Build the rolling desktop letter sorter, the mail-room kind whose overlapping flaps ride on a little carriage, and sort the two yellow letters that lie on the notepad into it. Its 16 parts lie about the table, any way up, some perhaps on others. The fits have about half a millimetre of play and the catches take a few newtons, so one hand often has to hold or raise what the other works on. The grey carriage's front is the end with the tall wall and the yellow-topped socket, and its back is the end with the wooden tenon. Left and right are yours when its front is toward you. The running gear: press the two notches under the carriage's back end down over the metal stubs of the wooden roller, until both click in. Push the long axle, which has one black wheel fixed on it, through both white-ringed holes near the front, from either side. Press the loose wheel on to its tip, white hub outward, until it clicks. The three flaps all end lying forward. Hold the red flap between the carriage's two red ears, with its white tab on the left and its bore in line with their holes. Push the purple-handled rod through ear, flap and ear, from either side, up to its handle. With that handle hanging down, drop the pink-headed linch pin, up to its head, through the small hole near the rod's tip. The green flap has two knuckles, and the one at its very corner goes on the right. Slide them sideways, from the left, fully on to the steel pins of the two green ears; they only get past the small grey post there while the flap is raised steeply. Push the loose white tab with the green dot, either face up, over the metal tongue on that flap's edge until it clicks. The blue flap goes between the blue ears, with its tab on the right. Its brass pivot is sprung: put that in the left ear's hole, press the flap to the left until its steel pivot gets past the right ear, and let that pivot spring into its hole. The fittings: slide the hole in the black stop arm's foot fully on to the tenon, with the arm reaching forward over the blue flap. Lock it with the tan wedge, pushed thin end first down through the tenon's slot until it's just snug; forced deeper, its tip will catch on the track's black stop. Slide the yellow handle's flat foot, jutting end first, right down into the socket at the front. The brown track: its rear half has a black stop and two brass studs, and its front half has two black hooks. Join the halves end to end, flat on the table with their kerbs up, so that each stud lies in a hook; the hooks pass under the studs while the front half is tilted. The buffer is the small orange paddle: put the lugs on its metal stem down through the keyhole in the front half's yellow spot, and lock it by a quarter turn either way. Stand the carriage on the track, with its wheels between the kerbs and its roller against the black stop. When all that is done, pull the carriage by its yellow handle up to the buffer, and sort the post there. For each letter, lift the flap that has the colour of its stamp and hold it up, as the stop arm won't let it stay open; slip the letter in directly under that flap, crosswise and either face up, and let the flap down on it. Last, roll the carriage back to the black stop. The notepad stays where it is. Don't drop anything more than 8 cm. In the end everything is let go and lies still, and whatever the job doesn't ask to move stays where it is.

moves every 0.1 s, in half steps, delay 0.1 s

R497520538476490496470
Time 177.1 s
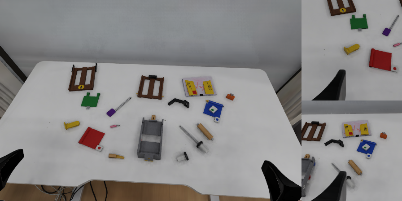C554 R563580275498545589600504500100 L421585284516562576599494484100

R496542575451478492470
R492562599439470489460
R488570601441468488472
R485580591447468486477
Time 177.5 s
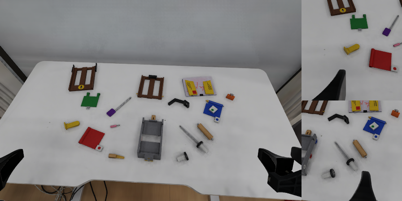C554 R562589284490568573599504510053 L421585284516562576599494484100

R484590581451468486490
R482592578457468487500
R484592577461470487500
R484586585471470488500
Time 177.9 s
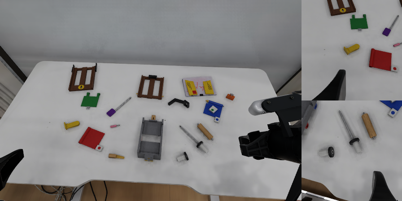C554 R560604295486588546597502526037 L421585284516562576599494484100

R483582594477472490500
R485584595483472489500
R485586593487474491500
R486596583487474491500
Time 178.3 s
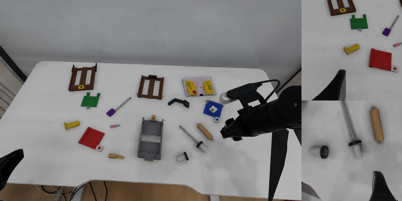C554 R558619308485595529592502540037 L421585284516562576599494484100

R486604575487474491500
R485612563487476493500
R486616555487476493500
R491578535494484494500
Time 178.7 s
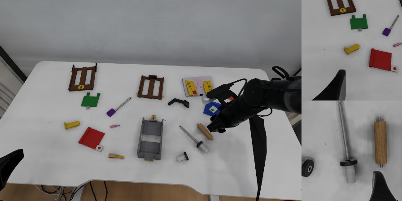C554 R556639320487598517585502553037 L421585284516562576599494484100

R493540519498490498500
R497510510
R496504506
R496504504
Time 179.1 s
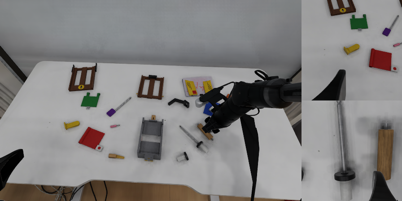C554 R555644322487598516583502556037 L420585284516562576599494484100

R498504502
R498504502
hold
hold
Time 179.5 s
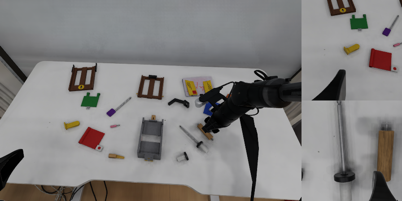C554 R555644322487598515582502557037 L420585284516562576599494484100

hold
hold
R498524506
R497544508
R495550508
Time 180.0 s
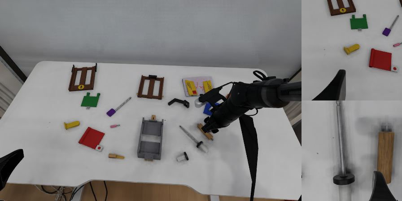C554 R555647323487598515583502556037 L420585284516562576599494484100

R495546508
R496538506
R498530506
R498524504
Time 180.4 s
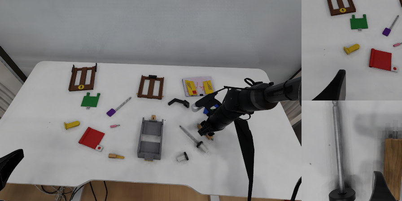C554 R554654324487598515583502556037 L420585284516562576599494484100

R498514504
R498514502
R498514502
R498516502
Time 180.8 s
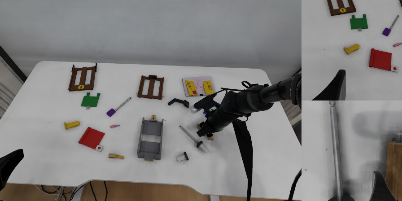C554 R554657324487598516583502556037 L420585284516562576599494484100

R498516502
R498514502
R498508500
hold
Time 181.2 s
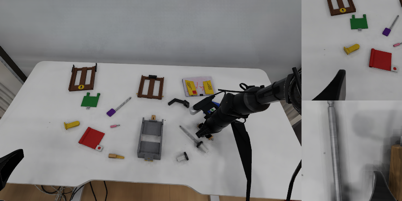C554 R554660325487598515583502556037 L420585284516562576599494484100

hold
hold
hold
R500500500500500498472
R500500500500500498472
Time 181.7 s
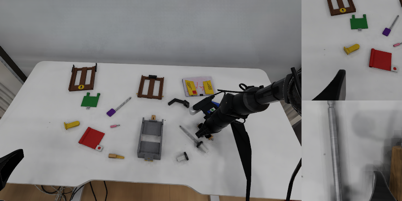C554 R554660325487598516582502557024 L420585284516562576599494484100

R502500500500502498485
R502500500500500500491
R502500500500500500491
R500500500500500500491
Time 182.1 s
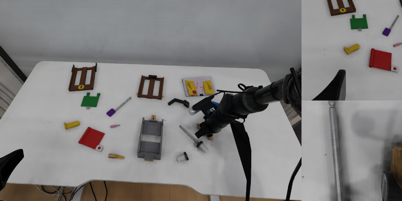C554 R553660325487598516583502556019 L420585284516562576599494484100

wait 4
R500470498
R500438498
R478426506496488500490
R459430513494476500490
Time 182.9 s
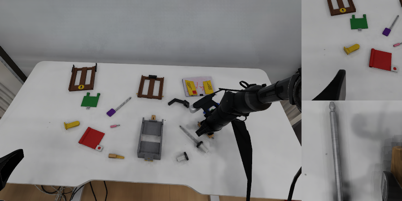C554 R553654325487598516582502557019 L420585284516562576599494484100

R424450526492458499490
R398464530492446499490
R382474525492438497490
R377484513488434497490
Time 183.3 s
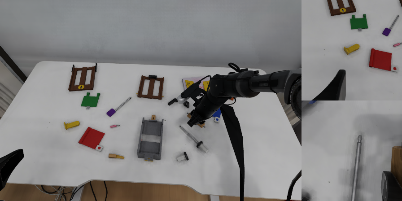C554 R538646332483598510565503576019 L420585284516562576599494484100

R378486499488434495490
R379484493488434495490
R380480481489436493490
R380480475489434493490
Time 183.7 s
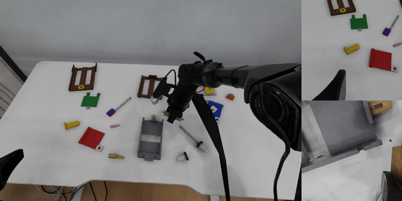C554 R519645333483598500538506592019 L420585284516562576599494484100

R410492473491448493490
R440504477494462494490
R475520484496480496490
R496528494498490496490
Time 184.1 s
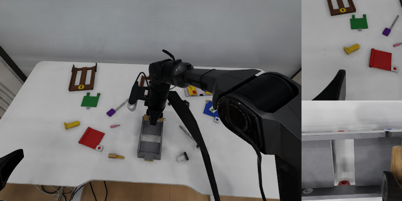C554 R503644330486599493512509599019 L420585284516562576599494484100

R504522498
R502510500
hold
hold
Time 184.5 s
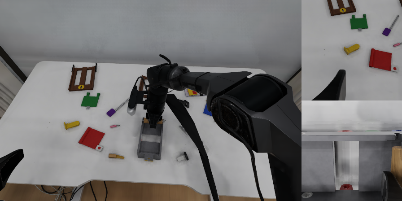C554 R503647329487599491510511599019 L420585284516562576599494484100

hold
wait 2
R502506504500498502490
R502512504
R502514502
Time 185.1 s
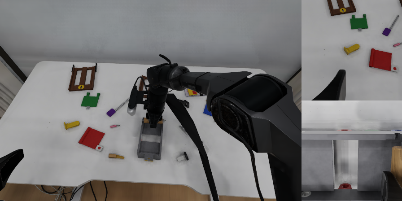C554 R503648330487599491508510599019 L420585284516562576599494484100

R500512500
R500510500
R496508498
R492506497
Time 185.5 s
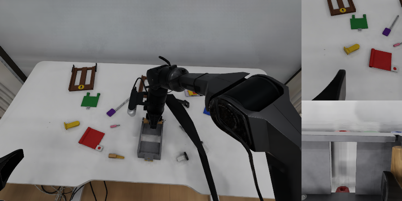C554 R503649330488599491507510599019 L420585284516562576599494484100

R492504499498502504490
R494502500
R496504500501502510490
R496504500501504514490
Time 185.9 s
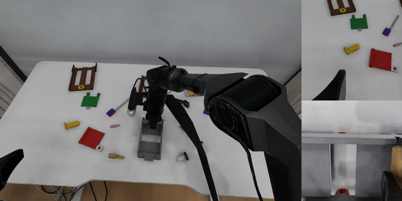C554 R502650330486599492507509599019 L420585284516562576599494484100

R500506498499504514490
R502502498499504514490
R502496500501504510490
R502494500501504508490
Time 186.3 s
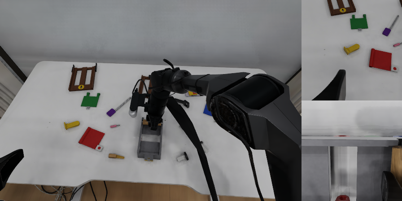C554 R502652330480598491507510599019 L420585284516562576599494484100

R502492500
R502492500
R502492500
R502494500
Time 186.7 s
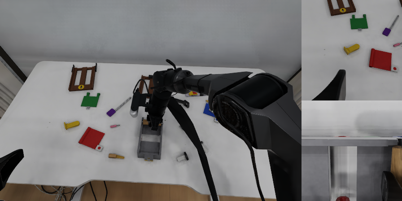C554 R502652330478597492507510599019 L420585284516562576599494484100

R500496500
hold
hold
hold
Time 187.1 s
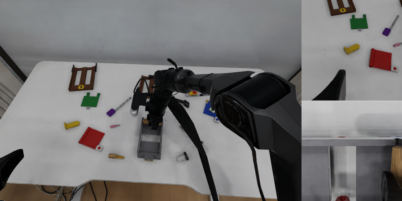C554 R502651330477597492508510599019 L420585284516562576599494484100

R500502498
R500504498500498500490
R500506498
R500508498502496500490
R502512496
R502514496500496498490
R500512496
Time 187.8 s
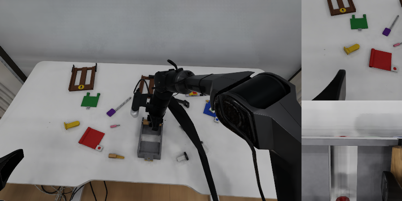C554 R502652330477597492507509599019 L420585284516562576599494484100

R500508496
R500508496
R500508496
R500508496
R500508496
R500508498
R500508498
R500506498
hold
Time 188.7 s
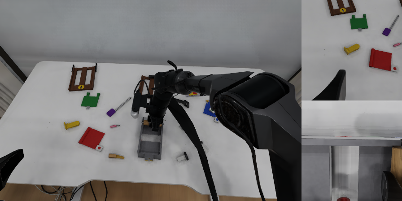C554 R502653330478597492507510599019 L420585284516562576599494484100

hold
R502508498
R504512496498500498490
R506516494
R507520491496500498490
R509522489496500498490
R509518489496500498490
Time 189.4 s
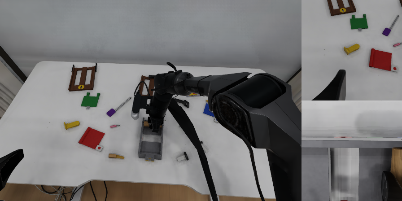C554 R502654329478597491506510599019 L420585284516562576599494484100

R511524487494500496490
R511528485494500496490
R511530485494500496490
R511532483494500496490
R507520491496502498490
R504510498500502500490
R500502502502502502490
R497494508504502504490
R498496506
R498498506
R498498506
R498498506
R498498506
R498498506
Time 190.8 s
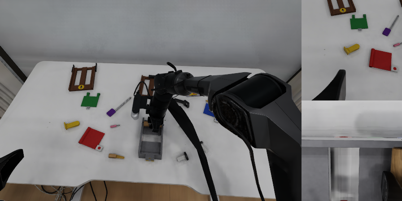C554 R502654329478597492506510599019 L420585284516562576599494484100

R500498504
hold
hold
hold
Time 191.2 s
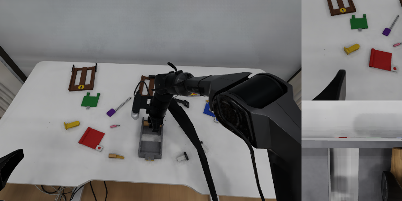C554 R502654330477597493506509599019 L420585284516562576599494484100

hold
hold
R500498500500500500514
R500498500500500498505
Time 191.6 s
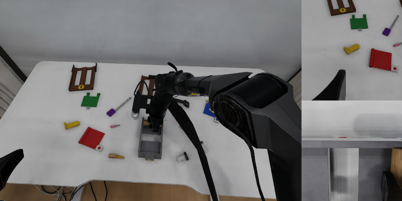C554 R502654330477597493506509599022 L420585284516562576599494484100

hold
hold
hold
hold
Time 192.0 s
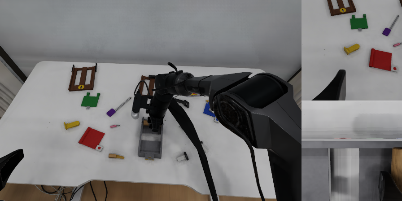C554 R502654330477597494507508599024 L420585284516562576599494484100

hold
R506470500
R512440499498500500500
R510444501
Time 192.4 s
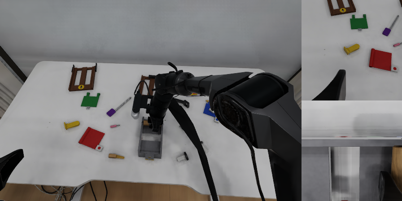C554 R502653330477597493507509599024 L420585284516562576599494484100

R508462503
R504484504
R504492502
R502492502
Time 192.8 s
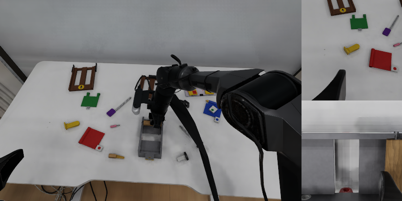C554 R503648330477597493507509599024 L420585284516562576599494484100

R502494502
R502494502
R500494502
hold
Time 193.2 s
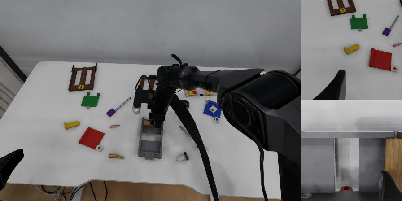C554 R503647330477597493507509599024 L420585284516562576599494484100

hold
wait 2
R508474499502502498500 L522498528473510494500
R518448501 L544496557445520490500
R560456493518518479505 L562500572437522491500
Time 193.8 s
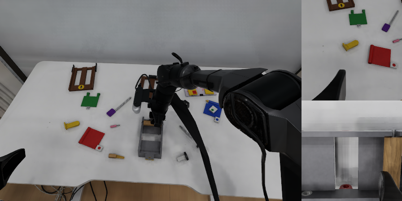C554 R504645330477597493507509599024 L422586286518569570598492482100

R556478492517516481505 L559498560460516495500
R581502488528528468500 L569508561462514501500
R580508474542528473506 L581524562463510511500
R585502457556530476506 L595538565459512515500
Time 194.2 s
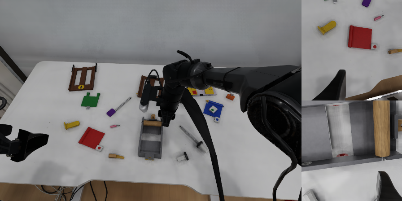C554 R516639329491599506519496598029 L433589296526587543595484474100

R579498456556520496500 L608554548465514517500
R571498460551510514500 L607562536469514520500
R580502474536524531500 L606566528476514522500
R593506481525540542500 L604566528478514524500
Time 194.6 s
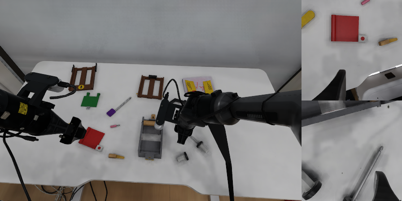C554 R532638323498593536530466589034 L449599303518597519594489469100

R594516469504554554500 L603562536489502517500
R590526449489556561500 L604554546499490508500
R563528429478546556500 L605548558506480504500
R532524425475534542500 L572530545506484500500
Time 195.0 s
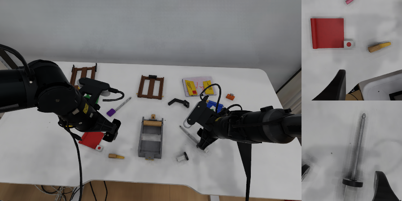C554 R548640319486589543564475573034 L466610308507599511595497468100

R519526404465532543500 L574530547508484499500
R508520423472520530500 L582542548508482497500
R500514448481510519500 L598556555508480497500
R494506474491502509500 L602568550508480497500
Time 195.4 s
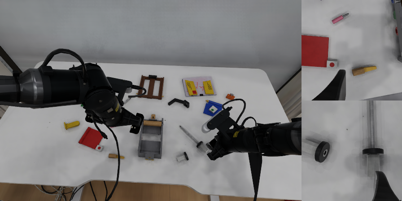C554 R552643307475590534578498562034 L480618316505599515598498479100

R493506485494500504500 L602574544508480497500
R493506485494498504500 L599580537508480495500
R493506486496498504500 L597586531510480495500
R495506486 L566558521508488495500
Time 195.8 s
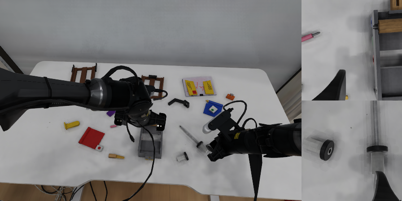C554 R552643306473590534578500562034 L495632322503598519599499490100

R497504490 L535528511504494496500
R500504494 L515504507
R500502498 L508496505
L506498504
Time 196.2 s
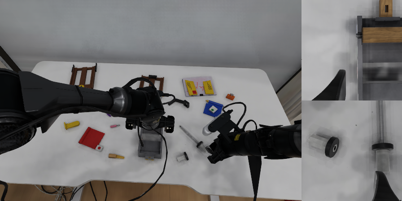C554 R551643305473590533578501563034 L499635323504598521600498492100

L506500504
L506500504
L504500502
hold
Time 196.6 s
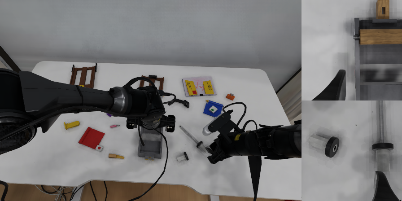C554 R551643305473590533578501563034 L499635324505598521600497492100

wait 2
R496516502 L499528510502498502500
R492528505 L499550518
R492526505 L499546518
R491530509 L499544518
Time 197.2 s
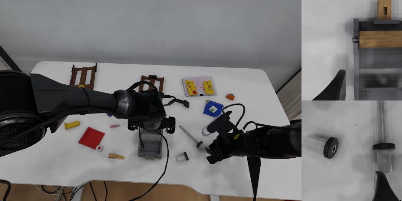C554 R551646305473590533579501562034 L500640324504598521600498492100

R489534509 L499538516
R489532509 L499532514
R491526513 L499528512
R489522515 L499524510
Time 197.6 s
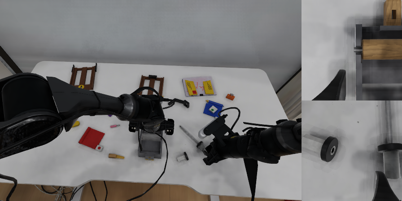C554 R550652305473591532579502561034 L500647326504598521600498493100

R489520515 L499520510
R489514517 L499516508
R491512517 L498508506
R491512517 L498502504
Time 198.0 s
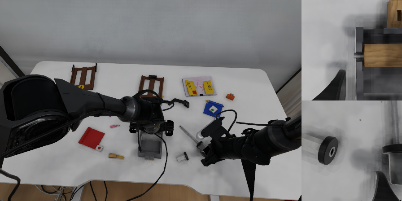C554 R550655306473591531579502561034 L500650327504598521600498493100

R489514517 L498500504
R489512517 L498498504
R491506515 L498498504
R493502513
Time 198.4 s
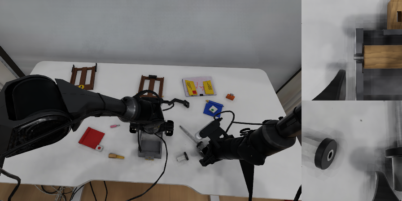C554 R549658306473591531579502561034 L500650327504598522600498493100

R493498513
R493498511
R493498511
R493498511
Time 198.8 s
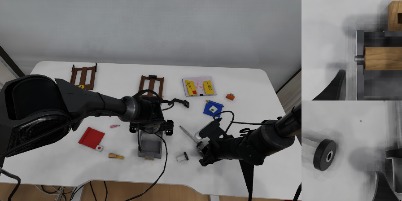C554 R549658307473591531579502562034 L500650328504598522600498493100

R495498508
R496498506
hold
hold
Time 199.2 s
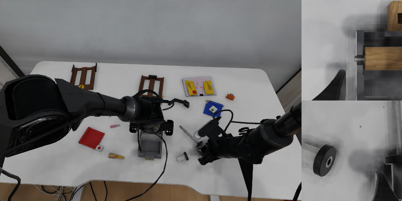C554 R548658308473591532578501562034 L500650328504598522600498493100

hold
hold
R500500500500500500473 L500500500500500500470
R500500500500500500473 L500500500500500500470
R500500500500500500486 L500500500500500500482
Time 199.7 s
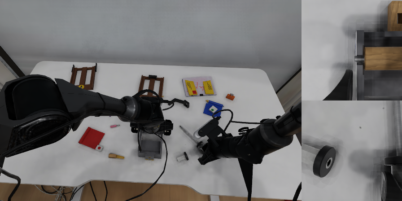C554 R548658308473591532578501562018 L500650328504597522600498493085

R500500500500500500492 L500500500500500500488
R500500500500500500492 L500500500500500500488
R500500500500500500492 L500500500500500500488
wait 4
R502472500 L490480503502498500490
R502444500 L481462508504498502490
R500434500500498498490 L459450519510496499490
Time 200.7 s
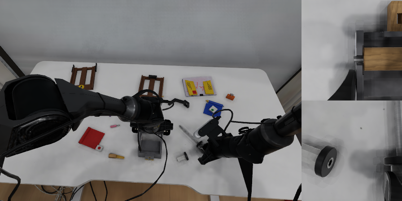C554 R548656308472590532578502562016 L499650328504597522600498493082

R500442500500494496490 L442444530518494499490
R492458501512456493490 L454460524514494499490
R482468503524418494490 L477476516510496497490
R474474504538390495490 L498486506504498496490
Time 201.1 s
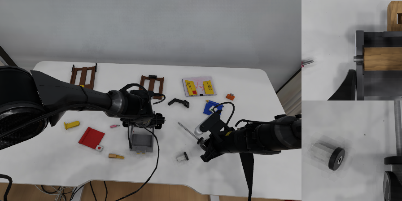C554 R546648308467590529565499576015 L491643332501596529600500496082

R468474502544380499490 L506490500
R468482500540398499490 L506490500
R470492498534420499490 L506490500
R472506496520452498490 L506492498
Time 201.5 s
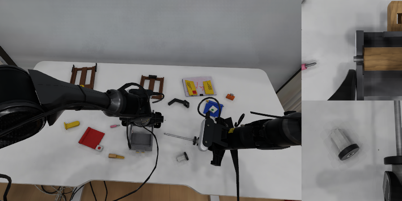C554 R540644309451584524512480597015 L491642332502596529600499496082

R472516498510476499490 L504494498
R482514501504494500490
R490506503
hold
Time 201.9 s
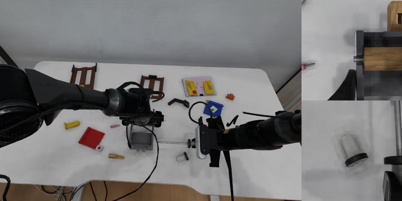C554 R536646309448583522503475597016 L491642332503595530600498496082

hold
hold
hold
hold
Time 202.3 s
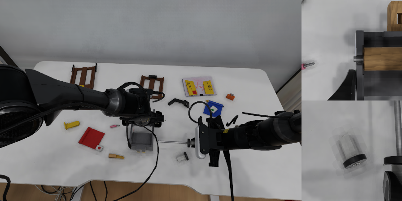C554 R536646310448583523503475597016 L492642332503595530600498496082

R496502498500500502490
R490504497
R490502497
R486502497498498504490
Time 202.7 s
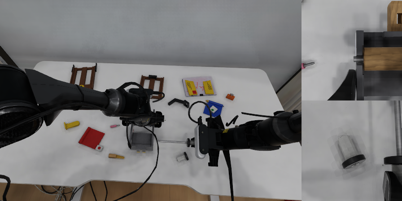C554 R535646310448582523503474597016 L492642332503595530600498496082

R486502495
R488502497
R490500499
R494498500
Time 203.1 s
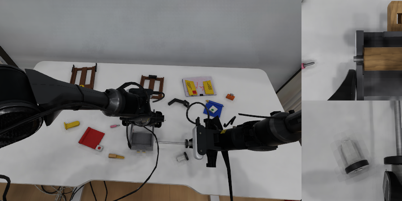C554 R534647309448582522503476597016 L492642332503595530600498496082

R496498500
R496498500
R496498500
R496498500
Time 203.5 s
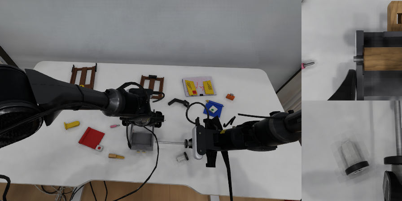C554 R534647309447582522503476597016 L492642332503595530600498496082

hold
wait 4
R498498500
hold
hold
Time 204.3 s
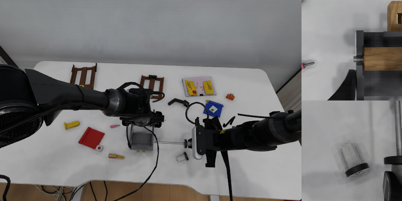C554 R533647309447582522502476597016 L492642332503595530600498496082

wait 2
R498498500
R496498500
R496498502
R496498502
R494498504 L504498500500500498490
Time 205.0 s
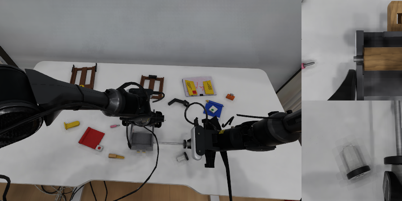C554 R532647309447582521502476597016 L492642332503595530600498496082

R490496503502500502490 L510498499502500496490
R492496503 L510496499
R494496502 L510496499
R496496500 L506498500
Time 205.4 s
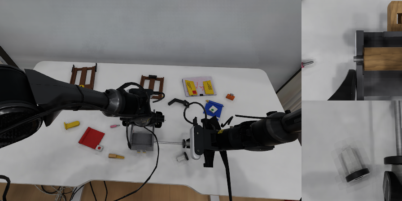C554 R532646309446582522503476597016 L492641332504595530600497496082

hold
hold
hold
hold
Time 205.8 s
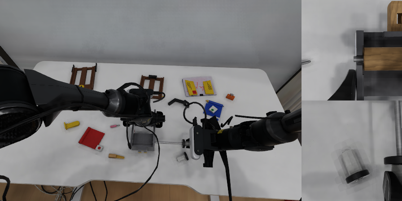C554 R531646309446581522503476597016 L493641331505595530600496497082

hold
hold
R488498501
R476498502
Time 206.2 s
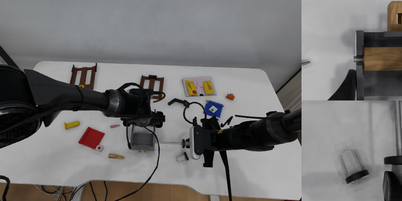C554 R531646309446581522502475597016 L493641332505595530600496496082

R468500502
R466500503
R466500503
R466500505 L498502502
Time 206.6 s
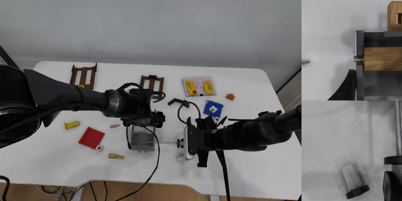C554 R526646309446581522502475597016 L493641331505595530600496496082

R466500505
R464502503
R464502503
R464504503
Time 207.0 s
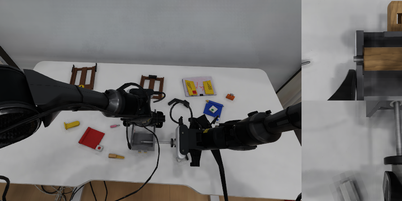C554 R520646310446581523501474597016 L493641331505595530600496496082

R466504503
R468504502
R476504502
R482504501
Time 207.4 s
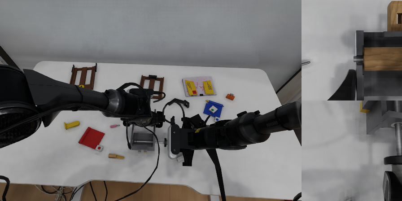C554 R515646310446581523501474597016 L493641332505595530600496496082

R484502501 L502500500
R484502501 L504500500
R482502501 L506500500
R480500500498498502490 L510498497500500498490
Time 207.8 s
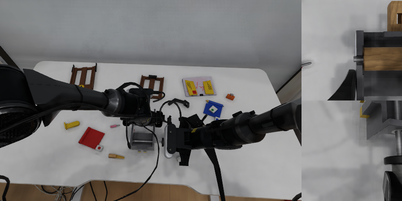C554 R514646310447582523502474597016 L492641332505595530600496496082

R478498500 L512496499500500496490
R480498502 L514496499
R484498501 L514496499
R488498501 L514496499
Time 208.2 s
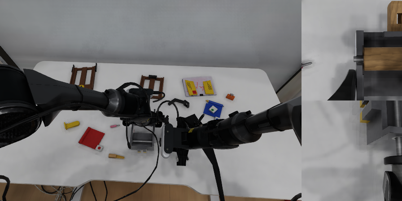C554 R512646310447582523502475597016 L492641332505595530600497496082

R490498501 L512496499
R490498501 L512496497
R492500501 L512498499
R492500501 L510498499
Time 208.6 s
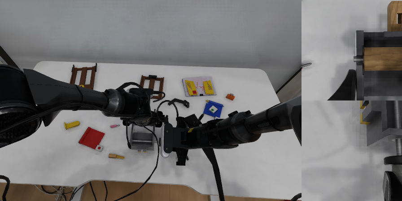C554 R512646310447582522503475597016 L492641332505595530600497496082

R492498501 L510498499
R494498500 L508496497
R494498500 L508496497
R496498500 L508496499
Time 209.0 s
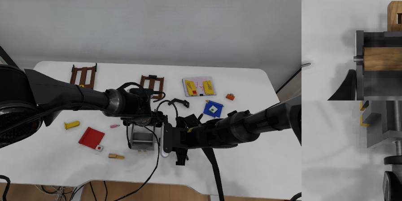C554 R511646310447582522502475597016 L493641332505595530600496496082

R496498500 L508496499
R496498500 L506496500
R496498500 L506496500
L506498498
L506498500
L506498500
L504498498
L504498500
L504498500
L504498498
L504498498
L504498500
L504498500
L504498500
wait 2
R486502501500502502490 L496500500500502502490
R476502502498504502490 L492502501
R472504500 L490504501498502504490
R486504503 L488504501498500504490
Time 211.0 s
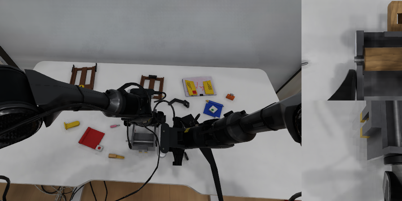C554 R508646310445581522503476597016 L493641332505595530600496495082

R490500503 L496500500500500500490
R492498501 L504498500
R492498501502500500490 L506498500
R492498501 L506498500
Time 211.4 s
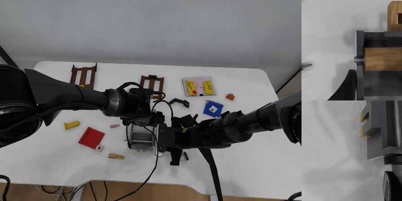C554 R507646310445581522504477597016 L492641332504595530600497494082

R494498500 L506498500
R498500500 L502500498
R502502502500502498490 L496502498500496500490
R506504502500502496490 L492504499500496504490
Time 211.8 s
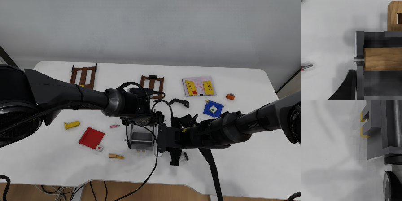C554 R507646310445581522504476597016 L492641332504595530600497494082

R508504501 L490504497
R508504501 L490504497
R508504501 L490504497
R508504501 L490504497
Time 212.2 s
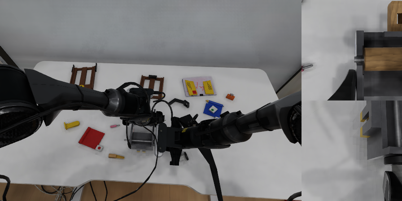C554 R507646310445581522504476597016 L492641332504595530600498494082

R508504499 L490504497
R506504502 L490504497
R506504500 L490504497
R506504502 L492504499
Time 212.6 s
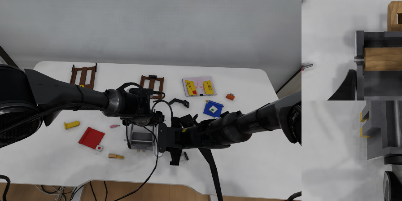C554 R507646310446581522504476597016 L492641332504595531600498495082

R506504502 L492504499
R506502500 L492502499
R506502500 L492502499
R504502500 L494502498
R504502502 L494502498
R504502500 L494502498
R504502502 L494502500
R504502502 L494502500
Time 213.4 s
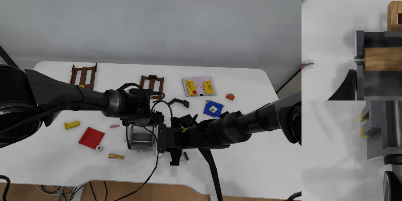C554 R507646310446581522503476597015 L492642332504595530600498496082

R504502502 L496502500
R504502502 L496502500
R504502502 L496502500
R504502502 L496502500
R504500502
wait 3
R502500500500502498516
R502500500500502498516
R502500500500500498512
L494500504
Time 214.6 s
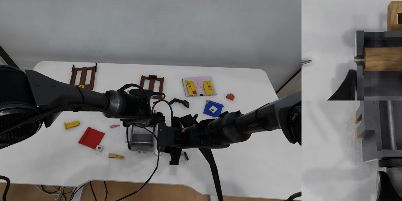C554 R507646311447581523506477597030 L492642331504595530600497496082

R502502496 L494500506
L494500506
R509486491 L494500506
R519472487 L496500506
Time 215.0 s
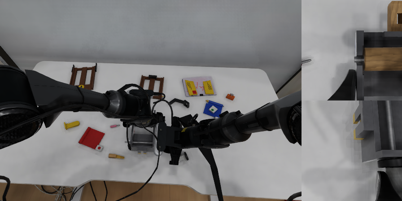C554 R507646311447581523506476597030 L492642331504595530600497496082

R527464482 L496500504
R535464479
R527480484
R517494489
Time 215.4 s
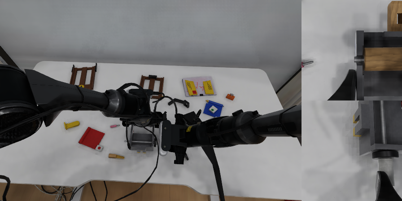C554 R510639310446581523504474597030 L492642332504595530600497496082

R511504491
R510506493
R510506493
R510506493
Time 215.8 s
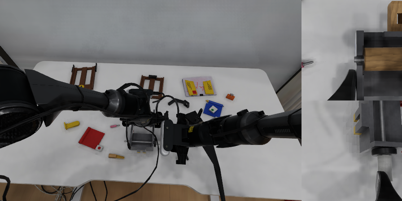C554 R511638309446581523504475597030 L492642332504595530600497496082

R508506495
R504504498
hold
hold
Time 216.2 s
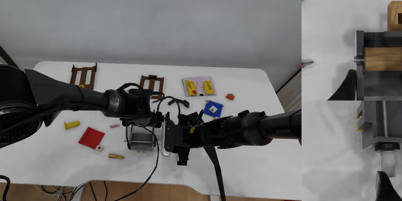C554 R512639308446581523504476597030 L492642332504595530600497496082

hold
L480480530493482492490
L460460559489464485490
L456458556478450476490
L459464537470446472490
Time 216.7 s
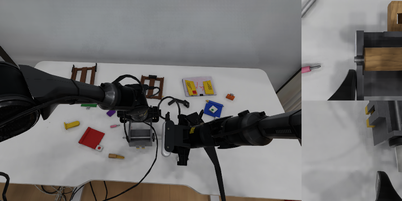C554 R512639308446581523504476597030 L486639338505596526599492511082

R510476501500502502516 L480490496449448464490
R522450502498504502516 L499510464434452455490
R529452538494514521540 L531504458429454439490
R530466572491522537540 L553494462433456431490
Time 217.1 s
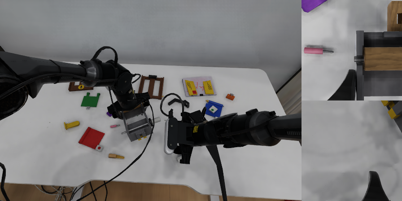C554 R515634310446581523508477597059 L482639336522598500588480543082

R500462606503506560540 L571468491444454420490
R471452621516490575521 L579446516451452413490
R461434625536484577508 L574434547463450413490
R465418625548488573500 L567430563471450414490
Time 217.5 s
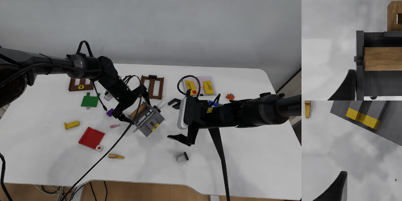C554 R515630325426562526517480596099 L491636335558580486564465568082

R478436584536494549500 L564464555460452419490
R487460545520498527500 L565500539446456418490
R493482515507498512500 L547510516455472441490
R494492506504498506500 L531500506475486464490
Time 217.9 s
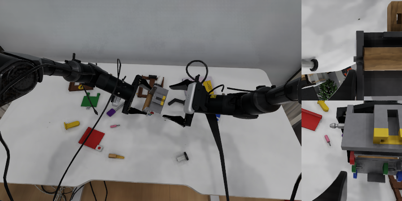C554 R511621338413537532520468593099 L501636342589545493523467591082

R494492506502500506500 L518482503493496483490
R494492506 L514478501497500488490
R496494506 L510480501497500490490
R498496504 L510480499497500490490
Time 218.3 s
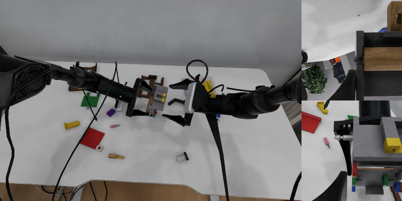C554 R510621338412535532521468592099 L503635343591541494521468593082

L510484499497500492490
L506490502
L504496500
hold
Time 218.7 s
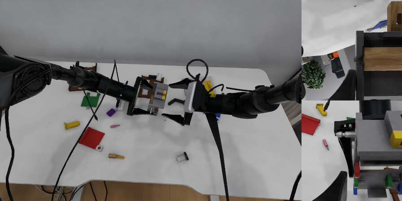C554 R510620339412534532521468592099 L504633343592538494519468593082

hold
hold
R481508508
R467512513500498500500
R465512513
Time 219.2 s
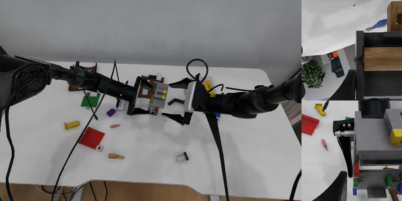C554 R509621340412534533522468592099 L504633343593537494519468593082

R467514511
R473516510
R475516510
R483514507
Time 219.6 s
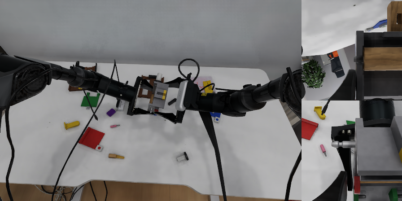C554 R504622342411533532521468592099 L504633343593537494519468593082

R484512505
R484510503
R484512505
R482512505
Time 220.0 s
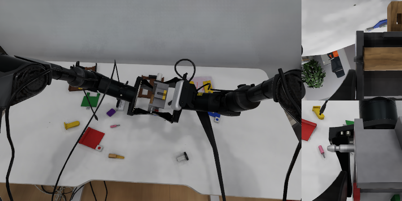C554 R501623343411533532521468592099 L504633343593537494519468593082

R482512505
R486510503
R492508501
R496506500
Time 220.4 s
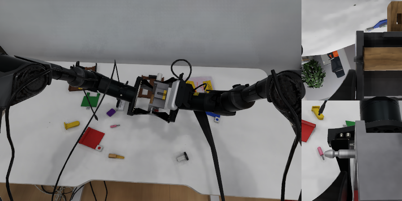C554 R499624343411533532521468592099 L504633343593537494519468593082

R498506500
R498506498
R498504498
R498504498
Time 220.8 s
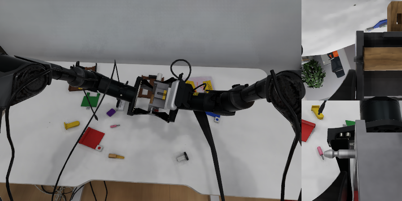C554 R499625344411534532521468592099 L504633343593537494519468593082

hold
hold
R500500500500498500471
R500498500500498500471
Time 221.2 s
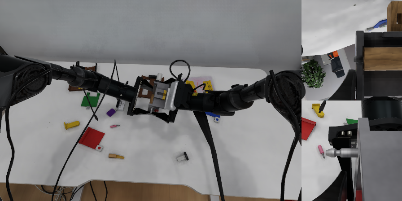C554 R499625343412535532521468592093 L504633343593537494519468593082

R500498500500498500484
R500498500500498500489
R500498500500498500489
R500498498500498500489
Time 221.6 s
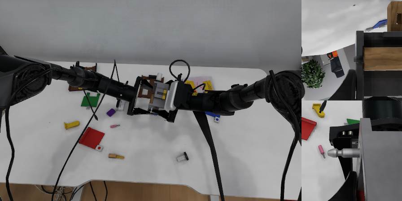C554 R499625343412535531520468593082 L504633343593537494519468593082

R500500498
hold
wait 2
L500500500502502500517
L500500500502502500517
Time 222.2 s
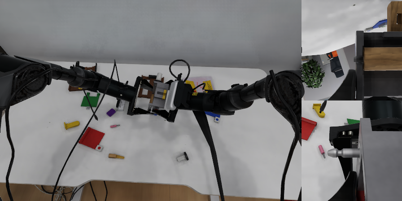C554 R499625343412535531520468593082 L504633343593537494519469593084

L500500500502500500512
R500494504 L498502502
R500492504 L496504504
R500494504 L496504504
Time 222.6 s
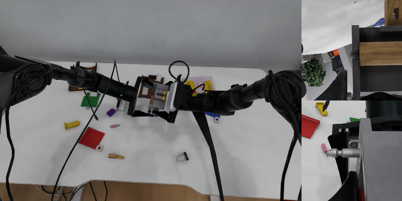C554 R499626343411536530519469593082 L504632342593537493520468593097

R500494504 L482496503
R500494504 L470492504
R500494504 L464488505500500502500
R500494502 L472488504
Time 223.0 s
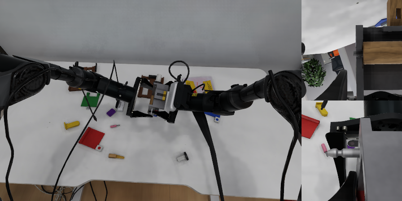C554 R499626343411536530519469593082 L503632342593537493519468593097

R500496502 L476488502
R500496502 L478488500
L478488500
L478488500
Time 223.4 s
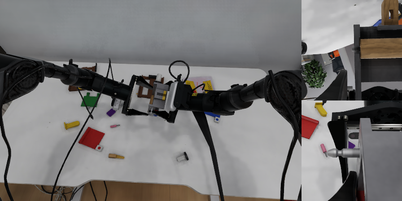C554 R499626343411535530519469593082 L499631343592537493520467592097

L478488502
L478488500
L482490499
L488492499
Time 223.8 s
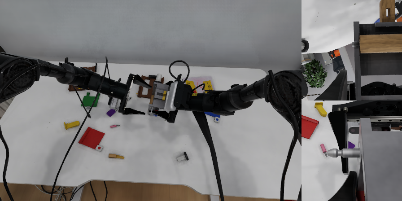C554 R499626343411535530519469593082 L497630343592537493520467592097

L492496501
L494496500
L494496498
L494496498
L496496500
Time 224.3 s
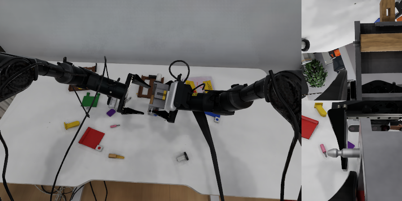C554 R499626343411535530519469593082 L496629343592537493520467592097

hold
hold
hold
hold
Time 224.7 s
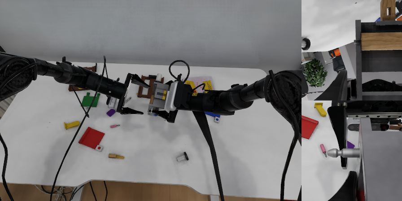C554 R499626343411535530519469593082 L495629343592537493520468592097

L474490498502500502500
L448480496506502502500
L442490476537524511487
L453506457568546521487
L464520443588566527481
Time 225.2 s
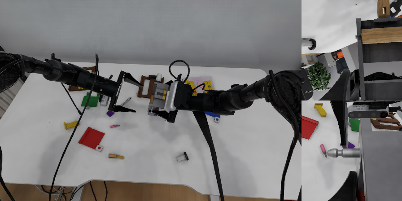C554 R499626343411535530519469593082 L488626342591541492526460588089

L467528436596572529487
R485516493522492470490 L463530441596578527481
R473530484544484441490 L462530445594582527486
R472538474560474417490 L458526451592586525481
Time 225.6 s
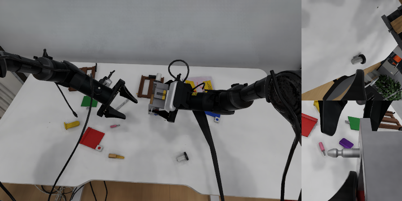C554 R498626343413539531516462591082 L481628332579559482560432541064

R481544463563470407490 L454524453590588523487
R497548462559466403490 L453522459588590521481
R507548465557464401490 L451522464586594520487
R508560467548460398490 L452518470582596520491
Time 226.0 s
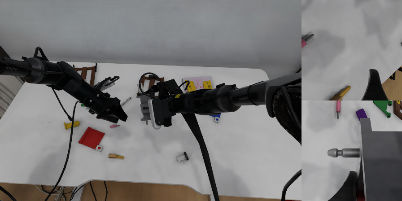C554 R495631339436567537468433567082 L473630324559578480570438466037

R504570468542456396490 L450516472580600520500
R502574468536452395490 L450512476576602520500
R502574474534450395490 L450510480574604520500
R508570467528444392490 L453508484570604521500
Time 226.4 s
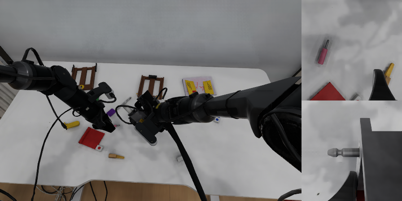C554 R493639335466584541421451536082 L466630319541590486539468414035

R513562463524446390490 L453506488568606521500
R518552467517456408490 L469504494547572514500
R520546472513470431490 L486504503527540508500
R523544484507484457490 L499504508512512503500
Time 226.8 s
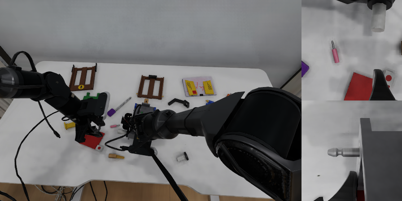C554 R491647329494589545401490507082 L461630316530595495497495400035

R524544496504494474490 L503502508506504502500
R520532502503498484490 L503502508506502500500
R518520505503500488490 L502502506
R518510503503500490490 L502502506
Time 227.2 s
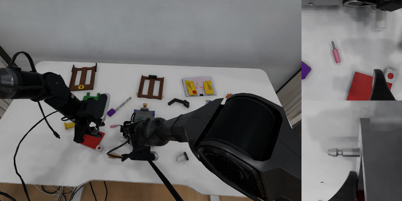C554 R492651328499589545400496504082 L461630316529596496496497400035

R516508503503500490490 L502502504
R516508503503500490490
R516508503503500490490
R516508503503502490490
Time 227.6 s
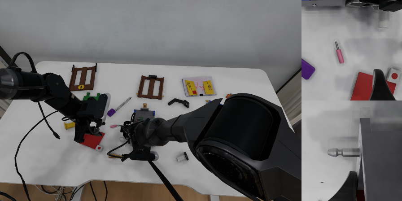C554 R493652328499589546400497504082 L461630317529596497495498400035

R512506501503502492490
R508502499
hold
hold
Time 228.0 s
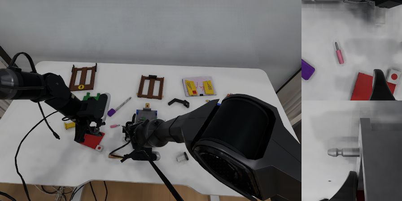C554 R495652329503588547400501505082 L461630316530595497496498400035

hold
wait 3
R500506500
R500512500
R500518500
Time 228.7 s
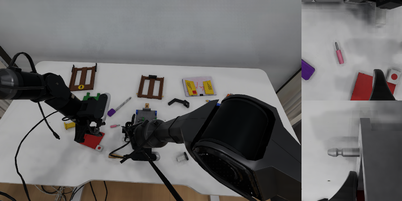C554 R495653329503588547400501505082 L461630316530595497496498400035

R500520500
R498520498
R496514498
R496508498
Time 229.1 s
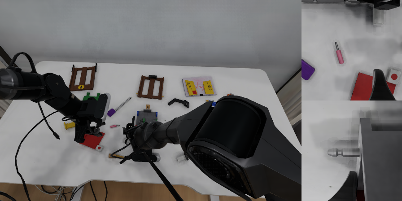C554 R495655329504588548400502505082 L461630316530595497496498400035

R494504498
R494502498
R494502498
R494502498
R494502498
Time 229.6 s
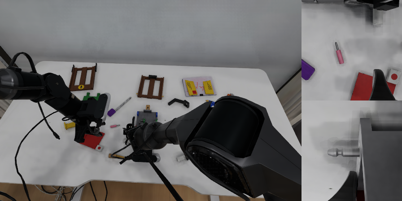C554 R495656329504588548400502505082 L461630316530595497496498400035

R496502498
hold
hold
R500500500500500500518
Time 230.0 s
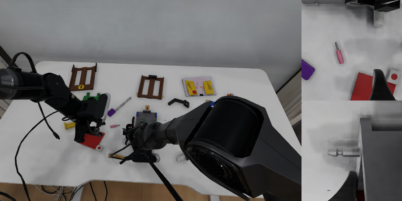C554 R495656328503588547400501505082 L461630316530595497496498400035

R500500500500500500518
R500500500498500498513
hold
R504502498
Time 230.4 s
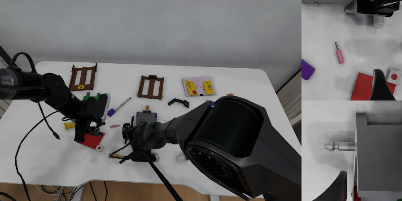C554 R494655329503588547400501504099 L461630316530595497496498400035

R506504498
R506502500
R507484487
R506464475
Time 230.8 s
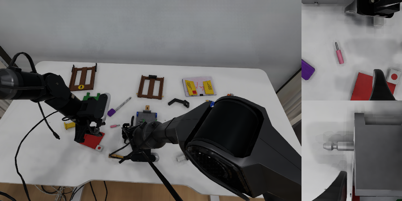C554 R494655328503588547400501504099 L461630316530595497496498400035

R505448465
R503440462
R504458474
R507478485
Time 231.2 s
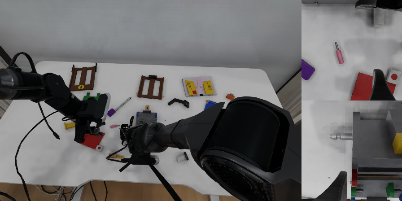C554 R493647323503588547400501505099 L461630316530595497496498400035

R508492493
R508496497
R508496497
R506496498
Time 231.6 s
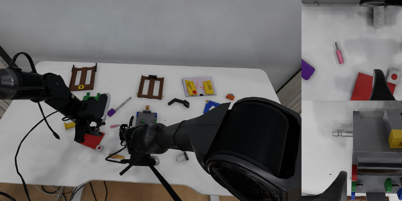C554 R494647323503588547400501505099 L461630316530595497496498400035

R506496498
hold
hold
hold
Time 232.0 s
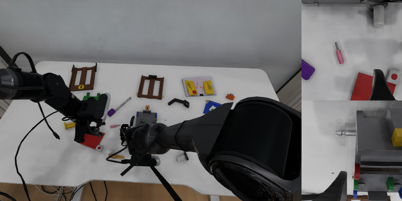C554 R495646323504588547400502505099 L461630316530595497496498400035

hold
R501478492
R505454482
R530454468496534504460
R553470458495568508460
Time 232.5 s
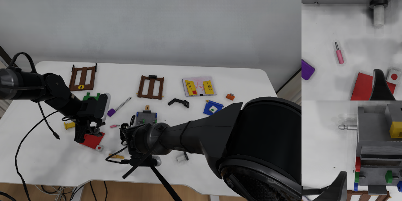C554 R496640321505588547400501507085 L461630316530595497496498400035

R576492446493596511460 L532518502500500502500
R586504439495608510469 L562536503
R588516439498610502482 L588546501502500504500
R588526443500612496494 L596546503506498502500
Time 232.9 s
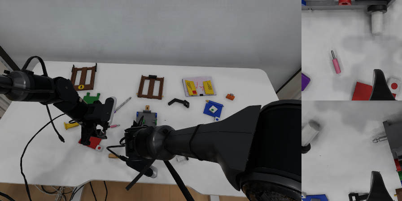C554 R510640311524590536419498559035 L468636315527596495494497400035

R586532439501612488500 L569528505506496500500
R581538436503610482500 L537512507
R553528458503576486500 L515498509
R527516480503542492500 L509494511
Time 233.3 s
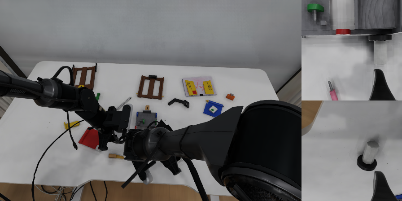C554 R525644299547587516464502593035 L476640315527596497494498400035

R506508498502514498500 L509494509
R498506504 L509494509
R498506506 L507496508
R498506506 L504496504
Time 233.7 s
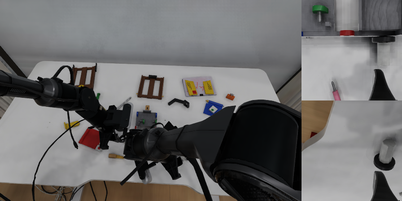C554 R526644298548586514468502595035 L476640315527596498495499400035

R500506504
R500504502
hold
hold
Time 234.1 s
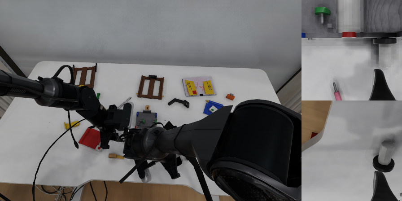C554 R526645299549586514469502595035 L477639316527596498496499400035

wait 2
R510522503 L506524500
R517538507 L512542501
R519544509 L512548501
R519544507 L510544501
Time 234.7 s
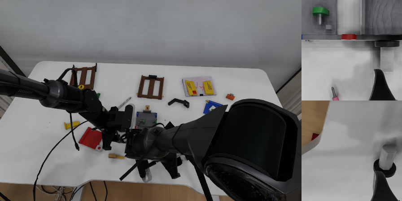C554 R528649300549586513471502596035 L478644316527596498497499400035

R516538505 L510536501
R514532503 L508530501
R512526503 L506526502
R510518501 L504518502
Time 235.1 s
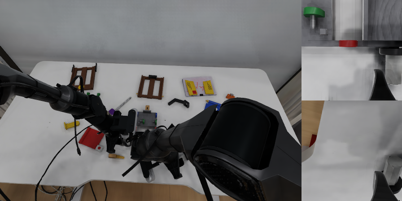C554 R529653300549586513471502596035 L479649316528596498497499400035

R510516499 L504516500
R510516499 L504516500
R510520499 L504518500
R510520501 L502520500
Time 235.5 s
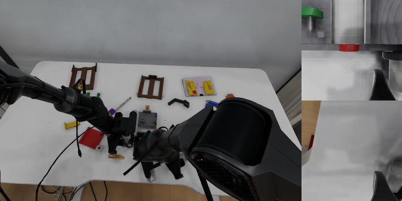C554 R530656301549586514471501596035 L480652316528596498497499400035

R508516499 L502516500
R506510500 L500510498
R506506498 L500504498
R506506498
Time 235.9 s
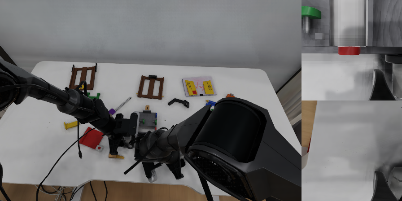C554 R531657301549586514471501596035 L480653316528596498497499400035

R506506498
R506506498
R504506498
R502506498
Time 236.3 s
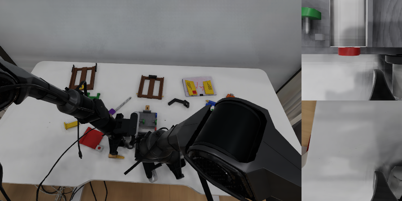C554 R531657301549586514470501595035 L481654316528596498496499400035

R500506498
R500504498
R500504498
R500504498
R500504498
R500504498
R500504498
R500504498
R502504498
R502504498500500500472 L500500500500502502472
R502504498500500500472 L500500500500502502472
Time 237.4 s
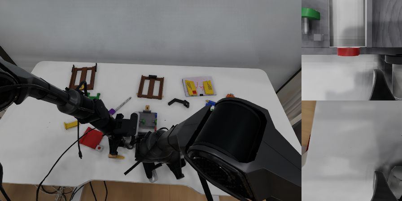C554 R532657301549586514470502595022 L481654316528596498496499400022

R500504500500500500486 L500500500500500500485
R498504498498500500492 L500500502500502500491
R498504498498500500492 L500500502500502500491
R498504498498500500492 L500500502500500500491
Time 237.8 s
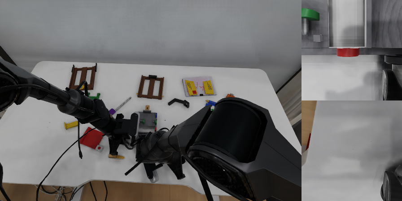C554 R532657301549586515469501595016 L481654316527596498496500400017

hold
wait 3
R500470498 L500492500490500499490
R500440496 L500486498480500496490
R509430485500524506490 L500486494480500496490
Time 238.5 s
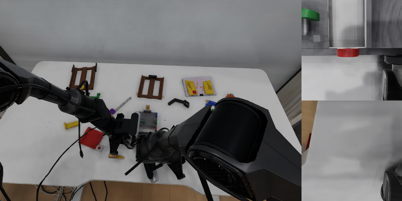C554 R532657301549586514469502595016 L481654316527596497495498400017

R518424477503550510490 L499490492486500497490
R527440464503584514490 L501492492492498499490
R529456454505606516490 L502494494
R516468453503620516490 L502494494
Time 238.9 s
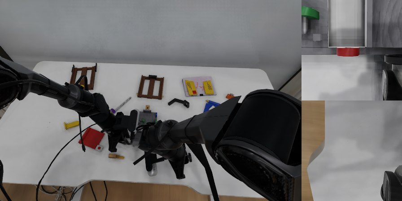C554 R534649296545590501497500600016 L480653316528596491495492400017

R503474458503624514490 L502494494
R489480467505624514490 L502496496
R478486476509624513490 L502496498
R469492486513624513490 L502496500
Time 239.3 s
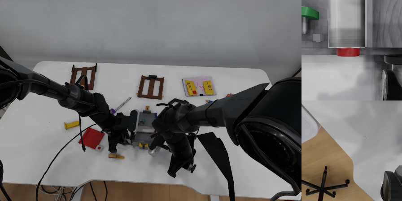C554 R534649287527593475568500573016 L480653315528595489495490401017

R462498495515624511490 L502496502
R459498509513624509490 L502496502
R457498519511624507490
R460496533506624506490
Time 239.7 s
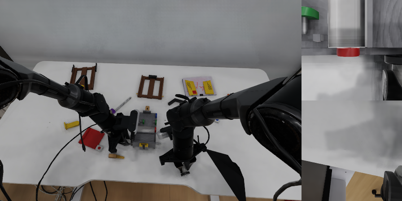C554 R528651285507596471598500521016 L480653315528595489495490401017

R461494539504624506490
R467492547500624504490
R474494550498624504490
R482494556494624504490
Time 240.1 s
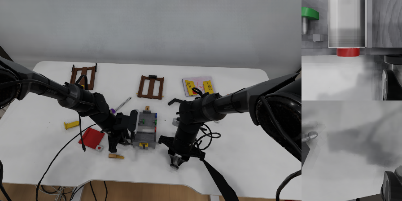C554 R520653292486596477588501453016 L480652315528595489495490401017

R486494559492624505490
R495494563488624505490
R503494564486624505490
R500496554488600505490
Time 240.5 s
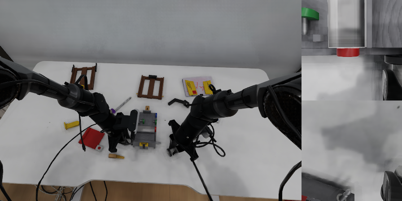C554 R518654305472596491528499404016 L480652315529595489495490401017

R493500543490578505490
R480504522494542504490
R471506510498518504490
R472500506500504504490
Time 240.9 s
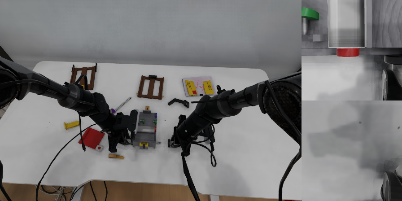C554 R518657311470595497494495400016 L480652315529595489495490401017

R476492506
R482488505
R486488505
R486488505
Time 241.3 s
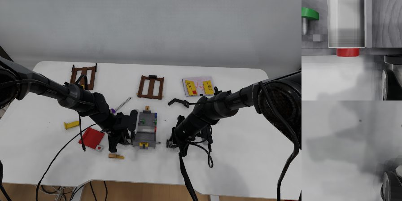C554 R516657311470595497494495400016 L480652315529595489495490401017

R486490503
R490490501
R494492498
R496494498
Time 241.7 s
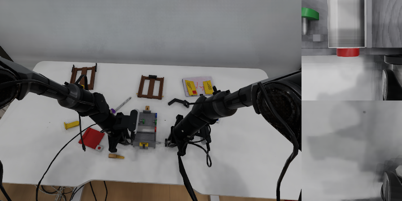C554 R515657311469595497495495400016 L480652315529595489495490401017

R498494500
R498494502
R500496502
R500496502
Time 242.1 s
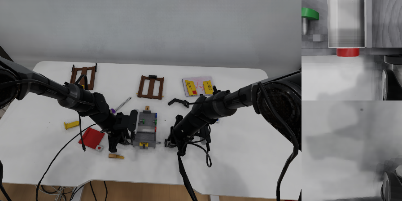C554 R515656311469595496495495400016 L480652315529595489495490401017

hold
hold
hold
hold
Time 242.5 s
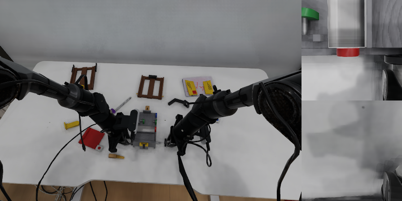C554 R515656311469595497495495400016 L481652315529595489495490401017

hold
R494502498
R488502499
R484504497
R488504499
R494504500
R500504502
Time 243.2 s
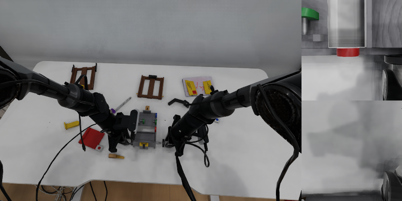C554 R513655311468595497496495400016 L481652315529595489495490401017

R500506504
R500506502
R502504502
R502506502
R502506502
R502504502
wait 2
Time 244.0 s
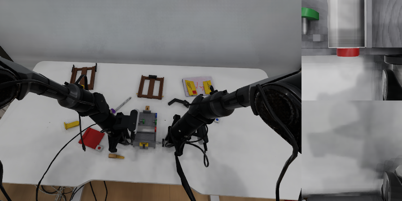C554 R512656311469595497495495400016 L481652315529595489495490401017

hold
R500502498
R498502498
hold
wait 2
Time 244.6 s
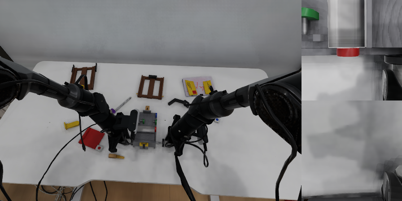C554 R512656311469595497495495400015 L481652315529595489495490401017

hold
R498500498
R496500498
R494500498
R494500498
R494498500
R492498501 L502498500
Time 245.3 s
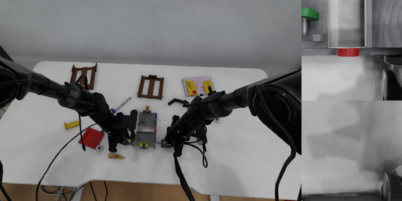C554 R511656311469595497495495400015 L481652315529595489495490401017

R494498502
R496498502
hold
hold
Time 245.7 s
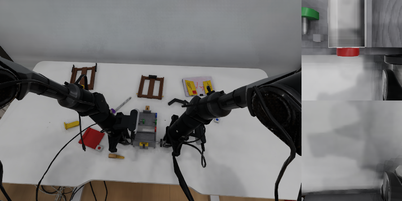C554 R511656311468595497494495400015 L481652316529595489496490401017

hold
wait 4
R490500499500500502490
R482500499
R484500499 L500502500
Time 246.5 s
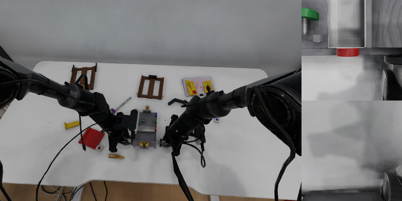C554 R510656311468595497495495400015 L481652316529595489496490401017

R486498499 L502500500
R488498499 L504498500502500498490
R486498499498502502490 L506498500
R484496499 L508496499
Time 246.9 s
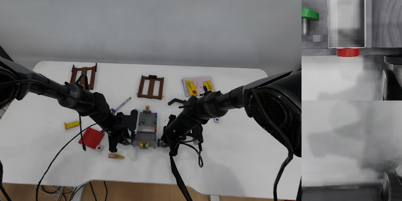C554 R508656311468595497495495400015 L481652316529595489495490401017

R486496499 L506498500
R488498499 L504498500
R494500498 L500500500
R500504500 L496504500
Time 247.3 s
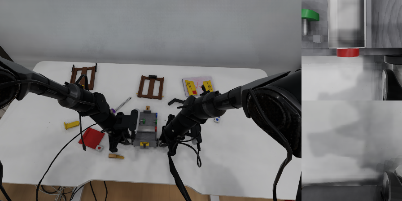C554 R507655311468595497494495400015 L481652316529595490495491401017

R502504500500500500490 L494504500500500502490
R502504500 L494504500
L496504500
L496502500
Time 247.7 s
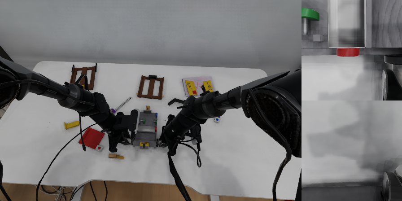C554 R507656311468595497494495400015 L481652316529595490495491401017

L496502500
L496502500
L496502500
hold
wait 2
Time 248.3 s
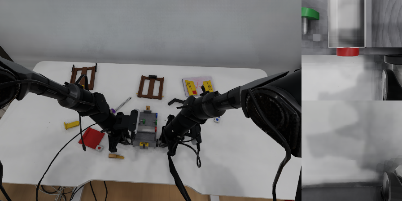C554 R507656311468595497494495400015 L481652316528595490495491401017

R500504500 L498508500
R500510500 L498514500
R500510500 L500514500
R500506500 L500512500
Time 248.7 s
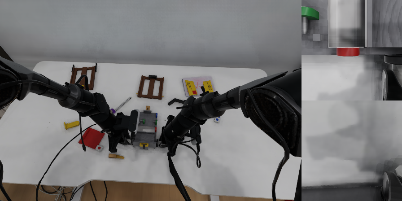C554 R507657311468595497494494400015 L481653315528595489495490401017

L500506502
L500506502
L498506502
L498506502
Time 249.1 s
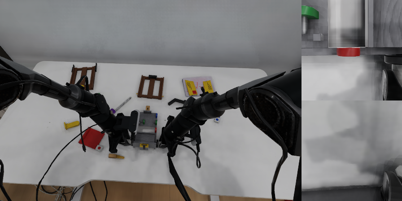C554 R507657311468595497494494400015 L481653315528595489495490401017

L498504502
L498504502
hold
hold
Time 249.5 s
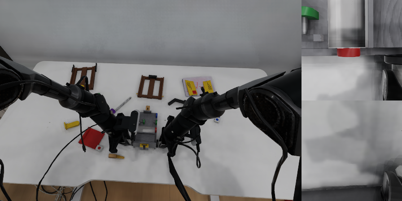C554 R507657311468595497494494400015 L481653315529595489494491401017

R500500500500500500516 L500502500500500500516
R500500500500500500516 L500502500500500500516
R500500500500500500512 L500502498500500500512
hold
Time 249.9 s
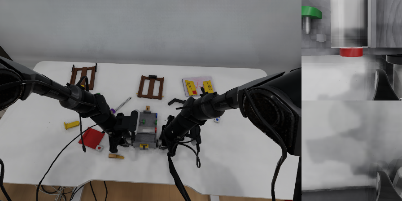C554 R507657311468595498494495400030 L481654316529595490495491400031

hold
hold
R506482500 L492484499
R512466499 L486468499
R518452499 L482454497
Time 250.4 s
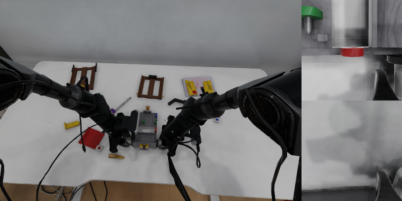C554 R507657311468595498494495400030 L480653316529595491496492400031

R522444498 L482444497
R518460497 L488460495
R512478495 L491476493
R508490495 L495490492
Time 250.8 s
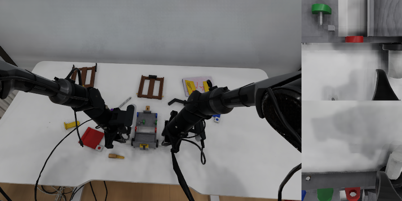C554 R509650312468595498494496400030 L478647317529595491495492400031

R506492496 L497492492
R506492496 L497492492
R506492498 L497492492
R504494498 L498494494
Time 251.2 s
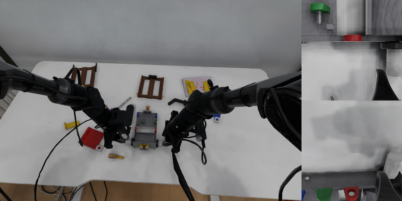C554 R510650312468595497494495400030 L478646317529595491495492400031

R502496498 L498498498
hold
L500500500
hold
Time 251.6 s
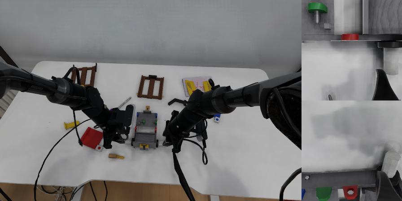C554 R510649311468595497494495400030 L478646316529595490495491401031

hold
R502474502 L494472506
R502446504502498500500 L489442515500496500500
R495446510526468494517 L476440556500478500500
R485458517547438486517 L467450597502462500500
R466468523565414483525 L455464624502450500505
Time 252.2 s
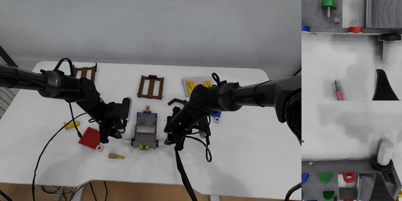C554 R510642311470595501506503400046 L474638323529595492504490401031

R454470526573406482517 L448468628504446500505
R440462525575404486525 L437474623502446500505
R432454523575404488517 L431478618500448500500
R419446516575404490514 L422478612500448502500
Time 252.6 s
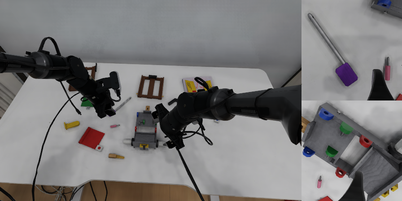C554 R503637314472593522556535425079 L464632344530595503534492406037

R410440509576404492506 L416478609502448502500
R402444505578406494500 L409476601502448502500
R396450504578406496500 L403476598502448500500
R393472512577406490500 L397474590502448500500
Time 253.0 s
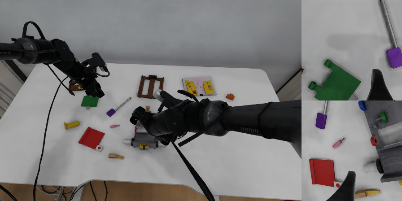C554 R490630315459582539584551480084 L448628361527596513560494420037

R391488520577406484500 L392474584504448502500
R392520528575406480500 L428484558502466502500
R388536531575404480500 L466494531502482500500
R385554515573400484500 L493502513
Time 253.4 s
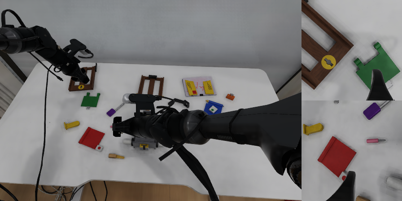C554 R477631318447573544585540535084 L434624371522596519576495435037

R384564499569398487500 L505504508
R388572474566400493500 L505504508
R392574456562400497500 L505504508
R423546464542432501500 L504504506
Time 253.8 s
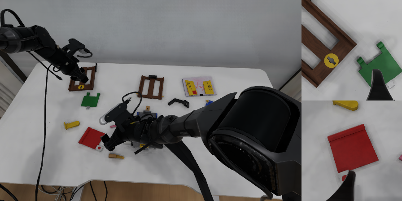C554 R462644318432565534554512583084 L433624371522596519576495436037

R450516478524462504500 L504500506
R471494492511484507500 L504498504
R478488500507492508500 L504498502
R480492500505494508500
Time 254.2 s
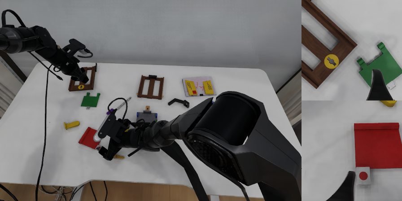C554 R456649315426562526534501594084 L434625371522596519576495436037

R482492499504496506500
R486494499502498506500
R492496499
R494500498
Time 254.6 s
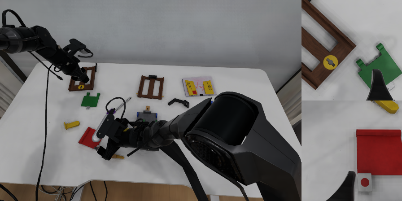C554 R454648315424560526532500595084 L434625371523595519576495436037

hold
hold
hold
hold
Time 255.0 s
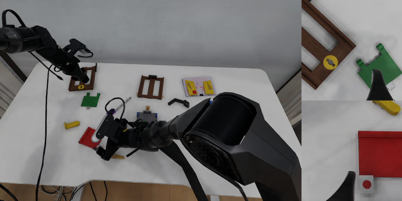C554 R454648315424559526532500595084 L434625371523595519576495436037

R488516505
R477530510
R475534510
R479532508
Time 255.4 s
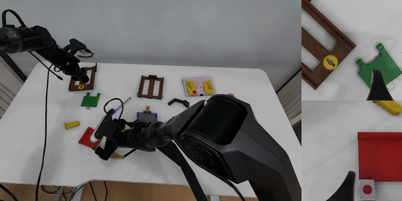C554 R451652316423559526532500595084 L434625371523595519576495436037

R482526505
R484522505500502500500
R488520505
R494514504
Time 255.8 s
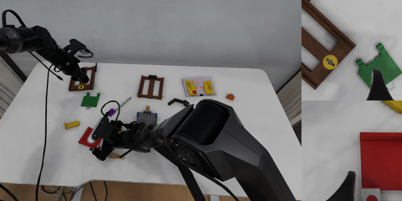C554 R448655317423558526532501595084 L434625371523596519576495436037

R494512504
R492512505
R490514505
R492516503
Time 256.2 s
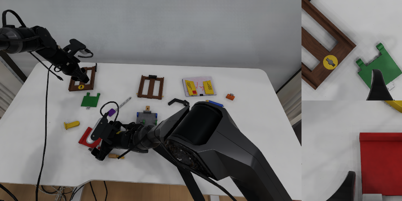C554 R446657317423558526533500595084 L434625371523596519576495436037

R496514502
R502510500
R504506500
R504504500
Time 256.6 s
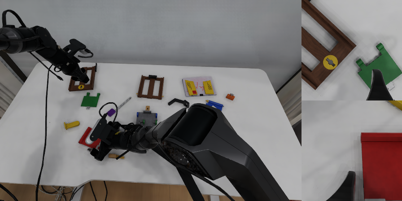C554 R445658318423558526533501595084 L434625371523596519576495436037

R504504500
R504504500
R504504500
hold
hold
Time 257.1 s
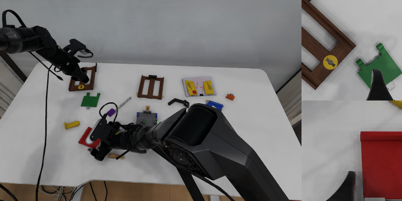C554 R446659318423558526533501594084 L434625371523596519576495436037

hold
R500500500500500500473
R500500500500500500473
R500500500500500500485
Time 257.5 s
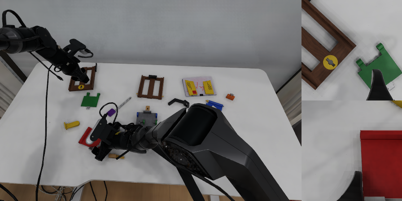C554 R446659318423559526533500594070 L434625371523596519576495436037

R500500500500500500490
R500500500500500500490
R500500500500500500490
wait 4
R502466500
R504434498
R530416502485522489490 L534524477
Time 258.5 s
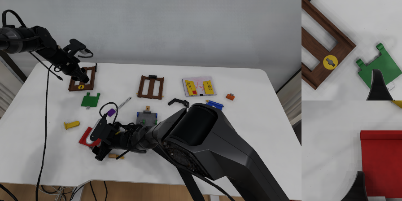C554 R446658318424559527533500594068 L434625371523596519576495436037

R552410504472542480490 L569546453
R592426499460568471490 L591562429
R622440493455582465490 L594564417
R638458489457594463490 L583560407
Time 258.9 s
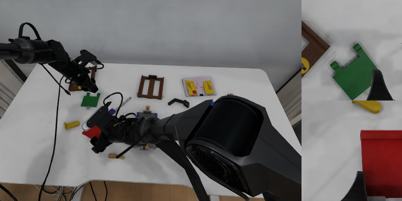C554 R456645318439572534555508583068 L445633362522596518576495435037

R644468491459602465490 L573558402
R646476495467610462490 L543536437
R650480493473614458490 L520514472
R624486491481602465490 L504498500
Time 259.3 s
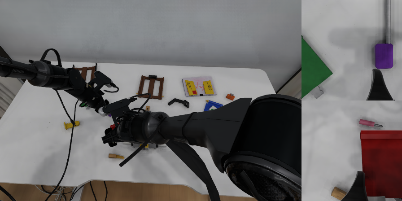C554 R480640315479589540592505539068 L456641347522596518575495435037

R597486489490584473490 L498496506
R556500492497550486490 L496498504
R526516498500524494490 L496498502
R508516501500510498490 L496500502
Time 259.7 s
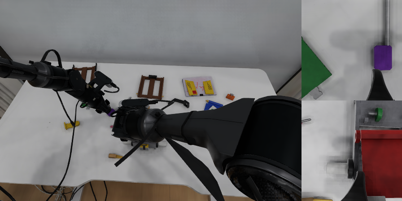C554 R495639313508593537600493498068 L456641348522596519576495435037

R504514502
R504506504
R502502504
R502502506
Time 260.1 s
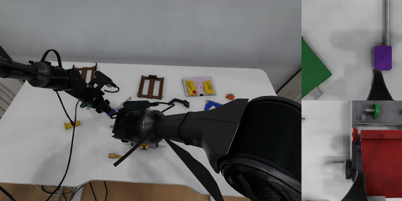C554 R495641313509593536600492496068 L456641348522595520576495435037

R502502506
R502500504
R500500504
hold
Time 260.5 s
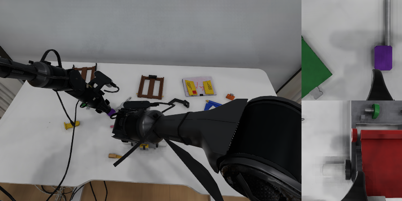C554 R495641313510593536600492495068 L456641348522595520576495435037

hold
hold
hold
L504522506
L507540510
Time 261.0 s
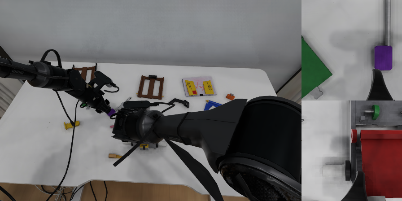C554 R496641313510593536600491495068 L456641348522595520577495436037

L509548509
L511546511
L511538513
L509532513
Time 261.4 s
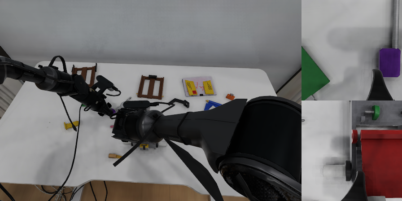C554 R495641313510593536600492495068 L456649349522596519577495437037

L509526509
L509518507
L508516505
L508516505
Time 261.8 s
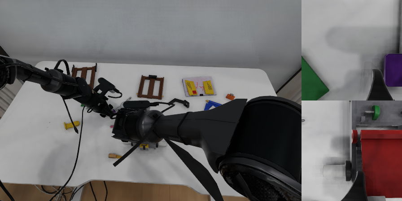C554 R495641313510593536600492495068 L457652350522596520577495437037

L510518505
L511520507
L510516505
L508510503
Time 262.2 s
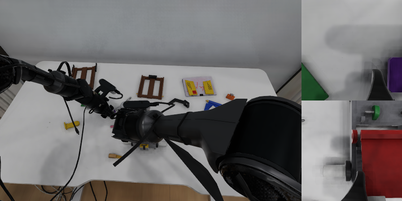C554 R495641313510593536600492495068 L457654350522596520578495437037

L508506501
L508504501
L508504501
L508504501
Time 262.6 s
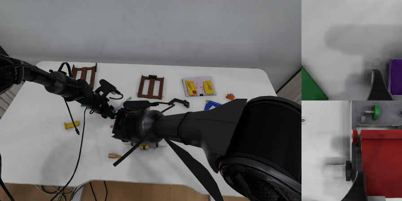C554 R495641313510593536600492495068 L457655351522595520577495437037

L508502501
L504502500
L502502498
hold
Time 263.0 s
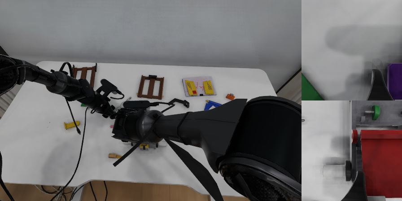C554 R495641313510593536600492495068 L458655351523595520577495436037

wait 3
L500502498498502500474
L500502498498500500474
L500502496498500500486
L500502496498500500489
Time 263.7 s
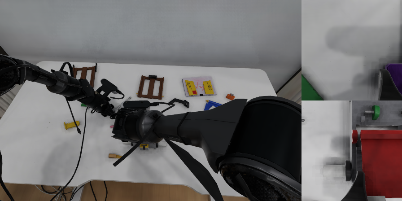C554 R495641313510593536600492495068 L458655351522595520577496436024

L500502496498500500489
L500502496498500500489
hold
hold
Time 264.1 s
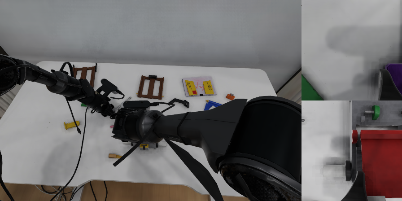C554 R495641313510593536600492495068 L458655351522595520577496436024

hold
hold
L500470496
L500438496
L492428481492522503490
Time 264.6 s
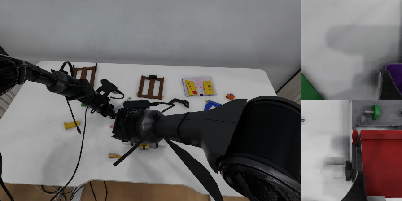C554 R495641313510593536600492495068 L458653350522596518577495436024

L486426473488542507490
L478444454480574504490
L469460440476594500490
L467482432469606488490
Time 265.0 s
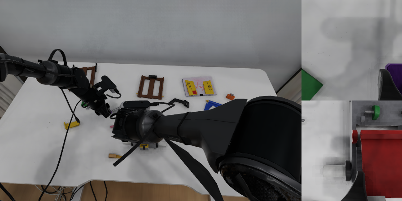C554 R495641313510593536600492495068 L456646342522598499551487415024

L470500428462606477490
L486510443466584473490
L499512456474560474490
L514510479487532481490
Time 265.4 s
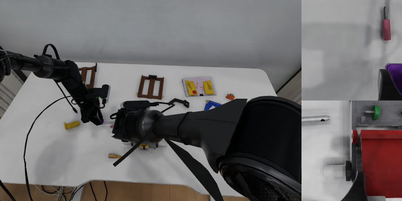C554 R495641313510593536600492495068 L453648331524591467502466406024

L524510494497514488490
L520506502502504494490
L516498505
L511496509
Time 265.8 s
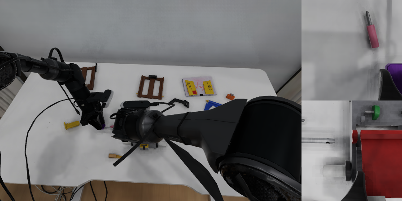C554 R495641313510593536600492495068 L455650329525589462496462407024

L509494511504498496490
L507494510504498496490
L507494510504498496490
L505494508
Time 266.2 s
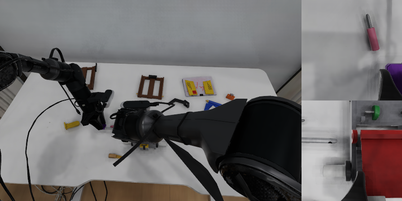C554 R495641313510593536600492495068 L455650329526589463495462407024

L503496508
L500496506
L500496506
L498498504
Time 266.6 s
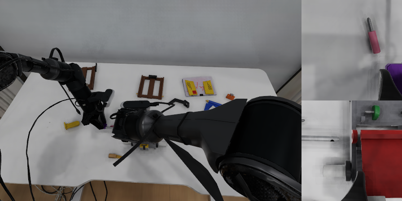C554 R495641313510593536600492495068 L456649330527589463495463407024

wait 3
R502510500502498498490
R504520500
R502520500
R502516498
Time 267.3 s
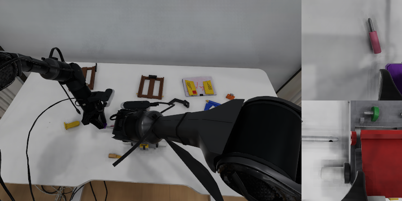C554 R496642314510592538599491496068 L456649330527589464495464407024

R498510496
R494506496500500498490
R494506496
R494504496
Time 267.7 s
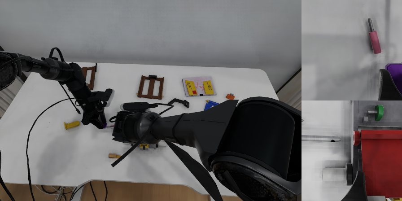C554 R495644314510592537599491496068 L456649330527589464495464407024

R498508498
R498510498
R500510498500500506490
R502510498501500514490
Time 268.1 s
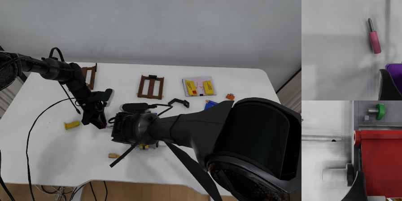C554 R495645314511592538599490496068 L456649330527589464495464407024

R506514498501500516490
R506514496500500520490
R504510496499500514490
R504504496501500508490
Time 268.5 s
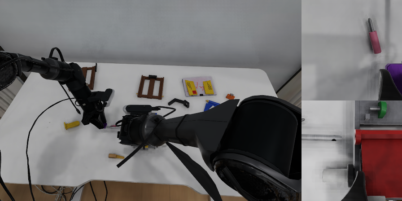C554 R495647313504592538600497496068 L456649330527589464495464407024

R502494500
R502494498
R502494498
R502494498
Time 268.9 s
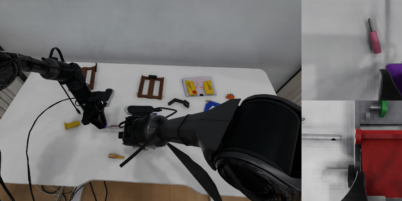C554 R495648314502592538600499496068 L456649330527589464495464407024

R502496498
R502496498
hold
hold
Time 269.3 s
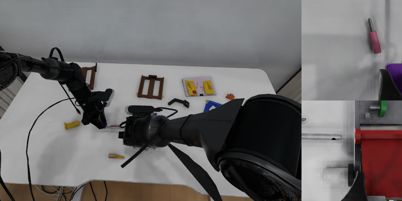C554 R495647313501592539600500496068 L456649330527589464495464407024

hold
hold
R500502500502500502490
hold
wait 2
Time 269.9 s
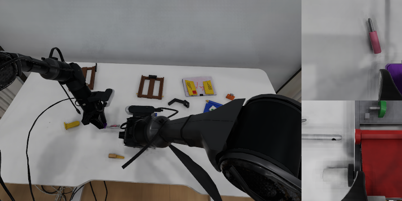C554 R495647313501592539600501496068 L456649330527589464495464407024

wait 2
L506498500
L512498499502498500490
L512498499
L516498497
L519500492498496500490
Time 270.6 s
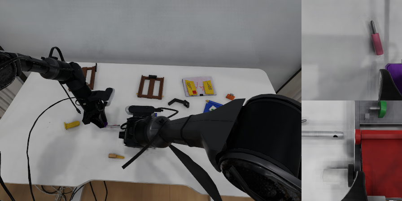C554 R495647314501592539600501496068 L457649331528590465495465406024

L515500491
L509500491
L506502494
L504502494
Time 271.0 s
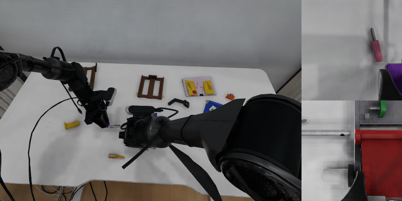C554 R495647314501592539600501496068 L459648331528590466496465406024

L504502494
L504502494
L502502494
L500502496
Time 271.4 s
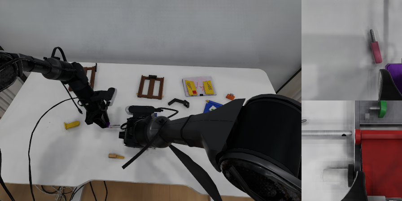C554 R495647314501592539600501496068 L459648331528589465497465406024

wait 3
L502500498
L504500498
L508500497
L508498499
L510498501
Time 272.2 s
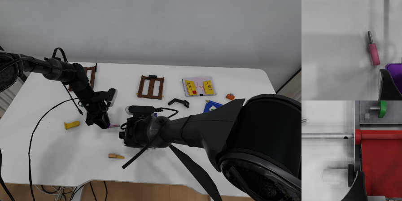C554 R495647314501592539600501496068 L460649330528589465497464407024

L508498501
L506498502
L504498504
L502500504
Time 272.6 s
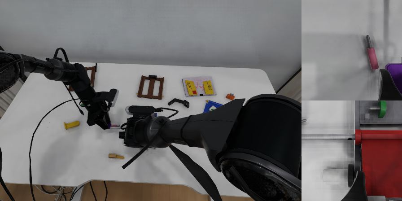C554 R495647314501592539600501496068 L461649330528589465497464407024

L502500504
L502498504
L502498504
L502500504
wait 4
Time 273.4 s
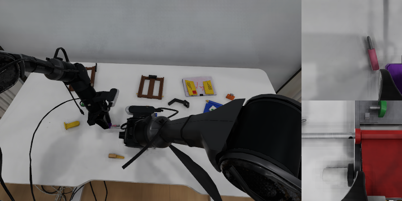C554 R495647313501592539600501496068 L461648330528589465497464407024

hold
hold
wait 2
R502500502502500502490
hold
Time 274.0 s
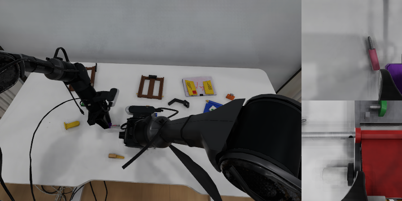C554 R495647313501592540600501496068 L461648330528589465497464407024

hold
hold
hold
hold
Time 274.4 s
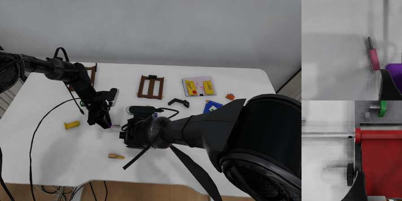C554 R495647314500592540600502496068 L461648330528589465497465407024

L504500500
L508500499
L512500499
L514498499
L510500499
L504500500
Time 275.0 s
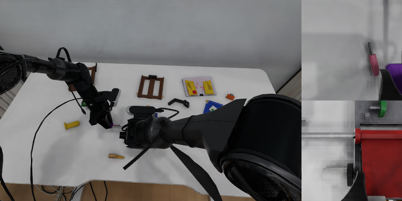C554 R495647314500592540600502496068 L463648330528590465497465407024

hold
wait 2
L510498499
L518498501500500498490
L522500500
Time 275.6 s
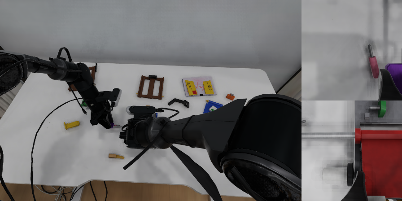C554 R495647314500591540600502496068 L464648330528589465497465407024

L516500501
L514498501
L514498501
L516498501
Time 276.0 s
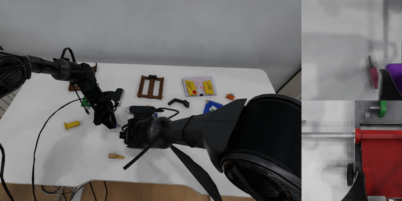C554 R495647314500591540600502496068 L467648330528589465496465407024

L518498501500500498490
L512500501
R500500500500502500514 L506498502
hold
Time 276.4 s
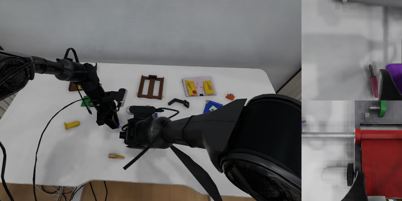C554 R495647314500591540600502496070 L469649330529589465496465407024

hold
R500500500500500500491
R500500500500500500490
R498500500500500500495
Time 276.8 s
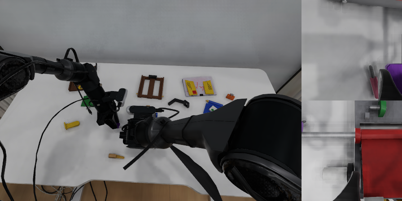C554 R495647314500591540600502496072 L469648330529589465496465407024

hold
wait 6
L514500499
L526500498
L524500498
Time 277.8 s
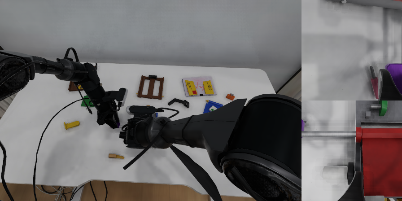C554 R495647314500591540600502496072 L470648331529589465496465406024

L526502496500502498490
L526502496
L526502496
L520502496
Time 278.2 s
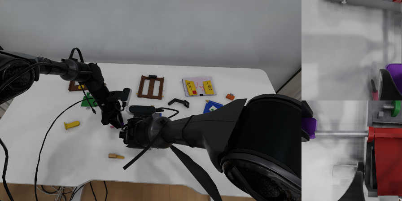C554 R495647314500591541600502496072 L473648330530589465495465406024

L518502497
L518502497
L520502496
L522502498
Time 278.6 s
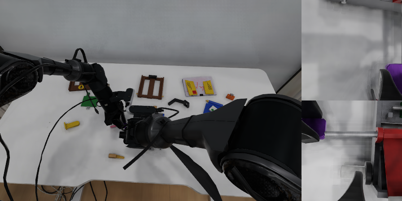C554 R495647314500591541600502496072 L476648330530589465495465406024

L518502499500500498490
L512502499
L506502498
L504502498
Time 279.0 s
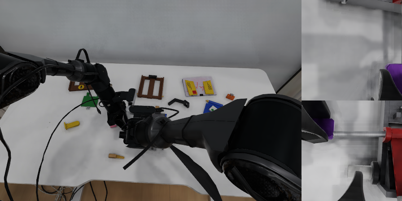C554 R495647314500591541600502496072 L478648330530589465495465407024

L504502498
hold
hold
hold
hold
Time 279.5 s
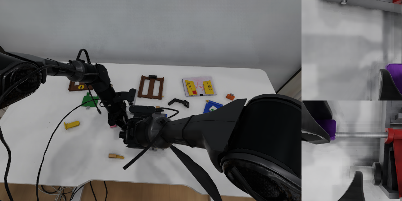C554 R495647314500591541600502496072 L479649330530589465495465407024

hold
L500500500500504500490
L500500500500506498490
L504500500
L508498497
L510498497
L512498495
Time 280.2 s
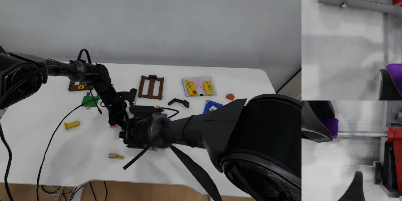C554 R495647314500591541600502496072 L479649330530589465493466406024

L508498495
L504498496
L502498498
hold
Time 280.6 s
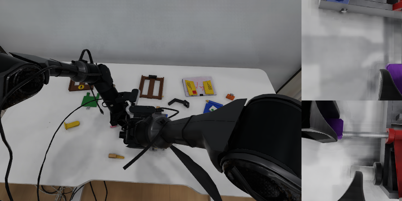C554 R495647314500591541600502496072 L481649330530589465492466406024

L500498496
L500498496
hold
hold
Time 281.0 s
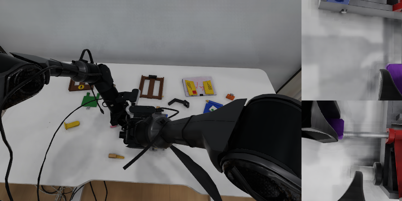C554 R495647314500591541600502496072 L481649330530588465492465407024

hold
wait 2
L506498500
L512498499500502498490
L514500499
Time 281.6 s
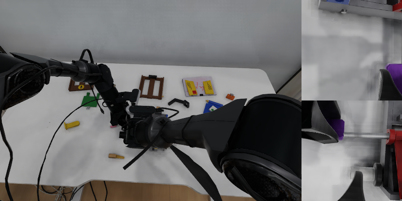C554 R495647314500591541600502496072 L481648330530588464492465407024

L516500497
L518500497500502498490
L518500497
L512500499
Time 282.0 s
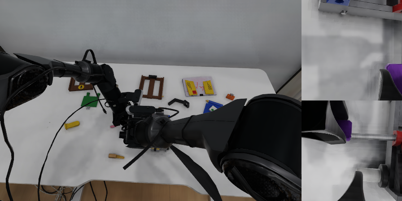C554 R495647314500591541600502496072 L484649329530588464490465407024

L506500500
hold
hold
R520474500
R538450501
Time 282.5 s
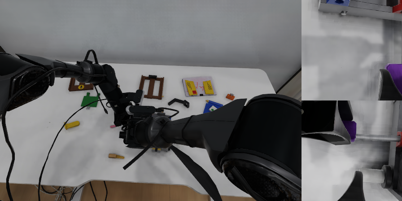C554 R495647314500591540600502496072 L484649329530588464490465407024

R543416517510476497460
R547396535522454496460
R547416559527438492465
R544442577531432492485
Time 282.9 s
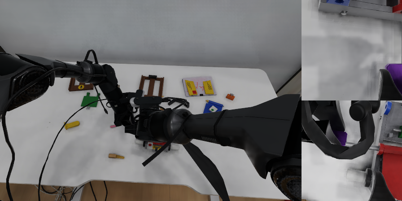C554 R501635317494589545600502509032 L485649329531588464490465407024

R549492591530430494495
R557526594526428494500
R570556573520418498500
R580576546514408501500
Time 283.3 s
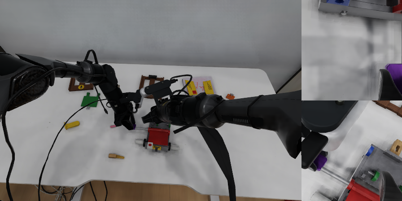C554 R511634336475581553587495549023 L485649329531588464490465407024

R584578492509402513500
R582570450504400524500
R562548413503406538500
R542530392502414546500
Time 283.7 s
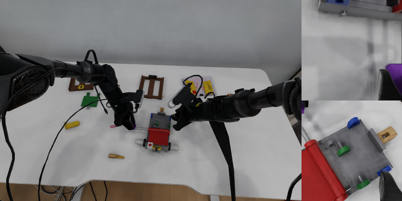C554 R523645335447576537558499582023 L485649329531588464490465407024

R497542414509422537500
R464560445516430525500
R454552473515454513500
R461530491511476507500
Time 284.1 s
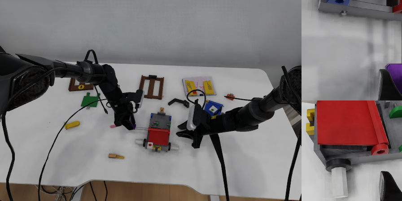C554 R522655323423563511517502599023 L485649329531588464490465407024

R467510494504490504500
R468504498
R478500500
R488500501
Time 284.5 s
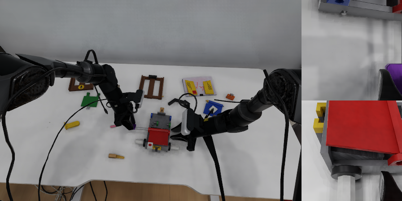C554 R517657322422562509513501599023 L485649329531588464490465407024

R494498500
hold
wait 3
R494498498 L502498502504504504490
R492500501 L504496506509508507490
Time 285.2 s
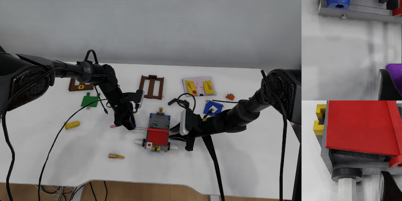C554 R517657322422562509513501599023 L485649329531588464490465407024

R494500500 L512496503507508508490
R496500498 L516498501504506504490
L516498499
L516500495
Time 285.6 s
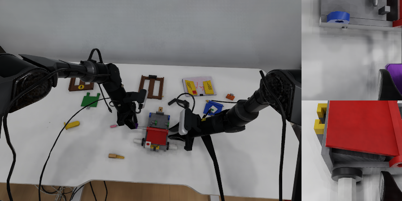C554 R516657322422562510513501599023 L487648330528590466488468406024

L512500495
L514500495
L514500495
L512500495
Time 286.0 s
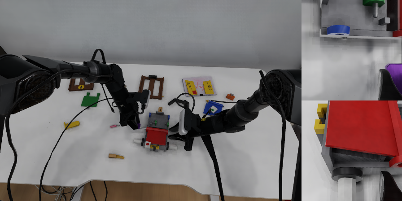C554 R516657322422562509513501599023 L489648329528590466488468406024

L508500495
L502500498
hold
hold
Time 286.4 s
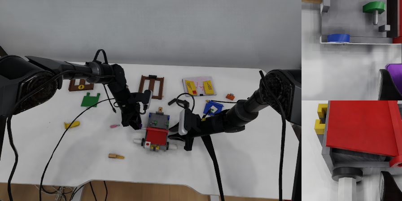C554 R516657322422562509513501599023 L491648329528590466488468406024

L496500500
L492500503500504502490
L498500502
L504500502
L508500499
L510500497
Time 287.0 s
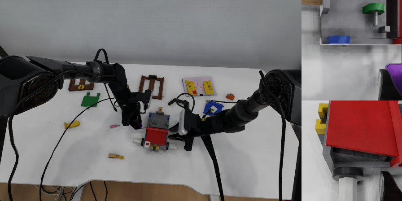C554 R516657322422562509513501599023 L491648329527590465487467406024

L508500497
L504500500
hold
hold
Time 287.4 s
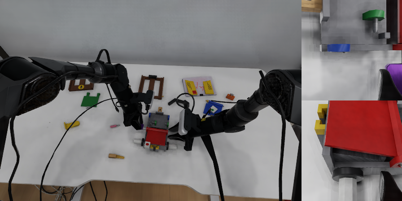C554 R516657322422562509513501599023 L492648329526590465487467406024

hold
L506500500498500498490
L512500499
L514500497
L516500497498498498490
L518500497496496498490
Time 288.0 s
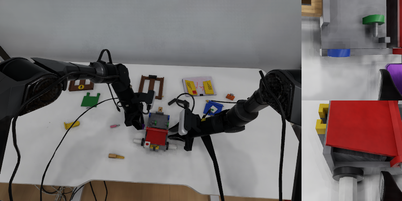C554 R516657322422562509513501599023 L494648329526590464486467407024

L518500497496496498490
L512500497
L508500497
L504500498
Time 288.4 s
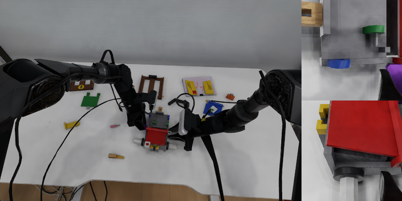C554 R516657322422562509513501599023 L495648329527589464487466407024

L504500498
L504500498
L504500498
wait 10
R512488499 L502500500500500500514
R524480496 L502500500500500500514
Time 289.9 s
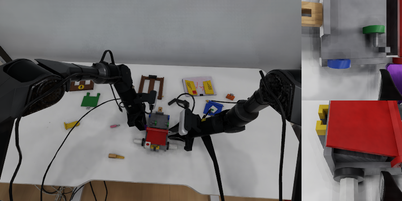C554 R516657322422562509513501599023 L495648328527589463488465407026

R524478496 L500500502500500500510
R526476500 L488492505
R522480502 L481486508
R518480503 L481482508
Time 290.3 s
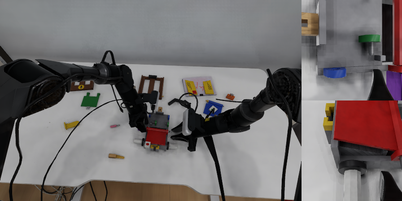C554 R518655321422562508512501599023 L497648328529588463488465407037

R516482503 L478480506
R516482503 L476482502
R516484503 L474482502
R516484503 L474482502
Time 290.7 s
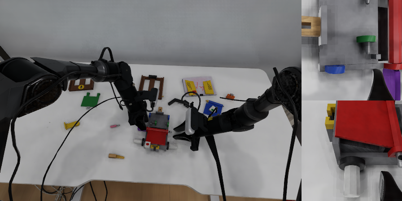C554 R520653321422562508512501599023 L497645328530588463488466407037

R514486503 L474486502
R510488503 L478492500
R508490503 L480498500
R508492503 L482500499
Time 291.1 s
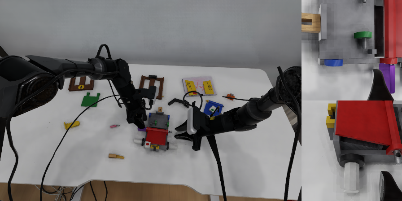C554 R521652321422562508511501599023 L496643328530588463488466407037

R508492503 L482500501
R506492504 L482500501
R504494504 L486500501
R502496502 L490500501
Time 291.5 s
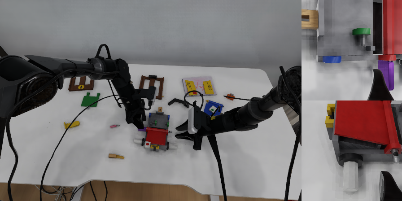C554 R522651321422562509512501599023 L494643328528589463487465407037

L494500500
hold
hold
hold
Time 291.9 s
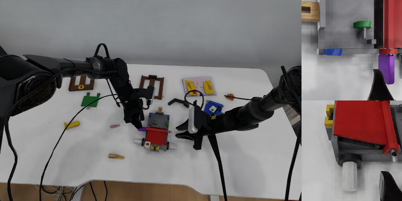C554 R522651321422562509512501599023 L493643329528589463488465407037

hold
R520466502511514491500 L492476503502500502500
R539432507523526480500 L483452507
R567420491533542461500 L461458511536496521486
R588426473536556445500 L445474512565492541486
R606434466533562437500 L432490525591492539491
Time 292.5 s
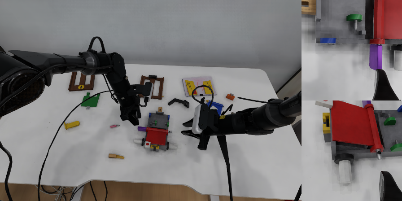C554 R531638320436570533530483594023 L487636328518595475493476403024

R614438463529562438500 L435494539602498524500
R617442457516562447500 L443500536592506497500
R618446447505562458500 L452504528578512476500
R614448439488570479500 L454508524553506454500
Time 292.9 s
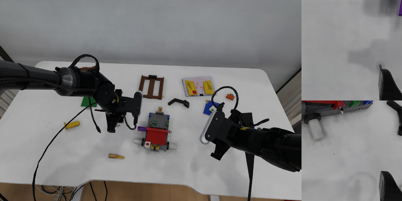C554 R549628315471577557547459578023 L475636331507598519492520402022

R609448435482576495500 L460504527536498447500
R570470450482554503500 L472498522516496449500
R564482447472560522500 L475506514491494434500
R574480448469572534500 L470520500470494420500
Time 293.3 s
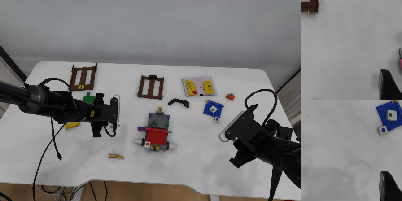C554 R566621305497582558571461558023 L465638334528588537502538408022

R570464448468586557500 L460530481447492408500
R548456452476588574500 L455532463431490405500
R516464473486556555500 L477514468449494432500
R495478490496524532500 L498498480473500460500
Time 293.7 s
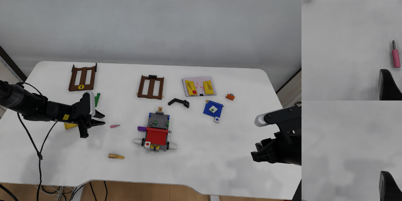C554 R578616294496589545599497515023 L454644333566573517523503403022

R490490501499502512500 L513492491493504483500
R494492502 L514492499497504490500
R494492504 L512494501499502492500
R494492504 L512496499499502492500
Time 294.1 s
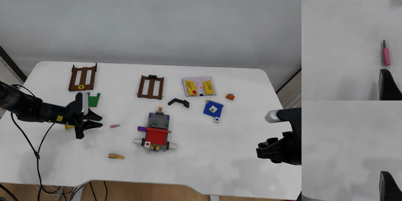C554 R577615294494589544599501513023 L455643332569571515522500402022

R496494504 L510496499499502492500
R498496502 L506498502
R498500502
hold
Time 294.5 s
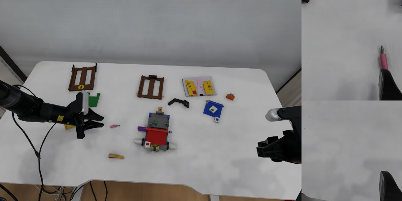C554 R576614294492589545599501514023 L456642332572568514521498402022

hold
hold
L512518503
L523532506
L527536508
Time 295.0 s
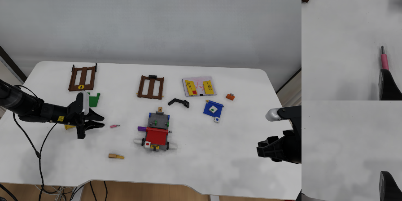C554 R576614294492589545599501514023 L457644332572568514521498402022

L527532508
L521528508
L517526507
L514522505
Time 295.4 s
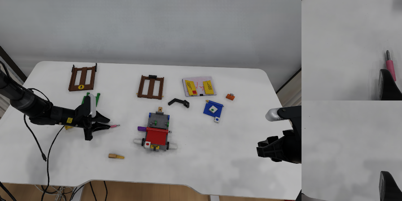C554 R576614294492589545599501514023 L461649333573567514521498402022

L508514503
L508514501
L508514503
L508518503
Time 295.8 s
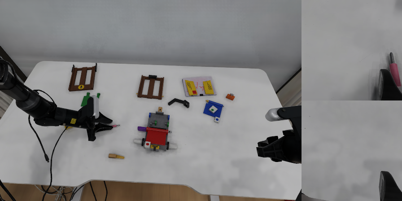C554 R576614294492589545599501514023 L463651333573567514521498402022

L510518503
L506512502
L502508500
L500504500
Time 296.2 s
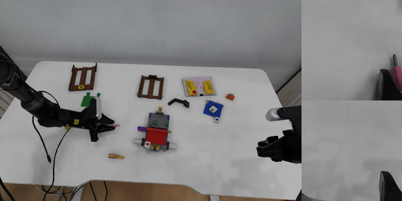C554 R576614294492589545599501514023 L464653334573567514521498402022

L500504500
hold
hold
hold
L498504500
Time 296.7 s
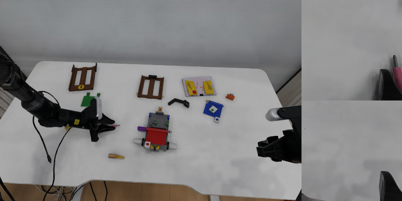C554 R576614294492589545599501514023 L465653333573567514521498402022

hold
hold
L500500500500498502477
L500500500500498502477
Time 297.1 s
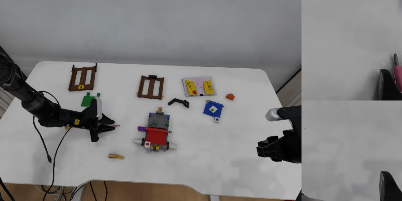C554 R576614294492589545599501514023 L464654334572568514521498402009

L500500498500500500491
L498500496500500500494
L498500496500500500493
L498500496498500500493
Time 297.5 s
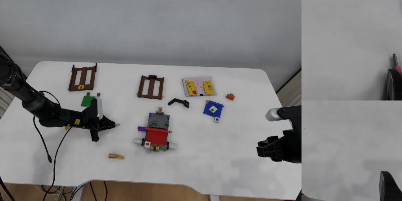C554 R576614295492589545599501514023 L465654334572568515521499402007

hold
hold
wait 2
L500468500
L502434498
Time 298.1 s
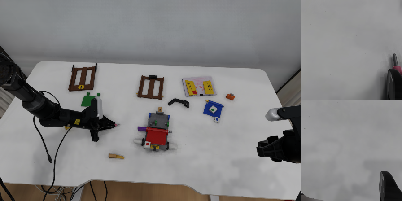C554 R576614295492589545599501514023 L464653334572568515522498402007

L529418508495480508493
L555420516491458515493
L583434506477428518493
L594442493465406515493
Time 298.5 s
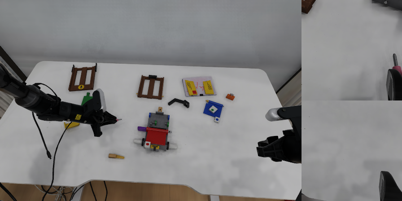C554 R576614295492589545599501514023 L469642334565574520533497406007

L592454491452390504493
L584464496445384494493
L580470494439386487493
L583472486436390481493
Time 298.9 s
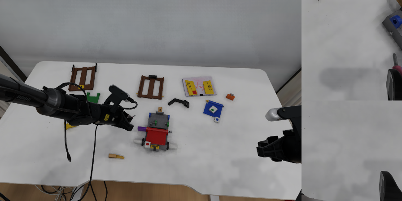C554 R576614295492589545599501514023 L483637333544584532579481441007

L577478484430396475493
L569486487426398472493
L575490478417406470493
L588492467411410467493
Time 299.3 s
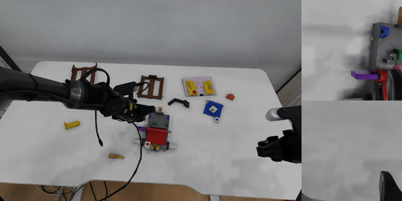C554 R576614295492589545599501514023 L493634331537590524592461506007

L584496466408418471493
L574502466404420473493
L570500475400424474493
L571496481397428470493
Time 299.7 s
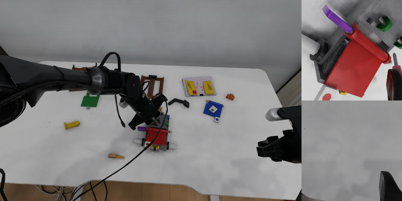C554 R576614295492589545599501514023 L505635324545589497569468565007

L567494489414444471493
L558494492432458473493
L538510499461476483493
L524524502481490491493
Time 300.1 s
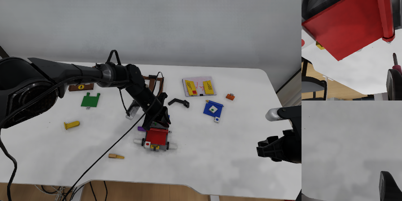C554 R576614295492589545599501514023 L515637321562575475538499592007

L514520503494496494493
L508508505
L508498505
L507496508
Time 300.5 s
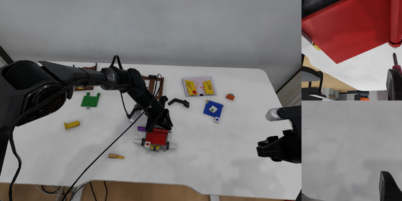C554 R576614295492589545599501514023 L516639320563573474537502593007

L505496508
L504496506
L504498506
L504498504
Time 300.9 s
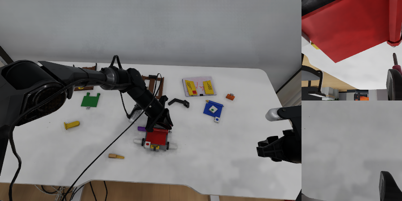C554 R576614295492589545599501514023 L516639321563573474537501593007

L502498504
L502498504
hold
hold
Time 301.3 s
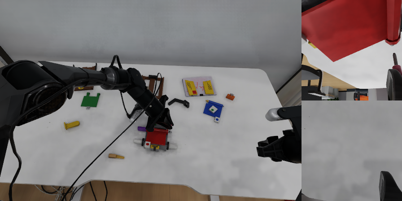C554 R576614295492589545599501514023 L517639321564573474537501593007

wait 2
L500508500
L500514500
L500518500
L500514500
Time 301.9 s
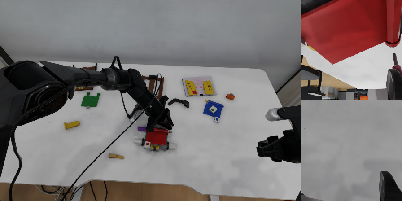C554 R576614295492589545599501514023 L517640321564573474537501593007

L500508500
hold
hold
hold
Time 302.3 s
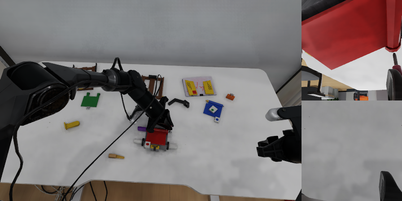C554 R576614295492589545599501514023 L517641321564573474537501593007

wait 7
L498502498
L498504496
L498502498
L500500500
hold
hold
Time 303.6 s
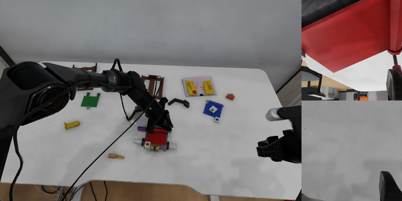C554 R576614295492589545599501514023 L516642321564573474537501593007

L502500502
L502502502
L502508502
L502510502
L502508502
L502504502
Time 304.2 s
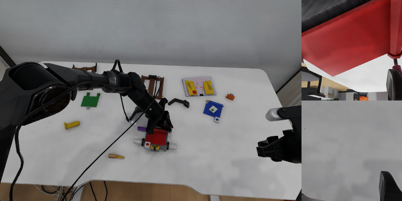C554 R576614295492589545599501514023 L516643321564573474537501593007

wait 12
L500504500
L500510500
L500514500
L500510500
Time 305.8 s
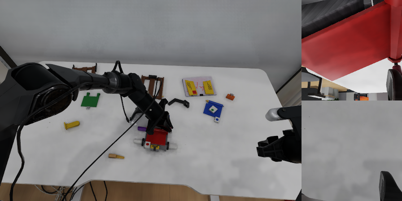C554 R576614295492589545599501514023 L517645321564573474537501593007

L500506502
hold
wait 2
L500500500500500500514
L500500500500500500510
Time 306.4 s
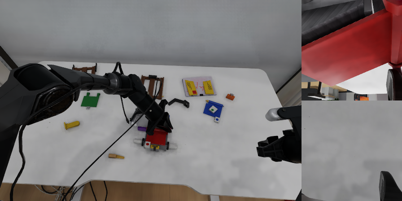C554 R576614295492589545599501514023 L517645321564573474537501593008

L500500500500500500507
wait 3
L496484500
L492466501
L488450501
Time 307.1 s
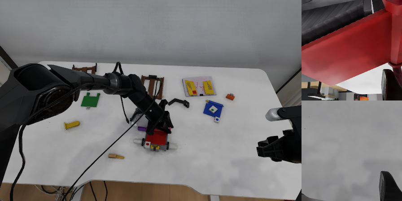C554 R576614295492589545599501514023 L517645321564572475537500593017

L484440499
L486458495
L487478491
L491492489496502504500
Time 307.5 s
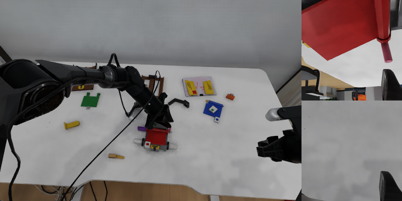C554 R576614295492589545599501514023 L516638323565572476536499593017

L491494489
L493494488
L493494488
L495494490
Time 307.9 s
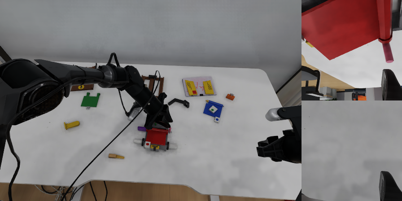C554 R576614295492589545599501514023 L515637322564573476536500593017

L497498492
L500500496
L500500498
hold
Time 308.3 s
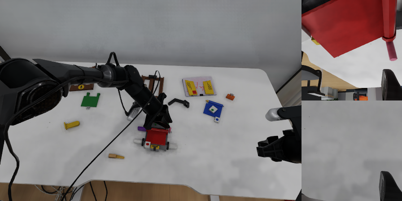C554 R576614295492589545599501514023 L515637322564573475536501593017

hold
R485512539513518511518 L488478505504502500500
R472524580528534524518 L475454512508502499500
R466538607532550528510 L441472537540506505532
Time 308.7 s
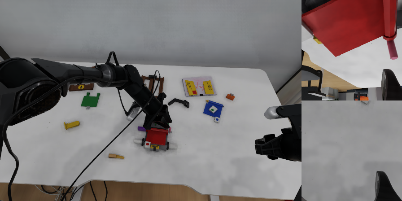C554 R574615301491586551599505509040 L514634321563573475538499592017

R469546613528558526500 L412502561573508508532
R474558608517560515500 L387524573594516517540
R478568602510560505500 L376530578602520524529
R480568602510560493500 L369516568597524533526
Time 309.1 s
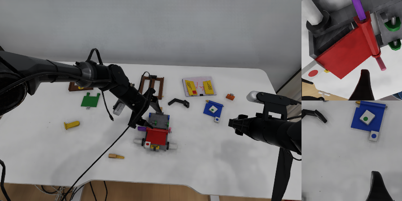C554 R567625319499579561597516481041 L497635328557582501547467582071

R480562604513560485500 L366506560593526539513
R484558606516564477500 L366502554586528544506
R488558603520566472500 L368502554582528548500
R485568589522568468500 L372510558568524549500
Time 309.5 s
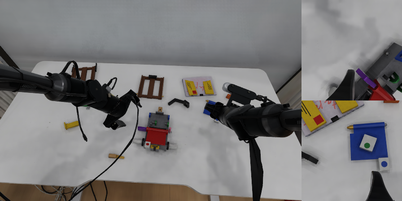C554 R564635335524574562589510455041 L478637335543586528564449557084

R481580572523572464500 L373516564558518550500
R489556539516550475500 L375522568550516550500
R501526510507528485500 L375528568548516552500
R510502497502510494500 L370532560549522558500
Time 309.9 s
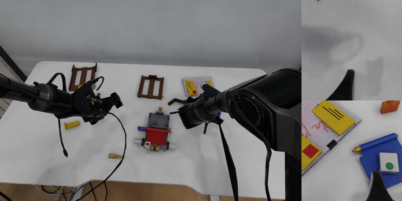C554 R561647347556561556570501429041 L456639344523583552584457532084

R508496499 L368530552551530564500
R506496500 L371520538555542570500
R504498500 L376510528560552576500
R504498500 L421500518544540553500
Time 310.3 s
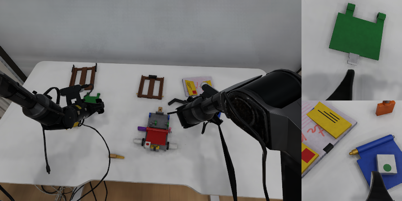C554 R562647347557560556569501428041 L437644350508574567598481509084

L465492515528524528500
L493490513515508509500
L497496508508502503500
L496500504
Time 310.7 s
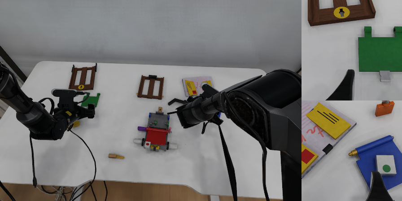C554 R562647347557560556569501428041 L430643352507565576600497494084

L496500504
L496500504
hold
hold
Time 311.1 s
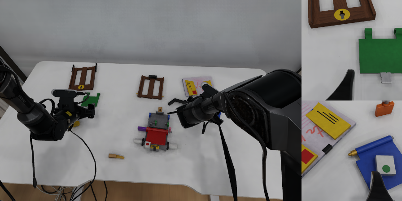C554 R562647347557560556569501428041 L430643352507564577600498493084

hold
hold
hold
R511516509502502500500 L501516516
R519530519 L502528528
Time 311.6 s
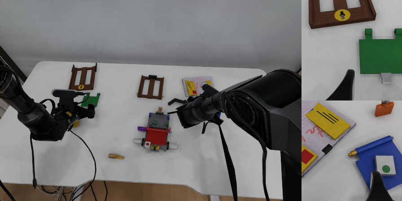C554 R563647347558560555569501428041 L430644352506564577600498493084

R522534522 L505530534
R518532523 L505524534
R511528519 L504520530
R505526518 L504516526
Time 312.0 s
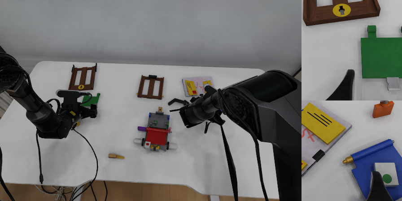C554 R567651349560559554568500426041 L430649356506565576600498494084

R503524516 L504512522
R499518512 L503506516
R497516510 L503506516
R497516510 L503506518
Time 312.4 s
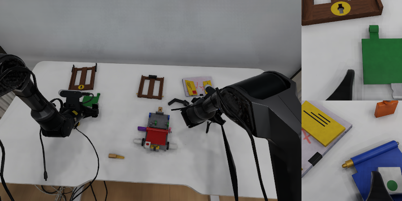C554 R569654351560559555568500426041 L430652358506565576600498494084

R499518510 L504508520
R501520512 L504508520
R499514508 L503506514
R494510506 L503502510
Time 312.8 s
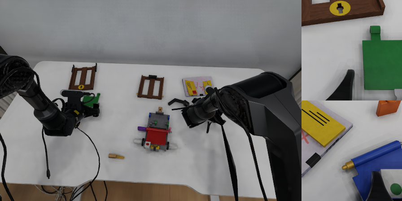C554 R570657352560559555568500426041 L430653360506564576600498494084

R492506505 L503498508
R492506505 L502498506
R492506505 L502500506
R492506505 L502500504
R494504502
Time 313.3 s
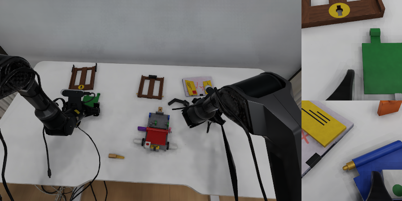C554 R570657352559559555568500427041 L430653361506564577600498493084

R496502500
hold
hold
hold
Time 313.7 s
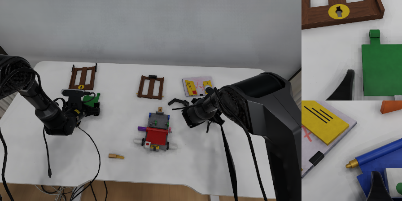C554 R569657353558560555568501427041 L430653361506564577600498493084

R500500500500500500472 L500500500500500500472
R500500500500500500472 L500500500500500500472
R500500500500500500485 L500500500500500500484
R500500500502500500490 L500500500500500500489
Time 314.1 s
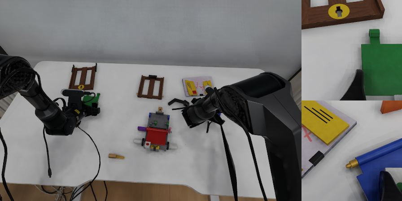C554 R569657353558560555568501427024 L430653361506564577600498493068

R500500500502500500490 L500500500500500500489
R500500500500500500490 L500500500500500500489
hold
hold
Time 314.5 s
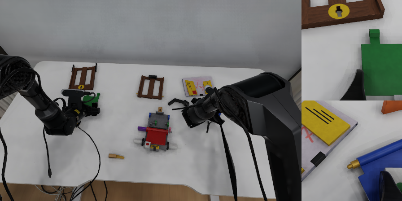C554 R569657353558559556568502427024 L430653361506564577600498493068

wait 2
R500468498 L502468498
R500436496 L502436498
R476410500510500523490 L522418494490486479490
R454402504522500550490 L542420493481474457490
R421406492528500582490 L579432478465458430490
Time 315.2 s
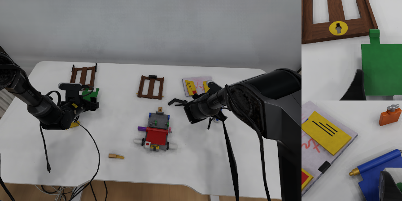C554 R566646353552562558568511428024 L433643361508566575599490498068

R402412479530502600490 L604440468455448413490
R386416473521504611490 L617438455451448409490
R378420473513506615490 L620438445449452414490
R375422469497506615490 L618446441446454422490
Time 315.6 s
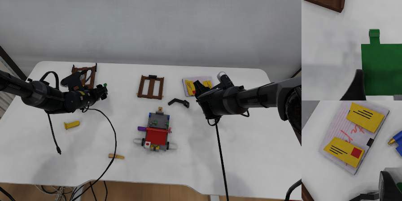C554 R549634351519572566550551430024 L448635356520575563585455527068

R375424463485506614490 L616454441442454426490
R383428471481502594490 L614464447430450429490
R412444477477502568490 L577476464448464452490
R408440479471500564490 L575480464440462452490
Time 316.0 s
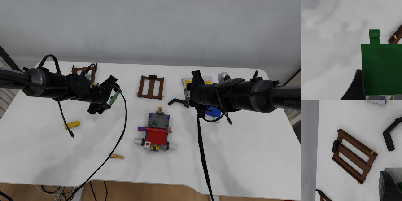C554 R528623346478576561512565425024 L466630348537581545551442563068

R400430474457498563490 L589478457428462451490
R383418465445496568490 L618468449409454441490
R373418460432490559490 L626452436399456442490
R370428458427484546490 L625440428398464446490
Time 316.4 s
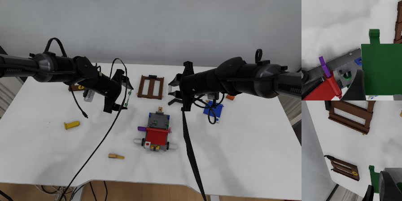C554 R510611343451575544491546412024 L481625342552582523519462590068

R394456456430484525490 L584454443429478463490
R418478452435486513490 L545474462460490481490
R455502463456492503490 L519492481485496493490
R478516478478496502490 L509498491494498496490
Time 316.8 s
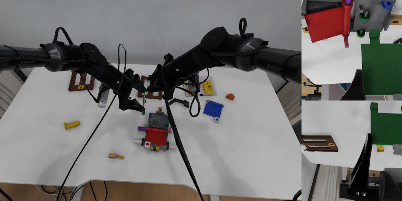C554 R493604336436576513493511401024 L493619334565576503503494600068

R491514489492498501490 L509498491
R496506496 L509498491
R496502496 L507500491
R496500496 L506500494
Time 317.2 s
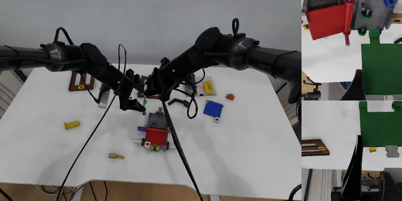C554 R492606335437577508494505400024 L494618334566575502502495600068

R496500496
R496500494
R496500496
R498500496
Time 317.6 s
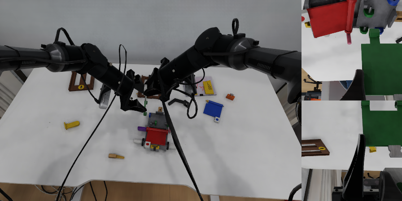C554 R492606335436577508494505400024 L494618333566575502502496600068

hold
hold
R500506496
R500512496
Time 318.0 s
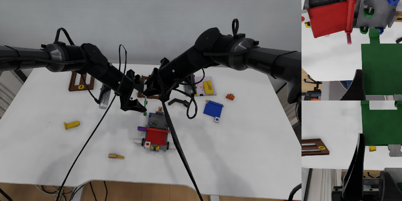C554 R492606335436577507494505400024 L494618333566575502502496600068

R502516498
R502518502
R500512504
R500506504
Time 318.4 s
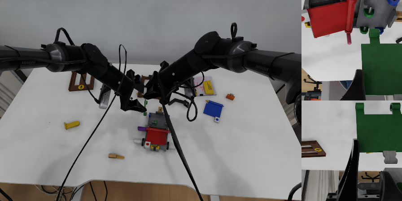C554 R492608333436577505496503400024 L494618333566575502502496600068

R500502504
R500500504
R502500504
R502500504
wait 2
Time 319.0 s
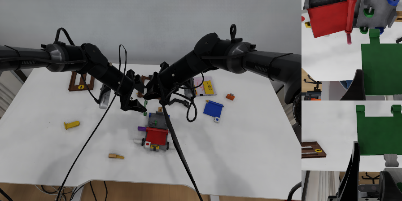C554 R492609333436577506495504400024 L494618333566575502502496600068

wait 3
R500498502
R498498504
R498498504
R498500504
R498500504
R500500504
R500498504
R498498504
R498498504
R498498504
hold
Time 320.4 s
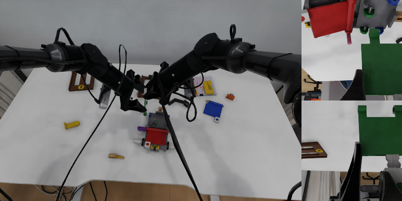C554 R492609334436577506495504400024 L494618333566575502502496600068

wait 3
R500504500
R500506500
R502508500
R502508498
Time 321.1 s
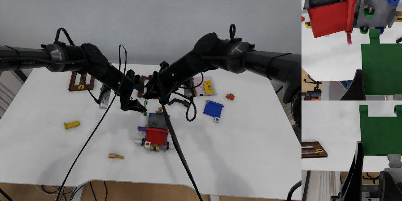C554 R492609334436577506495504400024 L494618333566575502502496600068

R502510498 L500496502
R502516496498498498490 L502494502
R502514494 L502494502
R502512494 L502494502
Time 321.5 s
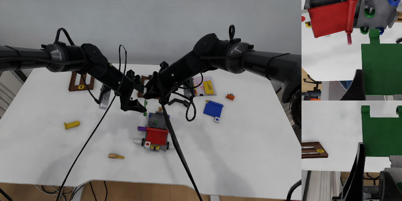C554 R492609335436577507495504400024 L494619333566575502501497600068

R502510494 L502492502
R502510496 L502492502
R502510496 L502492502
R502508496 L502492502
R502506496 L502492502
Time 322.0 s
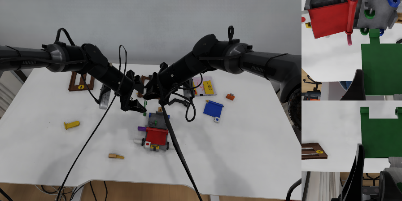C554 R491610334436577506495504400024 L494619333566575502501497600068

R502504496 L502494502
R502504498 L502494502
L500496502
hold
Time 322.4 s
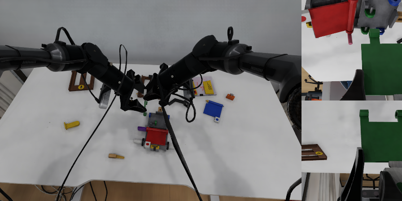C554 R492611334436577506495504400024 L494618333566575501502497600068

hold
R502508500 L502494502502498498490
R504514498498500498490 L502490504
R504520498 L504488504504498496490
R504522498 L502486506
R504522498 L502490506
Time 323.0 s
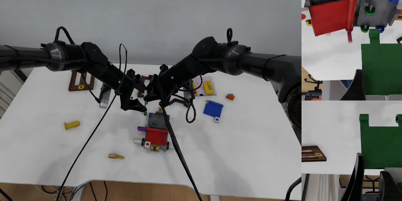C554 R492612334437577506496504400024 L495618333566575501502496600068

R502524498 L502490506
R500518498 L500494506
R500512498 L498500504502500500490
R500506500498502500490 L498504502
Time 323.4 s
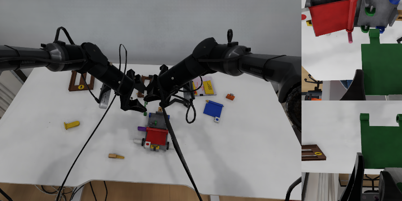C554 R492612334436577506496504400024 L495618333566575501502496600068

R498500502 L496508502500498502490
L496510502
L496508502
L496508502
L496508502
L496508502
L496508502
L498508502
L498506502
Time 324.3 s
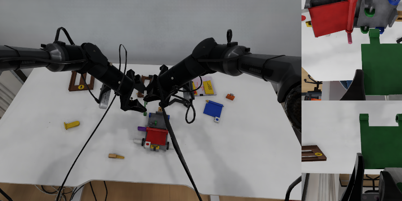C554 R492612334436577506495504400024 L494618333566575502502496600068

L498504502
L498504500
hold
R500498500502500502514
R500498500502500502512
R500498500502498502508
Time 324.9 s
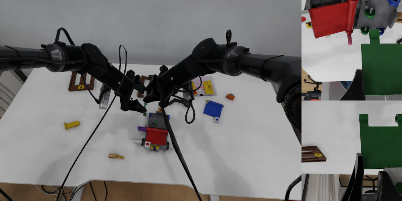C554 R492613334436577506495503400031 L494619333566575502502496600068

hold
R500496496
R500496496
R512484495
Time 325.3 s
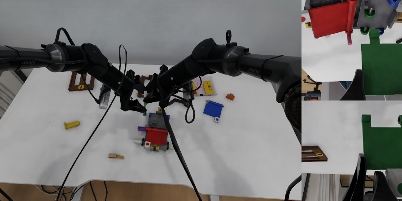C554 R492613335436577507495505400035 L494619333566575502502496600068

R524472496
R534460495
R538452495
R542442493500500498500 L513512483513534509490
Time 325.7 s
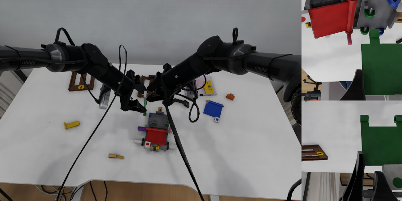C554 R495610334436576506495504400035 L494619333566575502502496600068

R545434491 L523524466528568520490
R571458483500500494500 L529534456538596527490
R593484477501500490500 L524536452540606531490
R609512462503502488500 L515536461541608533490
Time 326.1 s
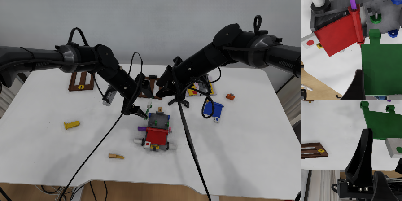C554 R503603333437577506494503400035 L497623330557582492536484592068

R614528449501500488500 L508536469541608535490
R610532437501498488500 L503532482539608537490
R605530434501498490500 L501528490539606539490
R596530422499496490500 L498522498539606541490
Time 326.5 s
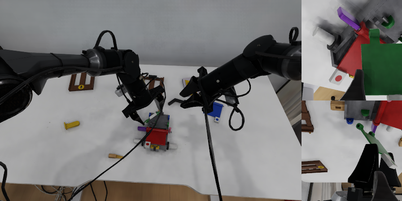C554 R522608325441581506493502400035 L499628326533593484584479551068

R592530417499496492500 L498518504539604543490
R583530405499496492500 L500520506531582534490
R575530400498496494500 L503524508522560526490
R547518430500494496500 L502532506513532515490
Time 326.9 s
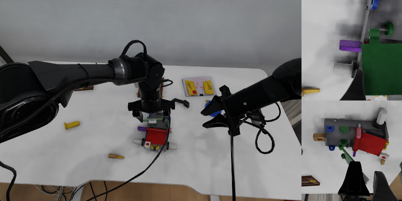C554 R538615309445583505492501400035 L501633327506600492600494494068

R523506464 L502538502507514508490
R507498487 L502526502504504504490
R504494496 L502514504
R504496494 L502504504
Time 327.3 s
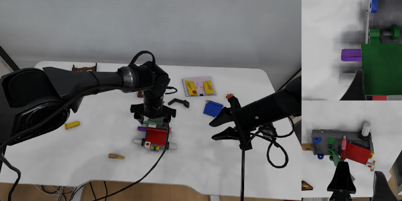C554 R541616305445584504494501400035 L501637327502600493599497488068

R502496496 L500500504
L502498504
L502500504
hold
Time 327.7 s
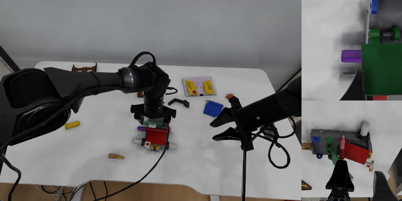C554 R541615304445584504495502400035 L501637327502600493599498488068

hold
hold
hold
hold
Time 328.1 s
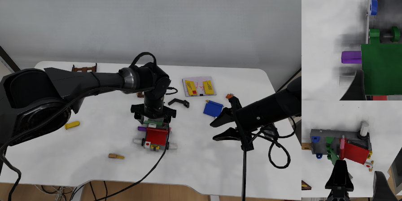C554 R541615304445584504495502400035 L501637327501600494599498488068

L504502498
L506504494
L506504494
L504504494
L500502496
L498502498
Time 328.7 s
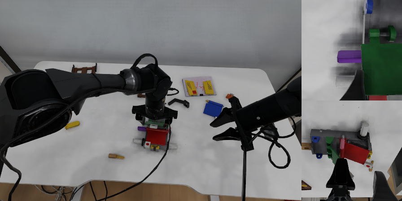C554 R541615304445584504495502400035 L502638327502600495599497488068

L498502498
L498502498
L498502498
hold
hold
hold
L498502498
L498502496
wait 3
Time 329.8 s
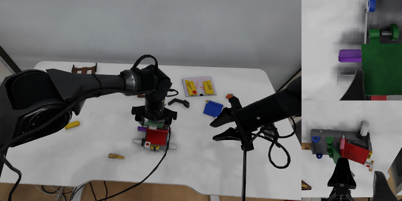C554 R541615304445584504495502400035 L501638326501600494599498488068

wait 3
L504498500
L504498500
L504498500
L502498502
hold
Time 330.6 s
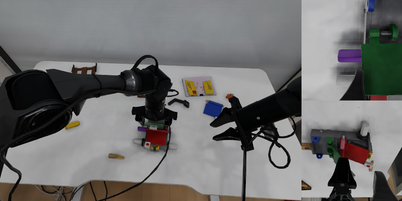C554 R541615304445584504495502400035 L502638326501600494599498488068

hold
hold
hold
hold
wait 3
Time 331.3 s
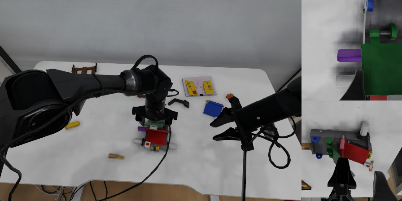C554 R541615304445584504495502400035 L502638326501600495599498488068

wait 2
L502500500
L504500500
L504500500
L504502498
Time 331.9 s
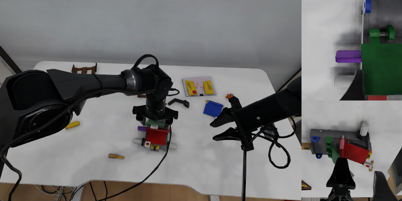C554 R541615304445584504495502400035 L503638327502600495599497488068

L508500497
L510500495
L508500495
L506500494
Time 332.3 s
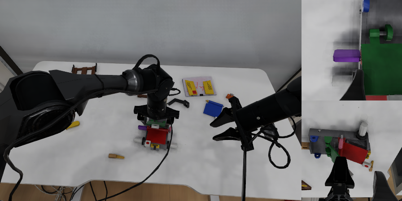C554 R541615304445584504495502400035 L504638327502600495599497488068

L504500494
L504500494
L504500494
L504500494
L504500494
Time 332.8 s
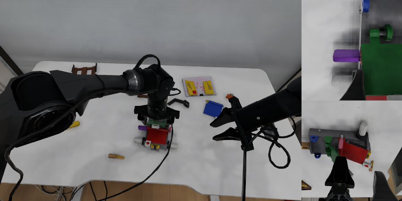C554 R541615304445584504495502400035 L504638327502600495599497488068

L502500496
hold
hold
hold
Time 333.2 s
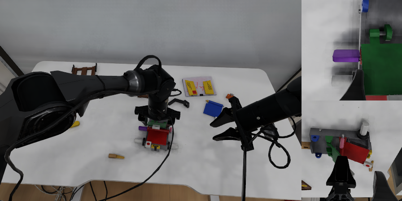C554 R541615304445584504495502400035 L504638326502600495599498488068

hold
L504500500
L510500499498502500490
L514498499
L516498499
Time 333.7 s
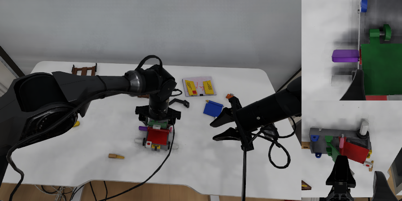C554 R541615304445584504495502400035 L505638326502600495599498487068

L508500499
hold
hold
hold
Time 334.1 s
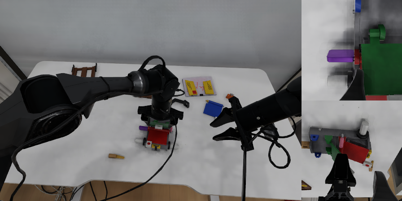C554 R541615304445584504495502400035 L506638326501600494599498487068

L500504498510502497490
L500506496522502494490
L499510492532502494490
L502512494538500493490
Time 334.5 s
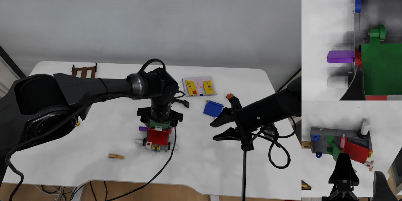C554 R541615304445584504495502400035 L506639325502600502599498486069

L502512494538500493490
L500512496537500491490
L500514496535502491490
L500514496534502493490
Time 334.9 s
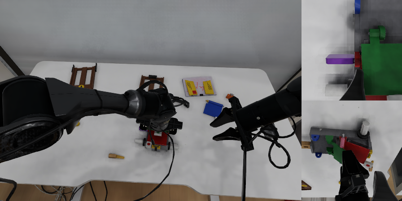C554 R541615304445584504495502400035 L506640324505598520599498486069

L500510498524502494490
L500510496524502494490
L500510496526502494490
L500510496522500494490
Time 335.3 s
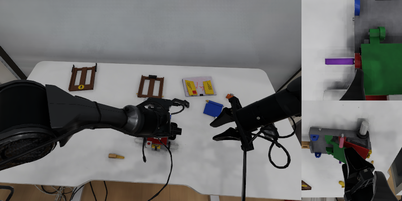C554 R541615304445584504495502400035 L506642323507593537599498485069

L500506498514502497490
L500502500506502498490
hold
hold
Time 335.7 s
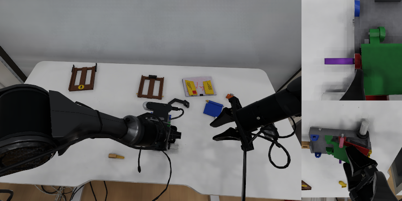C554 R541615304445584504495502400035 L506642322508590542599498485069

hold
L500500500500502500514
L500500500500502500512
L500500500500502500508
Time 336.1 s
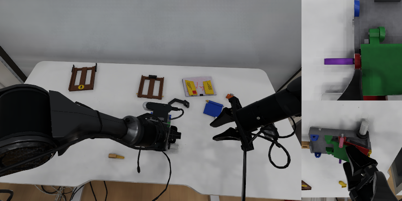C554 R541615304445584504495502400035 L506642322509590542599497485075

hold
L496500502
hold
L495472488
L492446473
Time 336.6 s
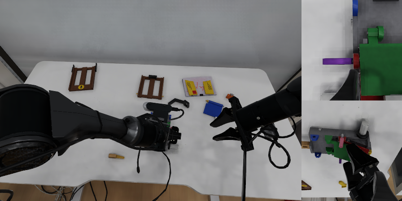C554 R541615304445584504495502400035 L506642322509590542599497484080

L494452474
L493474483
L489494493
L490502497498496504500
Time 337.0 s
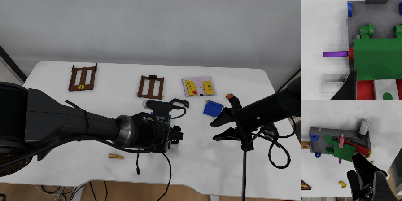C554 R541615304445584504495502400035 L507636319511590542598496483080

L492500499
L492500499
L496500498
L498498500
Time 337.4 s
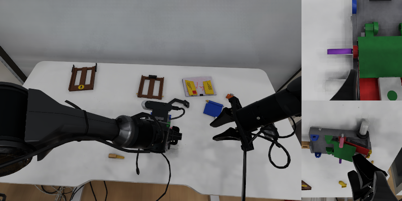C554 R541615304445584504495502400035 L505636319510590542599497484080

hold
hold
hold
hold
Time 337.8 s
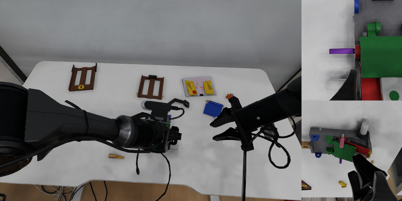C554 R541615304445584504495502400035 L505636319509590542599497484080

hold
R505528536521490488511 L494470496498498500500
R508554574544480477511 L485442493498494498500
R514576601559468463517 L442438508484470495500
R523586615567466453512 L404452525471448494500
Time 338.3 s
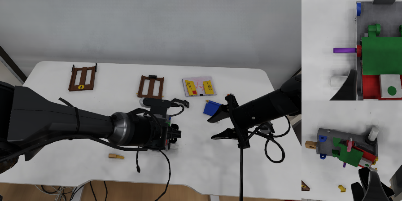C554 R541620310451586511503515401048 L504630318509591541599496487080

R531588614566460443520 L372464528457430489500
R539588611565456433515 L355468519449422484500
R548582601560452421521 L360470503440416473500
R555576594555450412514 L367470492437414463500
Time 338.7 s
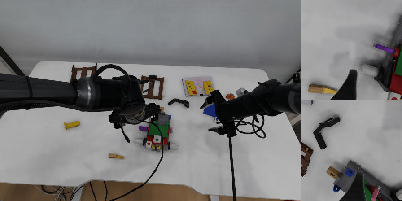C554 R547636330476590537541544420077 L481621322505598519594489533080

R562562577547448404508 L367482492437410461500
R565552567540448399500 L367492492437408461500
R566534551530448391500 L375494497441406456500
R567524537524454388500 L384490501446404448500
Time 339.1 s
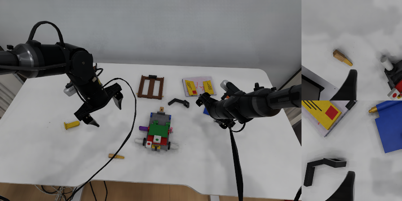C554 R556645342503584555577533446085 L461619321522597495566489575080

R550512520512472421500 L397474512459402439500
R533506510507486457500 L405462523469398432500
R520504500503498484500 L443470518482432453500
R514504499501502492500 L475484510492466475500
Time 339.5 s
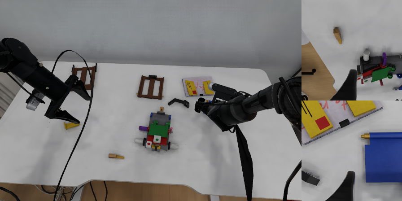C554 R563647346523574563592504462085 L444615323555583496513496599080

R512504497500502494500 L498498498495490490500
R512506497 L500502494496496496500
R510504497 L500504494
R508504497 L498506494
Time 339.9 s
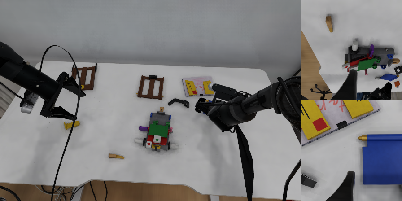C554 R564647346525573563592502462085 L443613324561579500504497600080

R506502498 L498504496
R504502498 L500504498
L500502498
hold
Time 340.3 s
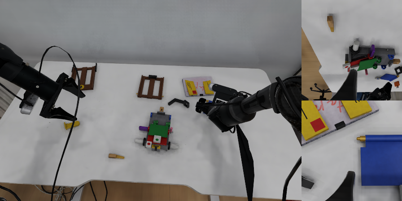C554 R564647346525573564592501462085 L443613323561579500503498600080

hold
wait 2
R507520510
R511534519
R510536525
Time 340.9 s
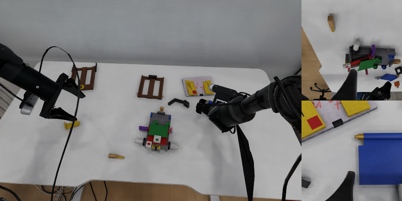C554 R565650345526574562592500461085 L443613323561579499503498600080

R504528532
R502520532506498502500
R500516528506498502500
R500512526506498502500
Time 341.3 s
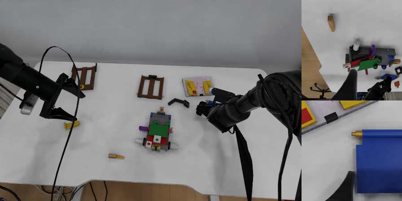C554 R567656348526574562592499461085 L443613323561579499503498600080

R498504522506500502500
R498504520
R500504520
R500506522
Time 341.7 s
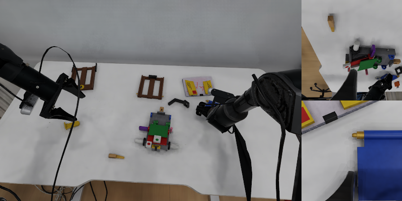C554 R568658349526574562592500461085 L443613323561579499503498600080

R500508522
R498502520
R497500514
R497500510
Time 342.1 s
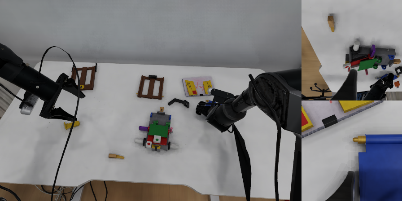C554 R568660351527573563592500461085 L443613323561579499503498600080

R497500508
R495500508
R497500508
R496500506
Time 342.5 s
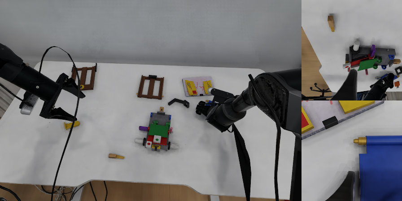C554 R568660352526573563592500461085 L443613323561579499503498600080

R496500504
R496500502
hold
hold
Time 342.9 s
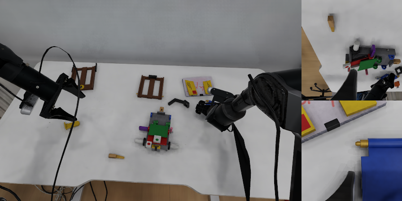C554 R568660352526572564592501461085 L443613323561579499503498600080

R498500500500500500472
R498500500500498500472
R498500498500498500485
R498500498500500500490
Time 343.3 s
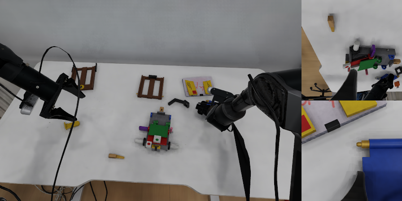C554 R568660353526572564592501461068 L443613323561579499503498600080

R500500498498500500490
R500500498498500500490
hold
hold
hold
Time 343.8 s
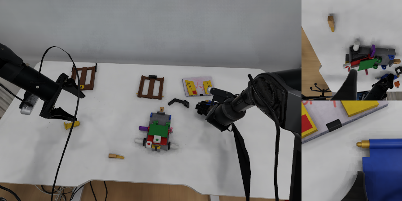C554 R568660353526572564592501462068 L443613323561579499503498600080

hold
R498468498
R498434496
R469416494499494518490
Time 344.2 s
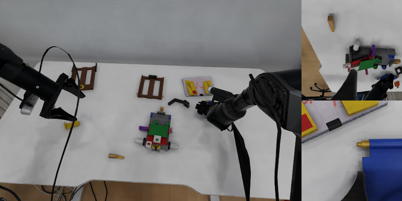C554 R567657352525574562592501462068 L443613323561579499503498600080

R444412496499488534490
R410428477488482551490
R393440460476478558490
R392456458474478548490
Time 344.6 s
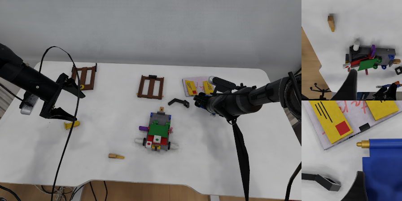C554 R556646350505580560592519467068 L443613323561579499503498600080

R419472462470482528490
R413472463461480519490
R397468460454476502490
R380466451451470486490
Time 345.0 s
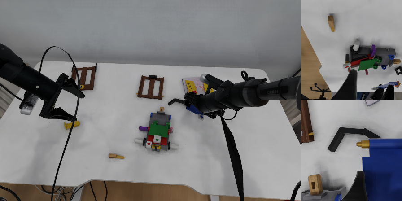C554 R536641341480590538591531472068 L443613323561579499503498600080

R379476445457472457490
R385490445463476435490
R410506457480486427490
R434510471497494432490
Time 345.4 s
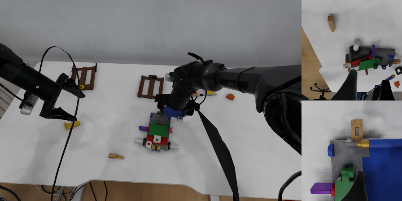C554 R518639331497599516598506483068 L443613323561579499503498600080

R463520489505498458490
R484528503506502479490
R499520510505502492490
R501510512
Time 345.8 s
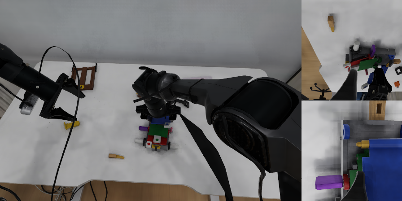C554 R512643327520597515597482487068 L443613323561579499503498600080

R499500512
R497496512
R499498512
R499498510
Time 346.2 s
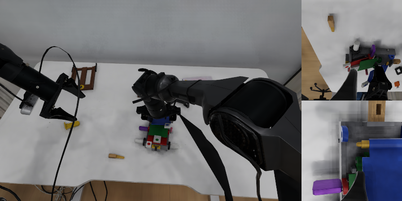C554 R512643328520597515597482486068 L443613323561579499503498600080

R501498508
R498500506
R498500504
hold
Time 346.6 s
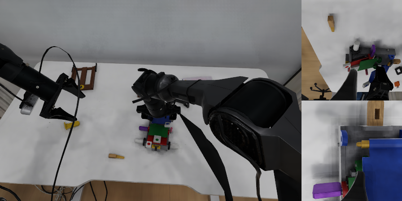C554 R512643329521596516597481486068 L443613323561579499503498600080

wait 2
R496506502498500502490
R496510504
R496510502498502502490
R496512502
R494514504496504502490
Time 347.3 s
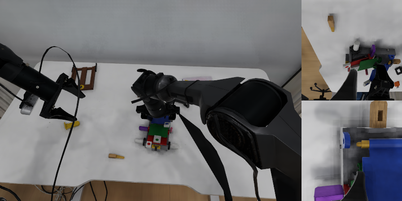C554 R512644329521596516597481486068 L443613323561579499503498600080

R496510504
R498506500
hold
hold
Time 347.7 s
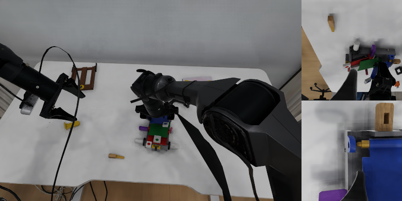C554 R511646330520597516597482485068 L443613323561579499503498600080

hold
R498502498
R496502498
R494502498
R494502498
R494502498
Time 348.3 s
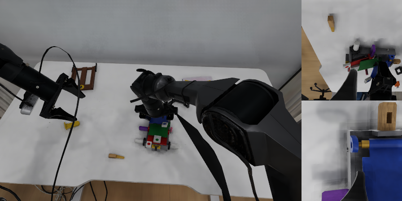C554 R510646330520597515597483484068 L443613323561579499503498600080

R494502496
R496500496
R498500496
R500500496
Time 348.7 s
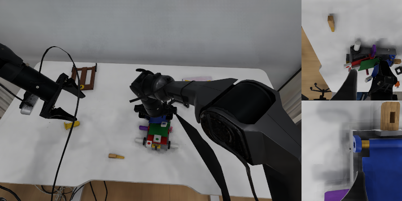C554 R509646331519597515597483484068 L443613323561579499503498600080

R500500494
R500500494
R500498496
R500498496
hold
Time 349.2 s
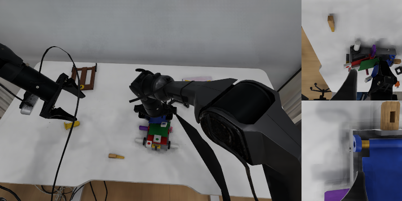C554 R509646331520597515597483484068 L443613323561579499503498600080

hold
hold
hold
hold
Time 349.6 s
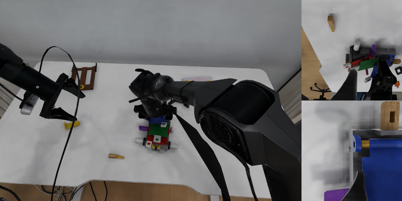C554 R509646330520597515597482484068 L443613323561579499503498600080

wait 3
L511518483513538509500
L521538466527576518500
L527550454536606521506
L524556452540618523506
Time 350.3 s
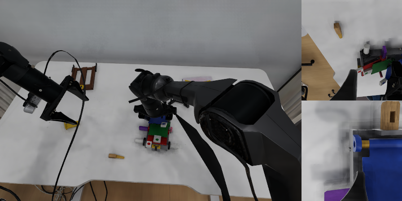C554 R509646330520597515597482484068 L445616320557582492526491596081

L519552456540620519507
L515550461537622517500
L514546467535624515505
L512542469535624513500
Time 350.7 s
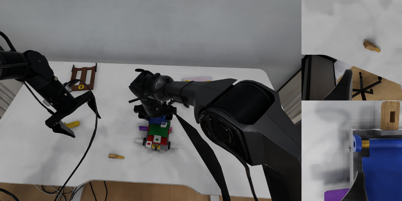C554 R509646330520597515597482484068 L448624314538589477580480556089

L512538473533626510505
L512536475529626508500
L515534481527626508505
L515532483525626508500
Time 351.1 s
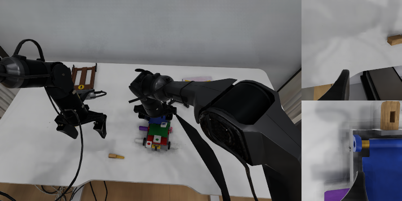C554 R509646330520597515597482484068 L451629309516595472597480488094

L519526489523628506500
L523522492520628504500
L526518494518628505500
L528516496516628505500
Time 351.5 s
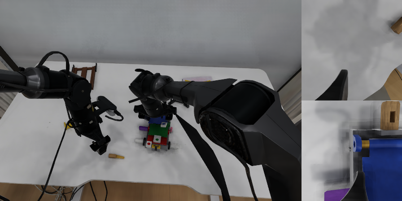C554 R509646330520597515597482484068 L457633306494598480560487421096

L532516498515630507500
L532516498513630507500
L536514499511630507500
L538514501511630507500
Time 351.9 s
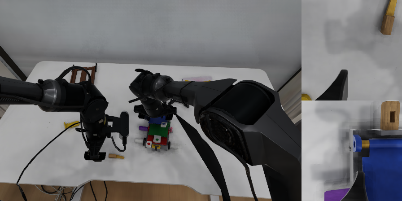C554 R509646330520597515597482484068 L462635305482598492502493400096

L558514504513628507500
L577516504514626505500
L606514516518624503500
L631508528520622500500
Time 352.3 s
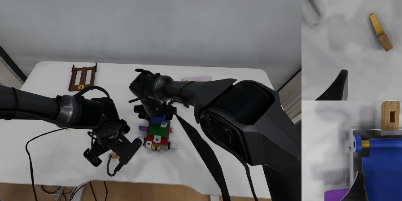C554 R509646330520597515597482484068 L471637302479597511437495422096

L649502533522618500500
L655498528524616502500
L646500517524610504500
L637504510524606504500
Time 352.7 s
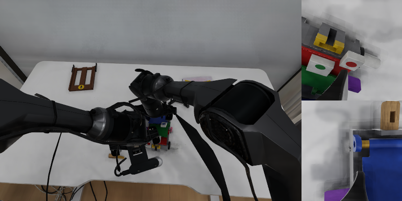C554 R509646330520597515597482484068 L495639305493594532402499483096

L597512509518570503500
L561518509512538499500
L533524510506514498500
L523528510504506496500
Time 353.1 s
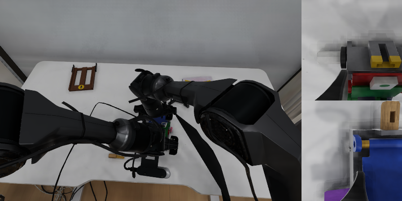C554 R509646330520597515597482484068 L504643306501592539401496512096

L521530512502504496500
L517534513
L513532509
L511514507
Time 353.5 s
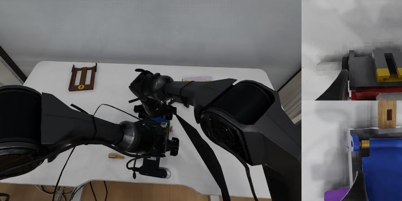C554 R509646330520597515597482484068 L506648307501592539401496513096

L513500507
L513496507
L512496505
L512496505
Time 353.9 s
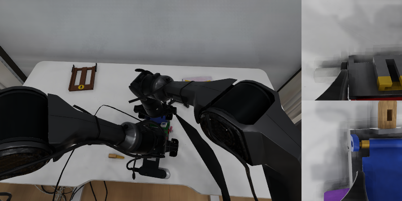C554 R509646330520597515597482484068 L506649307501592539401496513096

L512496505
L508498503
L504500502
hold
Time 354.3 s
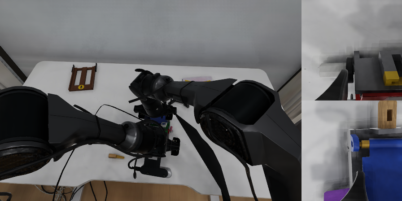C554 R509646330520597515597482484068 L507648308503592540401498513096

L500500500500500500473
L500500498500500500473
L500500498500500500485
L500500500500500500488
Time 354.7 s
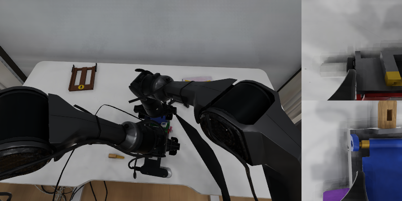C554 R509646330520597515597482484068 L507648308503592540401498513082

L498500500500500500488
L500500500500500500488
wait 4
R494500502500498502490 L502498498
R490500505500496504490 L506496498502502498490
R485500507501496508490 L508496497
R481500508501496510490 L510496497502504498490
R477500510503496510490 L514494495502508498490
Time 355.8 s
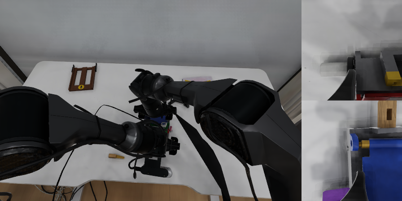C554 R509646330519597514597483485068 L507648308503592540401498512082

R475498512503496512490 L516494495502508496490
R477498512503496510490 L516494495502508496490
R477500510503496510490 L514494495502508496490
R479500510505496508490 L514494495502508498490
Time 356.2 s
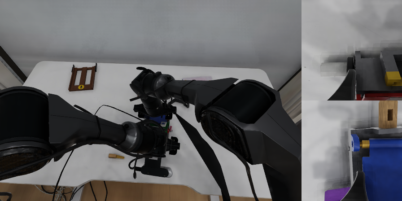C554 R509646331518597514598484485068 L507648308503592540401499512082

R481500510505494508490 L516494495500508498490
R479500508505494508490 L516494495500508496490
R479500508505494508490 L514494495502508498490
R481500508502496506490 L514494495500506496490
R483500507502496506490 L514494495500506496490
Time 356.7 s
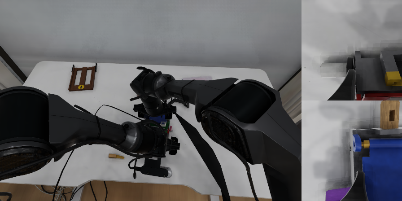C554 R508646331517598514598485485068 L507648308503592540401498512082

R484500505502496506490 L512494495500506498490
R488498505 L512494495
R492496503 L510496497
R494496502 L510496497
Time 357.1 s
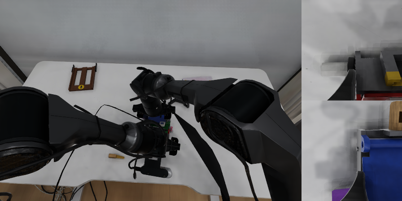C554 R507647331515598514598486487068 L507648308504592540401498514082

R494496502 L508496497
R494496502 L508496497
R494496502 L508496499
R494496502 L508496497
R494496502 L508496499
R494496502 L508498499
R496498502 L506498500
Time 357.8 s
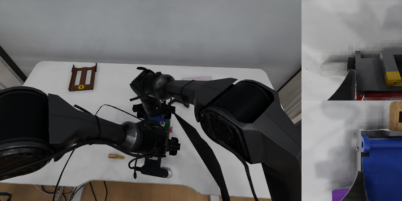C554 R507647331515598514598486487068 L507648308504592539401498514082

R496498502 L506498498
R496496502 L506498500
R496498502 L506498500
R496498502 L506498500
R496498502 L506498500
R496498502 L506498500
L506498498
L504498498
L504498498
L506498498
L504498498
L504500498
R498500502504500506490
R502502502505500512490 L504500500
R502502502507500515490 L502500500
R504504502508500519490
R504504502508500519490 L500500500
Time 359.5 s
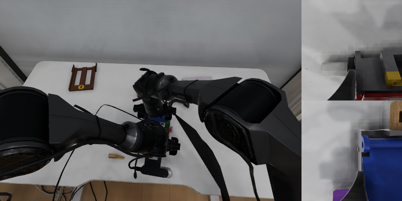C554 R507647331510598517599493485068 L507648308504592540401498513082

R506504502508500519490
R506504502507500517490
R506504502507500517490
R510502501505500512490 L496502500500498500490
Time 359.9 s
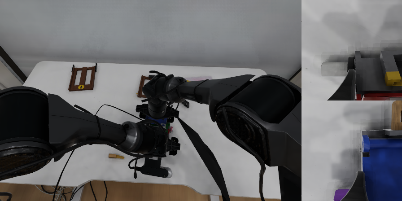C554 R507648331501598520599502484068 L507648308504592540401498514082

R512502501502500506490 L494502500
R514500501 L492502501
R516502501500500500490 L490504503500494502490
R518502499 L488504503498494502490
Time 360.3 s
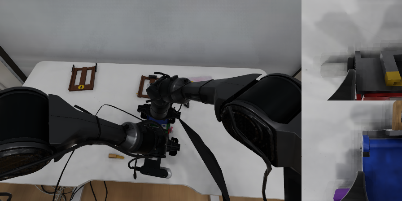C554 R507648331498598521599505484068 L507648308504592540401497515082

R522504498498500498490 L486504503498492502490
R524504498 L484504503498490502490
R526504498 L482506503498490502490
R526504498 L482506503498490502490
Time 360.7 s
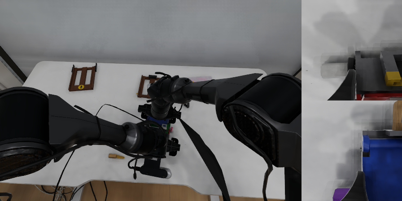C554 R507648331498598521599506485068 L507648307504592540401497516082

R524504498 L482506505498488502490
R522504498 L482506505498488502490
R522504498 L482506505498488502490
R520504498 L482506505498488502490
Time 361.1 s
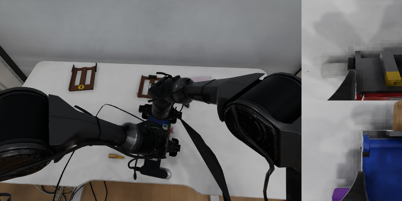C554 R508648331497598521599506485068 L508648307504592540402497517082

R516504499 L480506506498486502490
R510504499 L481506508498486502490
R510504499 L481504508498486502490
R510504499 L481504508498486502490
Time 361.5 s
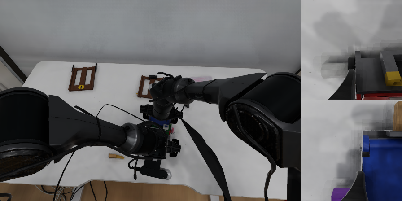C554 R509648331497598521599506485068 L508648307504591540402497518082

R508502499 L483504507498488502490
R508504499 L482504505498488502490
R508504499 L484504505498488502490
R508502499 L485504507498490502490
R508502499 L484504505498490502490
R506502500 L486502503500492502490
R506502500 L488502503500492502490
R506502498 L488504503498492502490
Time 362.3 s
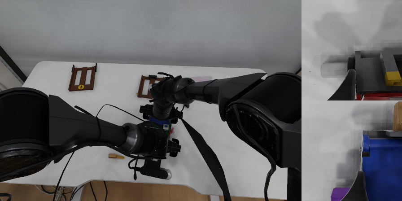C554 R509648331497598521599506486068 L508648307504591540402497517082

R506502498 L488502503498492502490
R506502498 L490502503500494500490
R506502498 L492502503
R506502498 L492502503498494500490
R506502498 L492502501
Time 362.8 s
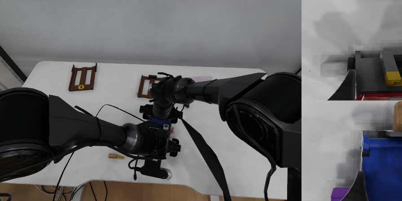C554 R509648331497598521599506487068 L508648307504591541401497517082

R506502498 L492502501
R506502498 L492502501
R506502498 L492502501
R504502498 L494502500
R504502498 L494502500
L494502500
L494502500
L496502500
L496502500
L496502500
L496502500
hold
hold
hold
hold
hold
R500502500 L500500500
R498502500500498502490 L504500500500500500490
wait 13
R500500500500498500514 L504500500502500500518
R500500500500498500512 L504498500502500500518
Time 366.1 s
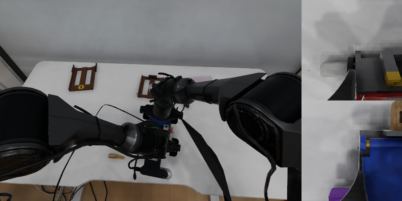C554 R509649331497598521599506485070 L507648307504592540401499513084

R496500498500494500508 L506498498502512502513
R481500491500484498500 L517496493507534508500
R479500490502482498500 L519496490507536508500
R483500493502486498500 L519496492505532508500
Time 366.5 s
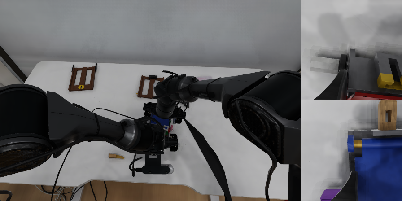C554 R511649332497598521598507481079 L506648309501592538400501500099

R489470489500492500500 L513478487504526506500
R497442486 L507462483502518504500
R501448488 L503458484502512502500
R503470490 L497468488500508504500
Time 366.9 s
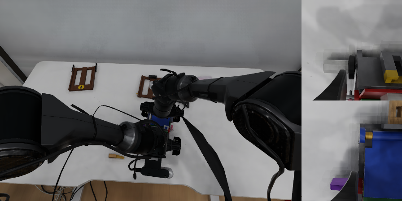C554 R509644331495597522599508486079 L508645307504591540401500511099

R503492492 L493480488498506504500
R504500494 L493484488498504504500
R504500496 L495484490
R504500496 L495484490498506504500
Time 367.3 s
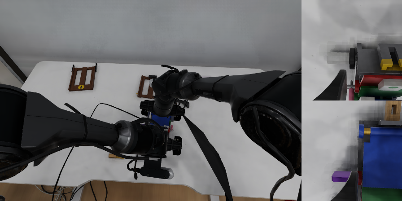C554 R509642330496598521599508486079 L507641305504591540401499511099

R502500496 L495488492498506504500
L496494494498506504500
L498496494
L500498496
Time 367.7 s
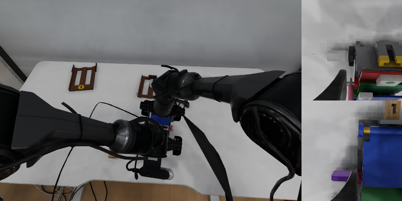C554 R509642330496598521599507486079 L507639305504592540401499512099

hold
hold
hold
hold
hold
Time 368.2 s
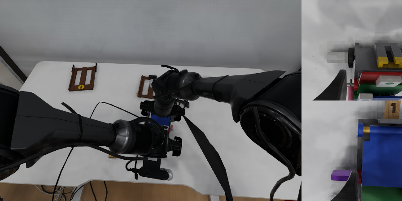C554 R509642330496598521599507486079 L507639304503592540401498513099

hold
hold
hold
R508472497500502500500
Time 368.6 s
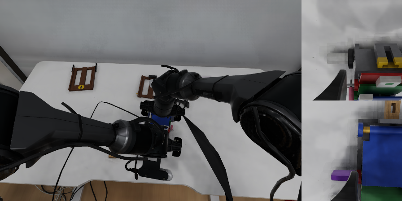C554 R509641330496598521599507486079 L506639304503592539401497514099

R515444493498504500500
R557446480485530507500
R592460469473554514500
R619478455463576521500 L502474500500494496500
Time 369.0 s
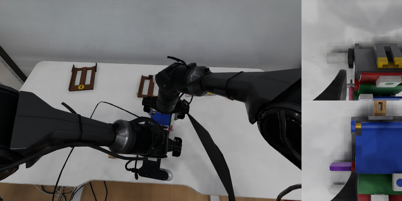C554 R515633327495599516596509474079 L507639304503592539401497514099

R626484442458586525500 L502448500498490494500
R611476429456596533500 L510456521488456479467
R598468422457602539500 L515478541477422466467
R576460424459604545500 L517500565469396456460
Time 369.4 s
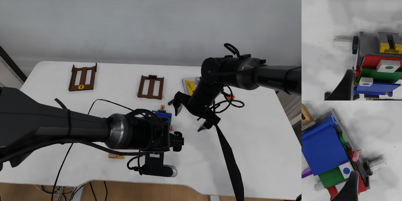C554 R532629317485599500573511433079 L509632305505593537400505502077

R561454427462606549500 L516510579466386452467
R541446439466606555500 L517516587464386453468
R530438450470606558500 L517516591466386450483
R514456471481572542500 L523518596466386448494
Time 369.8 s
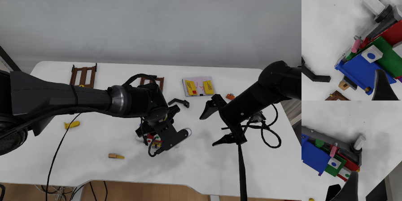C554 R540620306457590498519507402079 L511631319509596525422522442028

R503476490490536523500 L528520600466386448500
R500492500497512508500 L530524600462386449500
R502498500 L532528600458388447500
L530530602456388447500
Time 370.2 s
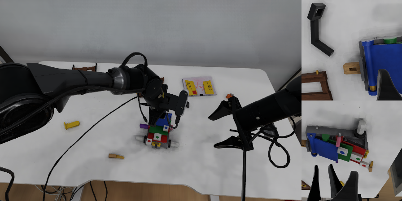C554 R541615304446584504496503400079 L515633336522596516478521405026

L528532604456388447500
L520534609456388447500
L513532615454388447500
L506524584469422462500
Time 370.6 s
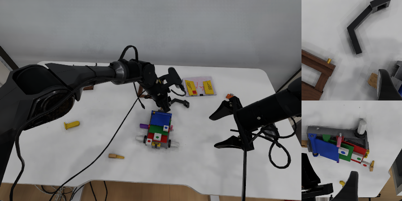C554 R541615304446584505495502400079 L518639355542590512547490412026

L502514548484458479500
L500506520497484492500
L503504512502494496500
L503504510502494498500
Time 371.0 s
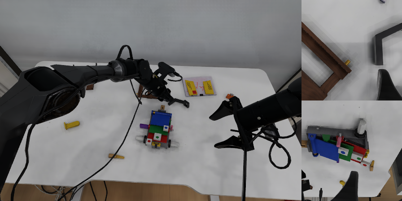C554 R541615304445584505494502400079 L518640360546588512560479422026

L501504510
L501504510
L500504506
L500504504
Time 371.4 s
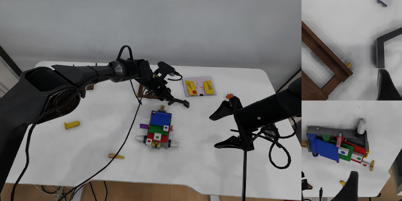C554 R541615304445584505494502400079 L518640361547587514561479424026

hold
hold
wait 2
L508522503
L514538505
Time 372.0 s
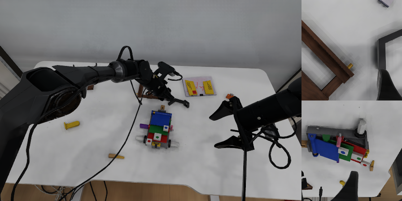C554 R541615304445584505494502400079 L518641361547587514562479424026

L518544505
L518542503
L516534503
L514526503
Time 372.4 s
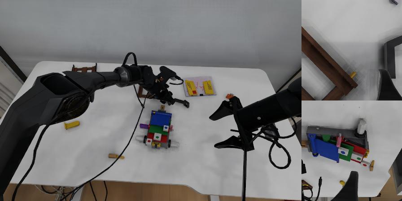C554 R541615304445584505494502400079 L521649362547587514562479424026

L512520501
L508512499
L508510499
L508512501
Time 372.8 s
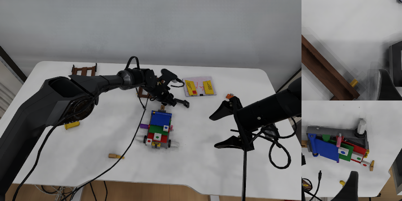C554 R541615304445584505494502400079 L522652363547587514562479424026

L510514501
L510516499
L508512497
L506506498
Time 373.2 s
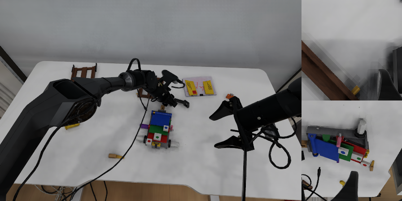C554 R541615304445584505494502400079 L523654363547587515562479424026

L504504496
L502504496
L502502496
L502502496
L502504496
L502504496
L502502496
L500502496
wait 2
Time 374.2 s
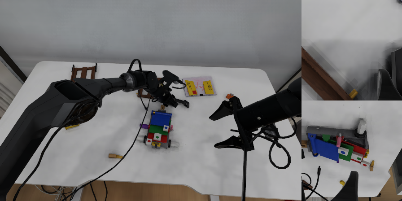C554 R541615304445584505494502400079 L523654363547587515562480424026

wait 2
L500502498500502500474
L500502498500502500474
L500500500500500500488
L500500500500500500492
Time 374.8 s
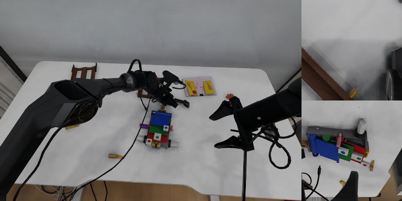C554 R541615304445584505494502400079 L523654363547587515561480424008

L500500500500500500492
L500500500500500500492
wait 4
L498470500
L496440498
L481422511517512507492
L468410529533522514492
L447418546558542526492
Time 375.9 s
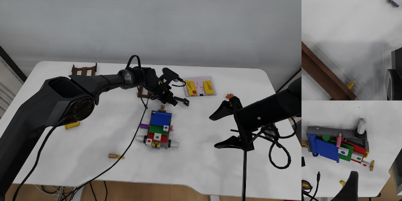C554 R541615304445584505494502400079 L521646363545588517558485420009

L430428561575556536492
R481498542500510502486 L427432564585564542492
R462496583500520504486 L426428562588568545492
R443492617501528508478 L436420549586572546492
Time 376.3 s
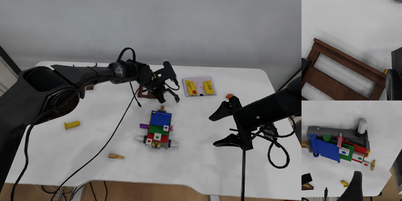C554 R539615308444583505491500400066 L512637370536585537525530408009

R436488631503532510484 L443416540584574546492
R426488628501532512478 L456414523582576546492
R419488623501532512485 L461414515580576546492
R411488615499532514484 L470416498578578546492
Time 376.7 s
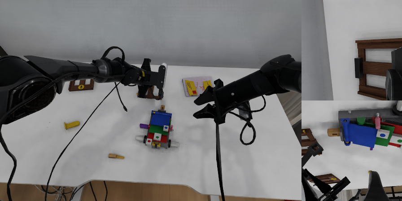C554 R527614328441580513474497403038 L504627371536575556475566429009

R406488609497532516490 L475418488576580546492
R399488602495532518495 L482422471576580546492
R393488596496532520500 L487426459576582544492
R404494578497526516500 L491432440575582542492
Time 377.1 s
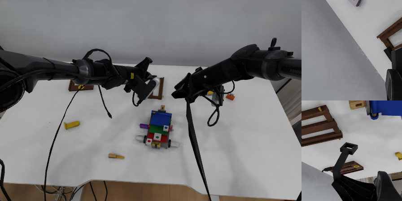C554 R511614345437575520459490409028 L501618365547562563434572479009

R419502562497520514500 L495436428573584541492
R439510543501512508500 L498452450552558526492
R454518534502506504500 L500466478529530512492
R472510522 L500478500512510501492
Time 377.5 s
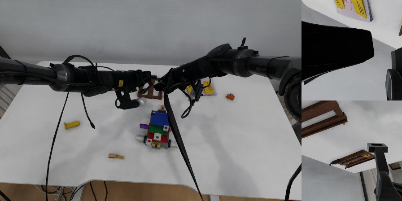C554 R501616351434572523454485413028 L500613354560553560423559524009

R485500517 L496482506506502498492
R493492513506502500500 L496482506
R495488512506502500500 L496484506
R495488512506502500500 L498486504
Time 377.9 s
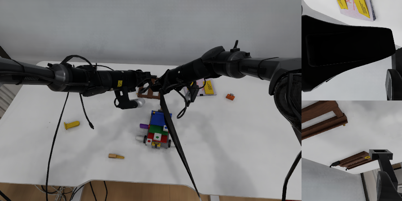C554 R499618352434572523453485413028 L500611354561551560424558528009

R495488512 L498492504
R497490510 L500496502
R496492506
R498496502
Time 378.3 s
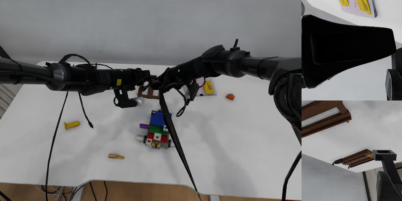C554 R499617353435572525452486413028 L500610355562551560424559528009

hold
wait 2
R488508505
R479518508
R475524508
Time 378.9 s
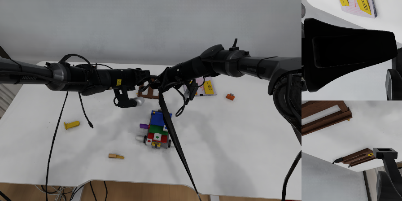C554 R497617354435571526452488413028 L500610355562551560424559528009

R484524505
R488522505
R488518505
R488518505
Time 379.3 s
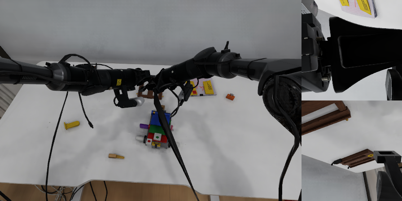C554 R494620355435571525452487413028 L500610355562551560424559528009

R488520505
R488520503
R488520505
R490516503
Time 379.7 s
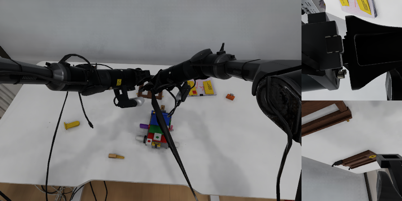C554 R492622356435571526452487413028 L500610355562551560424559528009

R496512502
R498510500
R500508500
R500508500
R500506500
R500506500
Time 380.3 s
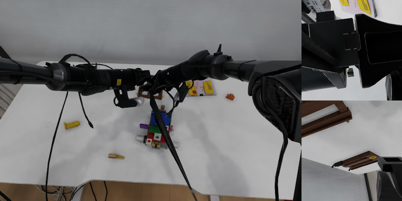C554 R491623356435571525452486414028 L500610355562551560424559528009

hold
hold
hold
R500500500500500500472
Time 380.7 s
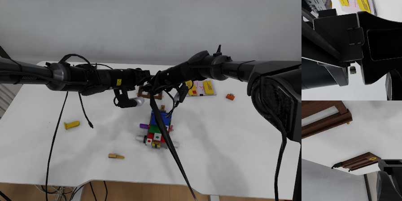C554 R491624356435571525452487413028 L500610355562551560424559528009

R500500498500500500472
R500500500500500500486
R502500500500500500490
R502500500500500500490
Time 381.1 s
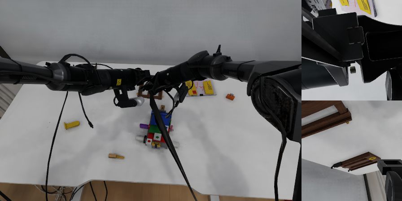C554 R491624356435571525452487413011 L500610355562551560424558528009

R502500500500500500490
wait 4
L500500500500500500514
L500500500500500500510
L500500500500500500507
hold
hold
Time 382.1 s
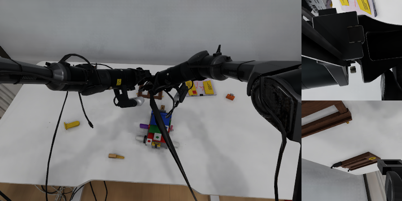C554 R491624356435571525452487413011 L500610355562551560424558529019

hold
L487490489
L472480478
L472482472
L476492476
L482500479
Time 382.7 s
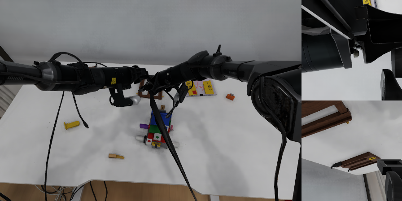C554 R491624356435571525452487413011 L497606353562549562424559528019

L485500481
L487500481
L487500483
L491504485
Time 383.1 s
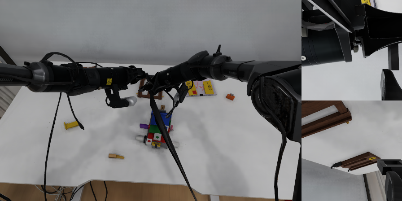C554 R491624356435571525452487413011 L494604351562549561425559529019

L493506488
L495510490
L497510492
L497510492
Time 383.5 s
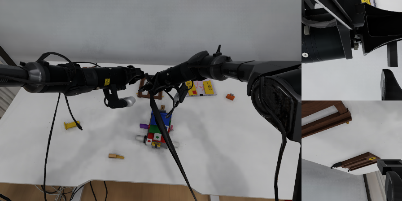C554 R491624356435571525452487413011 L494604350562549561425559529019

L497510492
L498508494
L500504496
hold
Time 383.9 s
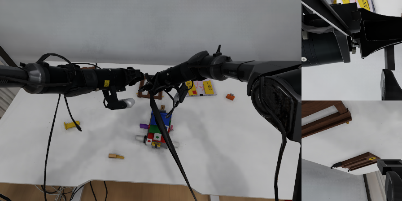C554 R491624356435571525452487413011 L494605349562550561424559529019

hold
hold
L483492483498498500500
L467484468
R502494498521470484490 L475516466467490482504
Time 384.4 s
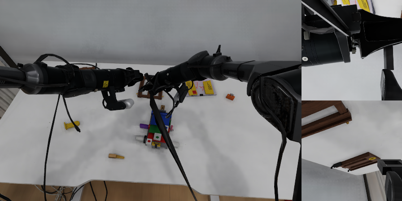C554 R491624356435571525452487413011 L492604348562550561424559528019

R506488496542440469490 L492554471435482465500
R516484499557418454490 L506590467410474455507
R526484502562410447490 L513612459398470456505
R535488507560408443490 L510616451393468462507
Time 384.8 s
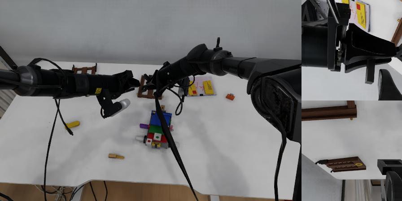C554 R493623355441578521486515402011 L491612342566559547438578491026

R541490513560408441490 L506612445389466466505
R543514513551406438490 L501604438390464472506
R543540509543404435490 L499598434388464476500
R541566507533402431490 L493590430388464482500
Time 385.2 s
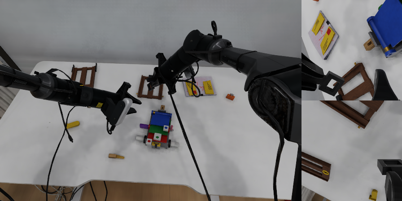C554 R500624355457588518543538418011 L491629333570569521458563435033

R538580505527402428490 L488584427387464489500
R543578513520402426490 L491576429393466494500
R548572518518402426490 L493570430398466500500
R541560515514422441490 L502554452434478501500
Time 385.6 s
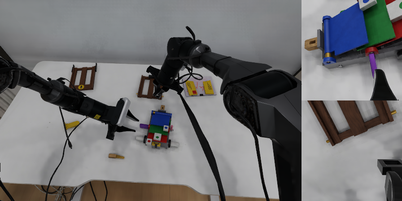C554 R508639354485598513589519459011 L489642322571570492477513404033

R533550510511442455490 L510542471466490501500
R516540501508468473490 L517534489490498501500
R506534494507484487490 L522532496
R502522496506492496490 L528532498
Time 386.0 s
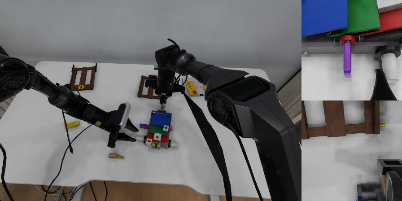C554 R513646353500599513598502482011 L489647318571569485482498402033

R500512502506496498490 L528534500
R501498512506498500490 L518526503
R501494514506498500490 L510518503
R501494512506498500490 L504512504
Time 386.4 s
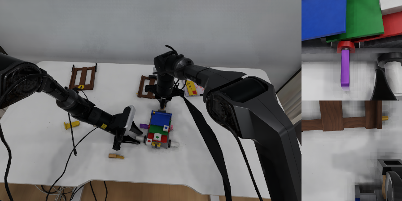C554 R513649352500599512599502483011 L492650318572568485482497402033

R501494512506498500490 L504512504
R501494510 L502512504
R501494508 L502512504
R500496504 L502510504
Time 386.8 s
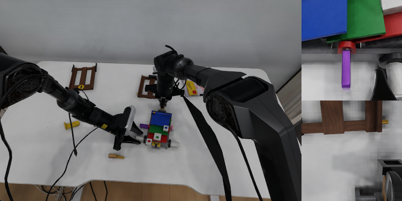C554 R513649353501599514599502484011 L493651318572568485482498402033

R500496504 L500506502
R498496502
R498496502
hold
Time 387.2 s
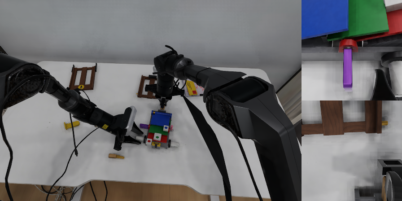C554 R513648353501599515599502484011 L493652318571569486482498402033

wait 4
L500500500500500500474
L500500500500500500474
L500500500500500500486
L500500500500500500491
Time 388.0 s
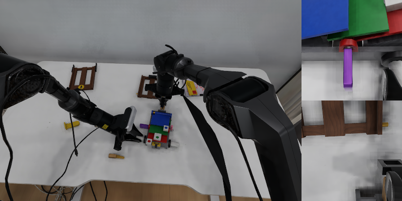C554 R513648353500599515599502484011 L493652318571569486482498402017

L500500500500500500491
L500500500500500500491
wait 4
R499502492
R499502488
R501504484
R499506486
R499508492
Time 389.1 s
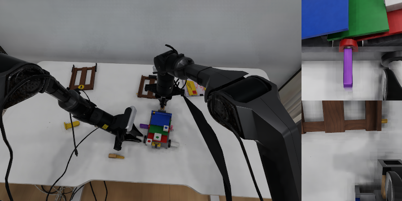C554 R513647352500599515599502484011 L493652318571569486482498402017

R500506496
R500506496
R502506496
R502506496
R500506496
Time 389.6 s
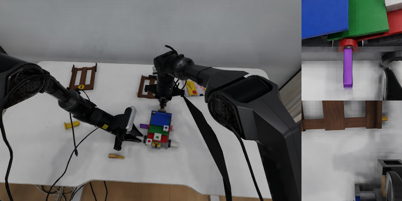C554 R513648352500599515599502484011 L493652318571569486482498402017

R500504498
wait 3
R500502498
R500502496
R500500494
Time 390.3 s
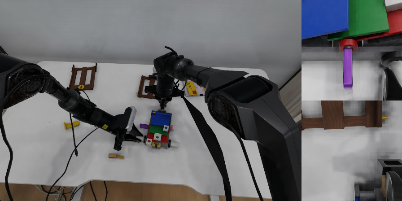C554 R513648351501599515599502484011 L493652318571569486482498402017

R498500494
R497500492 L500500502
R497500488 L500498504500498498490
R497500490 L500498504
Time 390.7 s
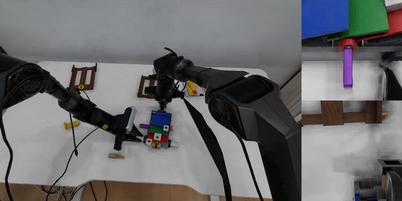C554 R513648350500599515599502484011 L493652318571569486482498402017

R498500494
hold
hold
hold
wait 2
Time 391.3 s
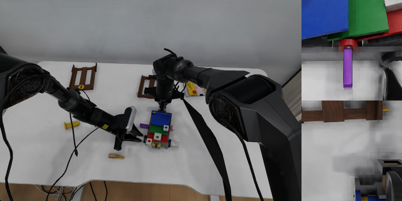C554 R513648349500599515599502484011 L493652319571569486482499402017

hold
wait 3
R499502490
R499502482
R496502478498500500490
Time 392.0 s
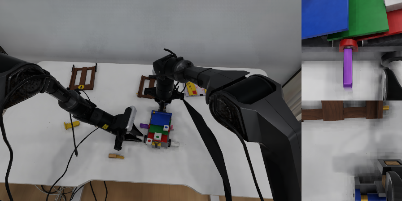C554 R513648348501599515599502484011 L493652319572568486482498402017

R496504476 L502498500
R497502484
R497504486 L500498502
R497504486
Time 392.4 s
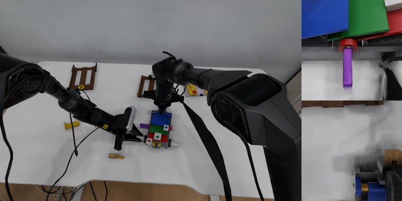C554 R512648345501599514599502484011 L493652319572568486482498402017

R499504484
R499504486 L500498504
R499504490498498500490 L500498504502498500490
R499504490 L500498504
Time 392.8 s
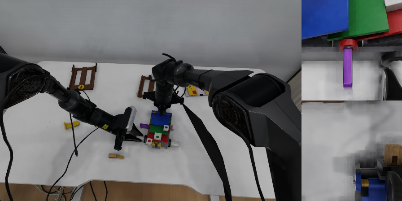C554 R512648344500599515599502484011 L493652319572568486482498402017

R499504492 L500498504
R500502496 L500500498500500500490
R500500502500500500490 L502500494
L502500494
L502500494
L500500496
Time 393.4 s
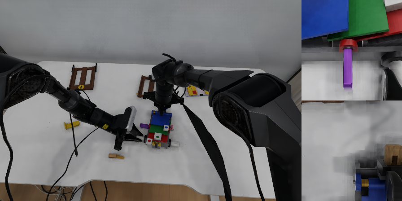C554 R512648344500599515599502484011 L493652319572568486482499402017

hold
L500500496
L500500496
hold
hold
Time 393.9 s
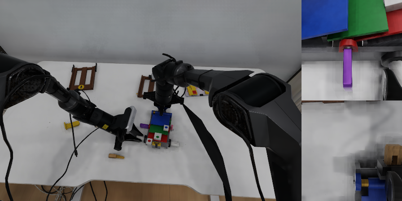C554 R512648344500599515599502484011 L493652319572568486482499402017

hold
hold
hold
hold
R500500500500500500514 L500500498500502500518
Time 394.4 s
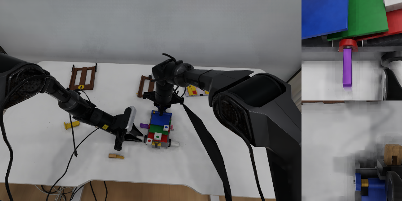C554 R512648344500599515599502484011 L493652319572568487483499402017

R500500500500500500507 L500500498500502500518
L500500498500502500513
hold
hold
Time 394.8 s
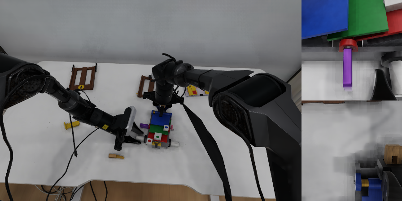C554 R512648344500599515599502484018 L493651319572568487483499402033

hold
hold
R500482496 L490492501
R499466492 L480486504
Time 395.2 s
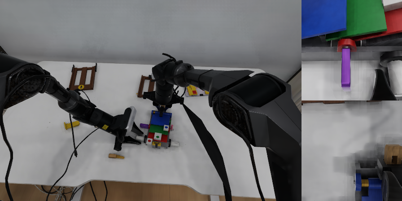C554 R512648344500599515599502484018 L493651318572568486482499402033

R499456492 L476482506
R497454492 L474484506
R498466494 L482490503
R498480496 L484490503498498502500
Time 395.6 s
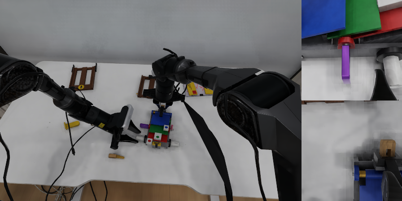C554 R512643343500599515599502484018 L490649319572568486481499402033

R496488498 L482490503
R496492498 L480488504
R498492498 L480490506
R498492498 L480490506
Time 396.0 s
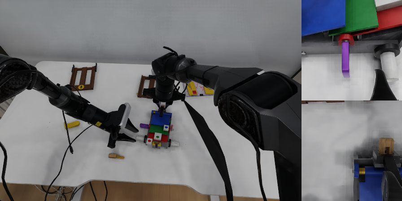C554 R512642343501599515599502484018 L488647319571569485481499402033

R498494498 L482490503
R498496498 L486492503
L490496501
L494498502
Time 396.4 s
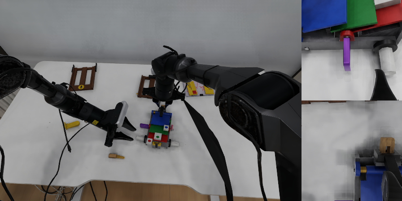C554 R511641343500599515599502484018 L486645319571569485481499402033

L494500502
L496500502
L496500502
hold
hold
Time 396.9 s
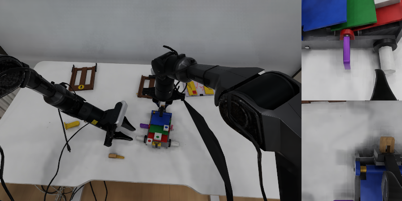C554 R511641343500599515599502484018 L486645319571569485482498402033

hold
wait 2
R508472495498502502500 L505480510515494507500
R515442491496506502500 L507460517529488516500
R554442468485530511500 L502458506551482542490
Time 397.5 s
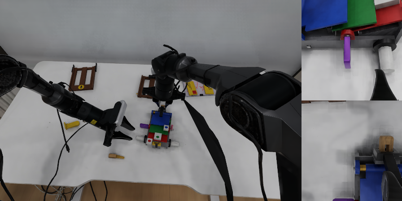C554 R512638342500599515599503484018 L486642320570571491484503401033

R591454451475552520500 L495468490567478565490
R615472431466572527500 L459488467556476580494
R620480417460582529500 L422502454541474587500
R605476404461590535500 L418510482520468579500
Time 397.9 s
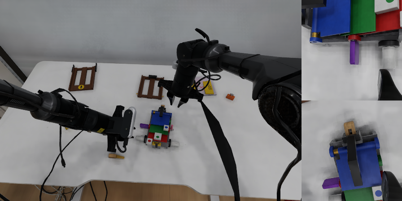C554 R526629332490599502587510451018 L483637315539589522487529405024

R563484431474562524500 L437514487499472566500
R555480428474566526500 L449516492481466570500
R552474414471578534500 L467514440455470572500
R558466393463600545500 L478512391435478573500
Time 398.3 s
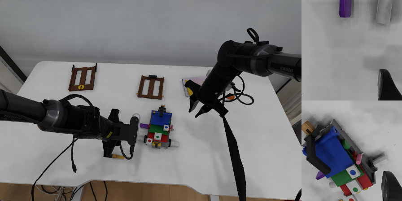C554 R535624322476597495563512423018 L476639315506597525493526404024

R544462392464612551500 L482508401446488550500
R528460400466614553500 L489506435466496527500
R513474437477576536500 L492504475485500513500
R504488470487540519500 L497502490494502506500
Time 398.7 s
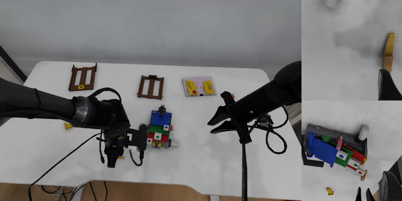C554 R541615305447585503500504400018 L474641303481598501497501400024

R499500492494512506500 L497502492496502506500
R500504494496504502500 L495502492496502506500
R502506494 L498502494496502504500
R502506494 L498502496
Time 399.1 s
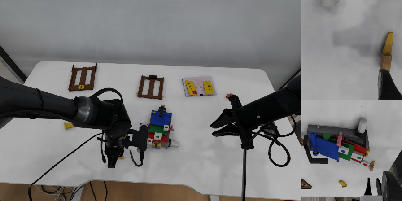C554 R541615305446584505496503400018 L473641303479598500497499400024

R500504494
R500504496
hold
hold
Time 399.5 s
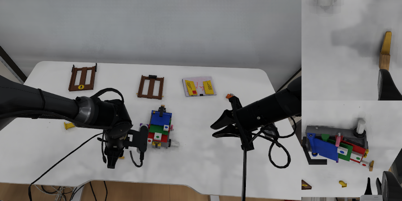C554 R541615304446584504495502400018 L473641302478598500496499400024

hold
L498524500
L496544502
L496550502502498498500
L494548504
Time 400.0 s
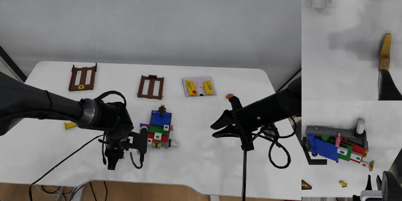C554 R541615304446584504495502400018 L473646301477597498496497400024

L492540507
L492534507
L492530507
L494520506
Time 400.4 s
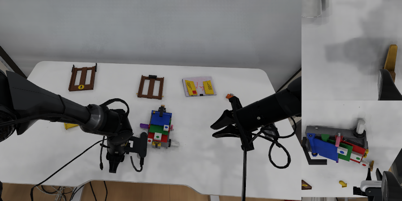C554 R541615304446584504495502400018 L472651301478597499496498400024

L494518504
L494518504
L492520505
L492522505
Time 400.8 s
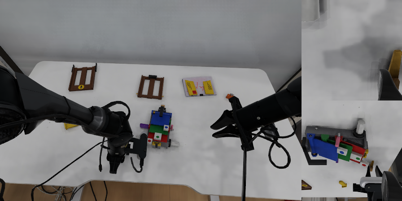C554 R541615304446584504495502400018 L472654302478597499496498400024

L492518505
L494512504
L494506504
L496504504
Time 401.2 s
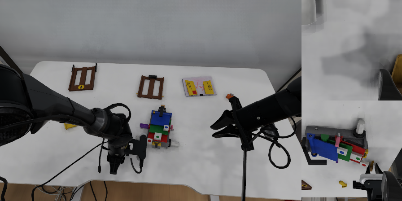C554 R541615304446584504495502400018 L472656302478597499496498400024

L494504504
L494504504
L496504502
L496504502
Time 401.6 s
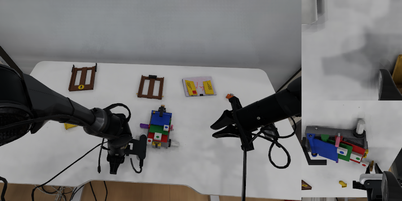C554 R541615304446584504495502400018 L472656302478598499497498400024

L496504502
L496502502
L496502502
L496502502
L496502502
L496502502
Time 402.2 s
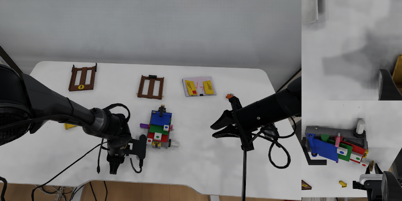C554 R541615304446584504495502400018 L472656302479598499497499400024

hold
hold
hold
L500502498498500502476
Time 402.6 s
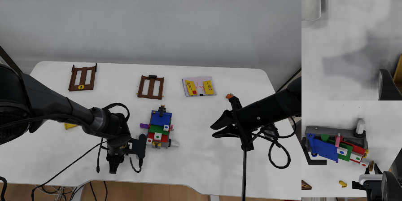C554 R541615304446584504495502400018 L472656302479598500497499400024

L500502498498500502476
L500502498500500502489
L500502498500500500490
L502502498500500500490
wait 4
R528524502516472477500 L502470498
R557550506533444453500 L504438498
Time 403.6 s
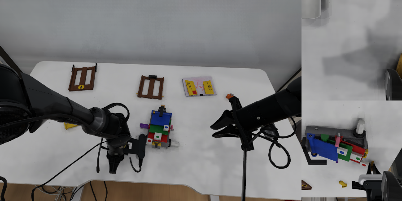C554 R541615304446584504496502400018 L471656302478598500497499400011

R577560516545418436500 L510430501496478496490
R586558527549406432500 L518430505493454490490
R581542540547402434500 L531446506489420483490
R576530550547398436500 L537456505486396479490
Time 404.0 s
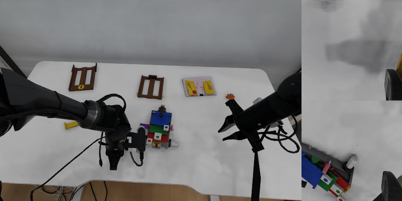C554 R553625305471596507538518409018 L472649303480598495511497401011

R563516563545396438500 L547460510482384475490
R554506572546394440500 L555460516480380475490
R538494579544392442504 L562456527478380474490
R525486584542390443500 L565454535476380474490
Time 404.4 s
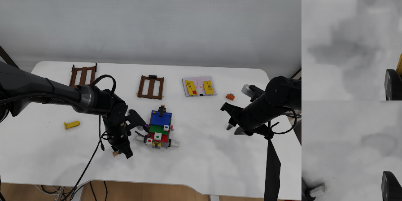C554 R566630315498597522589512456019 L477645307502598478572484433011

R507478588542390445500 L566450545472382472490
R493472589540388445500 L564446551468384472490
R473466586540388447500 L563440561464386471490
R458462583538388447500 L561434568462386469490
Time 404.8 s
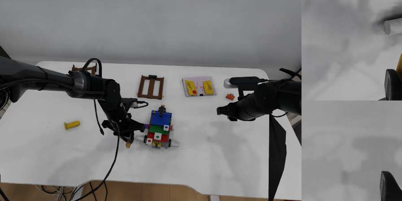C554 R569627328506590543598487514021 L484641315530592475594468495011

R440460577538386449500 L558426578459388465490
R425460570538386451500 L555420586457390463490
R408460559538386451500 L548412599455392459490
R398460550539386453500 L540406605452394455490
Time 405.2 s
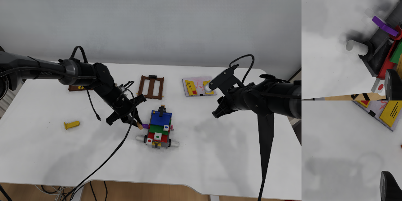C554 R560621341497580560566457561021 L490633328558580485570460559011

R384462535539386453500 L530426572467430466490
R377464521539384455500 L523448536484466477490
R368466504541384457500 L519466509495492488490
R365468490541384459500 L518472499499502492490
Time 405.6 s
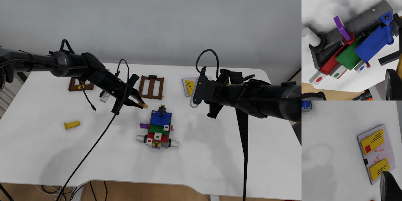C554 R543616346477572566508434575021 L492628337569572496543464583011

R363474472543384461500 L516472497501502492490
R362480456541384463500 L516470497501502492490
R367486436541382465500 L514474497502502494490
R370490422542382469500 L510478499504502494490
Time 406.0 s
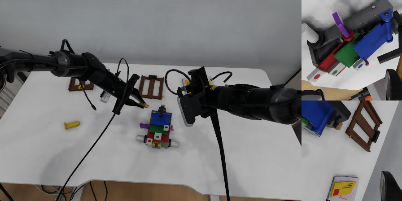C554 R523613343455567559458426552021 L492627336570571495542464583011

R390498430534402475500 L508484499
R410506445527424484500 L504490500
R432512475515456493500
R446512500510476499500
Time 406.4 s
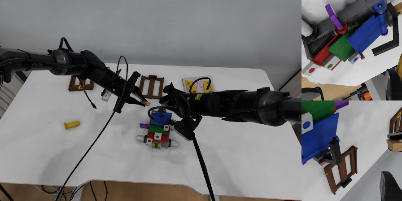C554 R506615333439567543431429512021 L494624336572569496542462583011

R461500509506488502500
R473490508504494506500
R480484506504496506500
R484484503504496506500
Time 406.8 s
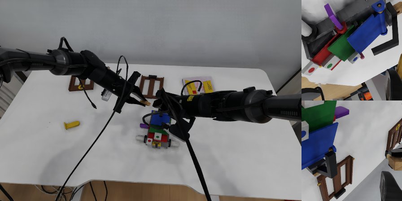C554 R502617333437567540429430507021 L494624337572569496542461582011

R484484503504496504500
R484484503504496504500
R486486501502496504500
R492490501
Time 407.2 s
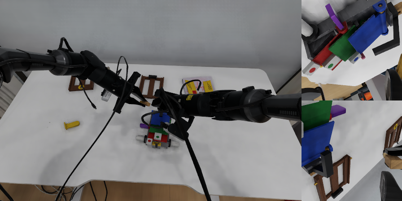C554 R501616333437566540430429505021 L494624336572569496542462582011

R496494500
hold
hold
hold
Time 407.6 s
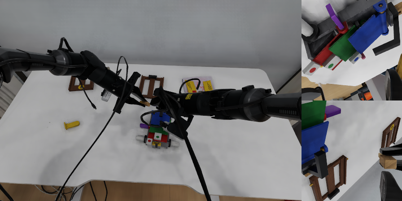C554 R500615333435565540430428504021 L494624336572569496542462582011

hold
R490510507
R483518511
R477522514
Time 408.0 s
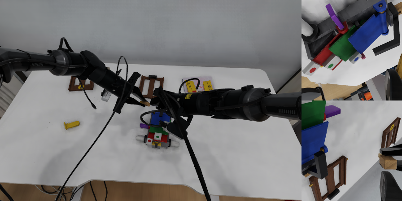C554 R499616334435565540431428505021 L494624336572569496542462582011

R485516511
R489514511
R491514511
R491516511498502496500
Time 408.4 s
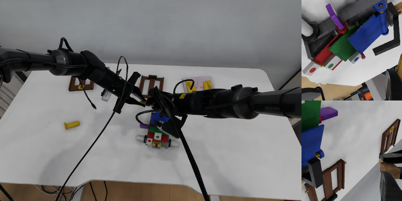C554 R496618335435565539431428504021 L494624336572569496542462582011

R491516509
R493518509
R493518509
R494516506
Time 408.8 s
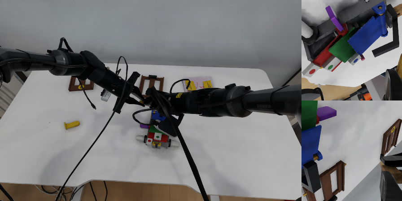C554 R494620336435565539431428504021 L493625337572569496542462582011

R498512506
R502508504
R504506504
R504506504
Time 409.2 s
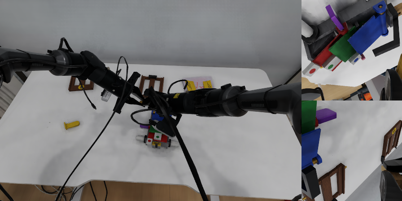C554 R493621337435566538430428505022 L493625336572569496542462582011

R504506502
R504506502
R502504502
hold
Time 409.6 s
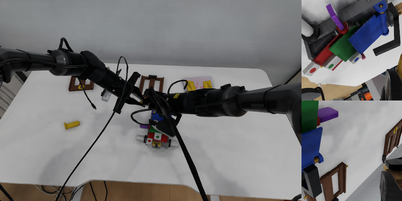C554 R494621337436566539430429505022 L494625336572569496542462582011

hold
hold
hold
R500500500500498500484
R500500500500498500484
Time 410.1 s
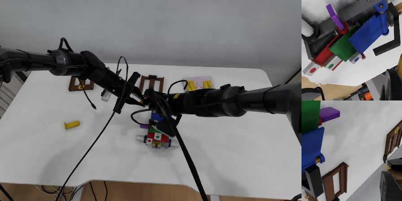C554 R494622337436566539430429505018 L494625336572569496542462582011

R500500500500500500493
R500500500500500500493
R500498500500500500493
hold
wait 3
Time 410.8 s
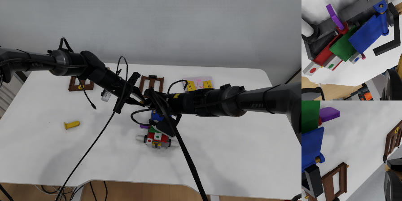C554 R494622337436566539430429505013 L494625336572569496542462582011

L500500502500500500514
L500500502500500500510
L500500502500500500507
hold
hold
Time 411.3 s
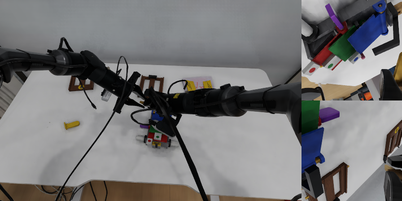C554 R494622337436566539430429506013 L494624336572569496542461582021

hold
L486486499
L472472500
L460462501
L452460502
L464478499
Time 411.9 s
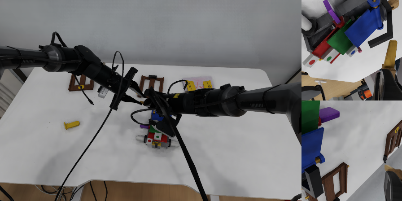C554 R494622337436566539430429506013 L491619337573568496542460582021

L478492496
L488504495
L493506492
L494506494
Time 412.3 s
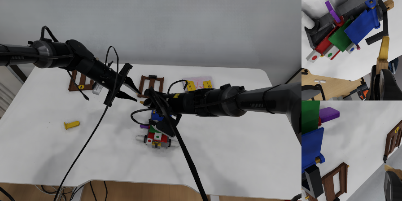C554 R494622337436566539430429506013 L488616337573568496542460582021

L494506494
L494506496
L496504498
hold
hold
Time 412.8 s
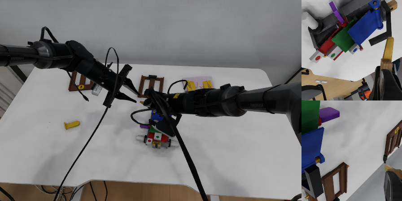C554 R494622337436566539430429505013 L487617337572569495542461582021

hold
R515500545486536507490 L478482500
R531498590473572514490 L458462501
R545498615462602525490 L422468498490488507500
R555502614456614531490 L397482494481478511500
R557508596455616538490 L382502483473468514500
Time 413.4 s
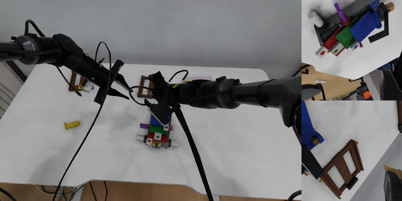C554 R500621351449568553442427537014 L479612337571570496540464584021

R558512580455616542490 L380510475469464514500
R555516560455616546490 L381512465469462512500
R552518546457616547490 L383512459469460512500
R544522529458614549490 L388512448467458513500
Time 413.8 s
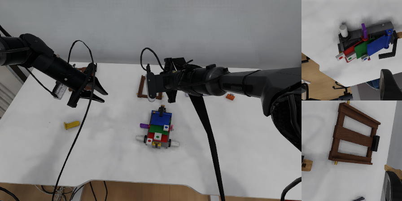C554 R511622364472573563495434575014 L459613332566575499523481595021

R539524517458614549490 L391512442465458513500
R528528500458614549490 L429508457477472508500
R521530486456614550490 L466504479486486503500
R508530471455612548490 L491502493496496500500
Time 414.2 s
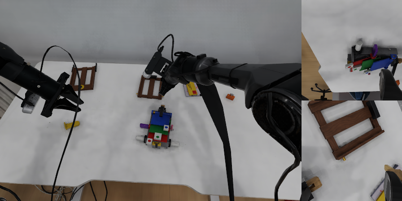C554 R519626366493582556565461566014 L443613324561579500503498600021

R499530460453612548490
R486526445451612544490
R475524436449612542490
R471528438454592534490
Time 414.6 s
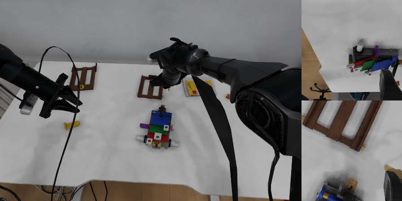C554 R517630357501593536598492518014 L443613323561579500503498600021

R472532444462572525490
R481544463477542514490
R490550479486520505490
R495538490494508502490
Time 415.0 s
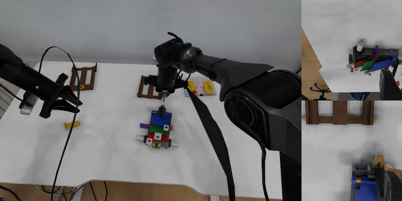C554 R513634350500598522599502489014 L443614323561579500503498600021

R498526494
R498516496
R498512496
R498512496
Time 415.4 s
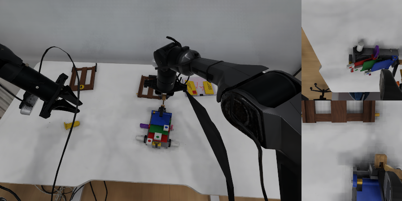C554 R513636349500598521599503488014 L443614323561579500503498600021

R498510496
R500508498
R500504498
hold
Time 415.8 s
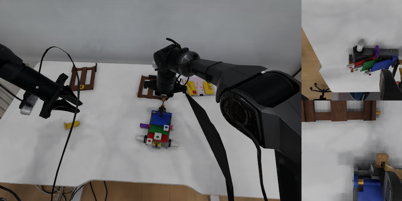C554 R513638349500598520599503487014 L443614323561579500503498600021

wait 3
R500504500
R500510500
R500516500
R500518500
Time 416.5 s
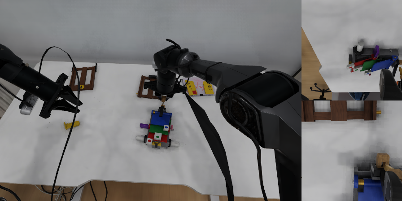C554 R513638349500598520599503487014 L443614323561579500503498600021

R500514500
R500508500
hold
hold
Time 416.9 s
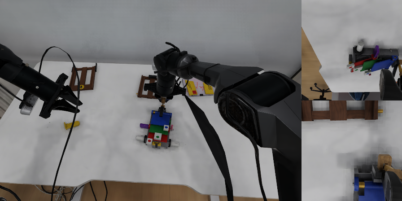C554 R513640349500598520599503487014 L443614323561579500503498600021

hold
R500502500
R500504500
R500506498
R502508498
R500510498
R500512500
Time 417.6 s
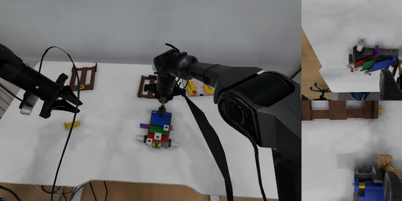C554 R513642348500598520599503486014 L443614323561579500503498600021

R500510500
R500506500
hold
hold
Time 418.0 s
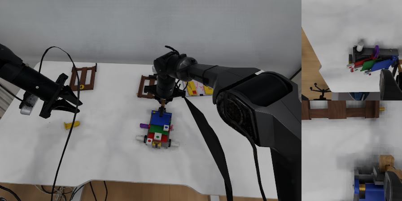C554 R513643348500598520599503486014 L443614323561579500503498600021

hold
R500504500
R500508500
R500512498
R500516498
R500514498
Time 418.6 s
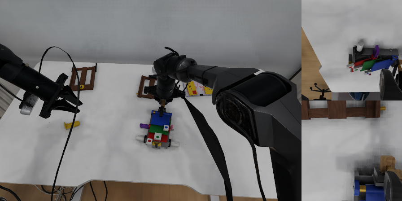C554 R513645348499598520599503486014 L443614323561579500503498600021

R500512498
R502510498500498498490
R502510498
R502502502
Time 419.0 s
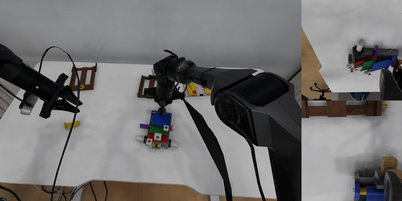C554 R512646348500598520599503487014 L443614323561579500503498600021

R500498504
hold
hold
hold
hold
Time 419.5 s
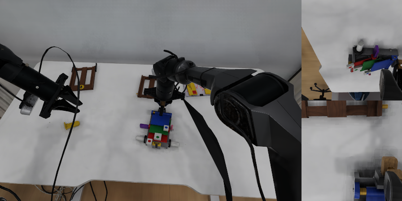C554 R512646348500598520599503487014 L443614323561579500503498600021

hold
hold
hold
hold
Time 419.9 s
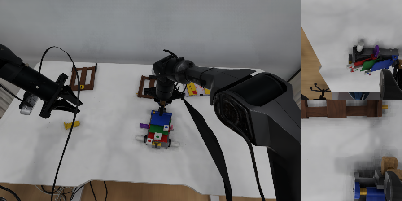C554 R512646348500598519599502487014 L443614323561579500503498600021

R502498500500500500514
R502498500500500500512
R500498500500500500509
hold
hold
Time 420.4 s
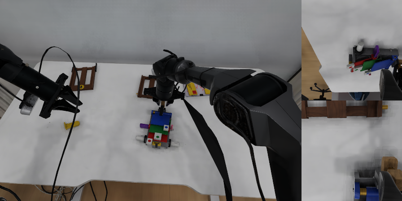C554 R512646348500598519599502487025 L443614323561579500503498600021

hold
R500470494
R499440488
R499444490
R497460492
R498480498
R498488498
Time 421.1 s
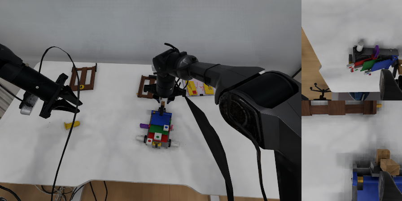C554 R513640347501598519599502487025 L443614323561579500503498600021

R496488498
R496488500
R496490500
R498494500
hold
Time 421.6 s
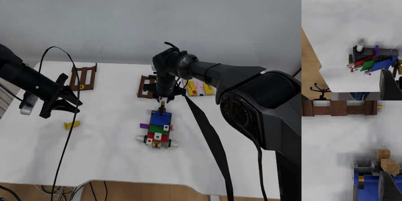C554 R512639347500598520599502487025 L443614323561579500503498600021

hold
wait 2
R504474494 L471530512497486510508
R505448492 L442560525494470521508
R540448473489522509500 L414584531494458529513
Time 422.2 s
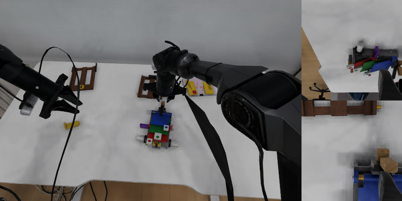C554 R513637347500598520599502487025 L442615323560580500500500600025

R571462458479542516500 L400594532495454535509
R596480439470560524500 L394592524497456534512
R607490428464570527500 L393590518497458534508
R600490416464576529500 L389586513497458534500
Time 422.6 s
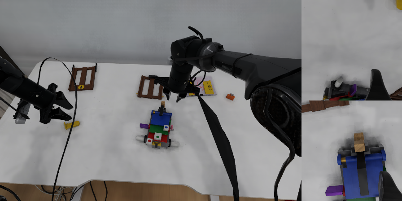C554 R522629340494599511594509467025 L428629326546589509476502597041

R587486409464578531500 L388584509499458534500
R575480402465584535500 L420556506500470524500
R566478397463588537500 L454528506501484516500
R554474396463594541500 L480508506503496508500
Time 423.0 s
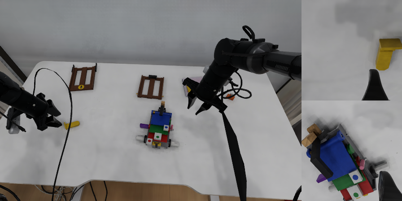C554 R536624323476597497563513424025 L413641327529595515457499590043

R544472396463598545500 L488504505
R529470402465600547500 L490504505
R517468408467600547500 L490504505
R506480441478568532500 L492502503
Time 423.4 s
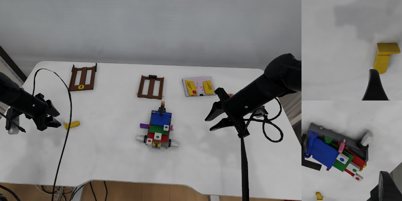C554 R541618309454589499518508402025 L413641327529595515456499590043

R500492472487536519500 L494502502
R499500492494514506500
R500502496496506502500
R500504494496504502500
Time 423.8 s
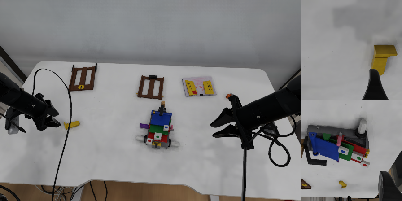C554 R541615305446584505496504400025 L412641327527595515456498590043

R502506494494504502500
R502504496
R500504498
R500504498
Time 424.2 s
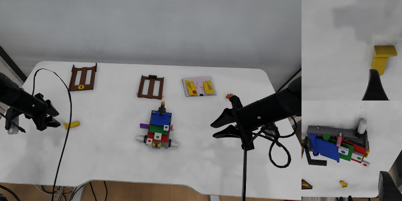C554 R541615305446584505495503400025 L412641327527595515456498590043

R500502498
hold
hold
hold
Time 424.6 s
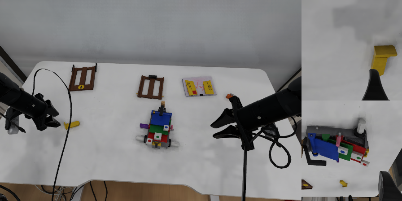C554 R541615304445584504495502400025 L412641327527595515456498590043

hold
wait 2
L506524502
L510542503
L510548505
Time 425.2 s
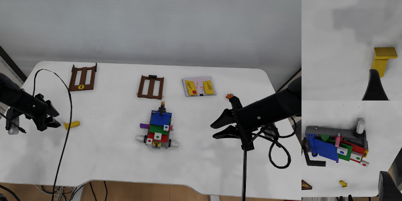C554 R541615304445584504495501400025 L412644327527595515456498590043

L512542505
L514536505
L512530503
L512524503
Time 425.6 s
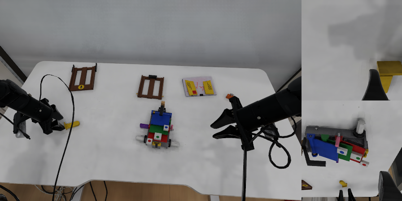C554 R541615304445584504495501400025 L413651328527595515456498590043

L510516501
L510514501
L508514501
L510516501
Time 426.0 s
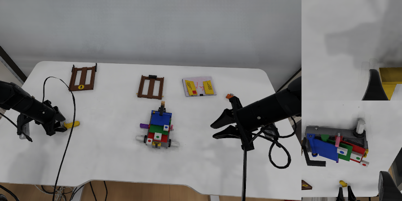C554 R541615304445584504495501400025 L413653328527595515456498590043

L510518501
L510514501
L508508501
L506502502
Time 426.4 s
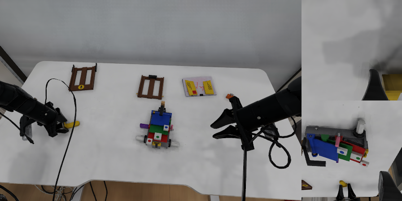C554 R541615304445584504495501400025 L414656328527595515456498590043

L506502502
L506502502
L506502500
L506502500
L506502500
L504502500
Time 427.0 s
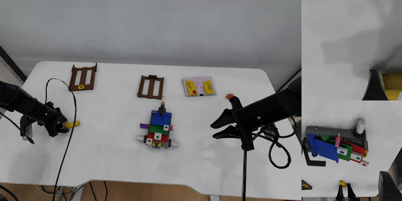C554 R541615304445584504495501400025 L414656329527595516456498590043

hold
hold
L502502498500500500472
L502502498500500500472
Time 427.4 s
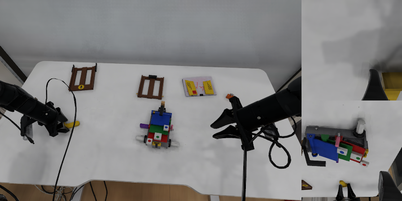C554 R541615304445584504495501400025 L415656329527595516456498590037

L498502500500500500484
L498502500500500500488
L498502500500500500488
L496502500500500500488
L496502500
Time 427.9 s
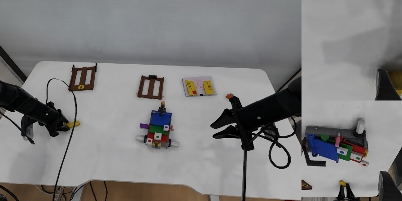C554 R541615304445584504495501400025 L415656328528595516457498590028

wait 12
R527526510520470476500 L498468500
R554552522539440455500 L500436500
R573562539553416438500 L521422518502494494490
R580558550559404433500 L547420535501494488490
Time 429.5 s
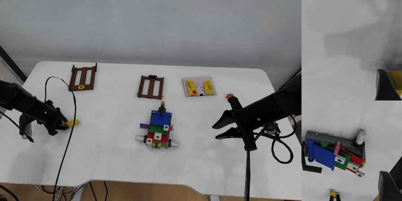C554 R546620305455589504512511401025 L415652329527595516456497590028

R575542562557400435500 L581436556502492478490
R569530569555396436500 L602446568504490474490
R556516580553394438500 L616448569504490470490
R547506589551392438500 L625452565501488466490
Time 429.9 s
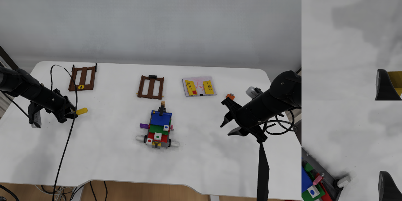C554 R561629314485597517572523435025 L430643339537591520452500588028

R531494594550390440500 L629452556497490464490
R517486597548390440500 L630448550497492464490
R500478600548390440500 L634444542495494462490
R488472601548388440500 L633440536495494462490
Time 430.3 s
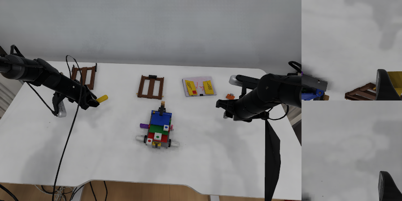C554 R567629328500593536600504492025 L452637348551583522449509585028

R467464599546388442500 L635438528493496462490
R453460594546388442500 L636434522493498462490
R434456587546388442500 L635430514491500461490
R420454582548386442500 L635426508491500461490
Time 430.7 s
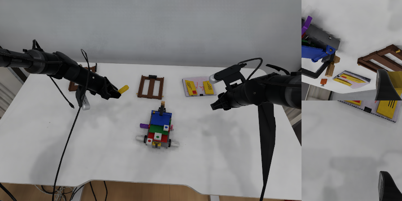C554 R563625344499583556583470547025 L474630352565573521450521584028

R403452570548386444500 L634422500489502461490
R392450560550386446500 L634420494489504461490
R379452543550388446500 L590438493492504473490
R370452532552388448500 L546458494495502482490
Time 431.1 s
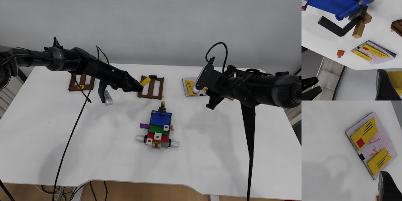C554 R549618356482571568529438572025 L495621352577561517455534583028

R361454515554390450500 L512472499497500490490
R356456503555390454500 L502478502500500494490
R350462481559388455500 L498478502
R347464466559388457500 L496480502
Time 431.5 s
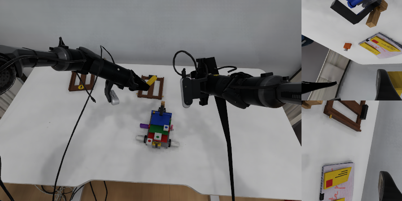C554 R527612358459560568470420552025 L497620351579560517456536582028

R367476464550406468500 L498482502
R387484470540424477500 L500484502
R417496490525454490500 L500484504
R438504509514476497500 L500488504
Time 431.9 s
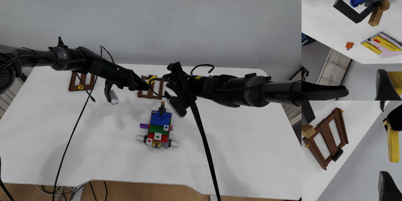C554 R507610354440555558441421514025 L496619351579559516457537582028

R461502509508488501500 L500492502
R474496504504494504500
R484490499504496506500
R486486499502496506500
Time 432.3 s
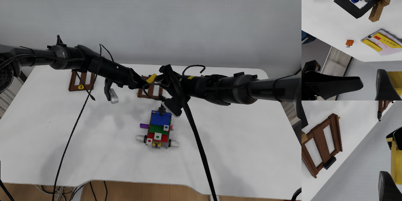C554 R504612356439555557439421511025 L497618351580558516457536583028

R486486497502496506500
R486486497502496506500
R488490495
R492492497
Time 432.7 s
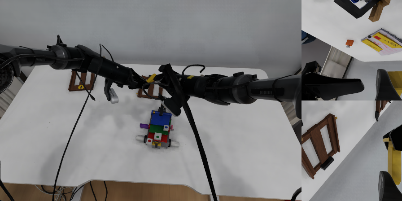C554 R503611356437553557441420510025 L497618351580558516457536583028

R496494498
hold
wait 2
R491506509
R483512517
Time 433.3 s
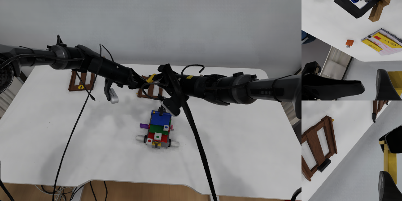C554 R502611356436553556441420509025 L497618351580558516457536583028

R480516522
R489518515
R493518513500502498500
R495518512
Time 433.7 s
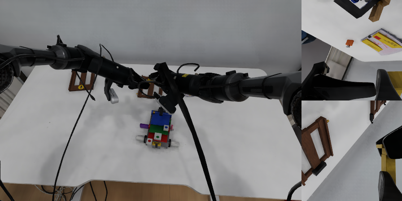C554 R499612358435552556442419508025 L497618351580558516457536583028

R493518515
R493518515
R493518515
R493518515500502498500
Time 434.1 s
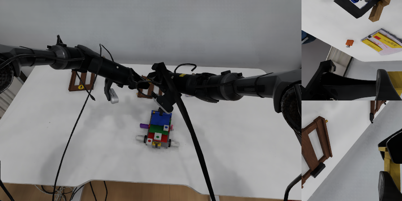C554 R497613360435551557442419508025 L497618351580558516457536583028

R499516510
R502514506
R504512502
R504510502
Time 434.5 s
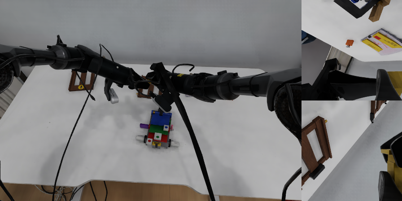C554 R496614361435551557443419508025 L497618351580558516457536583028

R504510502
R502510502
R502510502
R502506502
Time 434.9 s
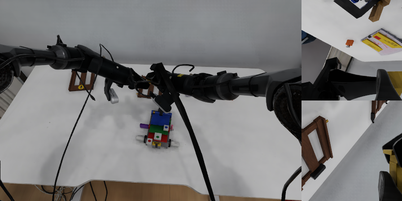C554 R497615362436551557442419508025 L497618351580558516457536583028

hold
hold
hold
R500500500500500500475
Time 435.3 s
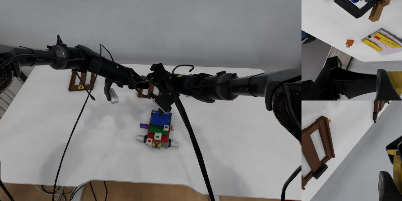C554 R497615362436552557442419508025 L497618351580558516457536583028

R500500500500500500475
R500500500500500500489
R500500500500500500492
R500500500500502500492
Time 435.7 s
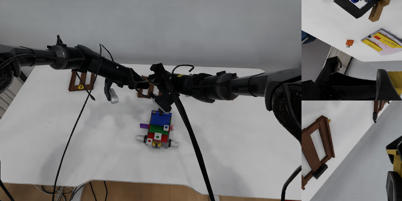C554 R497615362436552557442419508009 L497618351580558516457536583027

R500500500500500500492
hold
hold
hold
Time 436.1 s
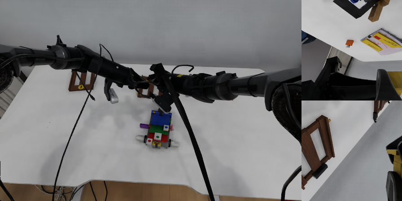C554 R497615362437552557441419508009 L496618352580558516457536583027

hold
L500500500498500500514
L500500500498500500510
L500500500498500500506
hold
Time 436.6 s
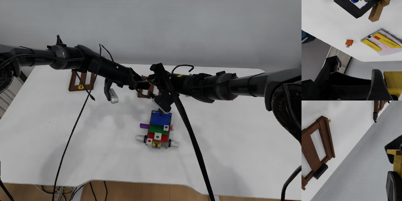C554 R497615362437552557442419509009 L496618352580558516456537582037

hold
hold
L484488497
L468476496
L453468494
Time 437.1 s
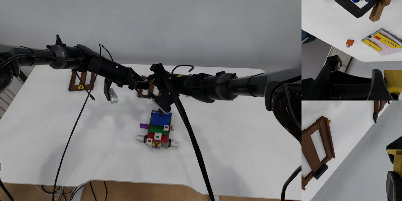C554 R497615362437552557442419509009 L495616352580558516457537582037

L449466490
L465480489
L483494491
L493502492
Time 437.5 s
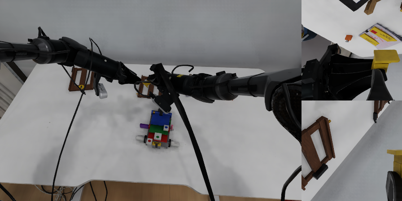C554 R497615362437552557442419509009 L488611352580558517456536582037

L499506492
L499506492
L500504494
L500504494
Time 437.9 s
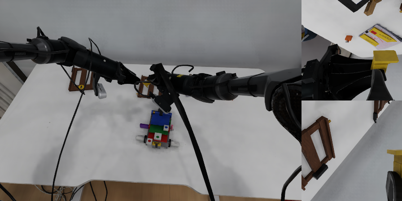C554 R497615362436552557442419509009 L488611351580558516457537582037

hold
hold
hold
hold
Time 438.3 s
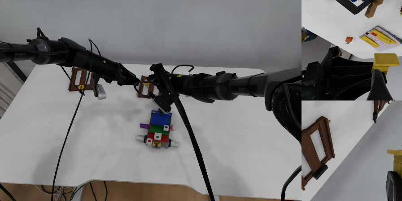C554 R497615362436552557442419508009 L488612351580558516456537582037

hold
R488514479471522514492 L473484494502502502500
R479530458440544529492 L447468488
R475544440417564538492 L414478471515516513500
R479546431411576543492 L389496458526528524500
R489542429413584541492 L379514439533540532500
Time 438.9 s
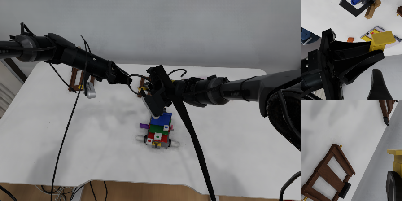C554 R493621355441560553458420543009 L479608348579560515459533585037

R494540424415588539492 L378522429533546534500
R502538420419594536492 L384524421530548530500
R508536417422598532492 L387524418528550530500
R512532419432592527492 L393524412524550528500
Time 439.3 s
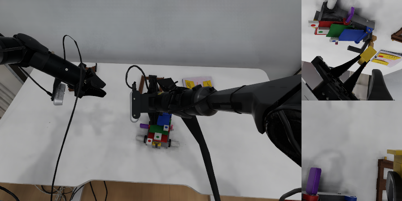C554 R491631340453574548510450586009 L457611334569572507481509598037

R515522439453574520492 L427516439515534519500
R519520434455578517492 L429516437513536517500
R526520426455590515492 L455512461509522511500
R531520411451604516492 L472508476507516508500
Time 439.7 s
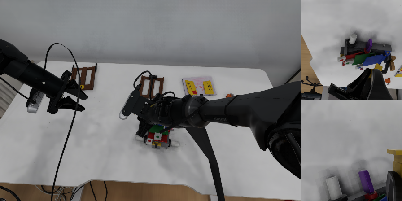C554 R492635329463581545547475584009 L446613325563578501498501600037

R541518405455614515492 L487504493502506502500
R549516402459620513492 L494502498
R557510401467624511492 L496502500
R561506401472624506492
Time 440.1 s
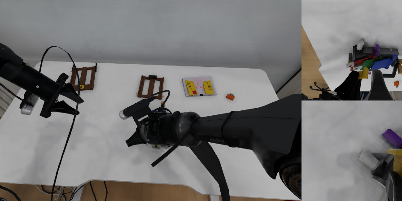C554 R497638311484590541592499538009 L443613323562579499503499600037

R556510425482602503492
R550516448490580499492
R539526479496546496492
R530534500498524496492
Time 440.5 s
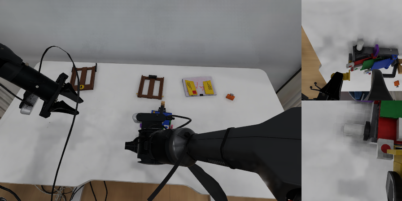C554 R502640301499593538599505490009 L443613323562579499503499600037

R524530502498510494492
R520520500498504494492
R516510499
R516506499
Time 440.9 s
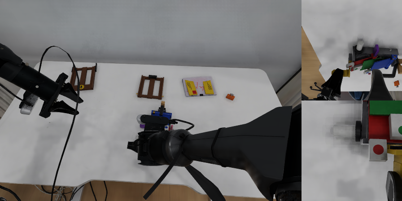C554 R503643302501593537599504488009 L443613323562579499503499600037

R516506499
R516506499
R514506499
R510504497
R508502497
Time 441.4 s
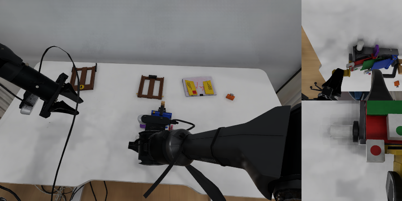C554 R504643302502593537599503487009 L443613323562579499503499600037

R506500500
hold
hold
hold
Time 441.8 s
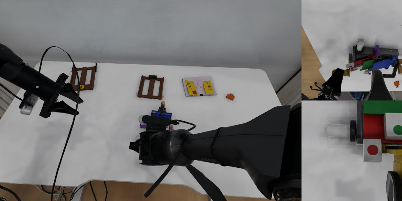C554 R504644301503593536599502487009 L443613323562579499503499600037

hold
R502504502
R502510506
R502514506
R500510504
R496506502
R494502500
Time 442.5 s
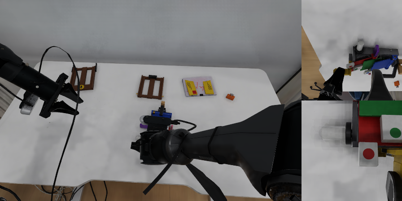C554 R506645302504593536599501487009 L443613323562579499503499600037

R494502500
R494502500
R494502500
R496502500
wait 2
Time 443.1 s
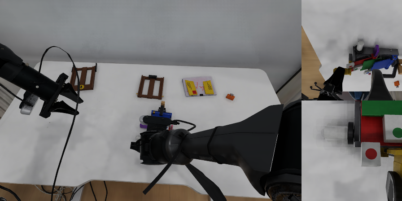C554 R505645302503593536599502487009 L443613323562579499503499600037

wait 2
R500502500
R500504500
R498506500
R498508500
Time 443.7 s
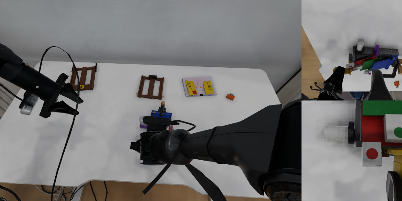C554 R505646302503593536599502487009 L443613323562579499503499600037

R500508500
R500510500
R500506500
hold
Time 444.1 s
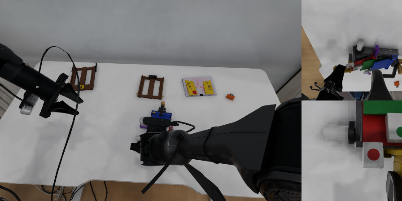C554 R505647302503593536599502487009 L443613323562579499503499600037

hold
hold
R500508500
R500514500
R500518500
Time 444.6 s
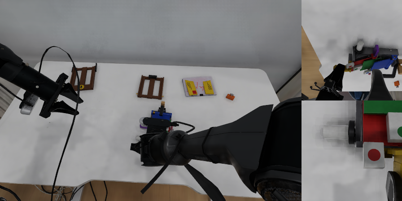C554 R505648302503593536599502487009 L443613323562579499503499600037

R500520500
R500520500
R500518500
R498514500
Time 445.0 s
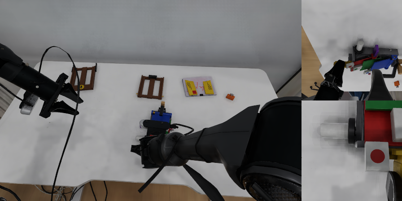C554 R505652302503593536599502487009 L443613323562579499503499600037

R500510500
R500510500
R500504500
R500500500
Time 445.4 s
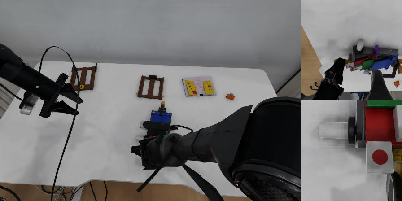C554 R505653302503593537599502487009 L443613323562579499503499600037

hold
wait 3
R500500498500500500514
R500500498500500500510
R500500498500500500507
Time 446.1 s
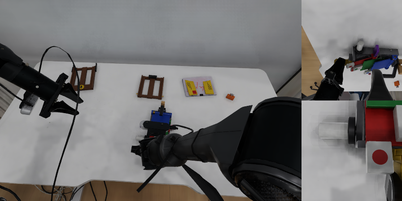C554 R505653302503593537599502487019 L443613323562579499503499600037

hold
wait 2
R497472488
R496444478
R504418480500502500500
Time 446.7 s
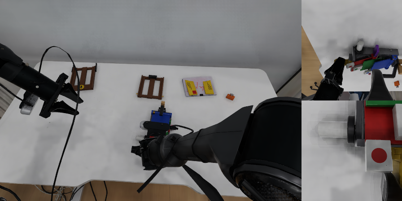C554 R505652301503593537599502487019 L443613323562579499503499600037

R513404485498506500500
R554414502484534505500
R593424515473562510500
R609426514460586525500
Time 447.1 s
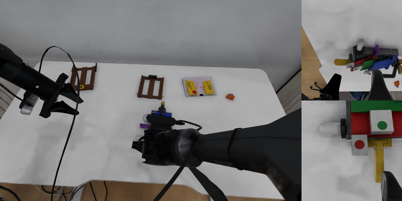C554 R511637300506595530596503472019 L443613323562579499503499600037

R607424504453596538500
R598432493448598548500
R595442487446598552500
R587456485450596558500
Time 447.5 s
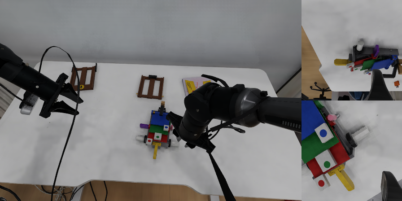C554 R526628301496600506568507427019 L443613323562579499503499600037

R577464488457594561500
R565454507471594570500
R558440528486596575500
R534450525496564554500
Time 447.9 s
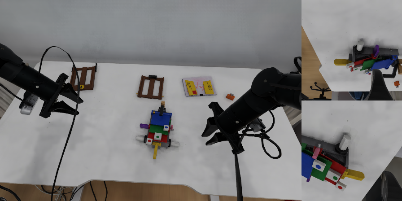C554 R539621301461592495515501401019 L443613323562579499503499600037

R511466515502530530500
R494480504503506512500
R494486498
R496488498
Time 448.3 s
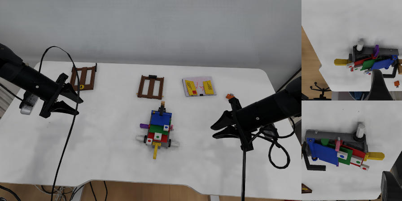C554 R542617304446584504494501400019 L443613323562579499503499600037

R496490498
R496492498
R498496500
hold
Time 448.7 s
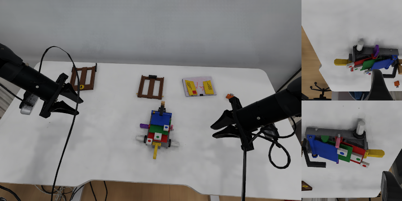C554 R541615304445584504495501400019 L443613323562579499503499600037

hold
hold
L518516531515530519500
L535534562529560536500
L557542588542580545500
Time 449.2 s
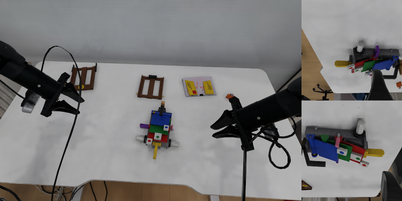C554 R541615304445584504495501400019 L444614325559581497511497599037

L568542597550584546500
L579534594551580540500
L589528591551576536500
L593524589548570530500
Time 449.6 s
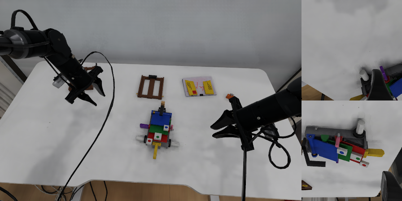C554 R541615304445584504495501400019 L455621340535593494557484581037

L593524589548566528500
L587528594548560526500
L584530598548556528500
L580536602548554528500
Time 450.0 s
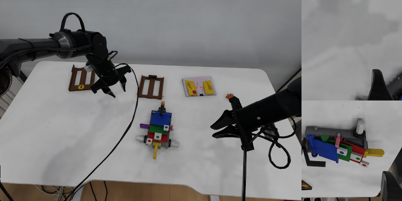C554 R541615304445584504495501400019 L471628356519598508586480547037

L582536602548554528500
L588538598550554526500
L595536591550554526500
L607532582552556524500
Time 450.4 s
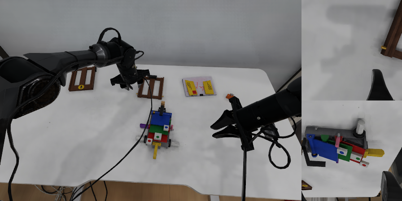C554 R541615304445584504495501400019 L484637371508596527598488515037

L614530574552558524500
L582512550537542515500
L548496528523524506500
L523484516512510499500
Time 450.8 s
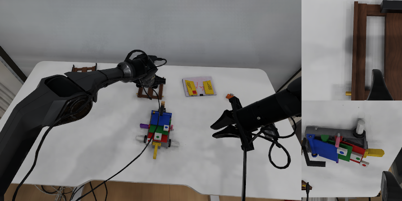C554 R541615304445584504495501400019 L496643379505591541600499491037

L515478515510504495500
L515480513508504495500
L513482511508504495500
L511484509506504498500
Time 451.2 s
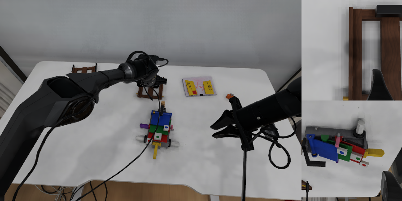C554 R541615304445584504495501400019 L497642380506590544599499489037

L508488505
L506490502
L504494500
L504496500
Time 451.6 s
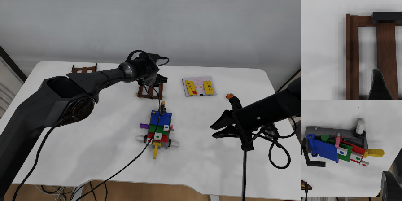C554 R541615304445584504495501400019 L498641381507589545599498488037

L502496500
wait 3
L503520510
L501536518
L501546518
L495556514
L491552513
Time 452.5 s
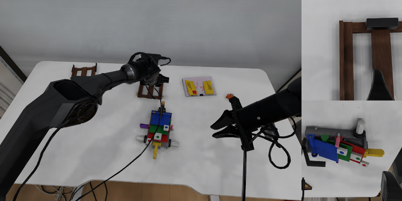C554 R541615304445584504495501400019 L500645383508588546599498487037

L489546513
L491538511
L492530507
L492528505
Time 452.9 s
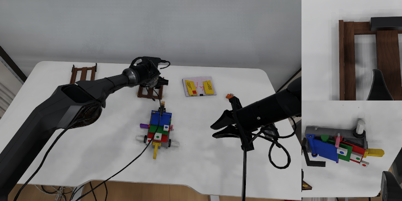C554 R541615304445584504495501400019 L500649385508588547599499487037

L492528505
L490532507
L490534507496496498500
L488532503496496500500
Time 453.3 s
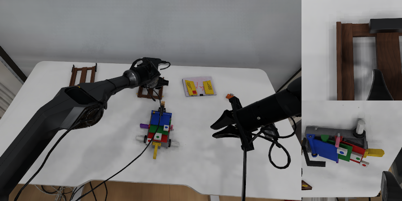C554 R541615304445584504495501400019 L500651386508588547599498486037

L490524501496496500500
L492520499
L490516501
L490516499
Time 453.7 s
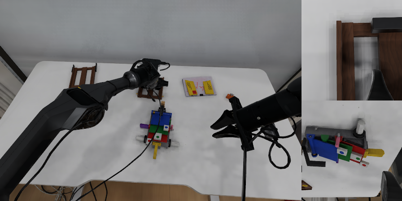C554 R541615304445584504495501400019 L500652386508588547599498487037

L490516499
L490514499
L494510498
L496506498
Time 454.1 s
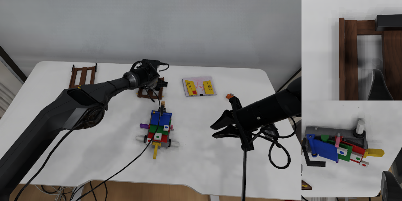C554 R541615304445584504495501400019 L499654386508588546599498487037

hold
hold
hold
L498500500498500500475
L500500500498500500475
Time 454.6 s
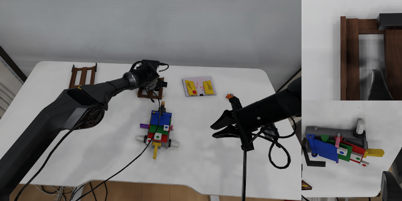C554 R541615304445584504495501400019 L499654386508589546599498488026

L500500500500500500486
L498500500500500500488
L498500500500500500488
L500500498500500500488
L500500500
L500502500
L500500500
hold
L498468498
L496436498
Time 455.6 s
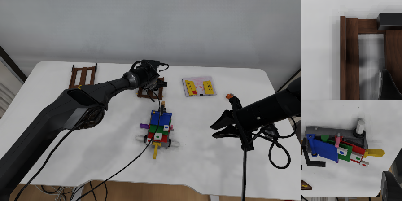C554 R541615304445584504495501400019 L499654386508589545599498488024

L470426498502492502490
L448418502508484501490
L461424513512486499490
L457434511516486497490
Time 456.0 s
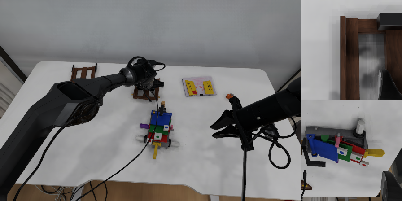C554 R541615304445584504495501400019 L493650382501591541600502493024

L448444506518486497490
L435452495518484497490
L458454505516490495490
L464456499514492493490
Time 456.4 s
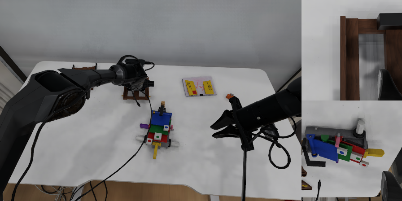C554 R541615304445584504495501400019 L479648379494590544600505504024

L461458487513494491490
L452460474513492491490
L469462486512494493490
L471464482510496493490
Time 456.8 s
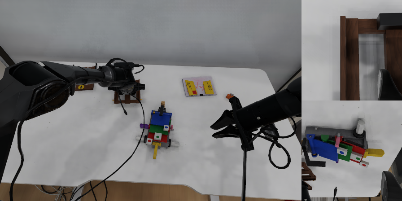C554 R541615304445584504495501400019 L470647372493589544599503510024

L470466474507496491490
L465470465507496489490
L474472476507498491490
L485482485507500491490
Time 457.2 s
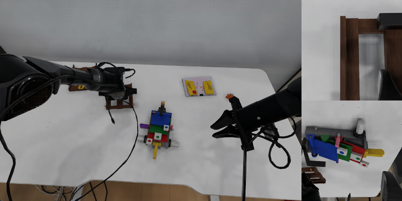C554 R541615304445584504495501400019 L464646365493590544599502512024

L491488491508500493490
L493490492506500494490
L500488498506502494490
L507488508508502495490
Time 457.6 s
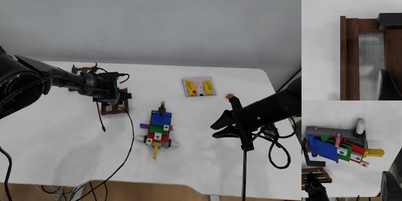C554 R541615304445584504495501400019 L459649360494590542599500513024

L509490513508502495490
L509492517508502495490
L509498515506502498490
L509504513506502498490
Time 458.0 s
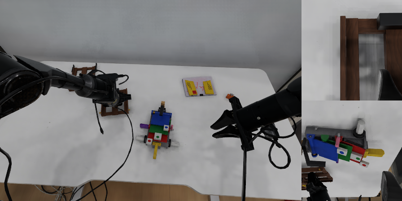C554 R541615304445584504495501400019 L460650361496590544599498513024

L509506511
L507500512
L507492512
L507488512
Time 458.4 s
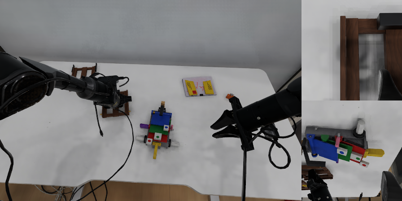C554 R541615304445584504495501400019 L460652360496590544599498513024

L507488514
L507486514
L507486514
L507488512
L507488512
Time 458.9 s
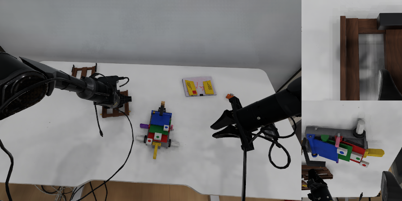C554 R541615304445584504495501400019 L460652361496590544599498513024

L507490510
L504492506
L502494504
L500496502
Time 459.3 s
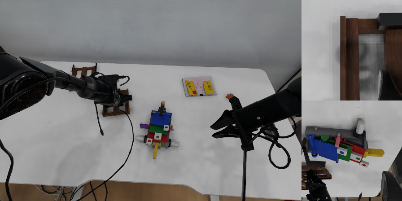C554 R541615304445584504495501400019 L461651362497589545599497512024

L500496502
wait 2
L500504500
L500510502502500502490
L500516502
L500522500
L500526496500500504490
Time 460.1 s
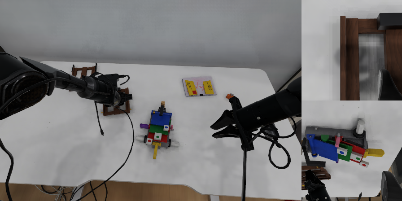C554 R541615304445584504495501400019 L461651363497588547599497513024

L500524494
L500518494
L502514494
L502512494
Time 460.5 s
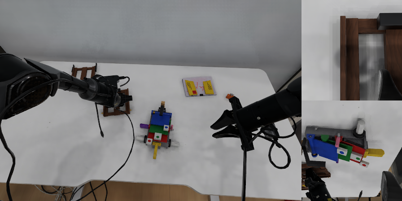C554 R541615304445584504495501400019 L460653363496588548599497513024

L501512492
L501512492
L500510494
L498506496
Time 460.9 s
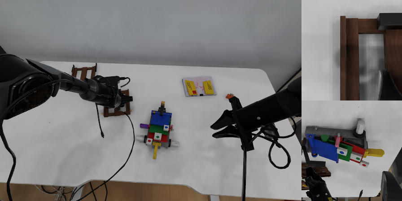C554 R541615304445584504495501400019 L461654363496588547599497513024

L498502498
L498502498
L498502498
hold
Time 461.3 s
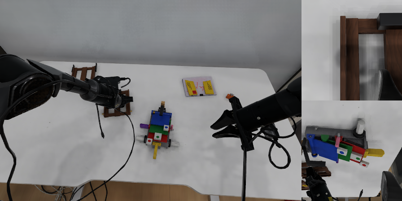C554 R541615304445584504495501400019 L461654362496588547599498512024

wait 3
L498502498500500500514
L498502498500500500511
L498502498500500500507
hold
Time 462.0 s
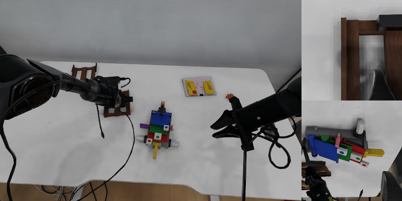C554 R541615304445584504495501400019 L461654363496588548599498512035

hold
hold
L501478482
L501452466
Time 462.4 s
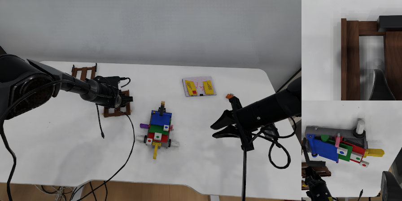C554 R541615304445584504495501400019 L461653362496588548599498512035

L502458468
L500474480
L497494490
L496500494
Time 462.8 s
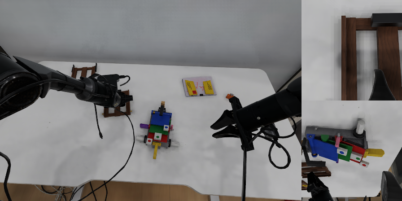C554 R541615304445584504495501400019 L462647359497587549599497512035

L498502494
L498502494
L498500496
hold
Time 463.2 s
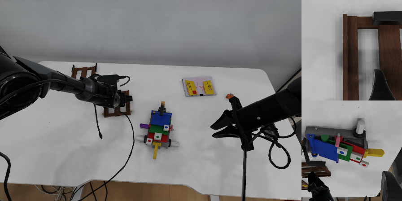C554 R541615304445584504495501400019 L461648359496588548599498512035

hold
hold
hold
L493474509500498502500
L485450519
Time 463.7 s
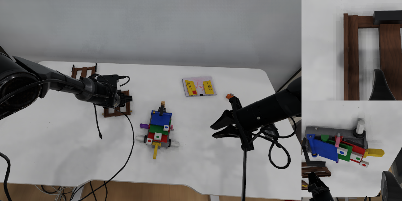C554 R541615304445584504495501400019 L461647359496588548599498512035

L467454541498494506500
L453468562496492506500
L437486571495490508500
L450498552494492506500
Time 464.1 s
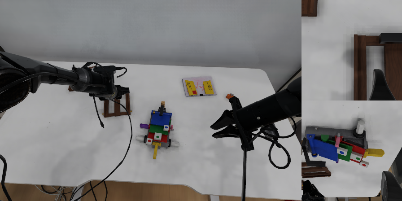C554 R541615304445584504495501400019 L457640365492588547599501515035

L450508548492494507500
L446510550490494507500
L438506559490494505500
L447506546492494505500
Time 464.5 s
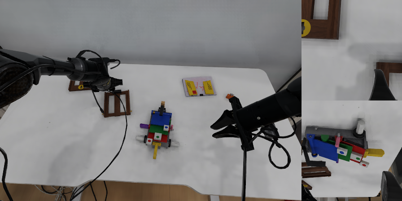C554 R541615304445584504495501400019 L447640374487590542598506519035

L445506544492496503500
L440508549490498501500
L434506555488500499500
L445508542490498497500
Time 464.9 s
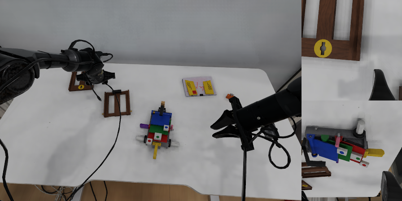C554 R541615304445584504495501400019 L438640382485591537598508520035

L443506540492502495500
L439506545491504493500
L436504551491506493500
L445504540494504494500
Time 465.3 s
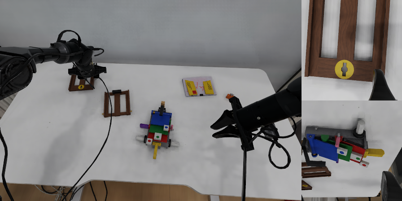C554 R541615304445584504495501400019 L428640388488594532598506518035

L450504534495506492500
L456502529497506492500
L464500531499508492500
L468500527501506492500
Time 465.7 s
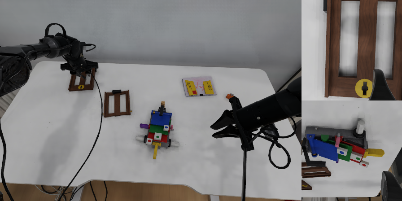C554 R541615304445584504495501400019 L422640392492595530599503515035

L472502524502504494500
L475504520
L477502518502502496500
L479502518
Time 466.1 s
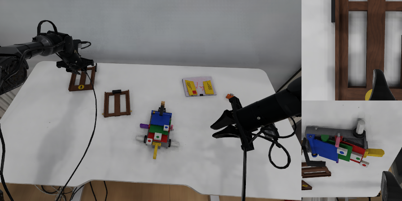C554 R541615304445584504495501400019 L418640395496596529599500513035

L479502518502502496500
L479502518502502496500
L483502515
L487504511
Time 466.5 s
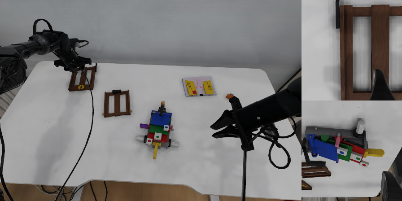C554 R541615304445584504495501400019 L416639396499596529599498511035

L491504509
L493504509
L493504509
L493504509
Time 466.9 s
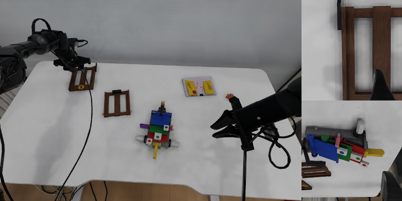C554 R541615304445584504495501400019 L415640397499596529599498511035

L494504506
L496502506
L498500504
L500498504
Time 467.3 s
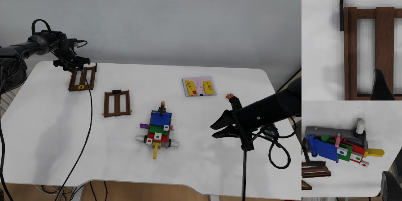C554 R541615304445584504495501400019 L415640397499596529599498511035

hold
hold
hold
hold
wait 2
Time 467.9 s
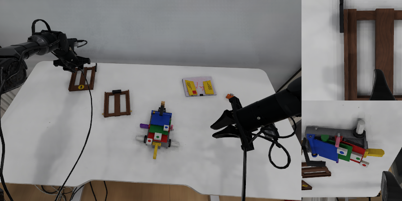C554 R541615304445584504495501400019 L415640397499596530599497511035

hold
L499522508
L499540512
L499548514
L497546512
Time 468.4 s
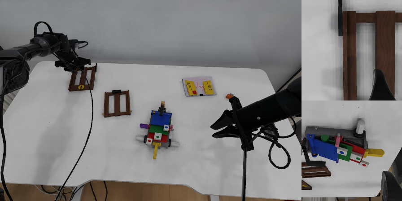C554 R541615304445584504495501400019 L415645399499596530599497511035

L497538510
L497528510
L499522508
L498514506
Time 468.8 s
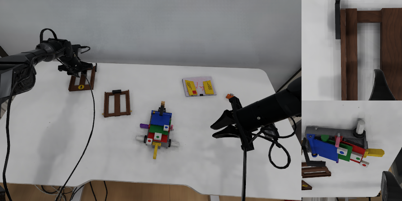C554 R541615304445584504495501400019 L415650400499596529599497511035

L498514506
L498514506
L496516506
L496518506
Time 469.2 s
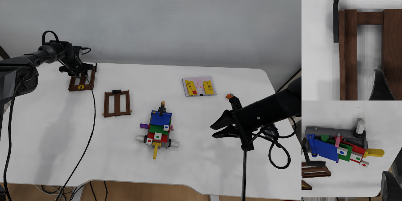C554 R541615304445584504495501400019 L415652401499596530599497511035

L498514504
L498508502
L498504502
hold
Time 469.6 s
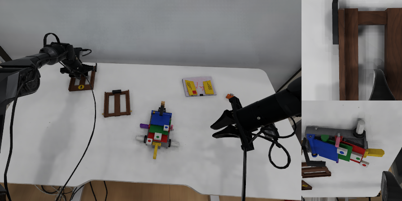C554 R541615304445584504495501400019 L414654401499596529599497511035

hold
hold
L498502500500500500477
L498500500500500500477
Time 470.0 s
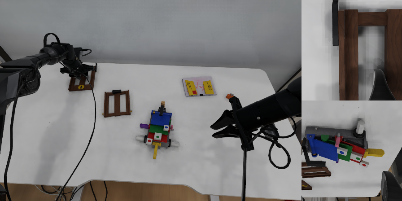C554 R541615304445584504495501400019 L414654401499596530599497511029

L500500500500500500488
L500500500500500500489
L500500500500500500489
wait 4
L502466498
L502434496
L522426476496500498490
L541426459492500497490
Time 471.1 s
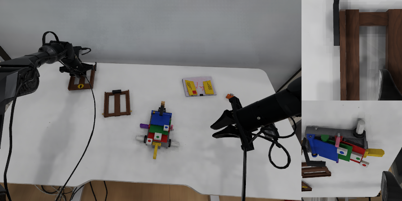C554 R541615304445584504495501400019 L414651401499596529599497512024

L543448459490500495490
L556470446488498495490
L559482433485498493490
L562484425485496493490
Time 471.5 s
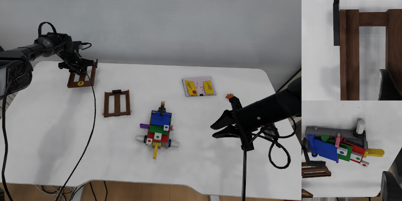C554 R541615304445584504495501400019 L420643395501597525599496512024

L550484444490498495490
L546482444492496495490
L545482436492496497490
L551482426490496495490
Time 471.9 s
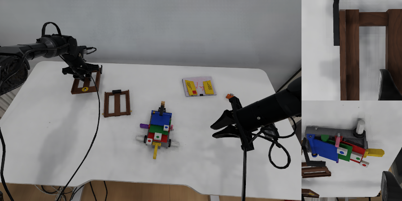C554 R541615304445584504495501400019 L427643384503598518599495514024

L542484445492498497490
L540484441492498497490
L539486433492496497490
L542486419490496497490
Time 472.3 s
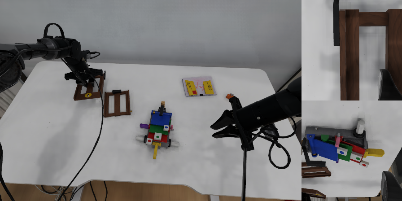C554 R541615304445584504495501400019 L433642374504599512599494515024

L533488439494496498490
L538490441494498498490
L543490437494500498490
L551492426492502499490
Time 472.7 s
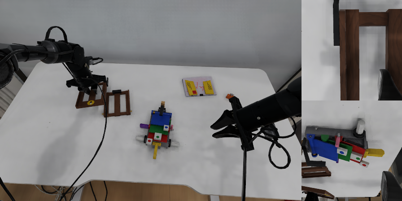C554 R541615304445584504495501400019 L438641364505600508598494517024

L542492443494502498490
L544494444494502498490
L548496440494502498490
L557496429492504499490
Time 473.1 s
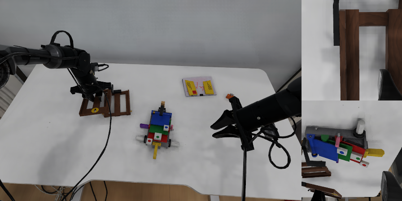C554 R541615304445584504495501400019 L446641353505600503599495515024

L546496444494504498490
L544496441494504498490
L543498435494504498490
L548500422492504501490
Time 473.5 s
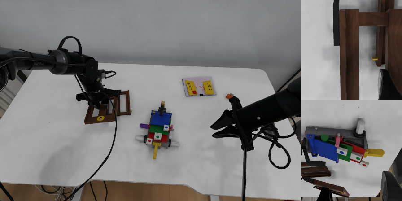C554 R541615304445584504495501400019 L452641345506600500599495512024

L539498437494502500490
L533498433494502500490
L531498427494504500490
L532498421492504503490
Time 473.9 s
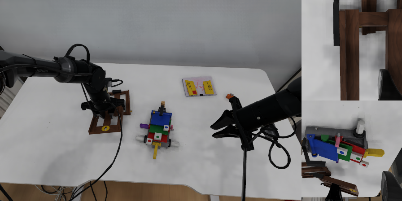C554 R541615304445584504495501400019 L459642334505600496599496510024

L529498432492504503490
L522504444494502502490
L514508451
L509510457496500502490
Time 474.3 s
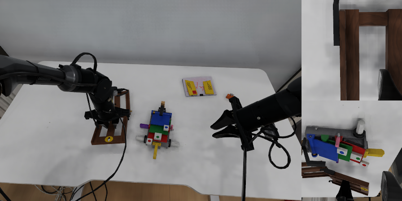C554 R541615304445584504495501400019 L463643325504600493600497508024

L507508463
L504510478498502500490
L503512486
L501514492
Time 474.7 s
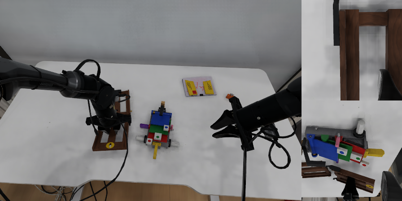C554 R541615304445584504495501400019 L464644322504600492600497507024

L499518492
L497522490
L495518490
L495512490
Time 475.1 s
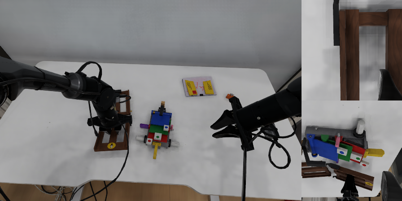C554 R541615304445584504495501400019 L465647322504600493600496507024

L495508490
L495506488
L495506488
L495504488
L493504488
L495504490
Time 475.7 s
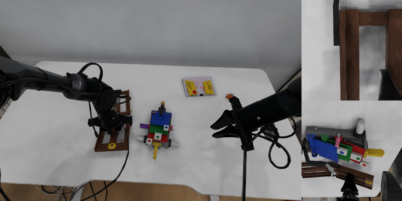C554 R541615304445584504495501400019 L465647322504600492600497507024

L497502492
L498502496
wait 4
L501504508
L499510518
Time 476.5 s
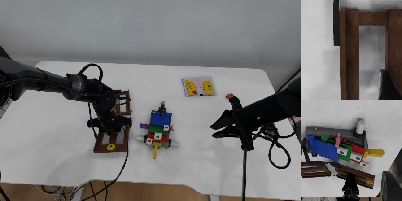C554 R541615304445584504495501400019 L464648321503600492600497507024

L498508524
L498502528
L504496524
L507496517
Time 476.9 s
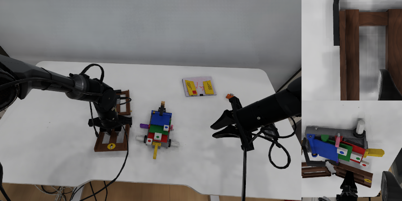C554 R541615304445584504495501400019 L464650323503600491600497506024

L507496512
L505496508500496502490
L509496513500490500490
L513496517500484500490
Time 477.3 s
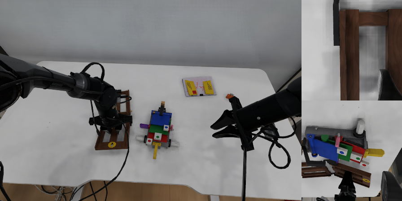C554 R541615304445584504495501400019 L465650324503600491600498507024

L513496515502486500490
L507496517502490500490
L503496518
L501496516
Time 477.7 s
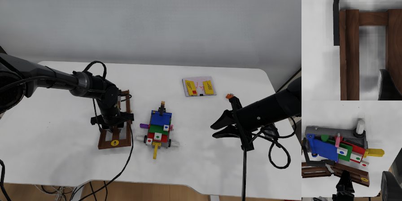C554 R541615304445584504495501400019 L466650326503600491599498514024

L501498514
L501498512
L501496512
L501496510
L501496510
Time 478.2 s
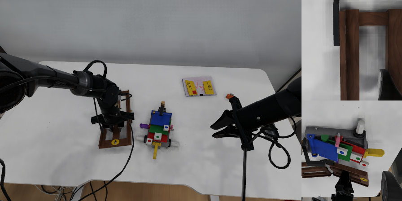C554 R541615304445584504495501400019 L466650326503600491599498514024

L501498508
L500498506
L500498504
hold
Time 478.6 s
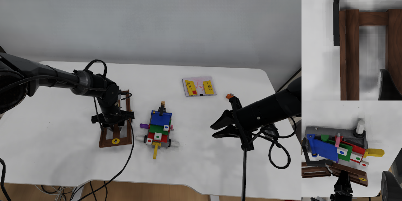C554 R541615304445584504495501400019 L466650327504600491599498515024

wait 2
L500496502494500498490
L500494502486500499490
L498496506488502499490
L499498510492502499490
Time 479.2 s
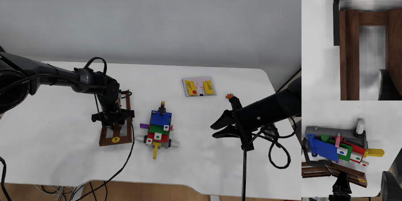C554 R541615304445584504495501400019 L466649328504599488599498515024

L497500508
L496502506
L496502506
L498502504
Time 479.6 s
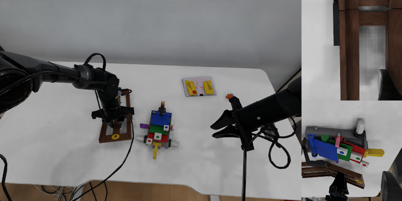C554 R541615304445584504495501400019 L466649330504599486599498515024

hold
hold
hold
L502508502514500501490
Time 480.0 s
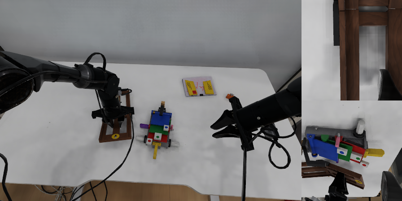C554 R541615304445584504495501400019 L466649330504599485599498514024

L504514502528500504490
L502522502538498505490
L502522502542498505490
L500516504530500502490
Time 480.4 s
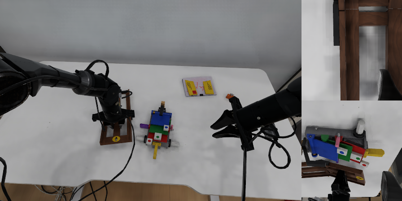C554 R541615304445584504495501400019 L466651330501600501599499514024

L500514502528500502490
L500514502528500502490
L500514500526498502490
L500514498526498502490
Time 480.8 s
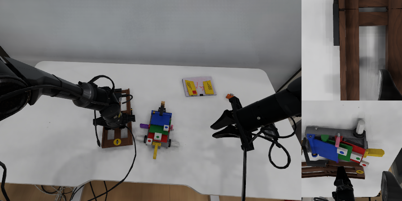C554 R541615304445584504495501400019 L466653331499599515599499514024

L500514498528498502490
L500512496522498500490
L502506496512500499490
L502502496
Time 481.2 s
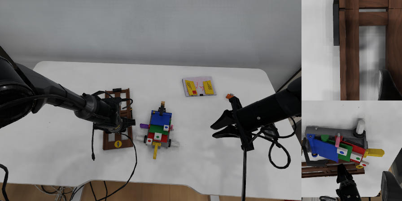C554 R541615304445584504495501400019 L465655332498596529599498514024

L502500496
L502500494
L502500494
L502500494
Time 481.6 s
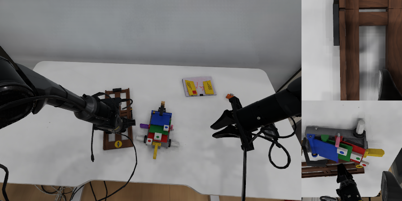C554 R541615304445584504495501400019 L466655332498596530599497514024

L502500494
L502500494
L500500496
L500500496
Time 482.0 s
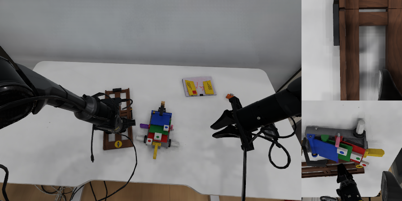C554 R541615304445584504495501400019 L465655331498596530599498514024

hold
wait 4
L500500500500500500514
L500500500500500500511
L500500500500500500507
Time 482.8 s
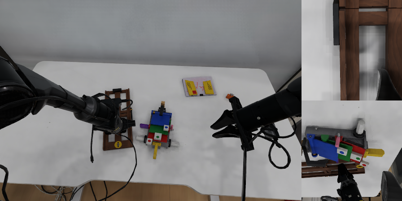C554 R541615304445584504495501400019 L466655331499596529599497513035

hold
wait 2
L499470492
L501444482
L499452482
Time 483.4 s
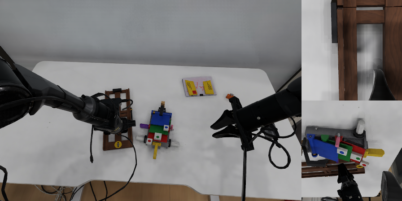C554 R541615304445584504495501400019 L467651330500595530599496513035

L495474488
L489496493498498506500
L490500497498498506500
L492500497
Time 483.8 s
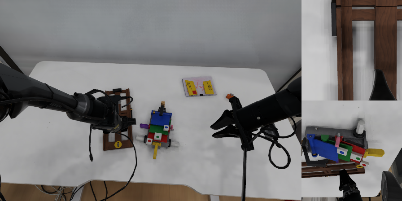C554 R541615304445584504495501400019 L467648329500595530599496513035

L492500499
L494500500
hold
hold
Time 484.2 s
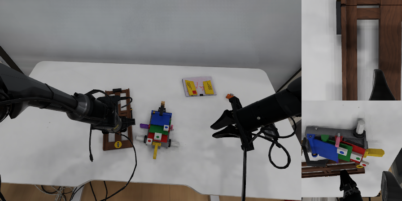C554 R541615304445584504495501400019 L466648328498596529599497514035

hold
hold
hold
R521528533523494480511 L498470496
R539554565545486460511 L496442494500496500500
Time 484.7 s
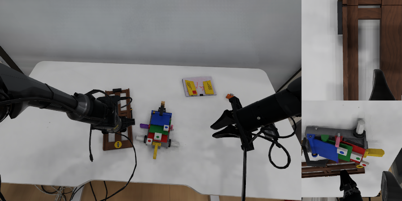C554 R541615305446584505495502400022 L466647328498596529599498514035

R561568592564478441519 L464420499489462491500
R574570601569472431514 L434414503481430481500
R580556602568466421512 L428412498467408466500
R584542604570464414506 L435412487459402457500
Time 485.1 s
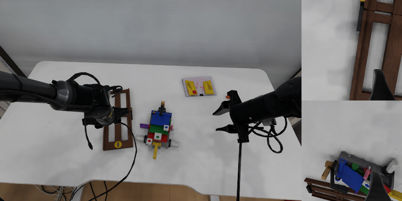C554 R551625320470591530510534407044 L459635328498597523593494536035

R584536604560464415500 L444426474452406450500
R584534602550468418500 L446438470448410448500
R580542602538472421500 L450452474447414442500
R576546603532472421500 L456458479449416438500
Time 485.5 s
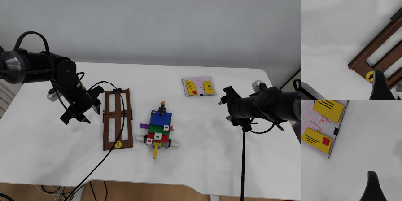C554 R568634338505582557549547427047 L447623322521598497551492586035

R574550607529470414500 L468444502462418427500
R573550609529470410500 L473430520472420420500
R564550599528466398500 L485448519486446445500
R557550592528464390500 L497470510494474470500
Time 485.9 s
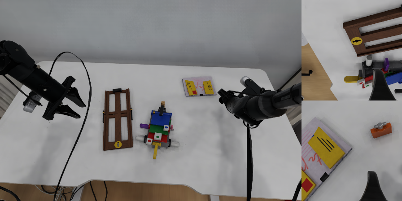C554 R582646355530565569578525442047 L442614323558581499506497600035

R535528562520474420500 L504490500497492490500
R513504535513484457500 L502498496
R497488518507492483500 L500500496
R495486512506494494500 L500502496
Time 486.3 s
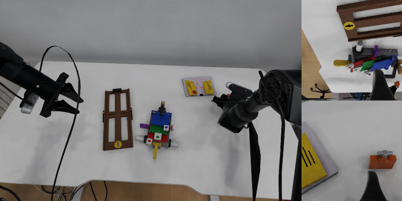C554 R588650361541550577588502452047 L443613324561579500503498600035

R493490511506496496500
R493492509504496496500
R494494506
R496496504
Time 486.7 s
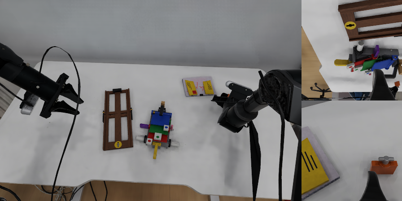C554 R588649362541548578588501453047 L443613323561579499503499600035

hold
hold
hold
hold
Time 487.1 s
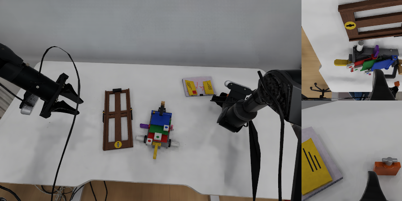C554 R587648363540547578589500454047 L443613323561579499503499600035

hold
R509516513
R516528525
R520532527502502500500
R522530522
R517526517
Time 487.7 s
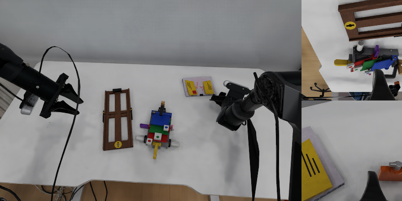C554 R589653367540547579589500455047 L443613323561579499503499600035

R515520515
R515516513
R513512507
R510512505
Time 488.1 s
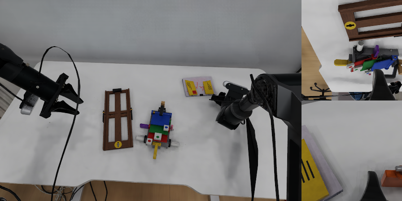C554 R590655370540546579589500455047 L443613323561579499503499600035

R510514505
R511516507
R513516507
R510512503
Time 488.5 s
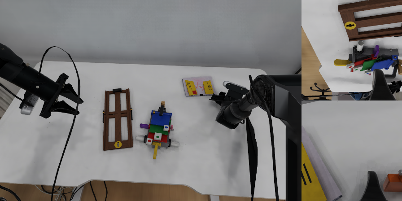C554 R591657371541545579589500454047 L443613323561579499503499600035

R508510499
R506508498
R504506498
R506506496
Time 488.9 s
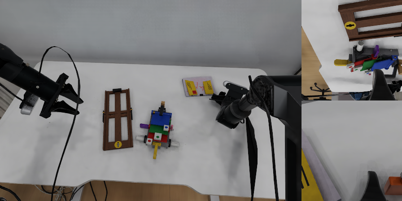C554 R591657372541545580589501454047 L443613323561579499503499600035

R506506496
R504506496
R502504498
hold
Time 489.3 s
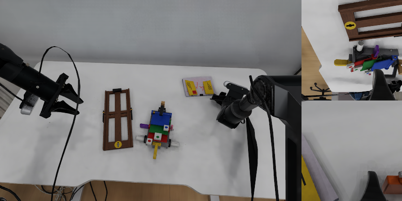C554 R592658371541546579589501454047 L443613323561579499503499600035

hold
R500500500500500500472
R502500500500500500472
R500500500500500500485
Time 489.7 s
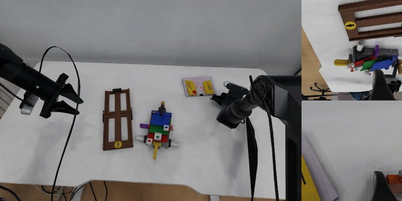C554 R592658371540547579589501454033 L443613323561579499503499600035

R500500500500500500490
R500500500500500500490
R500500500500500500490
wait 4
R498466498 L508508497526520524493
R498434498 L518516497550538550493
R471416490495502516490 L535502507577552560492
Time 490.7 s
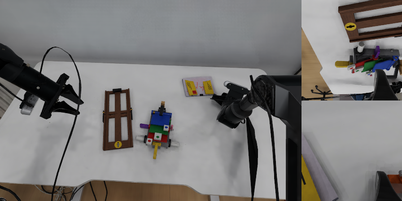C554 R592657371540547579589501454031 L444614322557582501508493599030

R444414482492506533490 L542486525591558557495
R407432467488506551490 L547478537598560547500
R380448455485504561490 L551478540599562541500
R367460446481504570490 L567482537600568526500
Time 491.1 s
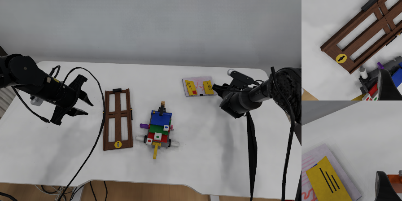C554 R582644369533556576586515452031 L450613325535590527546458578024

R363466442478504574490 L585480534598576517500
R361468442476504576490 L587480533586574501500
R407480459482504554490 L576480520562560493500
R405480459480504554490 L583486512555566486500
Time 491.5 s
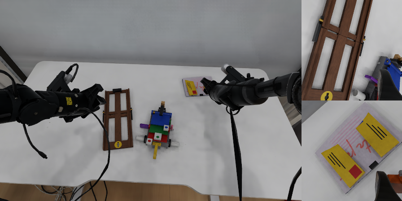C554 R559638361509573568574541447031 L460611331542573554572437529024

R392476456476502558490 L601502506542576471500
R368468450473500570490 L617512509535586455500
R354464447466500577490 L608516498518576452500
R350462449464498579490 L593514487507564455500
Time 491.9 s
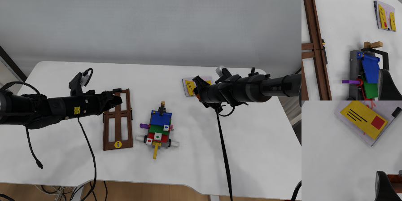C554 R538636352481581555555556438031 L477615334576550542561423483024

R352458449460498577490 L572508495502538472500
R352454449462494575490 L558508504501520484500
R350460449456492576490 L537504507501508492500
R350470447449488574490 L524498502502506494500
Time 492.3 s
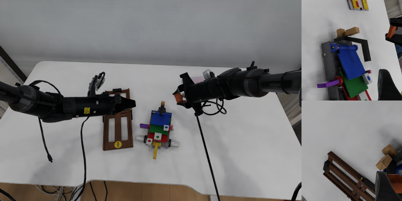C554 R517629345452578540535559427031 L485618334585542530550417475024

R351472443442484577490 L516494501504504494500
R353466441438482577490 L514492499504504494500
R398468458456488556490 L514492499504504496500
R444476474476494530490 L514492499504504496500
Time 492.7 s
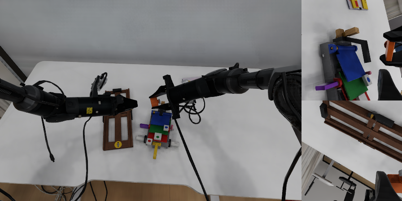C554 R494625336422561514519545413031 L487618335586542530549417475024

R475484488491498513490 L510494499
R488488497496500506490 L506496500
R490490497498500506490
R490490497498500506490
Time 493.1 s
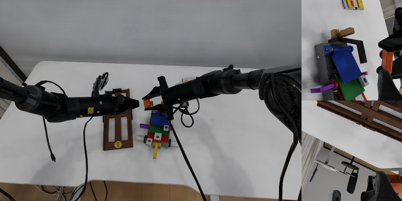C554 R490623334418556510517541410031 L488617334587540529547416473024

R492492497
R496496496
R498498498
hold
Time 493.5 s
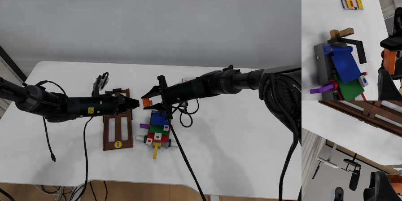C554 R489622334417554510516540410031 L488617334587540529547416473024

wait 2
L515506507
L525510510
L531512514
L519510511
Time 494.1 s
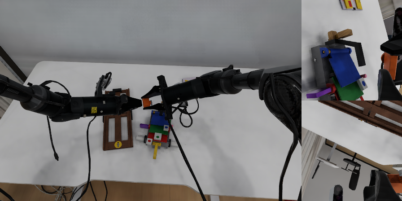C554 R489622334417554510516541410031 L492618335588539529546416473024

L513510509
L511512507
L513514507
L513514509
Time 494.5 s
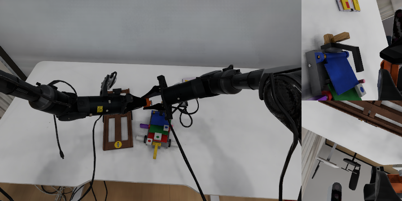C554 R489622334417554510516541410031 L494618336588538529546415473024

L511514509
L511512509
L506512506
L502510504
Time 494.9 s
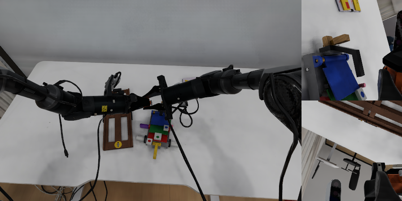C554 R489622334417554510516541410031 L497620338588538529546415473024

L498508502
L496508502
L496508502
L496506502
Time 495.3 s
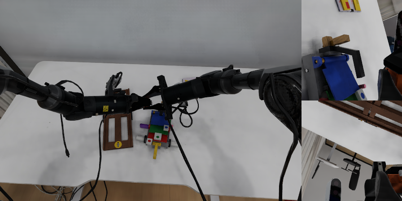C554 R489622334417554510516541410031 L497620338588538529546415473024

L496506502
L498504500
hold
hold
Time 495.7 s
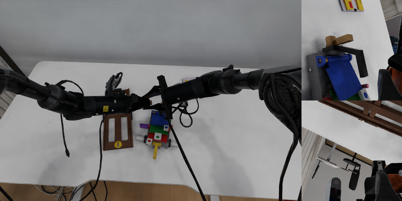C554 R489622334417554510516541410031 L497621338587540529547416473024

L500500500498500500476
L500500500498500500476
L500498500498500500489
L500498500500500502493
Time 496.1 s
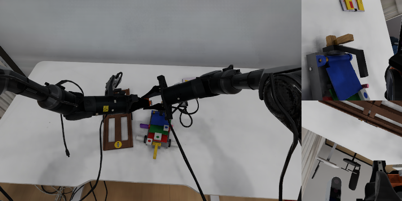C554 R489622334417554510516541410031 L497621338587540529547416474007

L500500500500500502493
L500500500500500502493
hold
hold
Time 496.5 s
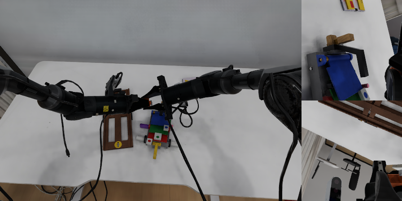C554 R489622334417554510516541410031 L497621338587540529548416475007

hold
hold
R500500500500500500514
R500500500500500500510
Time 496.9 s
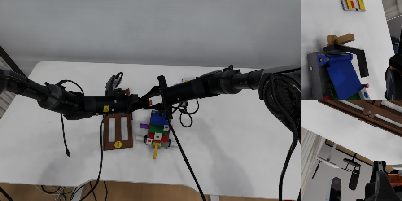C554 R489622334417554510516541410033 L497621338587541529548416475007

R500500498500500500506
L502494500
L502494500
L502494500
R514492499 L502494500
R526486498 L502494500
R532482496 L502494500
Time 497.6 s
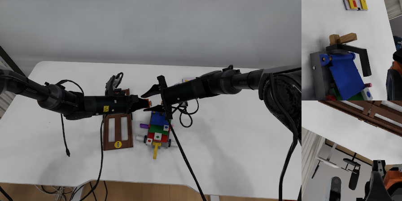C554 R489622334416554509516541410041 L497622338586542529549417475008

R528484498 L502496500
R536480497
R544474495
R538480495
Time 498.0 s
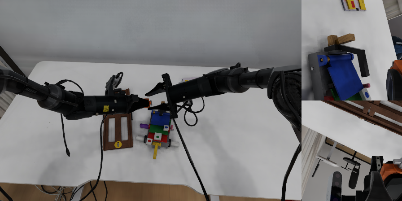C554 R494618334416554509516541410041 L497621338586541529548416474008

R524488494
R512496495
R508498495
R506498498
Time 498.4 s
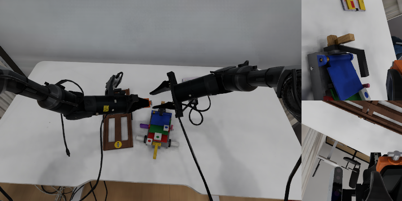C554 R497617334416554509516541410041 L497621338586541529548416474007

R506496498
R506498498
R504498500
hold
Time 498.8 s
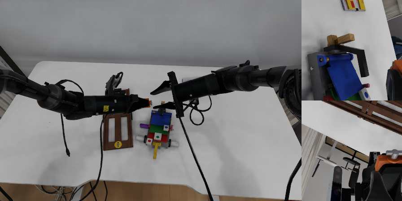C554 R497617333416554509516541410041 L497621338586541529548416474008

hold
hold
R530486496500500498500 L479516490500490530493
R557470490 L460532479501478562493
R590472469487508487500 L432550455492474585493
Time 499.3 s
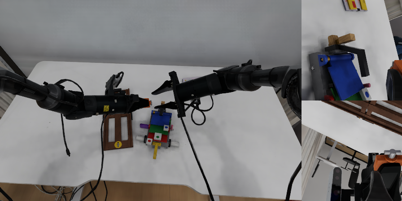C554 R500616333417554509517541410041 L496621337583546531554420474008

R606484448476514478500 L409562433483472590493
R611498429468520470500 L393578434467470589493
R610506419466522469500 L389588442455470588493
R608510414465524467500 L394590430436472585493
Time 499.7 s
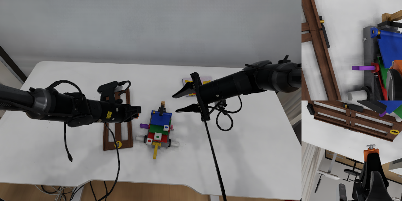C554 R517612325424565509513529405041 L484628329548580536587452490008

R605512410465526467500 L403584413422474584493
R603514406467530464500 L429574407427482564493
R601518404467532464500 L449562414439490547493
R567514435478522476500 L470554442464496527493
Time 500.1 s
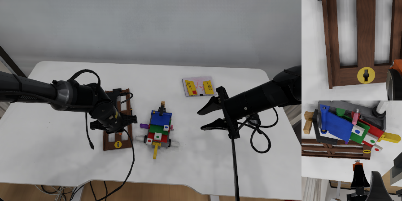C554 R537614308441580506500507400041 L470640318507600505599493514008

R534510469489512487500 L483554467481500513493
R510506493496504496500 L489538481490500507493
R502504502 L493524486494500504493
R502504502 L491514489494500504493
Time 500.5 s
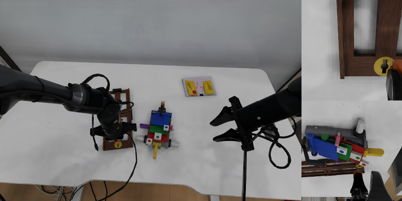C554 R541615304445584504495502400041 L469645315503600499599498514008

L491512487494500504493
L491510487494500504493
L491510487494500504493
L491508489496500504493
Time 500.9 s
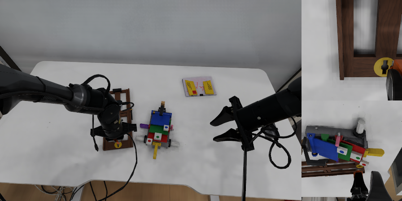C554 R541615304446584504495502400041 L469646315502600498599498515008

L491506491
L493504492
L496502494
hold
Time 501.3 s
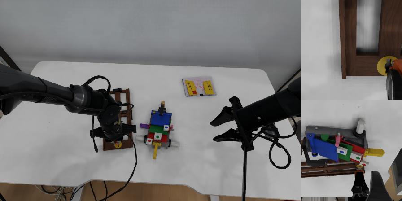C554 R541615304445584504495502400041 L468647314501600498599499515008

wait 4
L498506498
L498512496
L498512496
L500508500
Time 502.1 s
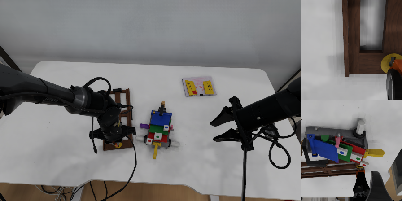C554 R541615304446584504495502400041 L467648312500600496599501514008

L504502504
L504502506
L504500506
L504500506
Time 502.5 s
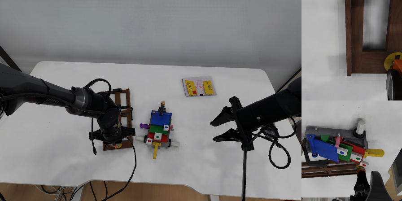C554 R541615304446584504495502400041 L467648312500600496599501515008

L504500506
L502500504
hold
hold
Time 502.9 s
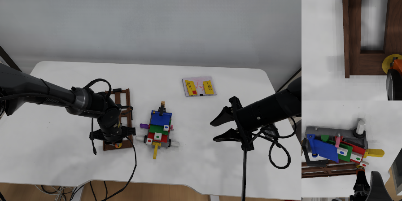C554 R541615304446584504495502400041 L467648313500600497599500515008

L502502502
L502502504
L502502504
L504500504
L504498506
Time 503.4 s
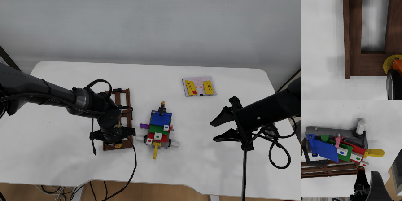C554 R541615304446584504495502400041 L467649312500600496599500514008

L504498506
L504496506
L502498504
hold
hold
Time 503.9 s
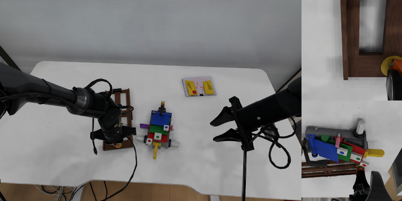C554 R541615304446584504495502400041 L468649313501600497599500515008

hold
L500504502
L500506502
L500508500
L500508502
L500506502
L498504502
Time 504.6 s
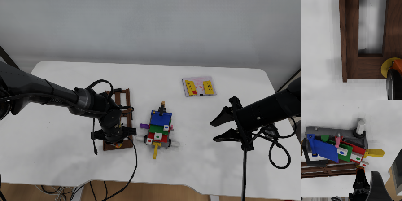C554 R541615304446584504495502400041 L468650313500600497599500514008

L498502500
hold
L498506500
L498512500
L498510500
L498506500
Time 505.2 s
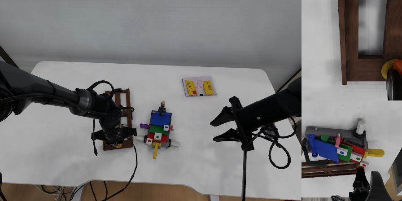C554 R541615304446584504495502400041 L468651313500600497599500514008

hold
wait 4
L500502500500530500493
L500502500498562500493
L502500500498586500493
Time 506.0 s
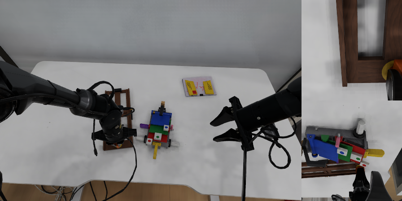C554 R541615304446584504495502400041 L468651313500600496600500503008

L502500498498594498493
L502500500500594500493
L502500500500596500493
L502500500502596500493
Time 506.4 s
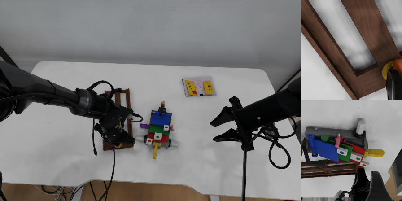C554 R541615304446584504495502400041 L469651314498600495591500458007

L502500498502596500493
L502500498502596500493
L502500498500596500493
L502500500500596500493
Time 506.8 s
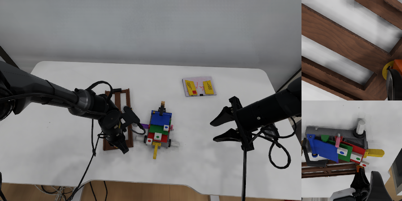C554 R541615304446584504495502400041 L471651314496600497558499418007

L502500498500596500493
L502500498500566500493
L502500498500534498493
L502500498500510498493
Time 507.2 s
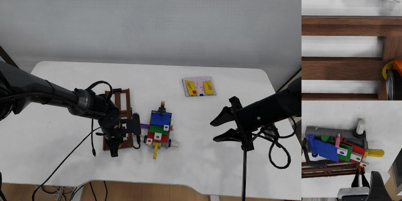C554 R541615304446584504495502400041 L472651314494600498515499401007

hold
hold
hold
L502500498500500498514
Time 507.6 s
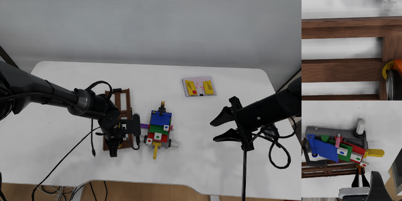C554 R541615304446584504495502400041 L472651314495600498512499401007

L502500500500500498512
L500500500500500500509
hold
L496500496
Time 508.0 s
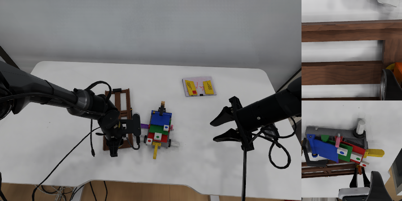C554 R541615304446584504495502400041 L472651314496600499512500401018

L496500496
L496470496
L496440496
L498444498
L502464498
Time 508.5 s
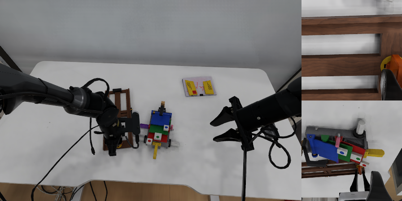C554 R541615304446584504495502400041 L471646314495600499513499401018

L504484500
L506490502
L506490502
L506490502
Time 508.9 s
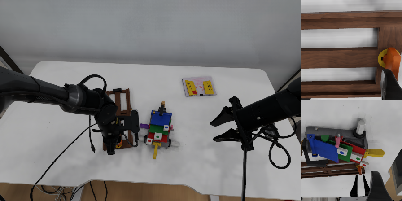C554 R541615304446584504495502400041 L471645313495600498513499401018

L506492502
L506494502
L504496502
hold
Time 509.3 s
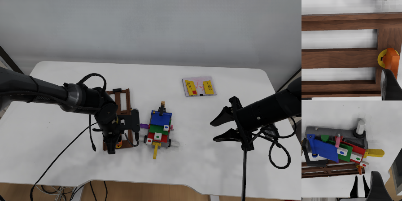C554 R541615304446584504495502400041 L472644314495600499513499401018

hold
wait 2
L502472500
L504444500
L527434506504468496540
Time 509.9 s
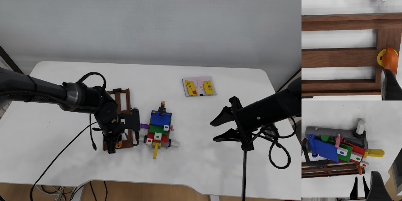C554 R541615304446584504495502400041 L472642314495600499513499401018

L547440512509436491540
L569452517511410485540
L580458520513402483540
L594468527511402481535
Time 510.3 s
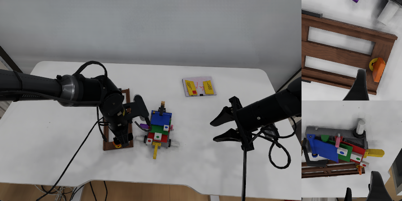C554 R541615304446584504495502400041 L482630316502600504550502414081

L605478530510402479518
L600512528505406484505
L594538525501408488500
L580574520498414496500
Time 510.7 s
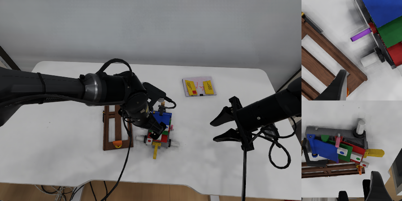C554 R541615304446584504495502400041 L497628320509599511584498446099

L567596517496418500500
L537576511496446502500
L513544507498472502500
L498516506500490502500
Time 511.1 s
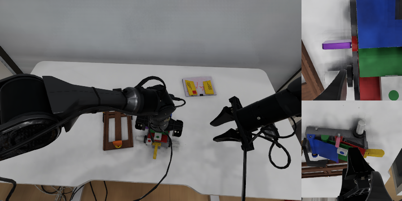C554 R541615304446584504495502400041 L507640322505599512598497482099

L496506506
L496506506
L496508506
L496506504
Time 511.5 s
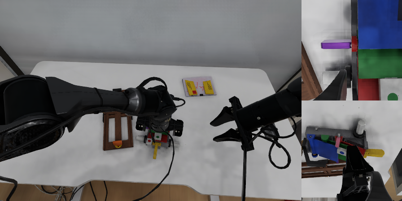C554 R541615304446584504495502400041 L507640322505599512599497484099

L496506502
L496504502
hold
hold
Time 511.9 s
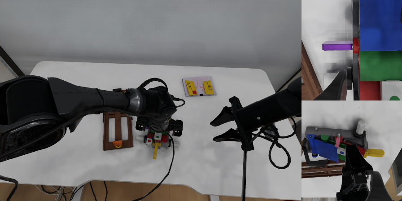C554 R541615304446584504495502400041 L506641322504599512599497485099

hold
L500518504
L501532508
L503538510
L505526510
L509520509
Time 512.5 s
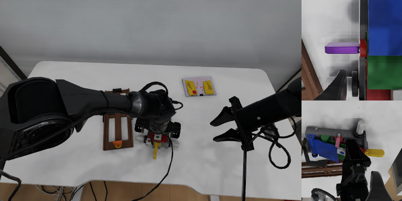C554 R541615304446584504495502400041 L505647323502599511599500485099

L511516509504500496500
L511516509504500496500
L511510507
L511508507502502494500
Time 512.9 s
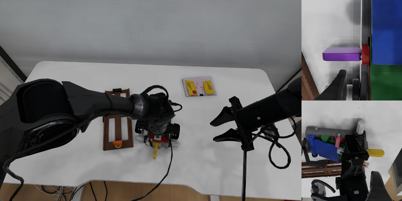C554 R541615304446584504495502400041 L505649323501599511599500485099

L511510509502502494500
L511514509
L510514505
L510508505
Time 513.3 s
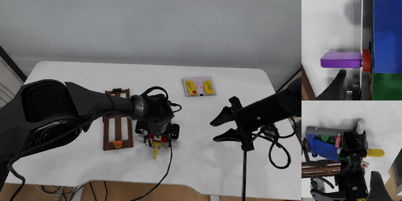C554 R541615304446584504495502400041 L505652324502599511599500486099

L510500505
L510496505
L510496505
L510496505
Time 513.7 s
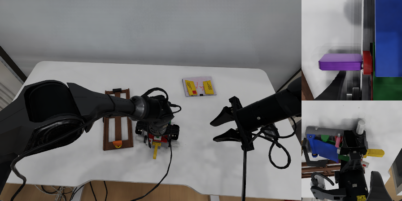C554 R541615304446584504495502400041 L505652324502599511599499486099

L508498503
L506498502
hold
hold
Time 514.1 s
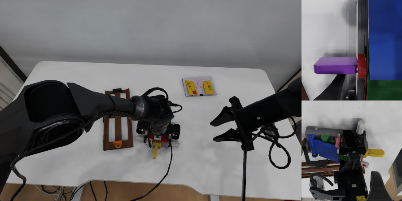C554 R541615304446584504495502400041 L506652325504599512599498485099

L500500500500500500471
L500500500500500500471
L500500500500500500483
L500500500500500500488
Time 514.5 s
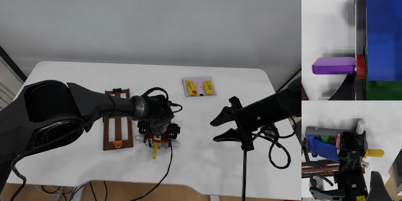C554 R541615304446584504495502400041 L506652325504599512599498485082

L500500500500500500488
L500500498500500500488
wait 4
L500468498
L498438498
L481426515500496500490
L468420533500492498490
L454440552500488496490
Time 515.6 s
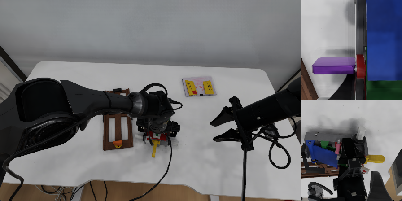C554 R541615304446584504495502400041 L505646326504599512599498485082

L439462563500486496490
L435476563500486496490
L432480557500486496490
L434478557500486494490
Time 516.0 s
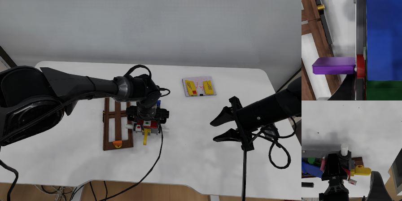C554 R541615304446584504495502400041 L494643334503599511600498493082

L440476557501486492490
L440474557503486490490
L436474555505486490490
L436476553505486492490
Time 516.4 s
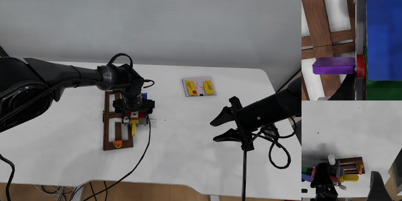C554 R541615304446584504495502400041 L482643342503600509600497501082

L434476549505486492490
L437476545505486492490
L445476540505488492490
L455476536506490494490
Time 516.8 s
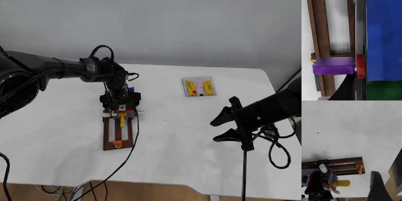C554 R541615304446584504495502400041 L469643349504599510599495510082

L476476524506494494490
L483482519506496494490
L487488517506496494490
L487492517506496496490
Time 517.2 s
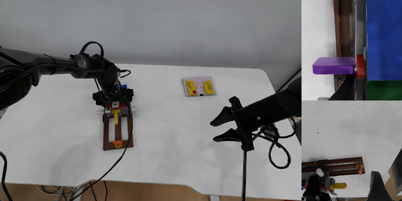C554 R541615304446584504495502400041 L464643351505599510599494513082

L489490517506496496490
L495494514506498496490
L499500512506498496490
L503504510506500498490
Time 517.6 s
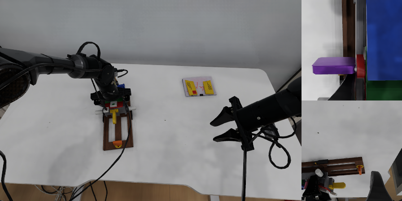C554 R541615304446584504495502400041 L462644353506599511599493514082

L503506510
L505504508
L503498508
L503494508
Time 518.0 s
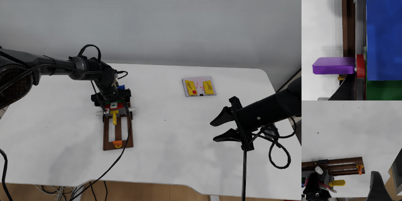C554 R541615304446584504495502400041 L462646353506599511599492514082

L503490508
L503490508
L503490508
L503490508
L503490508
L502492506
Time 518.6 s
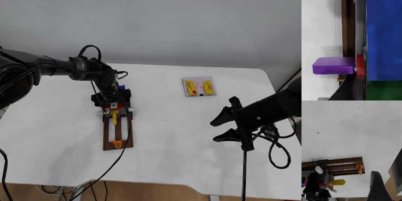C554 R541615304446584504495502400041 L462646353506599512599492514082

L502492506
L502492504
L502492504
L502494504
L500496502
hold
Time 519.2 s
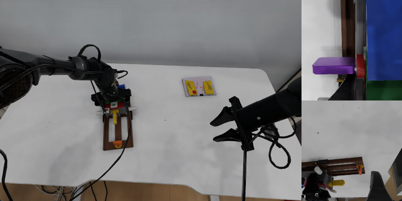C554 R541615304446584504495502400041 L462645353507599513599492514082

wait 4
L502512504500500498490
L504522504
L504522504
L496520500
L490516499
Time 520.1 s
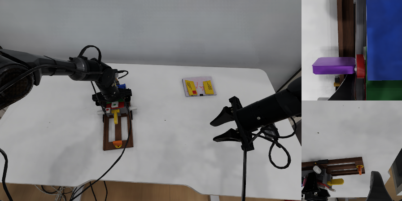C554 R541615304446584504495502400041 L463647354508599514599491514082

L490512499
L492512497
L496514494496500504490
L497516492494500506490
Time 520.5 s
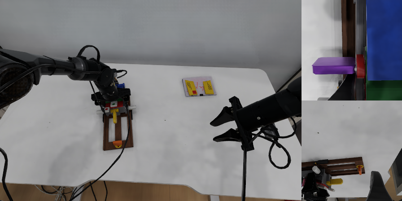C554 R541615304446584504495502400041 L462647355508599515598490514082

L499516492495500508490
L501514492495500508490
L501514492495500508490
L503514492495500508490
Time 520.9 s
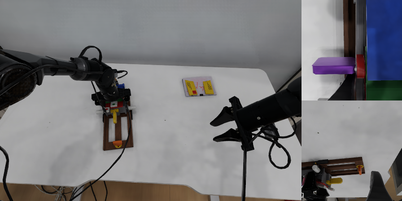C554 R541615304446584504495502400041 L462647356505599514599493514082

L504516494495500508490
L506516494494500506490
L504516498496500504490
L502514502
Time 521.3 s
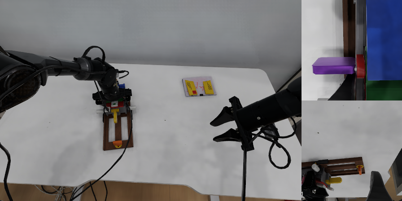C554 R541615304446584504495502400041 L462648356502599514599496514082

L502514500
L502512500
L502508498
L502506500
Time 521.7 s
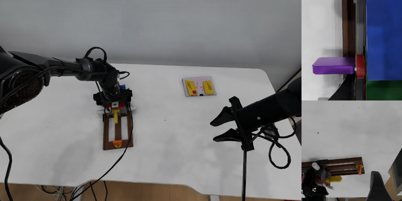C554 R541615304446584504495502400041 L462649356502599513599496515082

L502504500
L502504500
hold
hold
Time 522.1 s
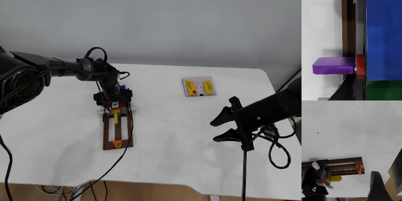C554 R541615304446584504495502400041 L462649356501599512599497515082

hold
hold
L500502500500500500518
L500502500500500500518
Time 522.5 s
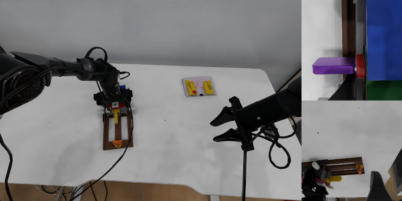C554 R541615304446584504495502400041 L462649356501599512599497515084

L500502498500500500513
L497506492
L496506494
L496506494
L497482488
L497458482
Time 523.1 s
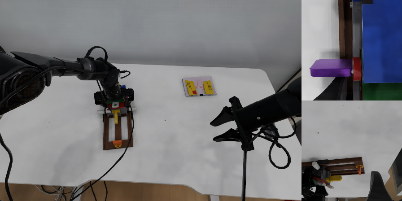C554 R541615304446584504495502400041 L463649357502599513599496515099

L498436480
L498426478
L496450476492500503500
L494478480492500503500
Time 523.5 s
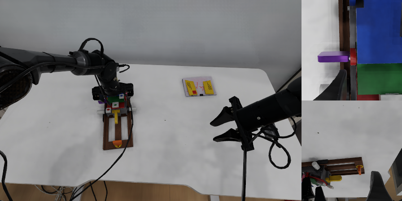C554 R541615304446584504495502400041 L463639356503599516599495514099

L497494484492500503500
L497498488
L499498490
L499498492
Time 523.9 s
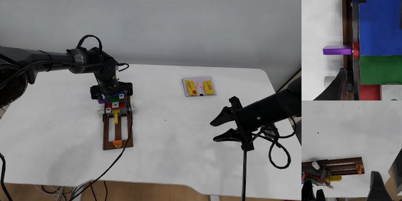C554 R541615304446584504495502400041 L463638355501599514599497514099

L500496494
L500498496
hold
hold
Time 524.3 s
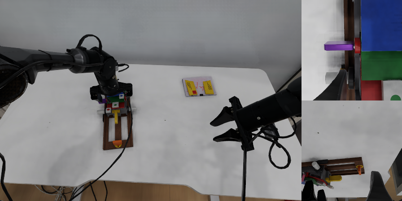C554 R541615304446584504495502400041 L462638354501599512599497514099

hold
L502468494500500500481
L503438486500500498481
L507448457494500496460
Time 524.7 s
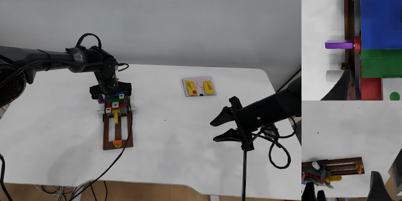C554 R541615304446584504495502400041 L462635354501599512599497514086

L511474433490500495460
L510502419484500495460
L503514438486500499477
L502524452488500501490
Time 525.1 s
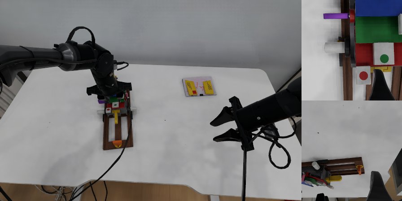C554 R541615304446584504495502400041 L465630344504600507599495514027

L499528460488500501500
L499532462488498501500
L499530466488498501500
L500528472490500503500
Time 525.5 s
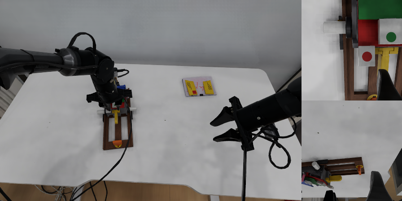C554 R541615304446584504495502400041 L465632339504600502599496515026

L500526476492500503500
L498528476492500503500
L498528476492500503500
L498530478492500503500
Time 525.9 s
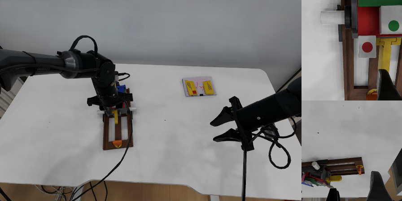C554 R541615304446584504495502400041 L466634335504600498599496514026

L498528478492500503500
L497526484494498502500
L497522488
L497518492
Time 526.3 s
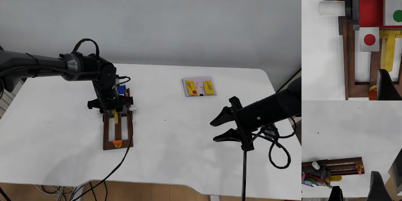C554 R541615304446584504495502400041 L466635334503600496599497514026

L498518494
L496516494
L496516494
L498514496
L500508498
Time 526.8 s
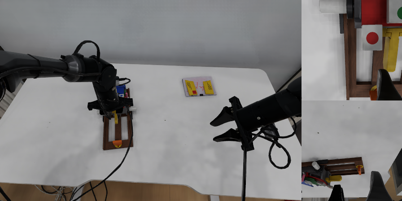C554 R541615304446584504495502400041 L465637333503600495599498514026

hold
hold
hold
L500514500
L498524500
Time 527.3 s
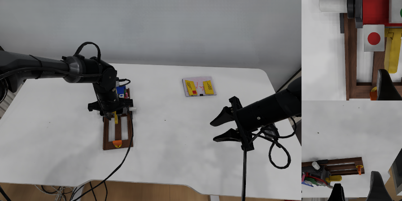C554 R541615304446584504495502400041 L465638333503600495599498515026

L498528502
L498520502
L498516502
L498514502
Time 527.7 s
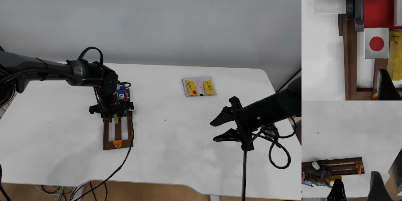C554 R541615304446584504495502400041 L466641332503600495599498515026

L498516502
L496518502
L496518502
L496514502
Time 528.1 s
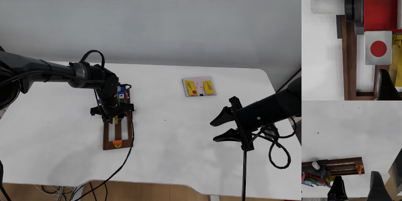C554 R541615304446584504495502400041 L466644332503600495599498515026

L496508504
L496502504
L496500504
L496500504
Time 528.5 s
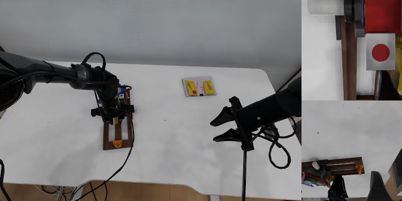C554 R541615304446584504495502400041 L466646332503600495599498515026

L496500504
L496500504
L498500502
hold
L500500502500500502474
L500500502500500502474
L500498502500500502488
L498498502500502502491
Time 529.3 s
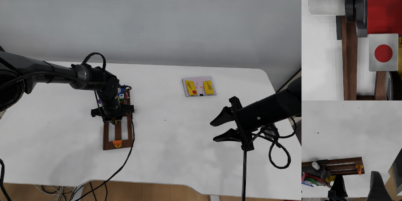C554 R541615304446584504495502400041 L466646332503600495599498515010

L498498502500502500491
L500498504500502500491
hold
hold
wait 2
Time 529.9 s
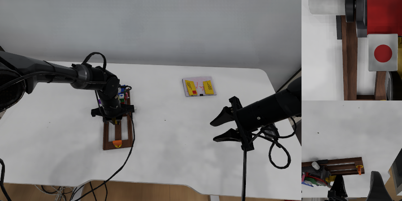C554 R541615304446584504495502400041 L466646332502600494599499515010

L504500474
L508500445
L510500421
L513500407
L513500411
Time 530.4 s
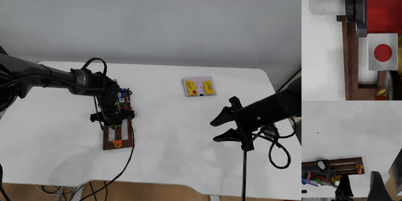C554 R541615304446584504495502400041 L466646325502600495599499513010

L510500423
L509500435
L505500458
L505498463
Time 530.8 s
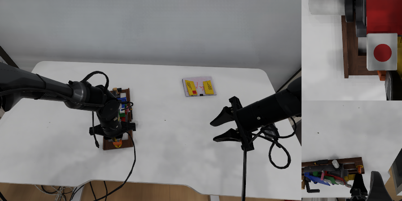C554 R541615304446584504495502400041 L468646314501600495599499513010

L503498466
L503498464
L504498468
L502498472
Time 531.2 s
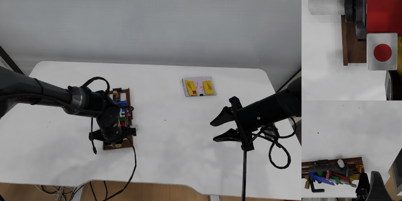C554 R541615304446584504495502400041 L468646310501600495599499514010

L502498474
L502498474
L502498472
L502498478
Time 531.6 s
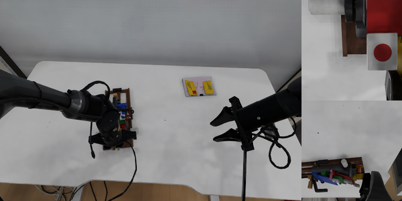C554 R541615304446584504495502400041 L469646307501600495599499514010

L501498482
L499498488
L499498490
L499498490
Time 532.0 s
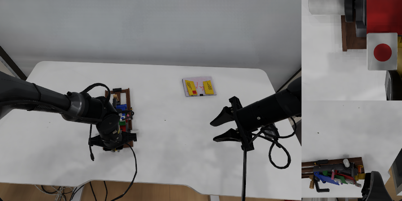C554 R541615304446584504495502400041 L469646306501600495599499514010

L499498490
L499498492
L500500494
hold
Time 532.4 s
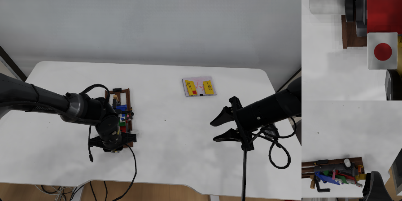C554 R541615304446584504495502400041 L469646305502600495599499514010

hold
L500500498498498500514
L500500498498498500512
L500500498498498500509
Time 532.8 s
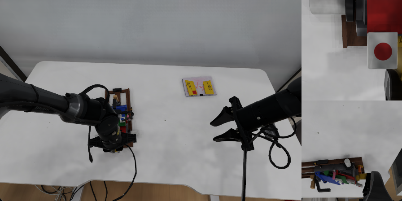C554 R541615304446584504495502400041 L469646305502600495599499514016

hold
hold
hold
L500470500
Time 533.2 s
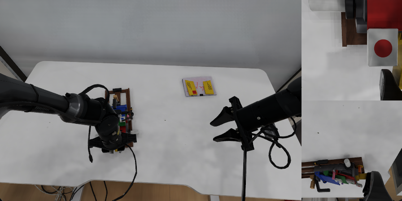C554 R541615304446584504495502400041 L469646305502600495599498515021

L500440500
L498446500
L500468500
L500488500
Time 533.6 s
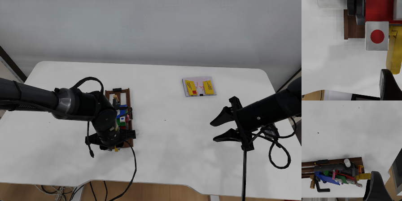C554 R541615304446584504495502400041 L469639305503600495599498516021

L502496500
L502496502
L502496502
L502496500
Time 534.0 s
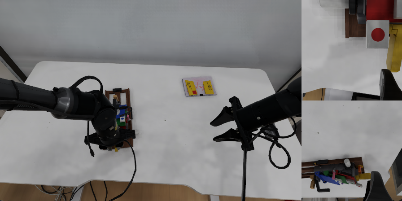C554 R541615304446584504495502400041 L469638305502600495599499516021

hold
hold
hold
hold
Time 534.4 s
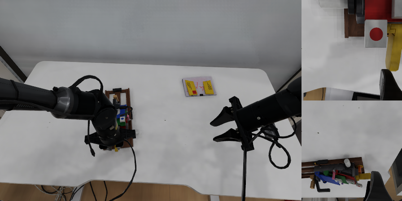C554 R541615304446584504495502400041 L469638305502600495599499515021

R515526539523478482500
R530554576546458466500
R538572609563438453505
R544576625570430445505
R538570633570422441506
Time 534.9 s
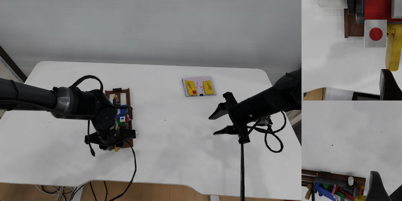C554 R546625315458590513517522404044 L469638305502600495599499515021

R530564636570418439500
R521554643569414435505
R513546647569410431500
R499536646569408427500
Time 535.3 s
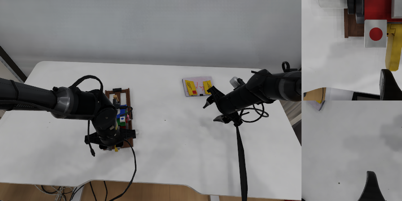C554 R552639339481592535571538440051 L469638305502600495599499515021

R489528643568408425500
R470518639566408425500
R458510634566410423500
R467498593548438446500
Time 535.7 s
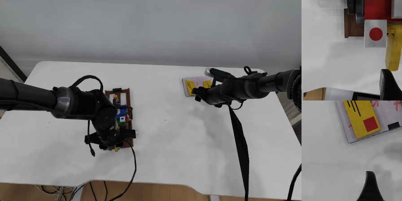C554 R552646358491583555598518488051 L469638305502600495599499515021

R480490552528466470500
R494486525513490491500
R497486516508496495500
R497486514508498497500
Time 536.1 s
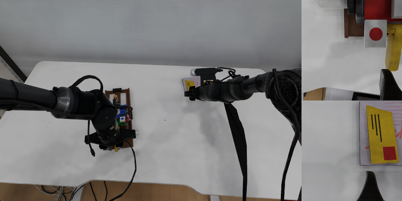C554 R549647366492576564599502510051 L469638305502600495599499515021

R497486514506498498500
R497488510
R496492506
R498496502
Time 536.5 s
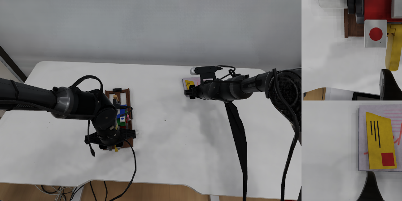C554 R549646367493575566599500511051 L469638305502600495599499515021

hold
hold
R499518512502498500500
R500534522
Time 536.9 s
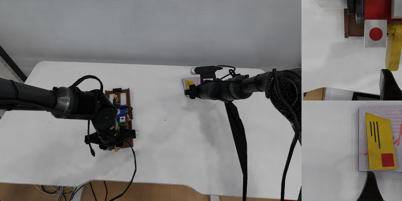C554 R549646368493575566599500511051 L469638305502600495599499515021

R500544526504498500500
R499534516
R501528514
R503524514
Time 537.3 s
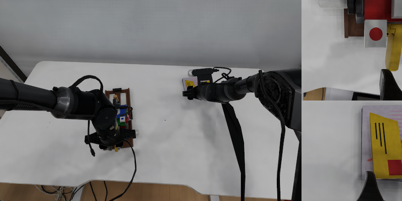C554 R548651371492574567599500512051 L469638305502600495599499515021

R503524514500498500500
R503524510
R504518506
R506516506
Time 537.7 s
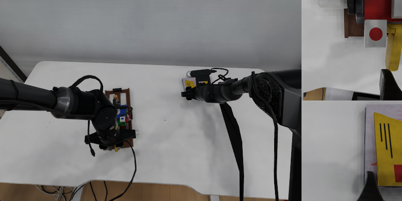C554 R548655373491574567599499514051 L469638305502600495599499515021

R507516508
R507518510
R507518508
R508514505
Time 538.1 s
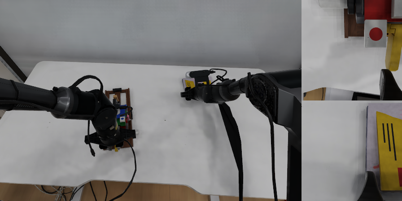C554 R547657375491574567599499514051 L469638305502600495599499515021

R508508501
R508506499
R508504499
R508504499
R508504499
R506504500
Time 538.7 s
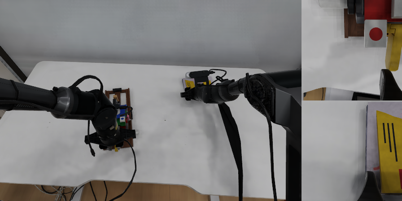C554 R548658375491574567599499514051 L469638305502600495599499515021

R504504500
hold
hold
hold
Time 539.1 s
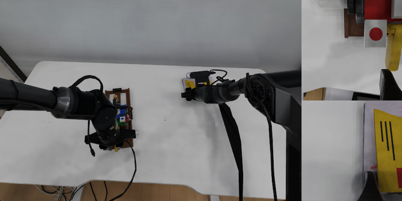C554 R548658375491574567599499513051 L469638305502600495599499515021

R500500500500500500475
R500500500500500500475
R500500500500500500487
R500500500500500500490
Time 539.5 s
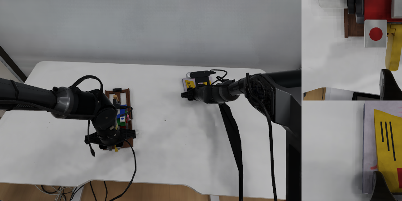C554 R548658375491574567599499513037 L469638305502600495599499515021

R500500500500500500490
R500500500500500500490
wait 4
R501470492 L496470500500504502500
R501442484 L494440500502508502500
R483432461489484493490 L486438501511544513508
R464434445481468485490 L478454502520580525508
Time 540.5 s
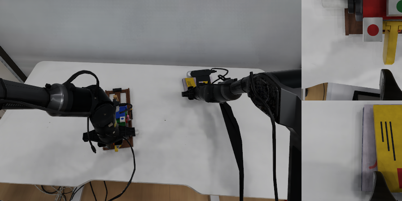C554 R548654374491574567599499514037 L469633305502600496599499512022

R447458432473452482490 L466476505523606538505
R445476436475452488490 L472490506518576531500
R428482423471438488490 L466496507515578535500
R411476413471428494490 L458508503511584545500
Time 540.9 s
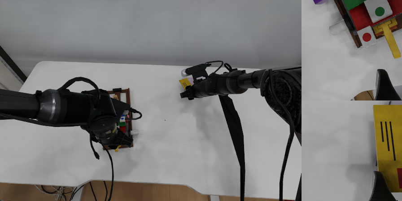C554 R541647364482583553592495540037 L467627306487599510592515464028

R402468403474420498490 L450516504510602557500
R394470400474412504490 L450518508511608565500
R392476400475410512490 L455520511509608569500
R390484398475404520490 L465514517509608571500
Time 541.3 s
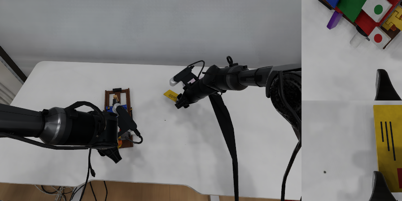C554 R529644351466589531569501572037 L463628306471592526556538427028

R390490396476400528490 L473508520507606572500
R390488394479396540490 L488502521509606571500
R391482388480394548490 L498498520510606573500
R415484408487416545490 L507500515512604573500
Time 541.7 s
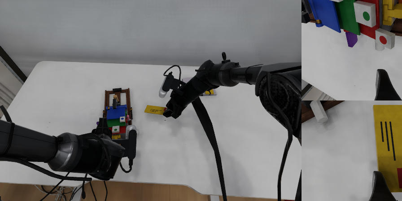C554 R512643336446584497522517596037 L462629308463578551489551415028

R437488431493440537490 L513502513514604575500
R461504457496468524490 L511512509512600581500
R476516476495484514490 L508518505511596585500
R485510485495492508490 L506528498509592590500
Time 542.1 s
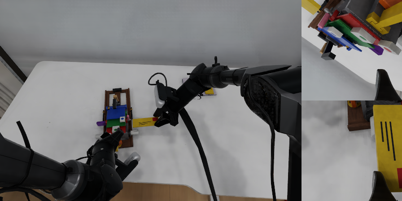C554 R503643327437574476489521597037 L465631308472561574428538442028

R487502487496494506490 L505532492509592592500
R489492487496496506490 L504522494507564564500
R489490487496496506490 L500512498505534536500
R489490487496496506490 L496502502503512514500
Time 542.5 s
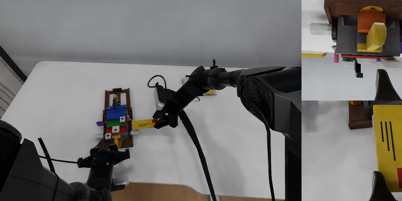C554 R502645327437574475487522597037 L467636306486549586402502483028

R489490487496496506490 L492500505505504510500
R491492489496496504490 L490502503503504508500
R493494490 L490502503503504508500
R498498494 L494502502502502506500
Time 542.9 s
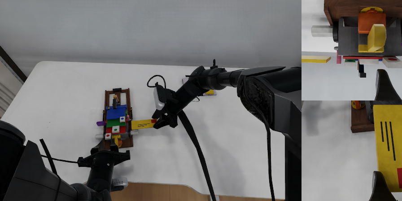C554 R502644326436572474486522596037 L467636306486548586401501483028

R498498496 L494500502
L496500500
hold
hold
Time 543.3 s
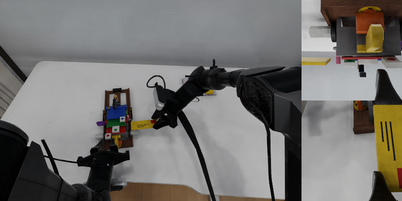C554 R501644325436572473485523596037 L466636306486547587401499484028

hold
L499508510
L497512518
L496514524502500498500
L497510518
L499510516
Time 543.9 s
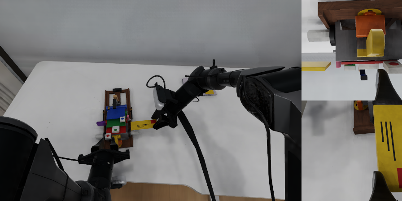C554 R501644325436572473485523596037 L466638309486547587401498485028

L497510516502498498500
L497510516
L497510518
L499508518504498496500
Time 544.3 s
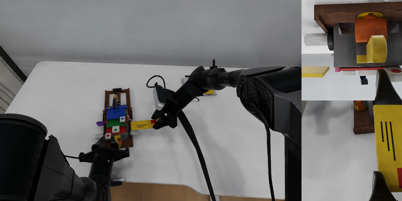C554 R501644325436572473485523596037 L466640311487546588401498486028

L501506514
L503502510
L502500506
L502500504
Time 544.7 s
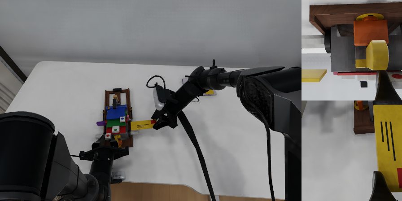C554 R501644325436572473485523596037 L465641312487545588401498486028

L502500504
L502500504
L502498504
hold
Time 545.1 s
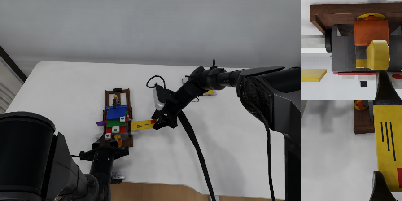C554 R501644325436572473485523596037 L465641312487545588401499485028

L502500502500498500481
L502500502500498500481
L502500500500500500490
L502500500500500500492
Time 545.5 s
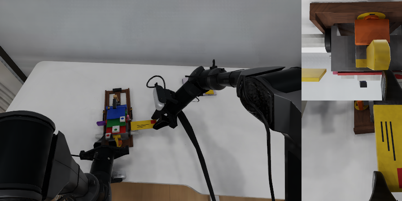C554 R501644325436572473485523596037 L465641313486545588401499485018

L500500500500500500492
L500500500500500500492
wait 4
L498492502486500499490
L496484504474500498490
L498478506463500495490
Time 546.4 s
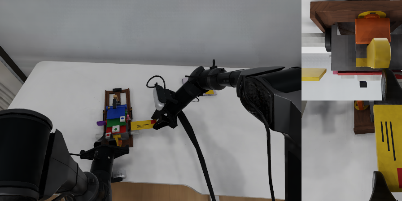C554 R501644325436572473485523596037 L465640313486548587401499484018

L500476506462502495490
L499478508460502495490
L499478510460502495490
L501478512459502493490
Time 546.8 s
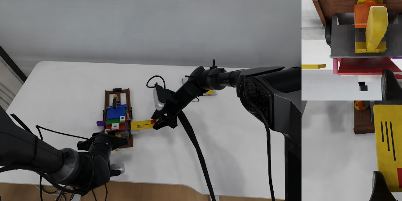C554 R501644325436572473485523596037 L465636315487567573401498485018

L501480512459502493490
L501480512459502491490
L501482512459502491490
L502488506471502492490
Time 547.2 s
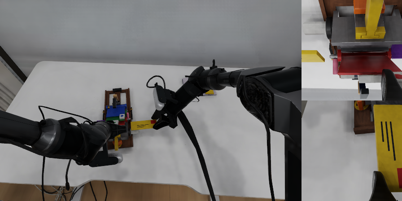C554 R501644325436572473485523596037 L465632317489580559401497485018

L504494500486502495490
L502498496494500496490
L502498496
L504498496
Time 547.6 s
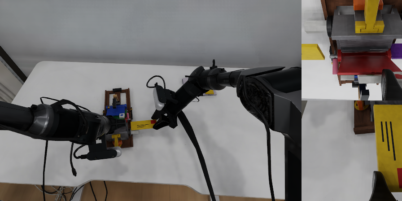C554 R501644325436572473485523596037 L465631318490585552401497485018

L504498498
hold
hold
hold
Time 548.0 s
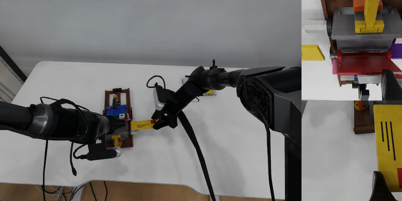C554 R501644325436572473485523596037 L465631318490585551401497485018

hold
hold
hold
R478500498
R456500495500500498490
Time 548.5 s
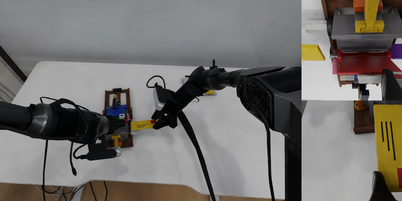C554 R501644325436572473485523596037 L465631318490586551401498485018

R439500495
R432500499502502496490
R454502506
R460506505
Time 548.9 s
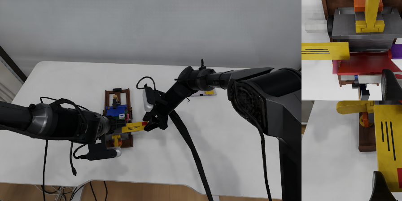C554 R492643322437572472484523596037 L465631318490586551401498485018

R462510505
R462512507
R473510508
R477510508
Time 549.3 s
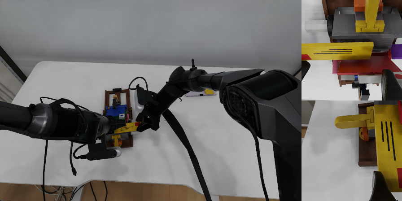C554 R486643322438573472484523596037 L465631318490586551401498485018

R479508508
R477508510
R477508508
R477508508
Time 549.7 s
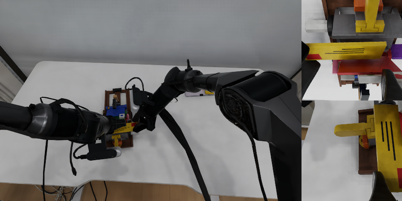C554 R483643321438573472484524596037 L465631318490586551401498485018

R479510508
R481510510
R487510509
R491508511
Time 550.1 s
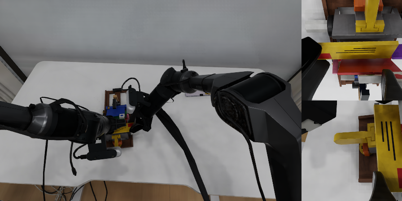C554 R480643321438573472484524596037 L465631318490586551401498485018

R495508510
R497508510
R497508510
R497508510
R497506508
R498504506
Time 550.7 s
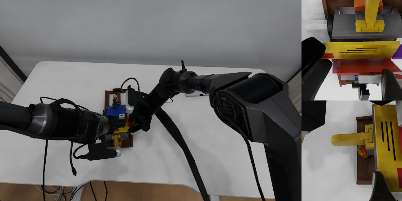C554 R480644322438573473485523596037 L465631318490586551401498485018

R498502504
hold
hold
hold
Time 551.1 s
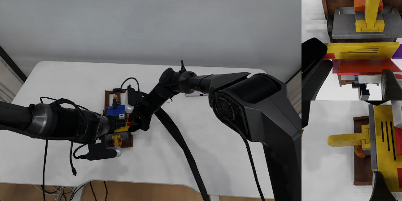C554 R480644322437573473485523596037 L465631318490586551401498485018

hold
R496504500
R492508501
R488510501
R488510501
R492506501
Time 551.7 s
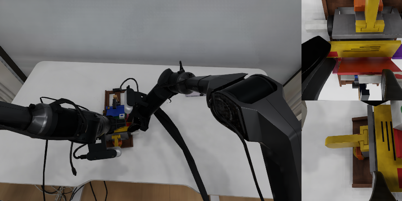C554 R478646323437573473485523596037 L465631318490586551401498485018

R496502500
hold
hold
R498500500500502502514
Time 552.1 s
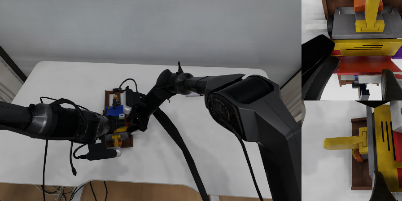C554 R478646323437573473485523596037 L465631318490586551401498485018

R500500500500500502508
hold
hold
R502502498
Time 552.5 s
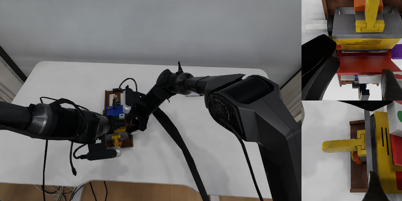C554 R477646323437573474486523596045 L465631318490586551401498485018

hold
hold
R514488503
R527476508
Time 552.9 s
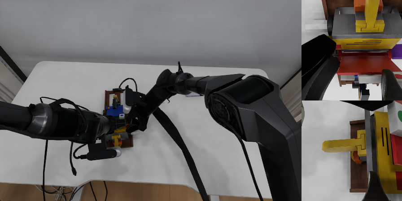C554 R477646323437573474486523596045 L465631318490586551401498485018

R535464509
R539454513
R529462508
R516476503
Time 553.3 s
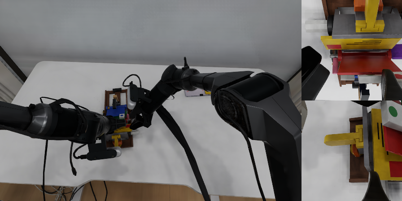C554 R482641325436572473485523596045 L465631318490586551401498485018

R508488499
R506492498
R506490498
R506492498
R506492500
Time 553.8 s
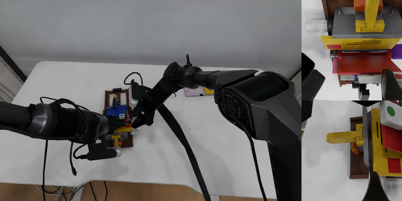C554 R482640325436572473485523596045 L465631318490586551401498485018

R504494500
hold
hold
hold
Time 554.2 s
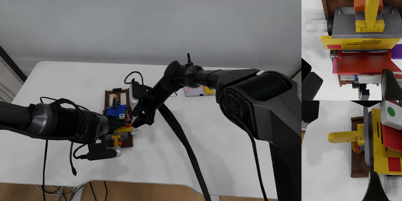C554 R483639325437572473485523596045 L465631318490586551401498485018

hold
L499508492514500503490
L499514486528500504490
L501520482540500505490
L501522484545500509490
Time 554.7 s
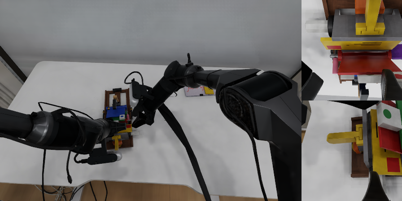C554 R483639325437572473485523596045 L465632316490581557401499485018

L499522486545500509490
L499520490539500507490
L497516492533500506490
L498510496522500504490
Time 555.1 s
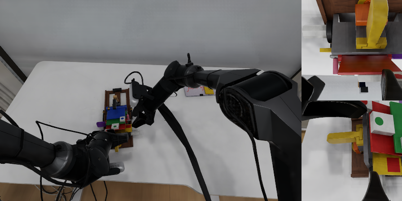C554 R483639325437572473485523596045 L465636314487565575401499484018

L496510496520502504490
L496512496523502506490
L496514494525502506490
L496514494525502506490
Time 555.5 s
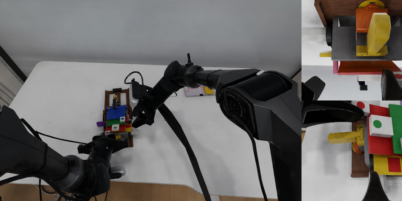C554 R483639325437572473485523596045 L465638313487557581401500484018

L496508496516502505490
L496504498510502503490
L496502500506502504490
L496500500504502504490
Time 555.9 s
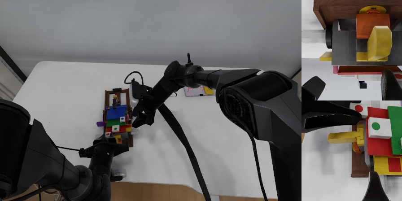C554 R483639325437572473485523596045 L465639313486552584401501483018

L496500500504502504490
L496500500504502504490
hold
hold
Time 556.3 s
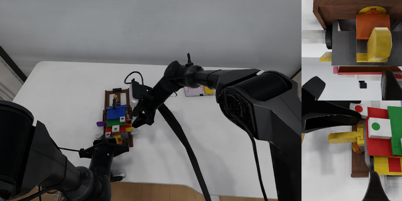C554 R483639325437572473485523596045 L465639313486551585401500484018

L498498500502502502514
L498498500500500502511
L498498502500500502508
hold
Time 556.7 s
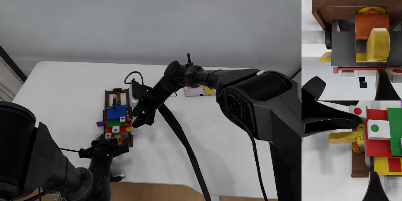C554 R483639325437572473485523596045 L465639313487550585401500485028

hold
hold
L502484476
L504468450
L505470456
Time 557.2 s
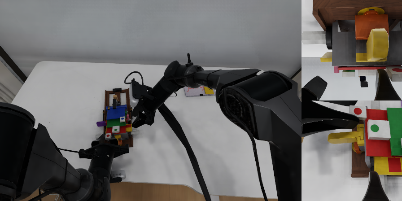C554 R483639325437572473485523596045 L466638311487550586401499486028

L498482474
L495492492
L498496498
L500496498
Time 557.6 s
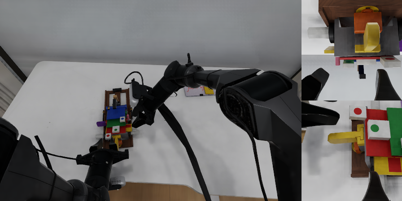C554 R483639325437572473485523596045 L466636307486550585401499485028

L500496498
hold
hold
hold
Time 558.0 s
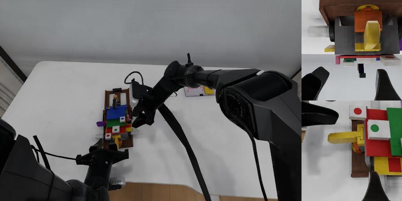C554 R483639325437572473485523596045 L466635307486550585401499485028

hold
R519482509500502498500
R540464519
R571480539503530482500
R593506557507556465500
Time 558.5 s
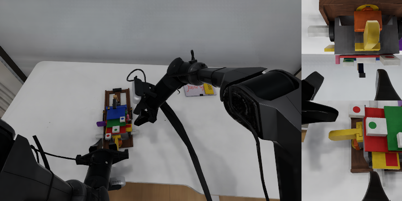C554 R487636326437573474487523596045 L466635307486550585401499485028

R607524566513576459505
R616532573517584459505
R622518573523584466506
R624506571528584472500
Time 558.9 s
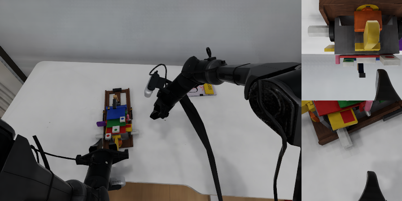C554 R505639336450586500529517594050 L466635307486550585401499485028

R622498571535582479500
R622494573539582487500
R620500573537574491500
R618506575534568495500
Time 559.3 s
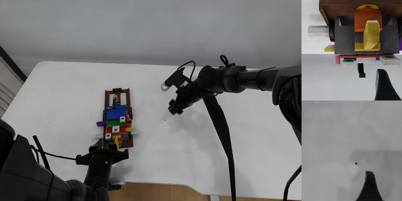C554 R528640347471589536573496569052 L466635307486550585401499485028

R616514577532562500500
R614520576533560506500
R618528571535560511500
R619532565535560515500
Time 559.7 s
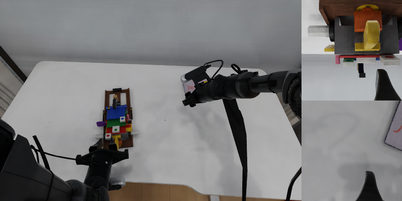C554 R545641357485582556590488542052 L466635307486550585401499485028

R619528559542562529500
R619522555549560538500
R579512536538540531500
R536504521523518516500
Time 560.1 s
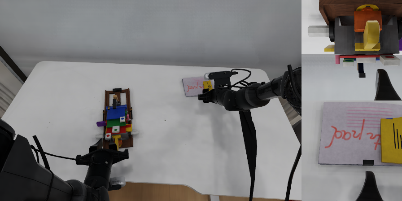C554 R565646366498567574600496506052 L466635307486550585401499485028

R505498512510504505500
R495500508
R492504507
R492504505
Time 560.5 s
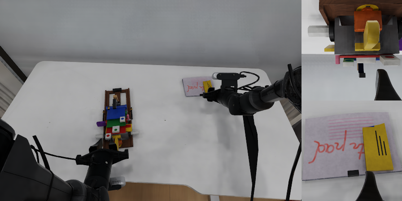C554 R569646368500563578600501500052 L466635307486550585401499485028

R494502504
R496500504
hold
hold
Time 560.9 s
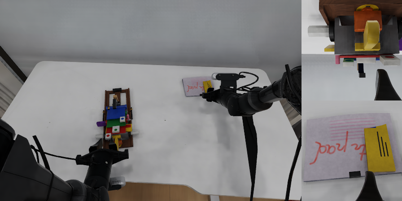C554 R568646368499562579600501500052 L466635307486550585401499485028

hold
hold
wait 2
R501516516502498500500
R502530528504496500500
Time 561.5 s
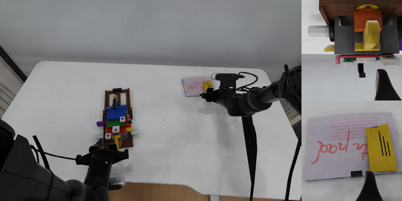C554 R568647369499562579600501500052 L466635307486550585401499485028

R503536534
R504524522
R506518520
R507516517502500498500
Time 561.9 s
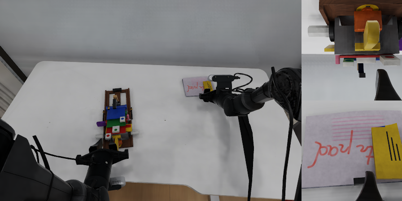C554 R567652373497561579600501503052 L466635307486550585401499485028

R507516517
R507516515
R507510512
R507508510
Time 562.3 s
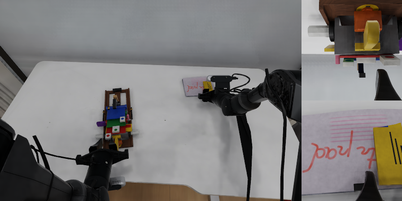C554 R567655375497561579600501503052 L466635307486550585401499485028

R507508510
R507510512
R507512512
R507508508
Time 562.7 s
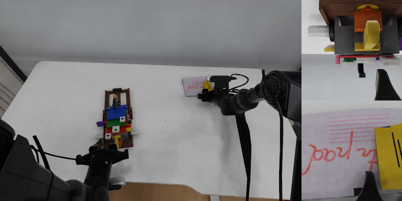C554 R567657377497560580600501503052 L466635307486550585401499485028

R506504504
R506500502
R506500502
R506500502
R506500502
R506500500
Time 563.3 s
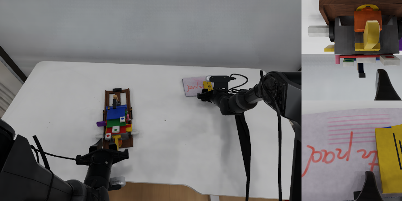C554 R567657377497560580600501503052 L466635307486550585401499485028

R504500500
hold
hold
R500500498500500500474
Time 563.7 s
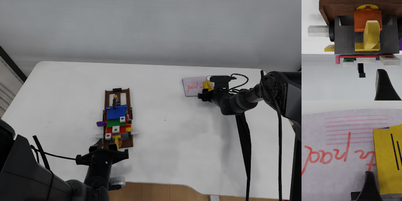C554 R568657378498560580600500503052 L466635307486550585401499485028

R500500498500500500474
R500500498500500500486
R500500498500500500490
R500500500500500500490
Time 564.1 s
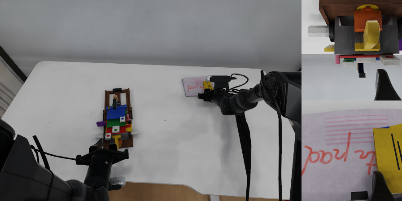C554 R568657378498560580600500503037 L466635307486550585401499485028

R500500500500498500490
hold
hold
hold
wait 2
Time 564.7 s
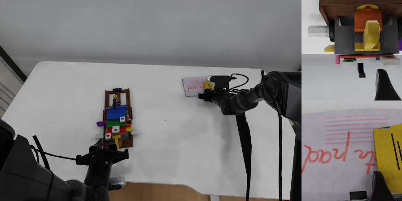C554 R568657378498560580600500503037 L466635307486550585401499485028

R497472492 L497474492500494496500
R497442484 L497450482497488490500
R473424482502490496490 L479446494494456468511
R449416486505478490490 L462456507488428451511
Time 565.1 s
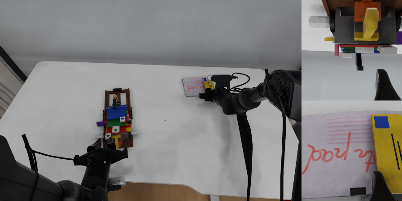C554 R568653376497561579600500504037 L465630305485552584402503480031

R415426486509462481490 L461466515487408435515
R386438485510448473490 L465468517487402429510
R374444480512442469490 L479474512486402425509
R372444476514440469490 L492478507486404421500
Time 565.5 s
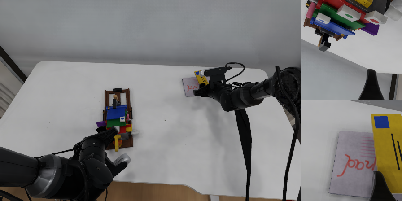C554 R552641374485557580596488527037 L458622309464567565434531432049

R375444467516442469490 L506486502486404421500
R377444463516442469490 L514492501486402421500
R380444455518442469490 L520502498481398429500
R382444451520442468490 L526508498475394436500
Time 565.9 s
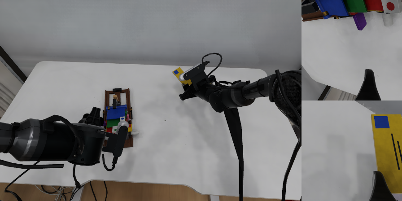C554 R532632370468555577579470554037 L456620310465585539495540408051

R383446445524442470490 L536516495471394438500
R387448440524442470490 L542522493471392438500
R391446434526442470490 L557520506473392440500
R392444430528442472490 L572514521475390440500
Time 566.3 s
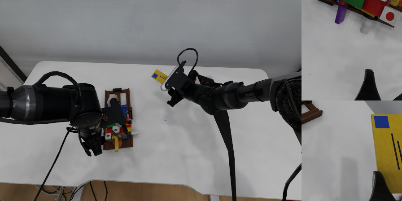C554 R516626363454553572556454569037 L457621308476597509551520416051

R428460449521460480490 L582502544477390442500
R462478471511480489490 L585494560477388442500
R489490489504494498490 L582482580479388441500
R498494496 L578472596479388441500
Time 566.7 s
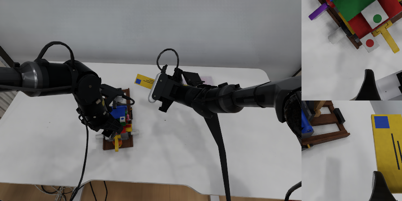C554 R504620356444551565534442574037 L467623312507599488592489461051

R498492496 L567462617481390441500
R498492496 L558454632481390441500
R498492498 L541448643481396441500
R498494498 L527444648484400443500
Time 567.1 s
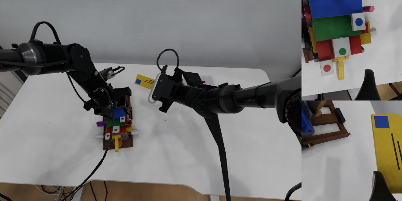C554 R504620355444551566534442574037 L477617329547588493585457529051

L507440650486406445500
L495440651486410449500
L494456629491430459500
L496474607494446468500
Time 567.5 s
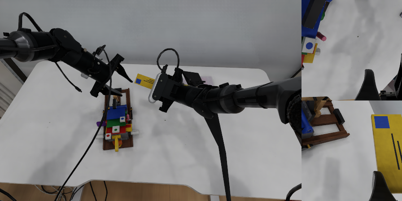C554 R504619355444551566534442574037 L478610346567574510553443563051

L507500572499468482500
L520516551501482492500
L515516535502490498500
L508508525504492500500
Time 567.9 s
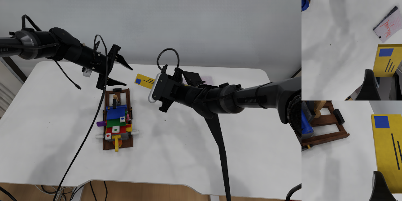C554 R504619355444551566534442574037 L480610355572567519536441573051

L502500522504494500500
L500496522506494500500
L500498520504494500500
L500498520504494500500
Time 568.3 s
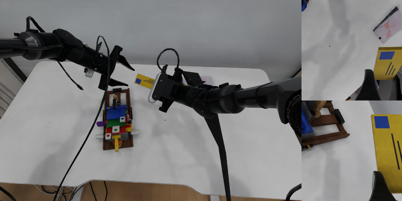C554 R504619355444551566534442574037 L481611355572567519536441573051

L499498516504494500500
L499498512
L500500506
hold
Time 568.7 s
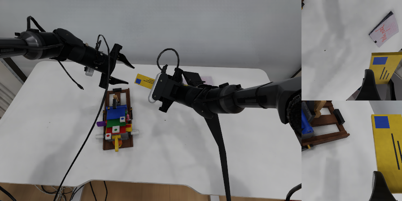C554 R504619355444551566534442574037 L480610358571567522534440572051

hold
hold
L508510501
L518520505
L523524506
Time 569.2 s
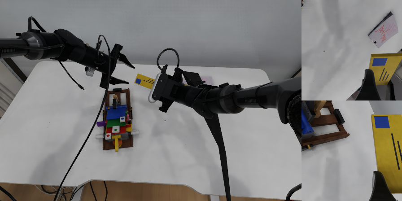C554 R504619355444551566534442574037 L481611358571567522534440573051

L523522506
L519518507
L510510505
L508508503
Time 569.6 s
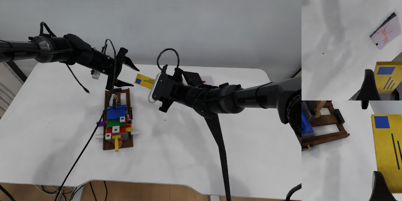C554 R504619355444551566534442574037 L485615359571567522533441573051

L508508503
L512510505502500500500
L512512505
L510510503
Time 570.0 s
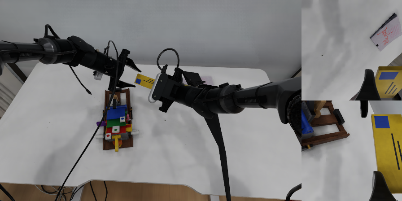C554 R504619355444551566534442574037 L486617359571567522533441573051

L506506502
hold
hold
hold
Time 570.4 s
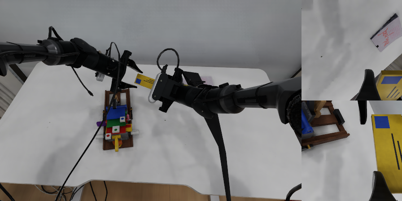C554 R504619355444551566534442574037 L487618359571567523532441574051

L500498500502500500474
L500500500502500500474
L500500500502500500486
L500500500500500500489
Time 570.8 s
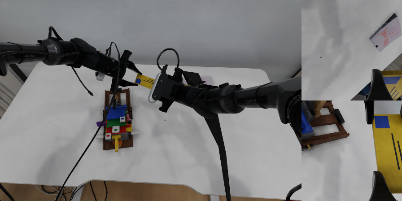C554 R504619355444551566534442574037 L487618360571566523533440573037

L500500500500500500489
L500500500500500500489
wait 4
R500500500500500500514
R500500500500500500510
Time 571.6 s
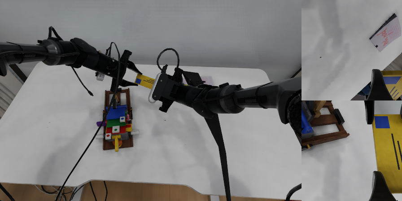C554 R504619355444551566534442574039 L487618360571566523533440573037

R500500500500500500506
hold
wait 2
R511494491
R519488483
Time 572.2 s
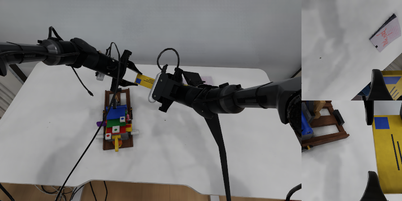C554 R504619355444550566535442574047 L487618360571566523533439573037

R520484478
R517490485
R515492489
R515492489
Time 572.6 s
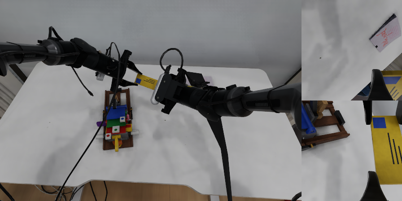C554 R506616352444550566535442574047 L487618360571566523533439573037

R515492489
R515492489
R515494491
R515494491
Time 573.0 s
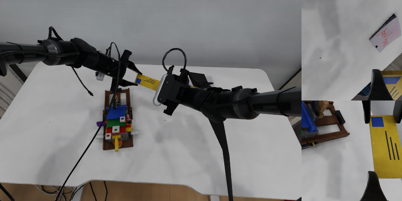C554 R507615350444550566535442574047 L487618360571566523533439573037

R514496493
R510498495
R506500500
R506500502
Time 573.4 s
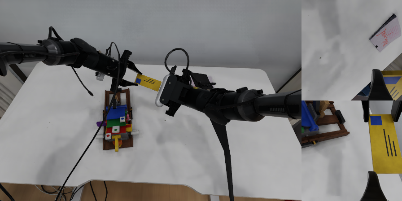C554 R509614348444550566535442574047 L487618360571566523533439573037

R506502502
R506502502
R504502502
hold
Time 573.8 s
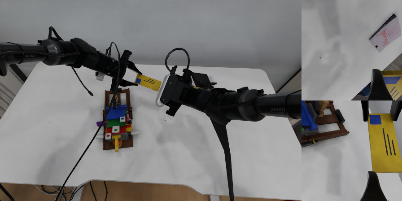C554 R509614349444550566535442574047 L487618360571566523533439573037

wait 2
R511490481 L457506485484494501490
R521480460 L415512470470486502490
R490498453473510508491 L384516451456480505490
R454524453447520516491 L373516440452478506490
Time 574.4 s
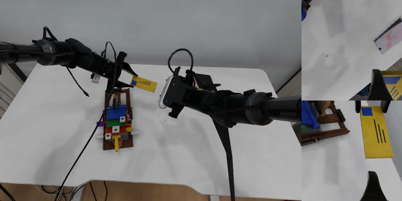C554 R511612345444550566536443574045 L481619357570569521529447580037

R429542459433534519487 L378514431452480506490
R421542466433544517491 L382514427452482508490
R428546473443554514495 L386518422452484508490
R438548479449560512500 L389520418450484508490
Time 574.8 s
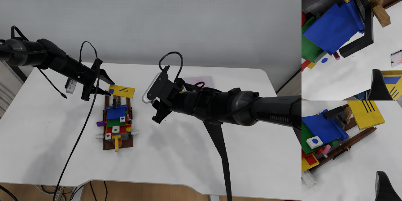C554 R499618337450566556558477579030 L458622346564576510518473595037

R446556478458556505500 L394534422448476508490
R457548485474550502500 L429526443462482507490
R447556484478552498500 L432536447461478509490
R437562485486560499500 L426552446455472509490
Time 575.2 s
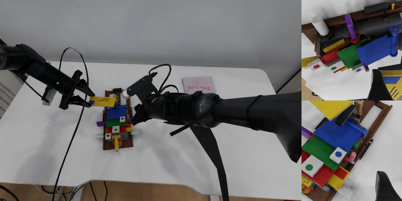C554 R491625333462575554577493564030 L445626338561579501507493600037

R428570479488570503500 L413570434443464510490
R428566473501576512500 L425574440448468508490
R428556471511576515500 L448564448460476505490
R452532482513554511500 L473550464476488502490
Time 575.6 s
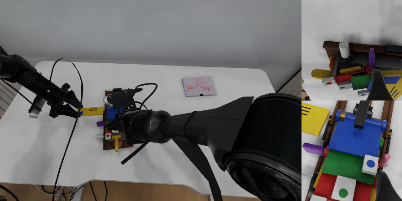C554 R477637327482576562596501528030 L433636330557581492487519597037

R479514494510530505500 L488544475486496501490
R500502504506512498500 L495530484494500500490
R507500510506506496500 L495518488
R505502508504502496500 L497508490
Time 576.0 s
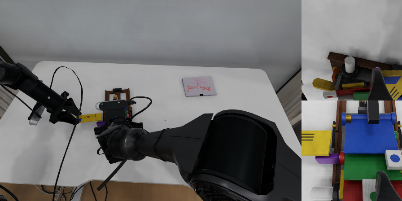C554 R474638325486574566599504516030 L432640328557581489485524596037

R504504506504502496500 L497506490
R504502504 L497506490
L497506490
L499504492
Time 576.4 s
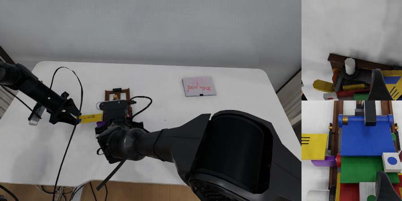C554 R475639326488573567599502515030 L432641328557581489485524596037

L500502494
hold
hold
hold
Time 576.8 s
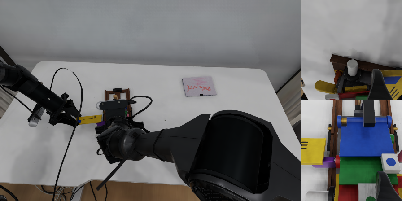C554 R475639327489573567599501515030 L431641327557581488485525596037

hold
R499508508
R497516514
R497520516500498498500
R499514514
R497512512
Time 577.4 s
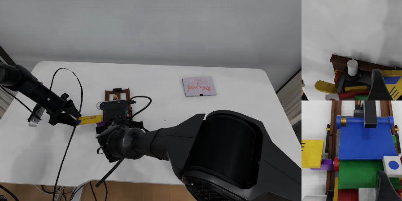C554 R475641329490573568599500515030 L431641327557581488485525596037

R493512511
R493514511
R493514511500498500500
R495514512
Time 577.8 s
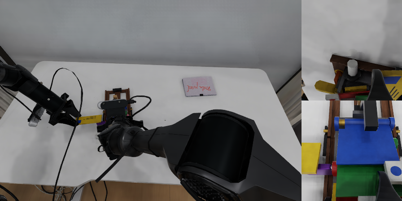C554 R475643330490573568599500515030 L431641327557581488485525596037

R495508508
R496504504
R496502502
R496502500
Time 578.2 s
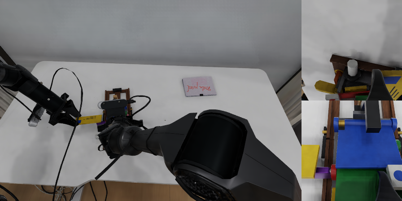C554 R474644331490572568599499515030 L431641327557581488485525596037

hold
hold
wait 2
R498500500500500500480
R500500500500500500480
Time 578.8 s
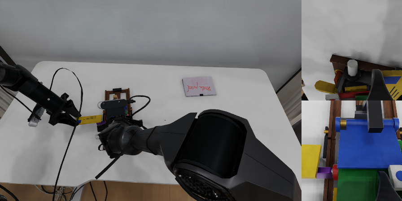C554 R474644331489573568599500515025 L431641327557581488485525596037

R500500500500500500490
R500500500500500500493
R500500500500500500493
R500500498500500500493
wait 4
R500492500488500501490
R500484502476500500490
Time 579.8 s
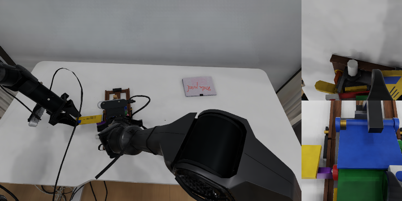C554 R474644331490573568599500516017 L431641327557581488485525596037

R498478506468500498490
R500476506464500499490
R500476506462500497490
R500476506462500497490
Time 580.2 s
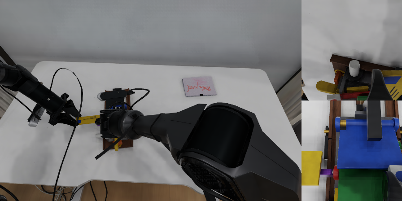C554 R474641332491584553599501515017 L431641327557581488485525596037

R500476506462500497490
R499478508462500497490
R498484504474498498490
R500490498484498499490
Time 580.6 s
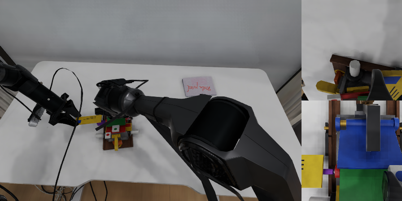C554 R474638333493592538599501515017 L431641327557581488485525596037

R500498496494500500490
R498498496
hold
hold
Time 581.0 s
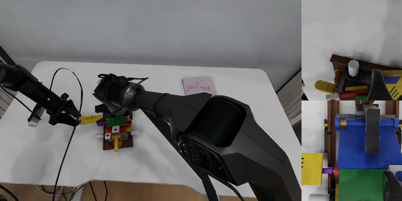C554 R474638333494594534599501515017 L431641327557581488485525596037

L522500504
L545498509498500500490
L561498511
L569496513498500500490
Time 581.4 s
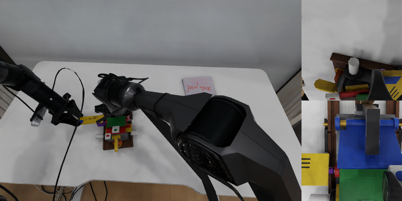C554 R474638333494594534599502514017 L435641327557581487486525596037

L547498514
L541498517
L539500515
L541500515
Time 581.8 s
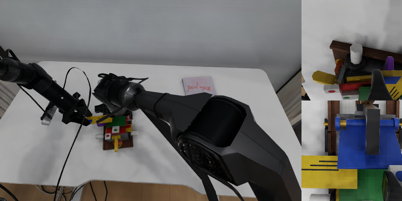C554 R474638333494594534599502514017 L443641328557581486487526596037

L531500514
L527498512
L525498512
L525498512
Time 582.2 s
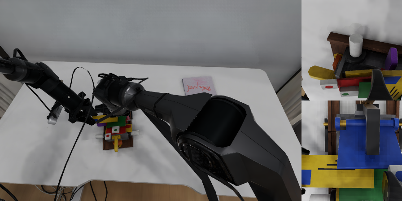C554 R474638333494594534599502514017 L447641328557581486487526596037

L525500512
L525500512
L525500512
L523498512
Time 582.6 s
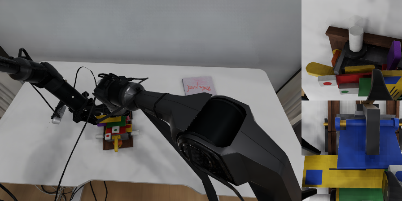C554 R474638333494594534599502514017 L450641329557581486487526596037

L515498511
L511498509
L507500510
L507500510
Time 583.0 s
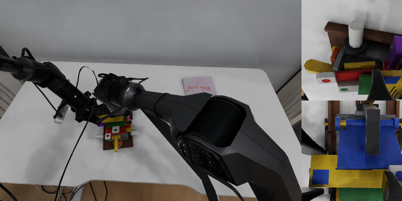C554 R474638333494594534599502514017 L452641329557581486486526596037

L507500510
L507498510
L505498508
L502500504
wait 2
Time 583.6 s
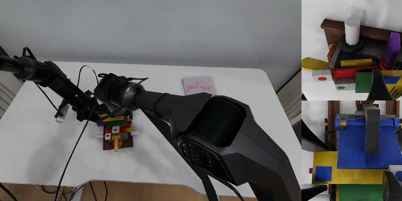C554 R474638333494594534599502514017 L453641330557581487486526596037

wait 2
L504504500
L510508499
L512510499
L512510499
L508506499
L504504500
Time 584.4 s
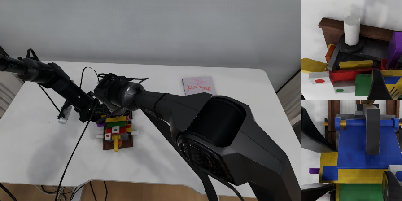C554 R474638333494594534599502514017 L455642330557581487485526596037

hold
hold
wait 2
L498500500500502500514
L500500500500502500508
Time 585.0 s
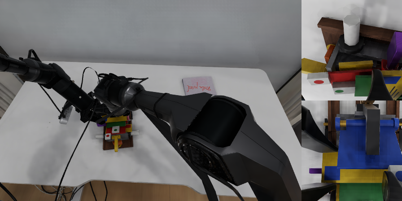C554 R474638333494594534599502514017 L455643330557581487485526596040

hold
hold
hold
hold
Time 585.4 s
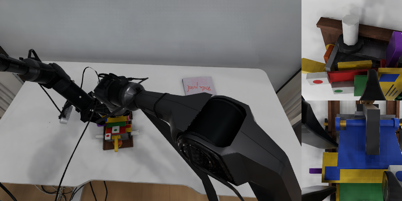C554 R474638333494594534599502514017 L455643330557581487485526596046

hold
L490484501
L478470504
L470458506
L467448509
L476460506
L486476501
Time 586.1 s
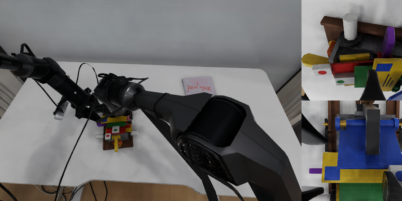C554 R474638333494594534599502514017 L452638331557581486487526596046

L492488499
L494490500
L494490500
L494490500
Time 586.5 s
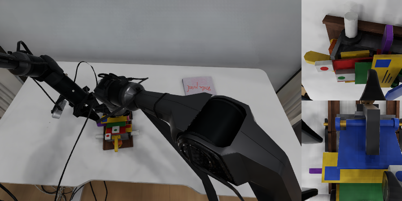C554 R474638333494594534599502514017 L451636331557581486487526596046

L496492500
L498496500
hold
hold
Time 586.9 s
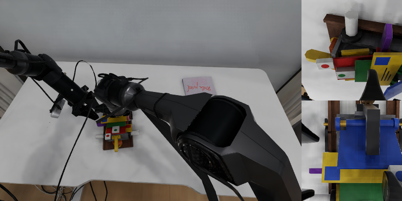C554 R474638333494594534599502514017 L450635331557581486486526596046

hold
R500508494514500501490
R499516486526502504490
R501520484535504505490
R501520484535502505490
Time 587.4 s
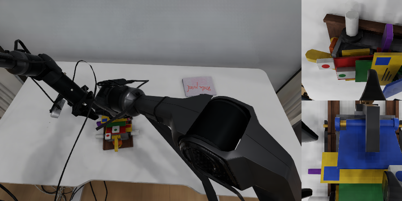C554 R474639332493591541599501514017 L450635331557581486486526596046

R501518488530502504490
R501516492526500504490
R501516492524500502490
R503514492522500502490
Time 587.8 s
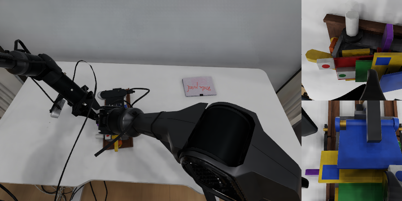C554 R474642332492582556599501514017 L450635331557581486486526596046

R503514492522500502490
R502510494514500501490
R500506498508500501490
hold
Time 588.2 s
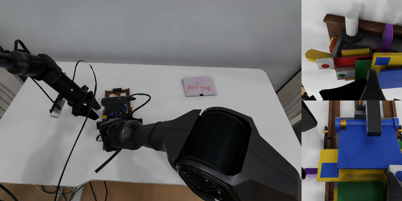C554 R474644331490576564599501513017 L450635331557581486486526596046

R502502498
R502502496
R502502496
hold
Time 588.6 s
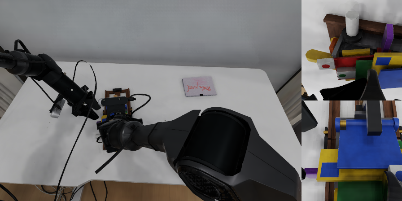C554 R474644331490575565599501514017 L450635331557581486486526596046

hold
R500502498500500498514
R500500498500500500511
R500500498500500500508
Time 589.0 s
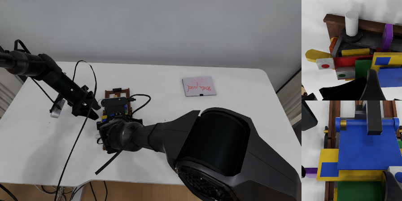C554 R474644331490575565599501514024 L450635331557581486486526596046

hold
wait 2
R505478482
R509454463
R508458467
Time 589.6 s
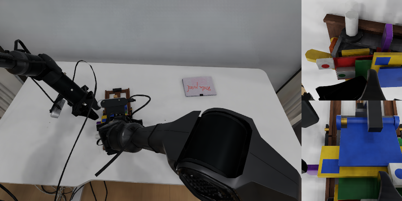C554 R474643329490575565599501514028 L450635331557581486486526596046

R505472484
R506490496
R508498499
R508498501
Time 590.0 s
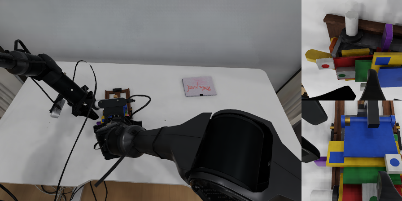C554 R474638326489575565599502515028 L450635331557581486486526596046

R506498502
R504498502
hold
hold
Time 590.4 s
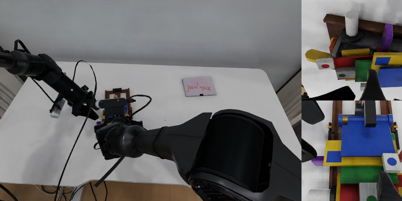C554 R475638326490575565599501514028 L450635331557581486486526596046

hold
hold
R501478488 L482476503
R502458478 L466450507
R496484448480502496500 L444432498528524502500
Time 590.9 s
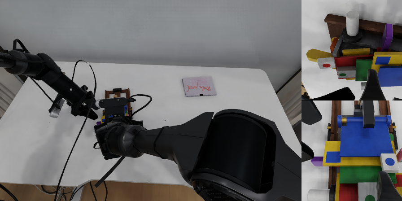C554 R475636326490575565599502513028 L449634331557581486486526596046

R486524423459502491500 L429426491556550504500
R474554402445498492500 L422430476575572508500
R464564392441496494500 L421440466581580514500
R474552424460496495500 L423450460580582522500
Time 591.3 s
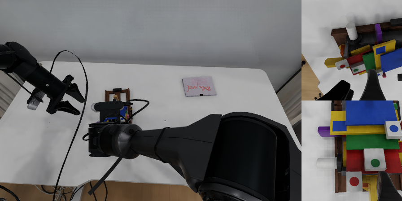C554 R473639311493589545599502512028 L436620328553585497517493598046

R485532457478496498500 L425454458578584526500
R493516485492498499500 L428462455575586532500
R494510496 L432466451573586539500
R494508500 L436474449568586545500
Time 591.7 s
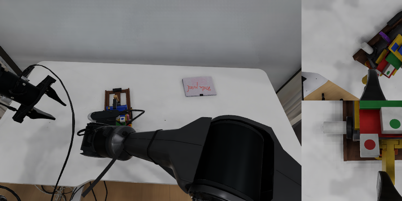C554 R471642305494593537599502513028 L425613320543590510562463570046

R494510500 L438478449566586549500
R496508500 L442486446558588556500
R498506498 L446492446555588560500
L448498446549588564500
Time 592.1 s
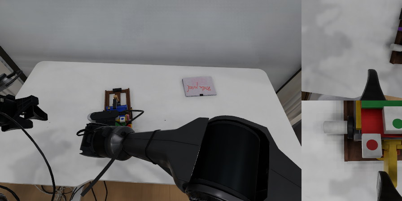C554 R471643305494593536599501513028 L417609312529593523590466525046

L450504448545586569500
L466502471530558550500
L479500492516530529500
L486496507509508511500
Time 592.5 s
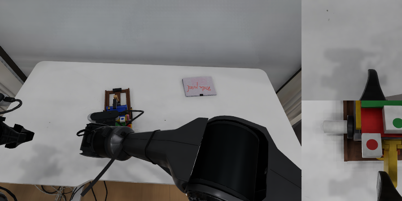C554 R471643305494593536599501513028 L412609303512593534598495479046

L491494511506502506500
L493496511506502504500
L493496513
L495496510
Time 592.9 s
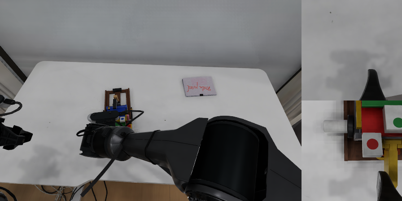C554 R471643305494593536599501513028 L411609304511593535597498477046

L498498506
hold
hold
hold
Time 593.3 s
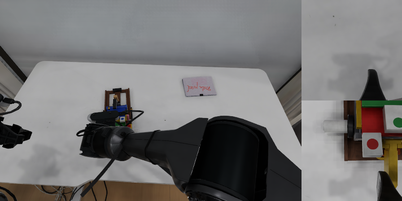C554 R471643305494593536599501513028 L410609304510593536597498477046

hold
hold
R498510506
R499520510
R499526514
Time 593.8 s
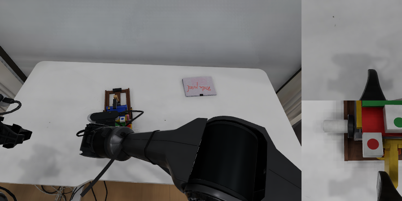C554 R471644305494593536599501513028 L410608305510592537597498477046

R499518512
R499514514
R499512516
R499514516
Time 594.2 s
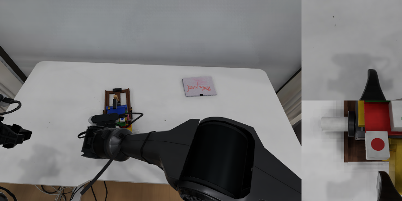C554 R471647305495593535599500514028 L410608305510592537597498477046

R499516516
R499516516
R499510516
R501504514
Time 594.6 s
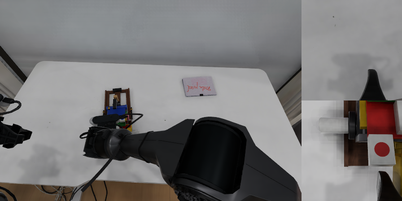C554 R471650306495593535599500514028 L410608305510592537597498477046

R501500512
R501498510
R501498510
R501498510
R501498508
R500500506
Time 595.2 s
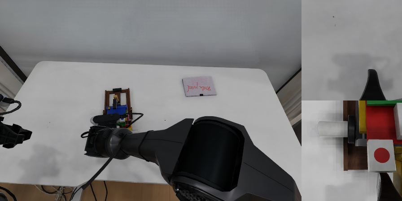C554 R471650307495593536599501514028 L410608305510592537597498477046

hold
hold
R500500500500502502472
R500500500500502502472
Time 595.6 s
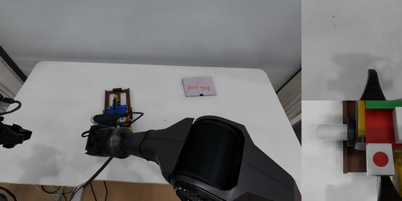C554 R471650308494593536599501514014 L410608305510592537597498477046

R500500498500500500486
R502500498500500500492
R502500498500500500492
R502500498500500500492
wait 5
R498500526
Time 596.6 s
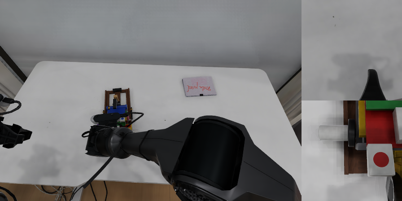C554 R470650308494593537599502513009 L410608305510592537597498477046

R496500554
R492498577
R489498587
R490496581
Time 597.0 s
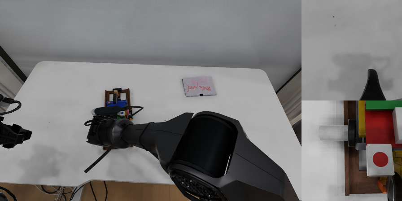C554 R469650316493593537599503513009 L410608305510592537597498477046

R491498571
R492498557
R495498535
R494498529
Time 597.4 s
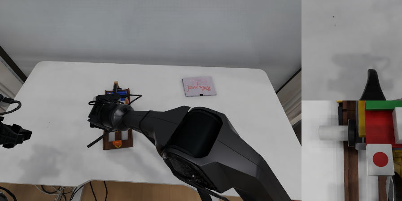C554 R468650327493593537599503512009 L410608305510592537597498477046

R496498526
R494498529
R496498524
R498498522
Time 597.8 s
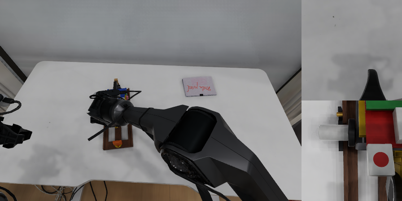C554 R468650332494593537599502513009 L410608305510592537597498477046

R498498520
R498500520
R498500520
R497498514
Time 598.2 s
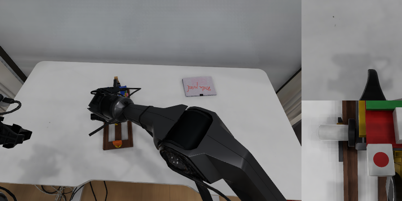C554 R467650334494593536599502513009 L410608305510592537597498477045

R499498508
R498498506
R498500506
R498500506
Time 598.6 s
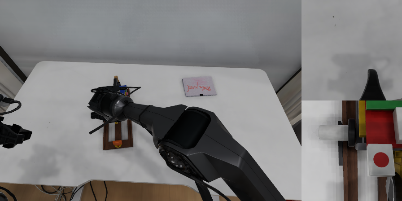C554 R467650335494593536599502513009 L410608305510592537597498477045

R498498506
R498500504
R498500504
R498500504
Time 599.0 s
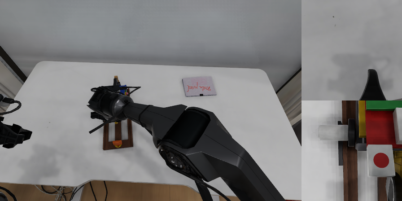C554 R467650335494593535599501513009 L410608305510592537597498477045

R498500504
R498500504
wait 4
R498500502502500500514
R498500502502500500512
R500500502502500500509
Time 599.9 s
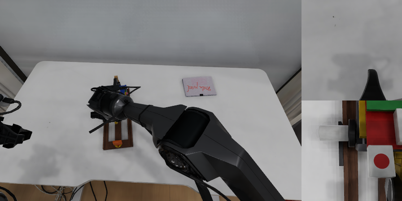C554 R467650335494593536599502513016 L410608305510592537597498477045

R502498494
R502498494
R502498494
R503470482
R504442472
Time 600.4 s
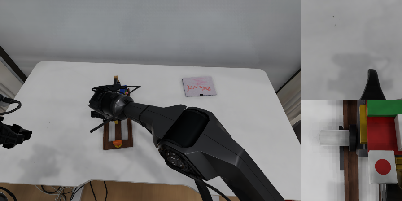C554 R467651336493593537599502513020 L410608305510592537597498477045

R504446476
R501462482
R501484488
R505496490
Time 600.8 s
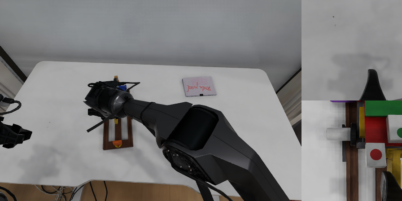C554 R467644334493593537599502513020 L410608305510592537597498477045

R503498490
R503498490
R501496492
R500496494
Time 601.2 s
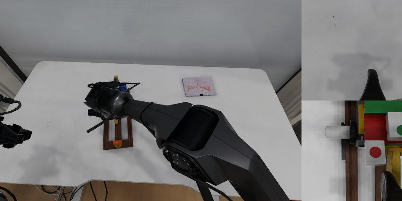C554 R467644334494593537599502513020 L410608305510592537597498477045

R500496498
hold
hold
hold
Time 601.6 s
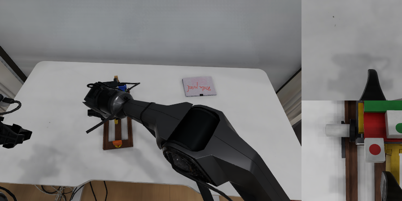C554 R467643333494593537599502513020 L410608305510592537597498477045

hold
R500470500
R500440500
R500446500
R494462500
R494486500
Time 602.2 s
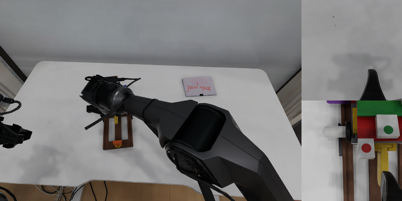C554 R468637333495593536599500511020 L410608305510592537597498477045

R494496500
R494498500
R494498500
R494498500
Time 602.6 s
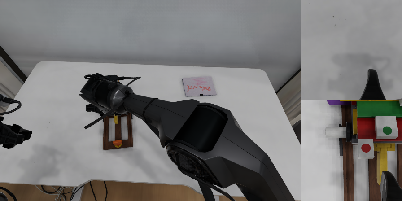C554 R468636333495593536599501512020 L410608305510592537597498477045

R494498500
hold
hold
R502504500
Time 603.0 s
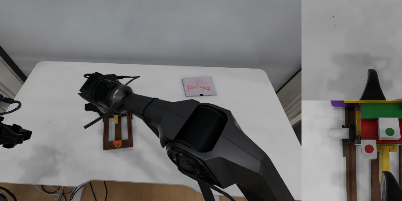C554 R467635333494593537599502512020 L410608305510592537597498477045

R502504500
R502504500
hold
hold
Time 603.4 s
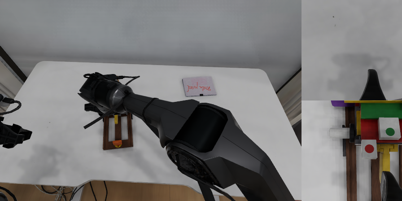C554 R467635333494593537599502512020 L410608305510592537597498477045

hold
hold
hold
hold
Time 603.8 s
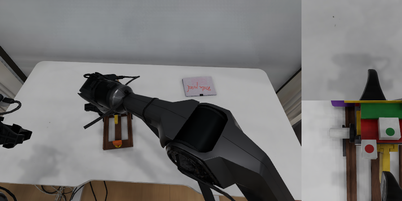C554 R467635333494593537599502512020 L410608305510592537597498477045

hold
hold
hold
hold
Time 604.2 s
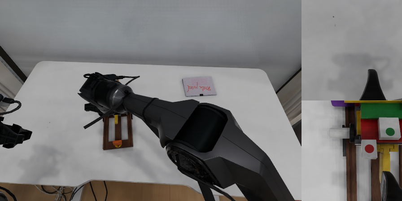C554 R467635333494593537599502512020 L410608305510592537597498477045

done
